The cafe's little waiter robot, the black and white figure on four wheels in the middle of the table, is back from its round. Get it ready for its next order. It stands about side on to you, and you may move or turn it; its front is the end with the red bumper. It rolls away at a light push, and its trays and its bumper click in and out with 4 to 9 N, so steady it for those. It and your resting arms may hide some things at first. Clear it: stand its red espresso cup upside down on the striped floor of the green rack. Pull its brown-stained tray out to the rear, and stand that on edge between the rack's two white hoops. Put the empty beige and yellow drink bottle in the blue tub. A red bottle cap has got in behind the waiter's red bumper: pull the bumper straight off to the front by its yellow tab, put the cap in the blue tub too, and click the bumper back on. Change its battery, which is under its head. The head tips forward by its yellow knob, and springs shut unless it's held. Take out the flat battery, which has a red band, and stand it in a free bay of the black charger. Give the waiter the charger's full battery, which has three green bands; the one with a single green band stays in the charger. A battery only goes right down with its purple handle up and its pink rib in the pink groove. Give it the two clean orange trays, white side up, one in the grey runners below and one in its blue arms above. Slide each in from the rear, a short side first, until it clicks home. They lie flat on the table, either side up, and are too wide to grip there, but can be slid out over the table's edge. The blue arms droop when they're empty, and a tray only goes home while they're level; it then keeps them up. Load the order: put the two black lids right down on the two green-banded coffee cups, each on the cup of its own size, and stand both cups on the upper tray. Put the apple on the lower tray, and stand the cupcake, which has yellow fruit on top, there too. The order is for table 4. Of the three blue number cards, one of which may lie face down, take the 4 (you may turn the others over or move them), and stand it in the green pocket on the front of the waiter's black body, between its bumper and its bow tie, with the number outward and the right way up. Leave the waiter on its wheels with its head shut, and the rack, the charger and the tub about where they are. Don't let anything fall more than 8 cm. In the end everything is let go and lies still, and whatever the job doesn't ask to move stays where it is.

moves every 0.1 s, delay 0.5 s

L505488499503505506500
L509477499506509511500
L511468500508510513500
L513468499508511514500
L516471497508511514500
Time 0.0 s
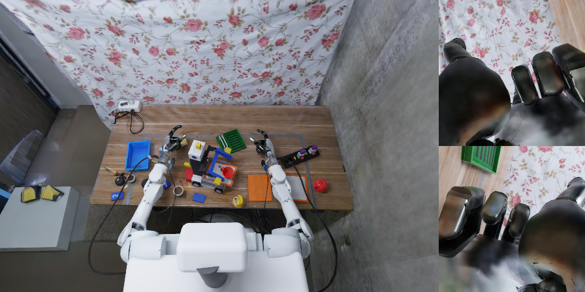C559 R544805451431462562453458422094e580777306 L444786445583473548466543584095e401775303

L516471497508510514500
L520473494508511514495
L521473492508511514495
L523475491508510515500
L524477490508509515500
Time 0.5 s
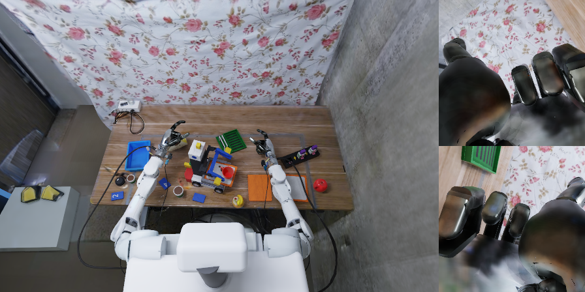C559 R544805451431462562453458422094e580777306 L450776443594487532473528592095e396770307

L526479488508510514500
L527480487508510514500
L528482486508510514500
L528482485508510514500
L529485484508509515500
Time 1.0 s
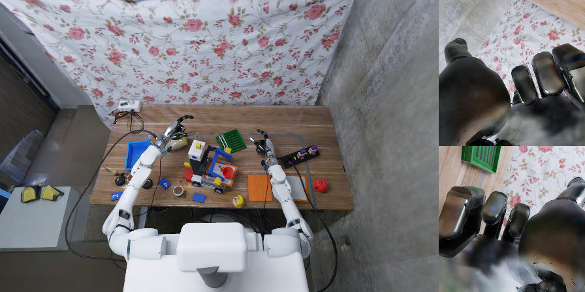C559 R544805451431462562453458422094e580777306 L461763439599512512487508599091e389762313

L530487483509509515500
L530490481509510514495
L530492481509510514495
L529495481509509514500
L529496480508509514500
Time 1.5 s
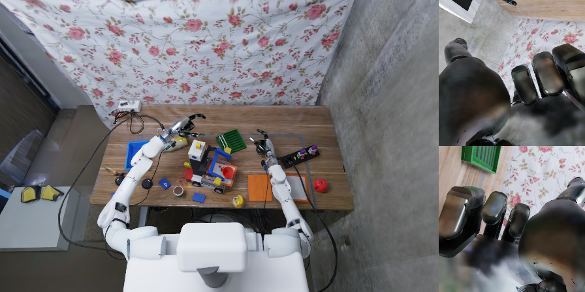C559 R544805451431462562453458422094e580777306 L476756432593537498504495600091e386755318

L528500479508510514500
L528500480509510514500
R502499485496497495493 L527502480509510513500
R503497470492493490493 L526503480508510513500
R505497474495495492500 L517503487505506508500
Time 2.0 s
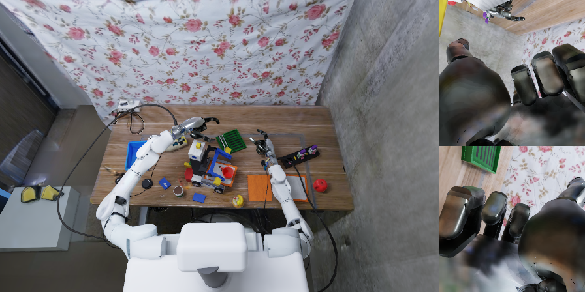C559 R544805451431462562453458422094e581777305 L490754422579561491523484596086e386750324

R504498473495495492494 L515503487505506507500
R503501466492493490494 L515510486507507511500
R505498472494494491500 L514506487506507509500
R504500471494494491494 L514507486505507508496
R503502466492493490494 L513512486507508510500
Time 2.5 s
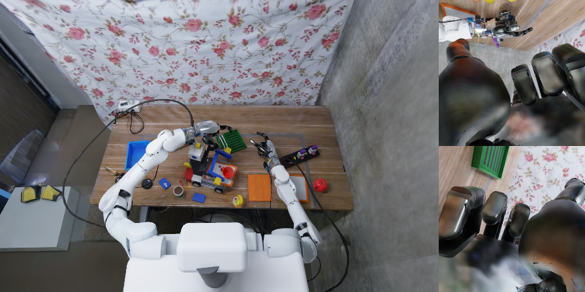C559 R545804445426471560453457422088e588774300 L501757413563577489541480589086e389747330

R503501472494495492500 L512510486505507508500
R503502471494494491495 L511511487505507509500
R503505465492493489495 L510516486507509511500
R503503474494495491500 L510511487505507508500
R502506473493494491495 L508514488505507508500
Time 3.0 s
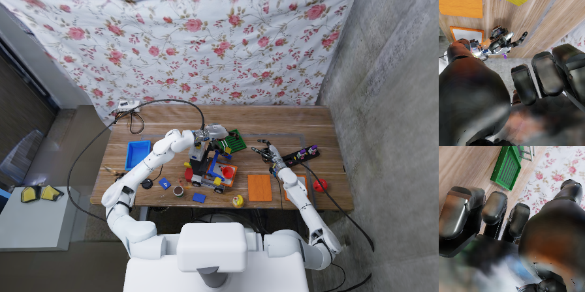C559 R547804429416492554455455423075e603764291 L508763407546589491555479581082e392745335

R502510467491492489494 L507520487507509511500
R502507477494494492500 L506514489504507508500
R502510479494494492495 L504516490505507508500
R502516473491493489495e505487498 L501523490507509512500
R501519474491492488500e503492501 L501528486506511513500
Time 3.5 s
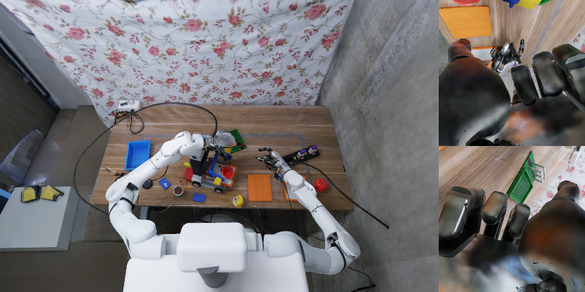C559 R548805416411511545455453424067e612751286 L512770401530595495568482572082e395743339

R500517482493493490500 L500524490506509510500
R500515487494494492500 L498520494505507508500
R500512493496495494500e498505506 L498516494504506507500
R500511497497496495500e495512504 L499512496503504506500
R497508499497498497500 L499510497502503504500
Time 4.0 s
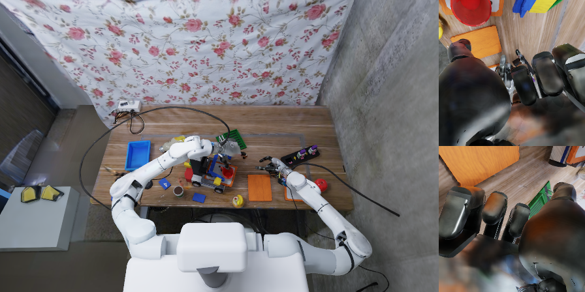C559 R550812403411533531456451425059e617742285 L514781395511599502581490558082e399742342

R498506500498499498500 L499508498502503503500
R498505500499498498500 L499507498502503503500
R499506499498498497500 L499506498502503503500
R500506499498498497500e496510502 L499507499501502503500
R500505500498498497500e495511501 L499507499501502503500
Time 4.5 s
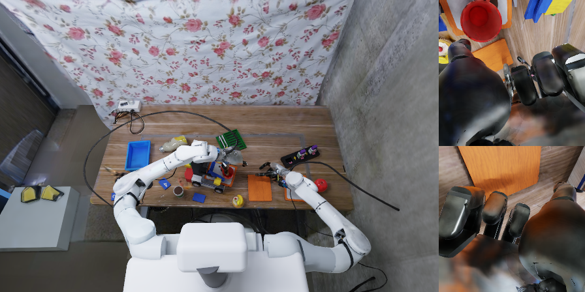C559 R550819398413545521456450426059e616743288 L513789392500600508587496550082e401742344

R497502500 L499504499
R498500501
hold
hold
hold
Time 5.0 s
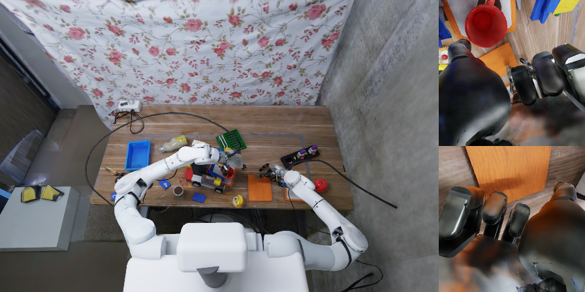C559 R550823397415550516456449426059e615745290 L512793391495599510589500546082e402742344

hold
R500510501
R500521501
R500523499 L494507503
R500518499 L488515506
R501509501 L483520507500499501500
R501503501 L483522505
R501503490 L487517503
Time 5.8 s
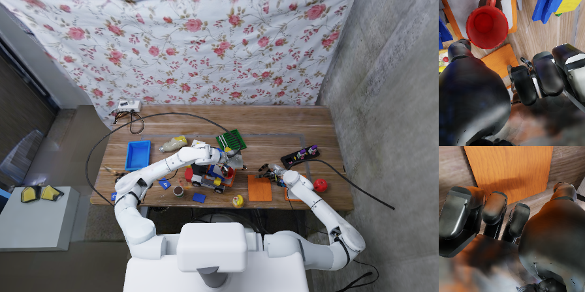C559 R550827398415550516456450425059e614747290 L512793391495599510589500546082e402742344

R501503481 L489515502
R500503475 L494508500
R500504474 L498504499
R500504474e502497479 L500502499500499500460
R500503474e501498478 L500502499500499500460
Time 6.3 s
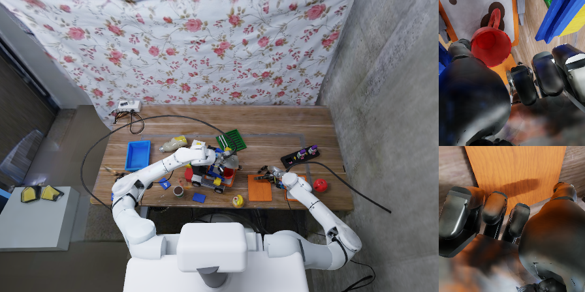C559 R550830398415550516456450425059e613749289 L506800394494599512589500546082e400743342

R499504473 L500501499500500500460
R499504473 L500501499500500500460
R499504473 L500501499500500500460
R499504473
R499503482 L504494498
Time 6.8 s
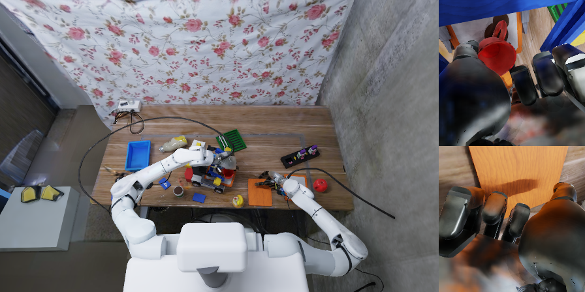C559 R550830387415550516456450425059e615746282 L504802394493599512589500546060e399743341

R500504490e498503491 L507487497
R500496497e498503494 L516485495
R500490499 L521485497
R499487501 L521488496
R500492501 L512492498
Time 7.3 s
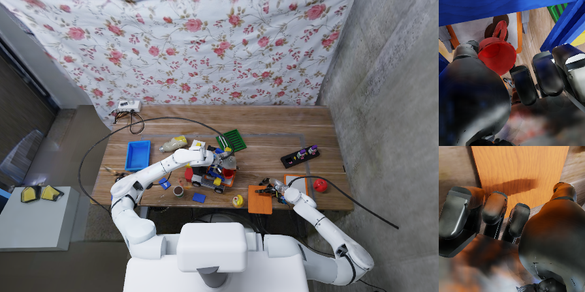C559 R550830378415550516456450425059e616744274 L504802394493599511588501547060e399744341

R500494500 L510493498
R500494500 L510493499
R499494500 L511493498
R499494500 L509494499
R500495500 L509494499
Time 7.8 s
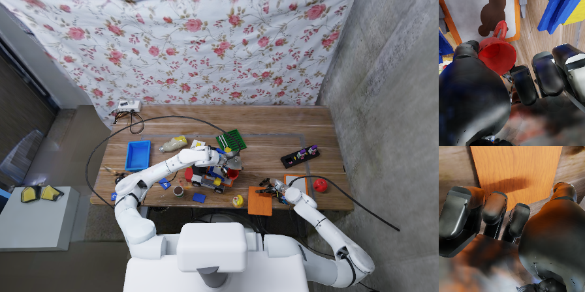C559 R550827378415550516456450426059e616744272 L511798391493599511589501546060e403744343

R500495500 L509494499
R500495500 L509494499
R499496500e498503498 L506495500
Re498504498 L504495501
L502496502
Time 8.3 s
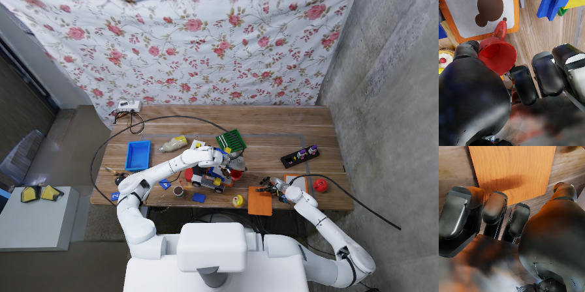C559 R550824378415550516456449426059e616744272 L515797390493599511589501546060e405744344

L502496502
L501497502
L501497502
L501497502
L501498501
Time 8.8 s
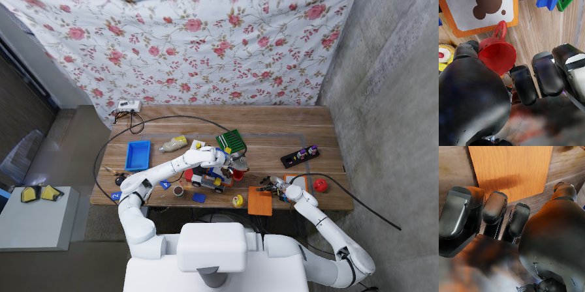C559 R550822378415550516456449426059e616744272 L517796389493599511589501546060e407745345

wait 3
L494486503496498496490
L488473506492496492490
L485470511493495491490
L484471511493495491490
L483470509491495490490
L485475509493495492490
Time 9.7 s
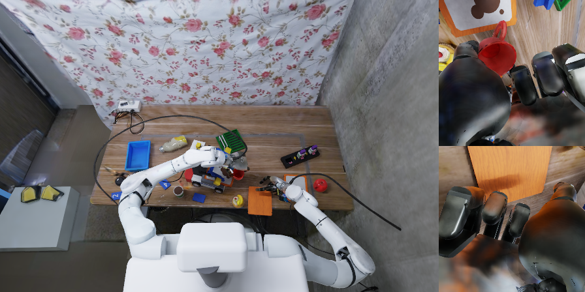C559 R550822378415550516456449426058e616744272 L517794389495600508589500547060e406743345

R495488507507500505500 L483473510492494491490
R489475514513501509500 L482468508488494488490
R489470513515502510500 L478466513488493487490
R487468512515502510500 L478468514488493487490
R485464510515502510500 L480471512488493487490
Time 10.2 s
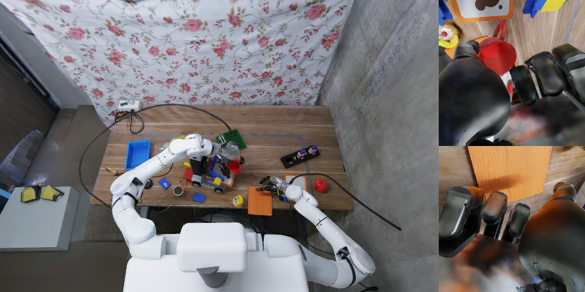C559 R550822378415550516456449426058e615745270 L510778393512599495584493554060e398740342

R483461510515502510500 L480473512488493487490
R482459509515502510500 L481475511488494487490
R481458509515502511500 L481477511488493487490
R481463507513502510506 L484482509489494488490
R483467507511501508506 L486487508490495490490
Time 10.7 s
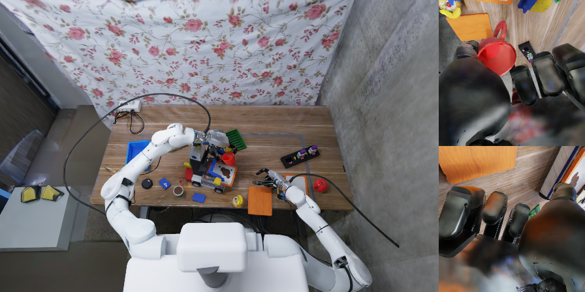C559 R542806386408529528463464415058e611750262 L501760397536590477575487565060e391737339

R484470506510501507500 L488489507492496491490
R484470506511501507500 L488489506492495491490
R482469506511501507500 L489489506491495491490
R483470506510501507500 L489492506491496492490
R482470506510500507500 L489493506491496491490
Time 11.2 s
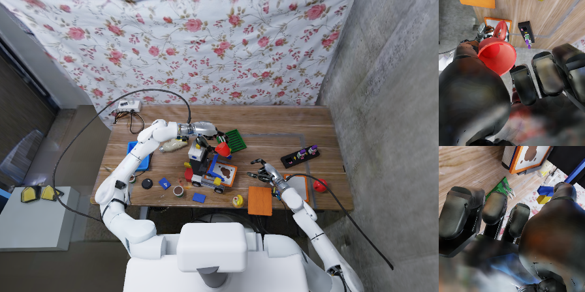C559 R533786390406506534465479409061e606756257 L494749401557574465565485575060e387738335

R481470507511500507500 L489493506491495491490
R482472507511501507500 L490495506491495491490
R481473508511501507505 L490496505491495491490
R479473508511501507505 L490497505491495491490
R480474508510501507500 L491498504492496492490
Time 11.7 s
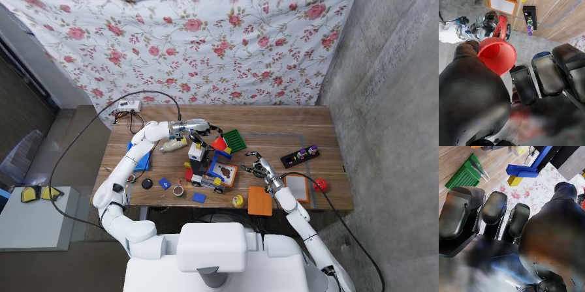C559 R525771393407488535466492406061e601762258 L489742404571558460557486581060e385740331

R478475509510500507500 L491499504491496491490
R478477509511500507500 L491499504491496491490
R480479509510500507500 L492502504492496492490
R488488507505500505500 L495502502495497495490
R490491506504500504500 L496503502495498496490
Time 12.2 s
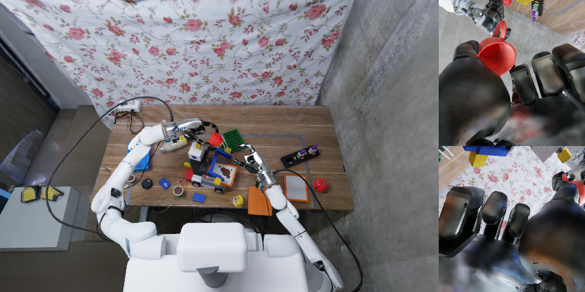C559 R515757396410471532464507407065e594770264 L485738406582540459549490587060e383743327

R490492505505501503500 L496500501495498496490
R489492505505501503500 L496501501496498496490
R492494505504500503500 L497501500497498496490
R494495504503500502500 L497501500497498497490
R495496504503500502500 L497501500497499498490
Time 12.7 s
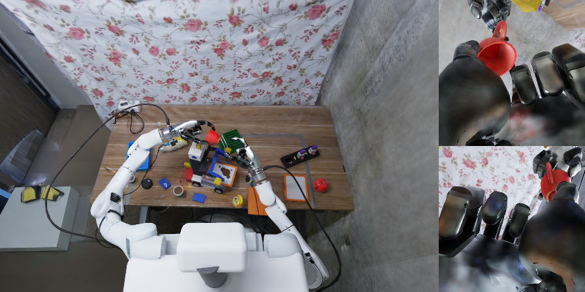C559 R506748399413458527463516408065e586777271 L482738407588524459543494590060e383746323

R494496503503500502500 L498501501498499498490
R495497504 L498501501498499497490
R495497503502500502500 L498501501498499497490
R497498502 L498501500
R499500502
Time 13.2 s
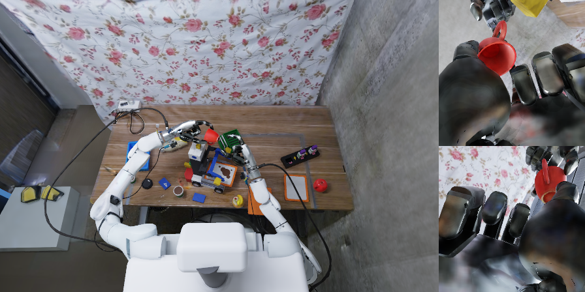C559 R502745400415453525462521410065e582780276 L481737408590518461540497591060e382747322

hold
hold
hold
hold
hold
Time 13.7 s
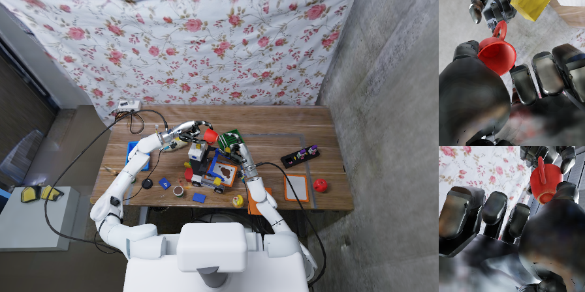C559 R500743401416450523462523411065e580782278 L480738408591514462539498592060e382748321

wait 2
R492497502499500500500
R485493504498500499500
R484489503498500499500
R487489502
R489492501
R491494501
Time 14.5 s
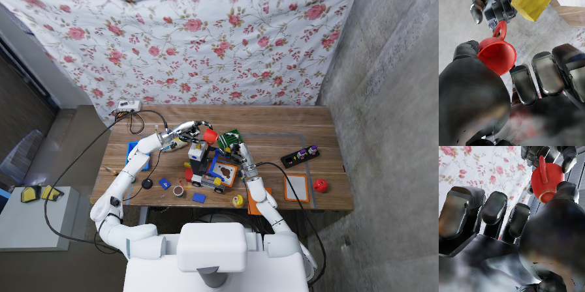C559 R499744402416451524461522410065e579782279 L480738408591514462539498592060e382748321

R493494501
R493494501
R493494501
R493494501
R496495500
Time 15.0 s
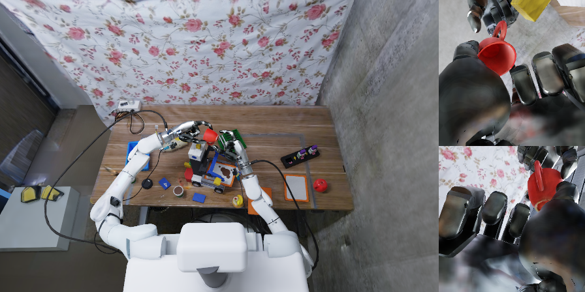C559 R493740404416452525461521410065e576783281 L480738408591514462539498592060e382748321

R499497499
hold
R500499500499500500460
R500499500499500500460
R500499499500500500460
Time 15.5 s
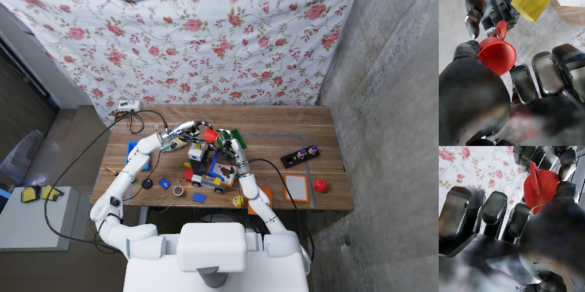C559 R490739404416452525461521410065e575783283 L480738408591514462539498592059e382748321

R500499499500500500460
R500499499500500500460
hold
hold
hold
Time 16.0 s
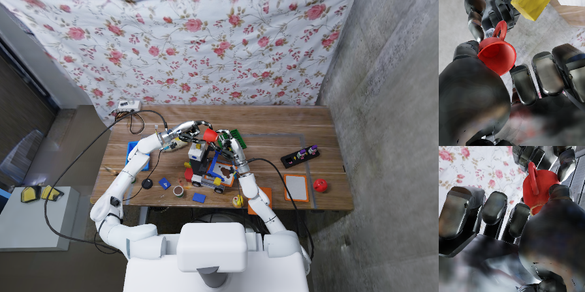C559 R490738404416452525461520410045e575784283 L480738408591513462539497592059e382748320

hold
L500500500499500500528
L500500500499500500528
L500501501500500500521
hold
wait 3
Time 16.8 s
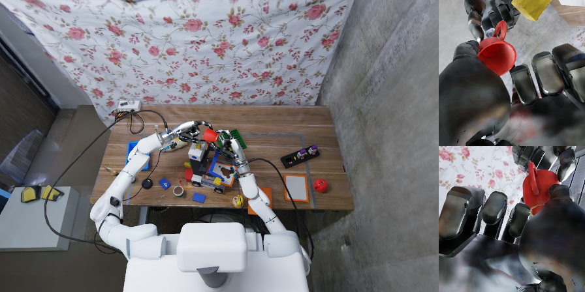C559 R490738404416452525461520410045e575784282 L480738408591513462539498592078e382748321

L488498505
L476496511
R503514507498500495490 L472494515
R506527514496499489490 L475493513
R509530517495500488490 L479494511
R510526518495500488490 L488496507
R510526520495500487490 L496497503
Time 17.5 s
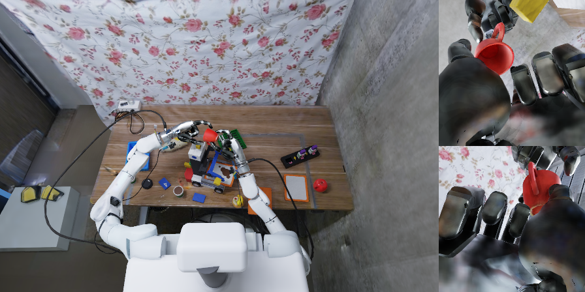C559 R490738404416452525461520410045e576783283 L476738409591513461540498592081e382747321

R511523520496500487490
R511522521496500487490
R512522523496500487490
R512520523497500488490
R512518524496500488490
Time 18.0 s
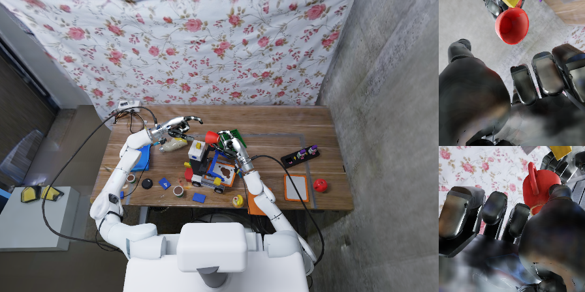C559 R493752412408472527467519408045e581780286 L468736413591513462539498592081e382746323

R513519526495500487490
R512517525497500488490
R512515525497499488490 L492513501500497505494
R512517526496499487490 L485526502501493509494
R513515527496500487490 L481533501500492511500
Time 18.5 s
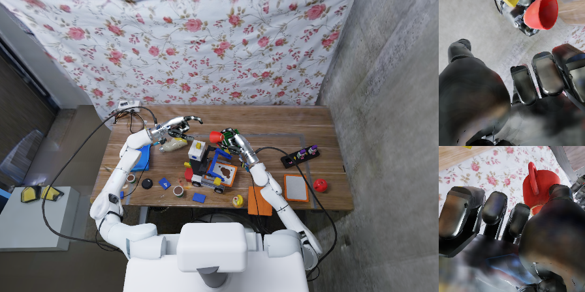C559 R498765422404495528472518406045e587776295 L468736413591513462539498592081e382746322

R512514526496500488490 L482534499500494511488
R512514525497500488490 L482534501501495511488
R513514526497500488490 L481534502502495511500
R508508518498500492490 L487523501501496507500
R508507517498500492490 L488523501501498507493
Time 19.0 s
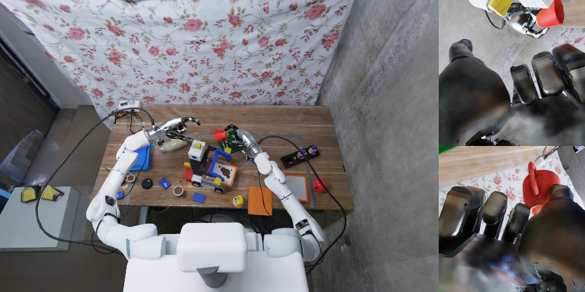C559 R503775434405519526477516404045e590771306 L463743414592523469532500595078e379744319

R510514519496500490490 L486530501502498510493
R513516524496500488490 L483535503502497511500
R508507517498500492490 L488523501501498507500
R507506516498500493490 L490525500501500507494
R508514518497499490490 L489532501502500510494
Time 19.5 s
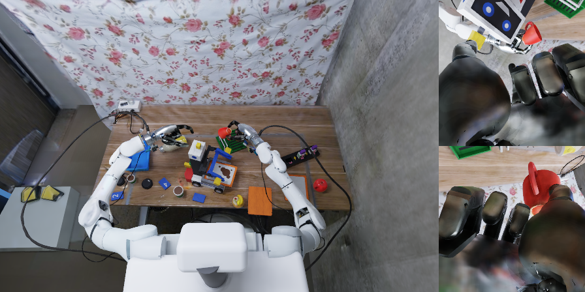C559 R508783443410536523481514403045e590766316 L456756414589539476526501597060e375742314

R510517521496500488490 L488537502502500512500
R505507515498500493490 L492522501502500507500
R503507514498500493490 L494521501502500507493
R506515515496500490490 L493531500503501510493
R507518517495499489490 L493537499503501511500
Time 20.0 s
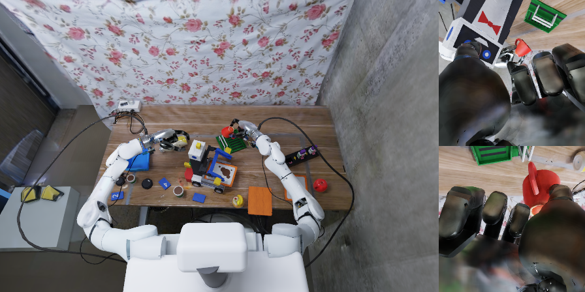C559 R513792451418553520484511402045e589761325 L449771415581555479523502597051e375741313

R504508513498499493490 L496523500502500506500
R503509512498500492490 L498523499502501506500
R504517511497500490490 L497533497503502510500
R504519511496500490490 L498536496503502511500
R502511509497500493490 L499524497502501507500
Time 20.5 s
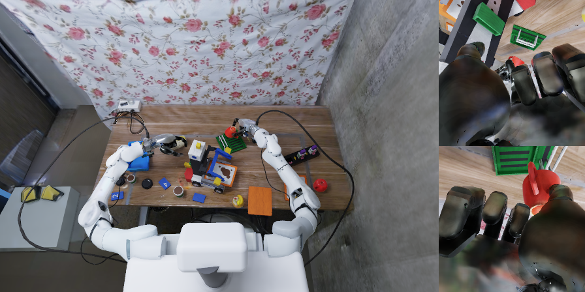C559 R516800458428568515486506401045e584756334 L445786416570569482524501597044e375742314

R501508507498499494490 L501521496501501505500
R501510505498499494490 L501521497501501505500
R501511504498500494490 L502520496501501505500
R500508504499500495490 L501517496501501504500
R500506503499500496490 L501514496500501503500
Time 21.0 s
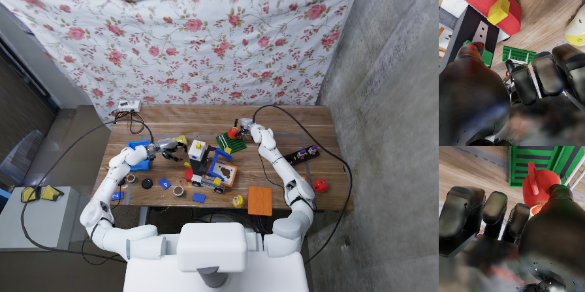C559 R519808463439578511487503401045e579752341 L444798415559579484527500596044e376744314

R501505503499500497490 L501512497500500503500
R500504503499500498490 L501511498
R500503503500500497490 L501510497500500502500
R500503502500500497490 L500511497500501503500
R500504502499500498490 L500510497
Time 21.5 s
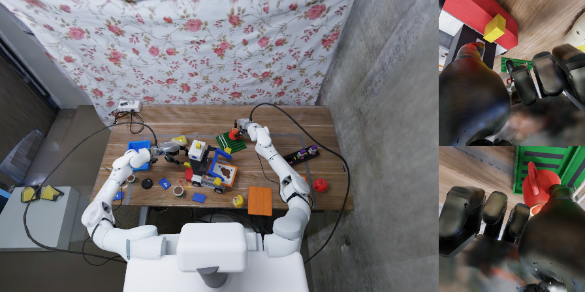C559 R519814464446584508488501401045e575750345 L444806414552584485529500596044e377745314

R500502502 L501507498
L500504500
R500498501 L500503499
L499502499
hold
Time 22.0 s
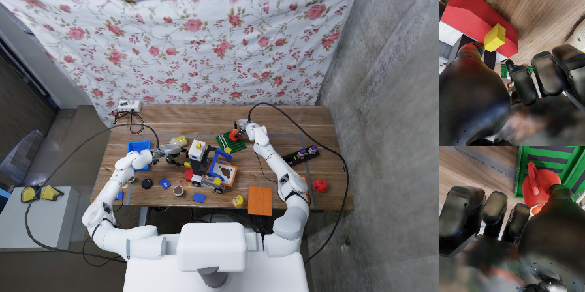C559 R520816465450586506488500401045e573749346 L444810413549586485529500596044e377746314

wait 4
R500512501501499499490
R501524501
R501526499501500500490
R501522498
R500513498
R500506498
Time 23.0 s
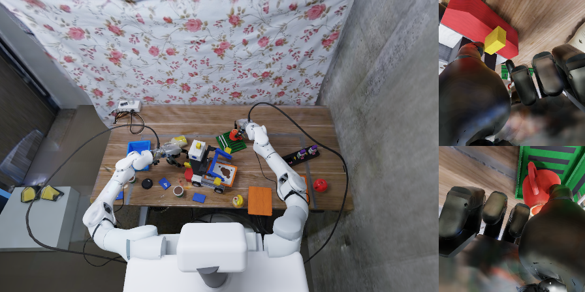C559 R520817466450587507488502401045e571749347 L444811413548586485529500596044e377746314

R499502499500499500524
R499502499500499500524
R501502499500500499518
R501502499
R499502499
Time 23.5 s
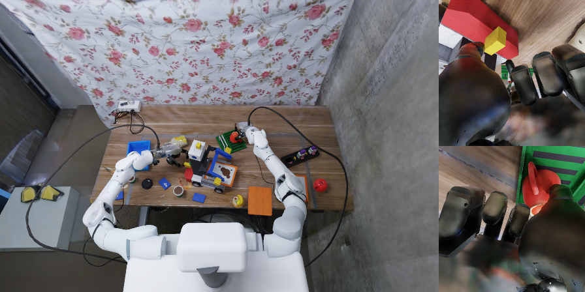C559 R521825466451587508488502401045e569751347 L444811413548586485529500596044e377746314

hold
hold
R507487498
R514474497
R514478500
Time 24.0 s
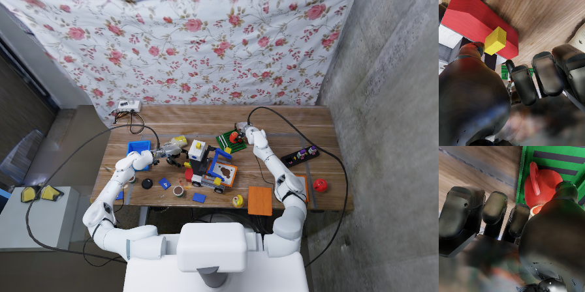C559 R520825466451587508489503401063e570751346 L444811413548586485529500596044e377746314

R510478493
R507474484
R506477488
R505480484
R502479475501500500500
R501478474
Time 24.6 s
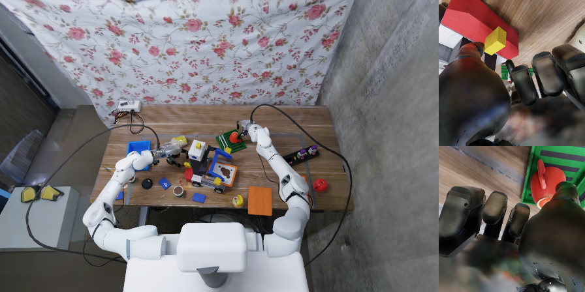C559 R524817464451587507489502401063e576750344 L444811413548586485529500596044e377746314

R501479473502498498500
R502478472504498497500
R502477471504498498500
R502487480
R502487481502499498500
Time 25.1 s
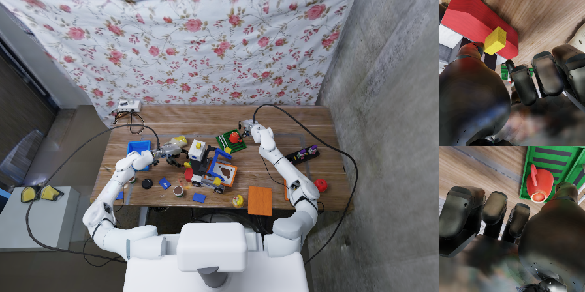C559 R526805454451587509489504401063e586750338 L444811413548586485529500596044e377746314

R500482475504498498500
R497478470505496498500
R500488480502498498500
R500489480502498498505
R498483474504496498505
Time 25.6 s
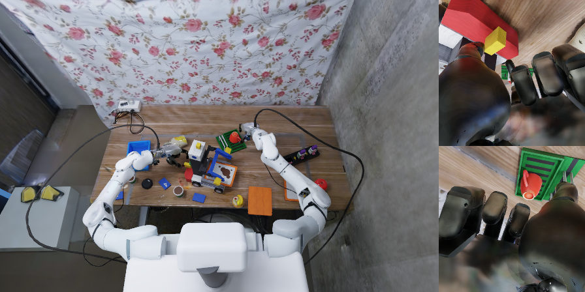C559 R526795442454588512492509401063e595749331 L444811413548586485529500596044e377746314

R496480469505495498500
R498488481503497498500
R496489480503496498500
R493485474504495497500
R491482469505493497500
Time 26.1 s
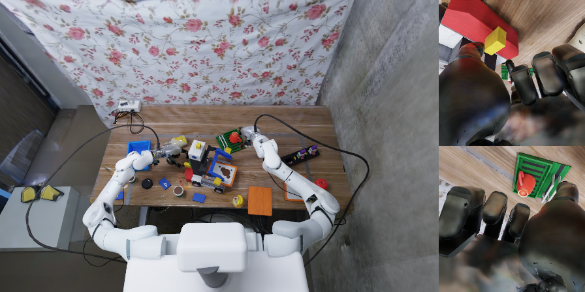C559 R525786430455588515498516401066e602747324 L444811413548586485529500596044e377746314

R494490480503496498500
R493492480503495498505
R489489474505492497505
R486486468506491496500
R492492480503495497500
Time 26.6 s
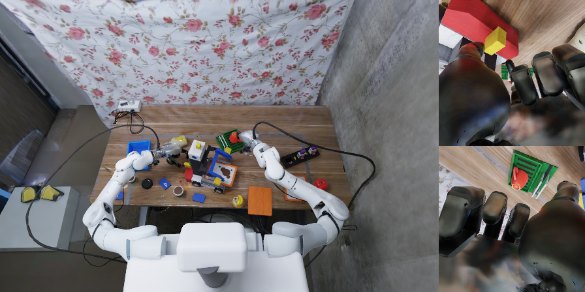C559 R521778418457589518507523403067e608744318 L444811413548586485529500596044e377746314

R489494480503494497500
R485491476506491495500
R481491472506489495500
R480494472506489494500
R478495472508489493500
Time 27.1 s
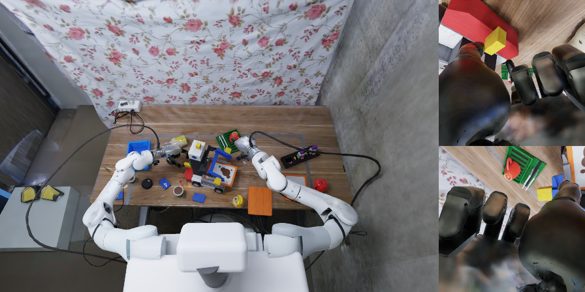C559 R516773407459589519519529406071e612740313 L444811413548586485529500596044e377746314

R481498477505491495500e498509495
R479501477505490494506e495515498
R474500478508488492506
R479502481504491495500
R479505485505492494500
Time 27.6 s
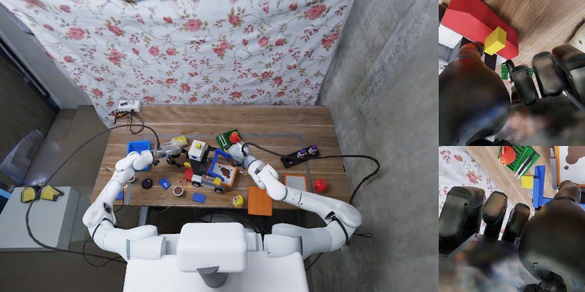C559 R508768395464590525538538416071e613739311 L444811413548586485529500596044e377746314

R476504487509490490500
R468510482509489489500
R469509486510490489500e476530510
R469514487509490488505
R471515491510491488505
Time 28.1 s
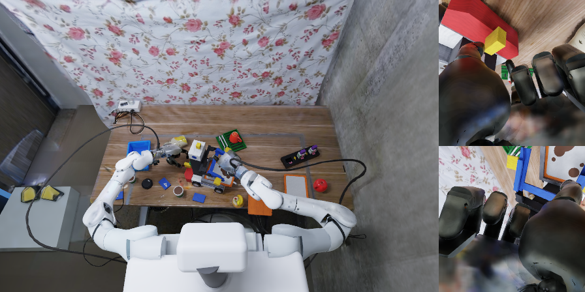C559 R499769386472591531555542428076e609746312 L444811413548586485529500596044e377746314

R473518494510492487500 L504508499501500501500
R475519496510494487500 L509516498
R476519498511495487500 L513519495
R476521499511495486500 L513519495
R478523501511496486500 L509516497
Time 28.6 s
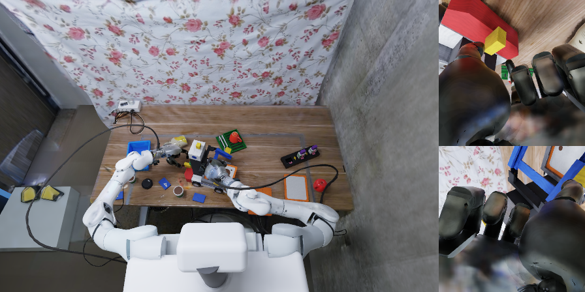C559 R485774380486588545575539447079e598758317 L444811413548586485529500596043e377747314

R480522504511497486500 L507512498500499500500
R482524505511497486500 L504506500
R482523506512497486500e475515497 L503502499
R484525507512498486500e475515494 L502499500500500500460
R485527506512499486500 L502499500500500500460
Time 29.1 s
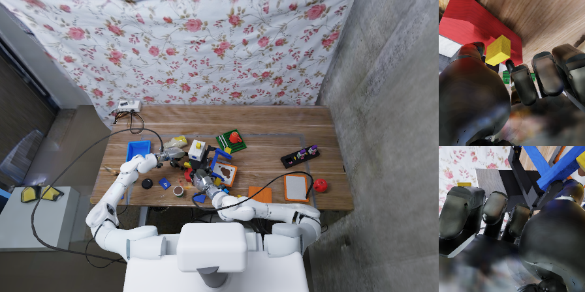C559 R474783381502577563588529462080e585767320 L448819412547587486529500596043e379749314

R488526507511500487500 L501500500500500500488
R490522506509500489500 L501500500500500500487
R492516507508500491500 L501500500500500500487
R495509504504499495500
R497507503503499496500e495505494
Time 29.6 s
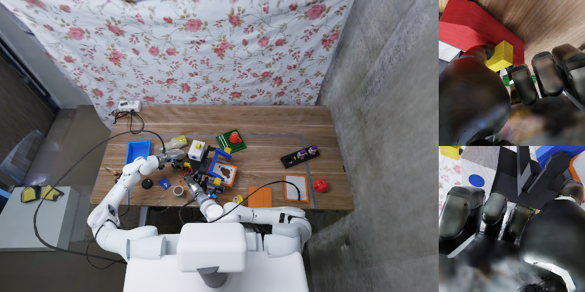C559 R467794385518557580594514469080e574773320 L449821412547587486528499596016e380750313

R497505505505500496500e493506492
R498510503503501496500
R497510502503500496500
R496507503504500496500
R496507503503500496500
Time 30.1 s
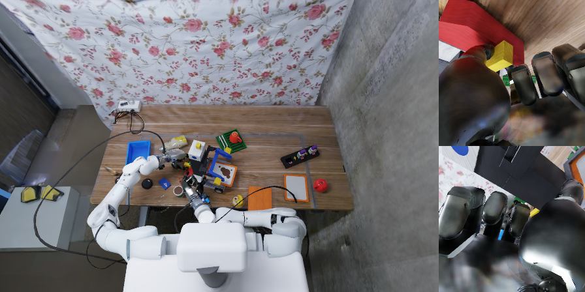C559 R464800388523543587596506471080e567776320 L449821412547587486528500596016e380750313

R497505503503500497500
R499502503
hold
Re500502496
Re500502496
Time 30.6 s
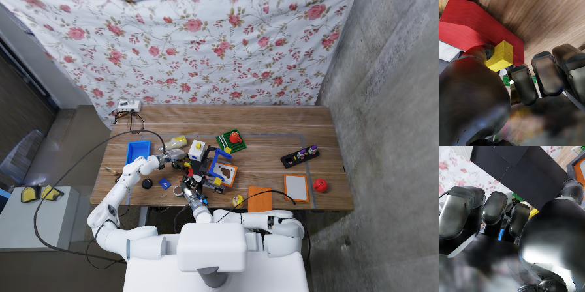C559 R463804389527536589596501471080e564777319 L449821412547587486528500596016e380750313

hold
hold
hold
R502504508
R505507516
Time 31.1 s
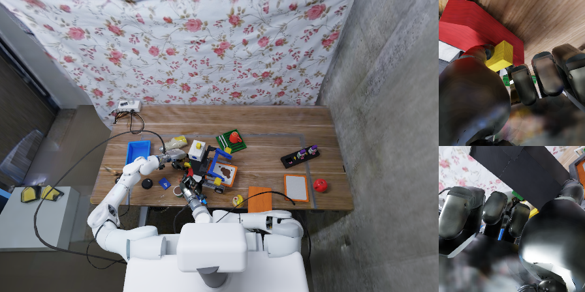C559 R462805390528534590596500471080e563777318 L449821412547587486528500596016e380750313

R509508522
R511508523501500500500
R510507519
R509506515
R505502509
R503500505
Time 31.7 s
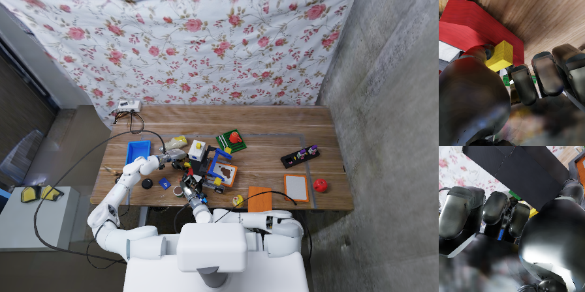C559 R463807394527535590596500471080e564777319 L449821412547587486528500596016e380750313

R502500502500500500460
R502500502500500500460
R501499502501500500460
R501499502501500499460
R501499501501500499460
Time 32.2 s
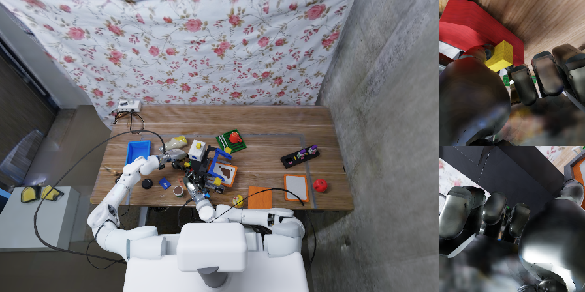C559 R465809400526534590596501472080e565776320 L449821412547587486528500596016e380750313

L496500500
L492500502
L487500504
L483499506
R502499501 L479499508
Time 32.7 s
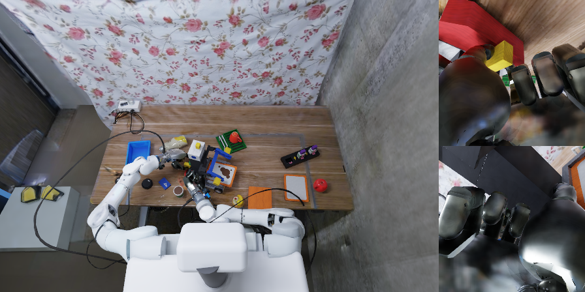C559 R465810400526534590596501472058e565776320 L449821412547587487528499596016e380750313

R502499502 L479499508
R501499502 L479494508
R501499501 L477490509
L471485512501496501490
L466486512500492501490
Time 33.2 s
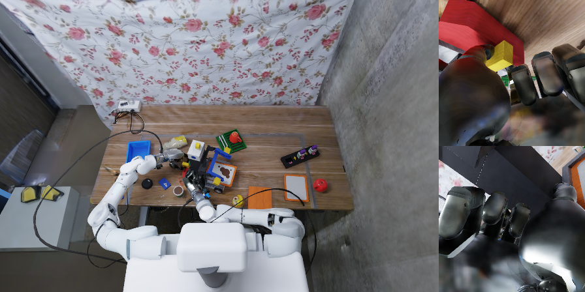C559 R465809400526534590596500472058e565776320 L444821413548587486529500596016e380750315

L473488509500493501490
L479492507500493502490
L482492507500493501490
L482492506501493501490
L485494505501494501490
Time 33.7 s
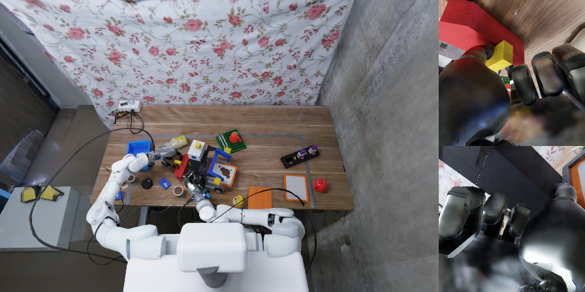C559 R465809400527534590596500472058e565776320 L431818417547587488524501597016e379747315

L492495503500497500490
L494498503500496501490
L493501503501495501490
L494501501501495501490
L494503501500495501490
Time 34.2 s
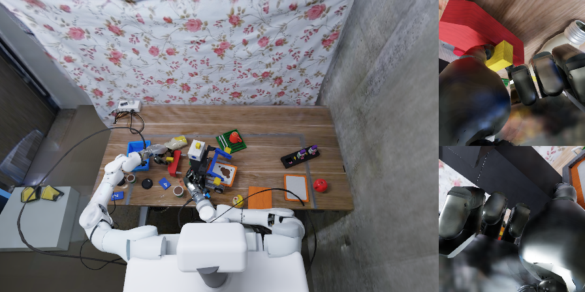C559 R466809400527534590596500472058e565776320 L422816419546588493512502599016e375744311

L494502501500496500490
L494501502501496500490
L496499502501497501490
L499497501
L499496502
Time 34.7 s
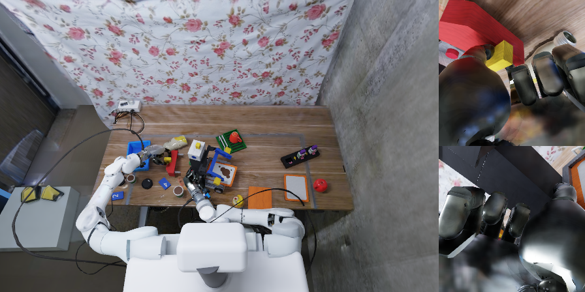C559 R465809400527534590596500472058e565776320 L419818419545589496505503600016e373743308

L498496502
L498496502
L498496502
L499497502
hold
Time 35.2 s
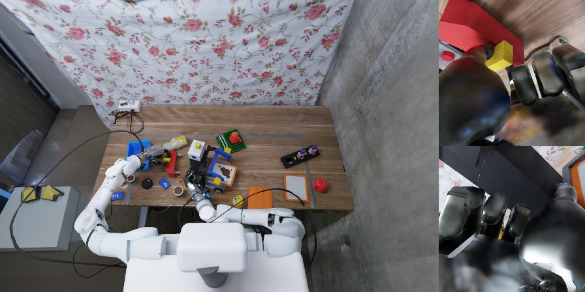C559 R465809400527534590596500472058e565776320 L419819419545589497501503600016e373743306

hold
L500506502501501500490
L501514502503502501490
L501514501
L502510500
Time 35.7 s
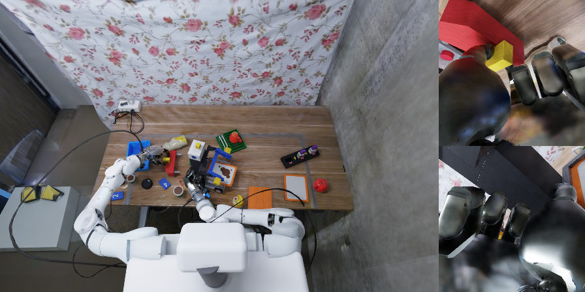C559 R465809400527534590596500472058e565776320 L418818419545589498501502600016e373743307

L501505500
hold
L501500500501500501528
L501500500501500501528
L501501499500501500519
L499503499
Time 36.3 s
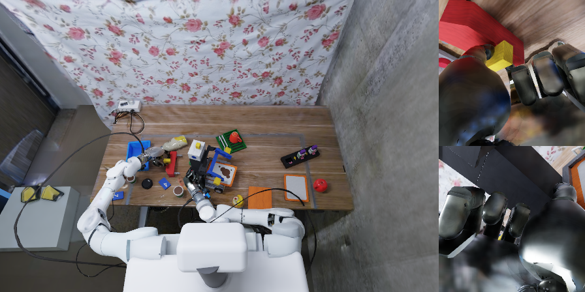C559 R465809400527534590596500472058e565776320 L418823420544590499502500600016e374745307

hold
hold
hold
L496487500
L492475500
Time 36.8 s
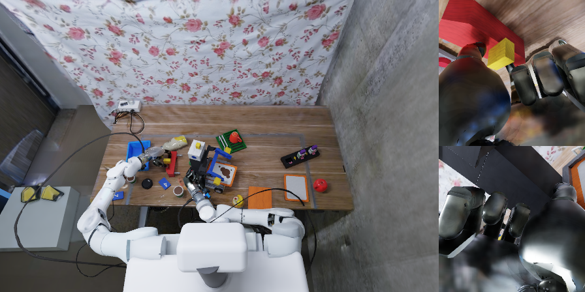C559 R465809400527534590596500472058e565776320 L418823420543590500503499600038e374745307

L488467502
L488468502
L493481501
L497492502
L499499500
hold
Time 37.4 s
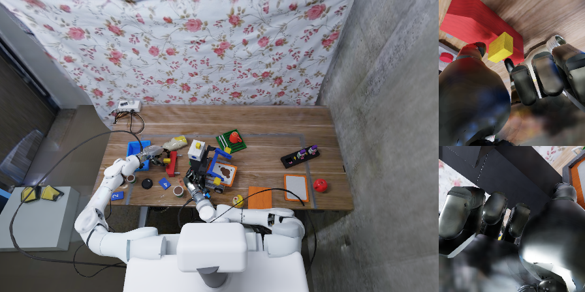C559 R465809400527534590596500472058e565776320 L416815420544590499503500600038e372742307

hold
L514503497500503501500
L528506493500507501500
L533506492500509500500
L532503490500509501500
L534501489500509501500
L532500490500508501500
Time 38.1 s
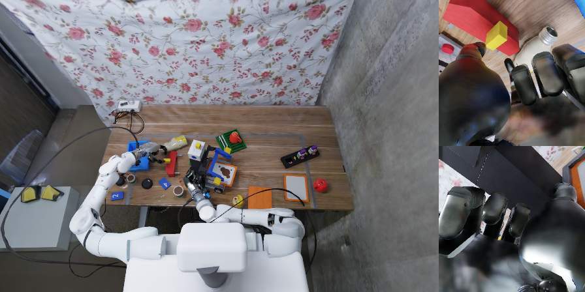C559 R465809400527534590596500472058e565776320 L415811420542591499504499600038e371740306

L531502489500508501500
L531503489501508501500
L530504489500508501500
L519502493500505500500
L514504496500505500500
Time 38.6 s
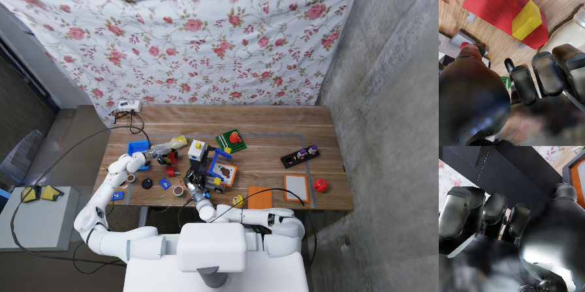C559 R465809400527534590596500472058e565776320 L432813415540591492519500598038e373742308

L512508497500505501500
L513509497500504500500
L510507498500503500500
L508506498500503500500
L507505498
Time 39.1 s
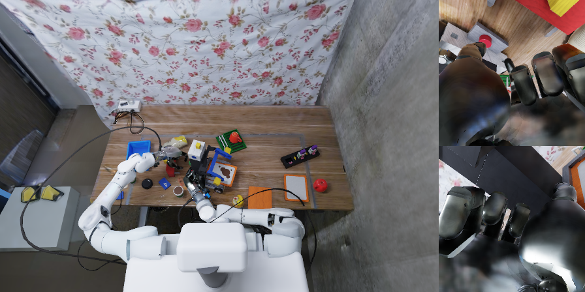C559 R465809400527534590596500472058e565776320 L443814411538592489530500595038e375745311

L506505498500502501500
L506504499500503501500
L506504499
L504503499
L502502499
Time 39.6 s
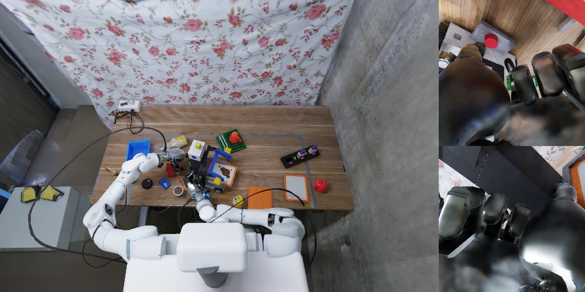C559 R465809400527534590596500472058e565776320 L448818410536592486535500594038e378747313

hold
hold
hold
hold
L504511498
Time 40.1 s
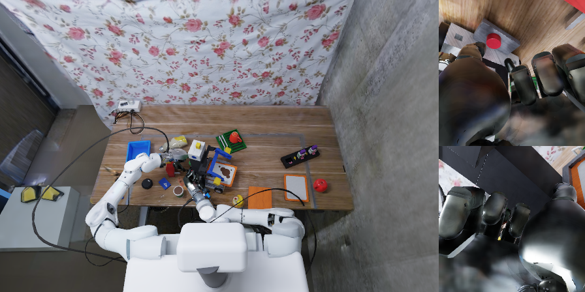C559 R465809400527534590596500472058e565776320 L450819410535592486538500593038e379749314

L507521497500501500500
L507525495
L506522495
L504514497500500499487
L502509497500500499487
L500505498500500500469
L499504499499500500474
L499503499499500500481
L499503499500500501481
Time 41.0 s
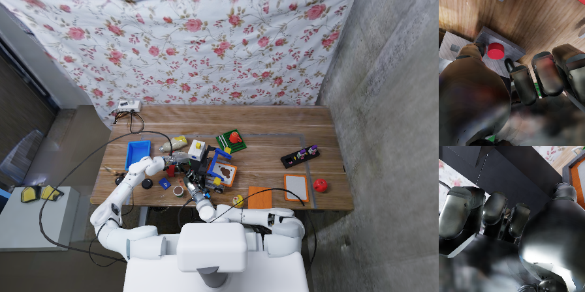C559 R465809400527534590596500472058e565776320 L453828409535592486539499592034e381752315

L499503498500500501481
L491491495
L483480493
L477467491
L476461487
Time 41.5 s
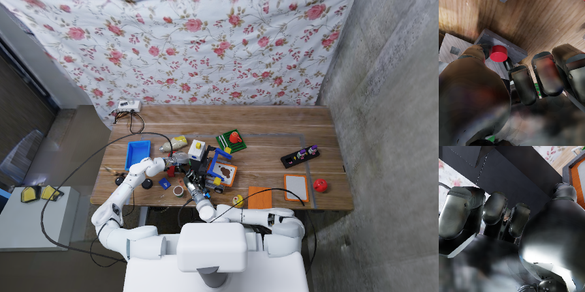C559 R466809400527533590596500472058e565776320 L453828409536592486539499592023e381752314

L471470491501495504490
L467480497501491506490
L470485498500491506490
L470488505500492505490
L469490511501492505490
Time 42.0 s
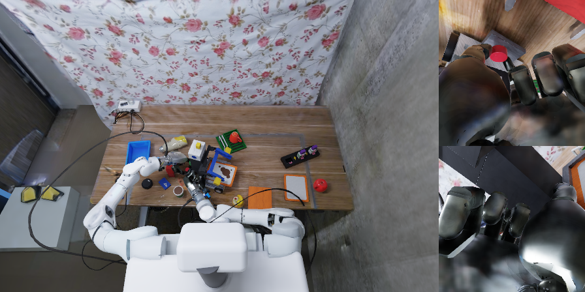C559 R466809400527533590596500472058e565776320 L446818404536592486538500592023e376746310

L467491515501492505490e498498493
L469493516500492504490e500504496
L469494519501492503490
L469495520501492504490
L469496521501493504490
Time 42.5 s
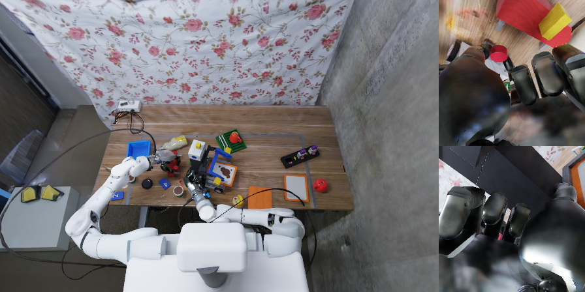C559 R466809400527533590596500472058e565776320 L429811406529595491523502597023e369736302

L470495523501493504490
L470496523501493504490e506510506
L471498522501493503490e506512507
L471498522502492502490
L470500521501492503490
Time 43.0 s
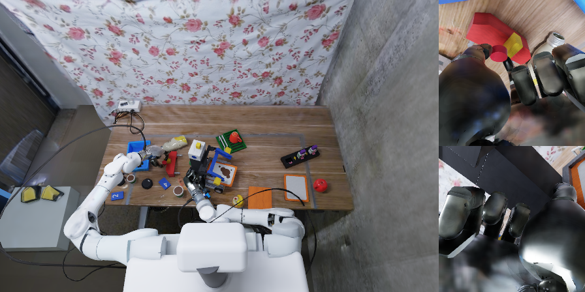C559 R466809400527533590596500472058e565776320 L413810414522597494509504599023e369736302

L470501521501492504490
L470504520502492505490
L472504518502492504490
L483501512501495502490
L487502508501496502490
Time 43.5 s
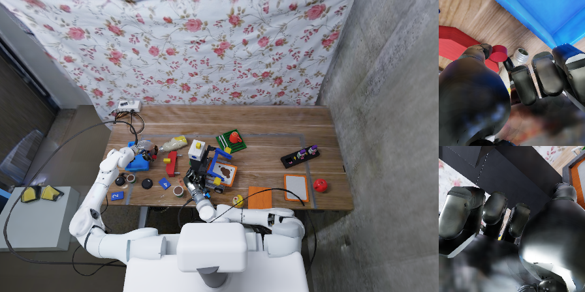C559 R466809400527533590596500472058e565776320 L397811423516599497496504600023e371740306

L486504507501495503490
L486505505501495502490
L490504505501496502490
L491503504501497502490
L494503503
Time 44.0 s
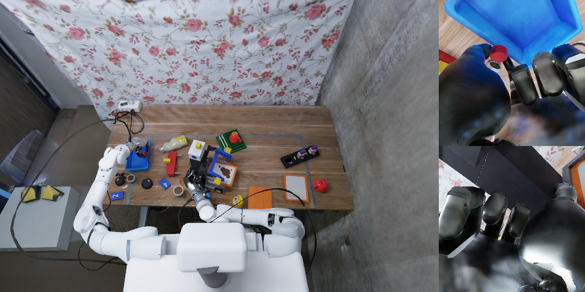C559 R466809400527533590596500472058e565776320 L385814429510600499485502599023e373741309

L494501503501498501490
L494501503
L495501503501498501490
L495502503
L498499502
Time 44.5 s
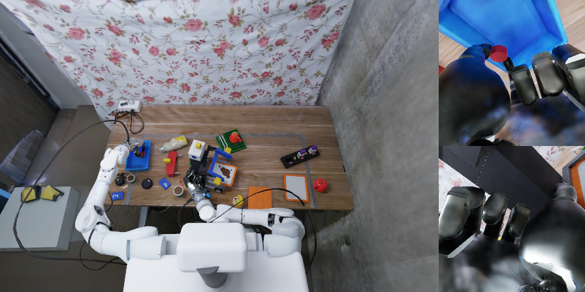C559 R466809400527533590596500472058e565776320 L380817431506600501478501598023e374743309

L500498502
L500497502
L500497502
L500497502
L500497502
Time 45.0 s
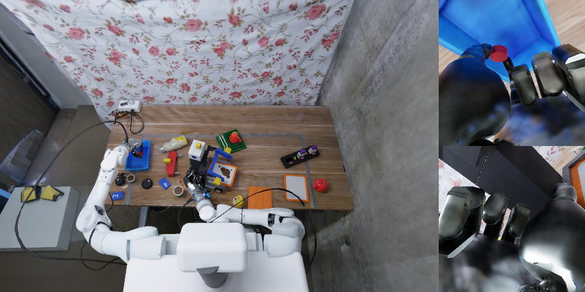C559 R466809400527533590596500472058e565776320 L377819431504600501475500597023e374743310

L500497502
L500498502
L500498501
hold
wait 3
L502511500499499501490
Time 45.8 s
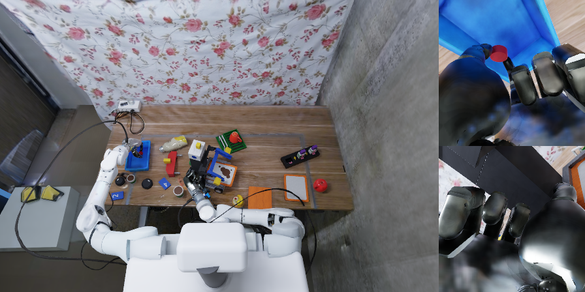C559 R466809400527533590596500472058e565776320 L377818432504600501476500597023e374744310

L503522499
L505528498499499501490
L504528498
L503522497499500501490
L502515497
L500507499
L500504499
L500502499499499500521
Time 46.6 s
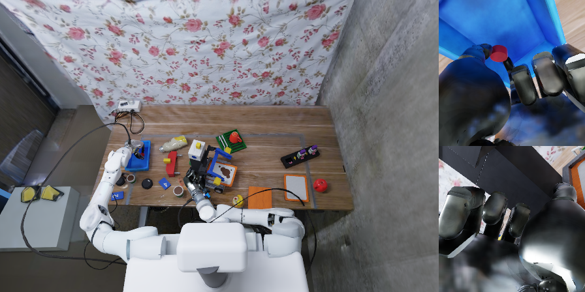C559 R466809400527533590596500472058e565776320 L378826432503600502474499597023e376746311

L500502500499500500521
L500501500500500500515
hold
hold
hold
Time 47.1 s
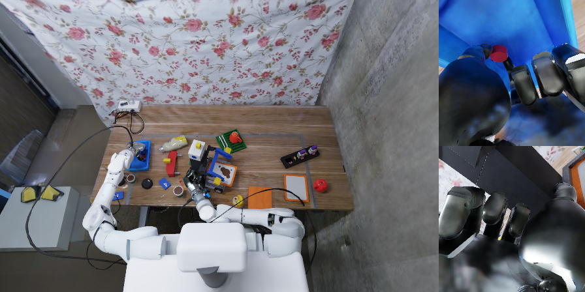C559 R466809400527533590596500472058e565776320 L378830431502600500474500597023e377748312

hold
L500487499
L500473500
L503462501501501499500
L506460500501502497500
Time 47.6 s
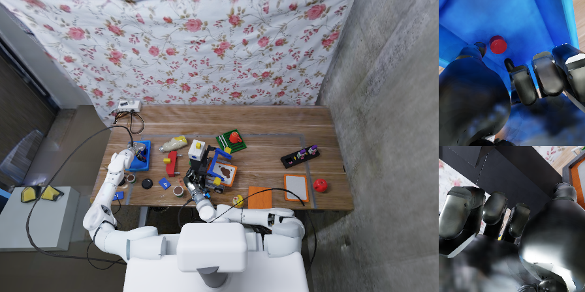C559 R466809400527533590596500472058e565776320 L379830432502600500474500597037e377747311

L517463495501505492500
L528466491501508487500
L531478488502508487500
L530487487502507489500
L525494488501506491500
L526500489502506491500
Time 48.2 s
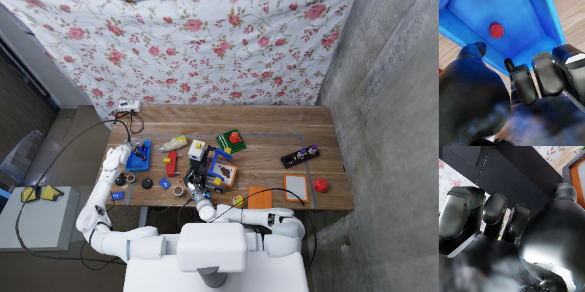C559 R466809400527533590596500472058e565776320 L383814431509600500477501597037e373742309

L528504489502506491500
L527508488501506492500
L517506493500503495500e504511497
L512506495500502496500e505512499
L513506496500503495500
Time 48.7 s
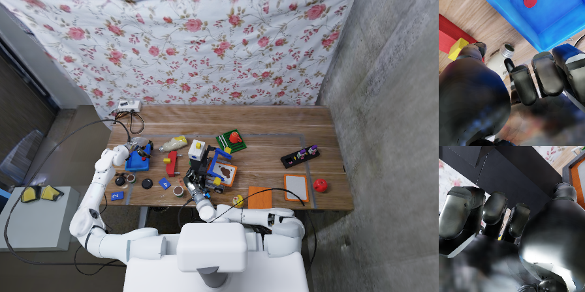C559 R466809400527533590596500472058e565776320 L398806426529596502490500600037e371741305

L513508496500503495500
L511506497500502496500
L510504498500502497500
L509503499
L508503499500501498500
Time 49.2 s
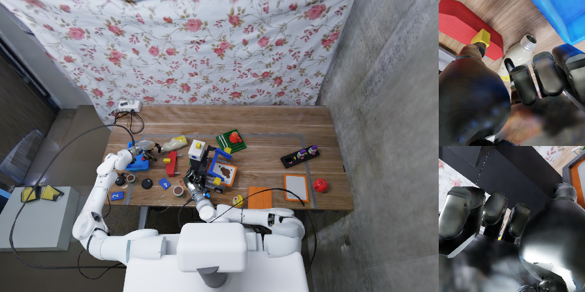C559 R466809400527533590596500472058e565776320 L407810422538592501498500600037e372744303

L508502500501502497500
L508503499500502497500
L505502500
L503499500
L502499500
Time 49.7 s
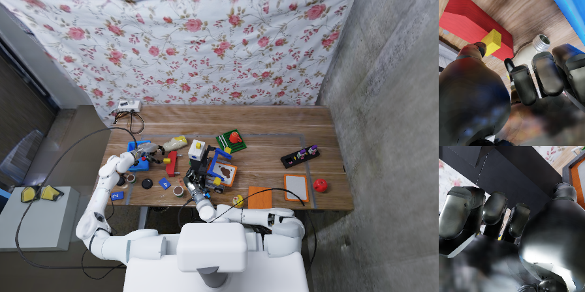C559 R466809400527533590596500472058e565776320 L412812421542591499500501600037e374747304

L502499500
hold
hold
hold
hold
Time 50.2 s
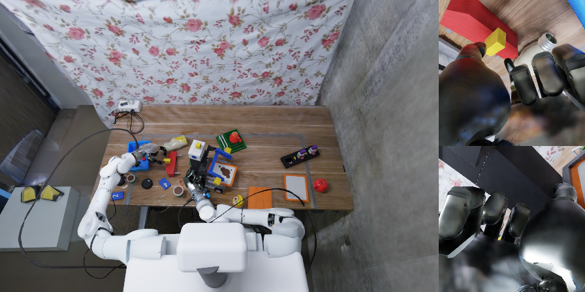C559 R466809400527533590596500472058e565776320 L414813420544590499502501600037e375748305

L504507500
L508515500501501500500
L510521500
L510520500
L507514501
L505510501
L503505501
hold
L500500501500500499461
L499500501500500499461
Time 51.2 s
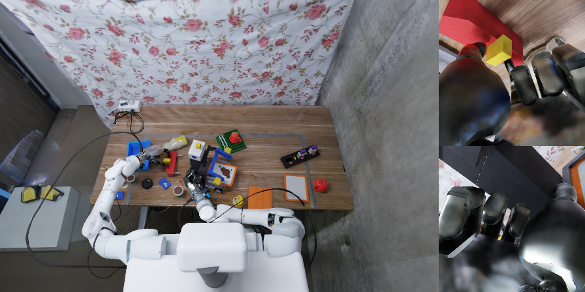C559 R466809400527533590596500472058e565776320 L418821420544590499503500600037e377751306

L499500501500500500487
L500500500500500500487
L500500500500500500487
L500492500
L500484500
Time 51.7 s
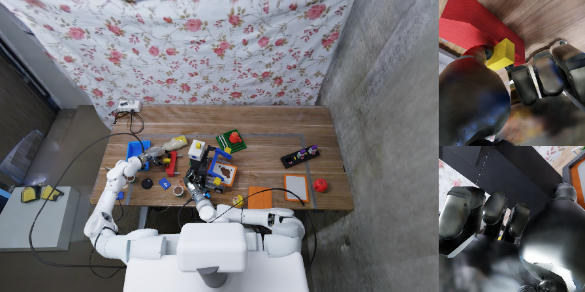C559 R466809400527533590596500472058e565776320 L418823420545589499503500600016e378752306

L509477500501506499490
L517475500501511497490
L526488500501512497490
L528502500501510497490
L527510496499508498490
L515505498499504499490
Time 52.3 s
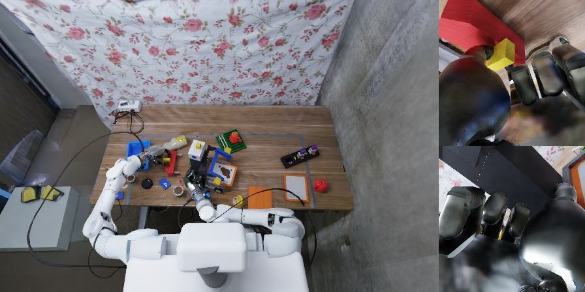C559 R466809400527533590596500472058e565776320 L420818420545589497506501600016e378752307

L511500498500503499490
L512500496501503499490
L514501495500504499490
L513501495500503498490
L510500497500502499490
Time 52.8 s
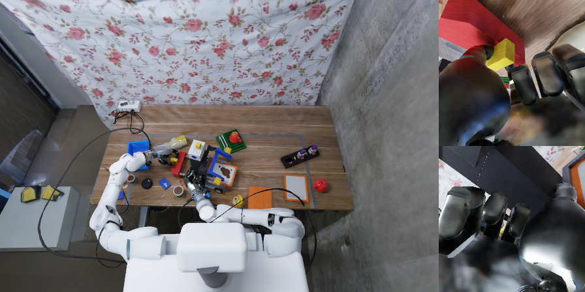C559 R466809400527533590596500472058e565776320 L431818418547588489522501598016e382753314

L508500497500502499490
L508501496
L508501497500502499490
L508500497
L505500498
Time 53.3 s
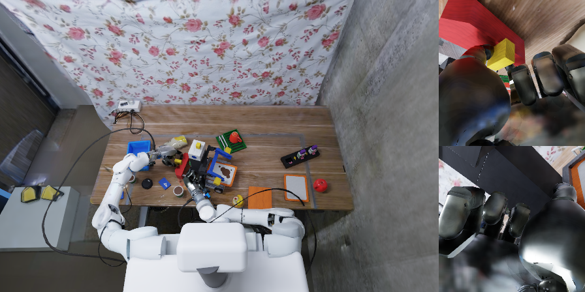C559 R466809400527533590596500472058e565776320 L436819417548587487526500597016e383754315

L502499499
hold
hold
hold
hold
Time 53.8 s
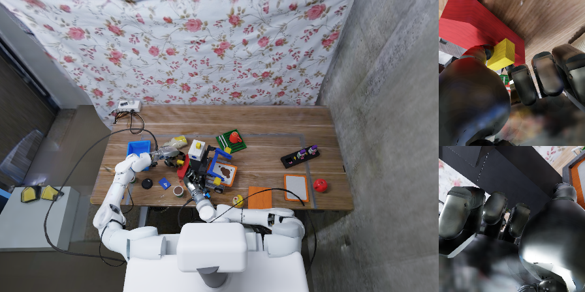C559 R466809400527533590596500472058e565776320 L440819415548587486529500596016e383754315

L503499499501500501490
L506500498502499503490
L505501498
L503501497
L503501499
L505500498
L504500498
L504501498
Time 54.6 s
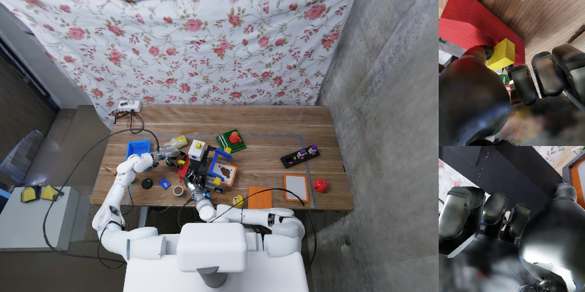C559 R466809400527533590596500472058e565776320 L442819415546588488528499596016e383755313

L506501499
L506501498
L504500498
hold
hold
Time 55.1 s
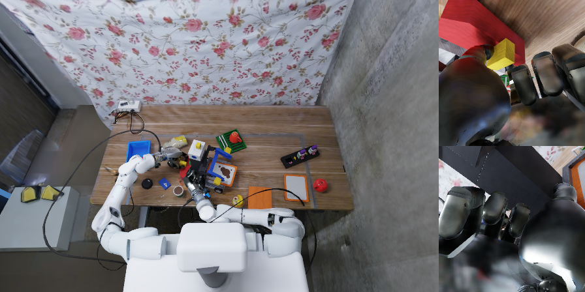C559 R466809400527533590596500472058e565776320 L443820414546588488528499596016e383755312

hold
L505500499
L509500497
L511500496
L510500496
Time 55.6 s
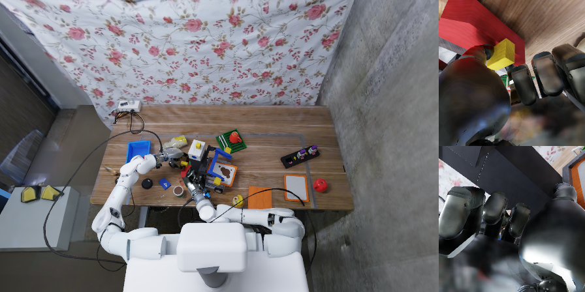C559 R466809400527533590596500472058e565776320 L445820413546588488528499596016e383756311

L508500497
L510500496
L511500496
L510500496
L506500498
L505500497
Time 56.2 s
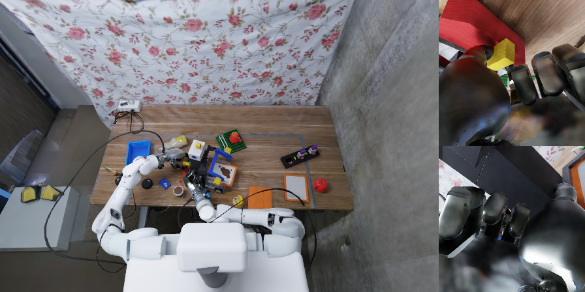C559 R466809400527533590596500472058e565776320 L448820413546588488527499596016e383756310

L504500498
L504500498
L504500498
L504500498
L504500498
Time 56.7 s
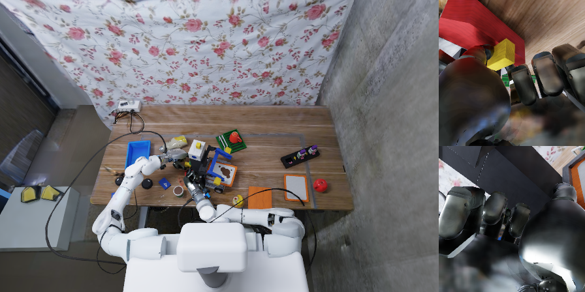C559 R466809400527533590596500471058e566776320 L451820412545588488527499596016e383757309

L504500498
L504500498
L503500498
L503500498
L503500498
L503500498
L503500498
L503500498
L503500498
L503500498
L503500498
L503500498500500499529
L503500498500500499529
L502500498500500500519
L494502502
L494502502
L495501502
L496501502
L498501501
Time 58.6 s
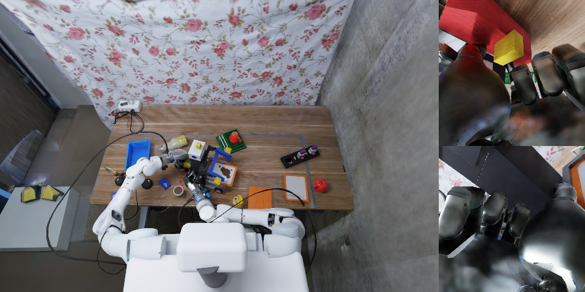C559 R466809400527533590596500471058e566776320 L453819411547587488528498596039e383758309

L499500501
L495489502
L490477503
L488470505
L489469506
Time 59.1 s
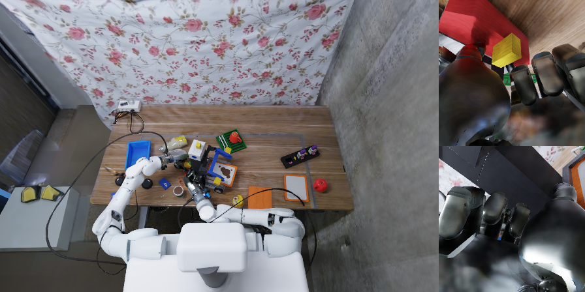C559 R466809400527533590596500471058e566776320 L452820411546588488527499596039e382757309

R501500499500497500490 L494466503
R501500498500494500490 L498462499501499499500
R504500499500494500490 L500463497501498499500
R507500500500494500490 L501467496
R508500501500494500490 L503466495500499500500
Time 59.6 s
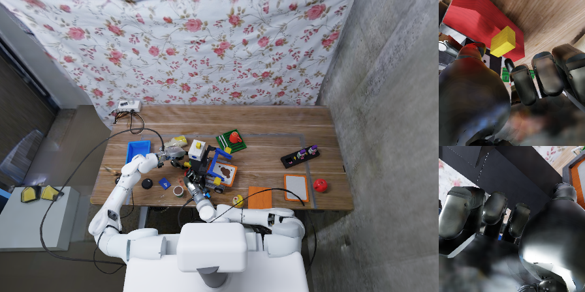C559 R466809400527533590596500471058e567776320 L448811412546588487527500596039e380753308

R507500501500494499490 L503466496
R507500500501494499490 L504466495501498500500
R507500500501494500490 L505465495
R506500499500494500490 L506466494500499500500
R504500500500497499529 L506466495500498500500
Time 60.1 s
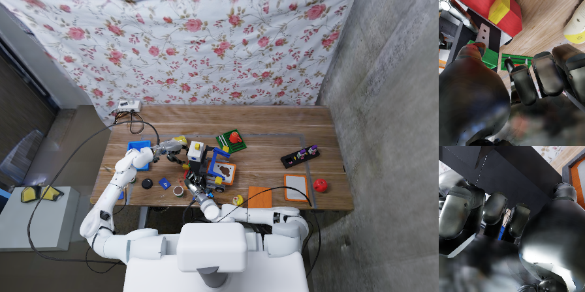C559 R465809398515534593599501484058e573773321 L447793411547587489524499597039e375748306

R504500502500500499529 L507463496
R503500502500501500521 L508465496501499500500
R504506499 L509464497501498500500
R504508498 L510463496
R503508498 L510464496502499500500e501499505
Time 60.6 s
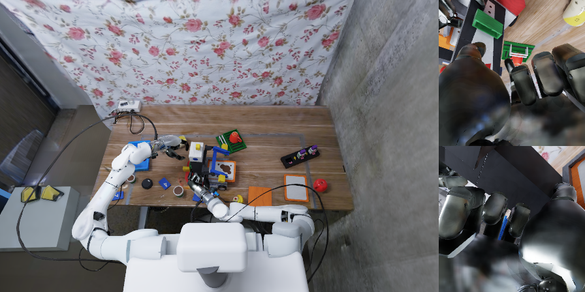C559 R467809398506534594600500494059e579770322 L449777409548587490520500598039e372742304

R502504491 L512465496502498500505e502501507
R501499486 L514467496501498499505
R498496483 L513470496
R498496487 L510476498501499499500
R498496488 L512485498501498499500
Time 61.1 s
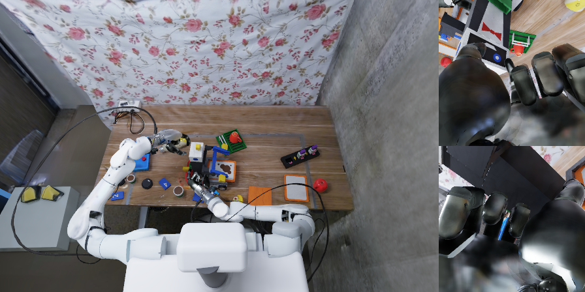C559 R467808398506533594600501493081e580769322 L453760406548587492517500599039e370738305

R499496489 L514493497501498499500
R499497490 L514496497500498500500
R499498492 L511497498
R499498493 L510496498501499500500
R499498493 L510497498
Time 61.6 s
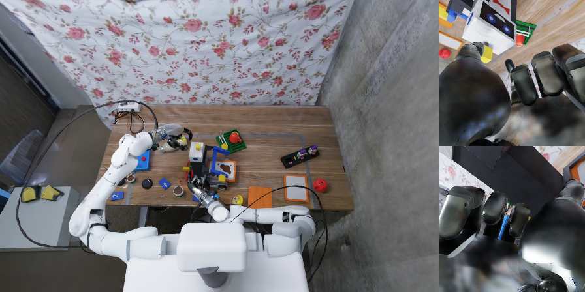C559 R467807392507534594600500493081e581770321 L458748405549587494513499599043e371737308

R500498493 L510497498500499499500
R500498493 L509496498
R500498495 L507497499501499500500
R499499498 L504498499
L503499499
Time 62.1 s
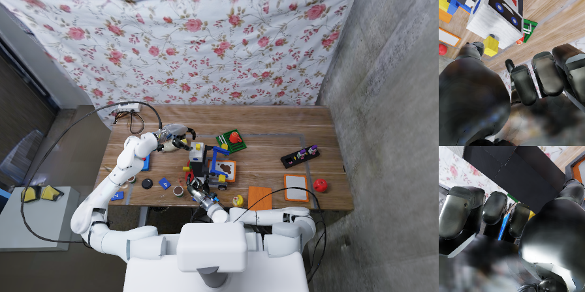C559 R467806389507534594600501493081e581770320 L463748404549587496509499600043e372737311

L501499500
hold
hold
hold
hold
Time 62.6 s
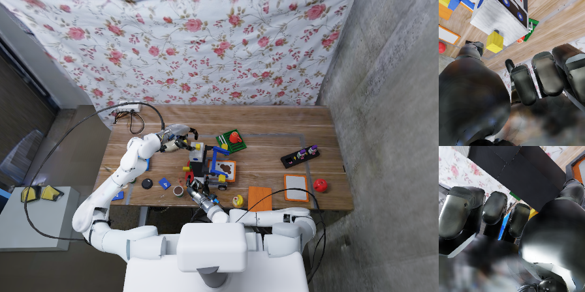C559 R467805387506534594600501493081e582770319 L465747404550587497508499600043e373738312

R502492497494501505500 L503506500
R504484494488503510500 L505514500499500500500
R506477494487504513496 L508520498
R506477495487504514500 L509520498
R507479495486504513500 L507515498
R508479496487504513500 L505512498
R507479497488504514495 L503507499
R508482497487504514495 L501504499
R508483497487505513500 L500502499499500500460
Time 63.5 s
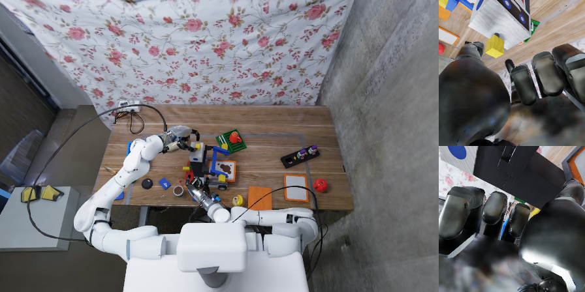C559 R468799384503553585598515487080e585769318 L468752405550587497508499600043e373739312

R509482498488505513500 L500501500500500500460
R508483498488505514500 L500502499500500500484
R508485499488505514500 L500502499499500500484
R508486499488505514494 L500501499499500500484
R508486500488505514494 L500501499
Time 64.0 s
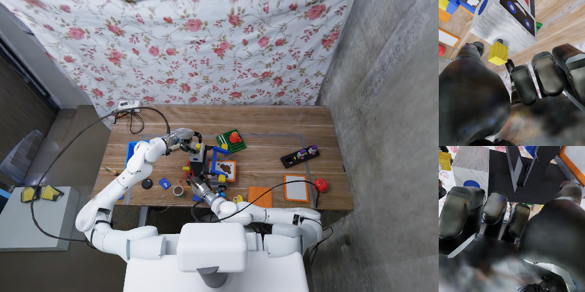C559 R471791381494572569591532474075e590766316 L469755404550587497508499600020e374741312

R508486500488505514500 L494499500499500492490
R508486501488505514500 L488497501498500483490
R507488502488505514495 L483497501498500481490
R507488503489506514495 L481499502497499481490
R507489503489506514500 L482500502497499480490
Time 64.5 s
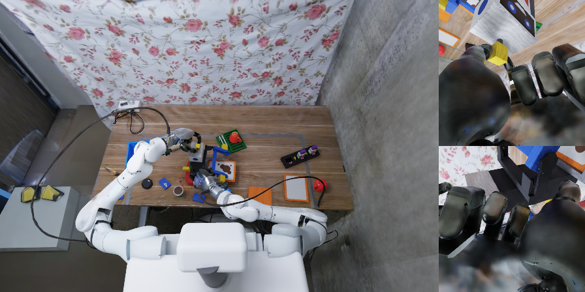C559 R474784380479584550578545457068e595764314 L469755404550587497508499600020e374742310

R507490502488505514500 L483501501497499480490
R507491504488506514496 L483502501497499480490
R507490506489506513500e504500491 L483503502498500481490
R506491506489506514500 L483504502498500481490
R505491507489507515500 L483505502497499480490
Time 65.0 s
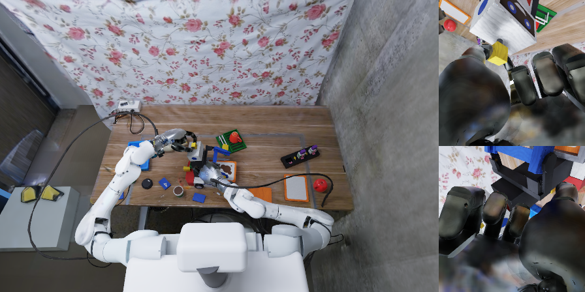C559 R477778380461586533561551439063e599761311 L463752405575566494508500600020e374749300

R505493507489506514494 L483506501497499480490
R504493508489506514494 L484507502498500481490
R504492511489507514500 L485508502498500481490
R503493511488507514500 L486509502497500481490
R502493513489507514500 L487510502497500480490
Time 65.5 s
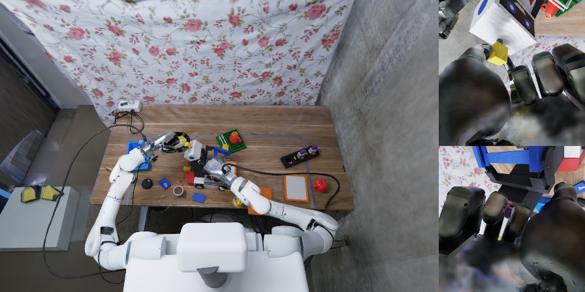C559 R479774382443580519541548423059e601761308 L455752405593535492508500600020e381761293

R501494514489507515500 L488511502498500480490
R500495515488506515496 L490512501498500481490
R500495516489506515500 L491512501498500481490
R499494519489507515500 L491513502498500481490
R498496518488507515500 L492513502498501481490
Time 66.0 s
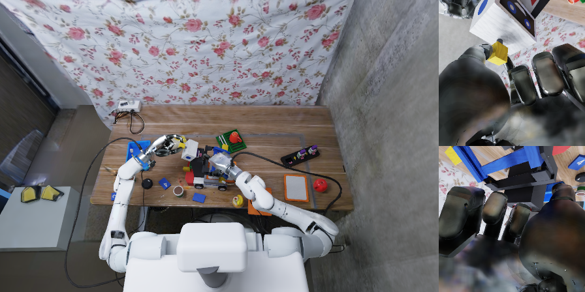C559 R480771386426566510522538410053e599764305 L447755406600500492508500600020e391771292

R497495519489507514500 L494513502498501483490
R496495517491506512500 L496512501498500485490
R496496514493504510500 L498509501499500488490
R497497511494503508500 L500505501500500495490
R498498510495503506500 L501502501
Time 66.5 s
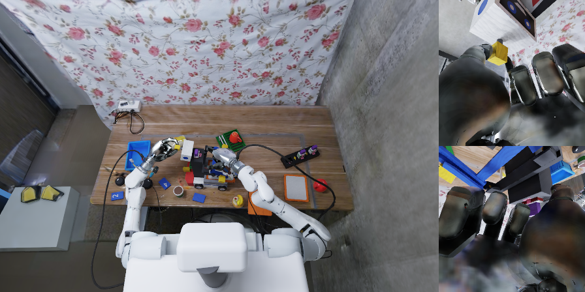C559 R478769393412546506504520402049e592770303 L441761406593465492508500600020e403778295

R498498509496502505500
R498497508497502505500
R498496509497502505500
R497497508496502505500 Le494498500
R499498506497502503500 Le494498500
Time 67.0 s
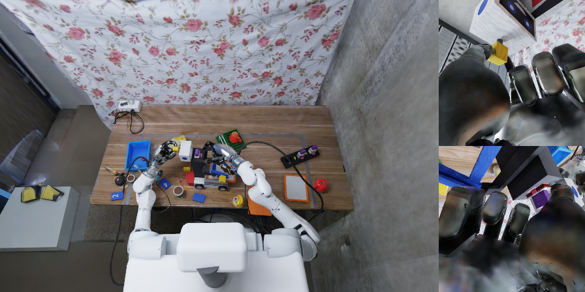C559 R476768400406533507495507400049e584776303 L440764406586450493508500600020e410781299

R500498503
R500498502
R500498501
hold
hold
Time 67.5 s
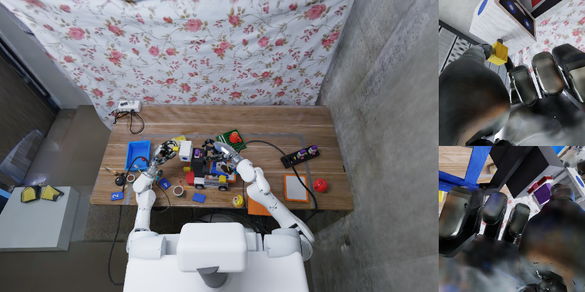C559 R475767403404526508492500400049e580778304 L440764406586450492508499600020e410780299

hold
R490503501501501501500
R479507501
R477509499
R481506500
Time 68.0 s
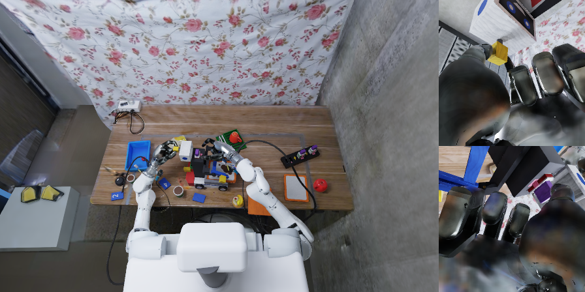C559 R475767403404526508491500400049e579778304 L440764406586450492509499600020e409780299

R490502501
R496500500
R500500501500501500460
R500500501500501500460
R500501500500500500479
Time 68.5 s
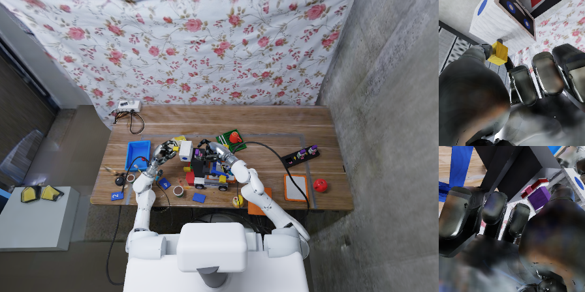C559 R468769403404525509490501400049e576779305 L440764406586450492508499600020e409780299

R500501500500500500478
R500501500500500500478
R500489500
R501478500
R500468500
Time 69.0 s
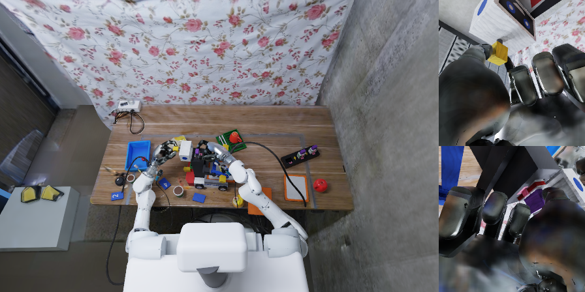C559 R467769403404525510490501400025e574780306 L440764406586450493508500600020e409780299

R498459501503500501490
R509464500503504502490
R521468500503507503490
R531482501502509503490
R535496501501509502490
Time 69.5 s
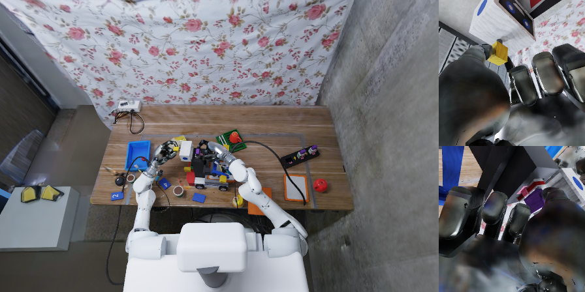C559 R468765403404526509490499401025e574779308 L440764406587451492509500600020e409780299

R537504501500509502490
R537506503500508502490
R537508504500508502490
R536510503499507502490e511501474
R536511503499507501490e511500475
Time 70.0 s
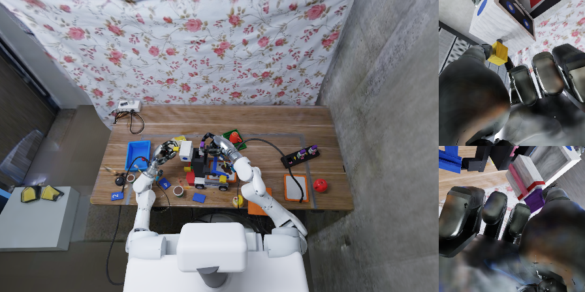C559 R478753404405521521479501402025e575779307 L440764406587450492509500600020e409780299

R537511505499508500490
R535512504499507501490
R535512504499507501490
R536514505499507501490
R535514505499507501490
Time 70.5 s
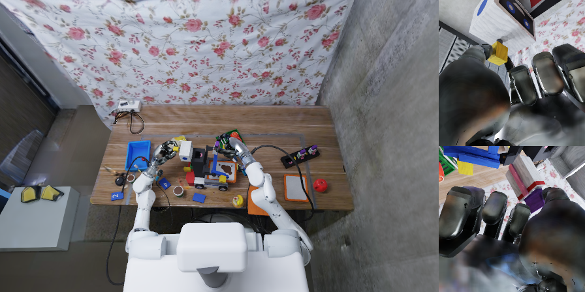C559 R496756407408518534466500406025e579780295 L440764406586450493508500600020e409780299

R535516505498507501490
R535516505498507501490
R535515505499507501490
R534516505499507501490
R534517505498507501490
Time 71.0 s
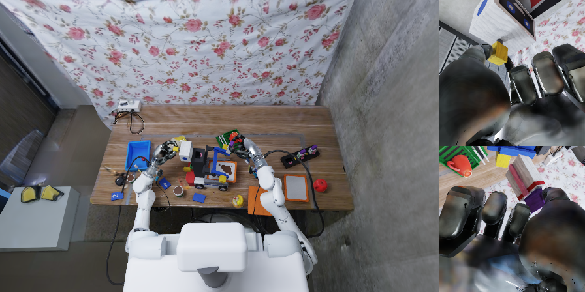C559 R513761410412517544455499411025e581781284 L440764406586450493508500600020e409780299

R534517505498507500490
R534516505499507500490
R533517505499507500490
R533518504499507500490
R532518504499507500490
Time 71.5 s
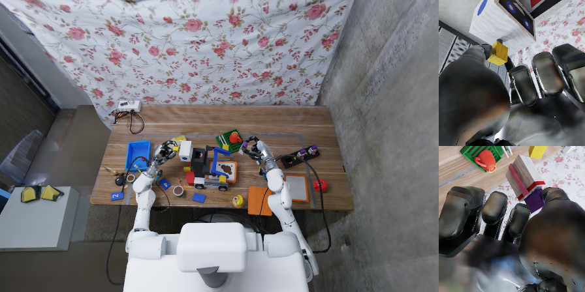C559 R528767413417517553446497416025e581781276 L440764406586450493508500600020e409780299

R533519505499507500490e502498492
R532518505499506500490e503498494
R533519504499507500490
R533519504499507500490
R531520504498507500490
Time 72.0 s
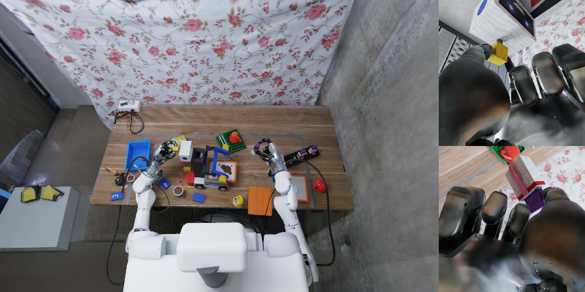C559 R546776416425518563435496424025e580781271 L440764406586450493508500600020e409780299

R531519505499507499490
R531519505499508499490
R531520504499508499490
R530520505499507499490
R531520505500507499490
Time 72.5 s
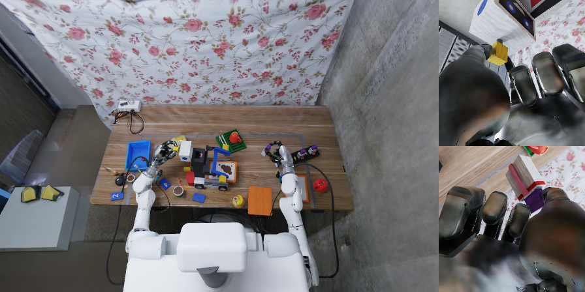C559 R562785419433520571426495432025e580781269 L440764406586450493508500600020e409780299

R531519505500508498490
R530520504499508498490
R528520504499508498490
R526519504500508498490
R516512503500505499490
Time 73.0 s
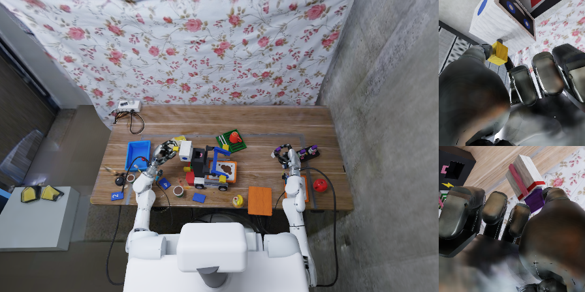C559 R577795422443522579418495442025e578781269 L440764406586450493508500600020e409780299

R512510503500504499490
R513509503500504499490
R511511502500504499490
R509508502500503499490
R506506502500502499490
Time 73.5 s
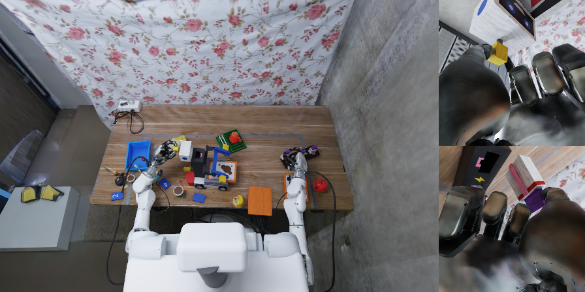C559 R590805423455525586411497454025e576782271 L440764406586450493508500600020e409780299

R506504502
R505504502501502500490
R506504501
R505504501500502499490e502499502
R506503501
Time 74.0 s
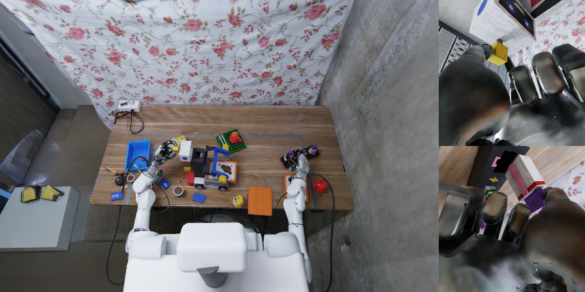C559 R596810424460526588409499459025e575783272 L440764406586450493508500600020e409780299

R502501502
hold
R500498501
R500498501
R500498501
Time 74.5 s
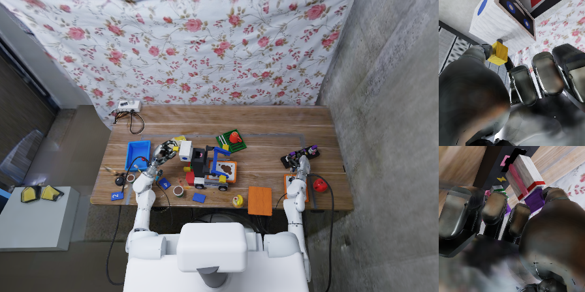C559 R599812424463526589407500462025e575783273 L440764406586450493508500600020e409780299

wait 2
R499500501497500500490
R497501501494500499490
R497498502497500499490
R498498502
R499503500
R500506499
R499507499
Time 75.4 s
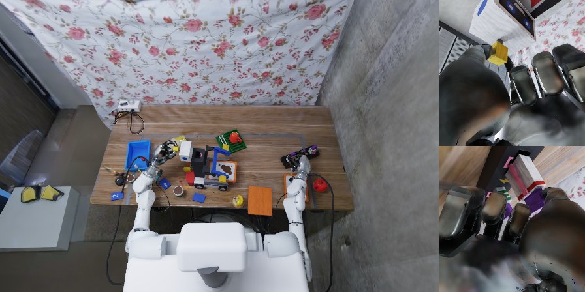C559 R599814424464530588407499463025e575783274 L440764406586450493508500600020e409780299

R499508499
R499509499
R500510499
R500511499
R500510499
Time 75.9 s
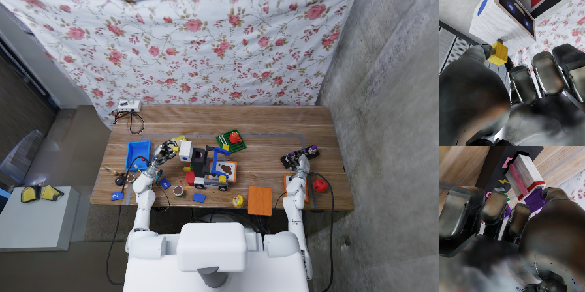C559 R598814425464530588407499462025e576783275 L440764406586450493508500600020e409780299

R500509500
R500506500
R500503500
hold
hold
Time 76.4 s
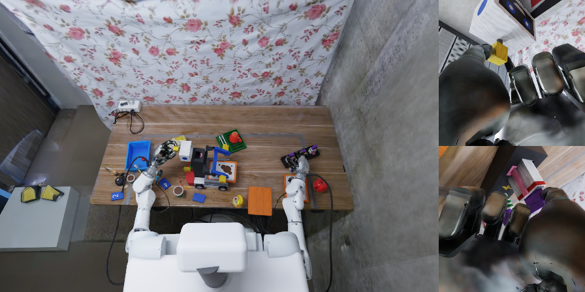C559 R598817425464530588407499462025e575783275 L440764406586450493508500600020e409780299

R499501499500500500526
R499501499500500500526
R500501499500500500518
hold
hold
hold
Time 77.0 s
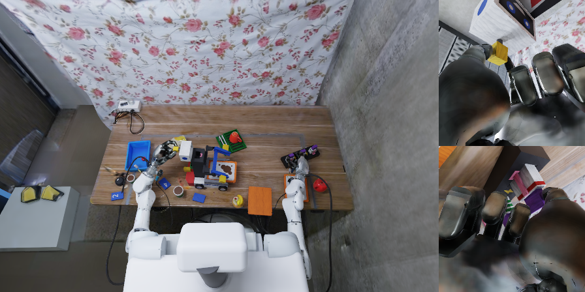C559 R598819425464530588407499462026e575783275 L440764406586450493508500600020e409780299

hold
R504493489
R508486479
R518483477
R525483479
R520487487
R523493497502501500500
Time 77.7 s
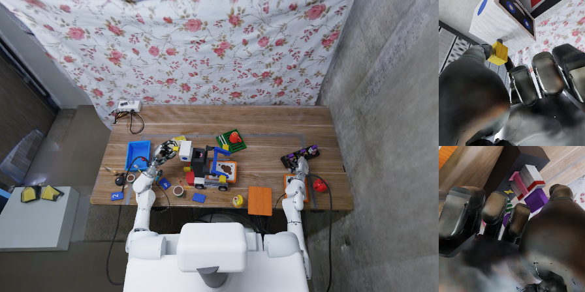C559 R599818423464530588407499462044e576783273 L440764406586450493508500600020e409780299

R526498504
R530500504502501500500
R521501509
R514505511502500500500
R510505512
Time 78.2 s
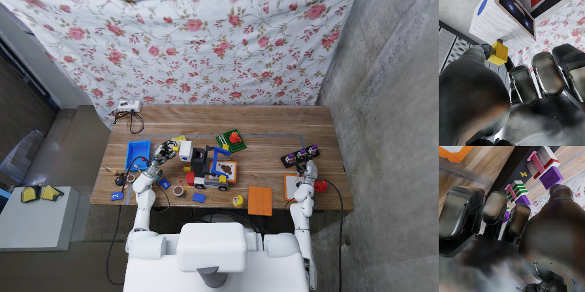C559 R608812416464529589407499462044e579781267 L440764406586450493508500600020e409780299

R508504510
R506502508
R504500508
R504500507501500500500
R504500507
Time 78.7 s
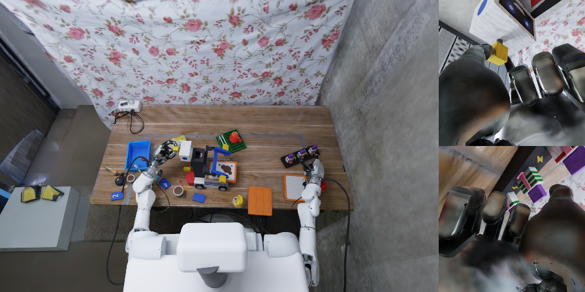C559 R618814419464527590407500463044e581780271 L440764406586450493508500600020e409780299

R505502507
R503500506
R501498504
R500497502
R500498502
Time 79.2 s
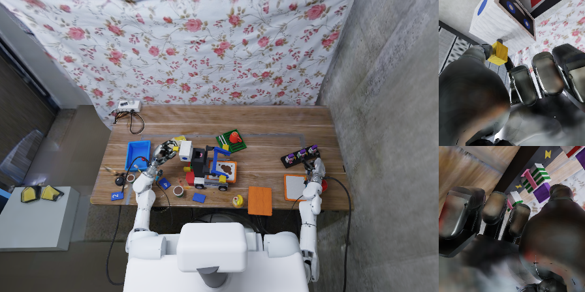C559 R620816422464526590407500463044e582780274 L440764406586450493508500600020e409780299

R500498502
R500498501
hold
hold
hold
R497502507501500500500
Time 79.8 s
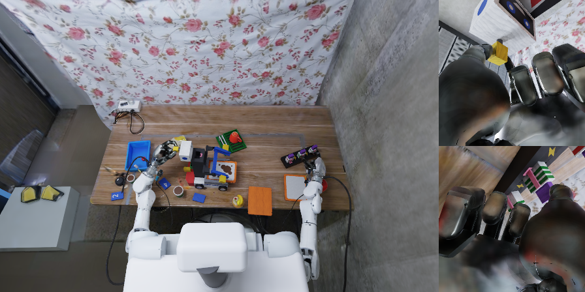C559 R621817423464526590407500463044e582780277 L440764406586450493508500600020e409780299

R494504515
R493505518
R492504518
R494504515
R495504511
R498502506
R499501502
R499501500500500500460
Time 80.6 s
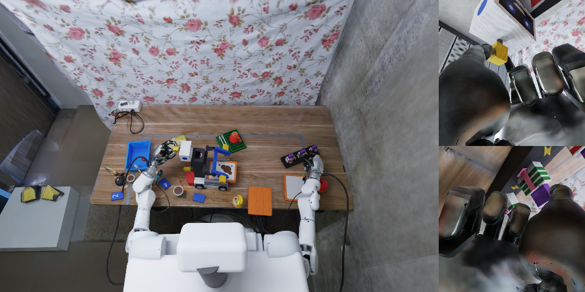C559 R619818429464525590407500463044e582781281 L440764406586450493508500600020e409780299

R499502500500500500460
R499502500500500500478
R500502500500501500478
R500502499500500500478
R499490499
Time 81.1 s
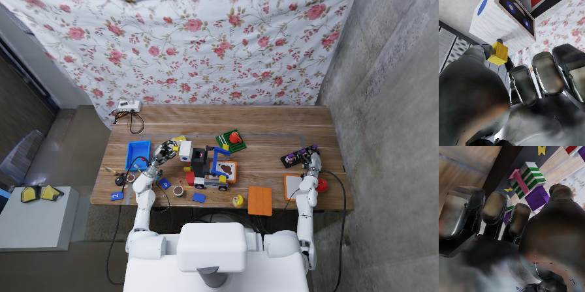C559 R617818432464525590407500463025e581781284 L440764406586450493508500600020e409780299

R500479499
R491466500500497500490
R482459499500493500490
R470457498501489500490
R466458496500488499490
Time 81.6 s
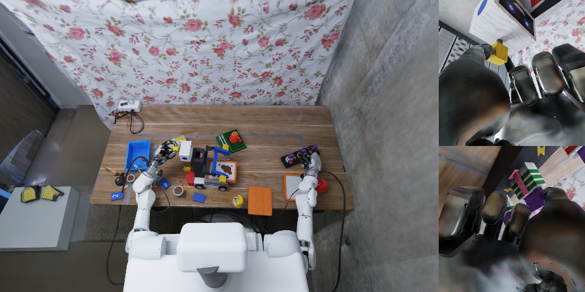C559 R617818432464525590407500463025e581781284 L440764406586450493508500600020e409780299

R462460495500488499490
R461460495500488499490
R459462495500488499490
R458463495501489499490
R456464494501489500490
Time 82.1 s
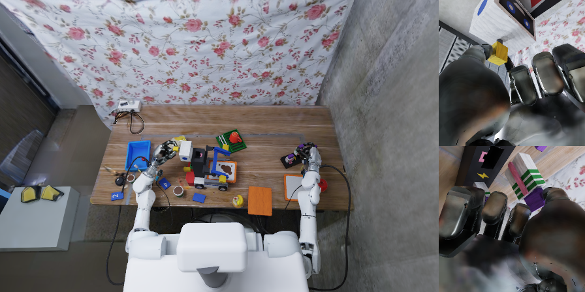C559 R606801431452526584413498451025e585779280 L440764406586450493508500600020e409780299

R455466494500489500490e514491501
R454467494500490499490e513491504
R453468494501490498490
R457472495502491499490
R463476496501492499490
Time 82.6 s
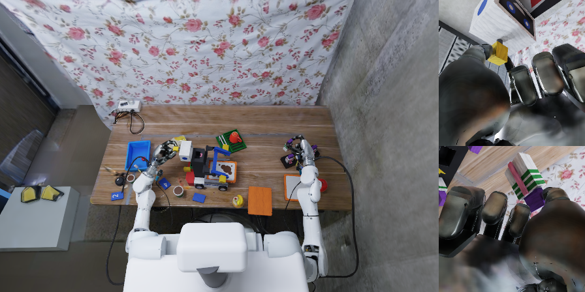C559 R585783428437526573424498435025e590776278 L440764406586450493508500600020e409780299

R467479496501493500490
R466478496501493500490
R466480495501493499490
R465480495502493499490
R465481495501494500490
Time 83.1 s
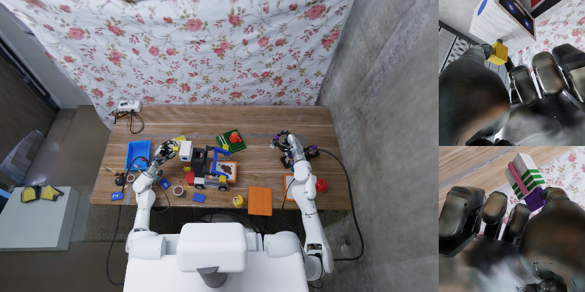C559 R565770425426527562435498424025e594773281 L440764406586450493508500600020e409780299

R464482495501494500490
R464481495502494499490
R464483494501493499490
R464484494501493500490
R464483495502494500490
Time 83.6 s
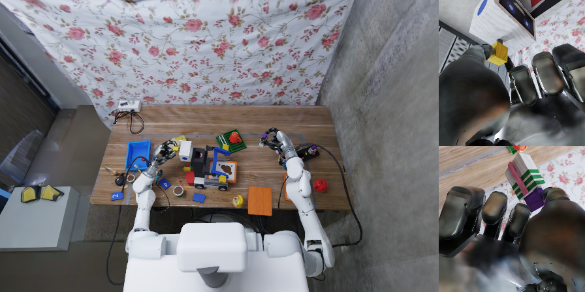C559 R549762422420527554444499417025e595772286 L440764406586450493508500600020e409780299

R463485494502494500490
R463485493502494499490e502494520
R464486494501494499490e502493521
R463486494501494499490
R463487493502494500490
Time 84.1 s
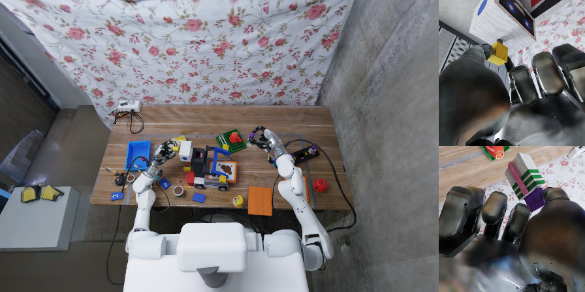C559 R532756419415527546452499412025e595771294 L440764406586450493508500600020e409780299

R463488493502494500490
R463490493501494500490
R462490493502494500490
R463490493502494500490
R462493492501493500490
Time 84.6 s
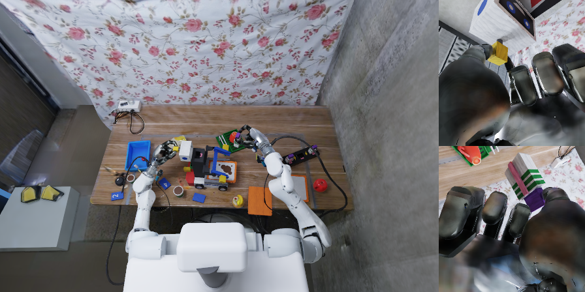C559 R514751415411527537461500408025e594769303 L440764406586450493508500600020e409780299

R462495492501493501490
R463497492501494501490
R464501492501494500490
R464503492501493500490
R467504493501494501490
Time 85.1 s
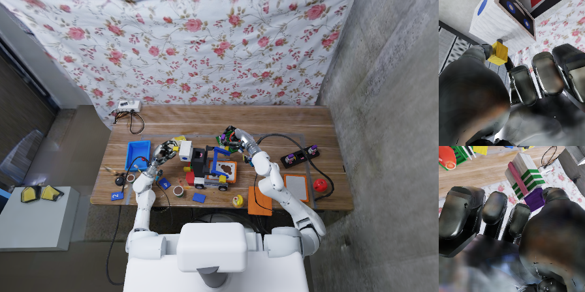C559 R496749411408527528471501404025e590769312 L440764406586450493508500600020e409780299

R479502495500496501490
R484505495500497500490
R485506496500497500490
R485507496500496501490
R488505497500497501490
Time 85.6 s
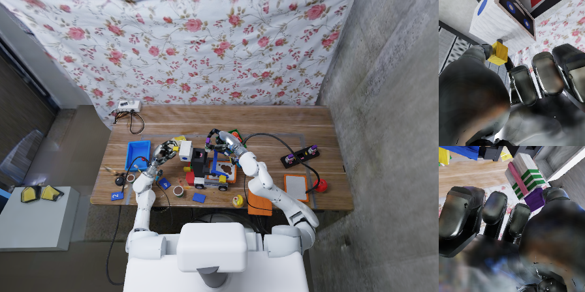C559 R479750407405526518482501402025e584769318 L440764406586450493508500600020e409780299

R491506497
R491505497500498500490
R493503498
R494503499500499500490
R493502499500498501490
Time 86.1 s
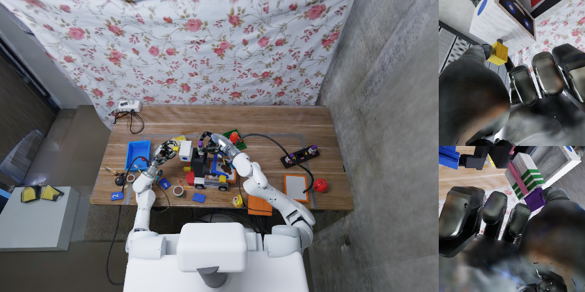C559 R472753405404526513487501401025e582770319 L440764406586450493508500600020e409780299

R494501499
R497501499
R498500499
hold
hold
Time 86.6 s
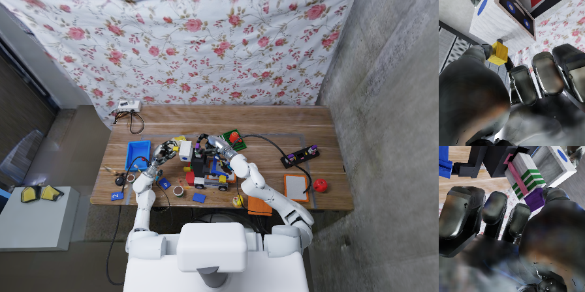C559 R468755404404526510490501401025e581771319 L440764406586450493508500600020e409780299

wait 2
R500500500501500500490
R500501499503500500490
R500504499
R500507499
R501507500
R501507500
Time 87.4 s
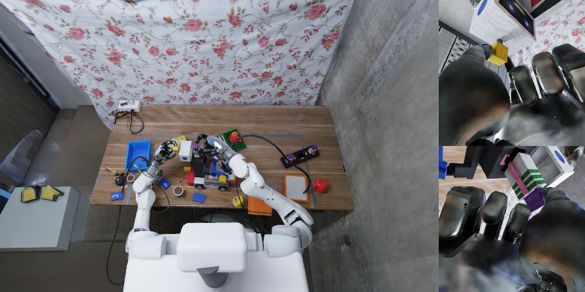C559 R467755403404525509491501400025e580771319 L440764406586450493508500600020e409780299

R501510500
R501512500
R501517500
R502521500
R502519500
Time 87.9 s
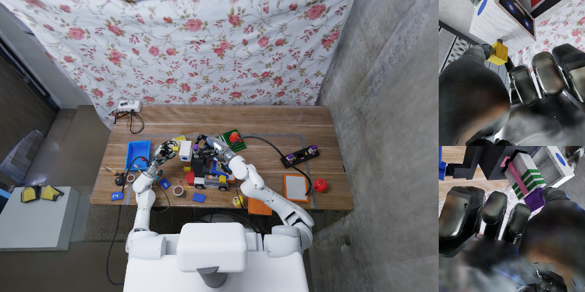C559 R467757403404525510491503400025e581772317 L440764406586450493508500600020e409780299

R501510500
R501509500
R501509500
R501510500
R501509500
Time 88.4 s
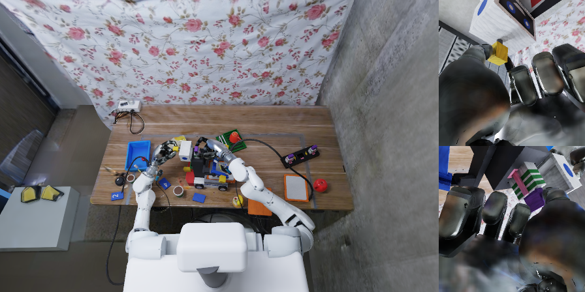C559 R467763403404525510491503400025e581773314 L440764406586450493508500600020e409780299

R501509500
R501508500
R501505500
R501502500
hold
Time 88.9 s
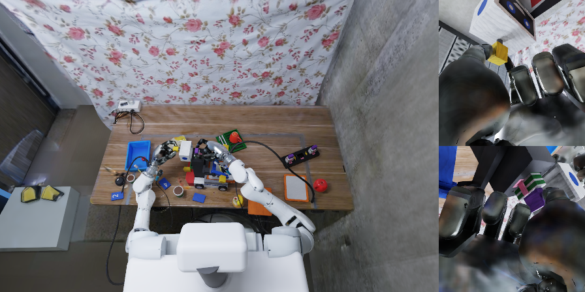C559 R467767403404525510491503400025e582774312 L440764406586450493508500600020e409780299

hold
R501501500500501499526
R501501500500501499526
R500500500500500500517
hold
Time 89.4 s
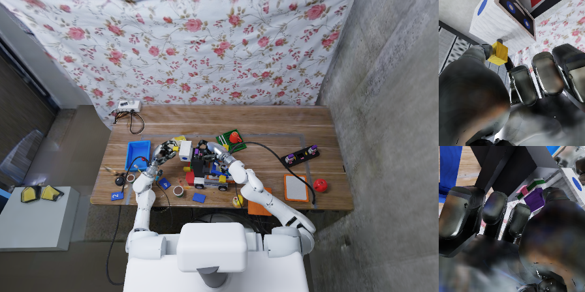C559 R467768403404525510491503400025e582774311 L440764406586450493508500600020e409780299

hold
hold
hold
hold
hold
R510494498
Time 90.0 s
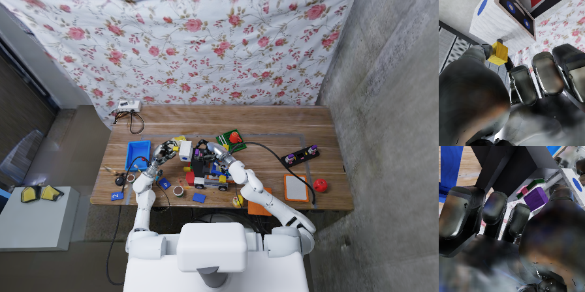C559 R467769403404526510490503401044e583774310 L440764406586450493508500600020e408780299

R521488497
R529487497 L503495500500500507490
R532490497 L506490499501500515490
R535495496 L507489498502500518490
R537498496 L507489498502500518490
R523502497 L508490498502500519490
R509503498 L508490498502500519490
R500501497 L509491498501500519490
R499500498 L510492498501500519490
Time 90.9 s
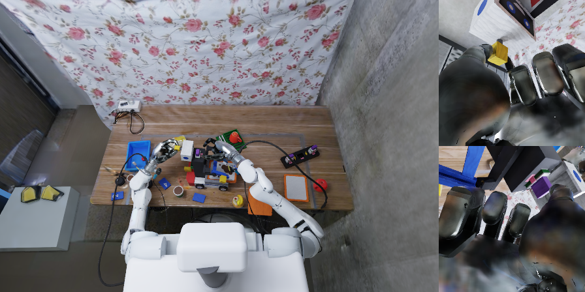C559 R480763402404525510490503401044e590771306 L442761406594465492509500600020e402777296

R499500498 L511493498502500518490
L511494498502500518490
L512495498501499519490
L512496498501499519490
L512498498502500519490
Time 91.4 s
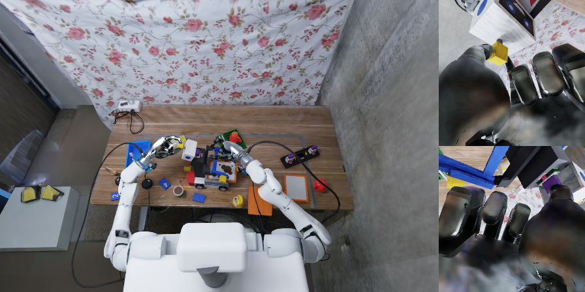C559 R486764402404526511490503401044e594770301 L448756406600499491509500600020e390770293

L513498498502500519490
L514499498501500519490
L514500498501500519490
L514502498502500519490
L514502498502500519490
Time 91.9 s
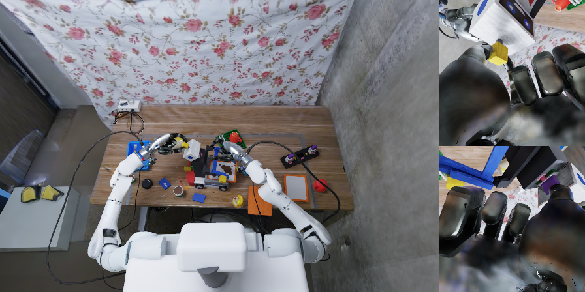C559 R486764401404526511490503401044e594770301 L454753405595531493508500600020e380760292

L514504498501500519490e489472517
L514505498501500520490e492473520
L513506499501500518490
L511506499501500516490
L510506499501500515490
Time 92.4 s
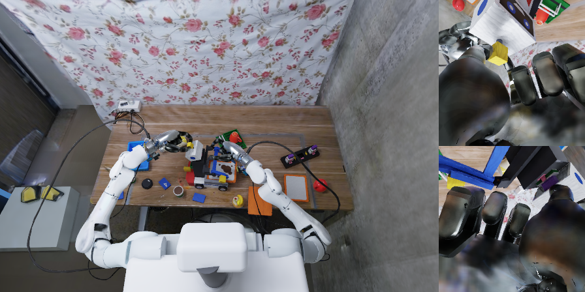C559 R486764401404526510490503401044e594770301 L461752405579560494508499600020e373748297

L509507499501500514490
L505505500500500508490
L502503500
L500501500500500501530
L500501500500500501530
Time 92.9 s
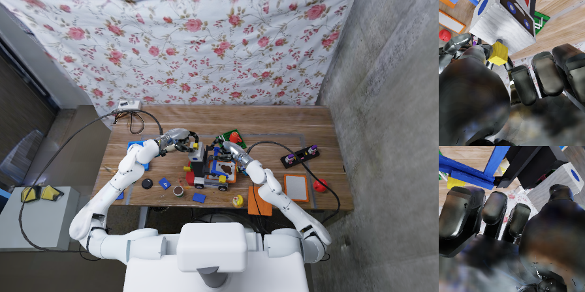C559 R486764401404526510490503401044e594770301 L467753404558582496508499600020e371739306

L500501500499499500521
hold
hold
hold
hold
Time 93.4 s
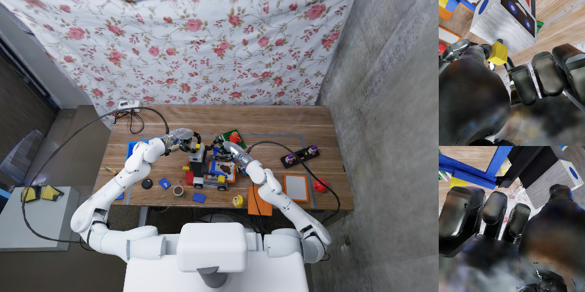C559 R486764401404526510490503401044e594770301 L469755404551586496508499600041e372737310

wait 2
L492488501
L484475503501500499500
L484477507
L480494509502500497512
L476507508501501494512e498512480
L471522509499499494514e500517479
L476532505498500495510
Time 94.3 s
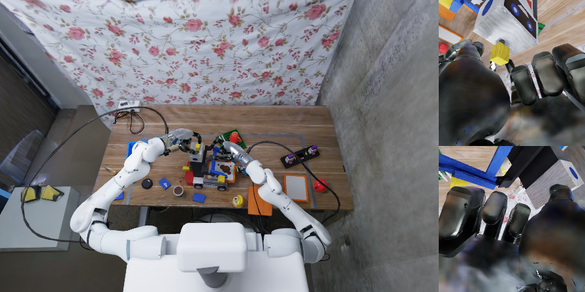C559 R486764401404526510490503401044e594770301 L467751404552585495508500600043e371737309

L478537503498500497500
L486524503
L488525501498500498508
L488530501499501497508
L484539501497499497500
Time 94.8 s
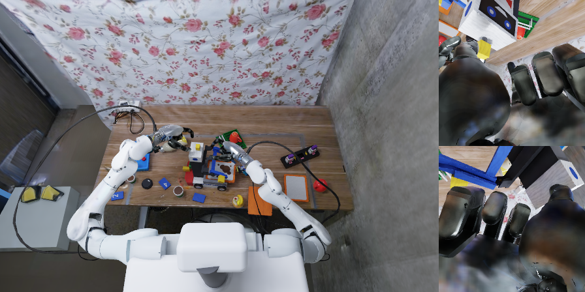C559 R486764401404526510490503401044e594770301 L457754407559581496510497599062e370739303

L490526500497499498500
L493526498498500498500
L494532498499500497500
L493539497498499496500
L495528497498500497500
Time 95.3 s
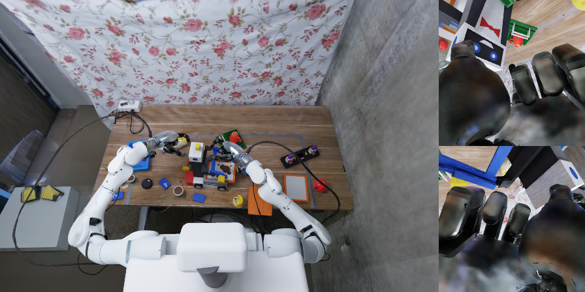C559 R486764401404526510490503401044e594770301 L450767408562578495510498599070e371743298

L498522497499500498500
L499520498500499498500
L500521496499499497500
L500518496
L500515497499500498500
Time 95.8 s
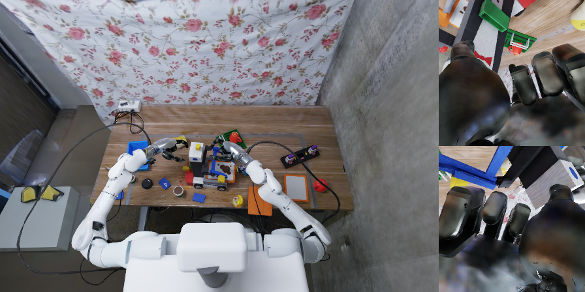C559 R486764401404526510490503401044e594770301 L447781407566575493510500599070e372748295

L500511498
L499511499
L500510499500500499500
L500510498
L500510498499499499500
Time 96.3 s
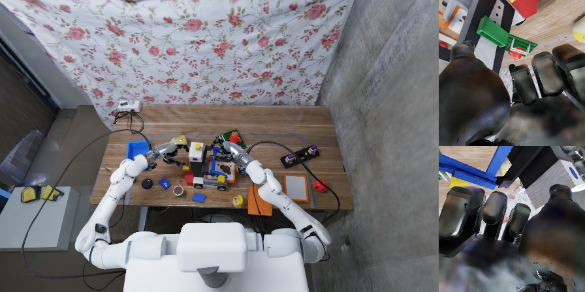C559 R486764401404526510490503401044e594770301 L448788406569572493510499600070e374751294

L499507499
L499504499
L499502500
L499502500
L499502500
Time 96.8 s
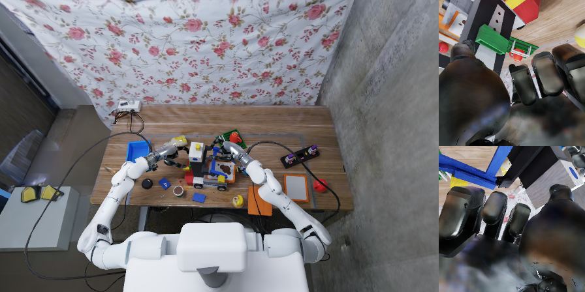C559 R486764401404526510490503401044e594770301 L448792406570571493510500600070e375753293

L499502499
hold
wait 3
L503507501
L507514501501501500500
L512515499
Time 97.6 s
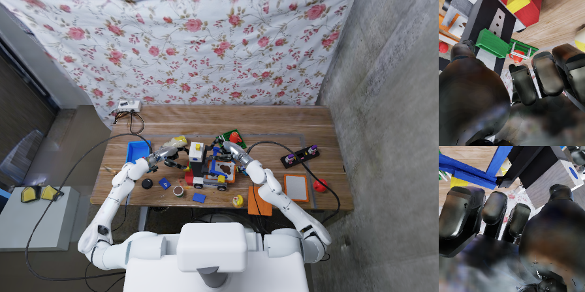C559 R486764401404526510490503401044e594770301 L448793405571571493509500600070e375754293

L514513499
L512509500
L509507500
L505503501
L502501501
L501499501500500500460
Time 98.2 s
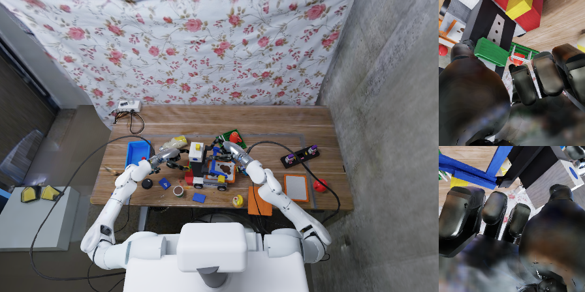C559 R486764401404526510490503401044e594770301 L451799405570571493510499600070e377756293

L500499501500500500460
L500499500500500500460
L501499500500500500460
L501500500500500500460
R501500499493502502500
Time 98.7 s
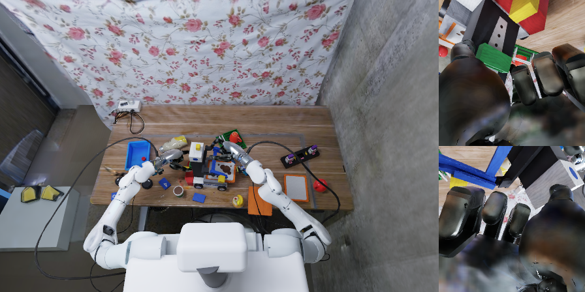C559 R486764401404526510490503401044e594770301 L454801405570571493510500599053e378758294

R503500497486504505500
R503496497484505506500
R504496497484505506500
R504498497484504506500 L494500503500501500490
R506500497484504506500 L488500505500503500490
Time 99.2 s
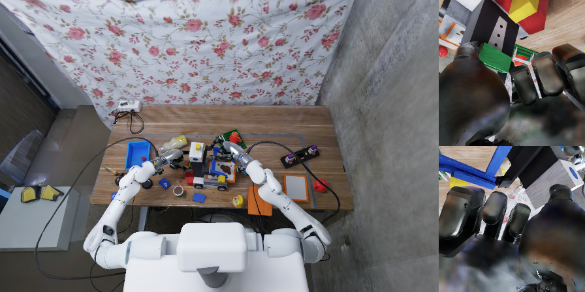C559 R486765401404526510489498401044e593770302 L454801405570571493510500599053e378758294

R508503497484504506500 L483500507500504500490
R508505497484504506500 L483499509500504500490
R509510497483504505500 L483499509500504500490
R510512497483503505500 L484499509500504500490
R511514497483503505500 L484499509500504500490
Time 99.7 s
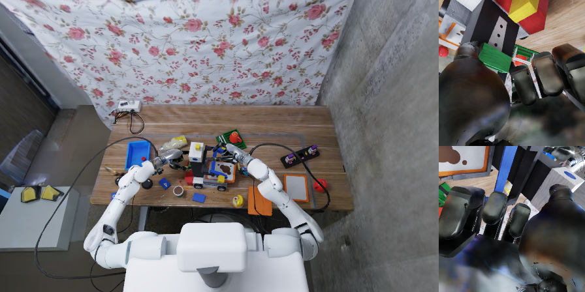C559 R489767398403520510483466408044e588773306 L452801406570571492512500599053e379757296

R513517498483503505500e531475509 L484499509500504500490
R520523501482504503496e530475507 L483499509500504500490
R523527503481505502500e521481505 L483499509500504500490
R519529503482504502500 L484499509500504500490
R514529501483503504500 L484500509500503500490
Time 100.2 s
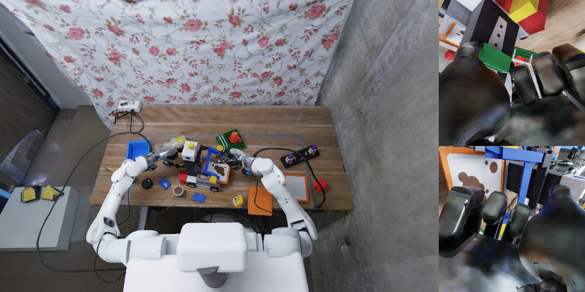C559 R491773393401514508485438423044e586772309 L444801409569571486521500598053e380756304

R509531498482502505500 L485500509500504500490
R507534497481502505500e507492505 L484499509500504500490
R505536499482502505500e506490508 L490499507
R507539504483503504500 L496499504
R501537502483503504500
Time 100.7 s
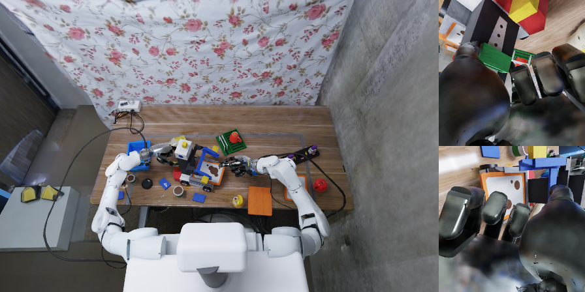C559 R498785392401510509487416448043e594765312 L436801412568571480528500596053e383754314

R497531503485503504500
R495523502489502504500e501491514
R495518503492501503500e505488513
R501519505493501500500
R499514505494502501500
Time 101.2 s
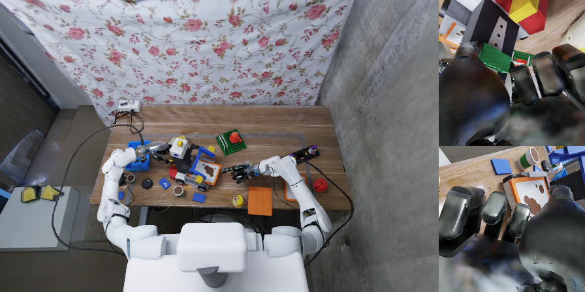C559 R501803391401505511493403477043e595763314 L432800414567571478532500595053e387752322

R496509503496501502500
R495507502497501502500e503491509
R497507503497501501500e505488510
R502510503497500499500
R501508503497501500500
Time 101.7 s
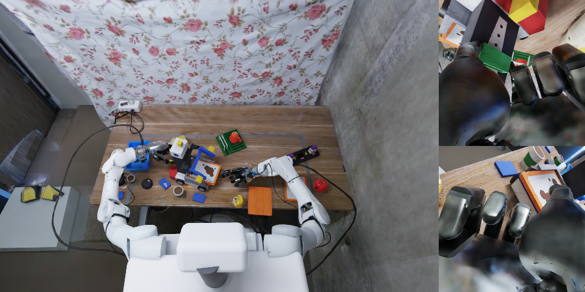C559 R499813392401501513498400493043e594761319 L432800414567571478532500595053e387752322

R498506503
R498503501e501495505
R498501501e502494505
R502501502
R501500502
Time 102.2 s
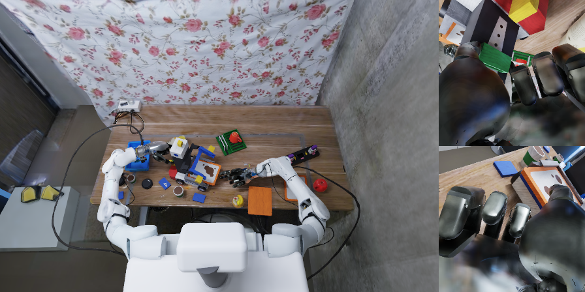C559 R497816392401500514500400499043e594759322 L432800414567571478532500595053e387752322

hold
hold
hold
R493501503499500500500
R486501505
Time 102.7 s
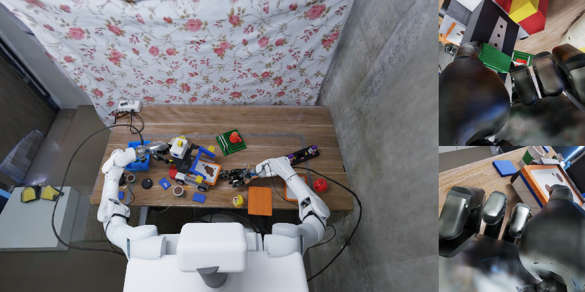C559 R496817392401499514501400499043e593759323 L432800414567571478532500595053e387752322

R480499506
R479498506499499500500e490497515
R483498505e493494514
R489499506
R494500503
R496500500
R498500500500500500460
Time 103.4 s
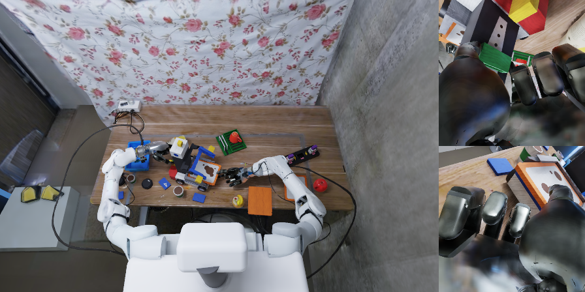C559 R490818394401500515500400501043e590759326 L432800414567571478532500595053e387752322

R498499500500500500460
R498499500500500500491
hold
hold
hold
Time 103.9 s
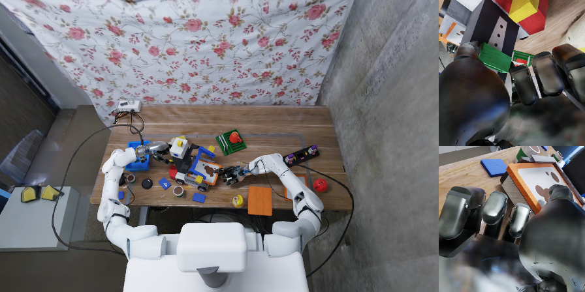C559 R488818396401501514500400501010e589758329 L432800414567571478532500595053e387752322

R504500498
R510500496
R514500494
R516501495e514489497
R520501495e517487496
R523501493
R530500491
R534500489
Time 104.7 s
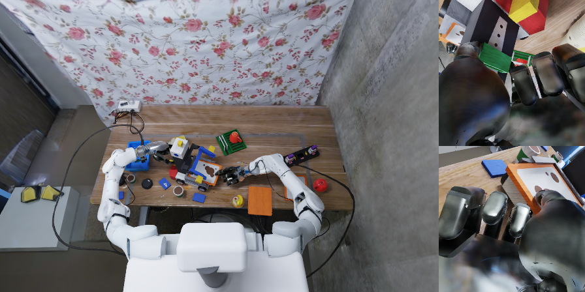C559 R490817394401500514500400501006e591757328 L433801413567571477532500595053e387752322

R537501489
R537501488
R538499488
R538497488
R527498492
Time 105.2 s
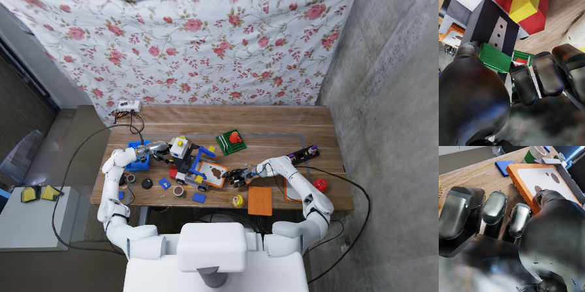C559 R500817391401500514500400501006e598753325 L432800414567571478532500595053e387752322

R524490493
R525480492
R525480494
R523478502506504495496
R522473507510507492496
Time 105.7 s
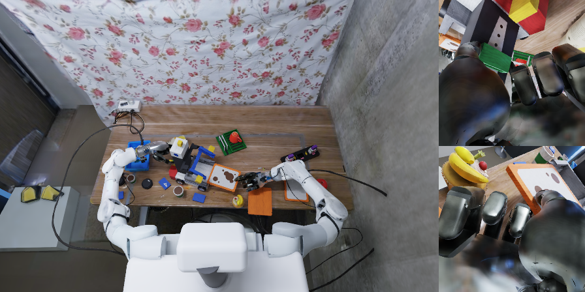C559 R518817386401501514499400501006e608745316 L432800414567571478532500595053e387752322

R516481505507504494496
R510487507507505493496
R506484514510508491496
R504479519513508490496 L501500500500500500527
R502482520513508489496e505489486 L501500500500500500527
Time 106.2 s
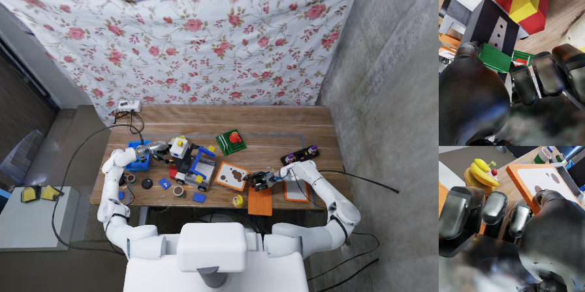C559 R528806386402504520495400494006e614736310 L432800414567571478532500595053e387752322

R497483521513508490496e502499489 L500500500500500500519
R493484521513508491496 L501502497
R488487521513508491496 L491492500
R486487524514507491496 L481481505
R482487525514506492496e489539506 L477476510502495504500
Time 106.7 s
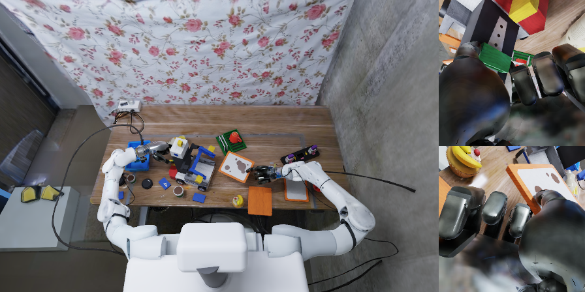C559 R531798395407514535477405478006e618727304 L432800415568571479531499595070e387752323

R481488527514507492496e484547510 L479477512504491507500
R478490526513507493496 L484489506504490510500
R476493525513506491496 L487500505504488512500
R476494527513506490496 L488505506504488512500
R475495526512506491496 L487508508504488511500
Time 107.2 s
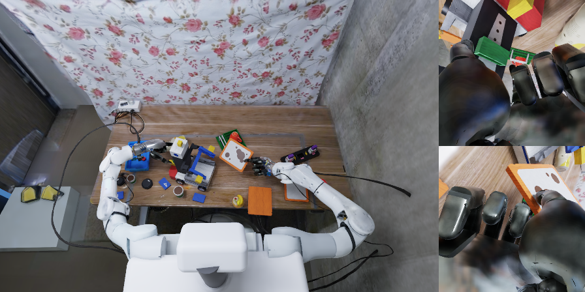C559 R528793408417520552455420460006e616733304 L426794417567572480528500596073e384750321

R476499525512506490496 L485512512504488511495
R478502525512506489496 L484514513503488511495
R477506522510506489496 L485517515503488511500
R477512517508508492496e427554492 L485519517504488511500
R478517514507507491496 L486523517504487511500
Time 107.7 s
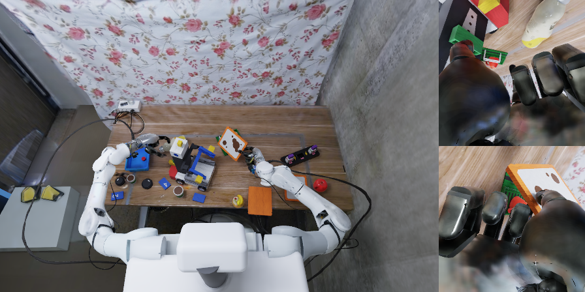C559 R520791422430520568436441452006e603755310 L418791423554584501506495600073e375746307

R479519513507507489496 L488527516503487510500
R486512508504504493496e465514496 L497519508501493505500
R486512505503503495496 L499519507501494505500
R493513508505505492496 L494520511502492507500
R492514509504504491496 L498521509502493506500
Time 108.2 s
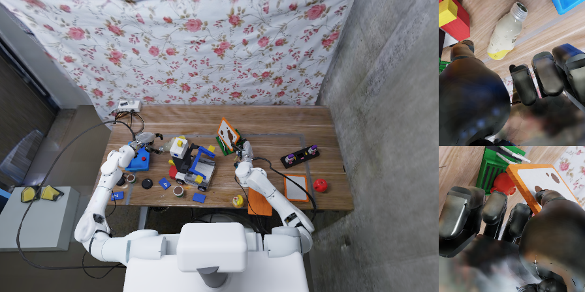C559 R513793434445519581418469451006e577775313 L407799433533593518484486598071e374747302

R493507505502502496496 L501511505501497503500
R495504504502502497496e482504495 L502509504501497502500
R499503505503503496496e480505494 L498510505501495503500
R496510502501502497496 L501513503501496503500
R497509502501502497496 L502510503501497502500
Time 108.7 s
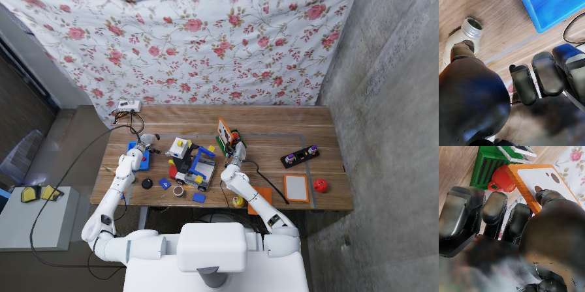C559 R508800439455519587411487457006e562781312 L403810438518595525471480594071e377753303

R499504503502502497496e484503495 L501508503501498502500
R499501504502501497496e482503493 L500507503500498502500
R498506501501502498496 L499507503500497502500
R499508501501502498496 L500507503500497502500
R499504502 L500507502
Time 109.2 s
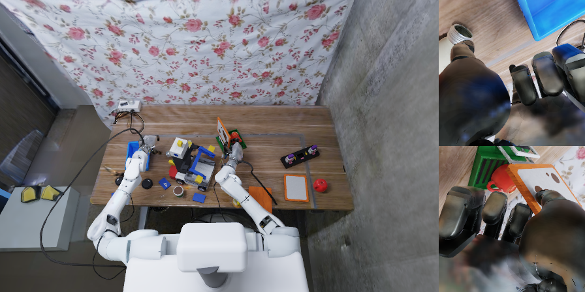C559 R507803440459518589409494460006e554782310 L403815440512595528466477591071e380757304

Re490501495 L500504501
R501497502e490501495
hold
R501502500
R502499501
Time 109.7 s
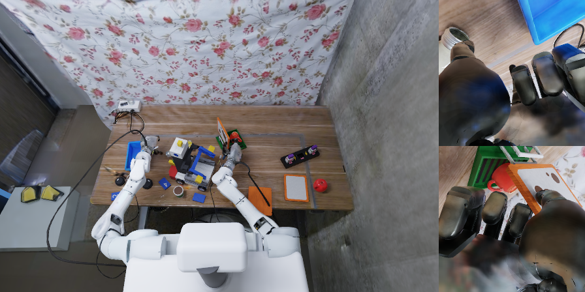C559 R506805441462518591408498462006e548783309 L403818441508596529464476590071e382759306

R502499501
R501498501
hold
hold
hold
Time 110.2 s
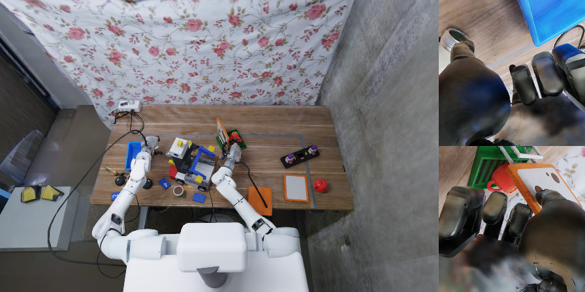C559 R506805442462517591408499462006e546783307 L402818442507596529463476590071e383759306

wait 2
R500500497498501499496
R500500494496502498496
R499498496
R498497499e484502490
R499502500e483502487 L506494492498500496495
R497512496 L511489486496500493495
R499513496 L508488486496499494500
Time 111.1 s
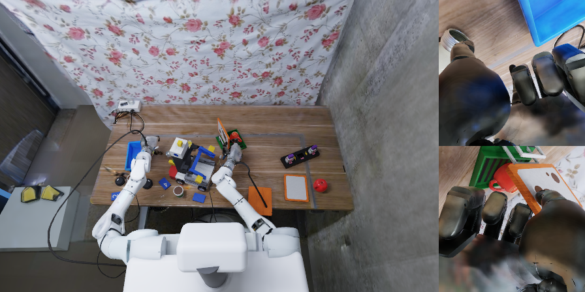C559 R506805441464521591407500463006e545783307 L402818442507596529463476590071e383759306

R500509498 L505495487495499492500
R499508499e488501491 L505501488494500491500
R500508498e486501489 L501502492496500494500
R498510496 L501504496497499496500
R499509497 L503506497497499496500
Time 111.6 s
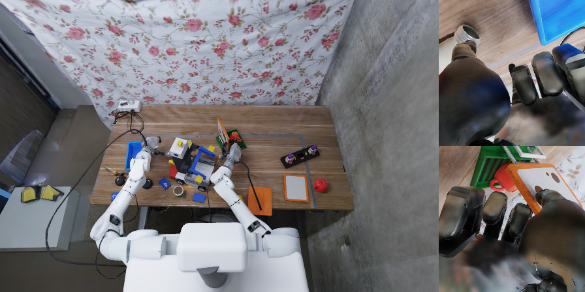C559 R506805441464521591407500463006e540784304 L406815438514596525462482591065e381758304

R499506499 L505507498497500496500
R499505499 L505505500497500496500
R499505499e492500495 L504505501497499496500
R499505499e492500494 L505505500497500496500
R499506497 L503503499
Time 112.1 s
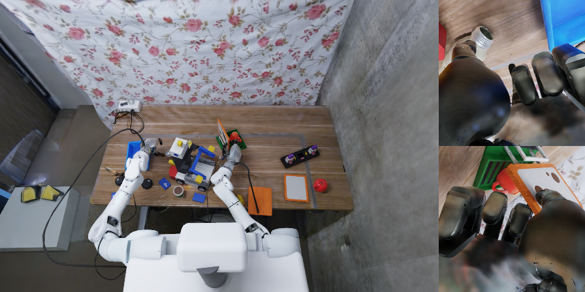C559 R506807441464521591407500463006e537784302 L408816435525595518460493591065e381758303

R499505497
R499503498
R499502499
R499502499
R499502499
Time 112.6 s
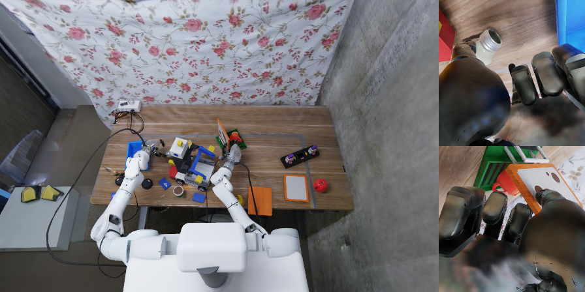C559 R506808441464521591407500463006e535784301 L410819435531594514460500592065e382758305

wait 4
R500508500 L503509502
R500516500 L506518503
R501522499 L509524502500499500500
R501522499 L509524502
R501517500 L507519501
R501512500 L505515501
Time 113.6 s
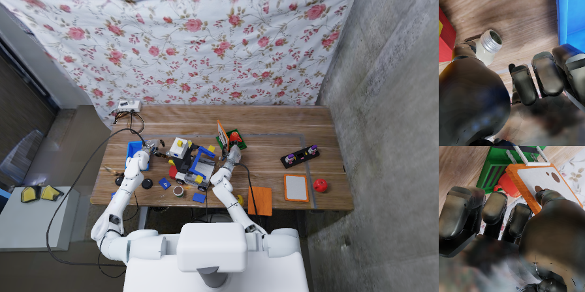C559 R506809441464520591407500463006e535784301 L410819435531594514460500591065e383759305

R500506500500501501535e495499498 L503507501
R500501501501501501535e495499498 L502503500
R500501500500500501520
R501504499
R501502499
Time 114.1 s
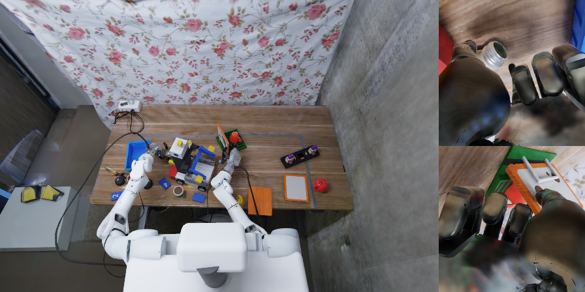C559 R506818440464521591407500463006e535784300 L414829436531594514459500591065e386762307

R502501499
hold
L500500500500500500460
L500500500500500500460
L500500500500500500467
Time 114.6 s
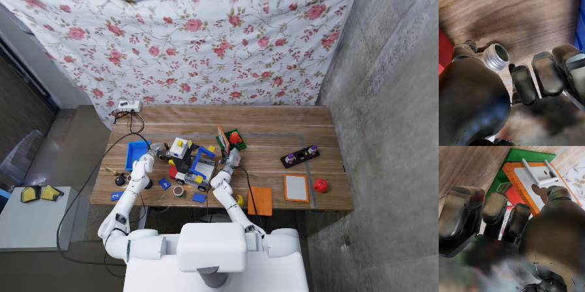C559 R506818441464520591407499464035e534784300 L414830436531594514459500591065e387763307

L500500500500500500470
L500500500500500500470
L500500500500500500470
R504498488
R509495476
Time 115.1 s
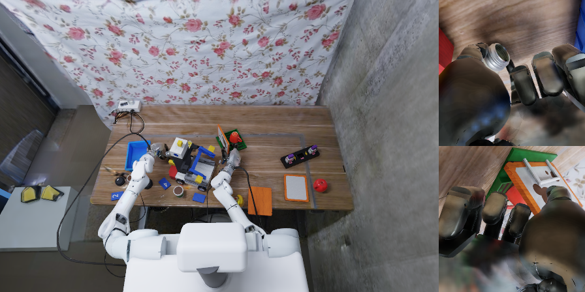C559 R506818441464520591407499464035e534784299 L414830436531594514459500591034e387763307

R516497469498498498500 L500489500
R520499468497497498500 L500478500
R518499477498498498500 L499478502
R520501481496496497500 L497478502501497500490
R526501481494493497500 L496474501502496500490
R532499481495494496500 L496471501503496500490
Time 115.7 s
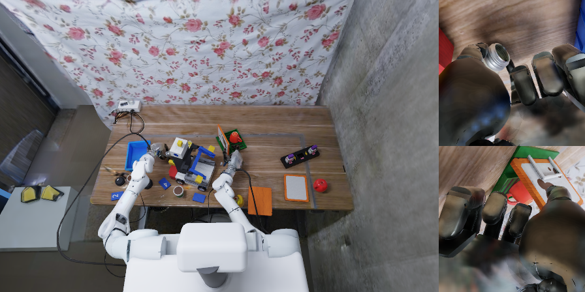C559 R509816434463522590407499463035e538785294 L415829436531594514459500591034e386762307

R534499482494494496506 L493476501504493501490
R534500482493493496506 L491479502505490502490
R535497483494494495500 L492481501506489502490
R535497484494494496500 L491482499505489501490
R534497485493493496500 L488484496504488501490
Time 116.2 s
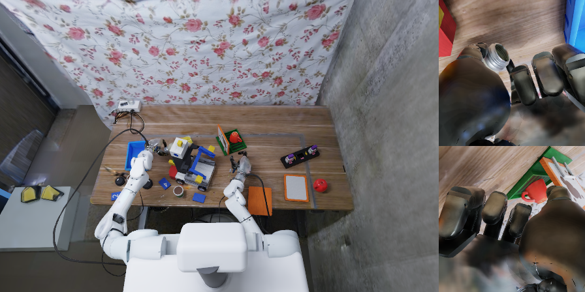C559 R521817423457530585411500455035e553787284 L413816437530594518455497589034e384761306

R536496486493494495500 L486485496504488501490
R536495488493494496505e536485493 L486488493503489501490
R536495488493493496505e536482493 L484489491502488502490
R537494488494494496500 L484490491501488502490
R537495489493494496500 L484491490500488501490
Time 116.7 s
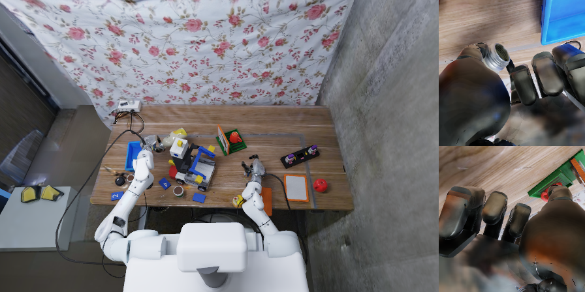C559 R537817415449544574417498444040e573784279 L406806438521592532438487577034e385762304

R538496490492494495500 L481490489500488502490
R538494492493494495500 L481490490500489502490
R537494492493494495506 L480492488499489503490
R539497491492494495506 L477494487498488503490e503500507
R540498492491495495500 L478495487498488503490e504501507
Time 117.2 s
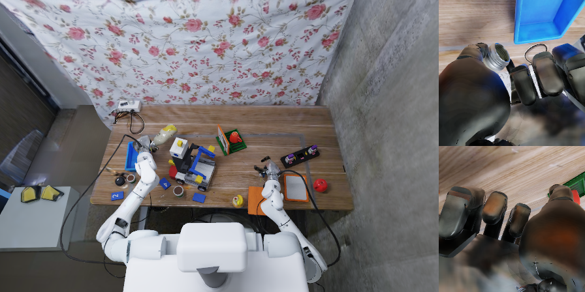C559 R554816408443556560425493435043e591775277 L397800433510592539423483561034e386763304

R541500493491495495500 L478500486497488503490
R540501494492495494500 L477501485495489505490
R540502493492495494500 L477502486495490505490
R538506492491495494505 L479505486494491504490
R538509493491495494505 L480507485493491505490
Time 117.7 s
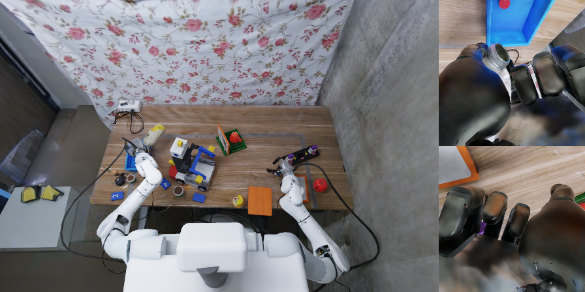C559 R571814404441568544432488428048e605761277 L385796426496593537412479543034e386762308

R534509494492496494500 L481505488494492506490e527523497
R523506496496498496500 L489504493496495503490e530528493
R517507497497498497500 L491513489495495500490
R516510495496497497500 L490509490495495502490
R516510496496498496500 L493507493495496502490e525516497
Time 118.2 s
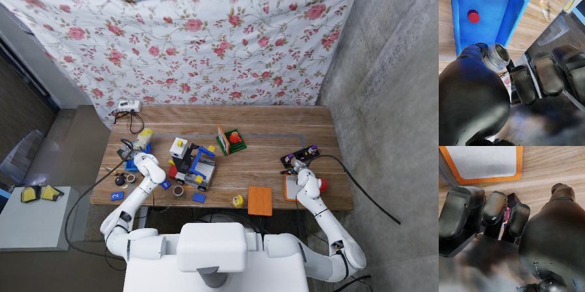C559 R588816400445579527439483423052e614749279 L374797418481595526408474529034e391764310

R513509497497499497500 L495508493496497501490
R509507498498499498500 L494506494497498501490
R509504499499499498500 L495505495498498501490
R508504499499499498500 L496505496498498502490e517509497
R508505499498499498500e498505500 L497505496497499502490e520510497
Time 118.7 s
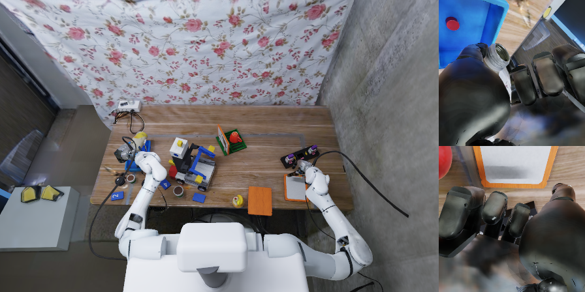C559 R597820398449584518441481422052e616744281 L370798416473595517408469525034e401772310

R507505498e497506500 L497506495497498500490
R504503500499499500500 L496504495
R503502500 L498503497e510504498
R503501501 L499501499e509504498
R502500501 L500503498
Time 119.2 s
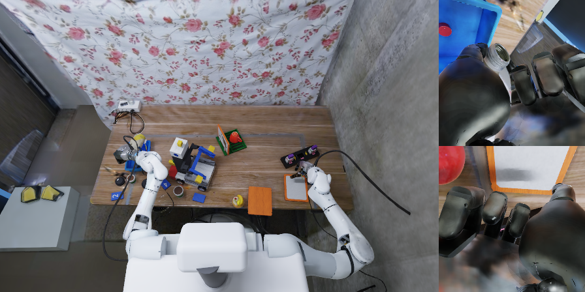C559 R602823397452587514442481421052e617743282 L368799414469594513409467524034e408776310

L498501498
L499501498
hold
hold
hold
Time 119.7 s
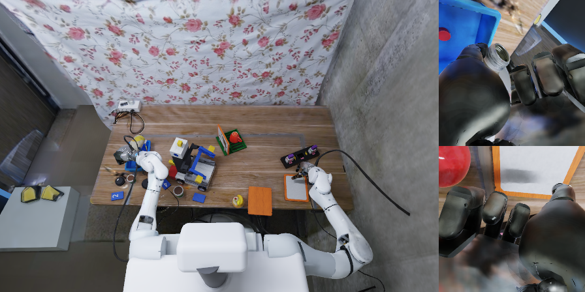C559 R602824397452587513443480421052e616743282 L367800414469594512408467523034e412777309

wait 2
L500510500
L501521499
L502528497e519508493
L502529497e521509493
L502529496499500500490
Re497507498 L500528496
Re497507498 L501522497
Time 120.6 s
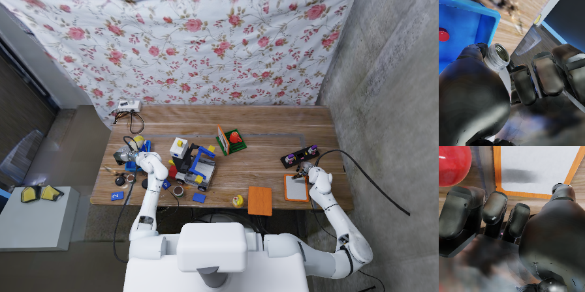C559 R603824397452587513443480421052e616744282 L367803413469594512408467523034e413778308

R497500500 L501516498
L501508499
L501503499
L501501500499500500532
L500501500499500500532
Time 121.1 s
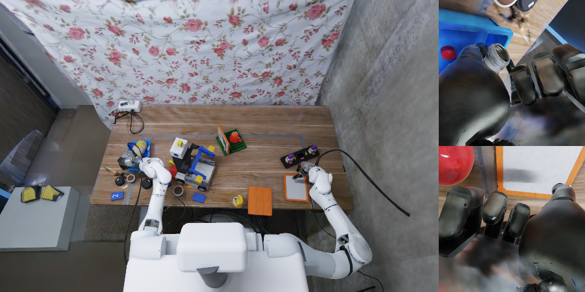C559 R603824397452587513443480420052e616744282 L367816412468594511409467523034e419781306

L500501500500500500523e505501500
L501502500e505501499
hold
hold
hold
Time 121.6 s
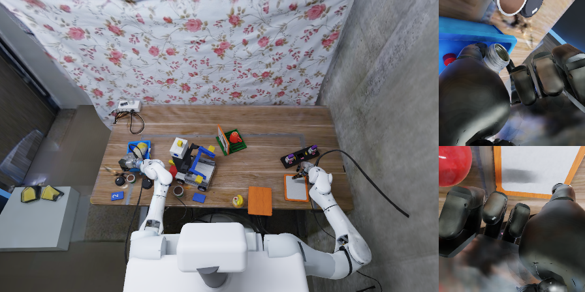C559 R603824397452587513443480421052e616745282 L367817412468594511409466523056e420781306

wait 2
L502487499
L505473498
L505463500
L505462501
L503476502502508498500e501505487
L502488502502515495500e494507473
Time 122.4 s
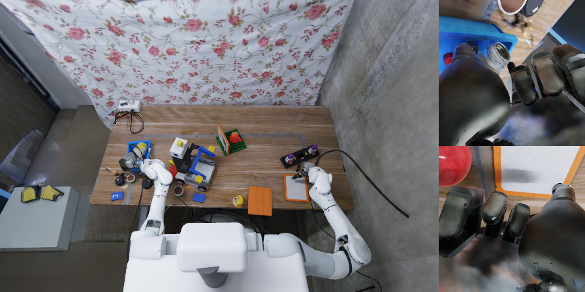C559 R603824397452587513443480421052e616745281 L368817411469595510408468524059e420781306

L500498495501516494500
L498495495501517495500
R500508500 L500492497502517494505
R500516500 L500489497502516494505
R500521499500501500500 L503488497501515494500
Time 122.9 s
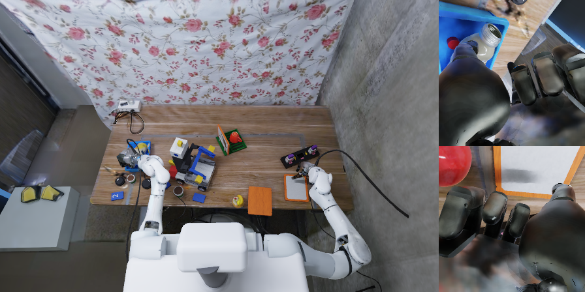C559 R603824397452587513443480421052e615745282 L371805412475596514410472534059e417781302

R500520499 L504487498501515494500
R499515499 L506485500501516493500
R500512500 L505485500501515493500
R500506500 L506483501501515493500
R501503500 L509484502500515492500
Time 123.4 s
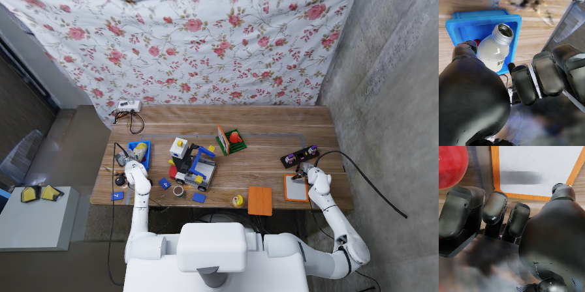C559 R602828397452587513443480420052e615747282 L375804411494598520422483560063e407781289

R500501491 L510484502500514491505
R499501482 L511482504500514491505
R498503475 L513482504500514491500e478483510
R498505473 L514482505500514491500e477481511
R498505473 L514485505500515492500
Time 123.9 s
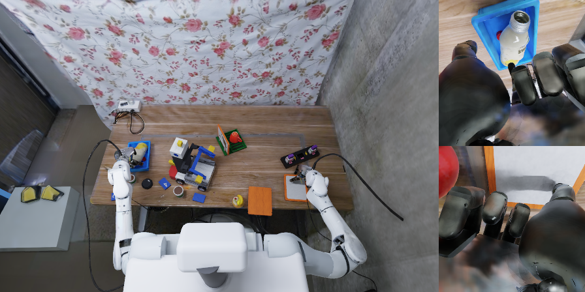C559 R602832397452587513442480421052e614749281 L382799411516597518441495581063e398776286

R498505473 L517485506500515491500
R498505473 L519485506500514490500
R498505472 L521486507501514490500e484480518
R497504472 L523488507501515490506e483477519
R497504473 L523492505499515492506
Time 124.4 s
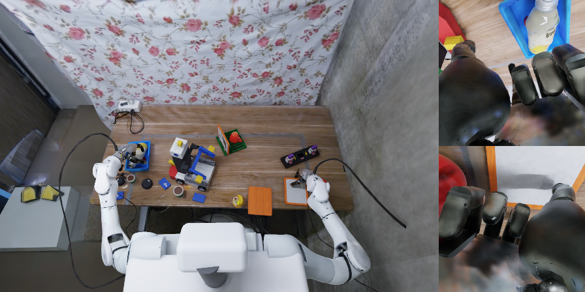C559 R601832389452587514442481421052e614747273 L392792411537592509466505594067e389769291

R498504482 L526495506500515491500
R499504491 L529494507501515490500
R500494499 L531499507502515490500e500483531
R500486502 L530502507502514491500e501483530
R500487503 L517506504500509496500
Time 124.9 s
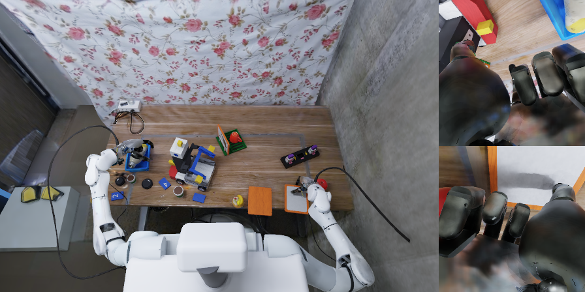C559 R601832377452587514442481421052e614746264 L404787413555584496494509599072e384762301

R500491502 L515507505501506497500
R500494500 L515505505503505496500
R500494500 L514506503502505497500e503492514
R499495500 L510504503502504497500e500490512
R499496500 L506505502501503499500
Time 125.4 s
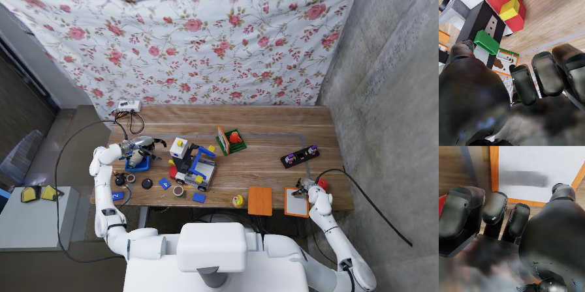C559 R601828377452587514442481421052e614745261 L417788414564575482519507598072e384756314

R499497499 L506505502501503499500
R500498499 L508502503502503499500
R499498499 L508502503501502498500
R499498500 L507501503501502498500
L505501503e500493507
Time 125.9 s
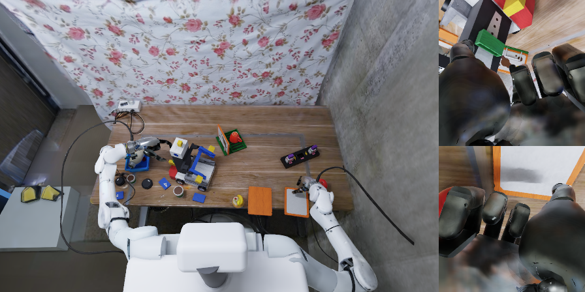C559 R601825377452587514442481421052e614744262 L422792415566572480527503596072e387754320

L503498503e497494504
hold
L501498501
L501497502
L501498502
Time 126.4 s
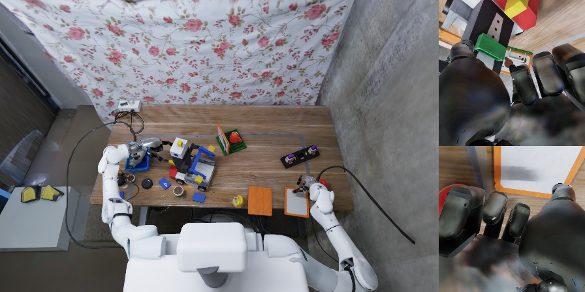C559 R601824377452587514442481421052e614744262 L426794415568570478530500595072e389753324

L500498501
hold
hold
hold
hold
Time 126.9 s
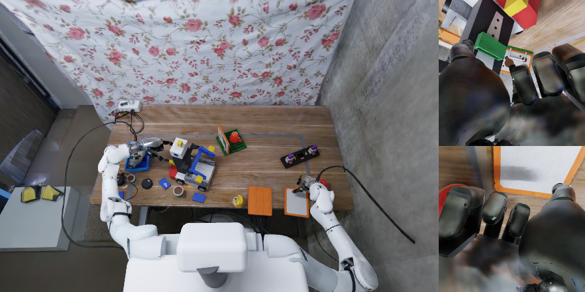C559 R601824377452587514442480421052e614744261 L426794415567571478531500595072e388752325

R501486493500504504500
R502473486500508508500
R504470487501509509500
R503470485501510510500
R503468484501511510500
R503474487501509508500
R503474486501510509500 L505506499
R501471482500512512500 L511511497
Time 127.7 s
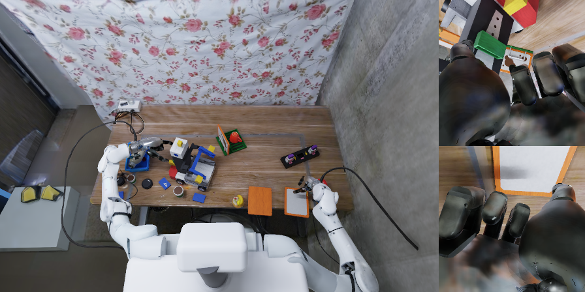C559 R601816373446582517438474426052e613744257 L426793416567571478531500595072e388752325

R502479488500509508500 L510510496e499502496
R503480489501509508496 L510511495500501500500e499502497
R499476484500512512500 L511514494
R501475483500514513500 L511514494
R500476484501514513500 L509511495
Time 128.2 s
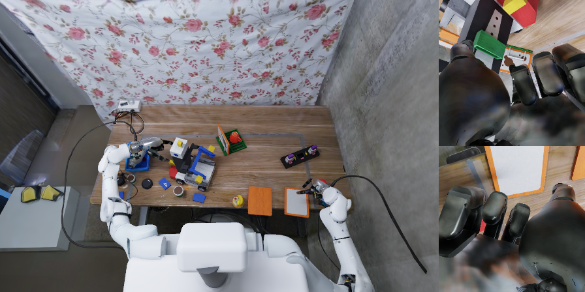C559 R601802365435571527432461438052e609746248 L427795416567571479530500595072e388753324

R500481484501515513500 L506506497
R499485484500515513500 L503503498
R498490485500514513500 L501501500500501500460
R498493486500514513500 L501501500500501500460
R498498486500514514495e484508488 L501500500500501500460
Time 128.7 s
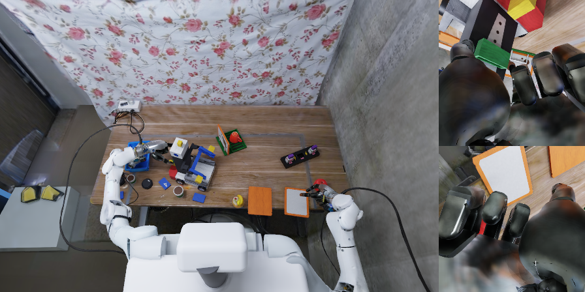C559 R600792357429557540430446453051e604749242 L432799414567571479531499595072e388755322

R498500487500514514495e482508488 L502501500500500500460
R501506486499515513500 L502501500500500500460
R499509488500515513500 L501500500
R498514490501514514500 L506500498
R498517490501514514500 L513500495
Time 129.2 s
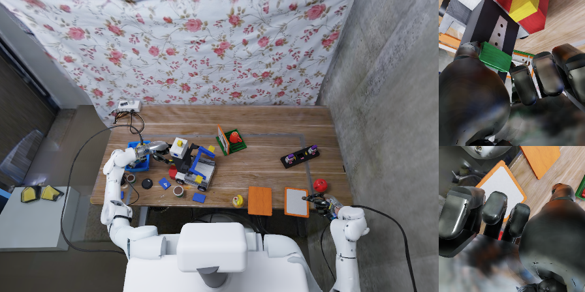C559 R598788349428540557437428471048e596754236 L432800414567571478531500595052e389755322

R499523491500515515495e476508490 L516501493500499499490
R500526492499515515495e478504490 L515501493500498500490
R506533489498515513500 L515501493
R505537489499514513500e469515500 L516501493500498500490
R501538494500513514500 L514500494
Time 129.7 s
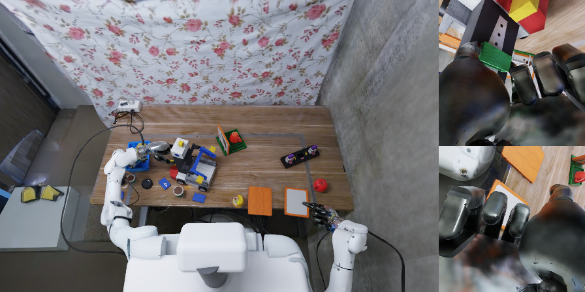C559 R598793342437525573450414486046e584760232 L435800413567571478532500595052e388756319

R500537498501513514500 L513500494
R501527499501510510500 L509500496
R502528499501509509500e489505502 L509500496500499500490
R503532500501509509500e492504502 L509500495
R503535496499509510500 L509500495
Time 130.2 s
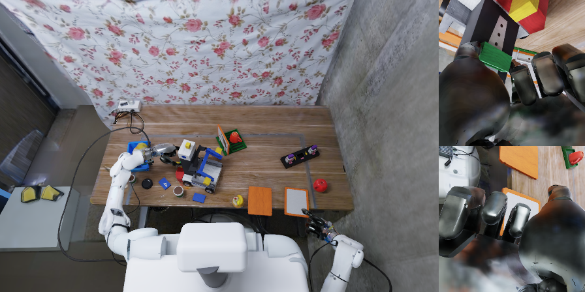C559 R598809338452512587471404497041e573765229 L444800410568571480529500596052e387760312

R502529498499508508500 L507500496500499500490
R502521502501506506500 L506500497
R501517502501504505500e500501502 L505500497
R501515501500504504500e503499499 L503500498
R501514499499503503500 L503500498
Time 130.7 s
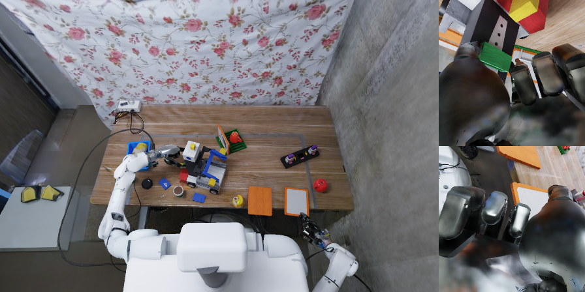C559 R600824337465505594488401500041e565769231 L449800408568571480528500596052e387762308

R501512498499502502500 L502500498
R501509500500502502500 L502500498
R501508501 L502500498
R500508501501502502500e504497498 L502500498
R500508501500502502500e505497497 L503500498
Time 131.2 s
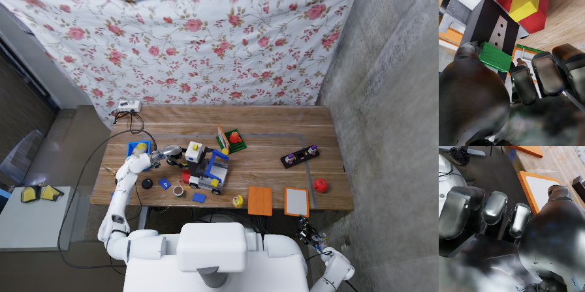C559 R600832338473501596496400500041e564771233 L451800407568571481527499596052e387763306

R500508498 L502500498
R500504499
hold
hold
hold
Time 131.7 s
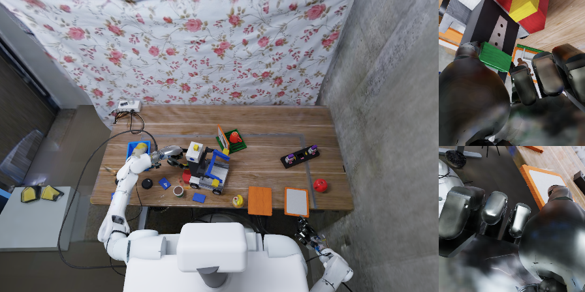C559 R601835338476500597499400500041e564771233 L452800407568571481527499596052e387763306

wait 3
R501500507
R502500515
R502499520
R502499521
R501499517e511500505
R501498514e512497501
R501502503
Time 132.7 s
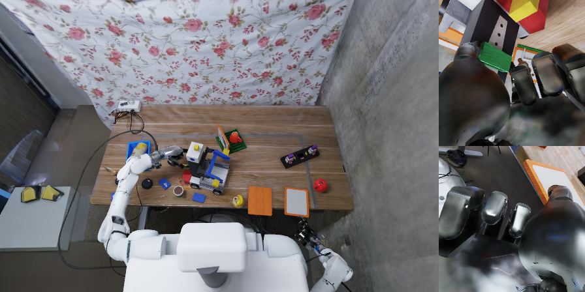C559 R601837340476501597499400501041e566771234 L452800407568571481527499596052e387763305

R500502499
R500501499500500501460
R500500499500500501460
R500500499500500500494
hold
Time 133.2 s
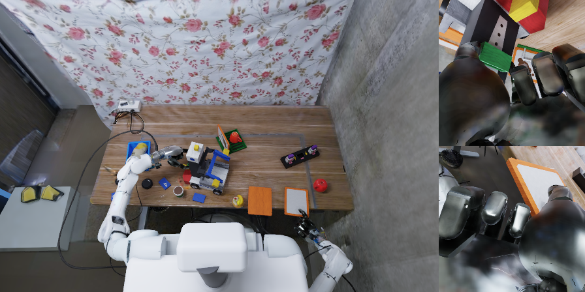C559 R602836347476500597499400500041e569772237 L452800407568571481527499596052e387763305

hold
hold
R494491500
R489482501
R478471509501494500497
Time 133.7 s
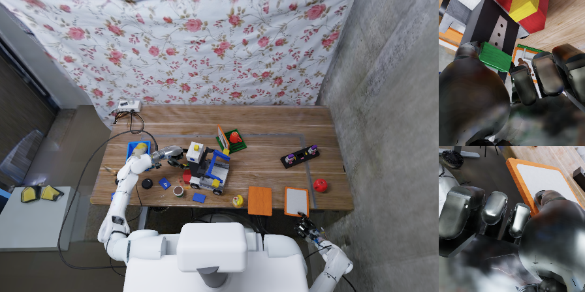C559 R602836347476500597500400500006e570772237 L452800407568571481527500596052e387763305

R472466516501488500497e520491496
R468466522501484500497e536488502
R467473520500481499497
R469478521500481499497
R472478524501482499497
R481484518501488500497e535486514
R482488518501487500497e540479516
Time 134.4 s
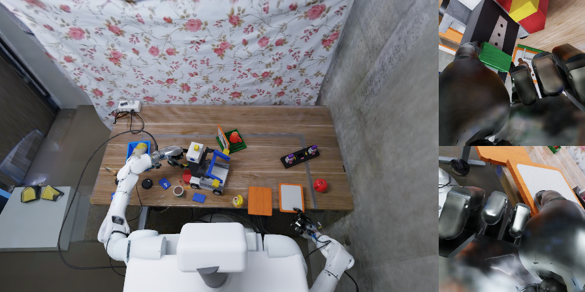C559 R591824352464500593501400500006e574770237 L452800407568571481527500596052e387763305

R481496515499483499497
R477494519499481499497
R478494522500481499497
R479495522501481500497e542468547
R480497522501481500497e539464552
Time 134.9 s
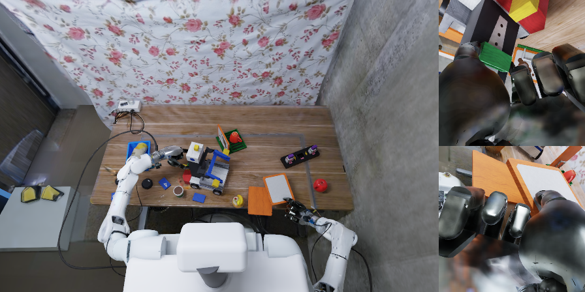C559 R578816360440500580500400500006e592765247 L452800407568571481527500596052e387763305

R482504517499480498497
R482504518499480498497
R481500522500481499497
R481499524501482499497
R479498524501482499497
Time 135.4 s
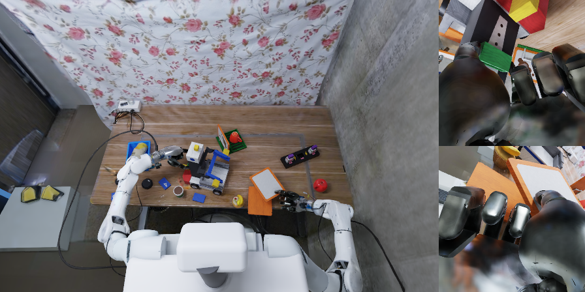C559 R566813369417499556500400500006e608755267 L452800407568571481527500596052e387763305

R477495524501481500497e492497558
R476492525502483501497
R478491524502486500497
R479491519502489501497
R482491515501491502497
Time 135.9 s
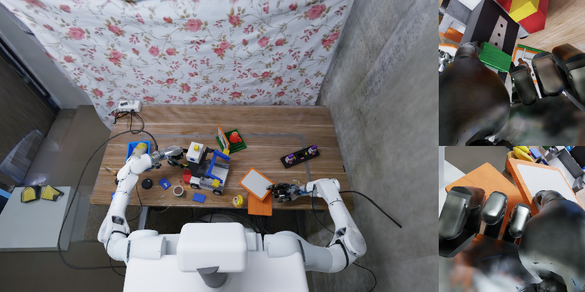C559 R556818375403503525498400502006e613747293 L452800407568571481527500596052e387763305

R486493511501493501497
R488494509501494501497
R490495507501495501497e497492517
R491496507500496501497e498490515
R495496506500496499497
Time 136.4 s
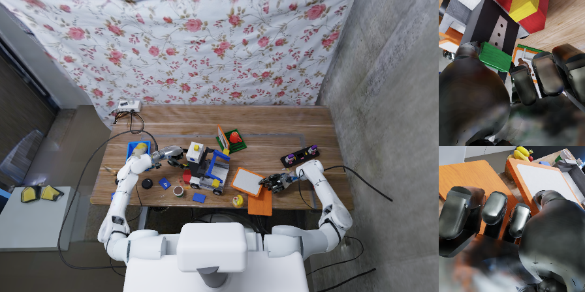C559 R547817382400503501497400501006e608748313 L452800407568571481527500596052e387763305

R495495507501497500497
R492495506501497501497
R496497504
R498497503e500495505
R499497502
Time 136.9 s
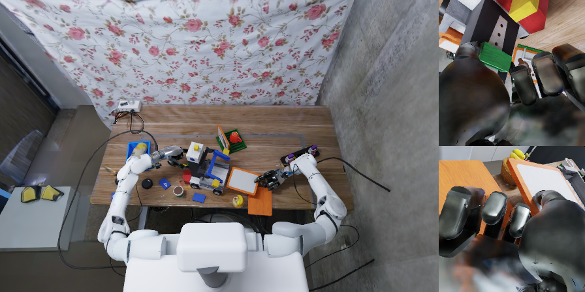C559 R542816384400503492497400501006e605746321 L452800407568571481527500596052e387763305

R502498502
R502497502
R501497501
R500498501
R499498501
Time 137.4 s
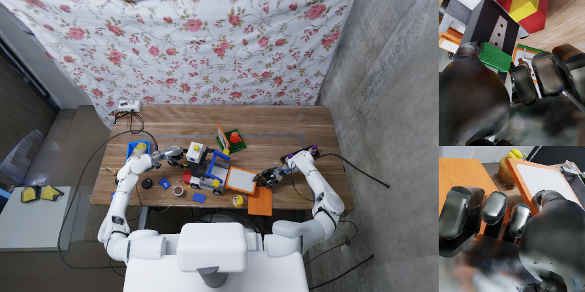C559 R540816385401502489498400500006e603746324 L452800407568571481527500596052e387763305

hold
hold
hold
hold
R497500498499500498497
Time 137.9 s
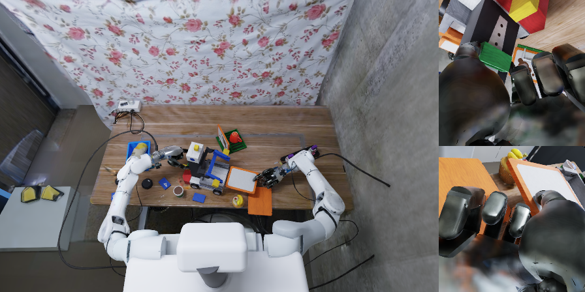C559 R540815386401502489498400500006e604745324 L452800407568571481527500596052e387763305

R494499497497500497497
R491498500
R489499504
R488501504
R489502503e499496506
R492504502e500495505
R498506502
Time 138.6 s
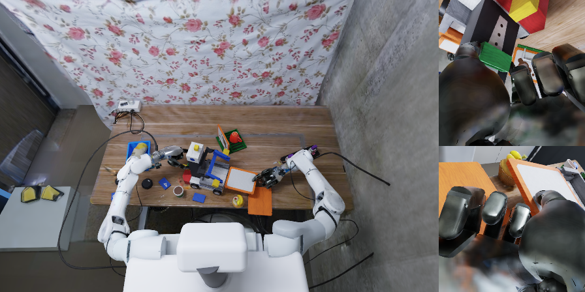C559 R539815385401504490495400503006e603745325 L452800407568571481527500596052e387763305

R498506503
R493504502
R491502503
R492501503
R493500503
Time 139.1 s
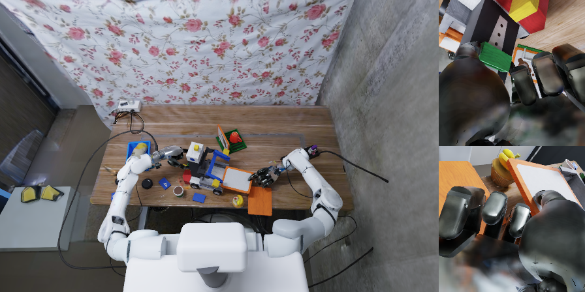C559 R534816386401504489495400503006e602744327 L452800407568571481527500596052e387763305

R493500502
R492500503
R492500502e499496504
R495500502e501496503
hold
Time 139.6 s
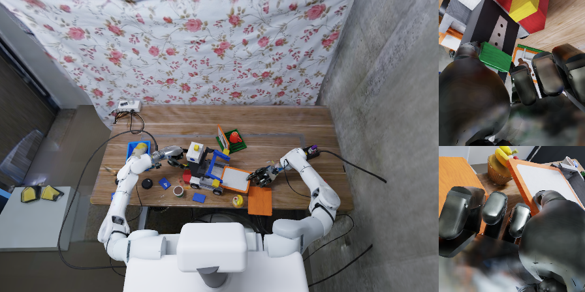C559 R531817387401504489495400503006e600745329 L452800407568571481527500596052e387763305

R502501501
hold
hold
hold
hold
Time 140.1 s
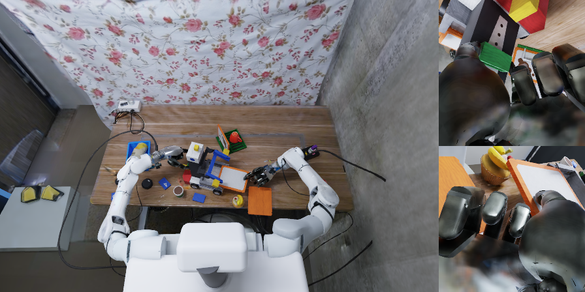C559 R528817388401504489496400503006e599745330 L452800407568571481527500596052e387763305

R492500502
R484500505
R478500507
R477499507
R477499506
R477499506
R478499506
R480499506
R487499504
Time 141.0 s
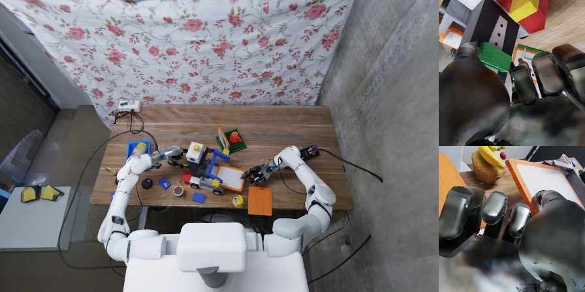C559 R522817390401505489495400503006e596746332 L452800407568571481527500596052e387763305

R489499503
R489500503
R488499503e496496507
R492499502e498495506
R494500502
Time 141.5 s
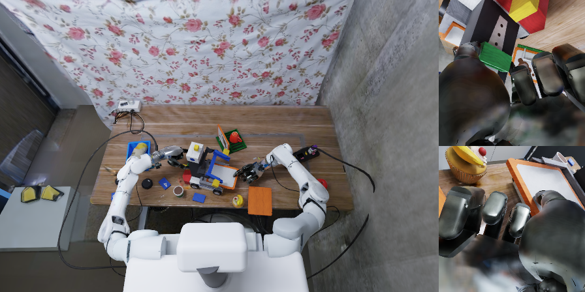C559 R513817393401505489495400502006e592747336 L452800407568571481527500596052e386763305

R494500502
R491500502
R491500502
R491499502
R493499502 L503500500
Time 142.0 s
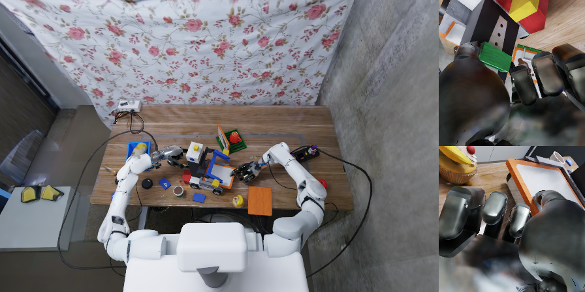C559 R509817394401504489495400503006e590747338 L452800407568571481527500596052e386763305

R494499501 L503500499
R494499500 L504501499
R494499500 L504500499
R494499500 L504500499
R495499500 L504501499
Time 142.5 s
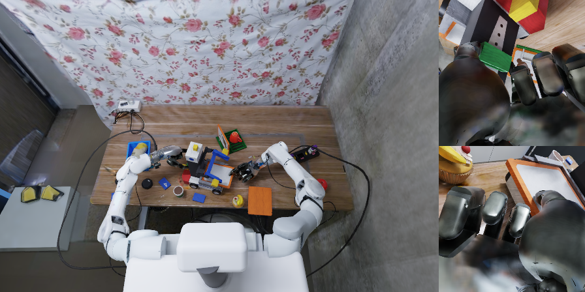C559 R508817394401505490495400503006e589747339 L451800407568571481527500596052e386763305

R495499500 L504501499
R494499500 L504500499
R494499500 L504500499
R495499500 L504501499
R495499500 L504501499
R495499500 L504500499
R495499500 L504500499
R495499500501499502533 L504500499
R495499500501499502533 L504500499
R495500499500500501519 L504501499
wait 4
R514501495
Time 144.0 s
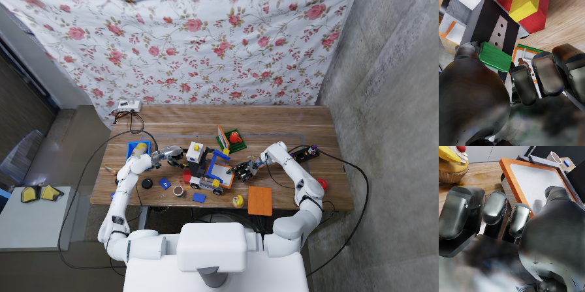C559 R506817395401503489496400503033e589747339 L452800407568570481527499596052e387763305

R528501490
R537501484499500500500
R536500480499500501500
R528500482499500501500
R523497478498500503500 L500500500500499500528
R520493473497499506500 L500500500500499500528
R523494469497499506500 L499500500500499500519
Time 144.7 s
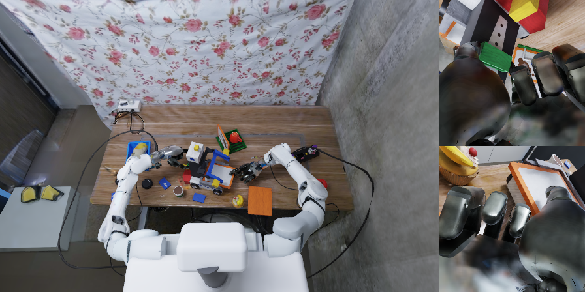C559 R514816392401502489498400503033e593746335 L452800407568571481527499596052e387763305

R516498479498500503500 L498499501
R515498478498500503500 L498499501
R516494473498500505500
R522495468497500505500
R516498478498500503500
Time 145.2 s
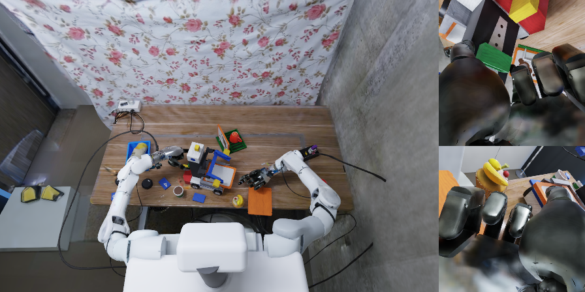C559 R525814380401494487505400505033e603744326 L453801406568571481527499596073e387763305

R514499478498501503500 L493492502
R514496471499501505500 L486485504
R519498464499502504500 L482481507
R514500476 L488487506
R513503475499502502500 L489489504504501505500
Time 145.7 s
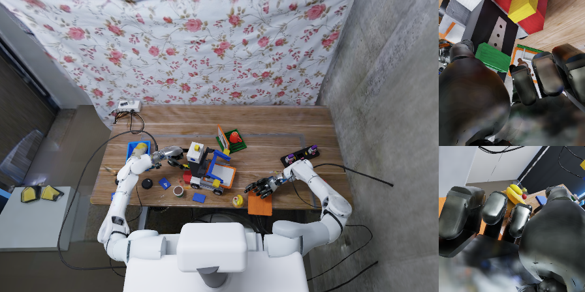C559 R532812368402487487512401509033e610741317 L452800407568571481527499596073e386763305

R513500470500503504500 L488489502506502508500
R517504462499504504500 L486484503508503509500
R513504474499502502500 L492489503505502506500
R511507473499504501500 L494494499505502506500
R511506469501508502500 L493499495507503509500
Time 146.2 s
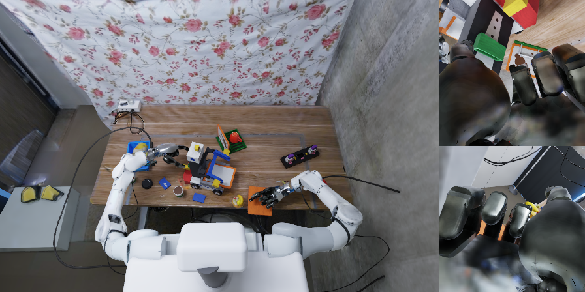C559 R537810356403479490520402508033e615736307 L446795408567572482527499596073e384760306

R514510459500509502500 L492499493508504510500
R513515456499514501500e503492450 L491503489508505512496
R512521452499520500500e502489443 L489506486510506514500
R512526455499525498505e502488437 L489509483510507515500
R512529458499529496505e500492425 L489512481510507515500
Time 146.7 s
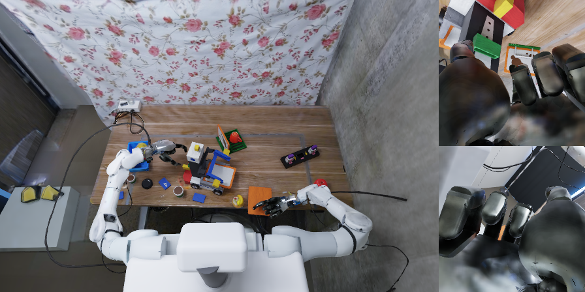C559 R542810344404473497527404504033e619731297 L441791408555583488531493595073e380756304

R513531466497532494500e497495419 L488515480510507515500
R514530475495534492500e494497416 L488517479509507515500
R516528483494533491500e491497421 L487520479508508515495
R512523488494528493500 L487522479508508515495
R504516500495521495500 L486525480507508516500
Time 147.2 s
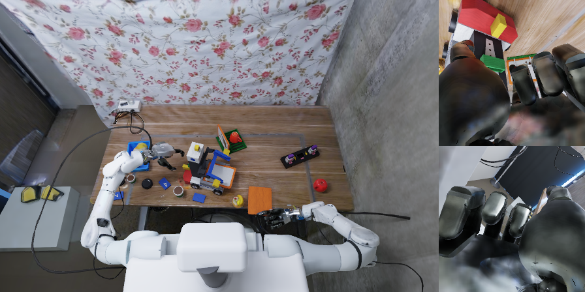C559 R543816335405472512528404497036e619730280 L436794402532595499543486589072e376753298

R500512509496519495500 L486527480507508515500e495495480
R499510512497517495500 L485527483506508514500e496496483
R498509510497514497500 L486527485504507513500
R498507508497511498500 L490521489503505510500
R498504508498508498500 L492516492502504507500
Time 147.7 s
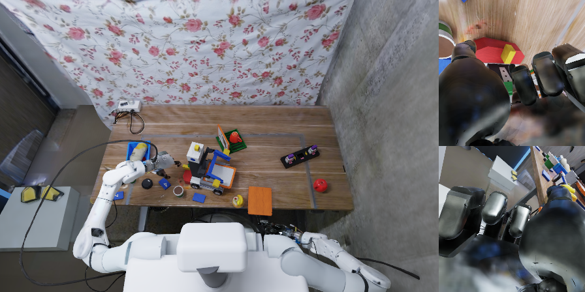C559 R548829331419487556512401494037e616731254 L428804393504599512559487580066e373751288

R498503507499506499500 L493514495502504505500
R499502506499505499500 L494513496501503505500
R499502505499505499500 L495511496500502504500
R499501505500504499500 L497509497501502503500
R499501504500503500500 L497508498501502503500
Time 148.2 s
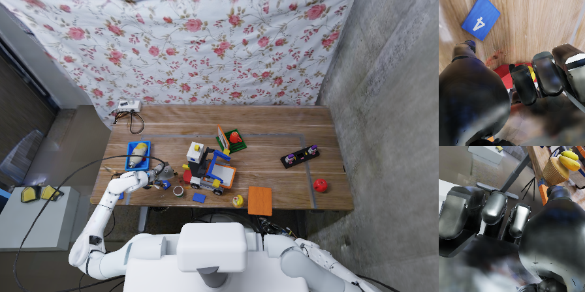C559 R548834336434496575503400498037e613733245 L422816387485597521569494572066e372750282

R499501504500503500500 L497508497500502503500
R500501504500503499500 L497507498500502503500
R499501504500503499500 L497507498500502503500
R499500503 L498505498
R499499502 L499502499
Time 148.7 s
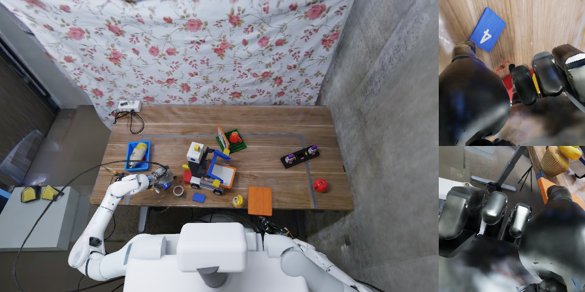C559 R548836338440499580501400500037e611734242 L419820387480595524572498570066e372750281

R500499502
R500499502
hold
hold
hold
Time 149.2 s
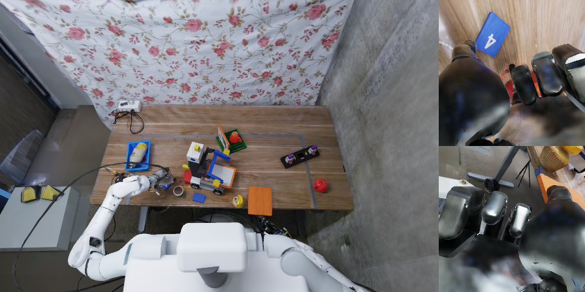C559 R548837339443500582500400500037e610735241 L418823386477594525573500568066e372750281

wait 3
L498510502
L496520504501499500500
L497523504
L498520504
L499514504
L499509503
L501505501500500500480
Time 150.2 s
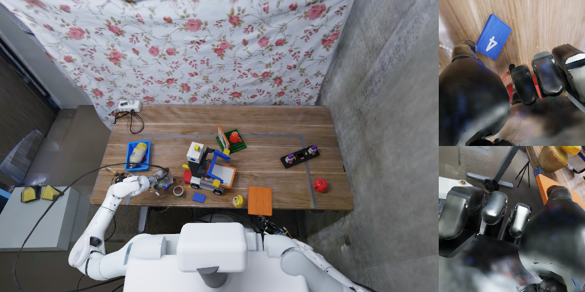C559 R548836339443500582500400500037e610736241 L416827387476594526573500568066e372751281

L500505500500500500480
L500503500500499500460
L500502500500499500460
L500501500500500500462
L500501500500500500462
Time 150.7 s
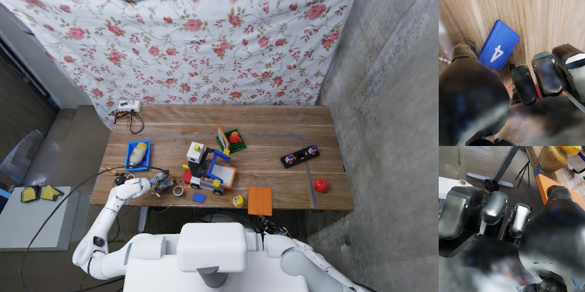C559 R548836339443500582500400500037e610736241 L416833388477594526573500568052e374753282

L500501500500499500462
L500487500499499499490
L501473500
L505464506496498494490
L509464509492496490490
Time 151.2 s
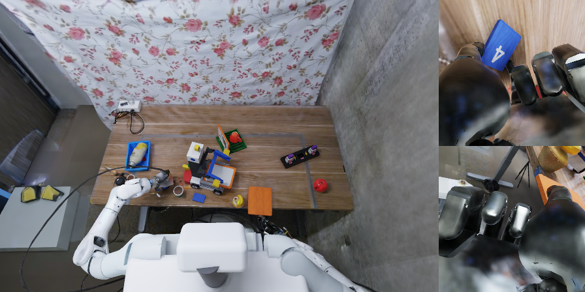C559 R548836339443500582500400500037e610736241 L416833388477594526573500568042e374753282

L504474512496497493490
L506474513495497492490
L512472510491496488490
R501500508 L512466517491496487490
R502500515 L512466516491496486490
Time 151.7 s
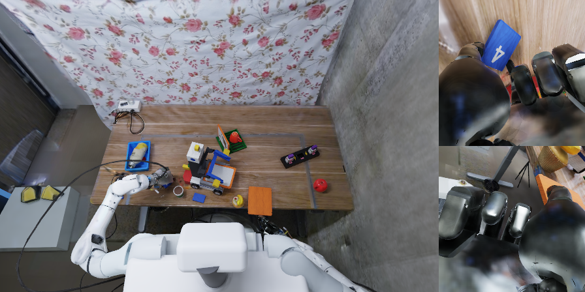C559 R548836339443500582500400500037e610736241 L419823388485597517570499571042e373751286

R502499520 L514468516491496486490
R502499520 L515470516491496486490
R502499516500499500500 L517472515492496485490
R502500512 L518473515492496485490
R501500507 L518475513491496485490
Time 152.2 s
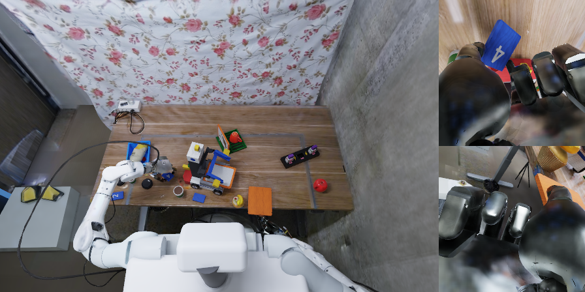C559 R548836342443500582500400500037e610736242 L425808393506600501565495576042e373748297

R500500503 L519476513492496484490
R500501500499500499461 L518479513492496484490
R500501499499500499461 L518481512491496484490
R499499499500500500494 L518483511491496485490
L518485510492495485490
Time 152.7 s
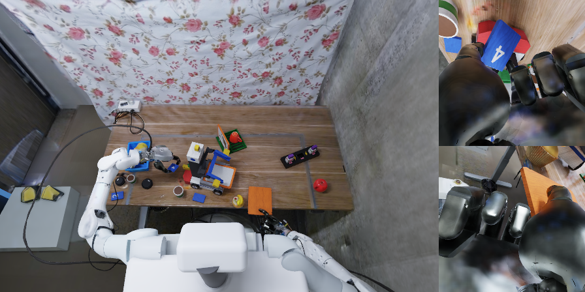C559 R549836349442500582500400500037e611739246 L434795399533593486557491581042e376747308

L518489508491495484490
L517492506490495484490
L515496504490495485490
L514497502490495485490
R500495501 L512503500490495487490
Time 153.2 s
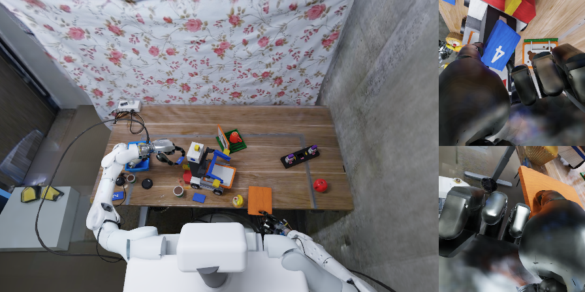C559 R549836349443501582500400501006e611739247 L443785404559577477548489587042e380750315

R500491501 L510505499491496490490
R500490500 L508504499493496491490
R500495499 L504502499496498495490
R500495499 L503503498496498496490
R500494500 L504501499495497494490
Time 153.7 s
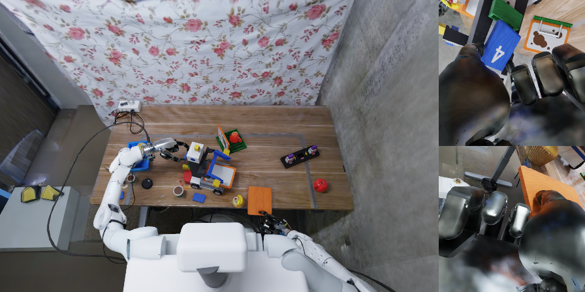C559 R549836349443501582499400500006e612738246 L450781407580554473537492593042e384755315

R500492500 L505503498494497493490
R500493499 L505503498494497493490
R499495499 L503502499496498495490
L502501499
hold
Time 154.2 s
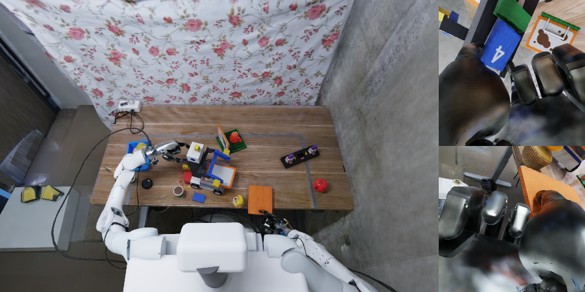C559 R549832349443500582500400500006e612736245 L453783406586542473532497595042e386759313

hold
hold
L500500501500500498490
L499501502501500497490
L500501502
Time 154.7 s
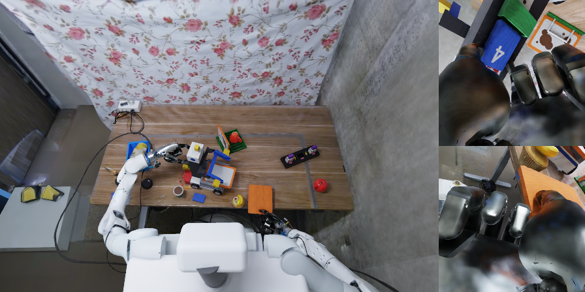C559 R549830349443501582500400500006e612734245 L454784406590535473529500596042e387761311

L500501501
L500502500
L500504500
L501504500
L501505500
L501506500
L501508500
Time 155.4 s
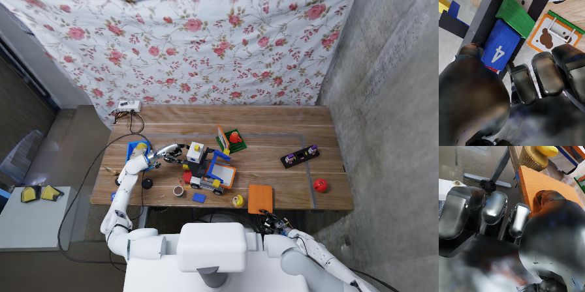C559 R549830349443501582500400500006e612734245 L454785406591533473529499596042e389762312

L501506500
L501505500
L500505500
L500506500
L500504500
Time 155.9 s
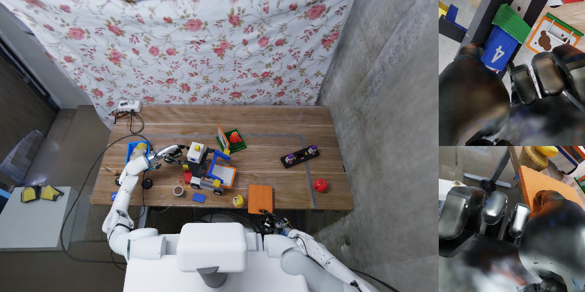C559 R549830349443501582500400500006e612734245 L454788406591533473529499596042e390763313

L501504500
L501502499
hold
hold
L501501499500501501522
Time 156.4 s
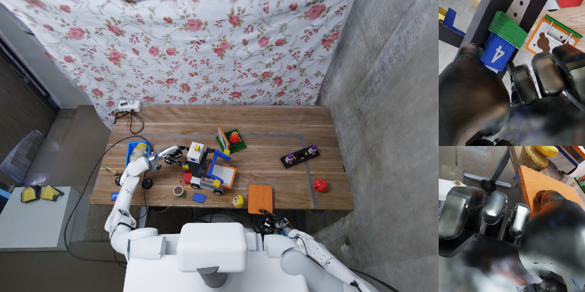C559 R549830349443501582500400500006e612734245 L454790406591533473529498596042e392763314

L501501499500501501522
L500501499500500500518
hold
hold
hold
hold
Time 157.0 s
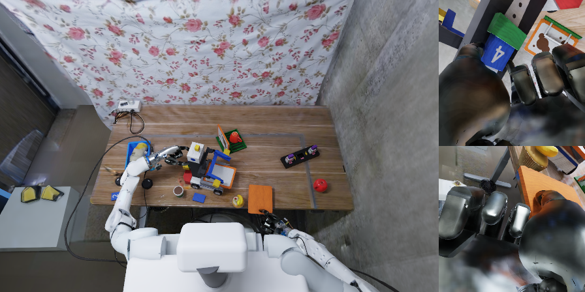C559 R549830349443501582500400500006e612734245 L454791406590533472530499595054e392763314

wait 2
R495485502508500501497 L487492504
R489470505516500501497 L473483507
R485464504518500502497 L465472501500495496500
R485464503518501503497 L465465490500491491500
R484462504519501502497 L478468470496489489494
R481461505519501502497 L490471459493489489494
R482463507516501502497 L505480455492493492495
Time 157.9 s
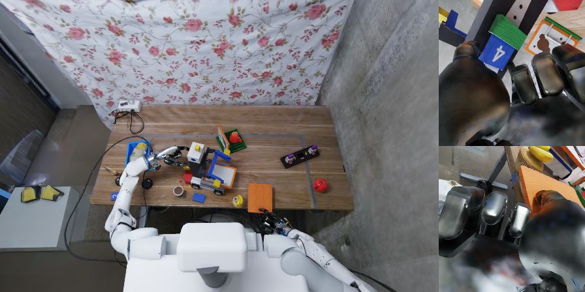C559 R547824350442491581500401489006e611735242 L449788407591532472530499596057e389762311

R483468507514502501497 L514489460492496494500
R484470507513501501497 L518490463492496494500
R490482504508501501497 L512495477495498496500
R489481505508501500497 L516497478494499497500
R484475506511501500497 L521493478492497496500e490479479
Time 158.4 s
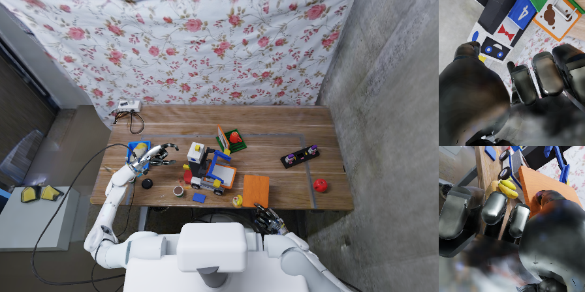C559 R538805352443464574503409458006e605738235 L439769396599513490510499600052e377756291

R481469508513501501497 L528492471492498496500
R489481506508501501497 L519498479494500498500
R488481506508501501497 L520500481494500498493
R482476507511501500497 L525497482492497497493e501497480
R479471509513501500497 L532496476491498496500e502498477
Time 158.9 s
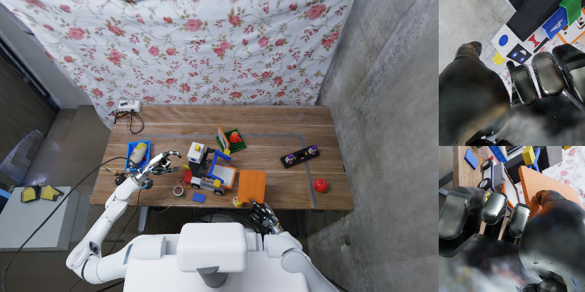C559 R531794354443451566502419442006e601743232 L447763385600503496503509600050e371748275

R487480507509501500497 L520497484494499497500
R486482507509501501497 L521500486494499498500
R480480507511501501497 L527500486492498497500
R478478509512502501497 L533499482491499497500
R485485508508502501497 L523500487493499498500
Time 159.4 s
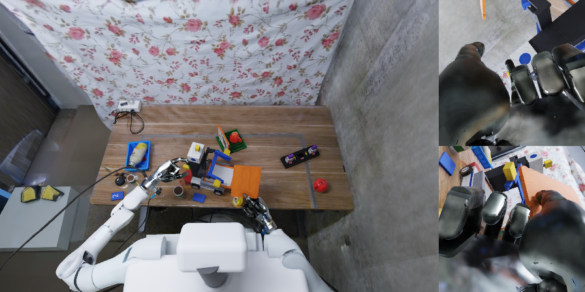C559 R522782356444440557501430428006e596750232 L460761375600497500501521598043e369742266

R488491507507501501497 L520502490494500498500e503506495
R487494505507500500497 L519504492494499498500e504508497
R488495505506500501497 L518501494495499498500
R490495505505500501497 L515499495496499498500
R491496504504500500497 L512500496497500499500
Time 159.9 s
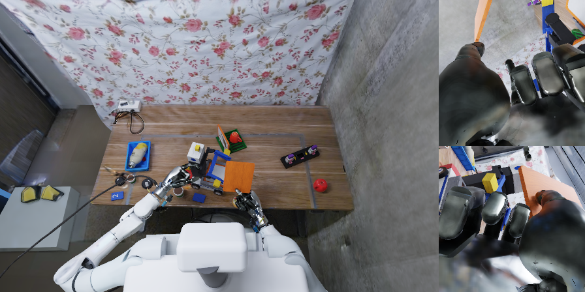C559 R514774359445431548501443418006e589759234 L471760370600492504499532595043e370741262

R493497503504500500497 L510500496498500499500
R494498502503500501497 L508500497498500499500
R494498502503500501497 L508500497498500499500
R494497502503500500497 L508500498498499500500
R494497503503500500497 L509500498498499500500
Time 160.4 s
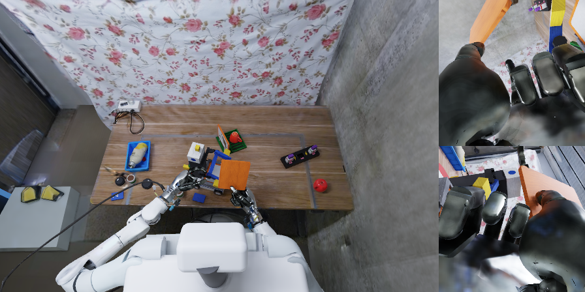C559 R509771361445427541501450413006e584765237 L479762367599490507498541591043e371743261

R496498502 L506500498
R498499501 L502499499
hold
hold
hold
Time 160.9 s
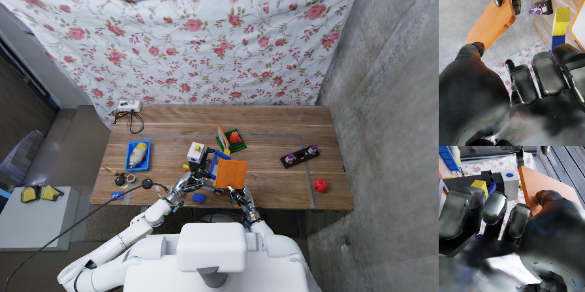C559 R506771362446425538501454411006e581768239 L482762366599489508497544590043e371744262

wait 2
L511499500502500499500
L518498501503500499500
L517497501503501499500
L514496501
L513497501
L512496501
L509496501
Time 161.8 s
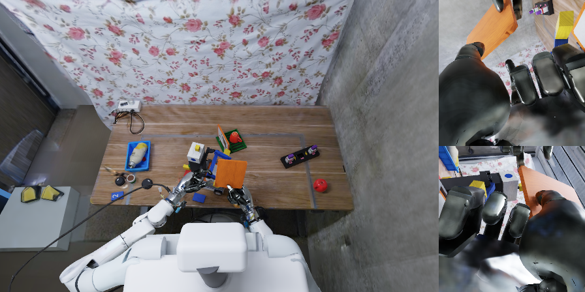C559 R506770362446424537501455411006e581769240 L486762366599489508497543590043e372747263

L508497501
L506498500
L506498500
L507499501
L506498501
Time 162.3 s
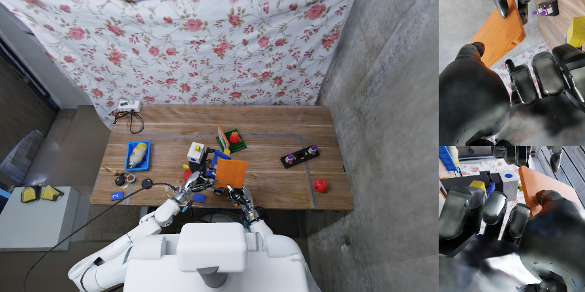C559 R506770362446424537501455411006e581769240 L492761366599488508498541591043e375753266

L503498501
hold
L501500500501500500460
L500500500501500500460
L500500501500500500493
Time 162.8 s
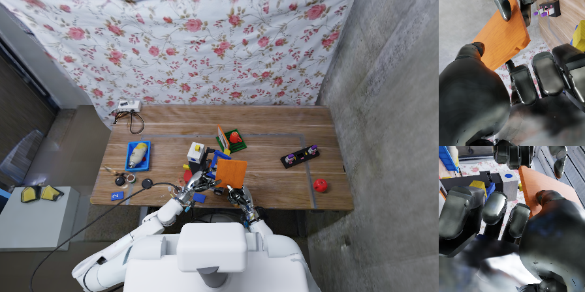C559 R506770362446424537501455411006e581769240 L495761366599488508498541591043e376755267

hold
hold
hold
hold
hold
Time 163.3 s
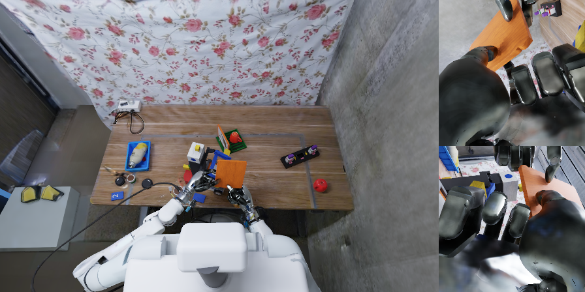C559 R505770362446424537501455411006e581769240 L495761366599488507498541591007e377756267

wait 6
R500500500500500500528
R500500500500500500528
R500500500500500500516
hold
hold
hold
hold
hold
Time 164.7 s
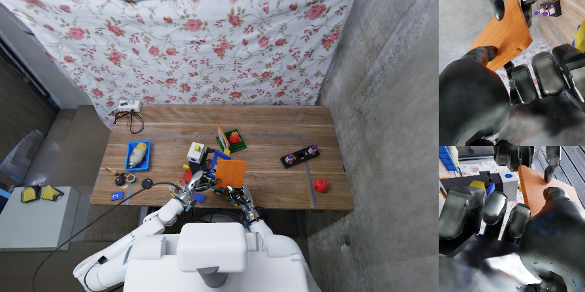C559 R505770362446424537501455411028e581769240 L495761367599488507498541591007e377756267

hold
R506508496
R510515493
R511519492
R507513495
R506510496
R506509496
R506510496
R505509496
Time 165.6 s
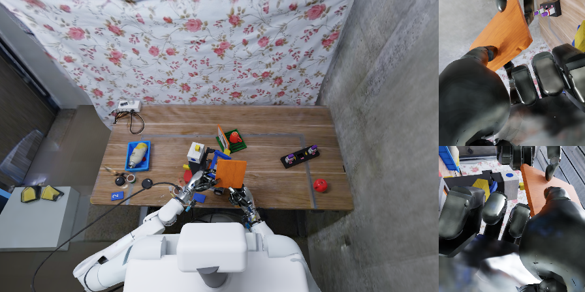C559 R508774360446424536502456410028e581768239 L495761367599488507498541591007e377756267

R504508497
R504507497
R504507497
R504506497
R503504498
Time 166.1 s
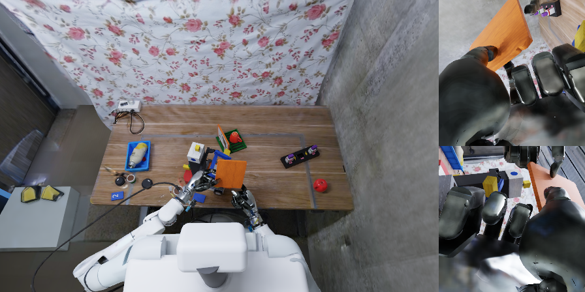C559 R511778358446424537502456410028e581768239 L495761367599488507498541591007e377756267

R501502499
hold
hold
R501505496493497503500 L501501500507499504497
R501509492487494505500 L502503500514499508497
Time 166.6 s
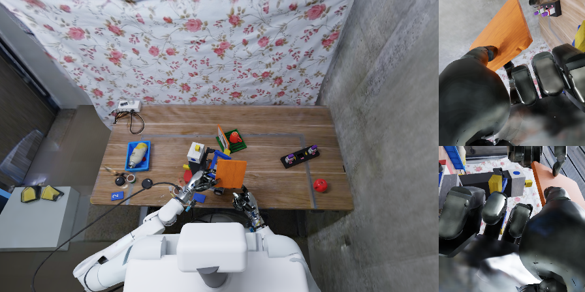C559 R513780357446424537501455410028e581767238 L495761367599488507498541591007e377756267

R503511488484491505500 L502506500515499509497
R508512488484491505500 L501508501514498509497
R512513489485491505505 L502507501515498509497
R515514490484491505505 L502507501515499510497
R518514492484491505500 L502507501515498510497
R518514493485491505500 L502507501515498509497
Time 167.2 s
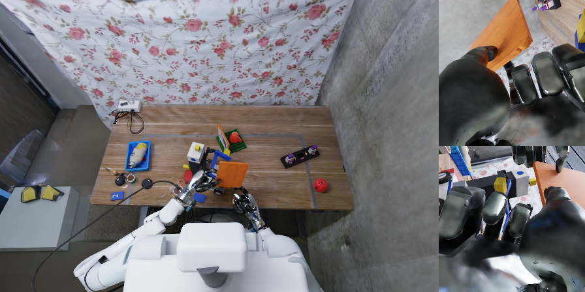C559 R514784355449427545510442419028e587762237 L496761366600496507494525597007e377756268

R519514496485491504500 L503507500514499509497
R520513499484491504500 L502507502515498509497
R518511501484491504505 L502507502515498509497
R516511503485491505505 L502508501515498509497
R513510506485491505500 L502507501515498509497
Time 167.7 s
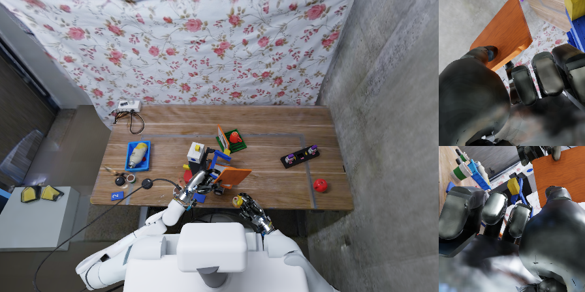C559 R523791352449436558528424441032e601750240 L497764366599512511490495599007e378758270

R511508509485491504500 L503507501515499509497
R504503512485491504500 L503507502515498510497
R500501515485491505500 L502507503515498510497
R498500511492494502500 L502507502515498509497
R500500506499497499500 L502508503515498509497
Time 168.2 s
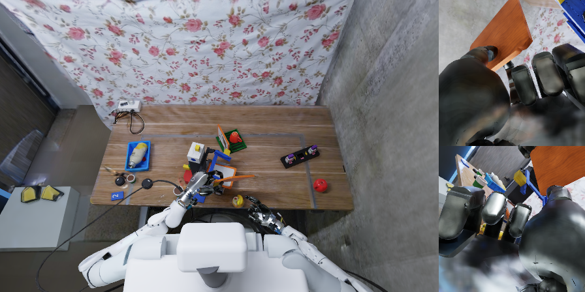C559 R532797354447450568544415471036e611740249 L499767366595525519491465593007e379759271

L502508502515498509497
Re497505495 L501507502515498509497
Re497505494 L502507502515498509497
L502506503515498509497
L502506503515498509497
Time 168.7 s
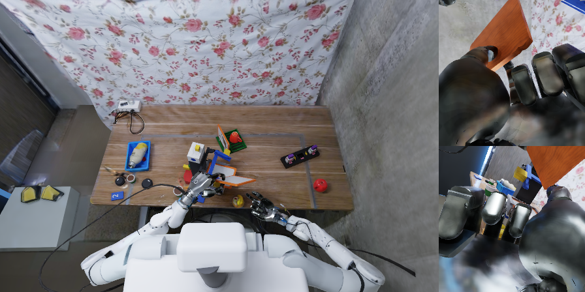C559 R533797359442459571551414492036e617736260 L501770365589536530498439579007e380761273

L502506503515497509497
L502506502515497509497
L502506501515498509497
L502506502515498509497
L501506502516498509497
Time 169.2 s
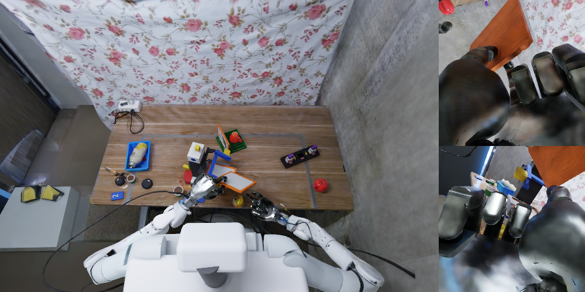C559 R533797359442459570551414493036e616737259 L502773365581541542510420559007e381763274

L501505502516498508497
L502505502515498509497
L502505502515498509497
L501505502515498509497
L501505502515498509497
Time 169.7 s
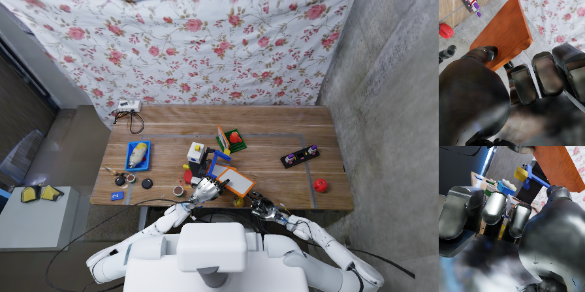C559 R533797359442459570551414493036e616737259 L504776365572541557524409534007e382764275

L502504502516498509497
L502504502516498509497
L501504502515498508497
L500502503508499504497
Re498502496 L499500502
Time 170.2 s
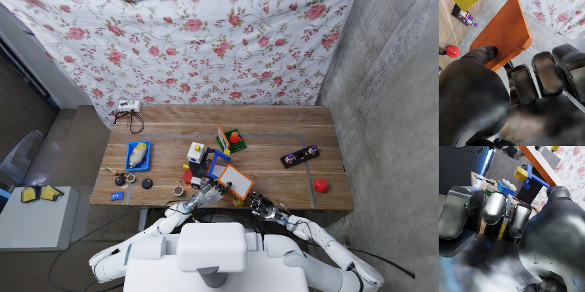C559 R533797359442459570551414493036e616737259 L505779365563535569540409509007e384766276

Re498502496 L499499502
hold
hold
hold
R494497506500501500500
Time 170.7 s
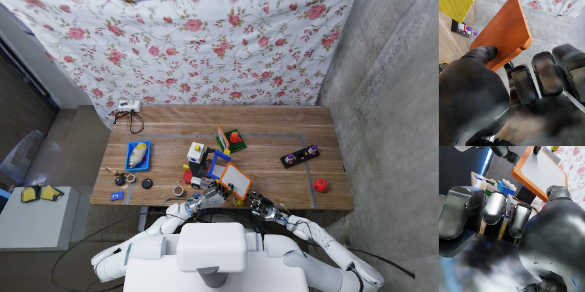C559 R533798359441460570551414493036e616737259 L506781365559528576551414493007e385767276

R489494510501502500500
R487491510
R489493509
R491494508501501501500
R494496504
R495496502
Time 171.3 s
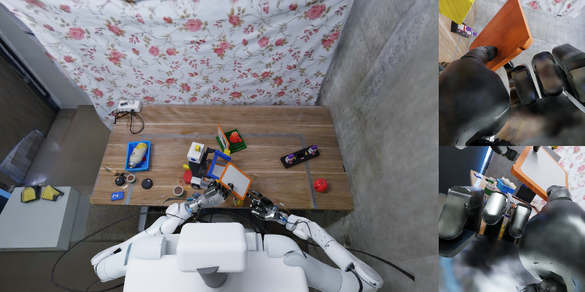C559 R532797361442460571550414492036e615739259 L506781365559528576550414493007e385767276

R495496504
R494495505
R494495505
R495496504
R496497502
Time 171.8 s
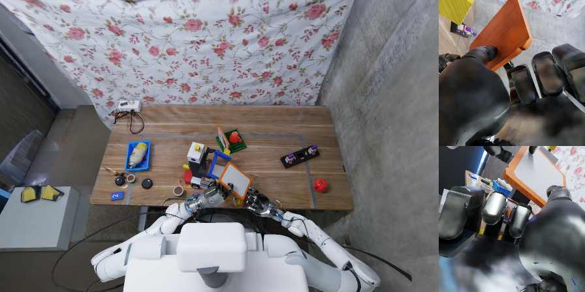C559 R528795364443459571550414490036e615741260 L506780365559528576550414493007e385767276

R497498500
R498499500500499500462
R498499500500499500462
R499499499500500500494
hold
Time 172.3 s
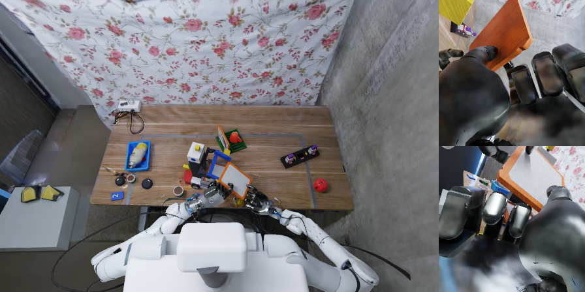C559 R527794367444458571550414490036e615742261 L506780365559528576550414493007e385767276

hold
hold
hold
hold
hold
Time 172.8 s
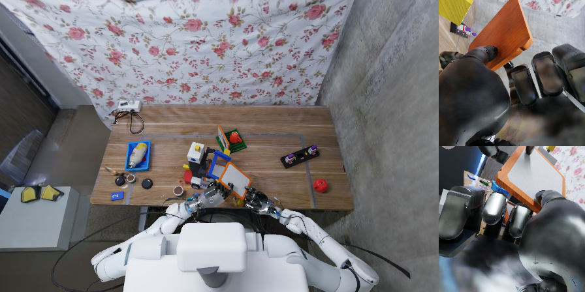C559 R526793367443458571550414490006e615742261 L506780366559528576550414493007e385767276

hold
hold
hold
hold
hold
L500500500500500500528
L500500500500500500528
L500500500500500500516
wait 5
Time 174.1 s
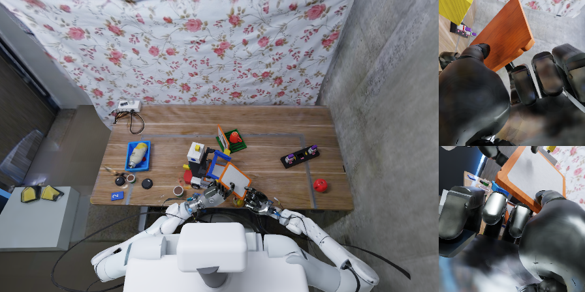C559 R526793366443458571550414490006e615742261 L506780366559528576550414493028e384766276

hold
L492496489
L484492479
R510510506501497497497 L482493475
R520520510502495494497 L483494476
R522521513503496494497 L487495481
R512509509502498497497 L481494488491500501508
R503502504 L472491492483499501508
Re497505496 L469490496482500500508
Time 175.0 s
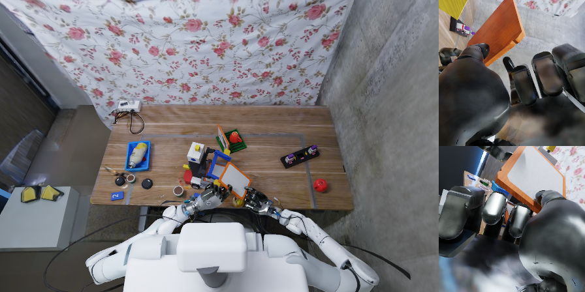C559 R527795366442459570550414491006e615742262 L501778360558527576550414493028e379760274

Re497506495 L470493497482502500505
R501498502 L470496501482503500506
R501498502 L472497502482503500505
L465499507478502498508e500492453
L455497515476500497506e501497454
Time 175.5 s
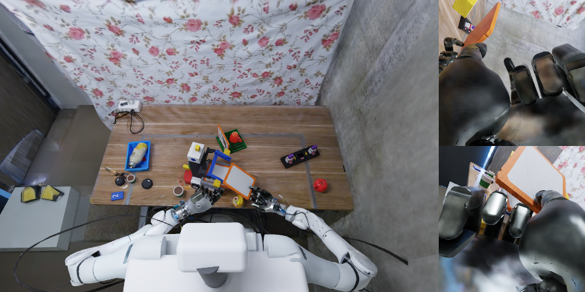C559 R532800369437460567545411490006e616742267 L489774355558542570549413511037e370743272

L451496521477499497508e501498471
L458497523482499498506
L466500523483500498506
L468502524482500498500
L470504525482500499508e499498523
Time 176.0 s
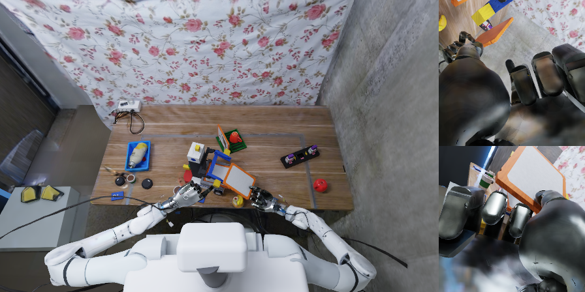C559 R533800370437460567545411490006e615743266 L476773357563560549546420538047e365726271

L471505526483500499506e500498527
L473505529483500498508
L474509531482500499506
L484509519489500501500
L486507522490499500505
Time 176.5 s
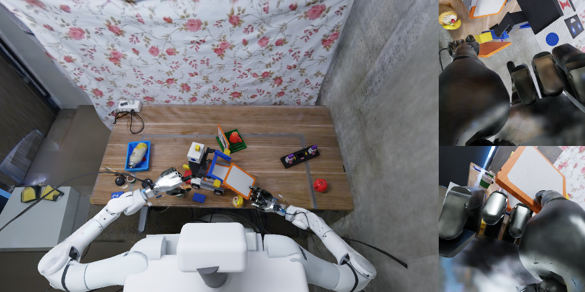C559 R533800370437460567545412490006e615743266 L458774367567570525542437565059e364723272

L485508528485499498505e503524524
L487507525489499499500e503526517
L490505531488498499505e507537520
L491507536486497499505
L494503528491498499500
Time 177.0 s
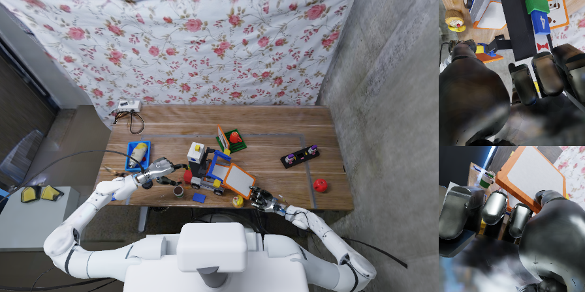C559 R533800370437460567545411490006e615743266 L448777377570572506539455580067e365724285

R510509506501498497497 L499506527492498500500
R520517512501496495497 L502512530489497501500e514525522
R523518515502496494497 L502514530489496501500e515524522
R514511517502497495497e498510516 L506508526492496501500
R506507517502497496497e496511513 L507507521494497502500
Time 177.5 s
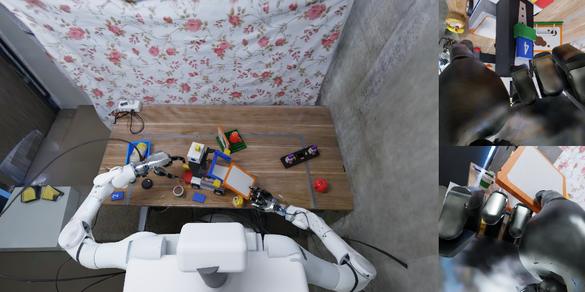C559 R533800370437460567545411490006e615744267 L442783390570571492536475590073e368737294

R502503516502498497497 L507507515496498501500
R501501514 L506506512497498501500
R501502510501499498497 L504506510497498502500
R501503507 L503505508
R501502506501499499497 L504504507498499501500
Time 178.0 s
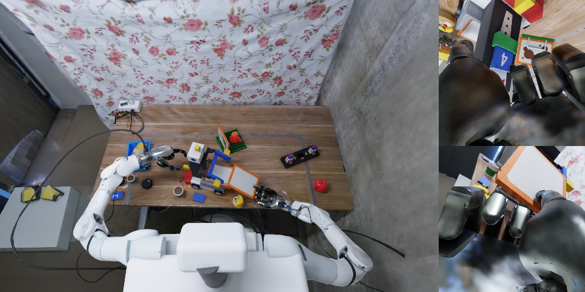C559 R539807375429465561538408491006e615746274 L444789402569571483532492594073e373746303

R501503506500499499497 L503505506
R501502506500499499497 L503504506498499501500
R501502506501499498497 L502505506498499501500
R501501504 L501503505
R501500502 L500502503
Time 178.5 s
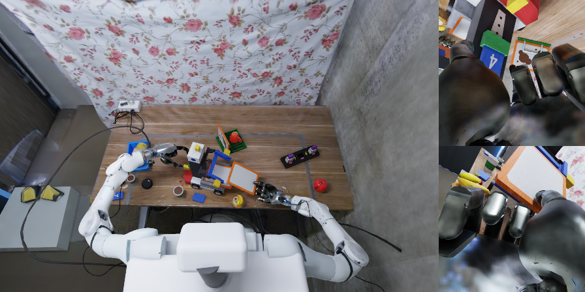C559 R540808380427466559535407490006e614748278 L446792406568571481529497596073e375748307

hold
hold
hold
hold
hold
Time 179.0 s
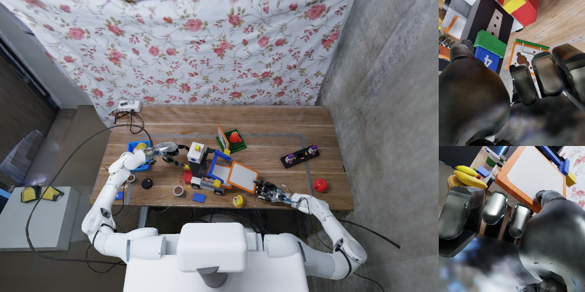C559 R540809382425467558534406489006e614749280 L447793408568571481529499596073e377749309

hold
L505506498
L510510496499499500500
L510509495
L509508495
L507508496
L508507496
L507507496
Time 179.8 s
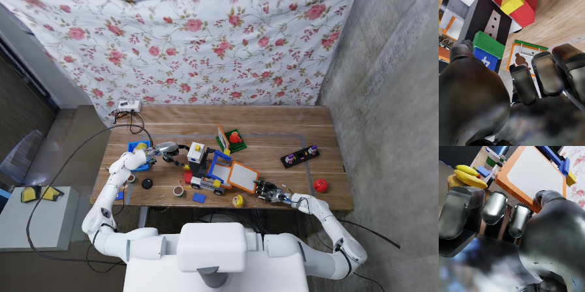C559 R540809382425467558534406490006e614749280 L448795409568571481527499596073e377749309

L505505497
L505505497
L506505497
L506505497
L504503497
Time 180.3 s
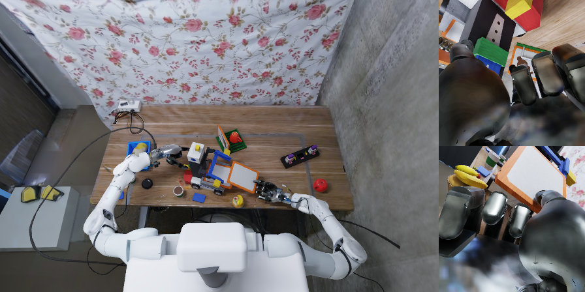C559 R540809382425467558534406490006e614749280 L451798407568571481527500596073e378751308

L502501498
L501501499499500500460
L501501499499500500460
L501500499500500500460
L501500499500500500460
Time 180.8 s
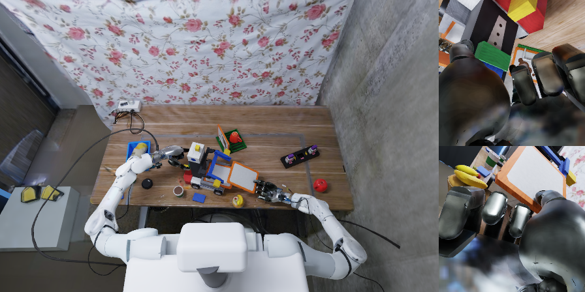C559 R540809382425467558534406490006e614749280 L453800407568571481528500596073e378752308

L500500499500500500460
hold
hold
hold
hold
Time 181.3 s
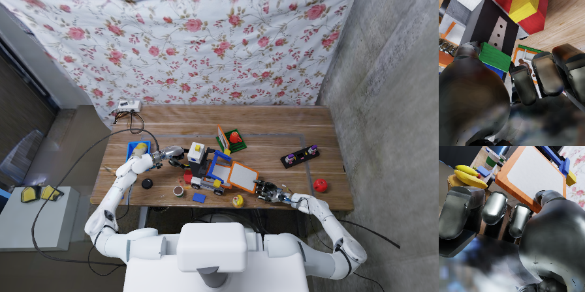C559 R540809382425467558534406490006e614749280 L454800406568571480527500596052e378752308

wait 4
R498499501498499499497
R497498502496499498497
R494495503
R490493503
R489494503
R489495503
R490498503
R491501502
R491500502
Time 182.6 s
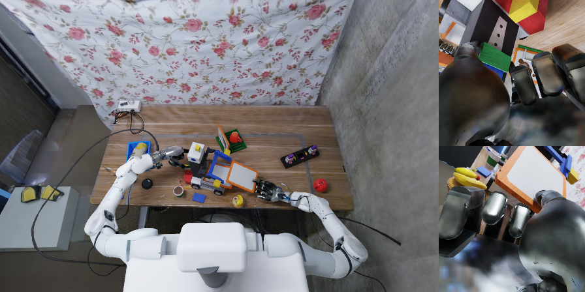C559 R538808383425471559532405493006e614748281 L453800406568571481527500596052e378752307

R491499502
R490497502e496508499
R489495502e496508499
R490494502
R492495502501500501497
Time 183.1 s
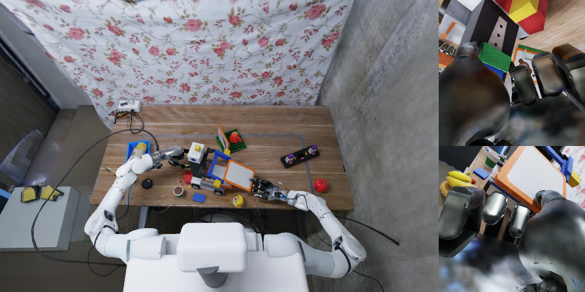C559 R534808384425470559532405493006e613750282 L453800406568571481527500596052e378752307

R493495502
R495497501
R497498500
R498499500
hold
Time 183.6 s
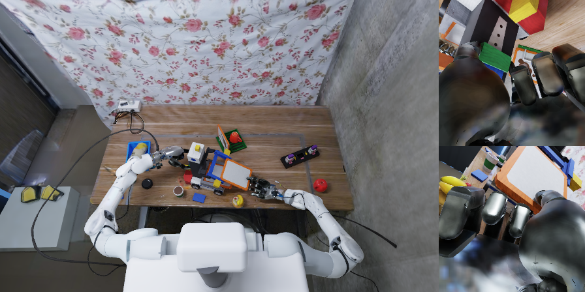C559 R530806385425470558532406493006e612752282 L453800406568571481527500596052e378752307

hold
hold
hold
hold
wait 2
R494494502499499499497
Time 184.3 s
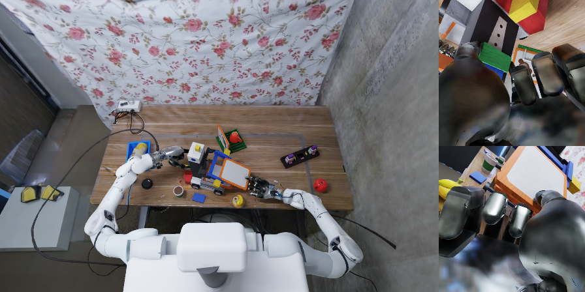C559 R529805385425470558533406493006e612752282 L453800406568571481527500596052e378752307

R489488504498499497497
R488481505499499494497
R490479504498499491497
R492477502498499490497
R493476501498499489497
R493478501497499488497
R492478501498499487497e503491509
R490479502498498486497e501496512
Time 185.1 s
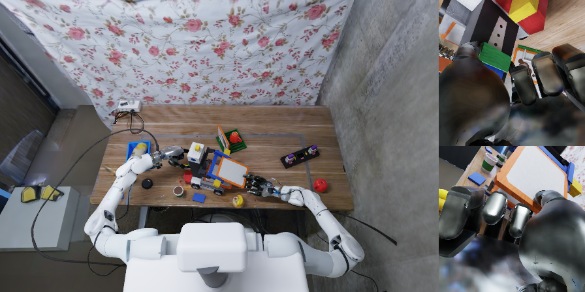C559 R525800387423478560525403497006e614749283 L453800406568571481527500596052e378752307

R488478503498499488497
R486482505499499490497
R485486506500499492497
R484491506500499496497e494512517
R484495506e492517513
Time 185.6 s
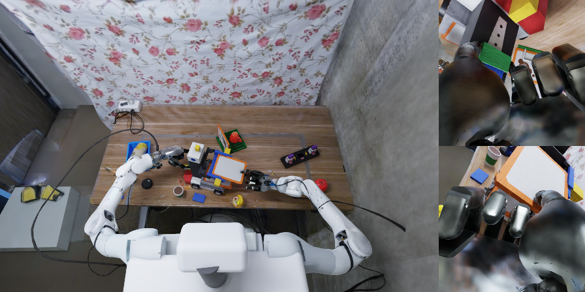C559 R522791387420499560504400504006e616742287 L453800406568571481527500596052e378752307

R484496506
R487497505
R489497504
R492497502
R493497502e501496507
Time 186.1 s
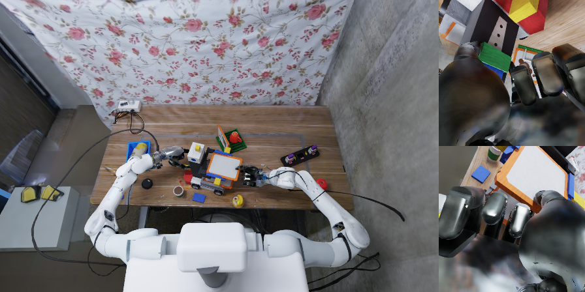C559 R515786389421510560492400506006e616742295 L454800406568571481527500596052e378752307

R493498502500499499497e501495508
R493498502
R491497503
R492497502 L503500499
R494497501e501496502 L505500498
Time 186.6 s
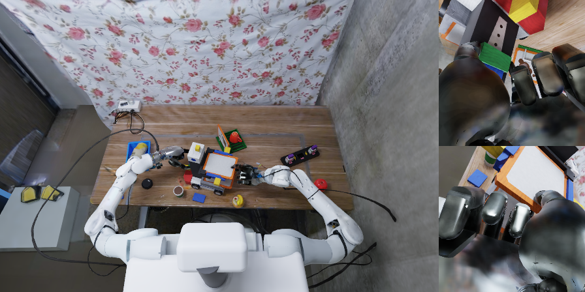C559 R510786391420509560493400506006e614745299 L453800406568571481527500596052e378752307

R495497500e502495501 L506500498
R496496499 L506500498
R496496499 L506500497
R496496499 L507500497
R496496499 L506500497
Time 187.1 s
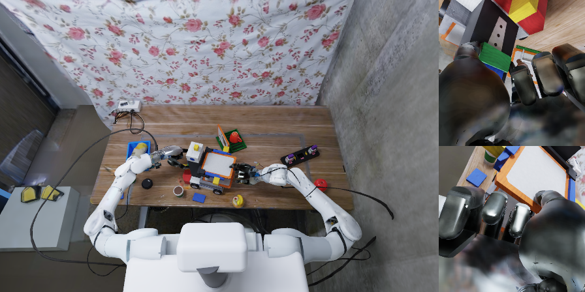C559 R509786392421511560491401506006e613745301 L452800407567572481526501596052e378751307

R496496499 L506500497
R496496499 L507500497
R496496499 L506500497
R496496499 L506500497
R496496498 L507500497
R496496498 L506500497
R496497499 L506500497
R496497499501499502533 L506500497
R496497499501499502533 L506500497
R498498499500500501519 L506500498
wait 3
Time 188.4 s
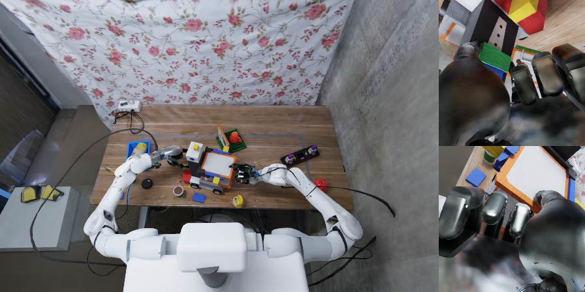C559 R508785392420510559491401505015e614744302 L452800407567572481526500596052e378751307

hold
R514501495
R528501491
R538505488503498496500
R540508486506496494500e506494469
R527509489503497495500e498515477
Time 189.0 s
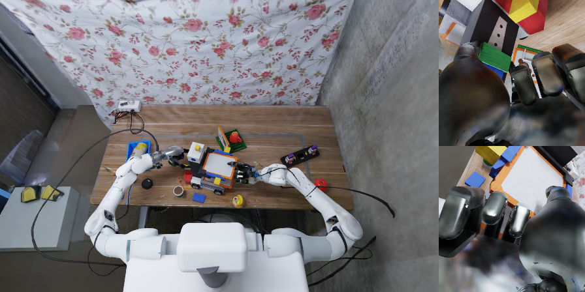C559 R507785392420509559492400505033e615742300 L453800407568571481527500596052e378752307

R517506492506497497508
R515504493513493495508
R515505489514491494510
R514506486513490494507
R513506486513490494509e494515475 L499500500500500500527
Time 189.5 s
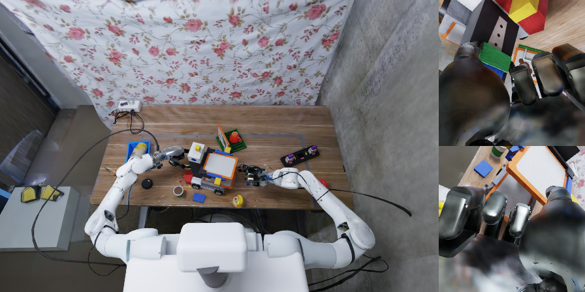C559 R521785387417509556488401498033e618737291 L454800406568571481527500596052e378752308

R512507485513491494507 L499500500500500500527
R510509484513491494508 L499500500500500500519
R509510483513490494506 L499499503
R508512482512491494508 L489489506
R507513482511491494506 L478479508
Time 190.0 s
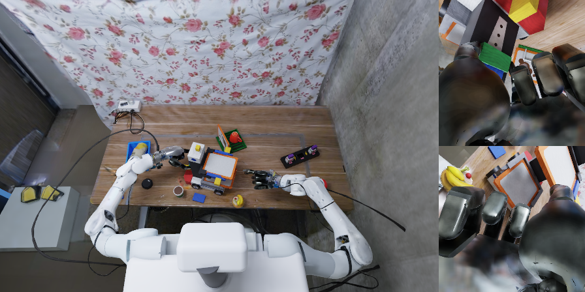C559 R530788383410507543479407470048e616744280 L454800406568571480527500596053e378752308

R504511486507494496500 L480481508
R503510488506495496505 L478482507503499506500
R504511489509493495505 L473481503504499511500
R504510489508494496500 L474480504505499510500
R505513488508494495507 L473486499505500512500
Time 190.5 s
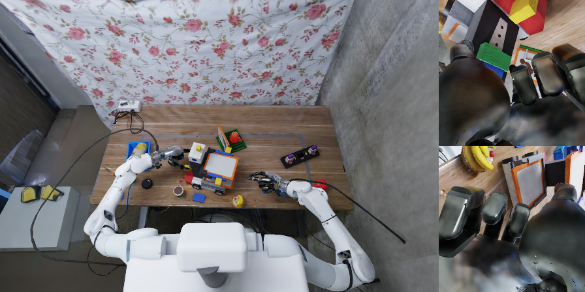C559 R535793376404509528476421443060e615745268 L450797406568570479528501596073e377750307

R505515487511492493507 L468493493505500516500
R503512490507495496500 L476494495504500512500
R502513489506495496507 L477499492503499511500e493488485
R503515490510492494507 L471505488504499514500e492485480
R502513491507494496500 L476503490503499511500
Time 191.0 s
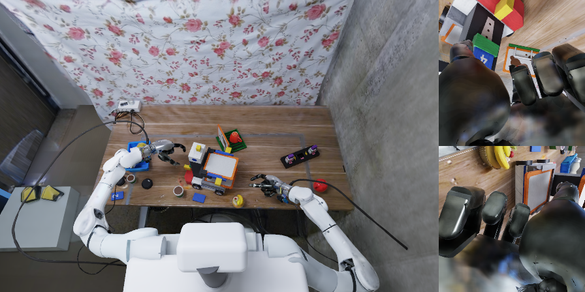C559 R537797372403514518477434428067e615742261 L438789408556581485527499596073e371741304

R501514492507495496506 L478507488503500511505
R500514492510493494506 L473513486503500514505e494481481
R500513493508495495500 L475513486502499513500e496488482
R500513494507495495500 L478516485502499511500
R499514494509493494500 L476520484503500513500
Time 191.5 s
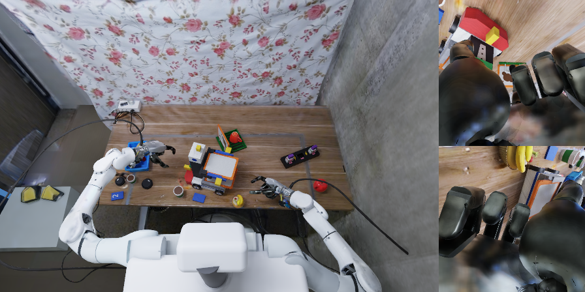C559 R537803367403520509482449416076e614741257 L425788404536593491526499596073e367731297

R499514494508494495500 L476521484502500512500e501518478
R498514496508494495505 L479522484502499511500e503533476
R497514497509493494505 L480522488504499511500
R496512498509494495500 L482521489504500510500
R495512499509494495500 L481524489503499511500e506524482
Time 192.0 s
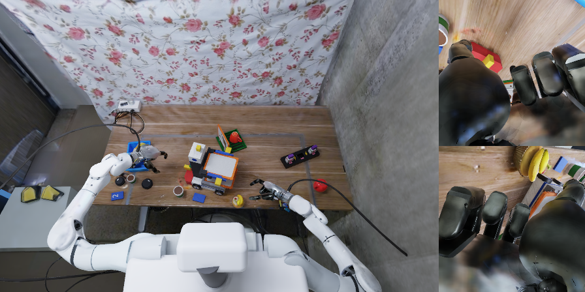C559 R537808364404529501488466407081e614741256 L412794398513599498526499596077e365726288

R495513500509493494500 L480527490503499512500e507525483
R495512501508494494500 L485524492503500509500
R497507502505497497500 L492515495502500505500
R497505502504497498500 L493514496501500505500
R498506502505497497500 L492515498501500506500
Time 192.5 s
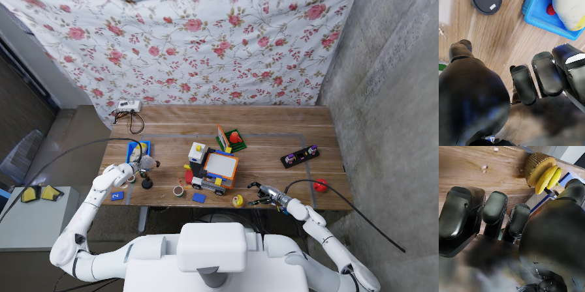C559 R535815361408538496497482402085e614742258 L400806392489599503526500597077e366734279

R497506502505497497500 L494516497501500505500e504511495
R498505502504497498500 L495513497501500504500e505512495
R499504503503498498500 L497509499501500502500
R500503503503499498500 L497506500501500502500
R499502502502499498500 L497506500501500502500
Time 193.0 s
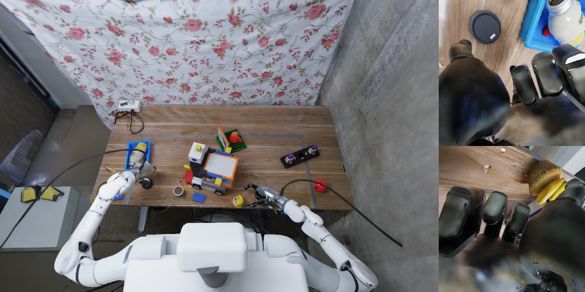C559 R532819361411545493504493400085e614743260 L393815390475597507526500597077e368740274

R499502502502499499500 L497506500501500502500
R498502503502498499500 L497507499501500502500
R499503502502498498500 L497507498501499502500
R501501503e498504499 L499505498
R501500502e498504497 L501502498
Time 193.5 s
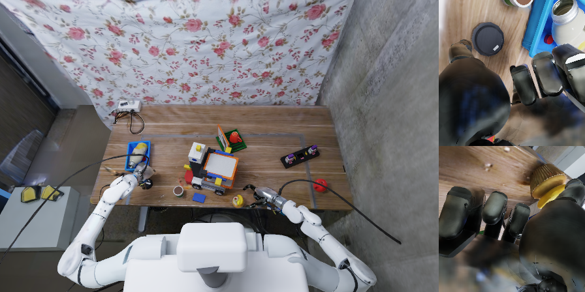C559 R531822361413548492507497400085e614744262 L391820389470595508527500596077e369743273

R501499503
R501499503
R501499502
hold
hold
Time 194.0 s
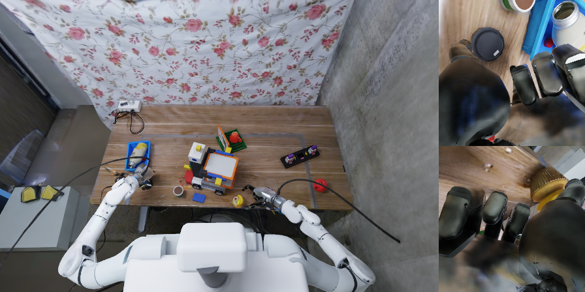C559 R531823361414550491510499400085e614745263 L390822389467594509526500596077e369744272

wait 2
L497509501
L495517501
R493507499 L493522501
R486514498 L494521502
R482516497500501501500 L495515502
R482515498 L497511501
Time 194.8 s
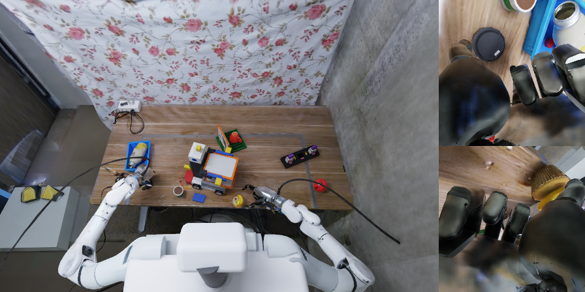C559 R531822361414550492510500400085e613746262 L390823389467594510526499597077e370744272

R484513499 L498505502500501500486
R488509500 L499502501500501500486
R494504501 L500500501500500500460
R497501501 L500500501500500500460
L500500501500500500460
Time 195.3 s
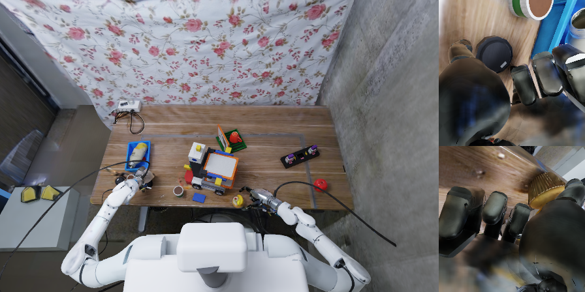C559 R525829360414550492509500400085e611750263 L387832389467594509526500597077e370746273

L500500500500500500460
L500500500500500500460
R500500500500500500460
R500500500500500500460
R500500500500500500460
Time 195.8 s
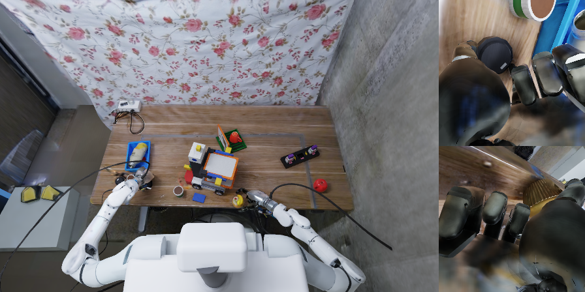C559 R522831360414550492509500400085e610753263 L387832389467594509526500596061e370746274

R500500500500500500460
R500499500500500500460
hold
L504486500500501500490
L508472499500502499490
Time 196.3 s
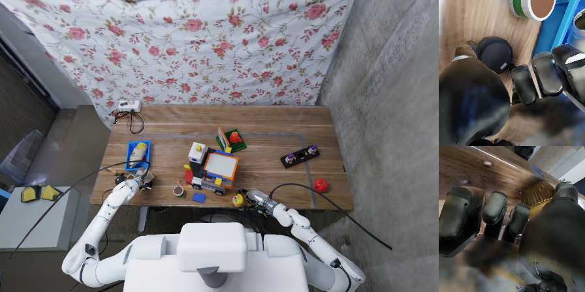C559 R522831360414550492509500400063e610753263 L387832389467594509526500596061e370746274

L519470498501506498490
L526477496500508498490
L530482493499509497490
R500493500 L530482493500509498490
R500486500 L531483492500509499490
R500482499 L533485490500509500490
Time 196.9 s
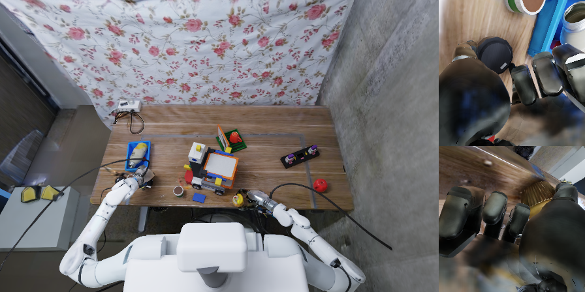C559 R522831360414550493509500400063e610753263 L390824389469594511530499596061e369744273

R500479503 L532486489500510501490e501502500
R500475507500501500490 L533486488500511501490e501503501
R500473509 L533485490500510500490
R504476513501503500490 L534486489500511501490
R509479518501504500490 L533490488501511502490
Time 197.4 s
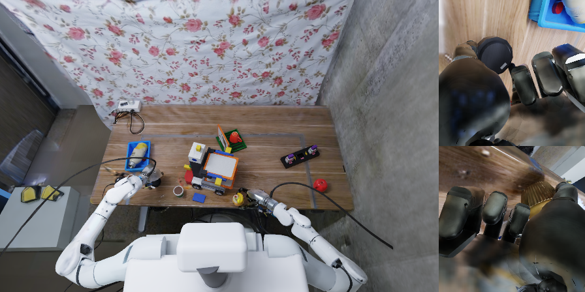C559 R522826360414550493508500400063e611751263 L406816386474595514544499590061e368741273

R510482518500503500490 L531493487501510502490e501504505
R507487513 L521495491500507502490e502507503
R503490514501502500490 L517500494501507500490
R501491514501503500490 L515504496501507500490
R499492513 L514507494500506500490
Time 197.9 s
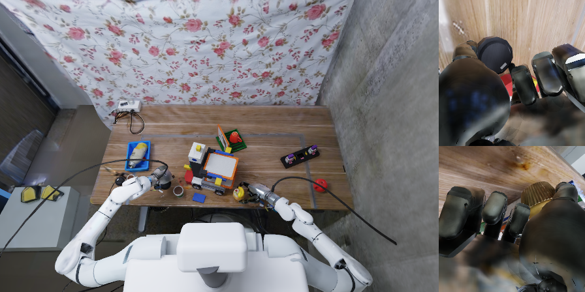C559 R524814366413550496504500400063e612747262 L422810380475595519560500580061e368741275

R499493510500502500490 L512505495501505500490e503508500
R499494509 L510504496501504500490e504509499
R499494507 L509503497
R499495507500501500490 L508502498501503500490
R500496507 L508502497501503500490
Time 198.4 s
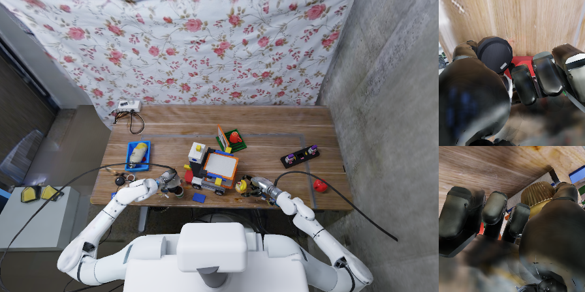C559 R526810372413550500501500400063e613747264 L430811376476595522568501573061e368742276

R499496506501501501490 L508502497500503500490
R499497505 L507502498
R500499503 L504500499
R500499502
hold
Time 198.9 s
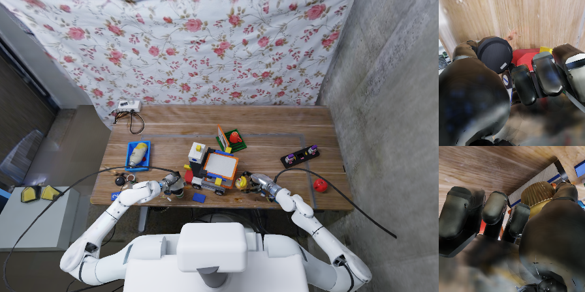C559 R526808376413550502498500400063e613748266 L434813375477594525572500569061e369744276

hold
hold
hold
hold
hold
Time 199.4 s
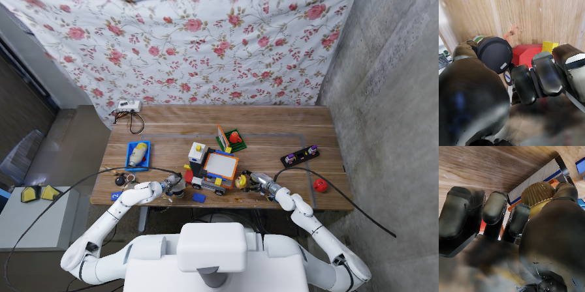C559 R525807377413549503497501400063e613749266 L436813374477594525574500568061e370745277

L499503501
L499505501501500500490
L500505500
L501505498
L501504498
L500503498
L500502499
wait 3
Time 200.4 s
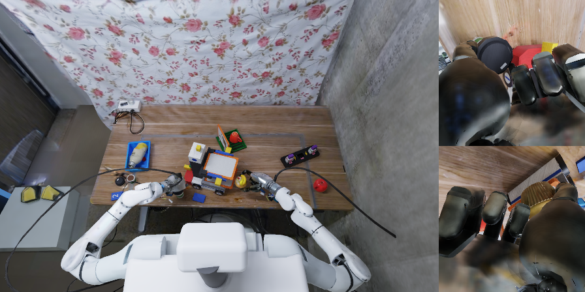C559 R525807377413549503497501400063e613749266 L436815375477594526574499568061e370745276

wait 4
R490501503
R480501506500501499490
R473499507
R471496507
R472497508
R471497508501500500490
R473498508
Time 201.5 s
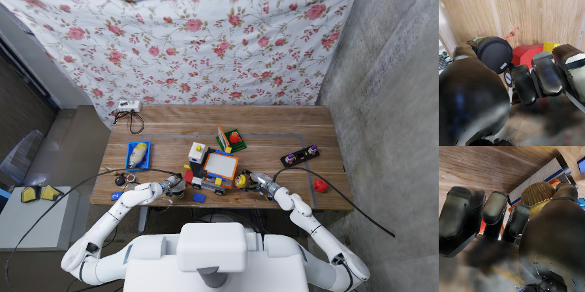C559 R522808378414550504496500400063e612751268 L436815374477594526574499568061e370745276

R474498507
R485501505
R493504502
R499504501
R500502500
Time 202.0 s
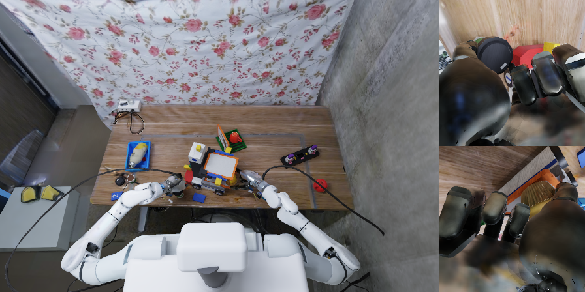C559 R510809382414551504495500400063e609757275 L436815374477594526574499568061e370745276

R500500500500500499518
R500500500500500499518
R500500500500500499515
hold
hold
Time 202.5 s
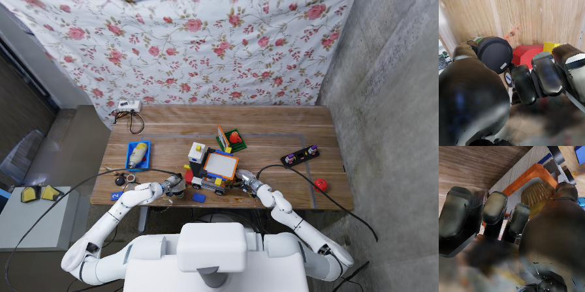C559 R506810383414550504496500400063e606761278 L436815374477594526574499568061e370745276

hold
hold
R515499499 L500503500
R530498499 L501506500
R528503500 L500504500
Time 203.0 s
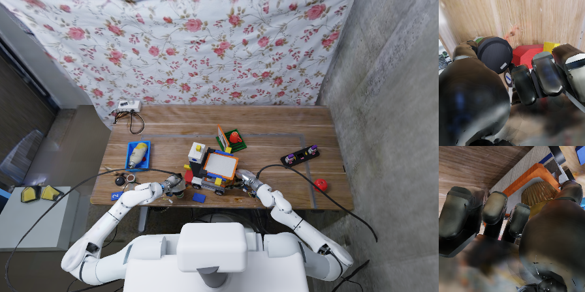C559 R506810383414551504495500400075e607760277 L436815374477594526574499568061e370745276

R529505498 L500504500
R533502497 L500505501
R531503499 L500505500
R531504499499504498500
R535502498499505498500 L499502500
R539503497500505498500 L499502500
R540504496500506498500 L499502499500500500525
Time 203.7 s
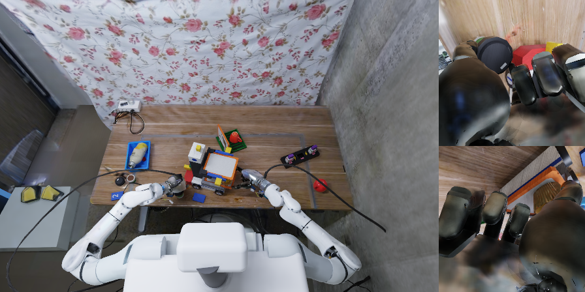C559 R518808383414550504496501400075e611754273 L436818374477594525574499568061e370746276

R540504496499506498500 L499502499500500500525
R540504496499506499500 L498502499500500500518
R526503497499504499500
R526504496499504499500
R532502496499505499500
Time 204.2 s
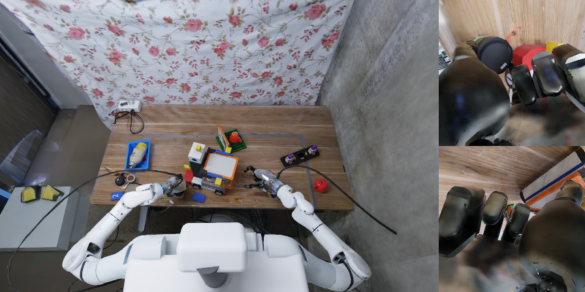C559 R535808383416553510489502401075e613748266 L437818375478594526574499568061e370746276

R540503496499506499500
R526502496499504499500
R526502496499504499506 L501486498503501503500
R532501495500505499506 L502472496507502506500
R540502495500506499500 L504465496510503506500
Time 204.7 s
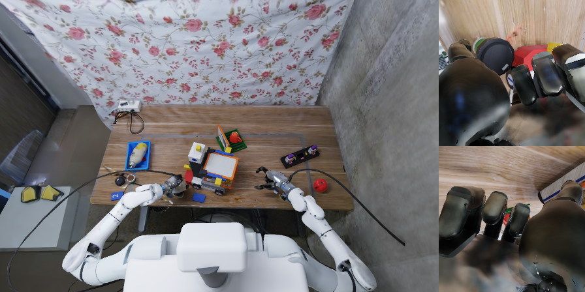C559 R548808382418554516483502402075e613745260 L436818374478594526574499568079e370746275

R527503496499504500500 L503478497506502504500
R526503496499504500500 L503482496506502504500
R532502495500504500500 L503479496508502506500
R540503494500506499500 L506475494509503506500
R527502495500504499500 L505484496506502503500
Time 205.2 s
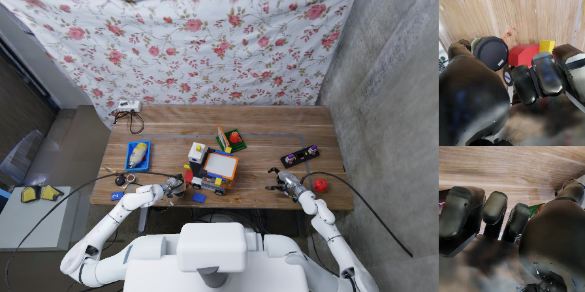C559 R565808381420556522475503403080e612743253 L436809373472590534575498566079e370745273

R525502495500504500500 L504489496506502504500
R532502494500504500500 L503489496508502506500
R540503493500506500500 L506487493508502506500
R527502495500504500500 L505492495505501503500
R526502495499504500506 L505496496506502503500
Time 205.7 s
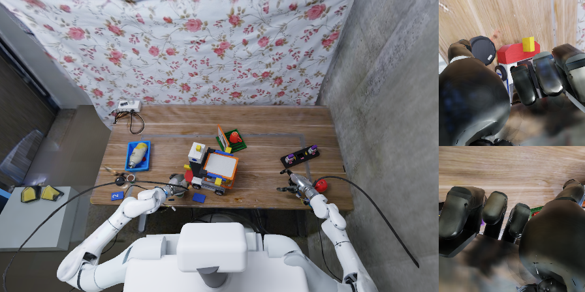C559 R579809379422557528468503405080e611742249 L438800372466582546578497563079e370744268

R532501494500504500506 L504498496508502505500
R540502493500506500500 L507500491508503505500
R526503495500504500500 L507501492504502503500
R525502495500504500500 L506507493504502503500
R532502494500505501500 L504508497508503505500
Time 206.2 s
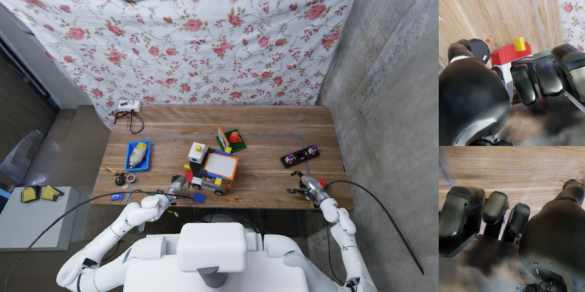C559 R592809377424556532463504407083e610742246 L438795371459571557580497560079e371744263

R540503493500506501500 L506513491507503505500
R527502496500504500500 L506511491503502503500
R526501497501504500500 L506516493503502503500
R531501496501505501500 L503519498507502505500
R540503494501506501500 L504527493507503505500
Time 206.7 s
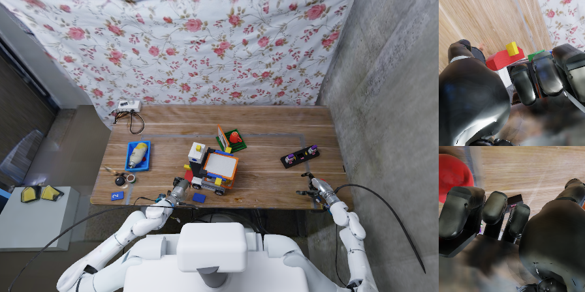C559 R607810375426556538456504410085e610741246 L439795371455558568582497557079e372745258

R526502497501504501500 L504520492503502503500
R526503499500505501506 L502524494503502503500
R530505499500506502506 L500526500507502505500
R534506498500507502500 L500533498506502506500
R524504499501505501500 L502524498504502503500
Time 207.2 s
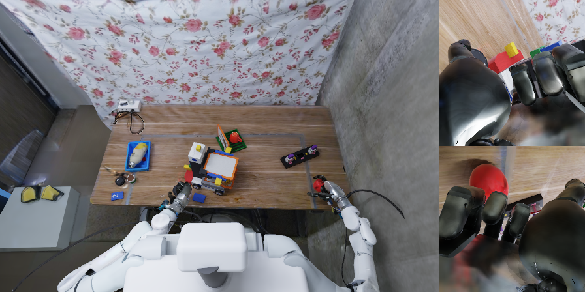C559 R622812372429555544450504414085e610742247 L440802370453543577584497553079e374745255

R518505503501505501500 L501520500503501502500
R515508506500505502500 L500517502504501502500
R513508506500505502500 L500517501503501502500
R511505506500504502500 L500514501503501502500
R509504505500504501500 L500511502e500505509
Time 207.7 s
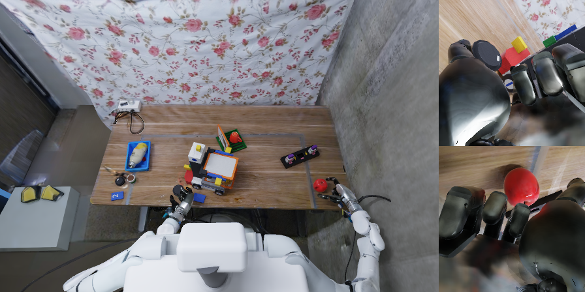C559 R635814371432553551442503419090e610745250 L440814368452533582586500550079e376749254

R508504504500503501500 L500509502502500501500e498503511
R506503503501503501500 L500506502
R506503503501503501500 L501507501502501501500
R507503503 L500507502
R507503502500502501500 L500506502501500501500e499502509
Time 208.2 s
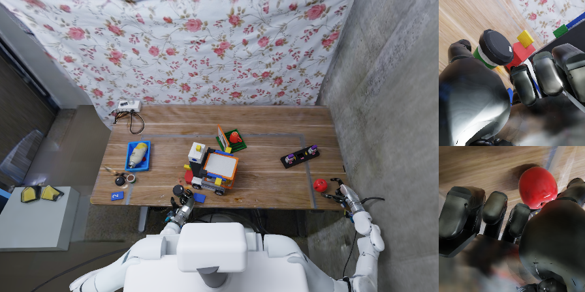C559 R641818373435551556435501424090e610747253 L440821369452527584587500549079e378753254

R504501502 L500502502e497500509
L501500502
hold
hold
hold
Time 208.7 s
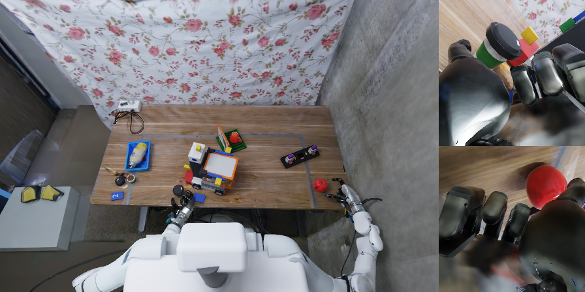C559 R644820374436550558433500426090e610749255 L439825369452523585587501549079e379755257

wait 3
L498501505
L496502510501500499500
L496501511
L496501510e497500510
L498500506e497499509
L500499502
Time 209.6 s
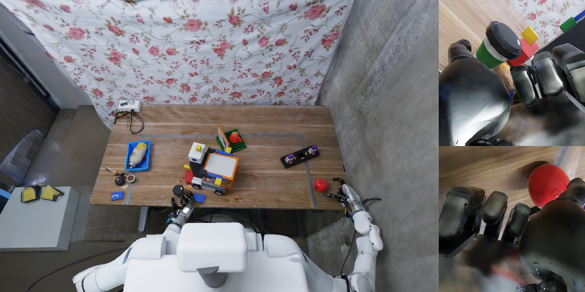C559 R644820375436550559432500426090e610749255 L439825370452523585587501549079e378755259

L501500500500500500460
L501500500500500500460
L501500500500500500460
L500500500500500500460
L500500500500500500460
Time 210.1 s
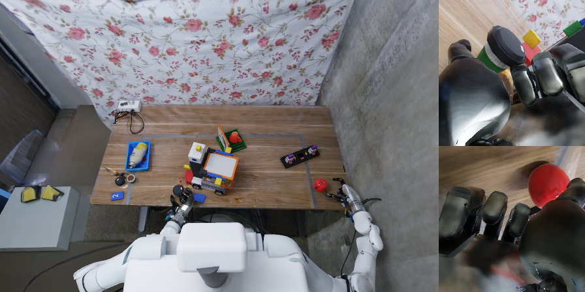C559 R644820375436550559432500426090e610749255 L438826373452522585587500549079e377755262

L500500500500500500460
L501486500
L501472500
L505462501501502499490
L507462501501503500490
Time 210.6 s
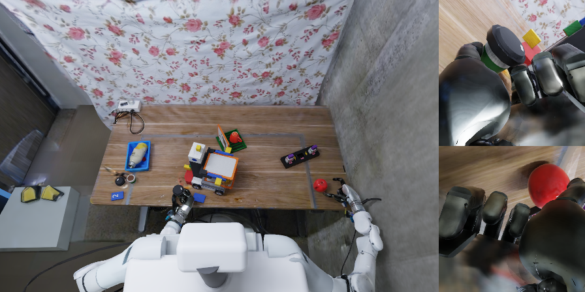C559 R644820375436550559432500426090e610749255 L438826373452522585587500549046e377754262

L506465500501503500490
R496505504 L509465500501504500490
R492510507 L512465500500504500490
R490511508 L513466501500504500490
R490511509 L515465501501504500490e498492495
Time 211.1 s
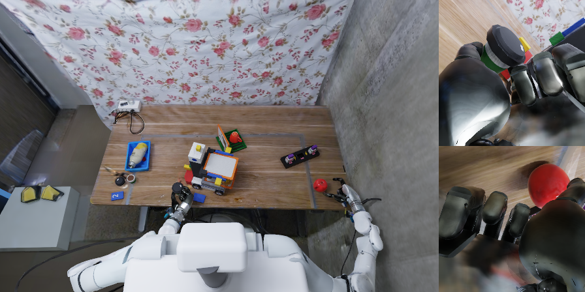C559 R644820375436550559432500426090e610749255 L439814374453523586588500548046e373748264

R489512510 L516465501501504500490e501498488
R489512509 L514467500501503499490
R492510506 L515467502501503500490
R494508505 L518467502500504500490e503507496
R495507504 L519465503501504500490e505512494
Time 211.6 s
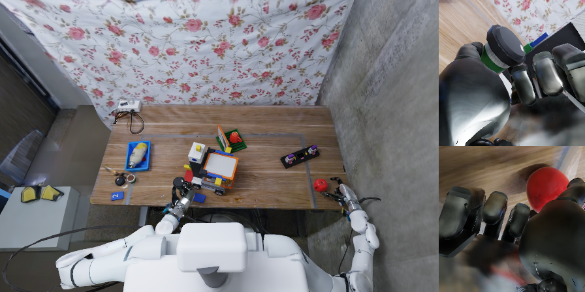C559 R641823378436550559432500426090e609751257 L444798374459522588591500542046e368739269

R497504502 L518464504502504499490
R499502500 L521464505502505499490
L521466505502505500490
R500502499500501500460 L522466507503505500490e506520522
R500501500500501500460 L525466508503505499490e509524528
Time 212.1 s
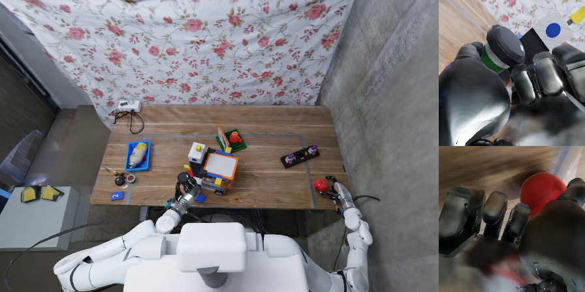C559 R638827381436550559432500426090e609753259 L451785374464524590593501537046e368739268

R498500500500500500460 L525467508502505499490
R499501499500500500460 L527469510503506500490
R499500499500500500460 L530470513504507499490
R500500499500500500460 L529473513503506499490
L528482517502506499490
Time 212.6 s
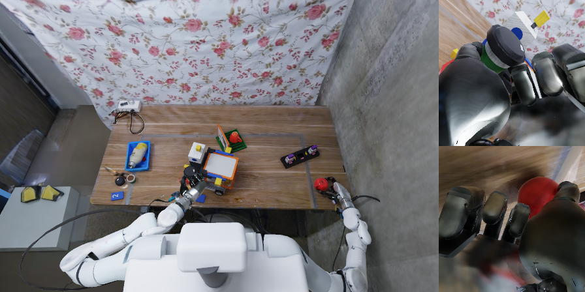C559 R637828382437550559432500427065e608754259 L462770375472525593596501529046e371747277

L531487522502507499490
L528494521501506500490
R500495500 L524501524501506500490
R500490500 L520508526501507500490
R499487501 L515512525500506500490e498492512
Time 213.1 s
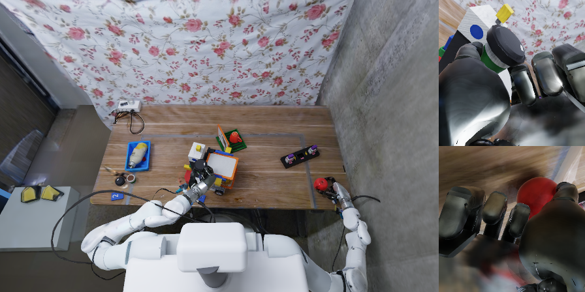C559 R637828381436550559432500427065e608754259 L476760381482523596598500519046e378757295

R500491501 L508509515499503500490
R500492501 L504507513500503500490
R500492502 L505507514500504500490
R499491502 L502509514
R499493502 L502506511500502500490
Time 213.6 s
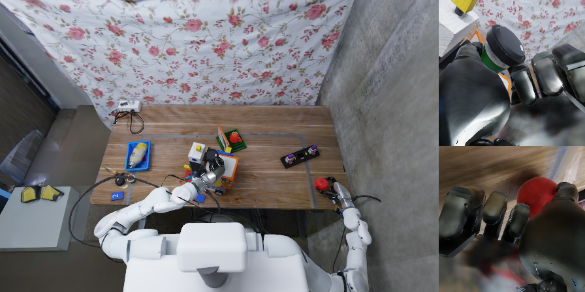C559 R637826381437550559432500427065e608753258 L487762393493522597600500507046e384759307

R500494501 L503504509
R500495502 L501504508
R500494502 L501503507500501500490
R499494502 L503502506500502499490
R499495502 L502502507501502500490
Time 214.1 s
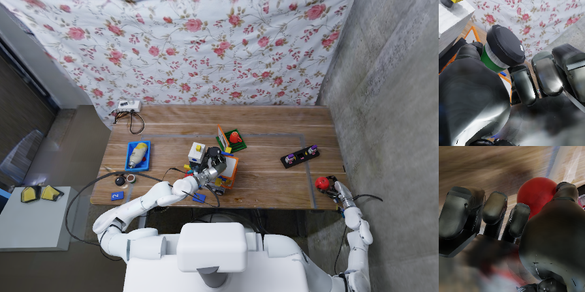C559 R637823381437550559432500427065e609751256 L490766399498523597600500502046e383757310

R499496502 L501503506
R500496502 L500501503
R500497502
R500497502
R500497502
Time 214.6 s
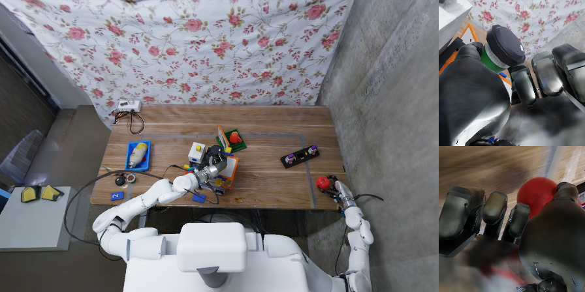C559 R637822381437550559432500427065e609751256 L490768402501523597600500499046e383757310

R500497502
R499498501
hold
hold
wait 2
L500509502
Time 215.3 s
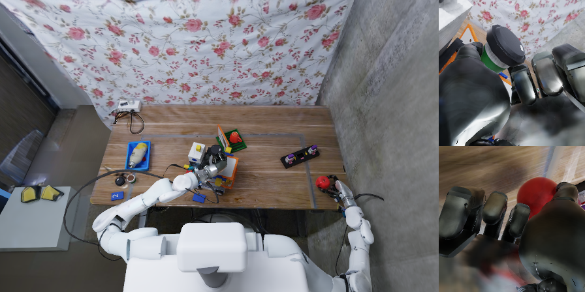C559 R637821381437550559432500427065e609750255 L490768403501522597600500499046e383757310

L499518502502500500490
L499521500
L500520497
L500510499
L499505499
L500503499500500500534
L500502499500500499534
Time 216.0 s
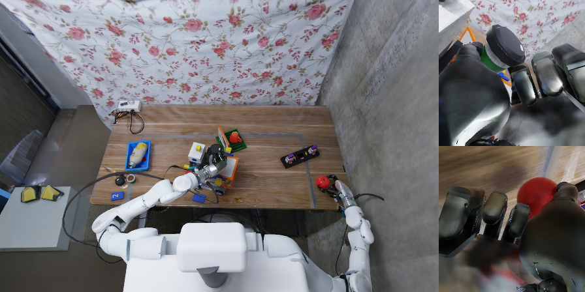C559 R637821381437550559432500427065e609750255 L490772404501520598600500499046e382757309

L500503498499500500525
L499505498499500500505
hold
hold
hold
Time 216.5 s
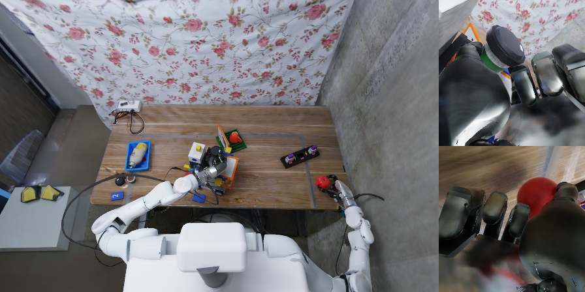C559 R637821381437550559432500427065e609750255 L490773404501519598600499499070e382757308

hold
hold
hold
hold
L501494487
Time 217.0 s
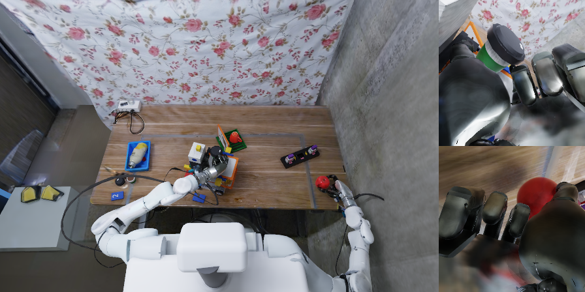C559 R637821381437550559432500427064e609750255 L490774403501520598600499499073e382757307

L501488473
L503489474
L496493474498499501500
L488495469496497503500
L488493468496498502500
L481496475495496503500
L472500481493494504500
L469500483493494504500e485478492
L479498491497496503500e489483495
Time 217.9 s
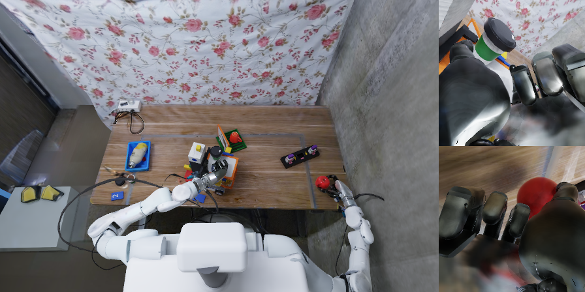C559 R637821381437550559432500427064e609750255 L488771390498524597600501501073e379755303

L478499494496496503500
L472503489493494502500
L465501490493493503500
L479501494496496503500
L477501497497495503500e499503486
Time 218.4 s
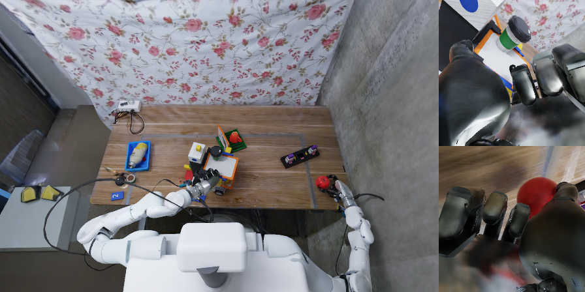C559 R637821381437550559432500427064e609750255 L477771380489534593599507509073e373748298

L471504492493494502500e500507479
L465504492492493502500
L463505495493492502500
L462506495493492501500e501508475
L462507494493492501500e502509476
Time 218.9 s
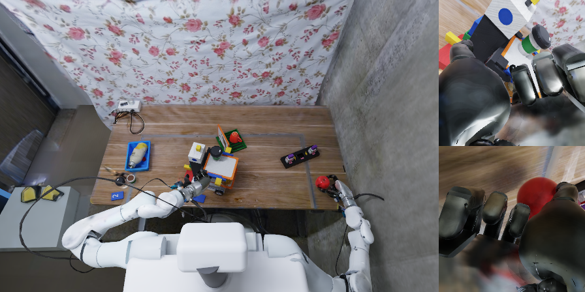C559 R637821381437550559432500427064e609750255 L465773375480544588598512516073e368739292

L477504497496495500500
R486498502500496500490 L477505497496495500500
R472495504500491500490 L471507495494494500500
R464494505499489500490 L464508495493492500500
R464495505499489500490 L463509497493492500500e498495482
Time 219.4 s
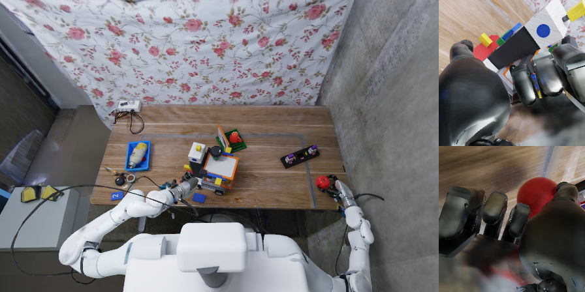C559 R637821381437550559432500427064e609750255 L447776371469555577595517526073e368741282

R463496504500489500490 L463510498494492499500e498492482
R464496504500489499490 L463511497493492499500
R464495504499489499490 L462512498493492499500
R463494504499488500490 L463511501494492499500
R463494504500488500490 L464512501495492498500e498492487
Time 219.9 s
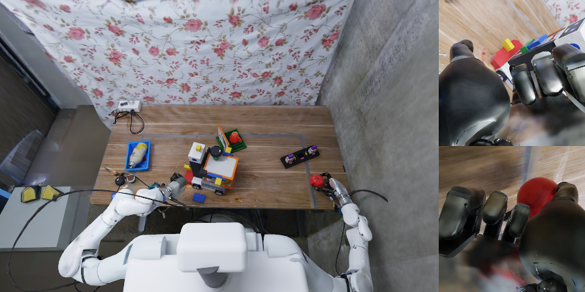C559 R625818383429549551442500419064e610749256 L433779369462563568592520534073e369743274

R464494505500489500490 L465512502495493497500e497489487
R464493506500489500490 L464514502495492497500
R464493506501489500490 L464514503495492497500
R464492506501489500490 L466515504495492497496e497490495
R464493506500489499490 L466514507496492496500e495485496
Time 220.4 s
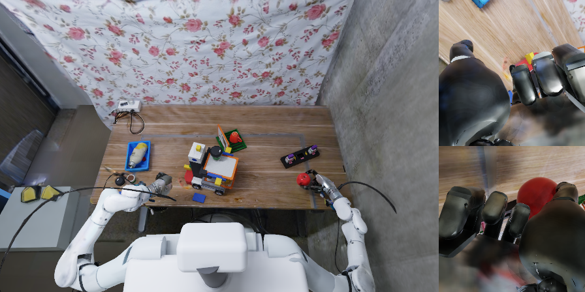C559 R607816384421550536458500409064e612747259 L415784369455570556587521544073e369741268

R464493507500489499490 L465515506496492496500
R463493507500489500490 L466517506496492496500
R463493506500489500490 L468517509497492496500
R464492507501490500490 L469516510497492495500e496488505
R465492507501490500490 L469514512498492495500e495485507
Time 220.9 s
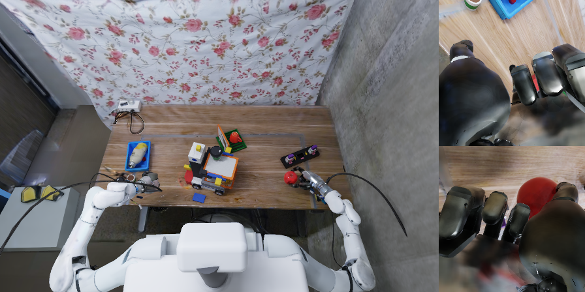C559 R590813386416550521475500403064e613747264 L398791371454577544582519553073e368737264

R464493507500490500490 L466515511497492496500
R465492508500490500490 L467515511497491495500
R478494506501493500490 L479509508499494497500
R478494506501494499490 L481509510499495496500
R471496507500492499490 L477513514499494494500
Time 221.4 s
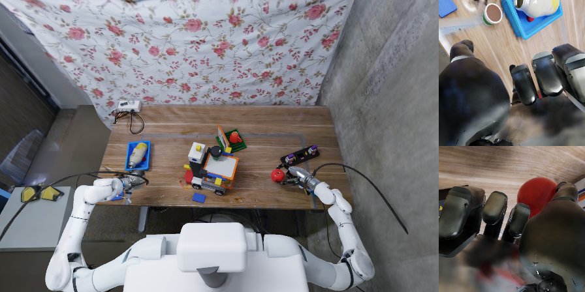C559 R572810388413550506493500400064e615746271 L382799376455583534576515564073e367734266

R464494507501490500490 L468515516499491494500
R478494507501494500490 L481510509499494497500
R479494507501494499490 L483511510500495497500e502508512
R473495508500492499490 L480516515500493494500e502510518
R469493508501492500490 L475518516500492493500
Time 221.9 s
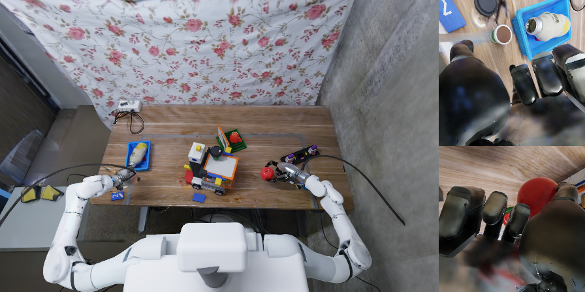C559 R557808391413550494506499400064e615747279 L369805381459587526569511572073e365731271

R478493509502495500490 L483511513500494496500
R481495507501495500490 L487511510500495497500
R482497506500495500490 L491512509500496496500e504516511
R483497506501496500490 L491512507500496497500e506520510
R487497505501497500490 L497508509501496496500
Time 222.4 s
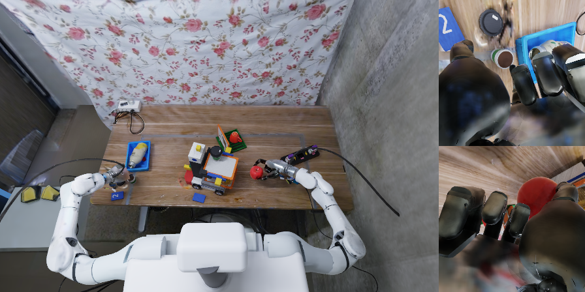C559 R544806393415550484519499402064e613749287 L358813387464591521561505579072e366733278

R490498504 L497505508501497497500
R491498504500498500490 L497506505501498498500
R492499502 L498505505501498498500
R493499503500498500490 L497506504e504511506
R493499502500498499490 L497505505500498498500e504511507
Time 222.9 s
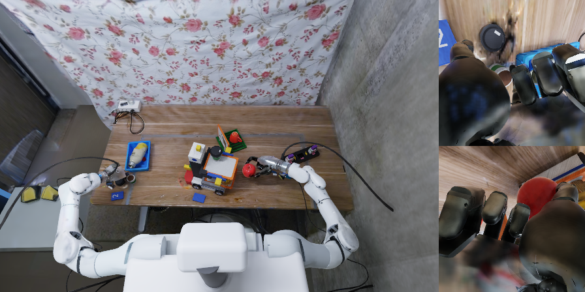C559 R536805395416550478526500403064e611753293 L352818390467593518554503584072e367737284

R493499503501498500490 L500504506501498497500
R496499502 L500500505
hold
hold
hold
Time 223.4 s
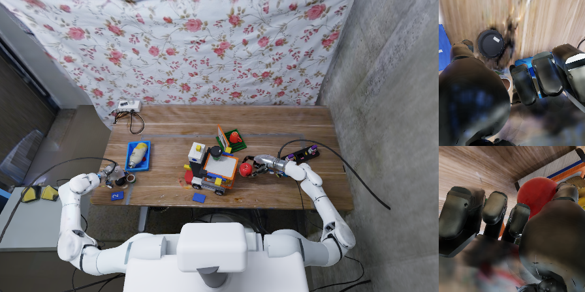C559 R532804396417550475528500404064e609754296 L349822391469594517552502586072e368739287

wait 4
R489501503
R478501506
R471499506500499500490 L497509501498497496494
R471498507 L494519503496495493494
R471498508 L493522503497495494500
R471498508 L496519505499497496500
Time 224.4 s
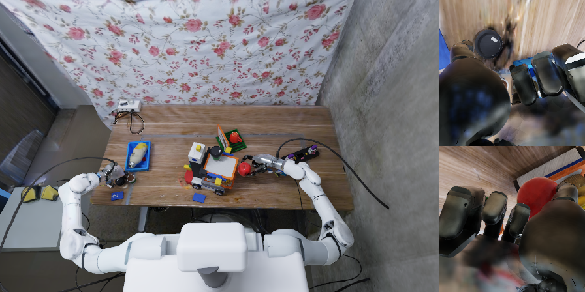C559 R530805397417550475529500404064e608756298 L349822393470594518551500586072e368741289

R471498507 L497514503
R471498507 L499510502
R480501505 L499505502500500500490
R489504502 L500503500500500500490
R497503502 L500501500500500500460
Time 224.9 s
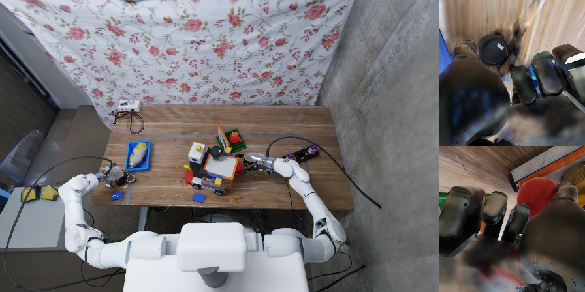C559 R517806400418550474530500404064e604760302 L347830393477597513546499589066e370743295

L500501500500500500460
L500500500500500500460
L499500500500500500460
L499500500500500500460
R500500500500500499522
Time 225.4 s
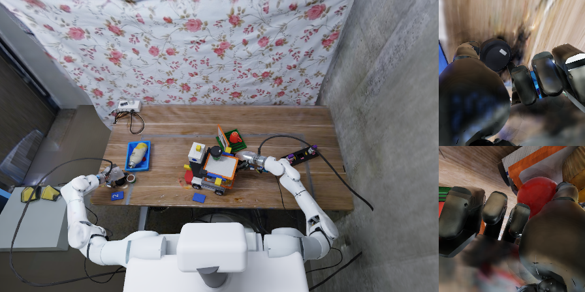C559 R509807402417550474530500405064e600763305 L347833394478597513546499589050e371744298

R500500500500500499522 L500500500
R500501500500500499516
hold
hold
hold
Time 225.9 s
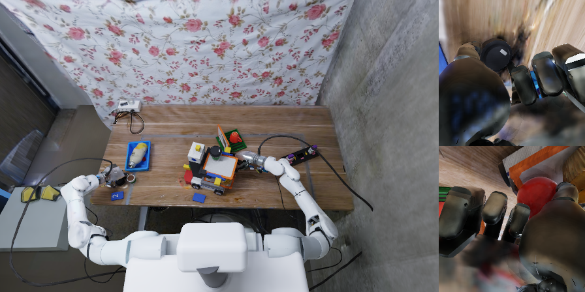C559 R509807402417550474530500405065e600763305 L347833394478597513546499589050e371744298

hold
L499488500
L499475500
R510499503 L503465500501501501490
R520499506 L508464498500503501490
R524499509 L510470496500504500490
R525498509 L513471498500503500490
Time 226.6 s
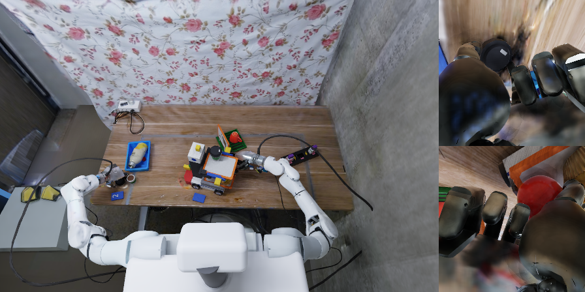C559 R509807402418551474530500405080e600763305 L347832393478597512546499589050e370743297

R525497508 L517470498500503500490
R524498509 L517471499501504500490
R527494508 L523484500500503500490e497494491
R529491507 L529496501e499499492
R526492507 L525503500499502501490
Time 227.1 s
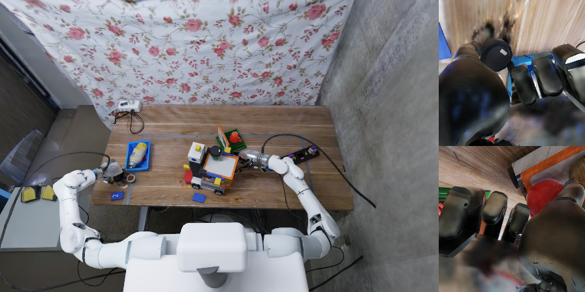C559 R516807404418551473531500405080e601761306 L351816393478597513548500588050e368738293

R519492504 L514511499500503500490
R515491501 L508514501
R513491501 L505516500
R511494501 L504512501500501500490
R508496500 L503509502
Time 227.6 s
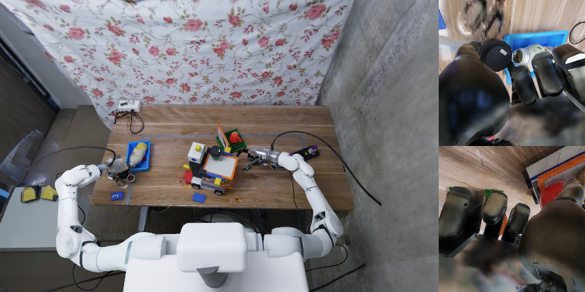C559 R528804407418551474531500405080e603758307 L362809394478597514552500585050e367737290

R507496500 L503507502
R506496500 L503506502500501499490
R507497500 L503506501
R507497500 L502506501
R505498500 L502505501501501500490
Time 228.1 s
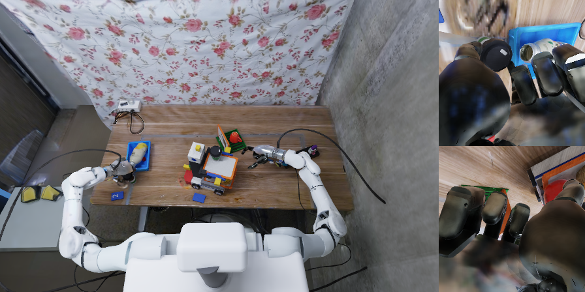C559 R533800408418551474530500405080e605756307 L365815394478597514554500584050e368739289

R503499500 L501502501
hold
hold
hold
L502504499
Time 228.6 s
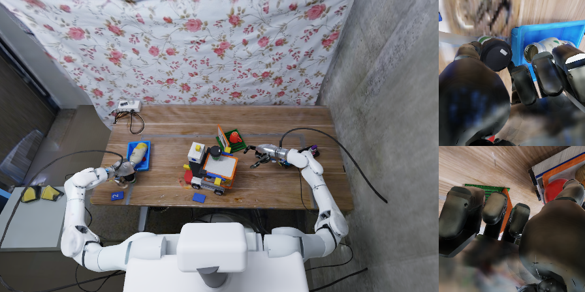C559 R536799408418551474530500405080e606754307 L365818394478597514555500583050e368740290

L502507498
L502506497
L502504498
L501504500
L501506501
L501508500
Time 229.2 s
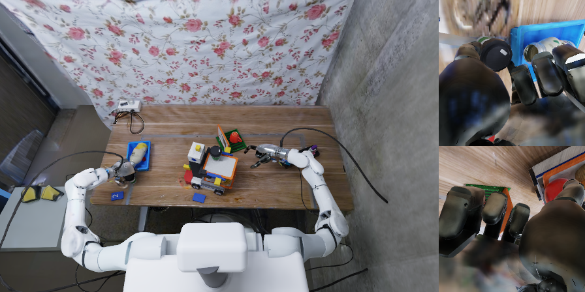C559 R536798408418551474530500405080e606754307 L366820394478596515555499583050e368741290

L500509499
L501508497
L501503499
L501503499499500499525
L501503499499500499525
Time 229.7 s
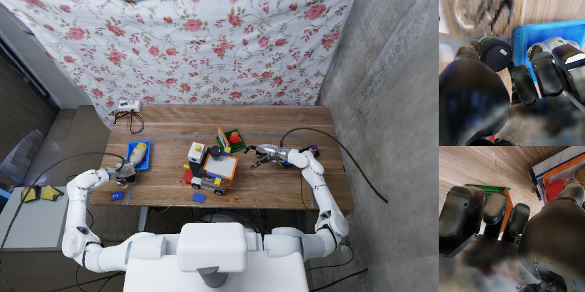C559 R536798408418551474530500405080e606754307 L366821395478596516556498583050e369742290

L500503499499500500518
hold
hold
hold
hold
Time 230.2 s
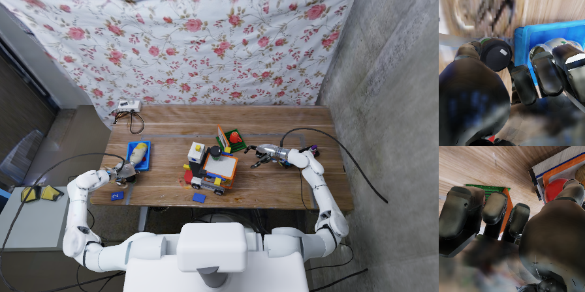C559 R536798408418551474530500405080e606754307 L366823394479597515556499583066e369742290

L513493497502496505500
L526486494504491510500
L526489492503495507500
L522491487502495508500
L521486487504492513500
L526487485505493514500
L521491483505493514500
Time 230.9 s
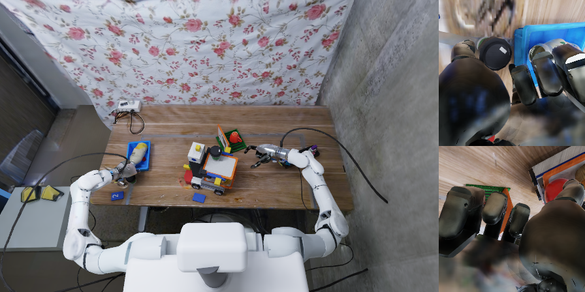C559 R536798408418551474530500405081e606754307 L370820394470594515549501587068e370745285

L513496486505494514500
L509501487505496514500
L503509492506497515500
L499514496506498515500
L495521501506498514500
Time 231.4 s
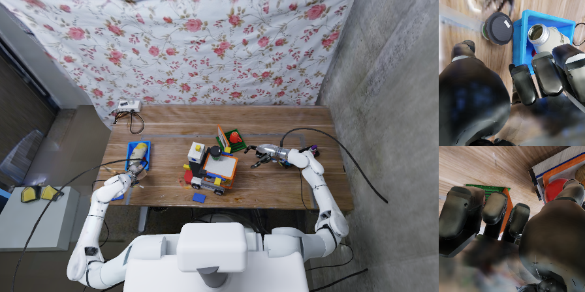C559 R536798408418551474530500405081e606754307 L378815388447583515536506593068e374752271

L494523505506499512500
L497520504503500507500
L498515506503500505500
L495510509504499505500
L497511507502499503500
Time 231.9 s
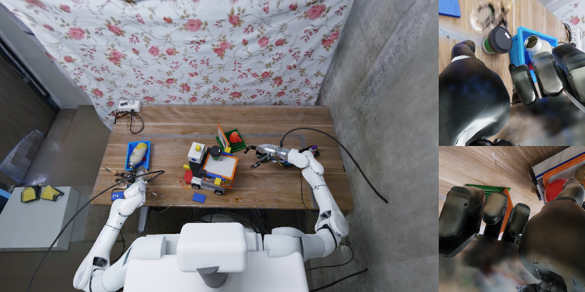C559 R536798408418551474530500405081e606754307 L376817387424562520528504596068e379758264

L498509506502500503500e501502506
L497506506502500503500
L498506505502500502500
L498505505502500502500
L498505505502500502500
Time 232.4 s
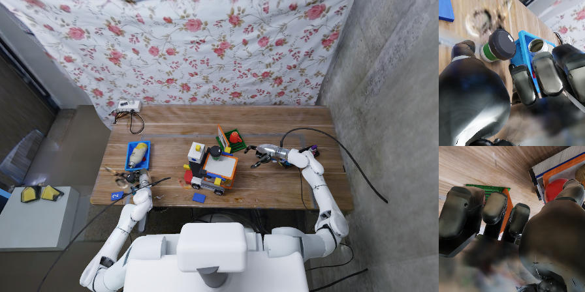C559 R536798408418551474530500405081e606754307 L373825390417551522527502596068e382762265

L498505504501500502500
L499503503
hold
hold
hold
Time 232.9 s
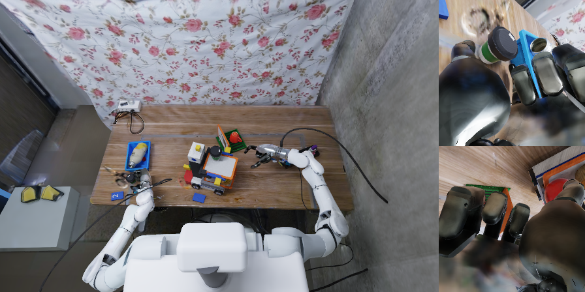C559 R536798408418551474530500405081e606754307 L371827392415546524527500596068e383763267

hold
L496501501
L491502502
L490502502501500500500
L491501502
L495500500
L497500499
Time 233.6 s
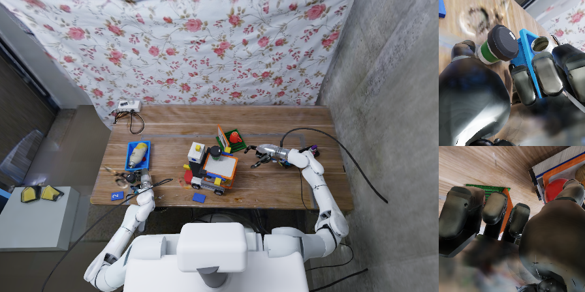C559 R536798408418551474530500405081e606754307 L371828393414546524527500596068e383764268

L498500499500500501460
L499500499500500501460
L499501499500500500460
L500501499500500500467
L500501499499500500467
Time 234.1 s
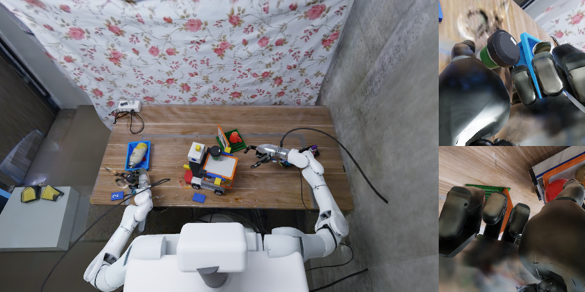C559 R536798408418551474530500405081e606754307 L368829394414546525527499596068e383764268

L500501499499500500467
L502487498
L504472497
L520463495501505500490
L534463490501509500490
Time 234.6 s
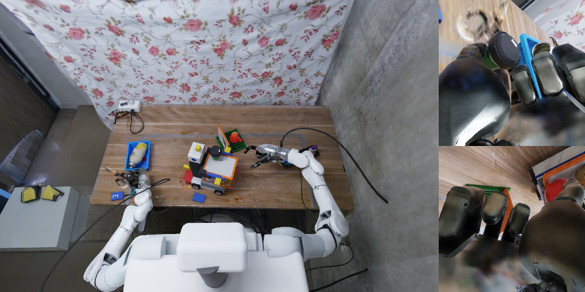C559 R536798408418551474530500405081e606754307 L368829394414545525527498596037e382763268

L537473486499510500490
L532479487499509500490e489482491
L530480489499508500490
L518487493500505500490
L519487494500505500490
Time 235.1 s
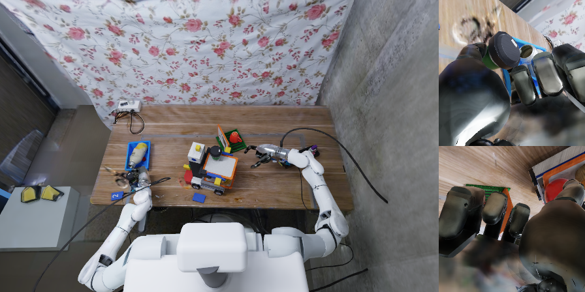C559 R536798408418551474530500405081e606754307 L375817391416546529532499595037e379759266

L525484491500507500490
L532480490500508500490
L519488493500505500490
L519488494500505500490
L525485491500507500490
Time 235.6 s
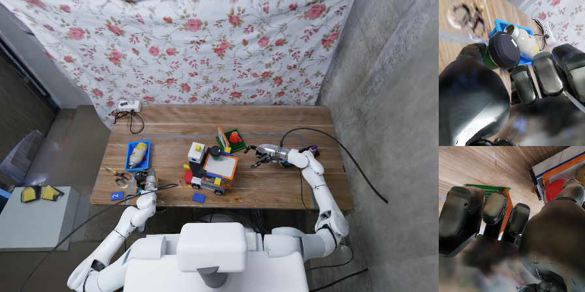C559 R536798408418551474530500405081e606754307 L388810386420547538543501590037e376752261

L532481490500509500490
L520489493500506500490
L520488494500505500490
L526485492500507500490
L533481491501510500490
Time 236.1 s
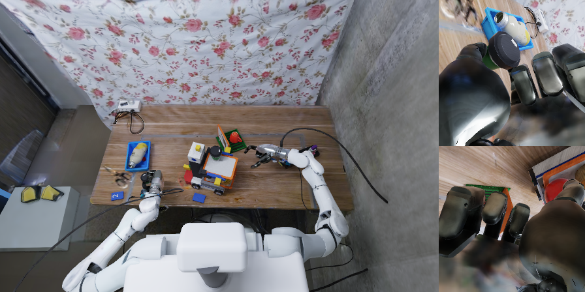C559 R536798408418551474530500405081e606754307 L400802382425547546553501585037e374748259

L520489494500506500490
L520490494500506500490
L526486493500508500490
L534482491501510500490
L521488494501506500490
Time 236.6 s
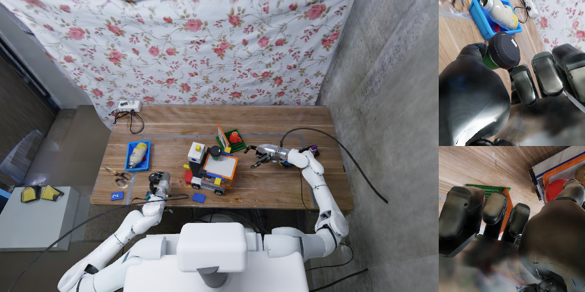C559 R537798408418551474530500405081e606754307 L413796378432547555563501577037e372745259

L521489494500506500490
L527487493500508501490e494492512
L534482494502510500490
L521488497501507500490
L522489496501507500490
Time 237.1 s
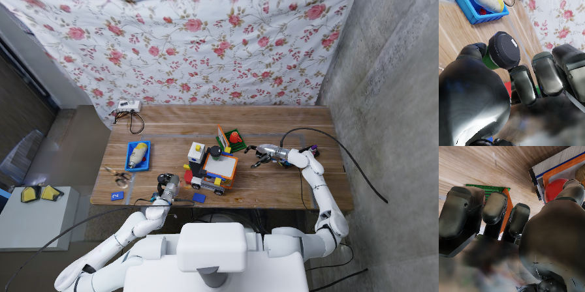C559 R537798408418551474530500405081e606754307 L425790375439548563572501569037e371742260

L528486496501509500490
L536484494501511500490
L521488498502507501490
L522488498502507500490e501505511
L529487497501510500490e501508517
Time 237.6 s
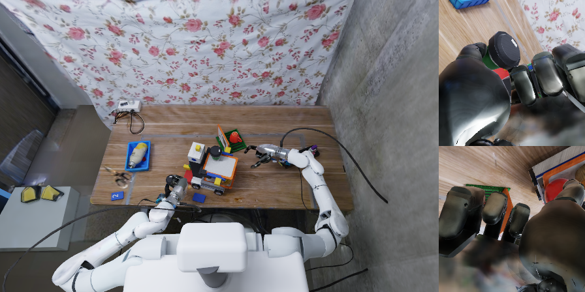C559 R537798408418551474530500405081e606754307 L436786372447548570580501560037e369740264

L536483497501512500490
L522487500502507500490
L522487502503508500490e504511516
L530488500501511500490e506517522
L537484501502513499490
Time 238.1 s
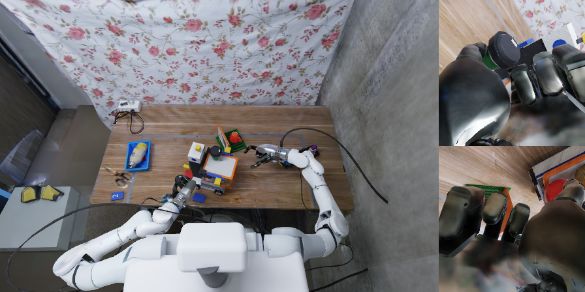C559 R537798408418551474530500405081e606754307 L451781369458548577588501547037e368740272

L522486504503508500490
L522489505502508500490
L531489505502512500490e512519528
L534487507502513499490e515520530
L533488511502513499490
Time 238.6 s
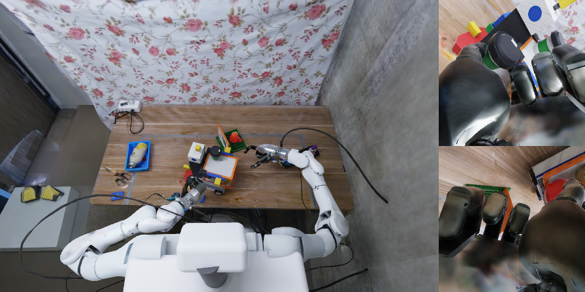C559 R537798408418551474530500405081e606754307 L465776368473548583595501530037e369744283

L533489515502514499490
L528490515502512499490
L526492519502512500490
L526495522501513500490
L523495522501511499490
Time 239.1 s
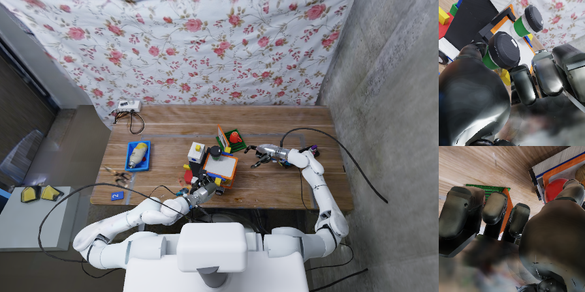C559 R537798408418551474530500405081e606754307 L479773370490547588599501511037e374750296

L517496521501509499490
L512499518501507500490
L508499516501505500490
L507499512500505500490
L506498511501504500490
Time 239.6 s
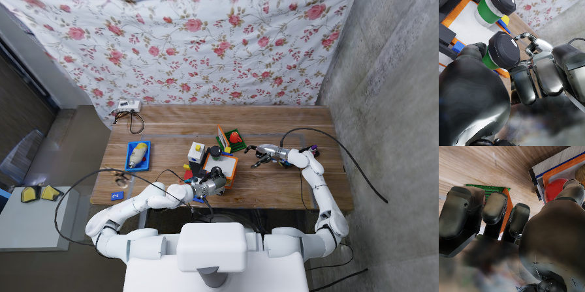C559 R537798408418551474530500405081e606754307 L492771378511546588599500488037e379753309

L505497510501503500490
L505498507
L505498508501502499490
L505498507501503500490
L504499506500503500490
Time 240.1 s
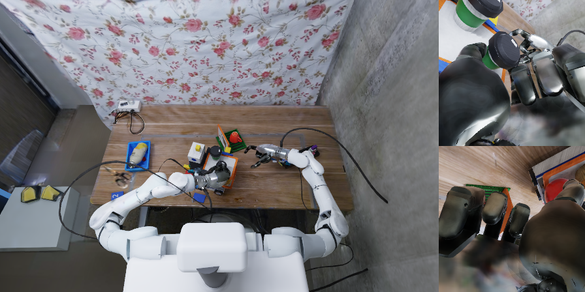C559 R537798408418551474530500405081e606754307 L496771385519546587598500478037e381752315

L503498505
L501497503
L501497501
L501497500
L501497500
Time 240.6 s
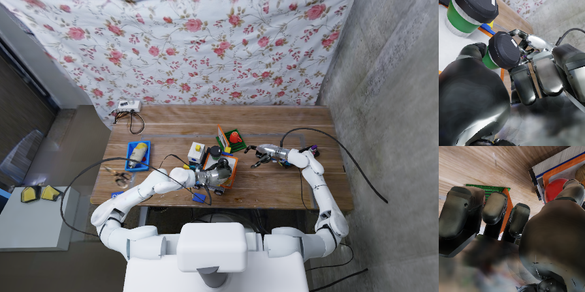C559 R537798408418551474530500405081e606754307 L499772388524546586596500473037e382751317

L501497501
L501498501
hold
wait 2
L499508501500500499490
L498517503499500497490
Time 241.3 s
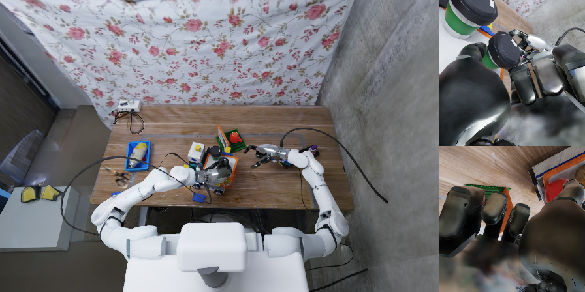C559 R537798408418551474530500405081e606754307 L499771389524546586596500473037e382751317

L496522501497500498490
L497519499
L498510499
L499506499
L499504500499499500532
L499503500499499500532
L499503499500500500523
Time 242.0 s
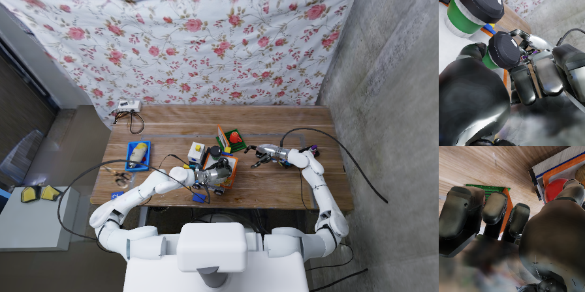C559 R537798408418551474530500405081e606754307 L499776390526545585596496473037e381752315

L499503499
L499503499
hold
hold
L497492490
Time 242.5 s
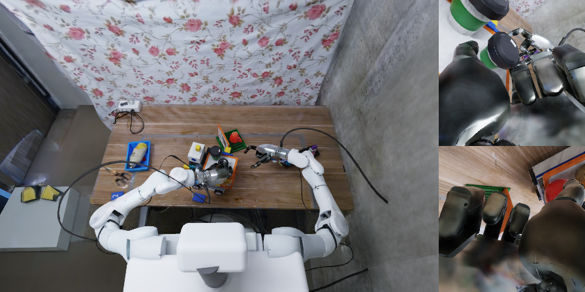C559 R537798408418551474530500405081e606754307 L499777390526545585596496473062e381752314

L493484480
L489479475500493500500
L484479474501485500500
L480483473501485500500
L476488475501488500500
L474492482501489500500
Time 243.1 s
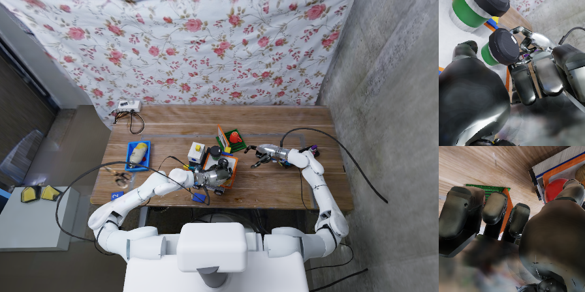C559 R537798408418551474530500405081e606754307 L497775386526546585596496473062e379751311

L471495485500489500500
L467498487500488500500
L465499489500488501500
L465503490500488501500
L464503493500488500500e498505452
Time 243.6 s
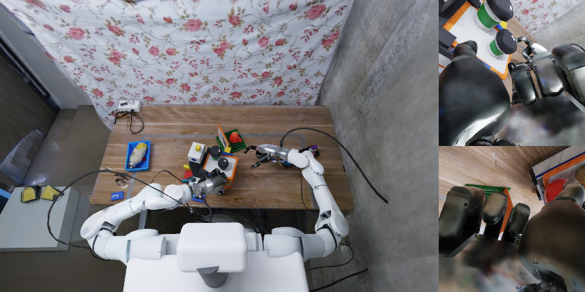C559 R537798408418551474530500405081e606754307 L487767374504546589600496498062e374748301

L463505493499488500500e504514450
L477504496499493500500
L477505498499492500500
L469505499500490500500
L467505499500489500500
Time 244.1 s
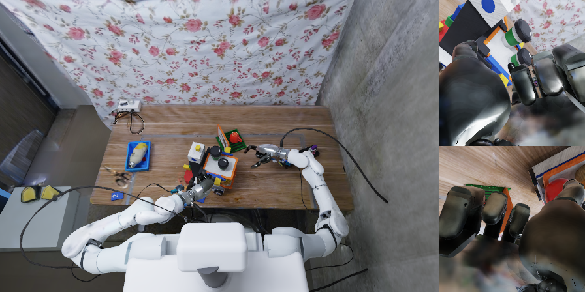C559 R537798408418551474530500405081e606754307 L470767370485545588598496519062e369743284

L478505497499492499500
L482504499500494500500
L482504500500494500500e502496483
L484504499499494500500e500494485
L487504500499495500500
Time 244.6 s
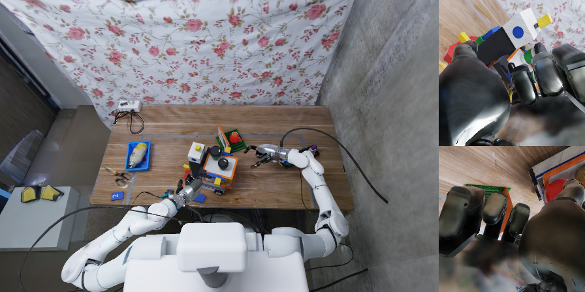C559 R537798408418551474530500405081e606754307 L455769369471545584594496535062e372747267

L489502501500497500500
L490501501501497500500
L491502500500497500500
L493502500500497499500e498494495
L493501501e497492496
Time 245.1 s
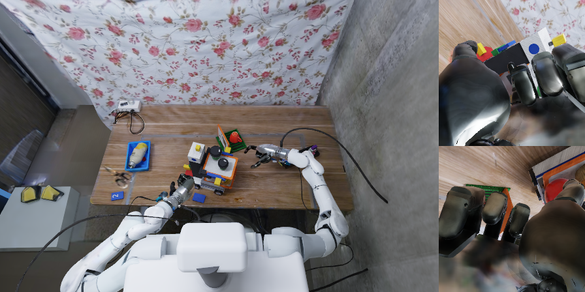C559 R537798408418551474530500405081e606754307 L447771368463546580590496544062e374748258

L492503500499498501500
L495502500
L498499501
L499498501
L499498501
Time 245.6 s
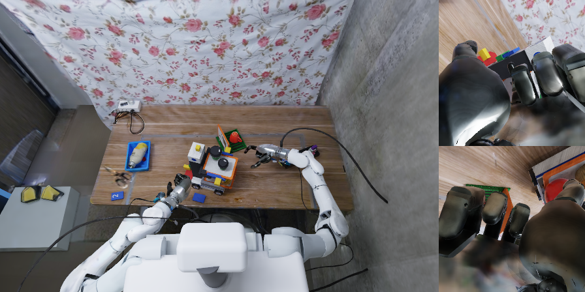C559 R537798408418551474530500405081e606754307 L443771369459546579588495548062e374747254

L499499501
L500499501
hold
hold
hold
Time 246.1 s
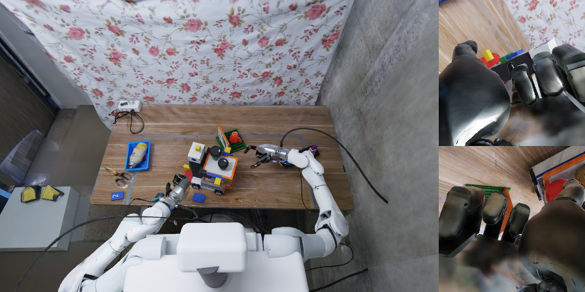C559 R537798408418551474530500405081e606754307 L442772368458546578587497549062e374746254

hold
hold
hold
hold
hold
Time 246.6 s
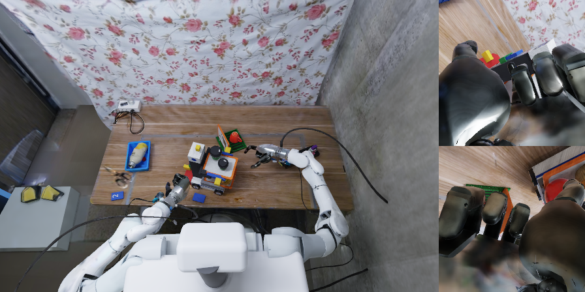C559 R537798408418551474530500405081e606754307 L442771369458546578587497549062e374746254

hold
hold
hold
hold
hold
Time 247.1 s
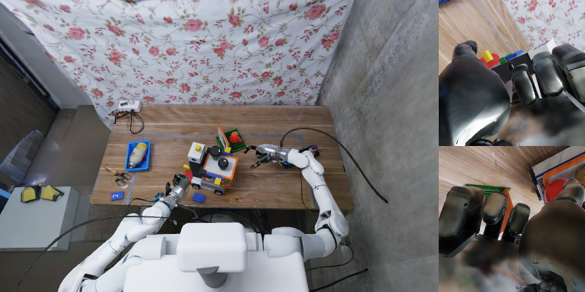C559 R537798408418551474530500405081e606754307 L442771369458546578587497549062e374746254

hold
hold
hold
hold
hold
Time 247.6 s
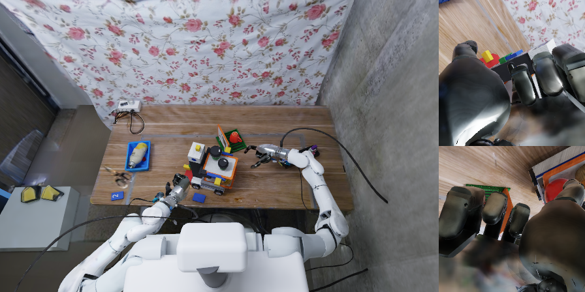C559 R537798408418551474530500405081e606754307 L442771369458546578587497549062e374746254

done
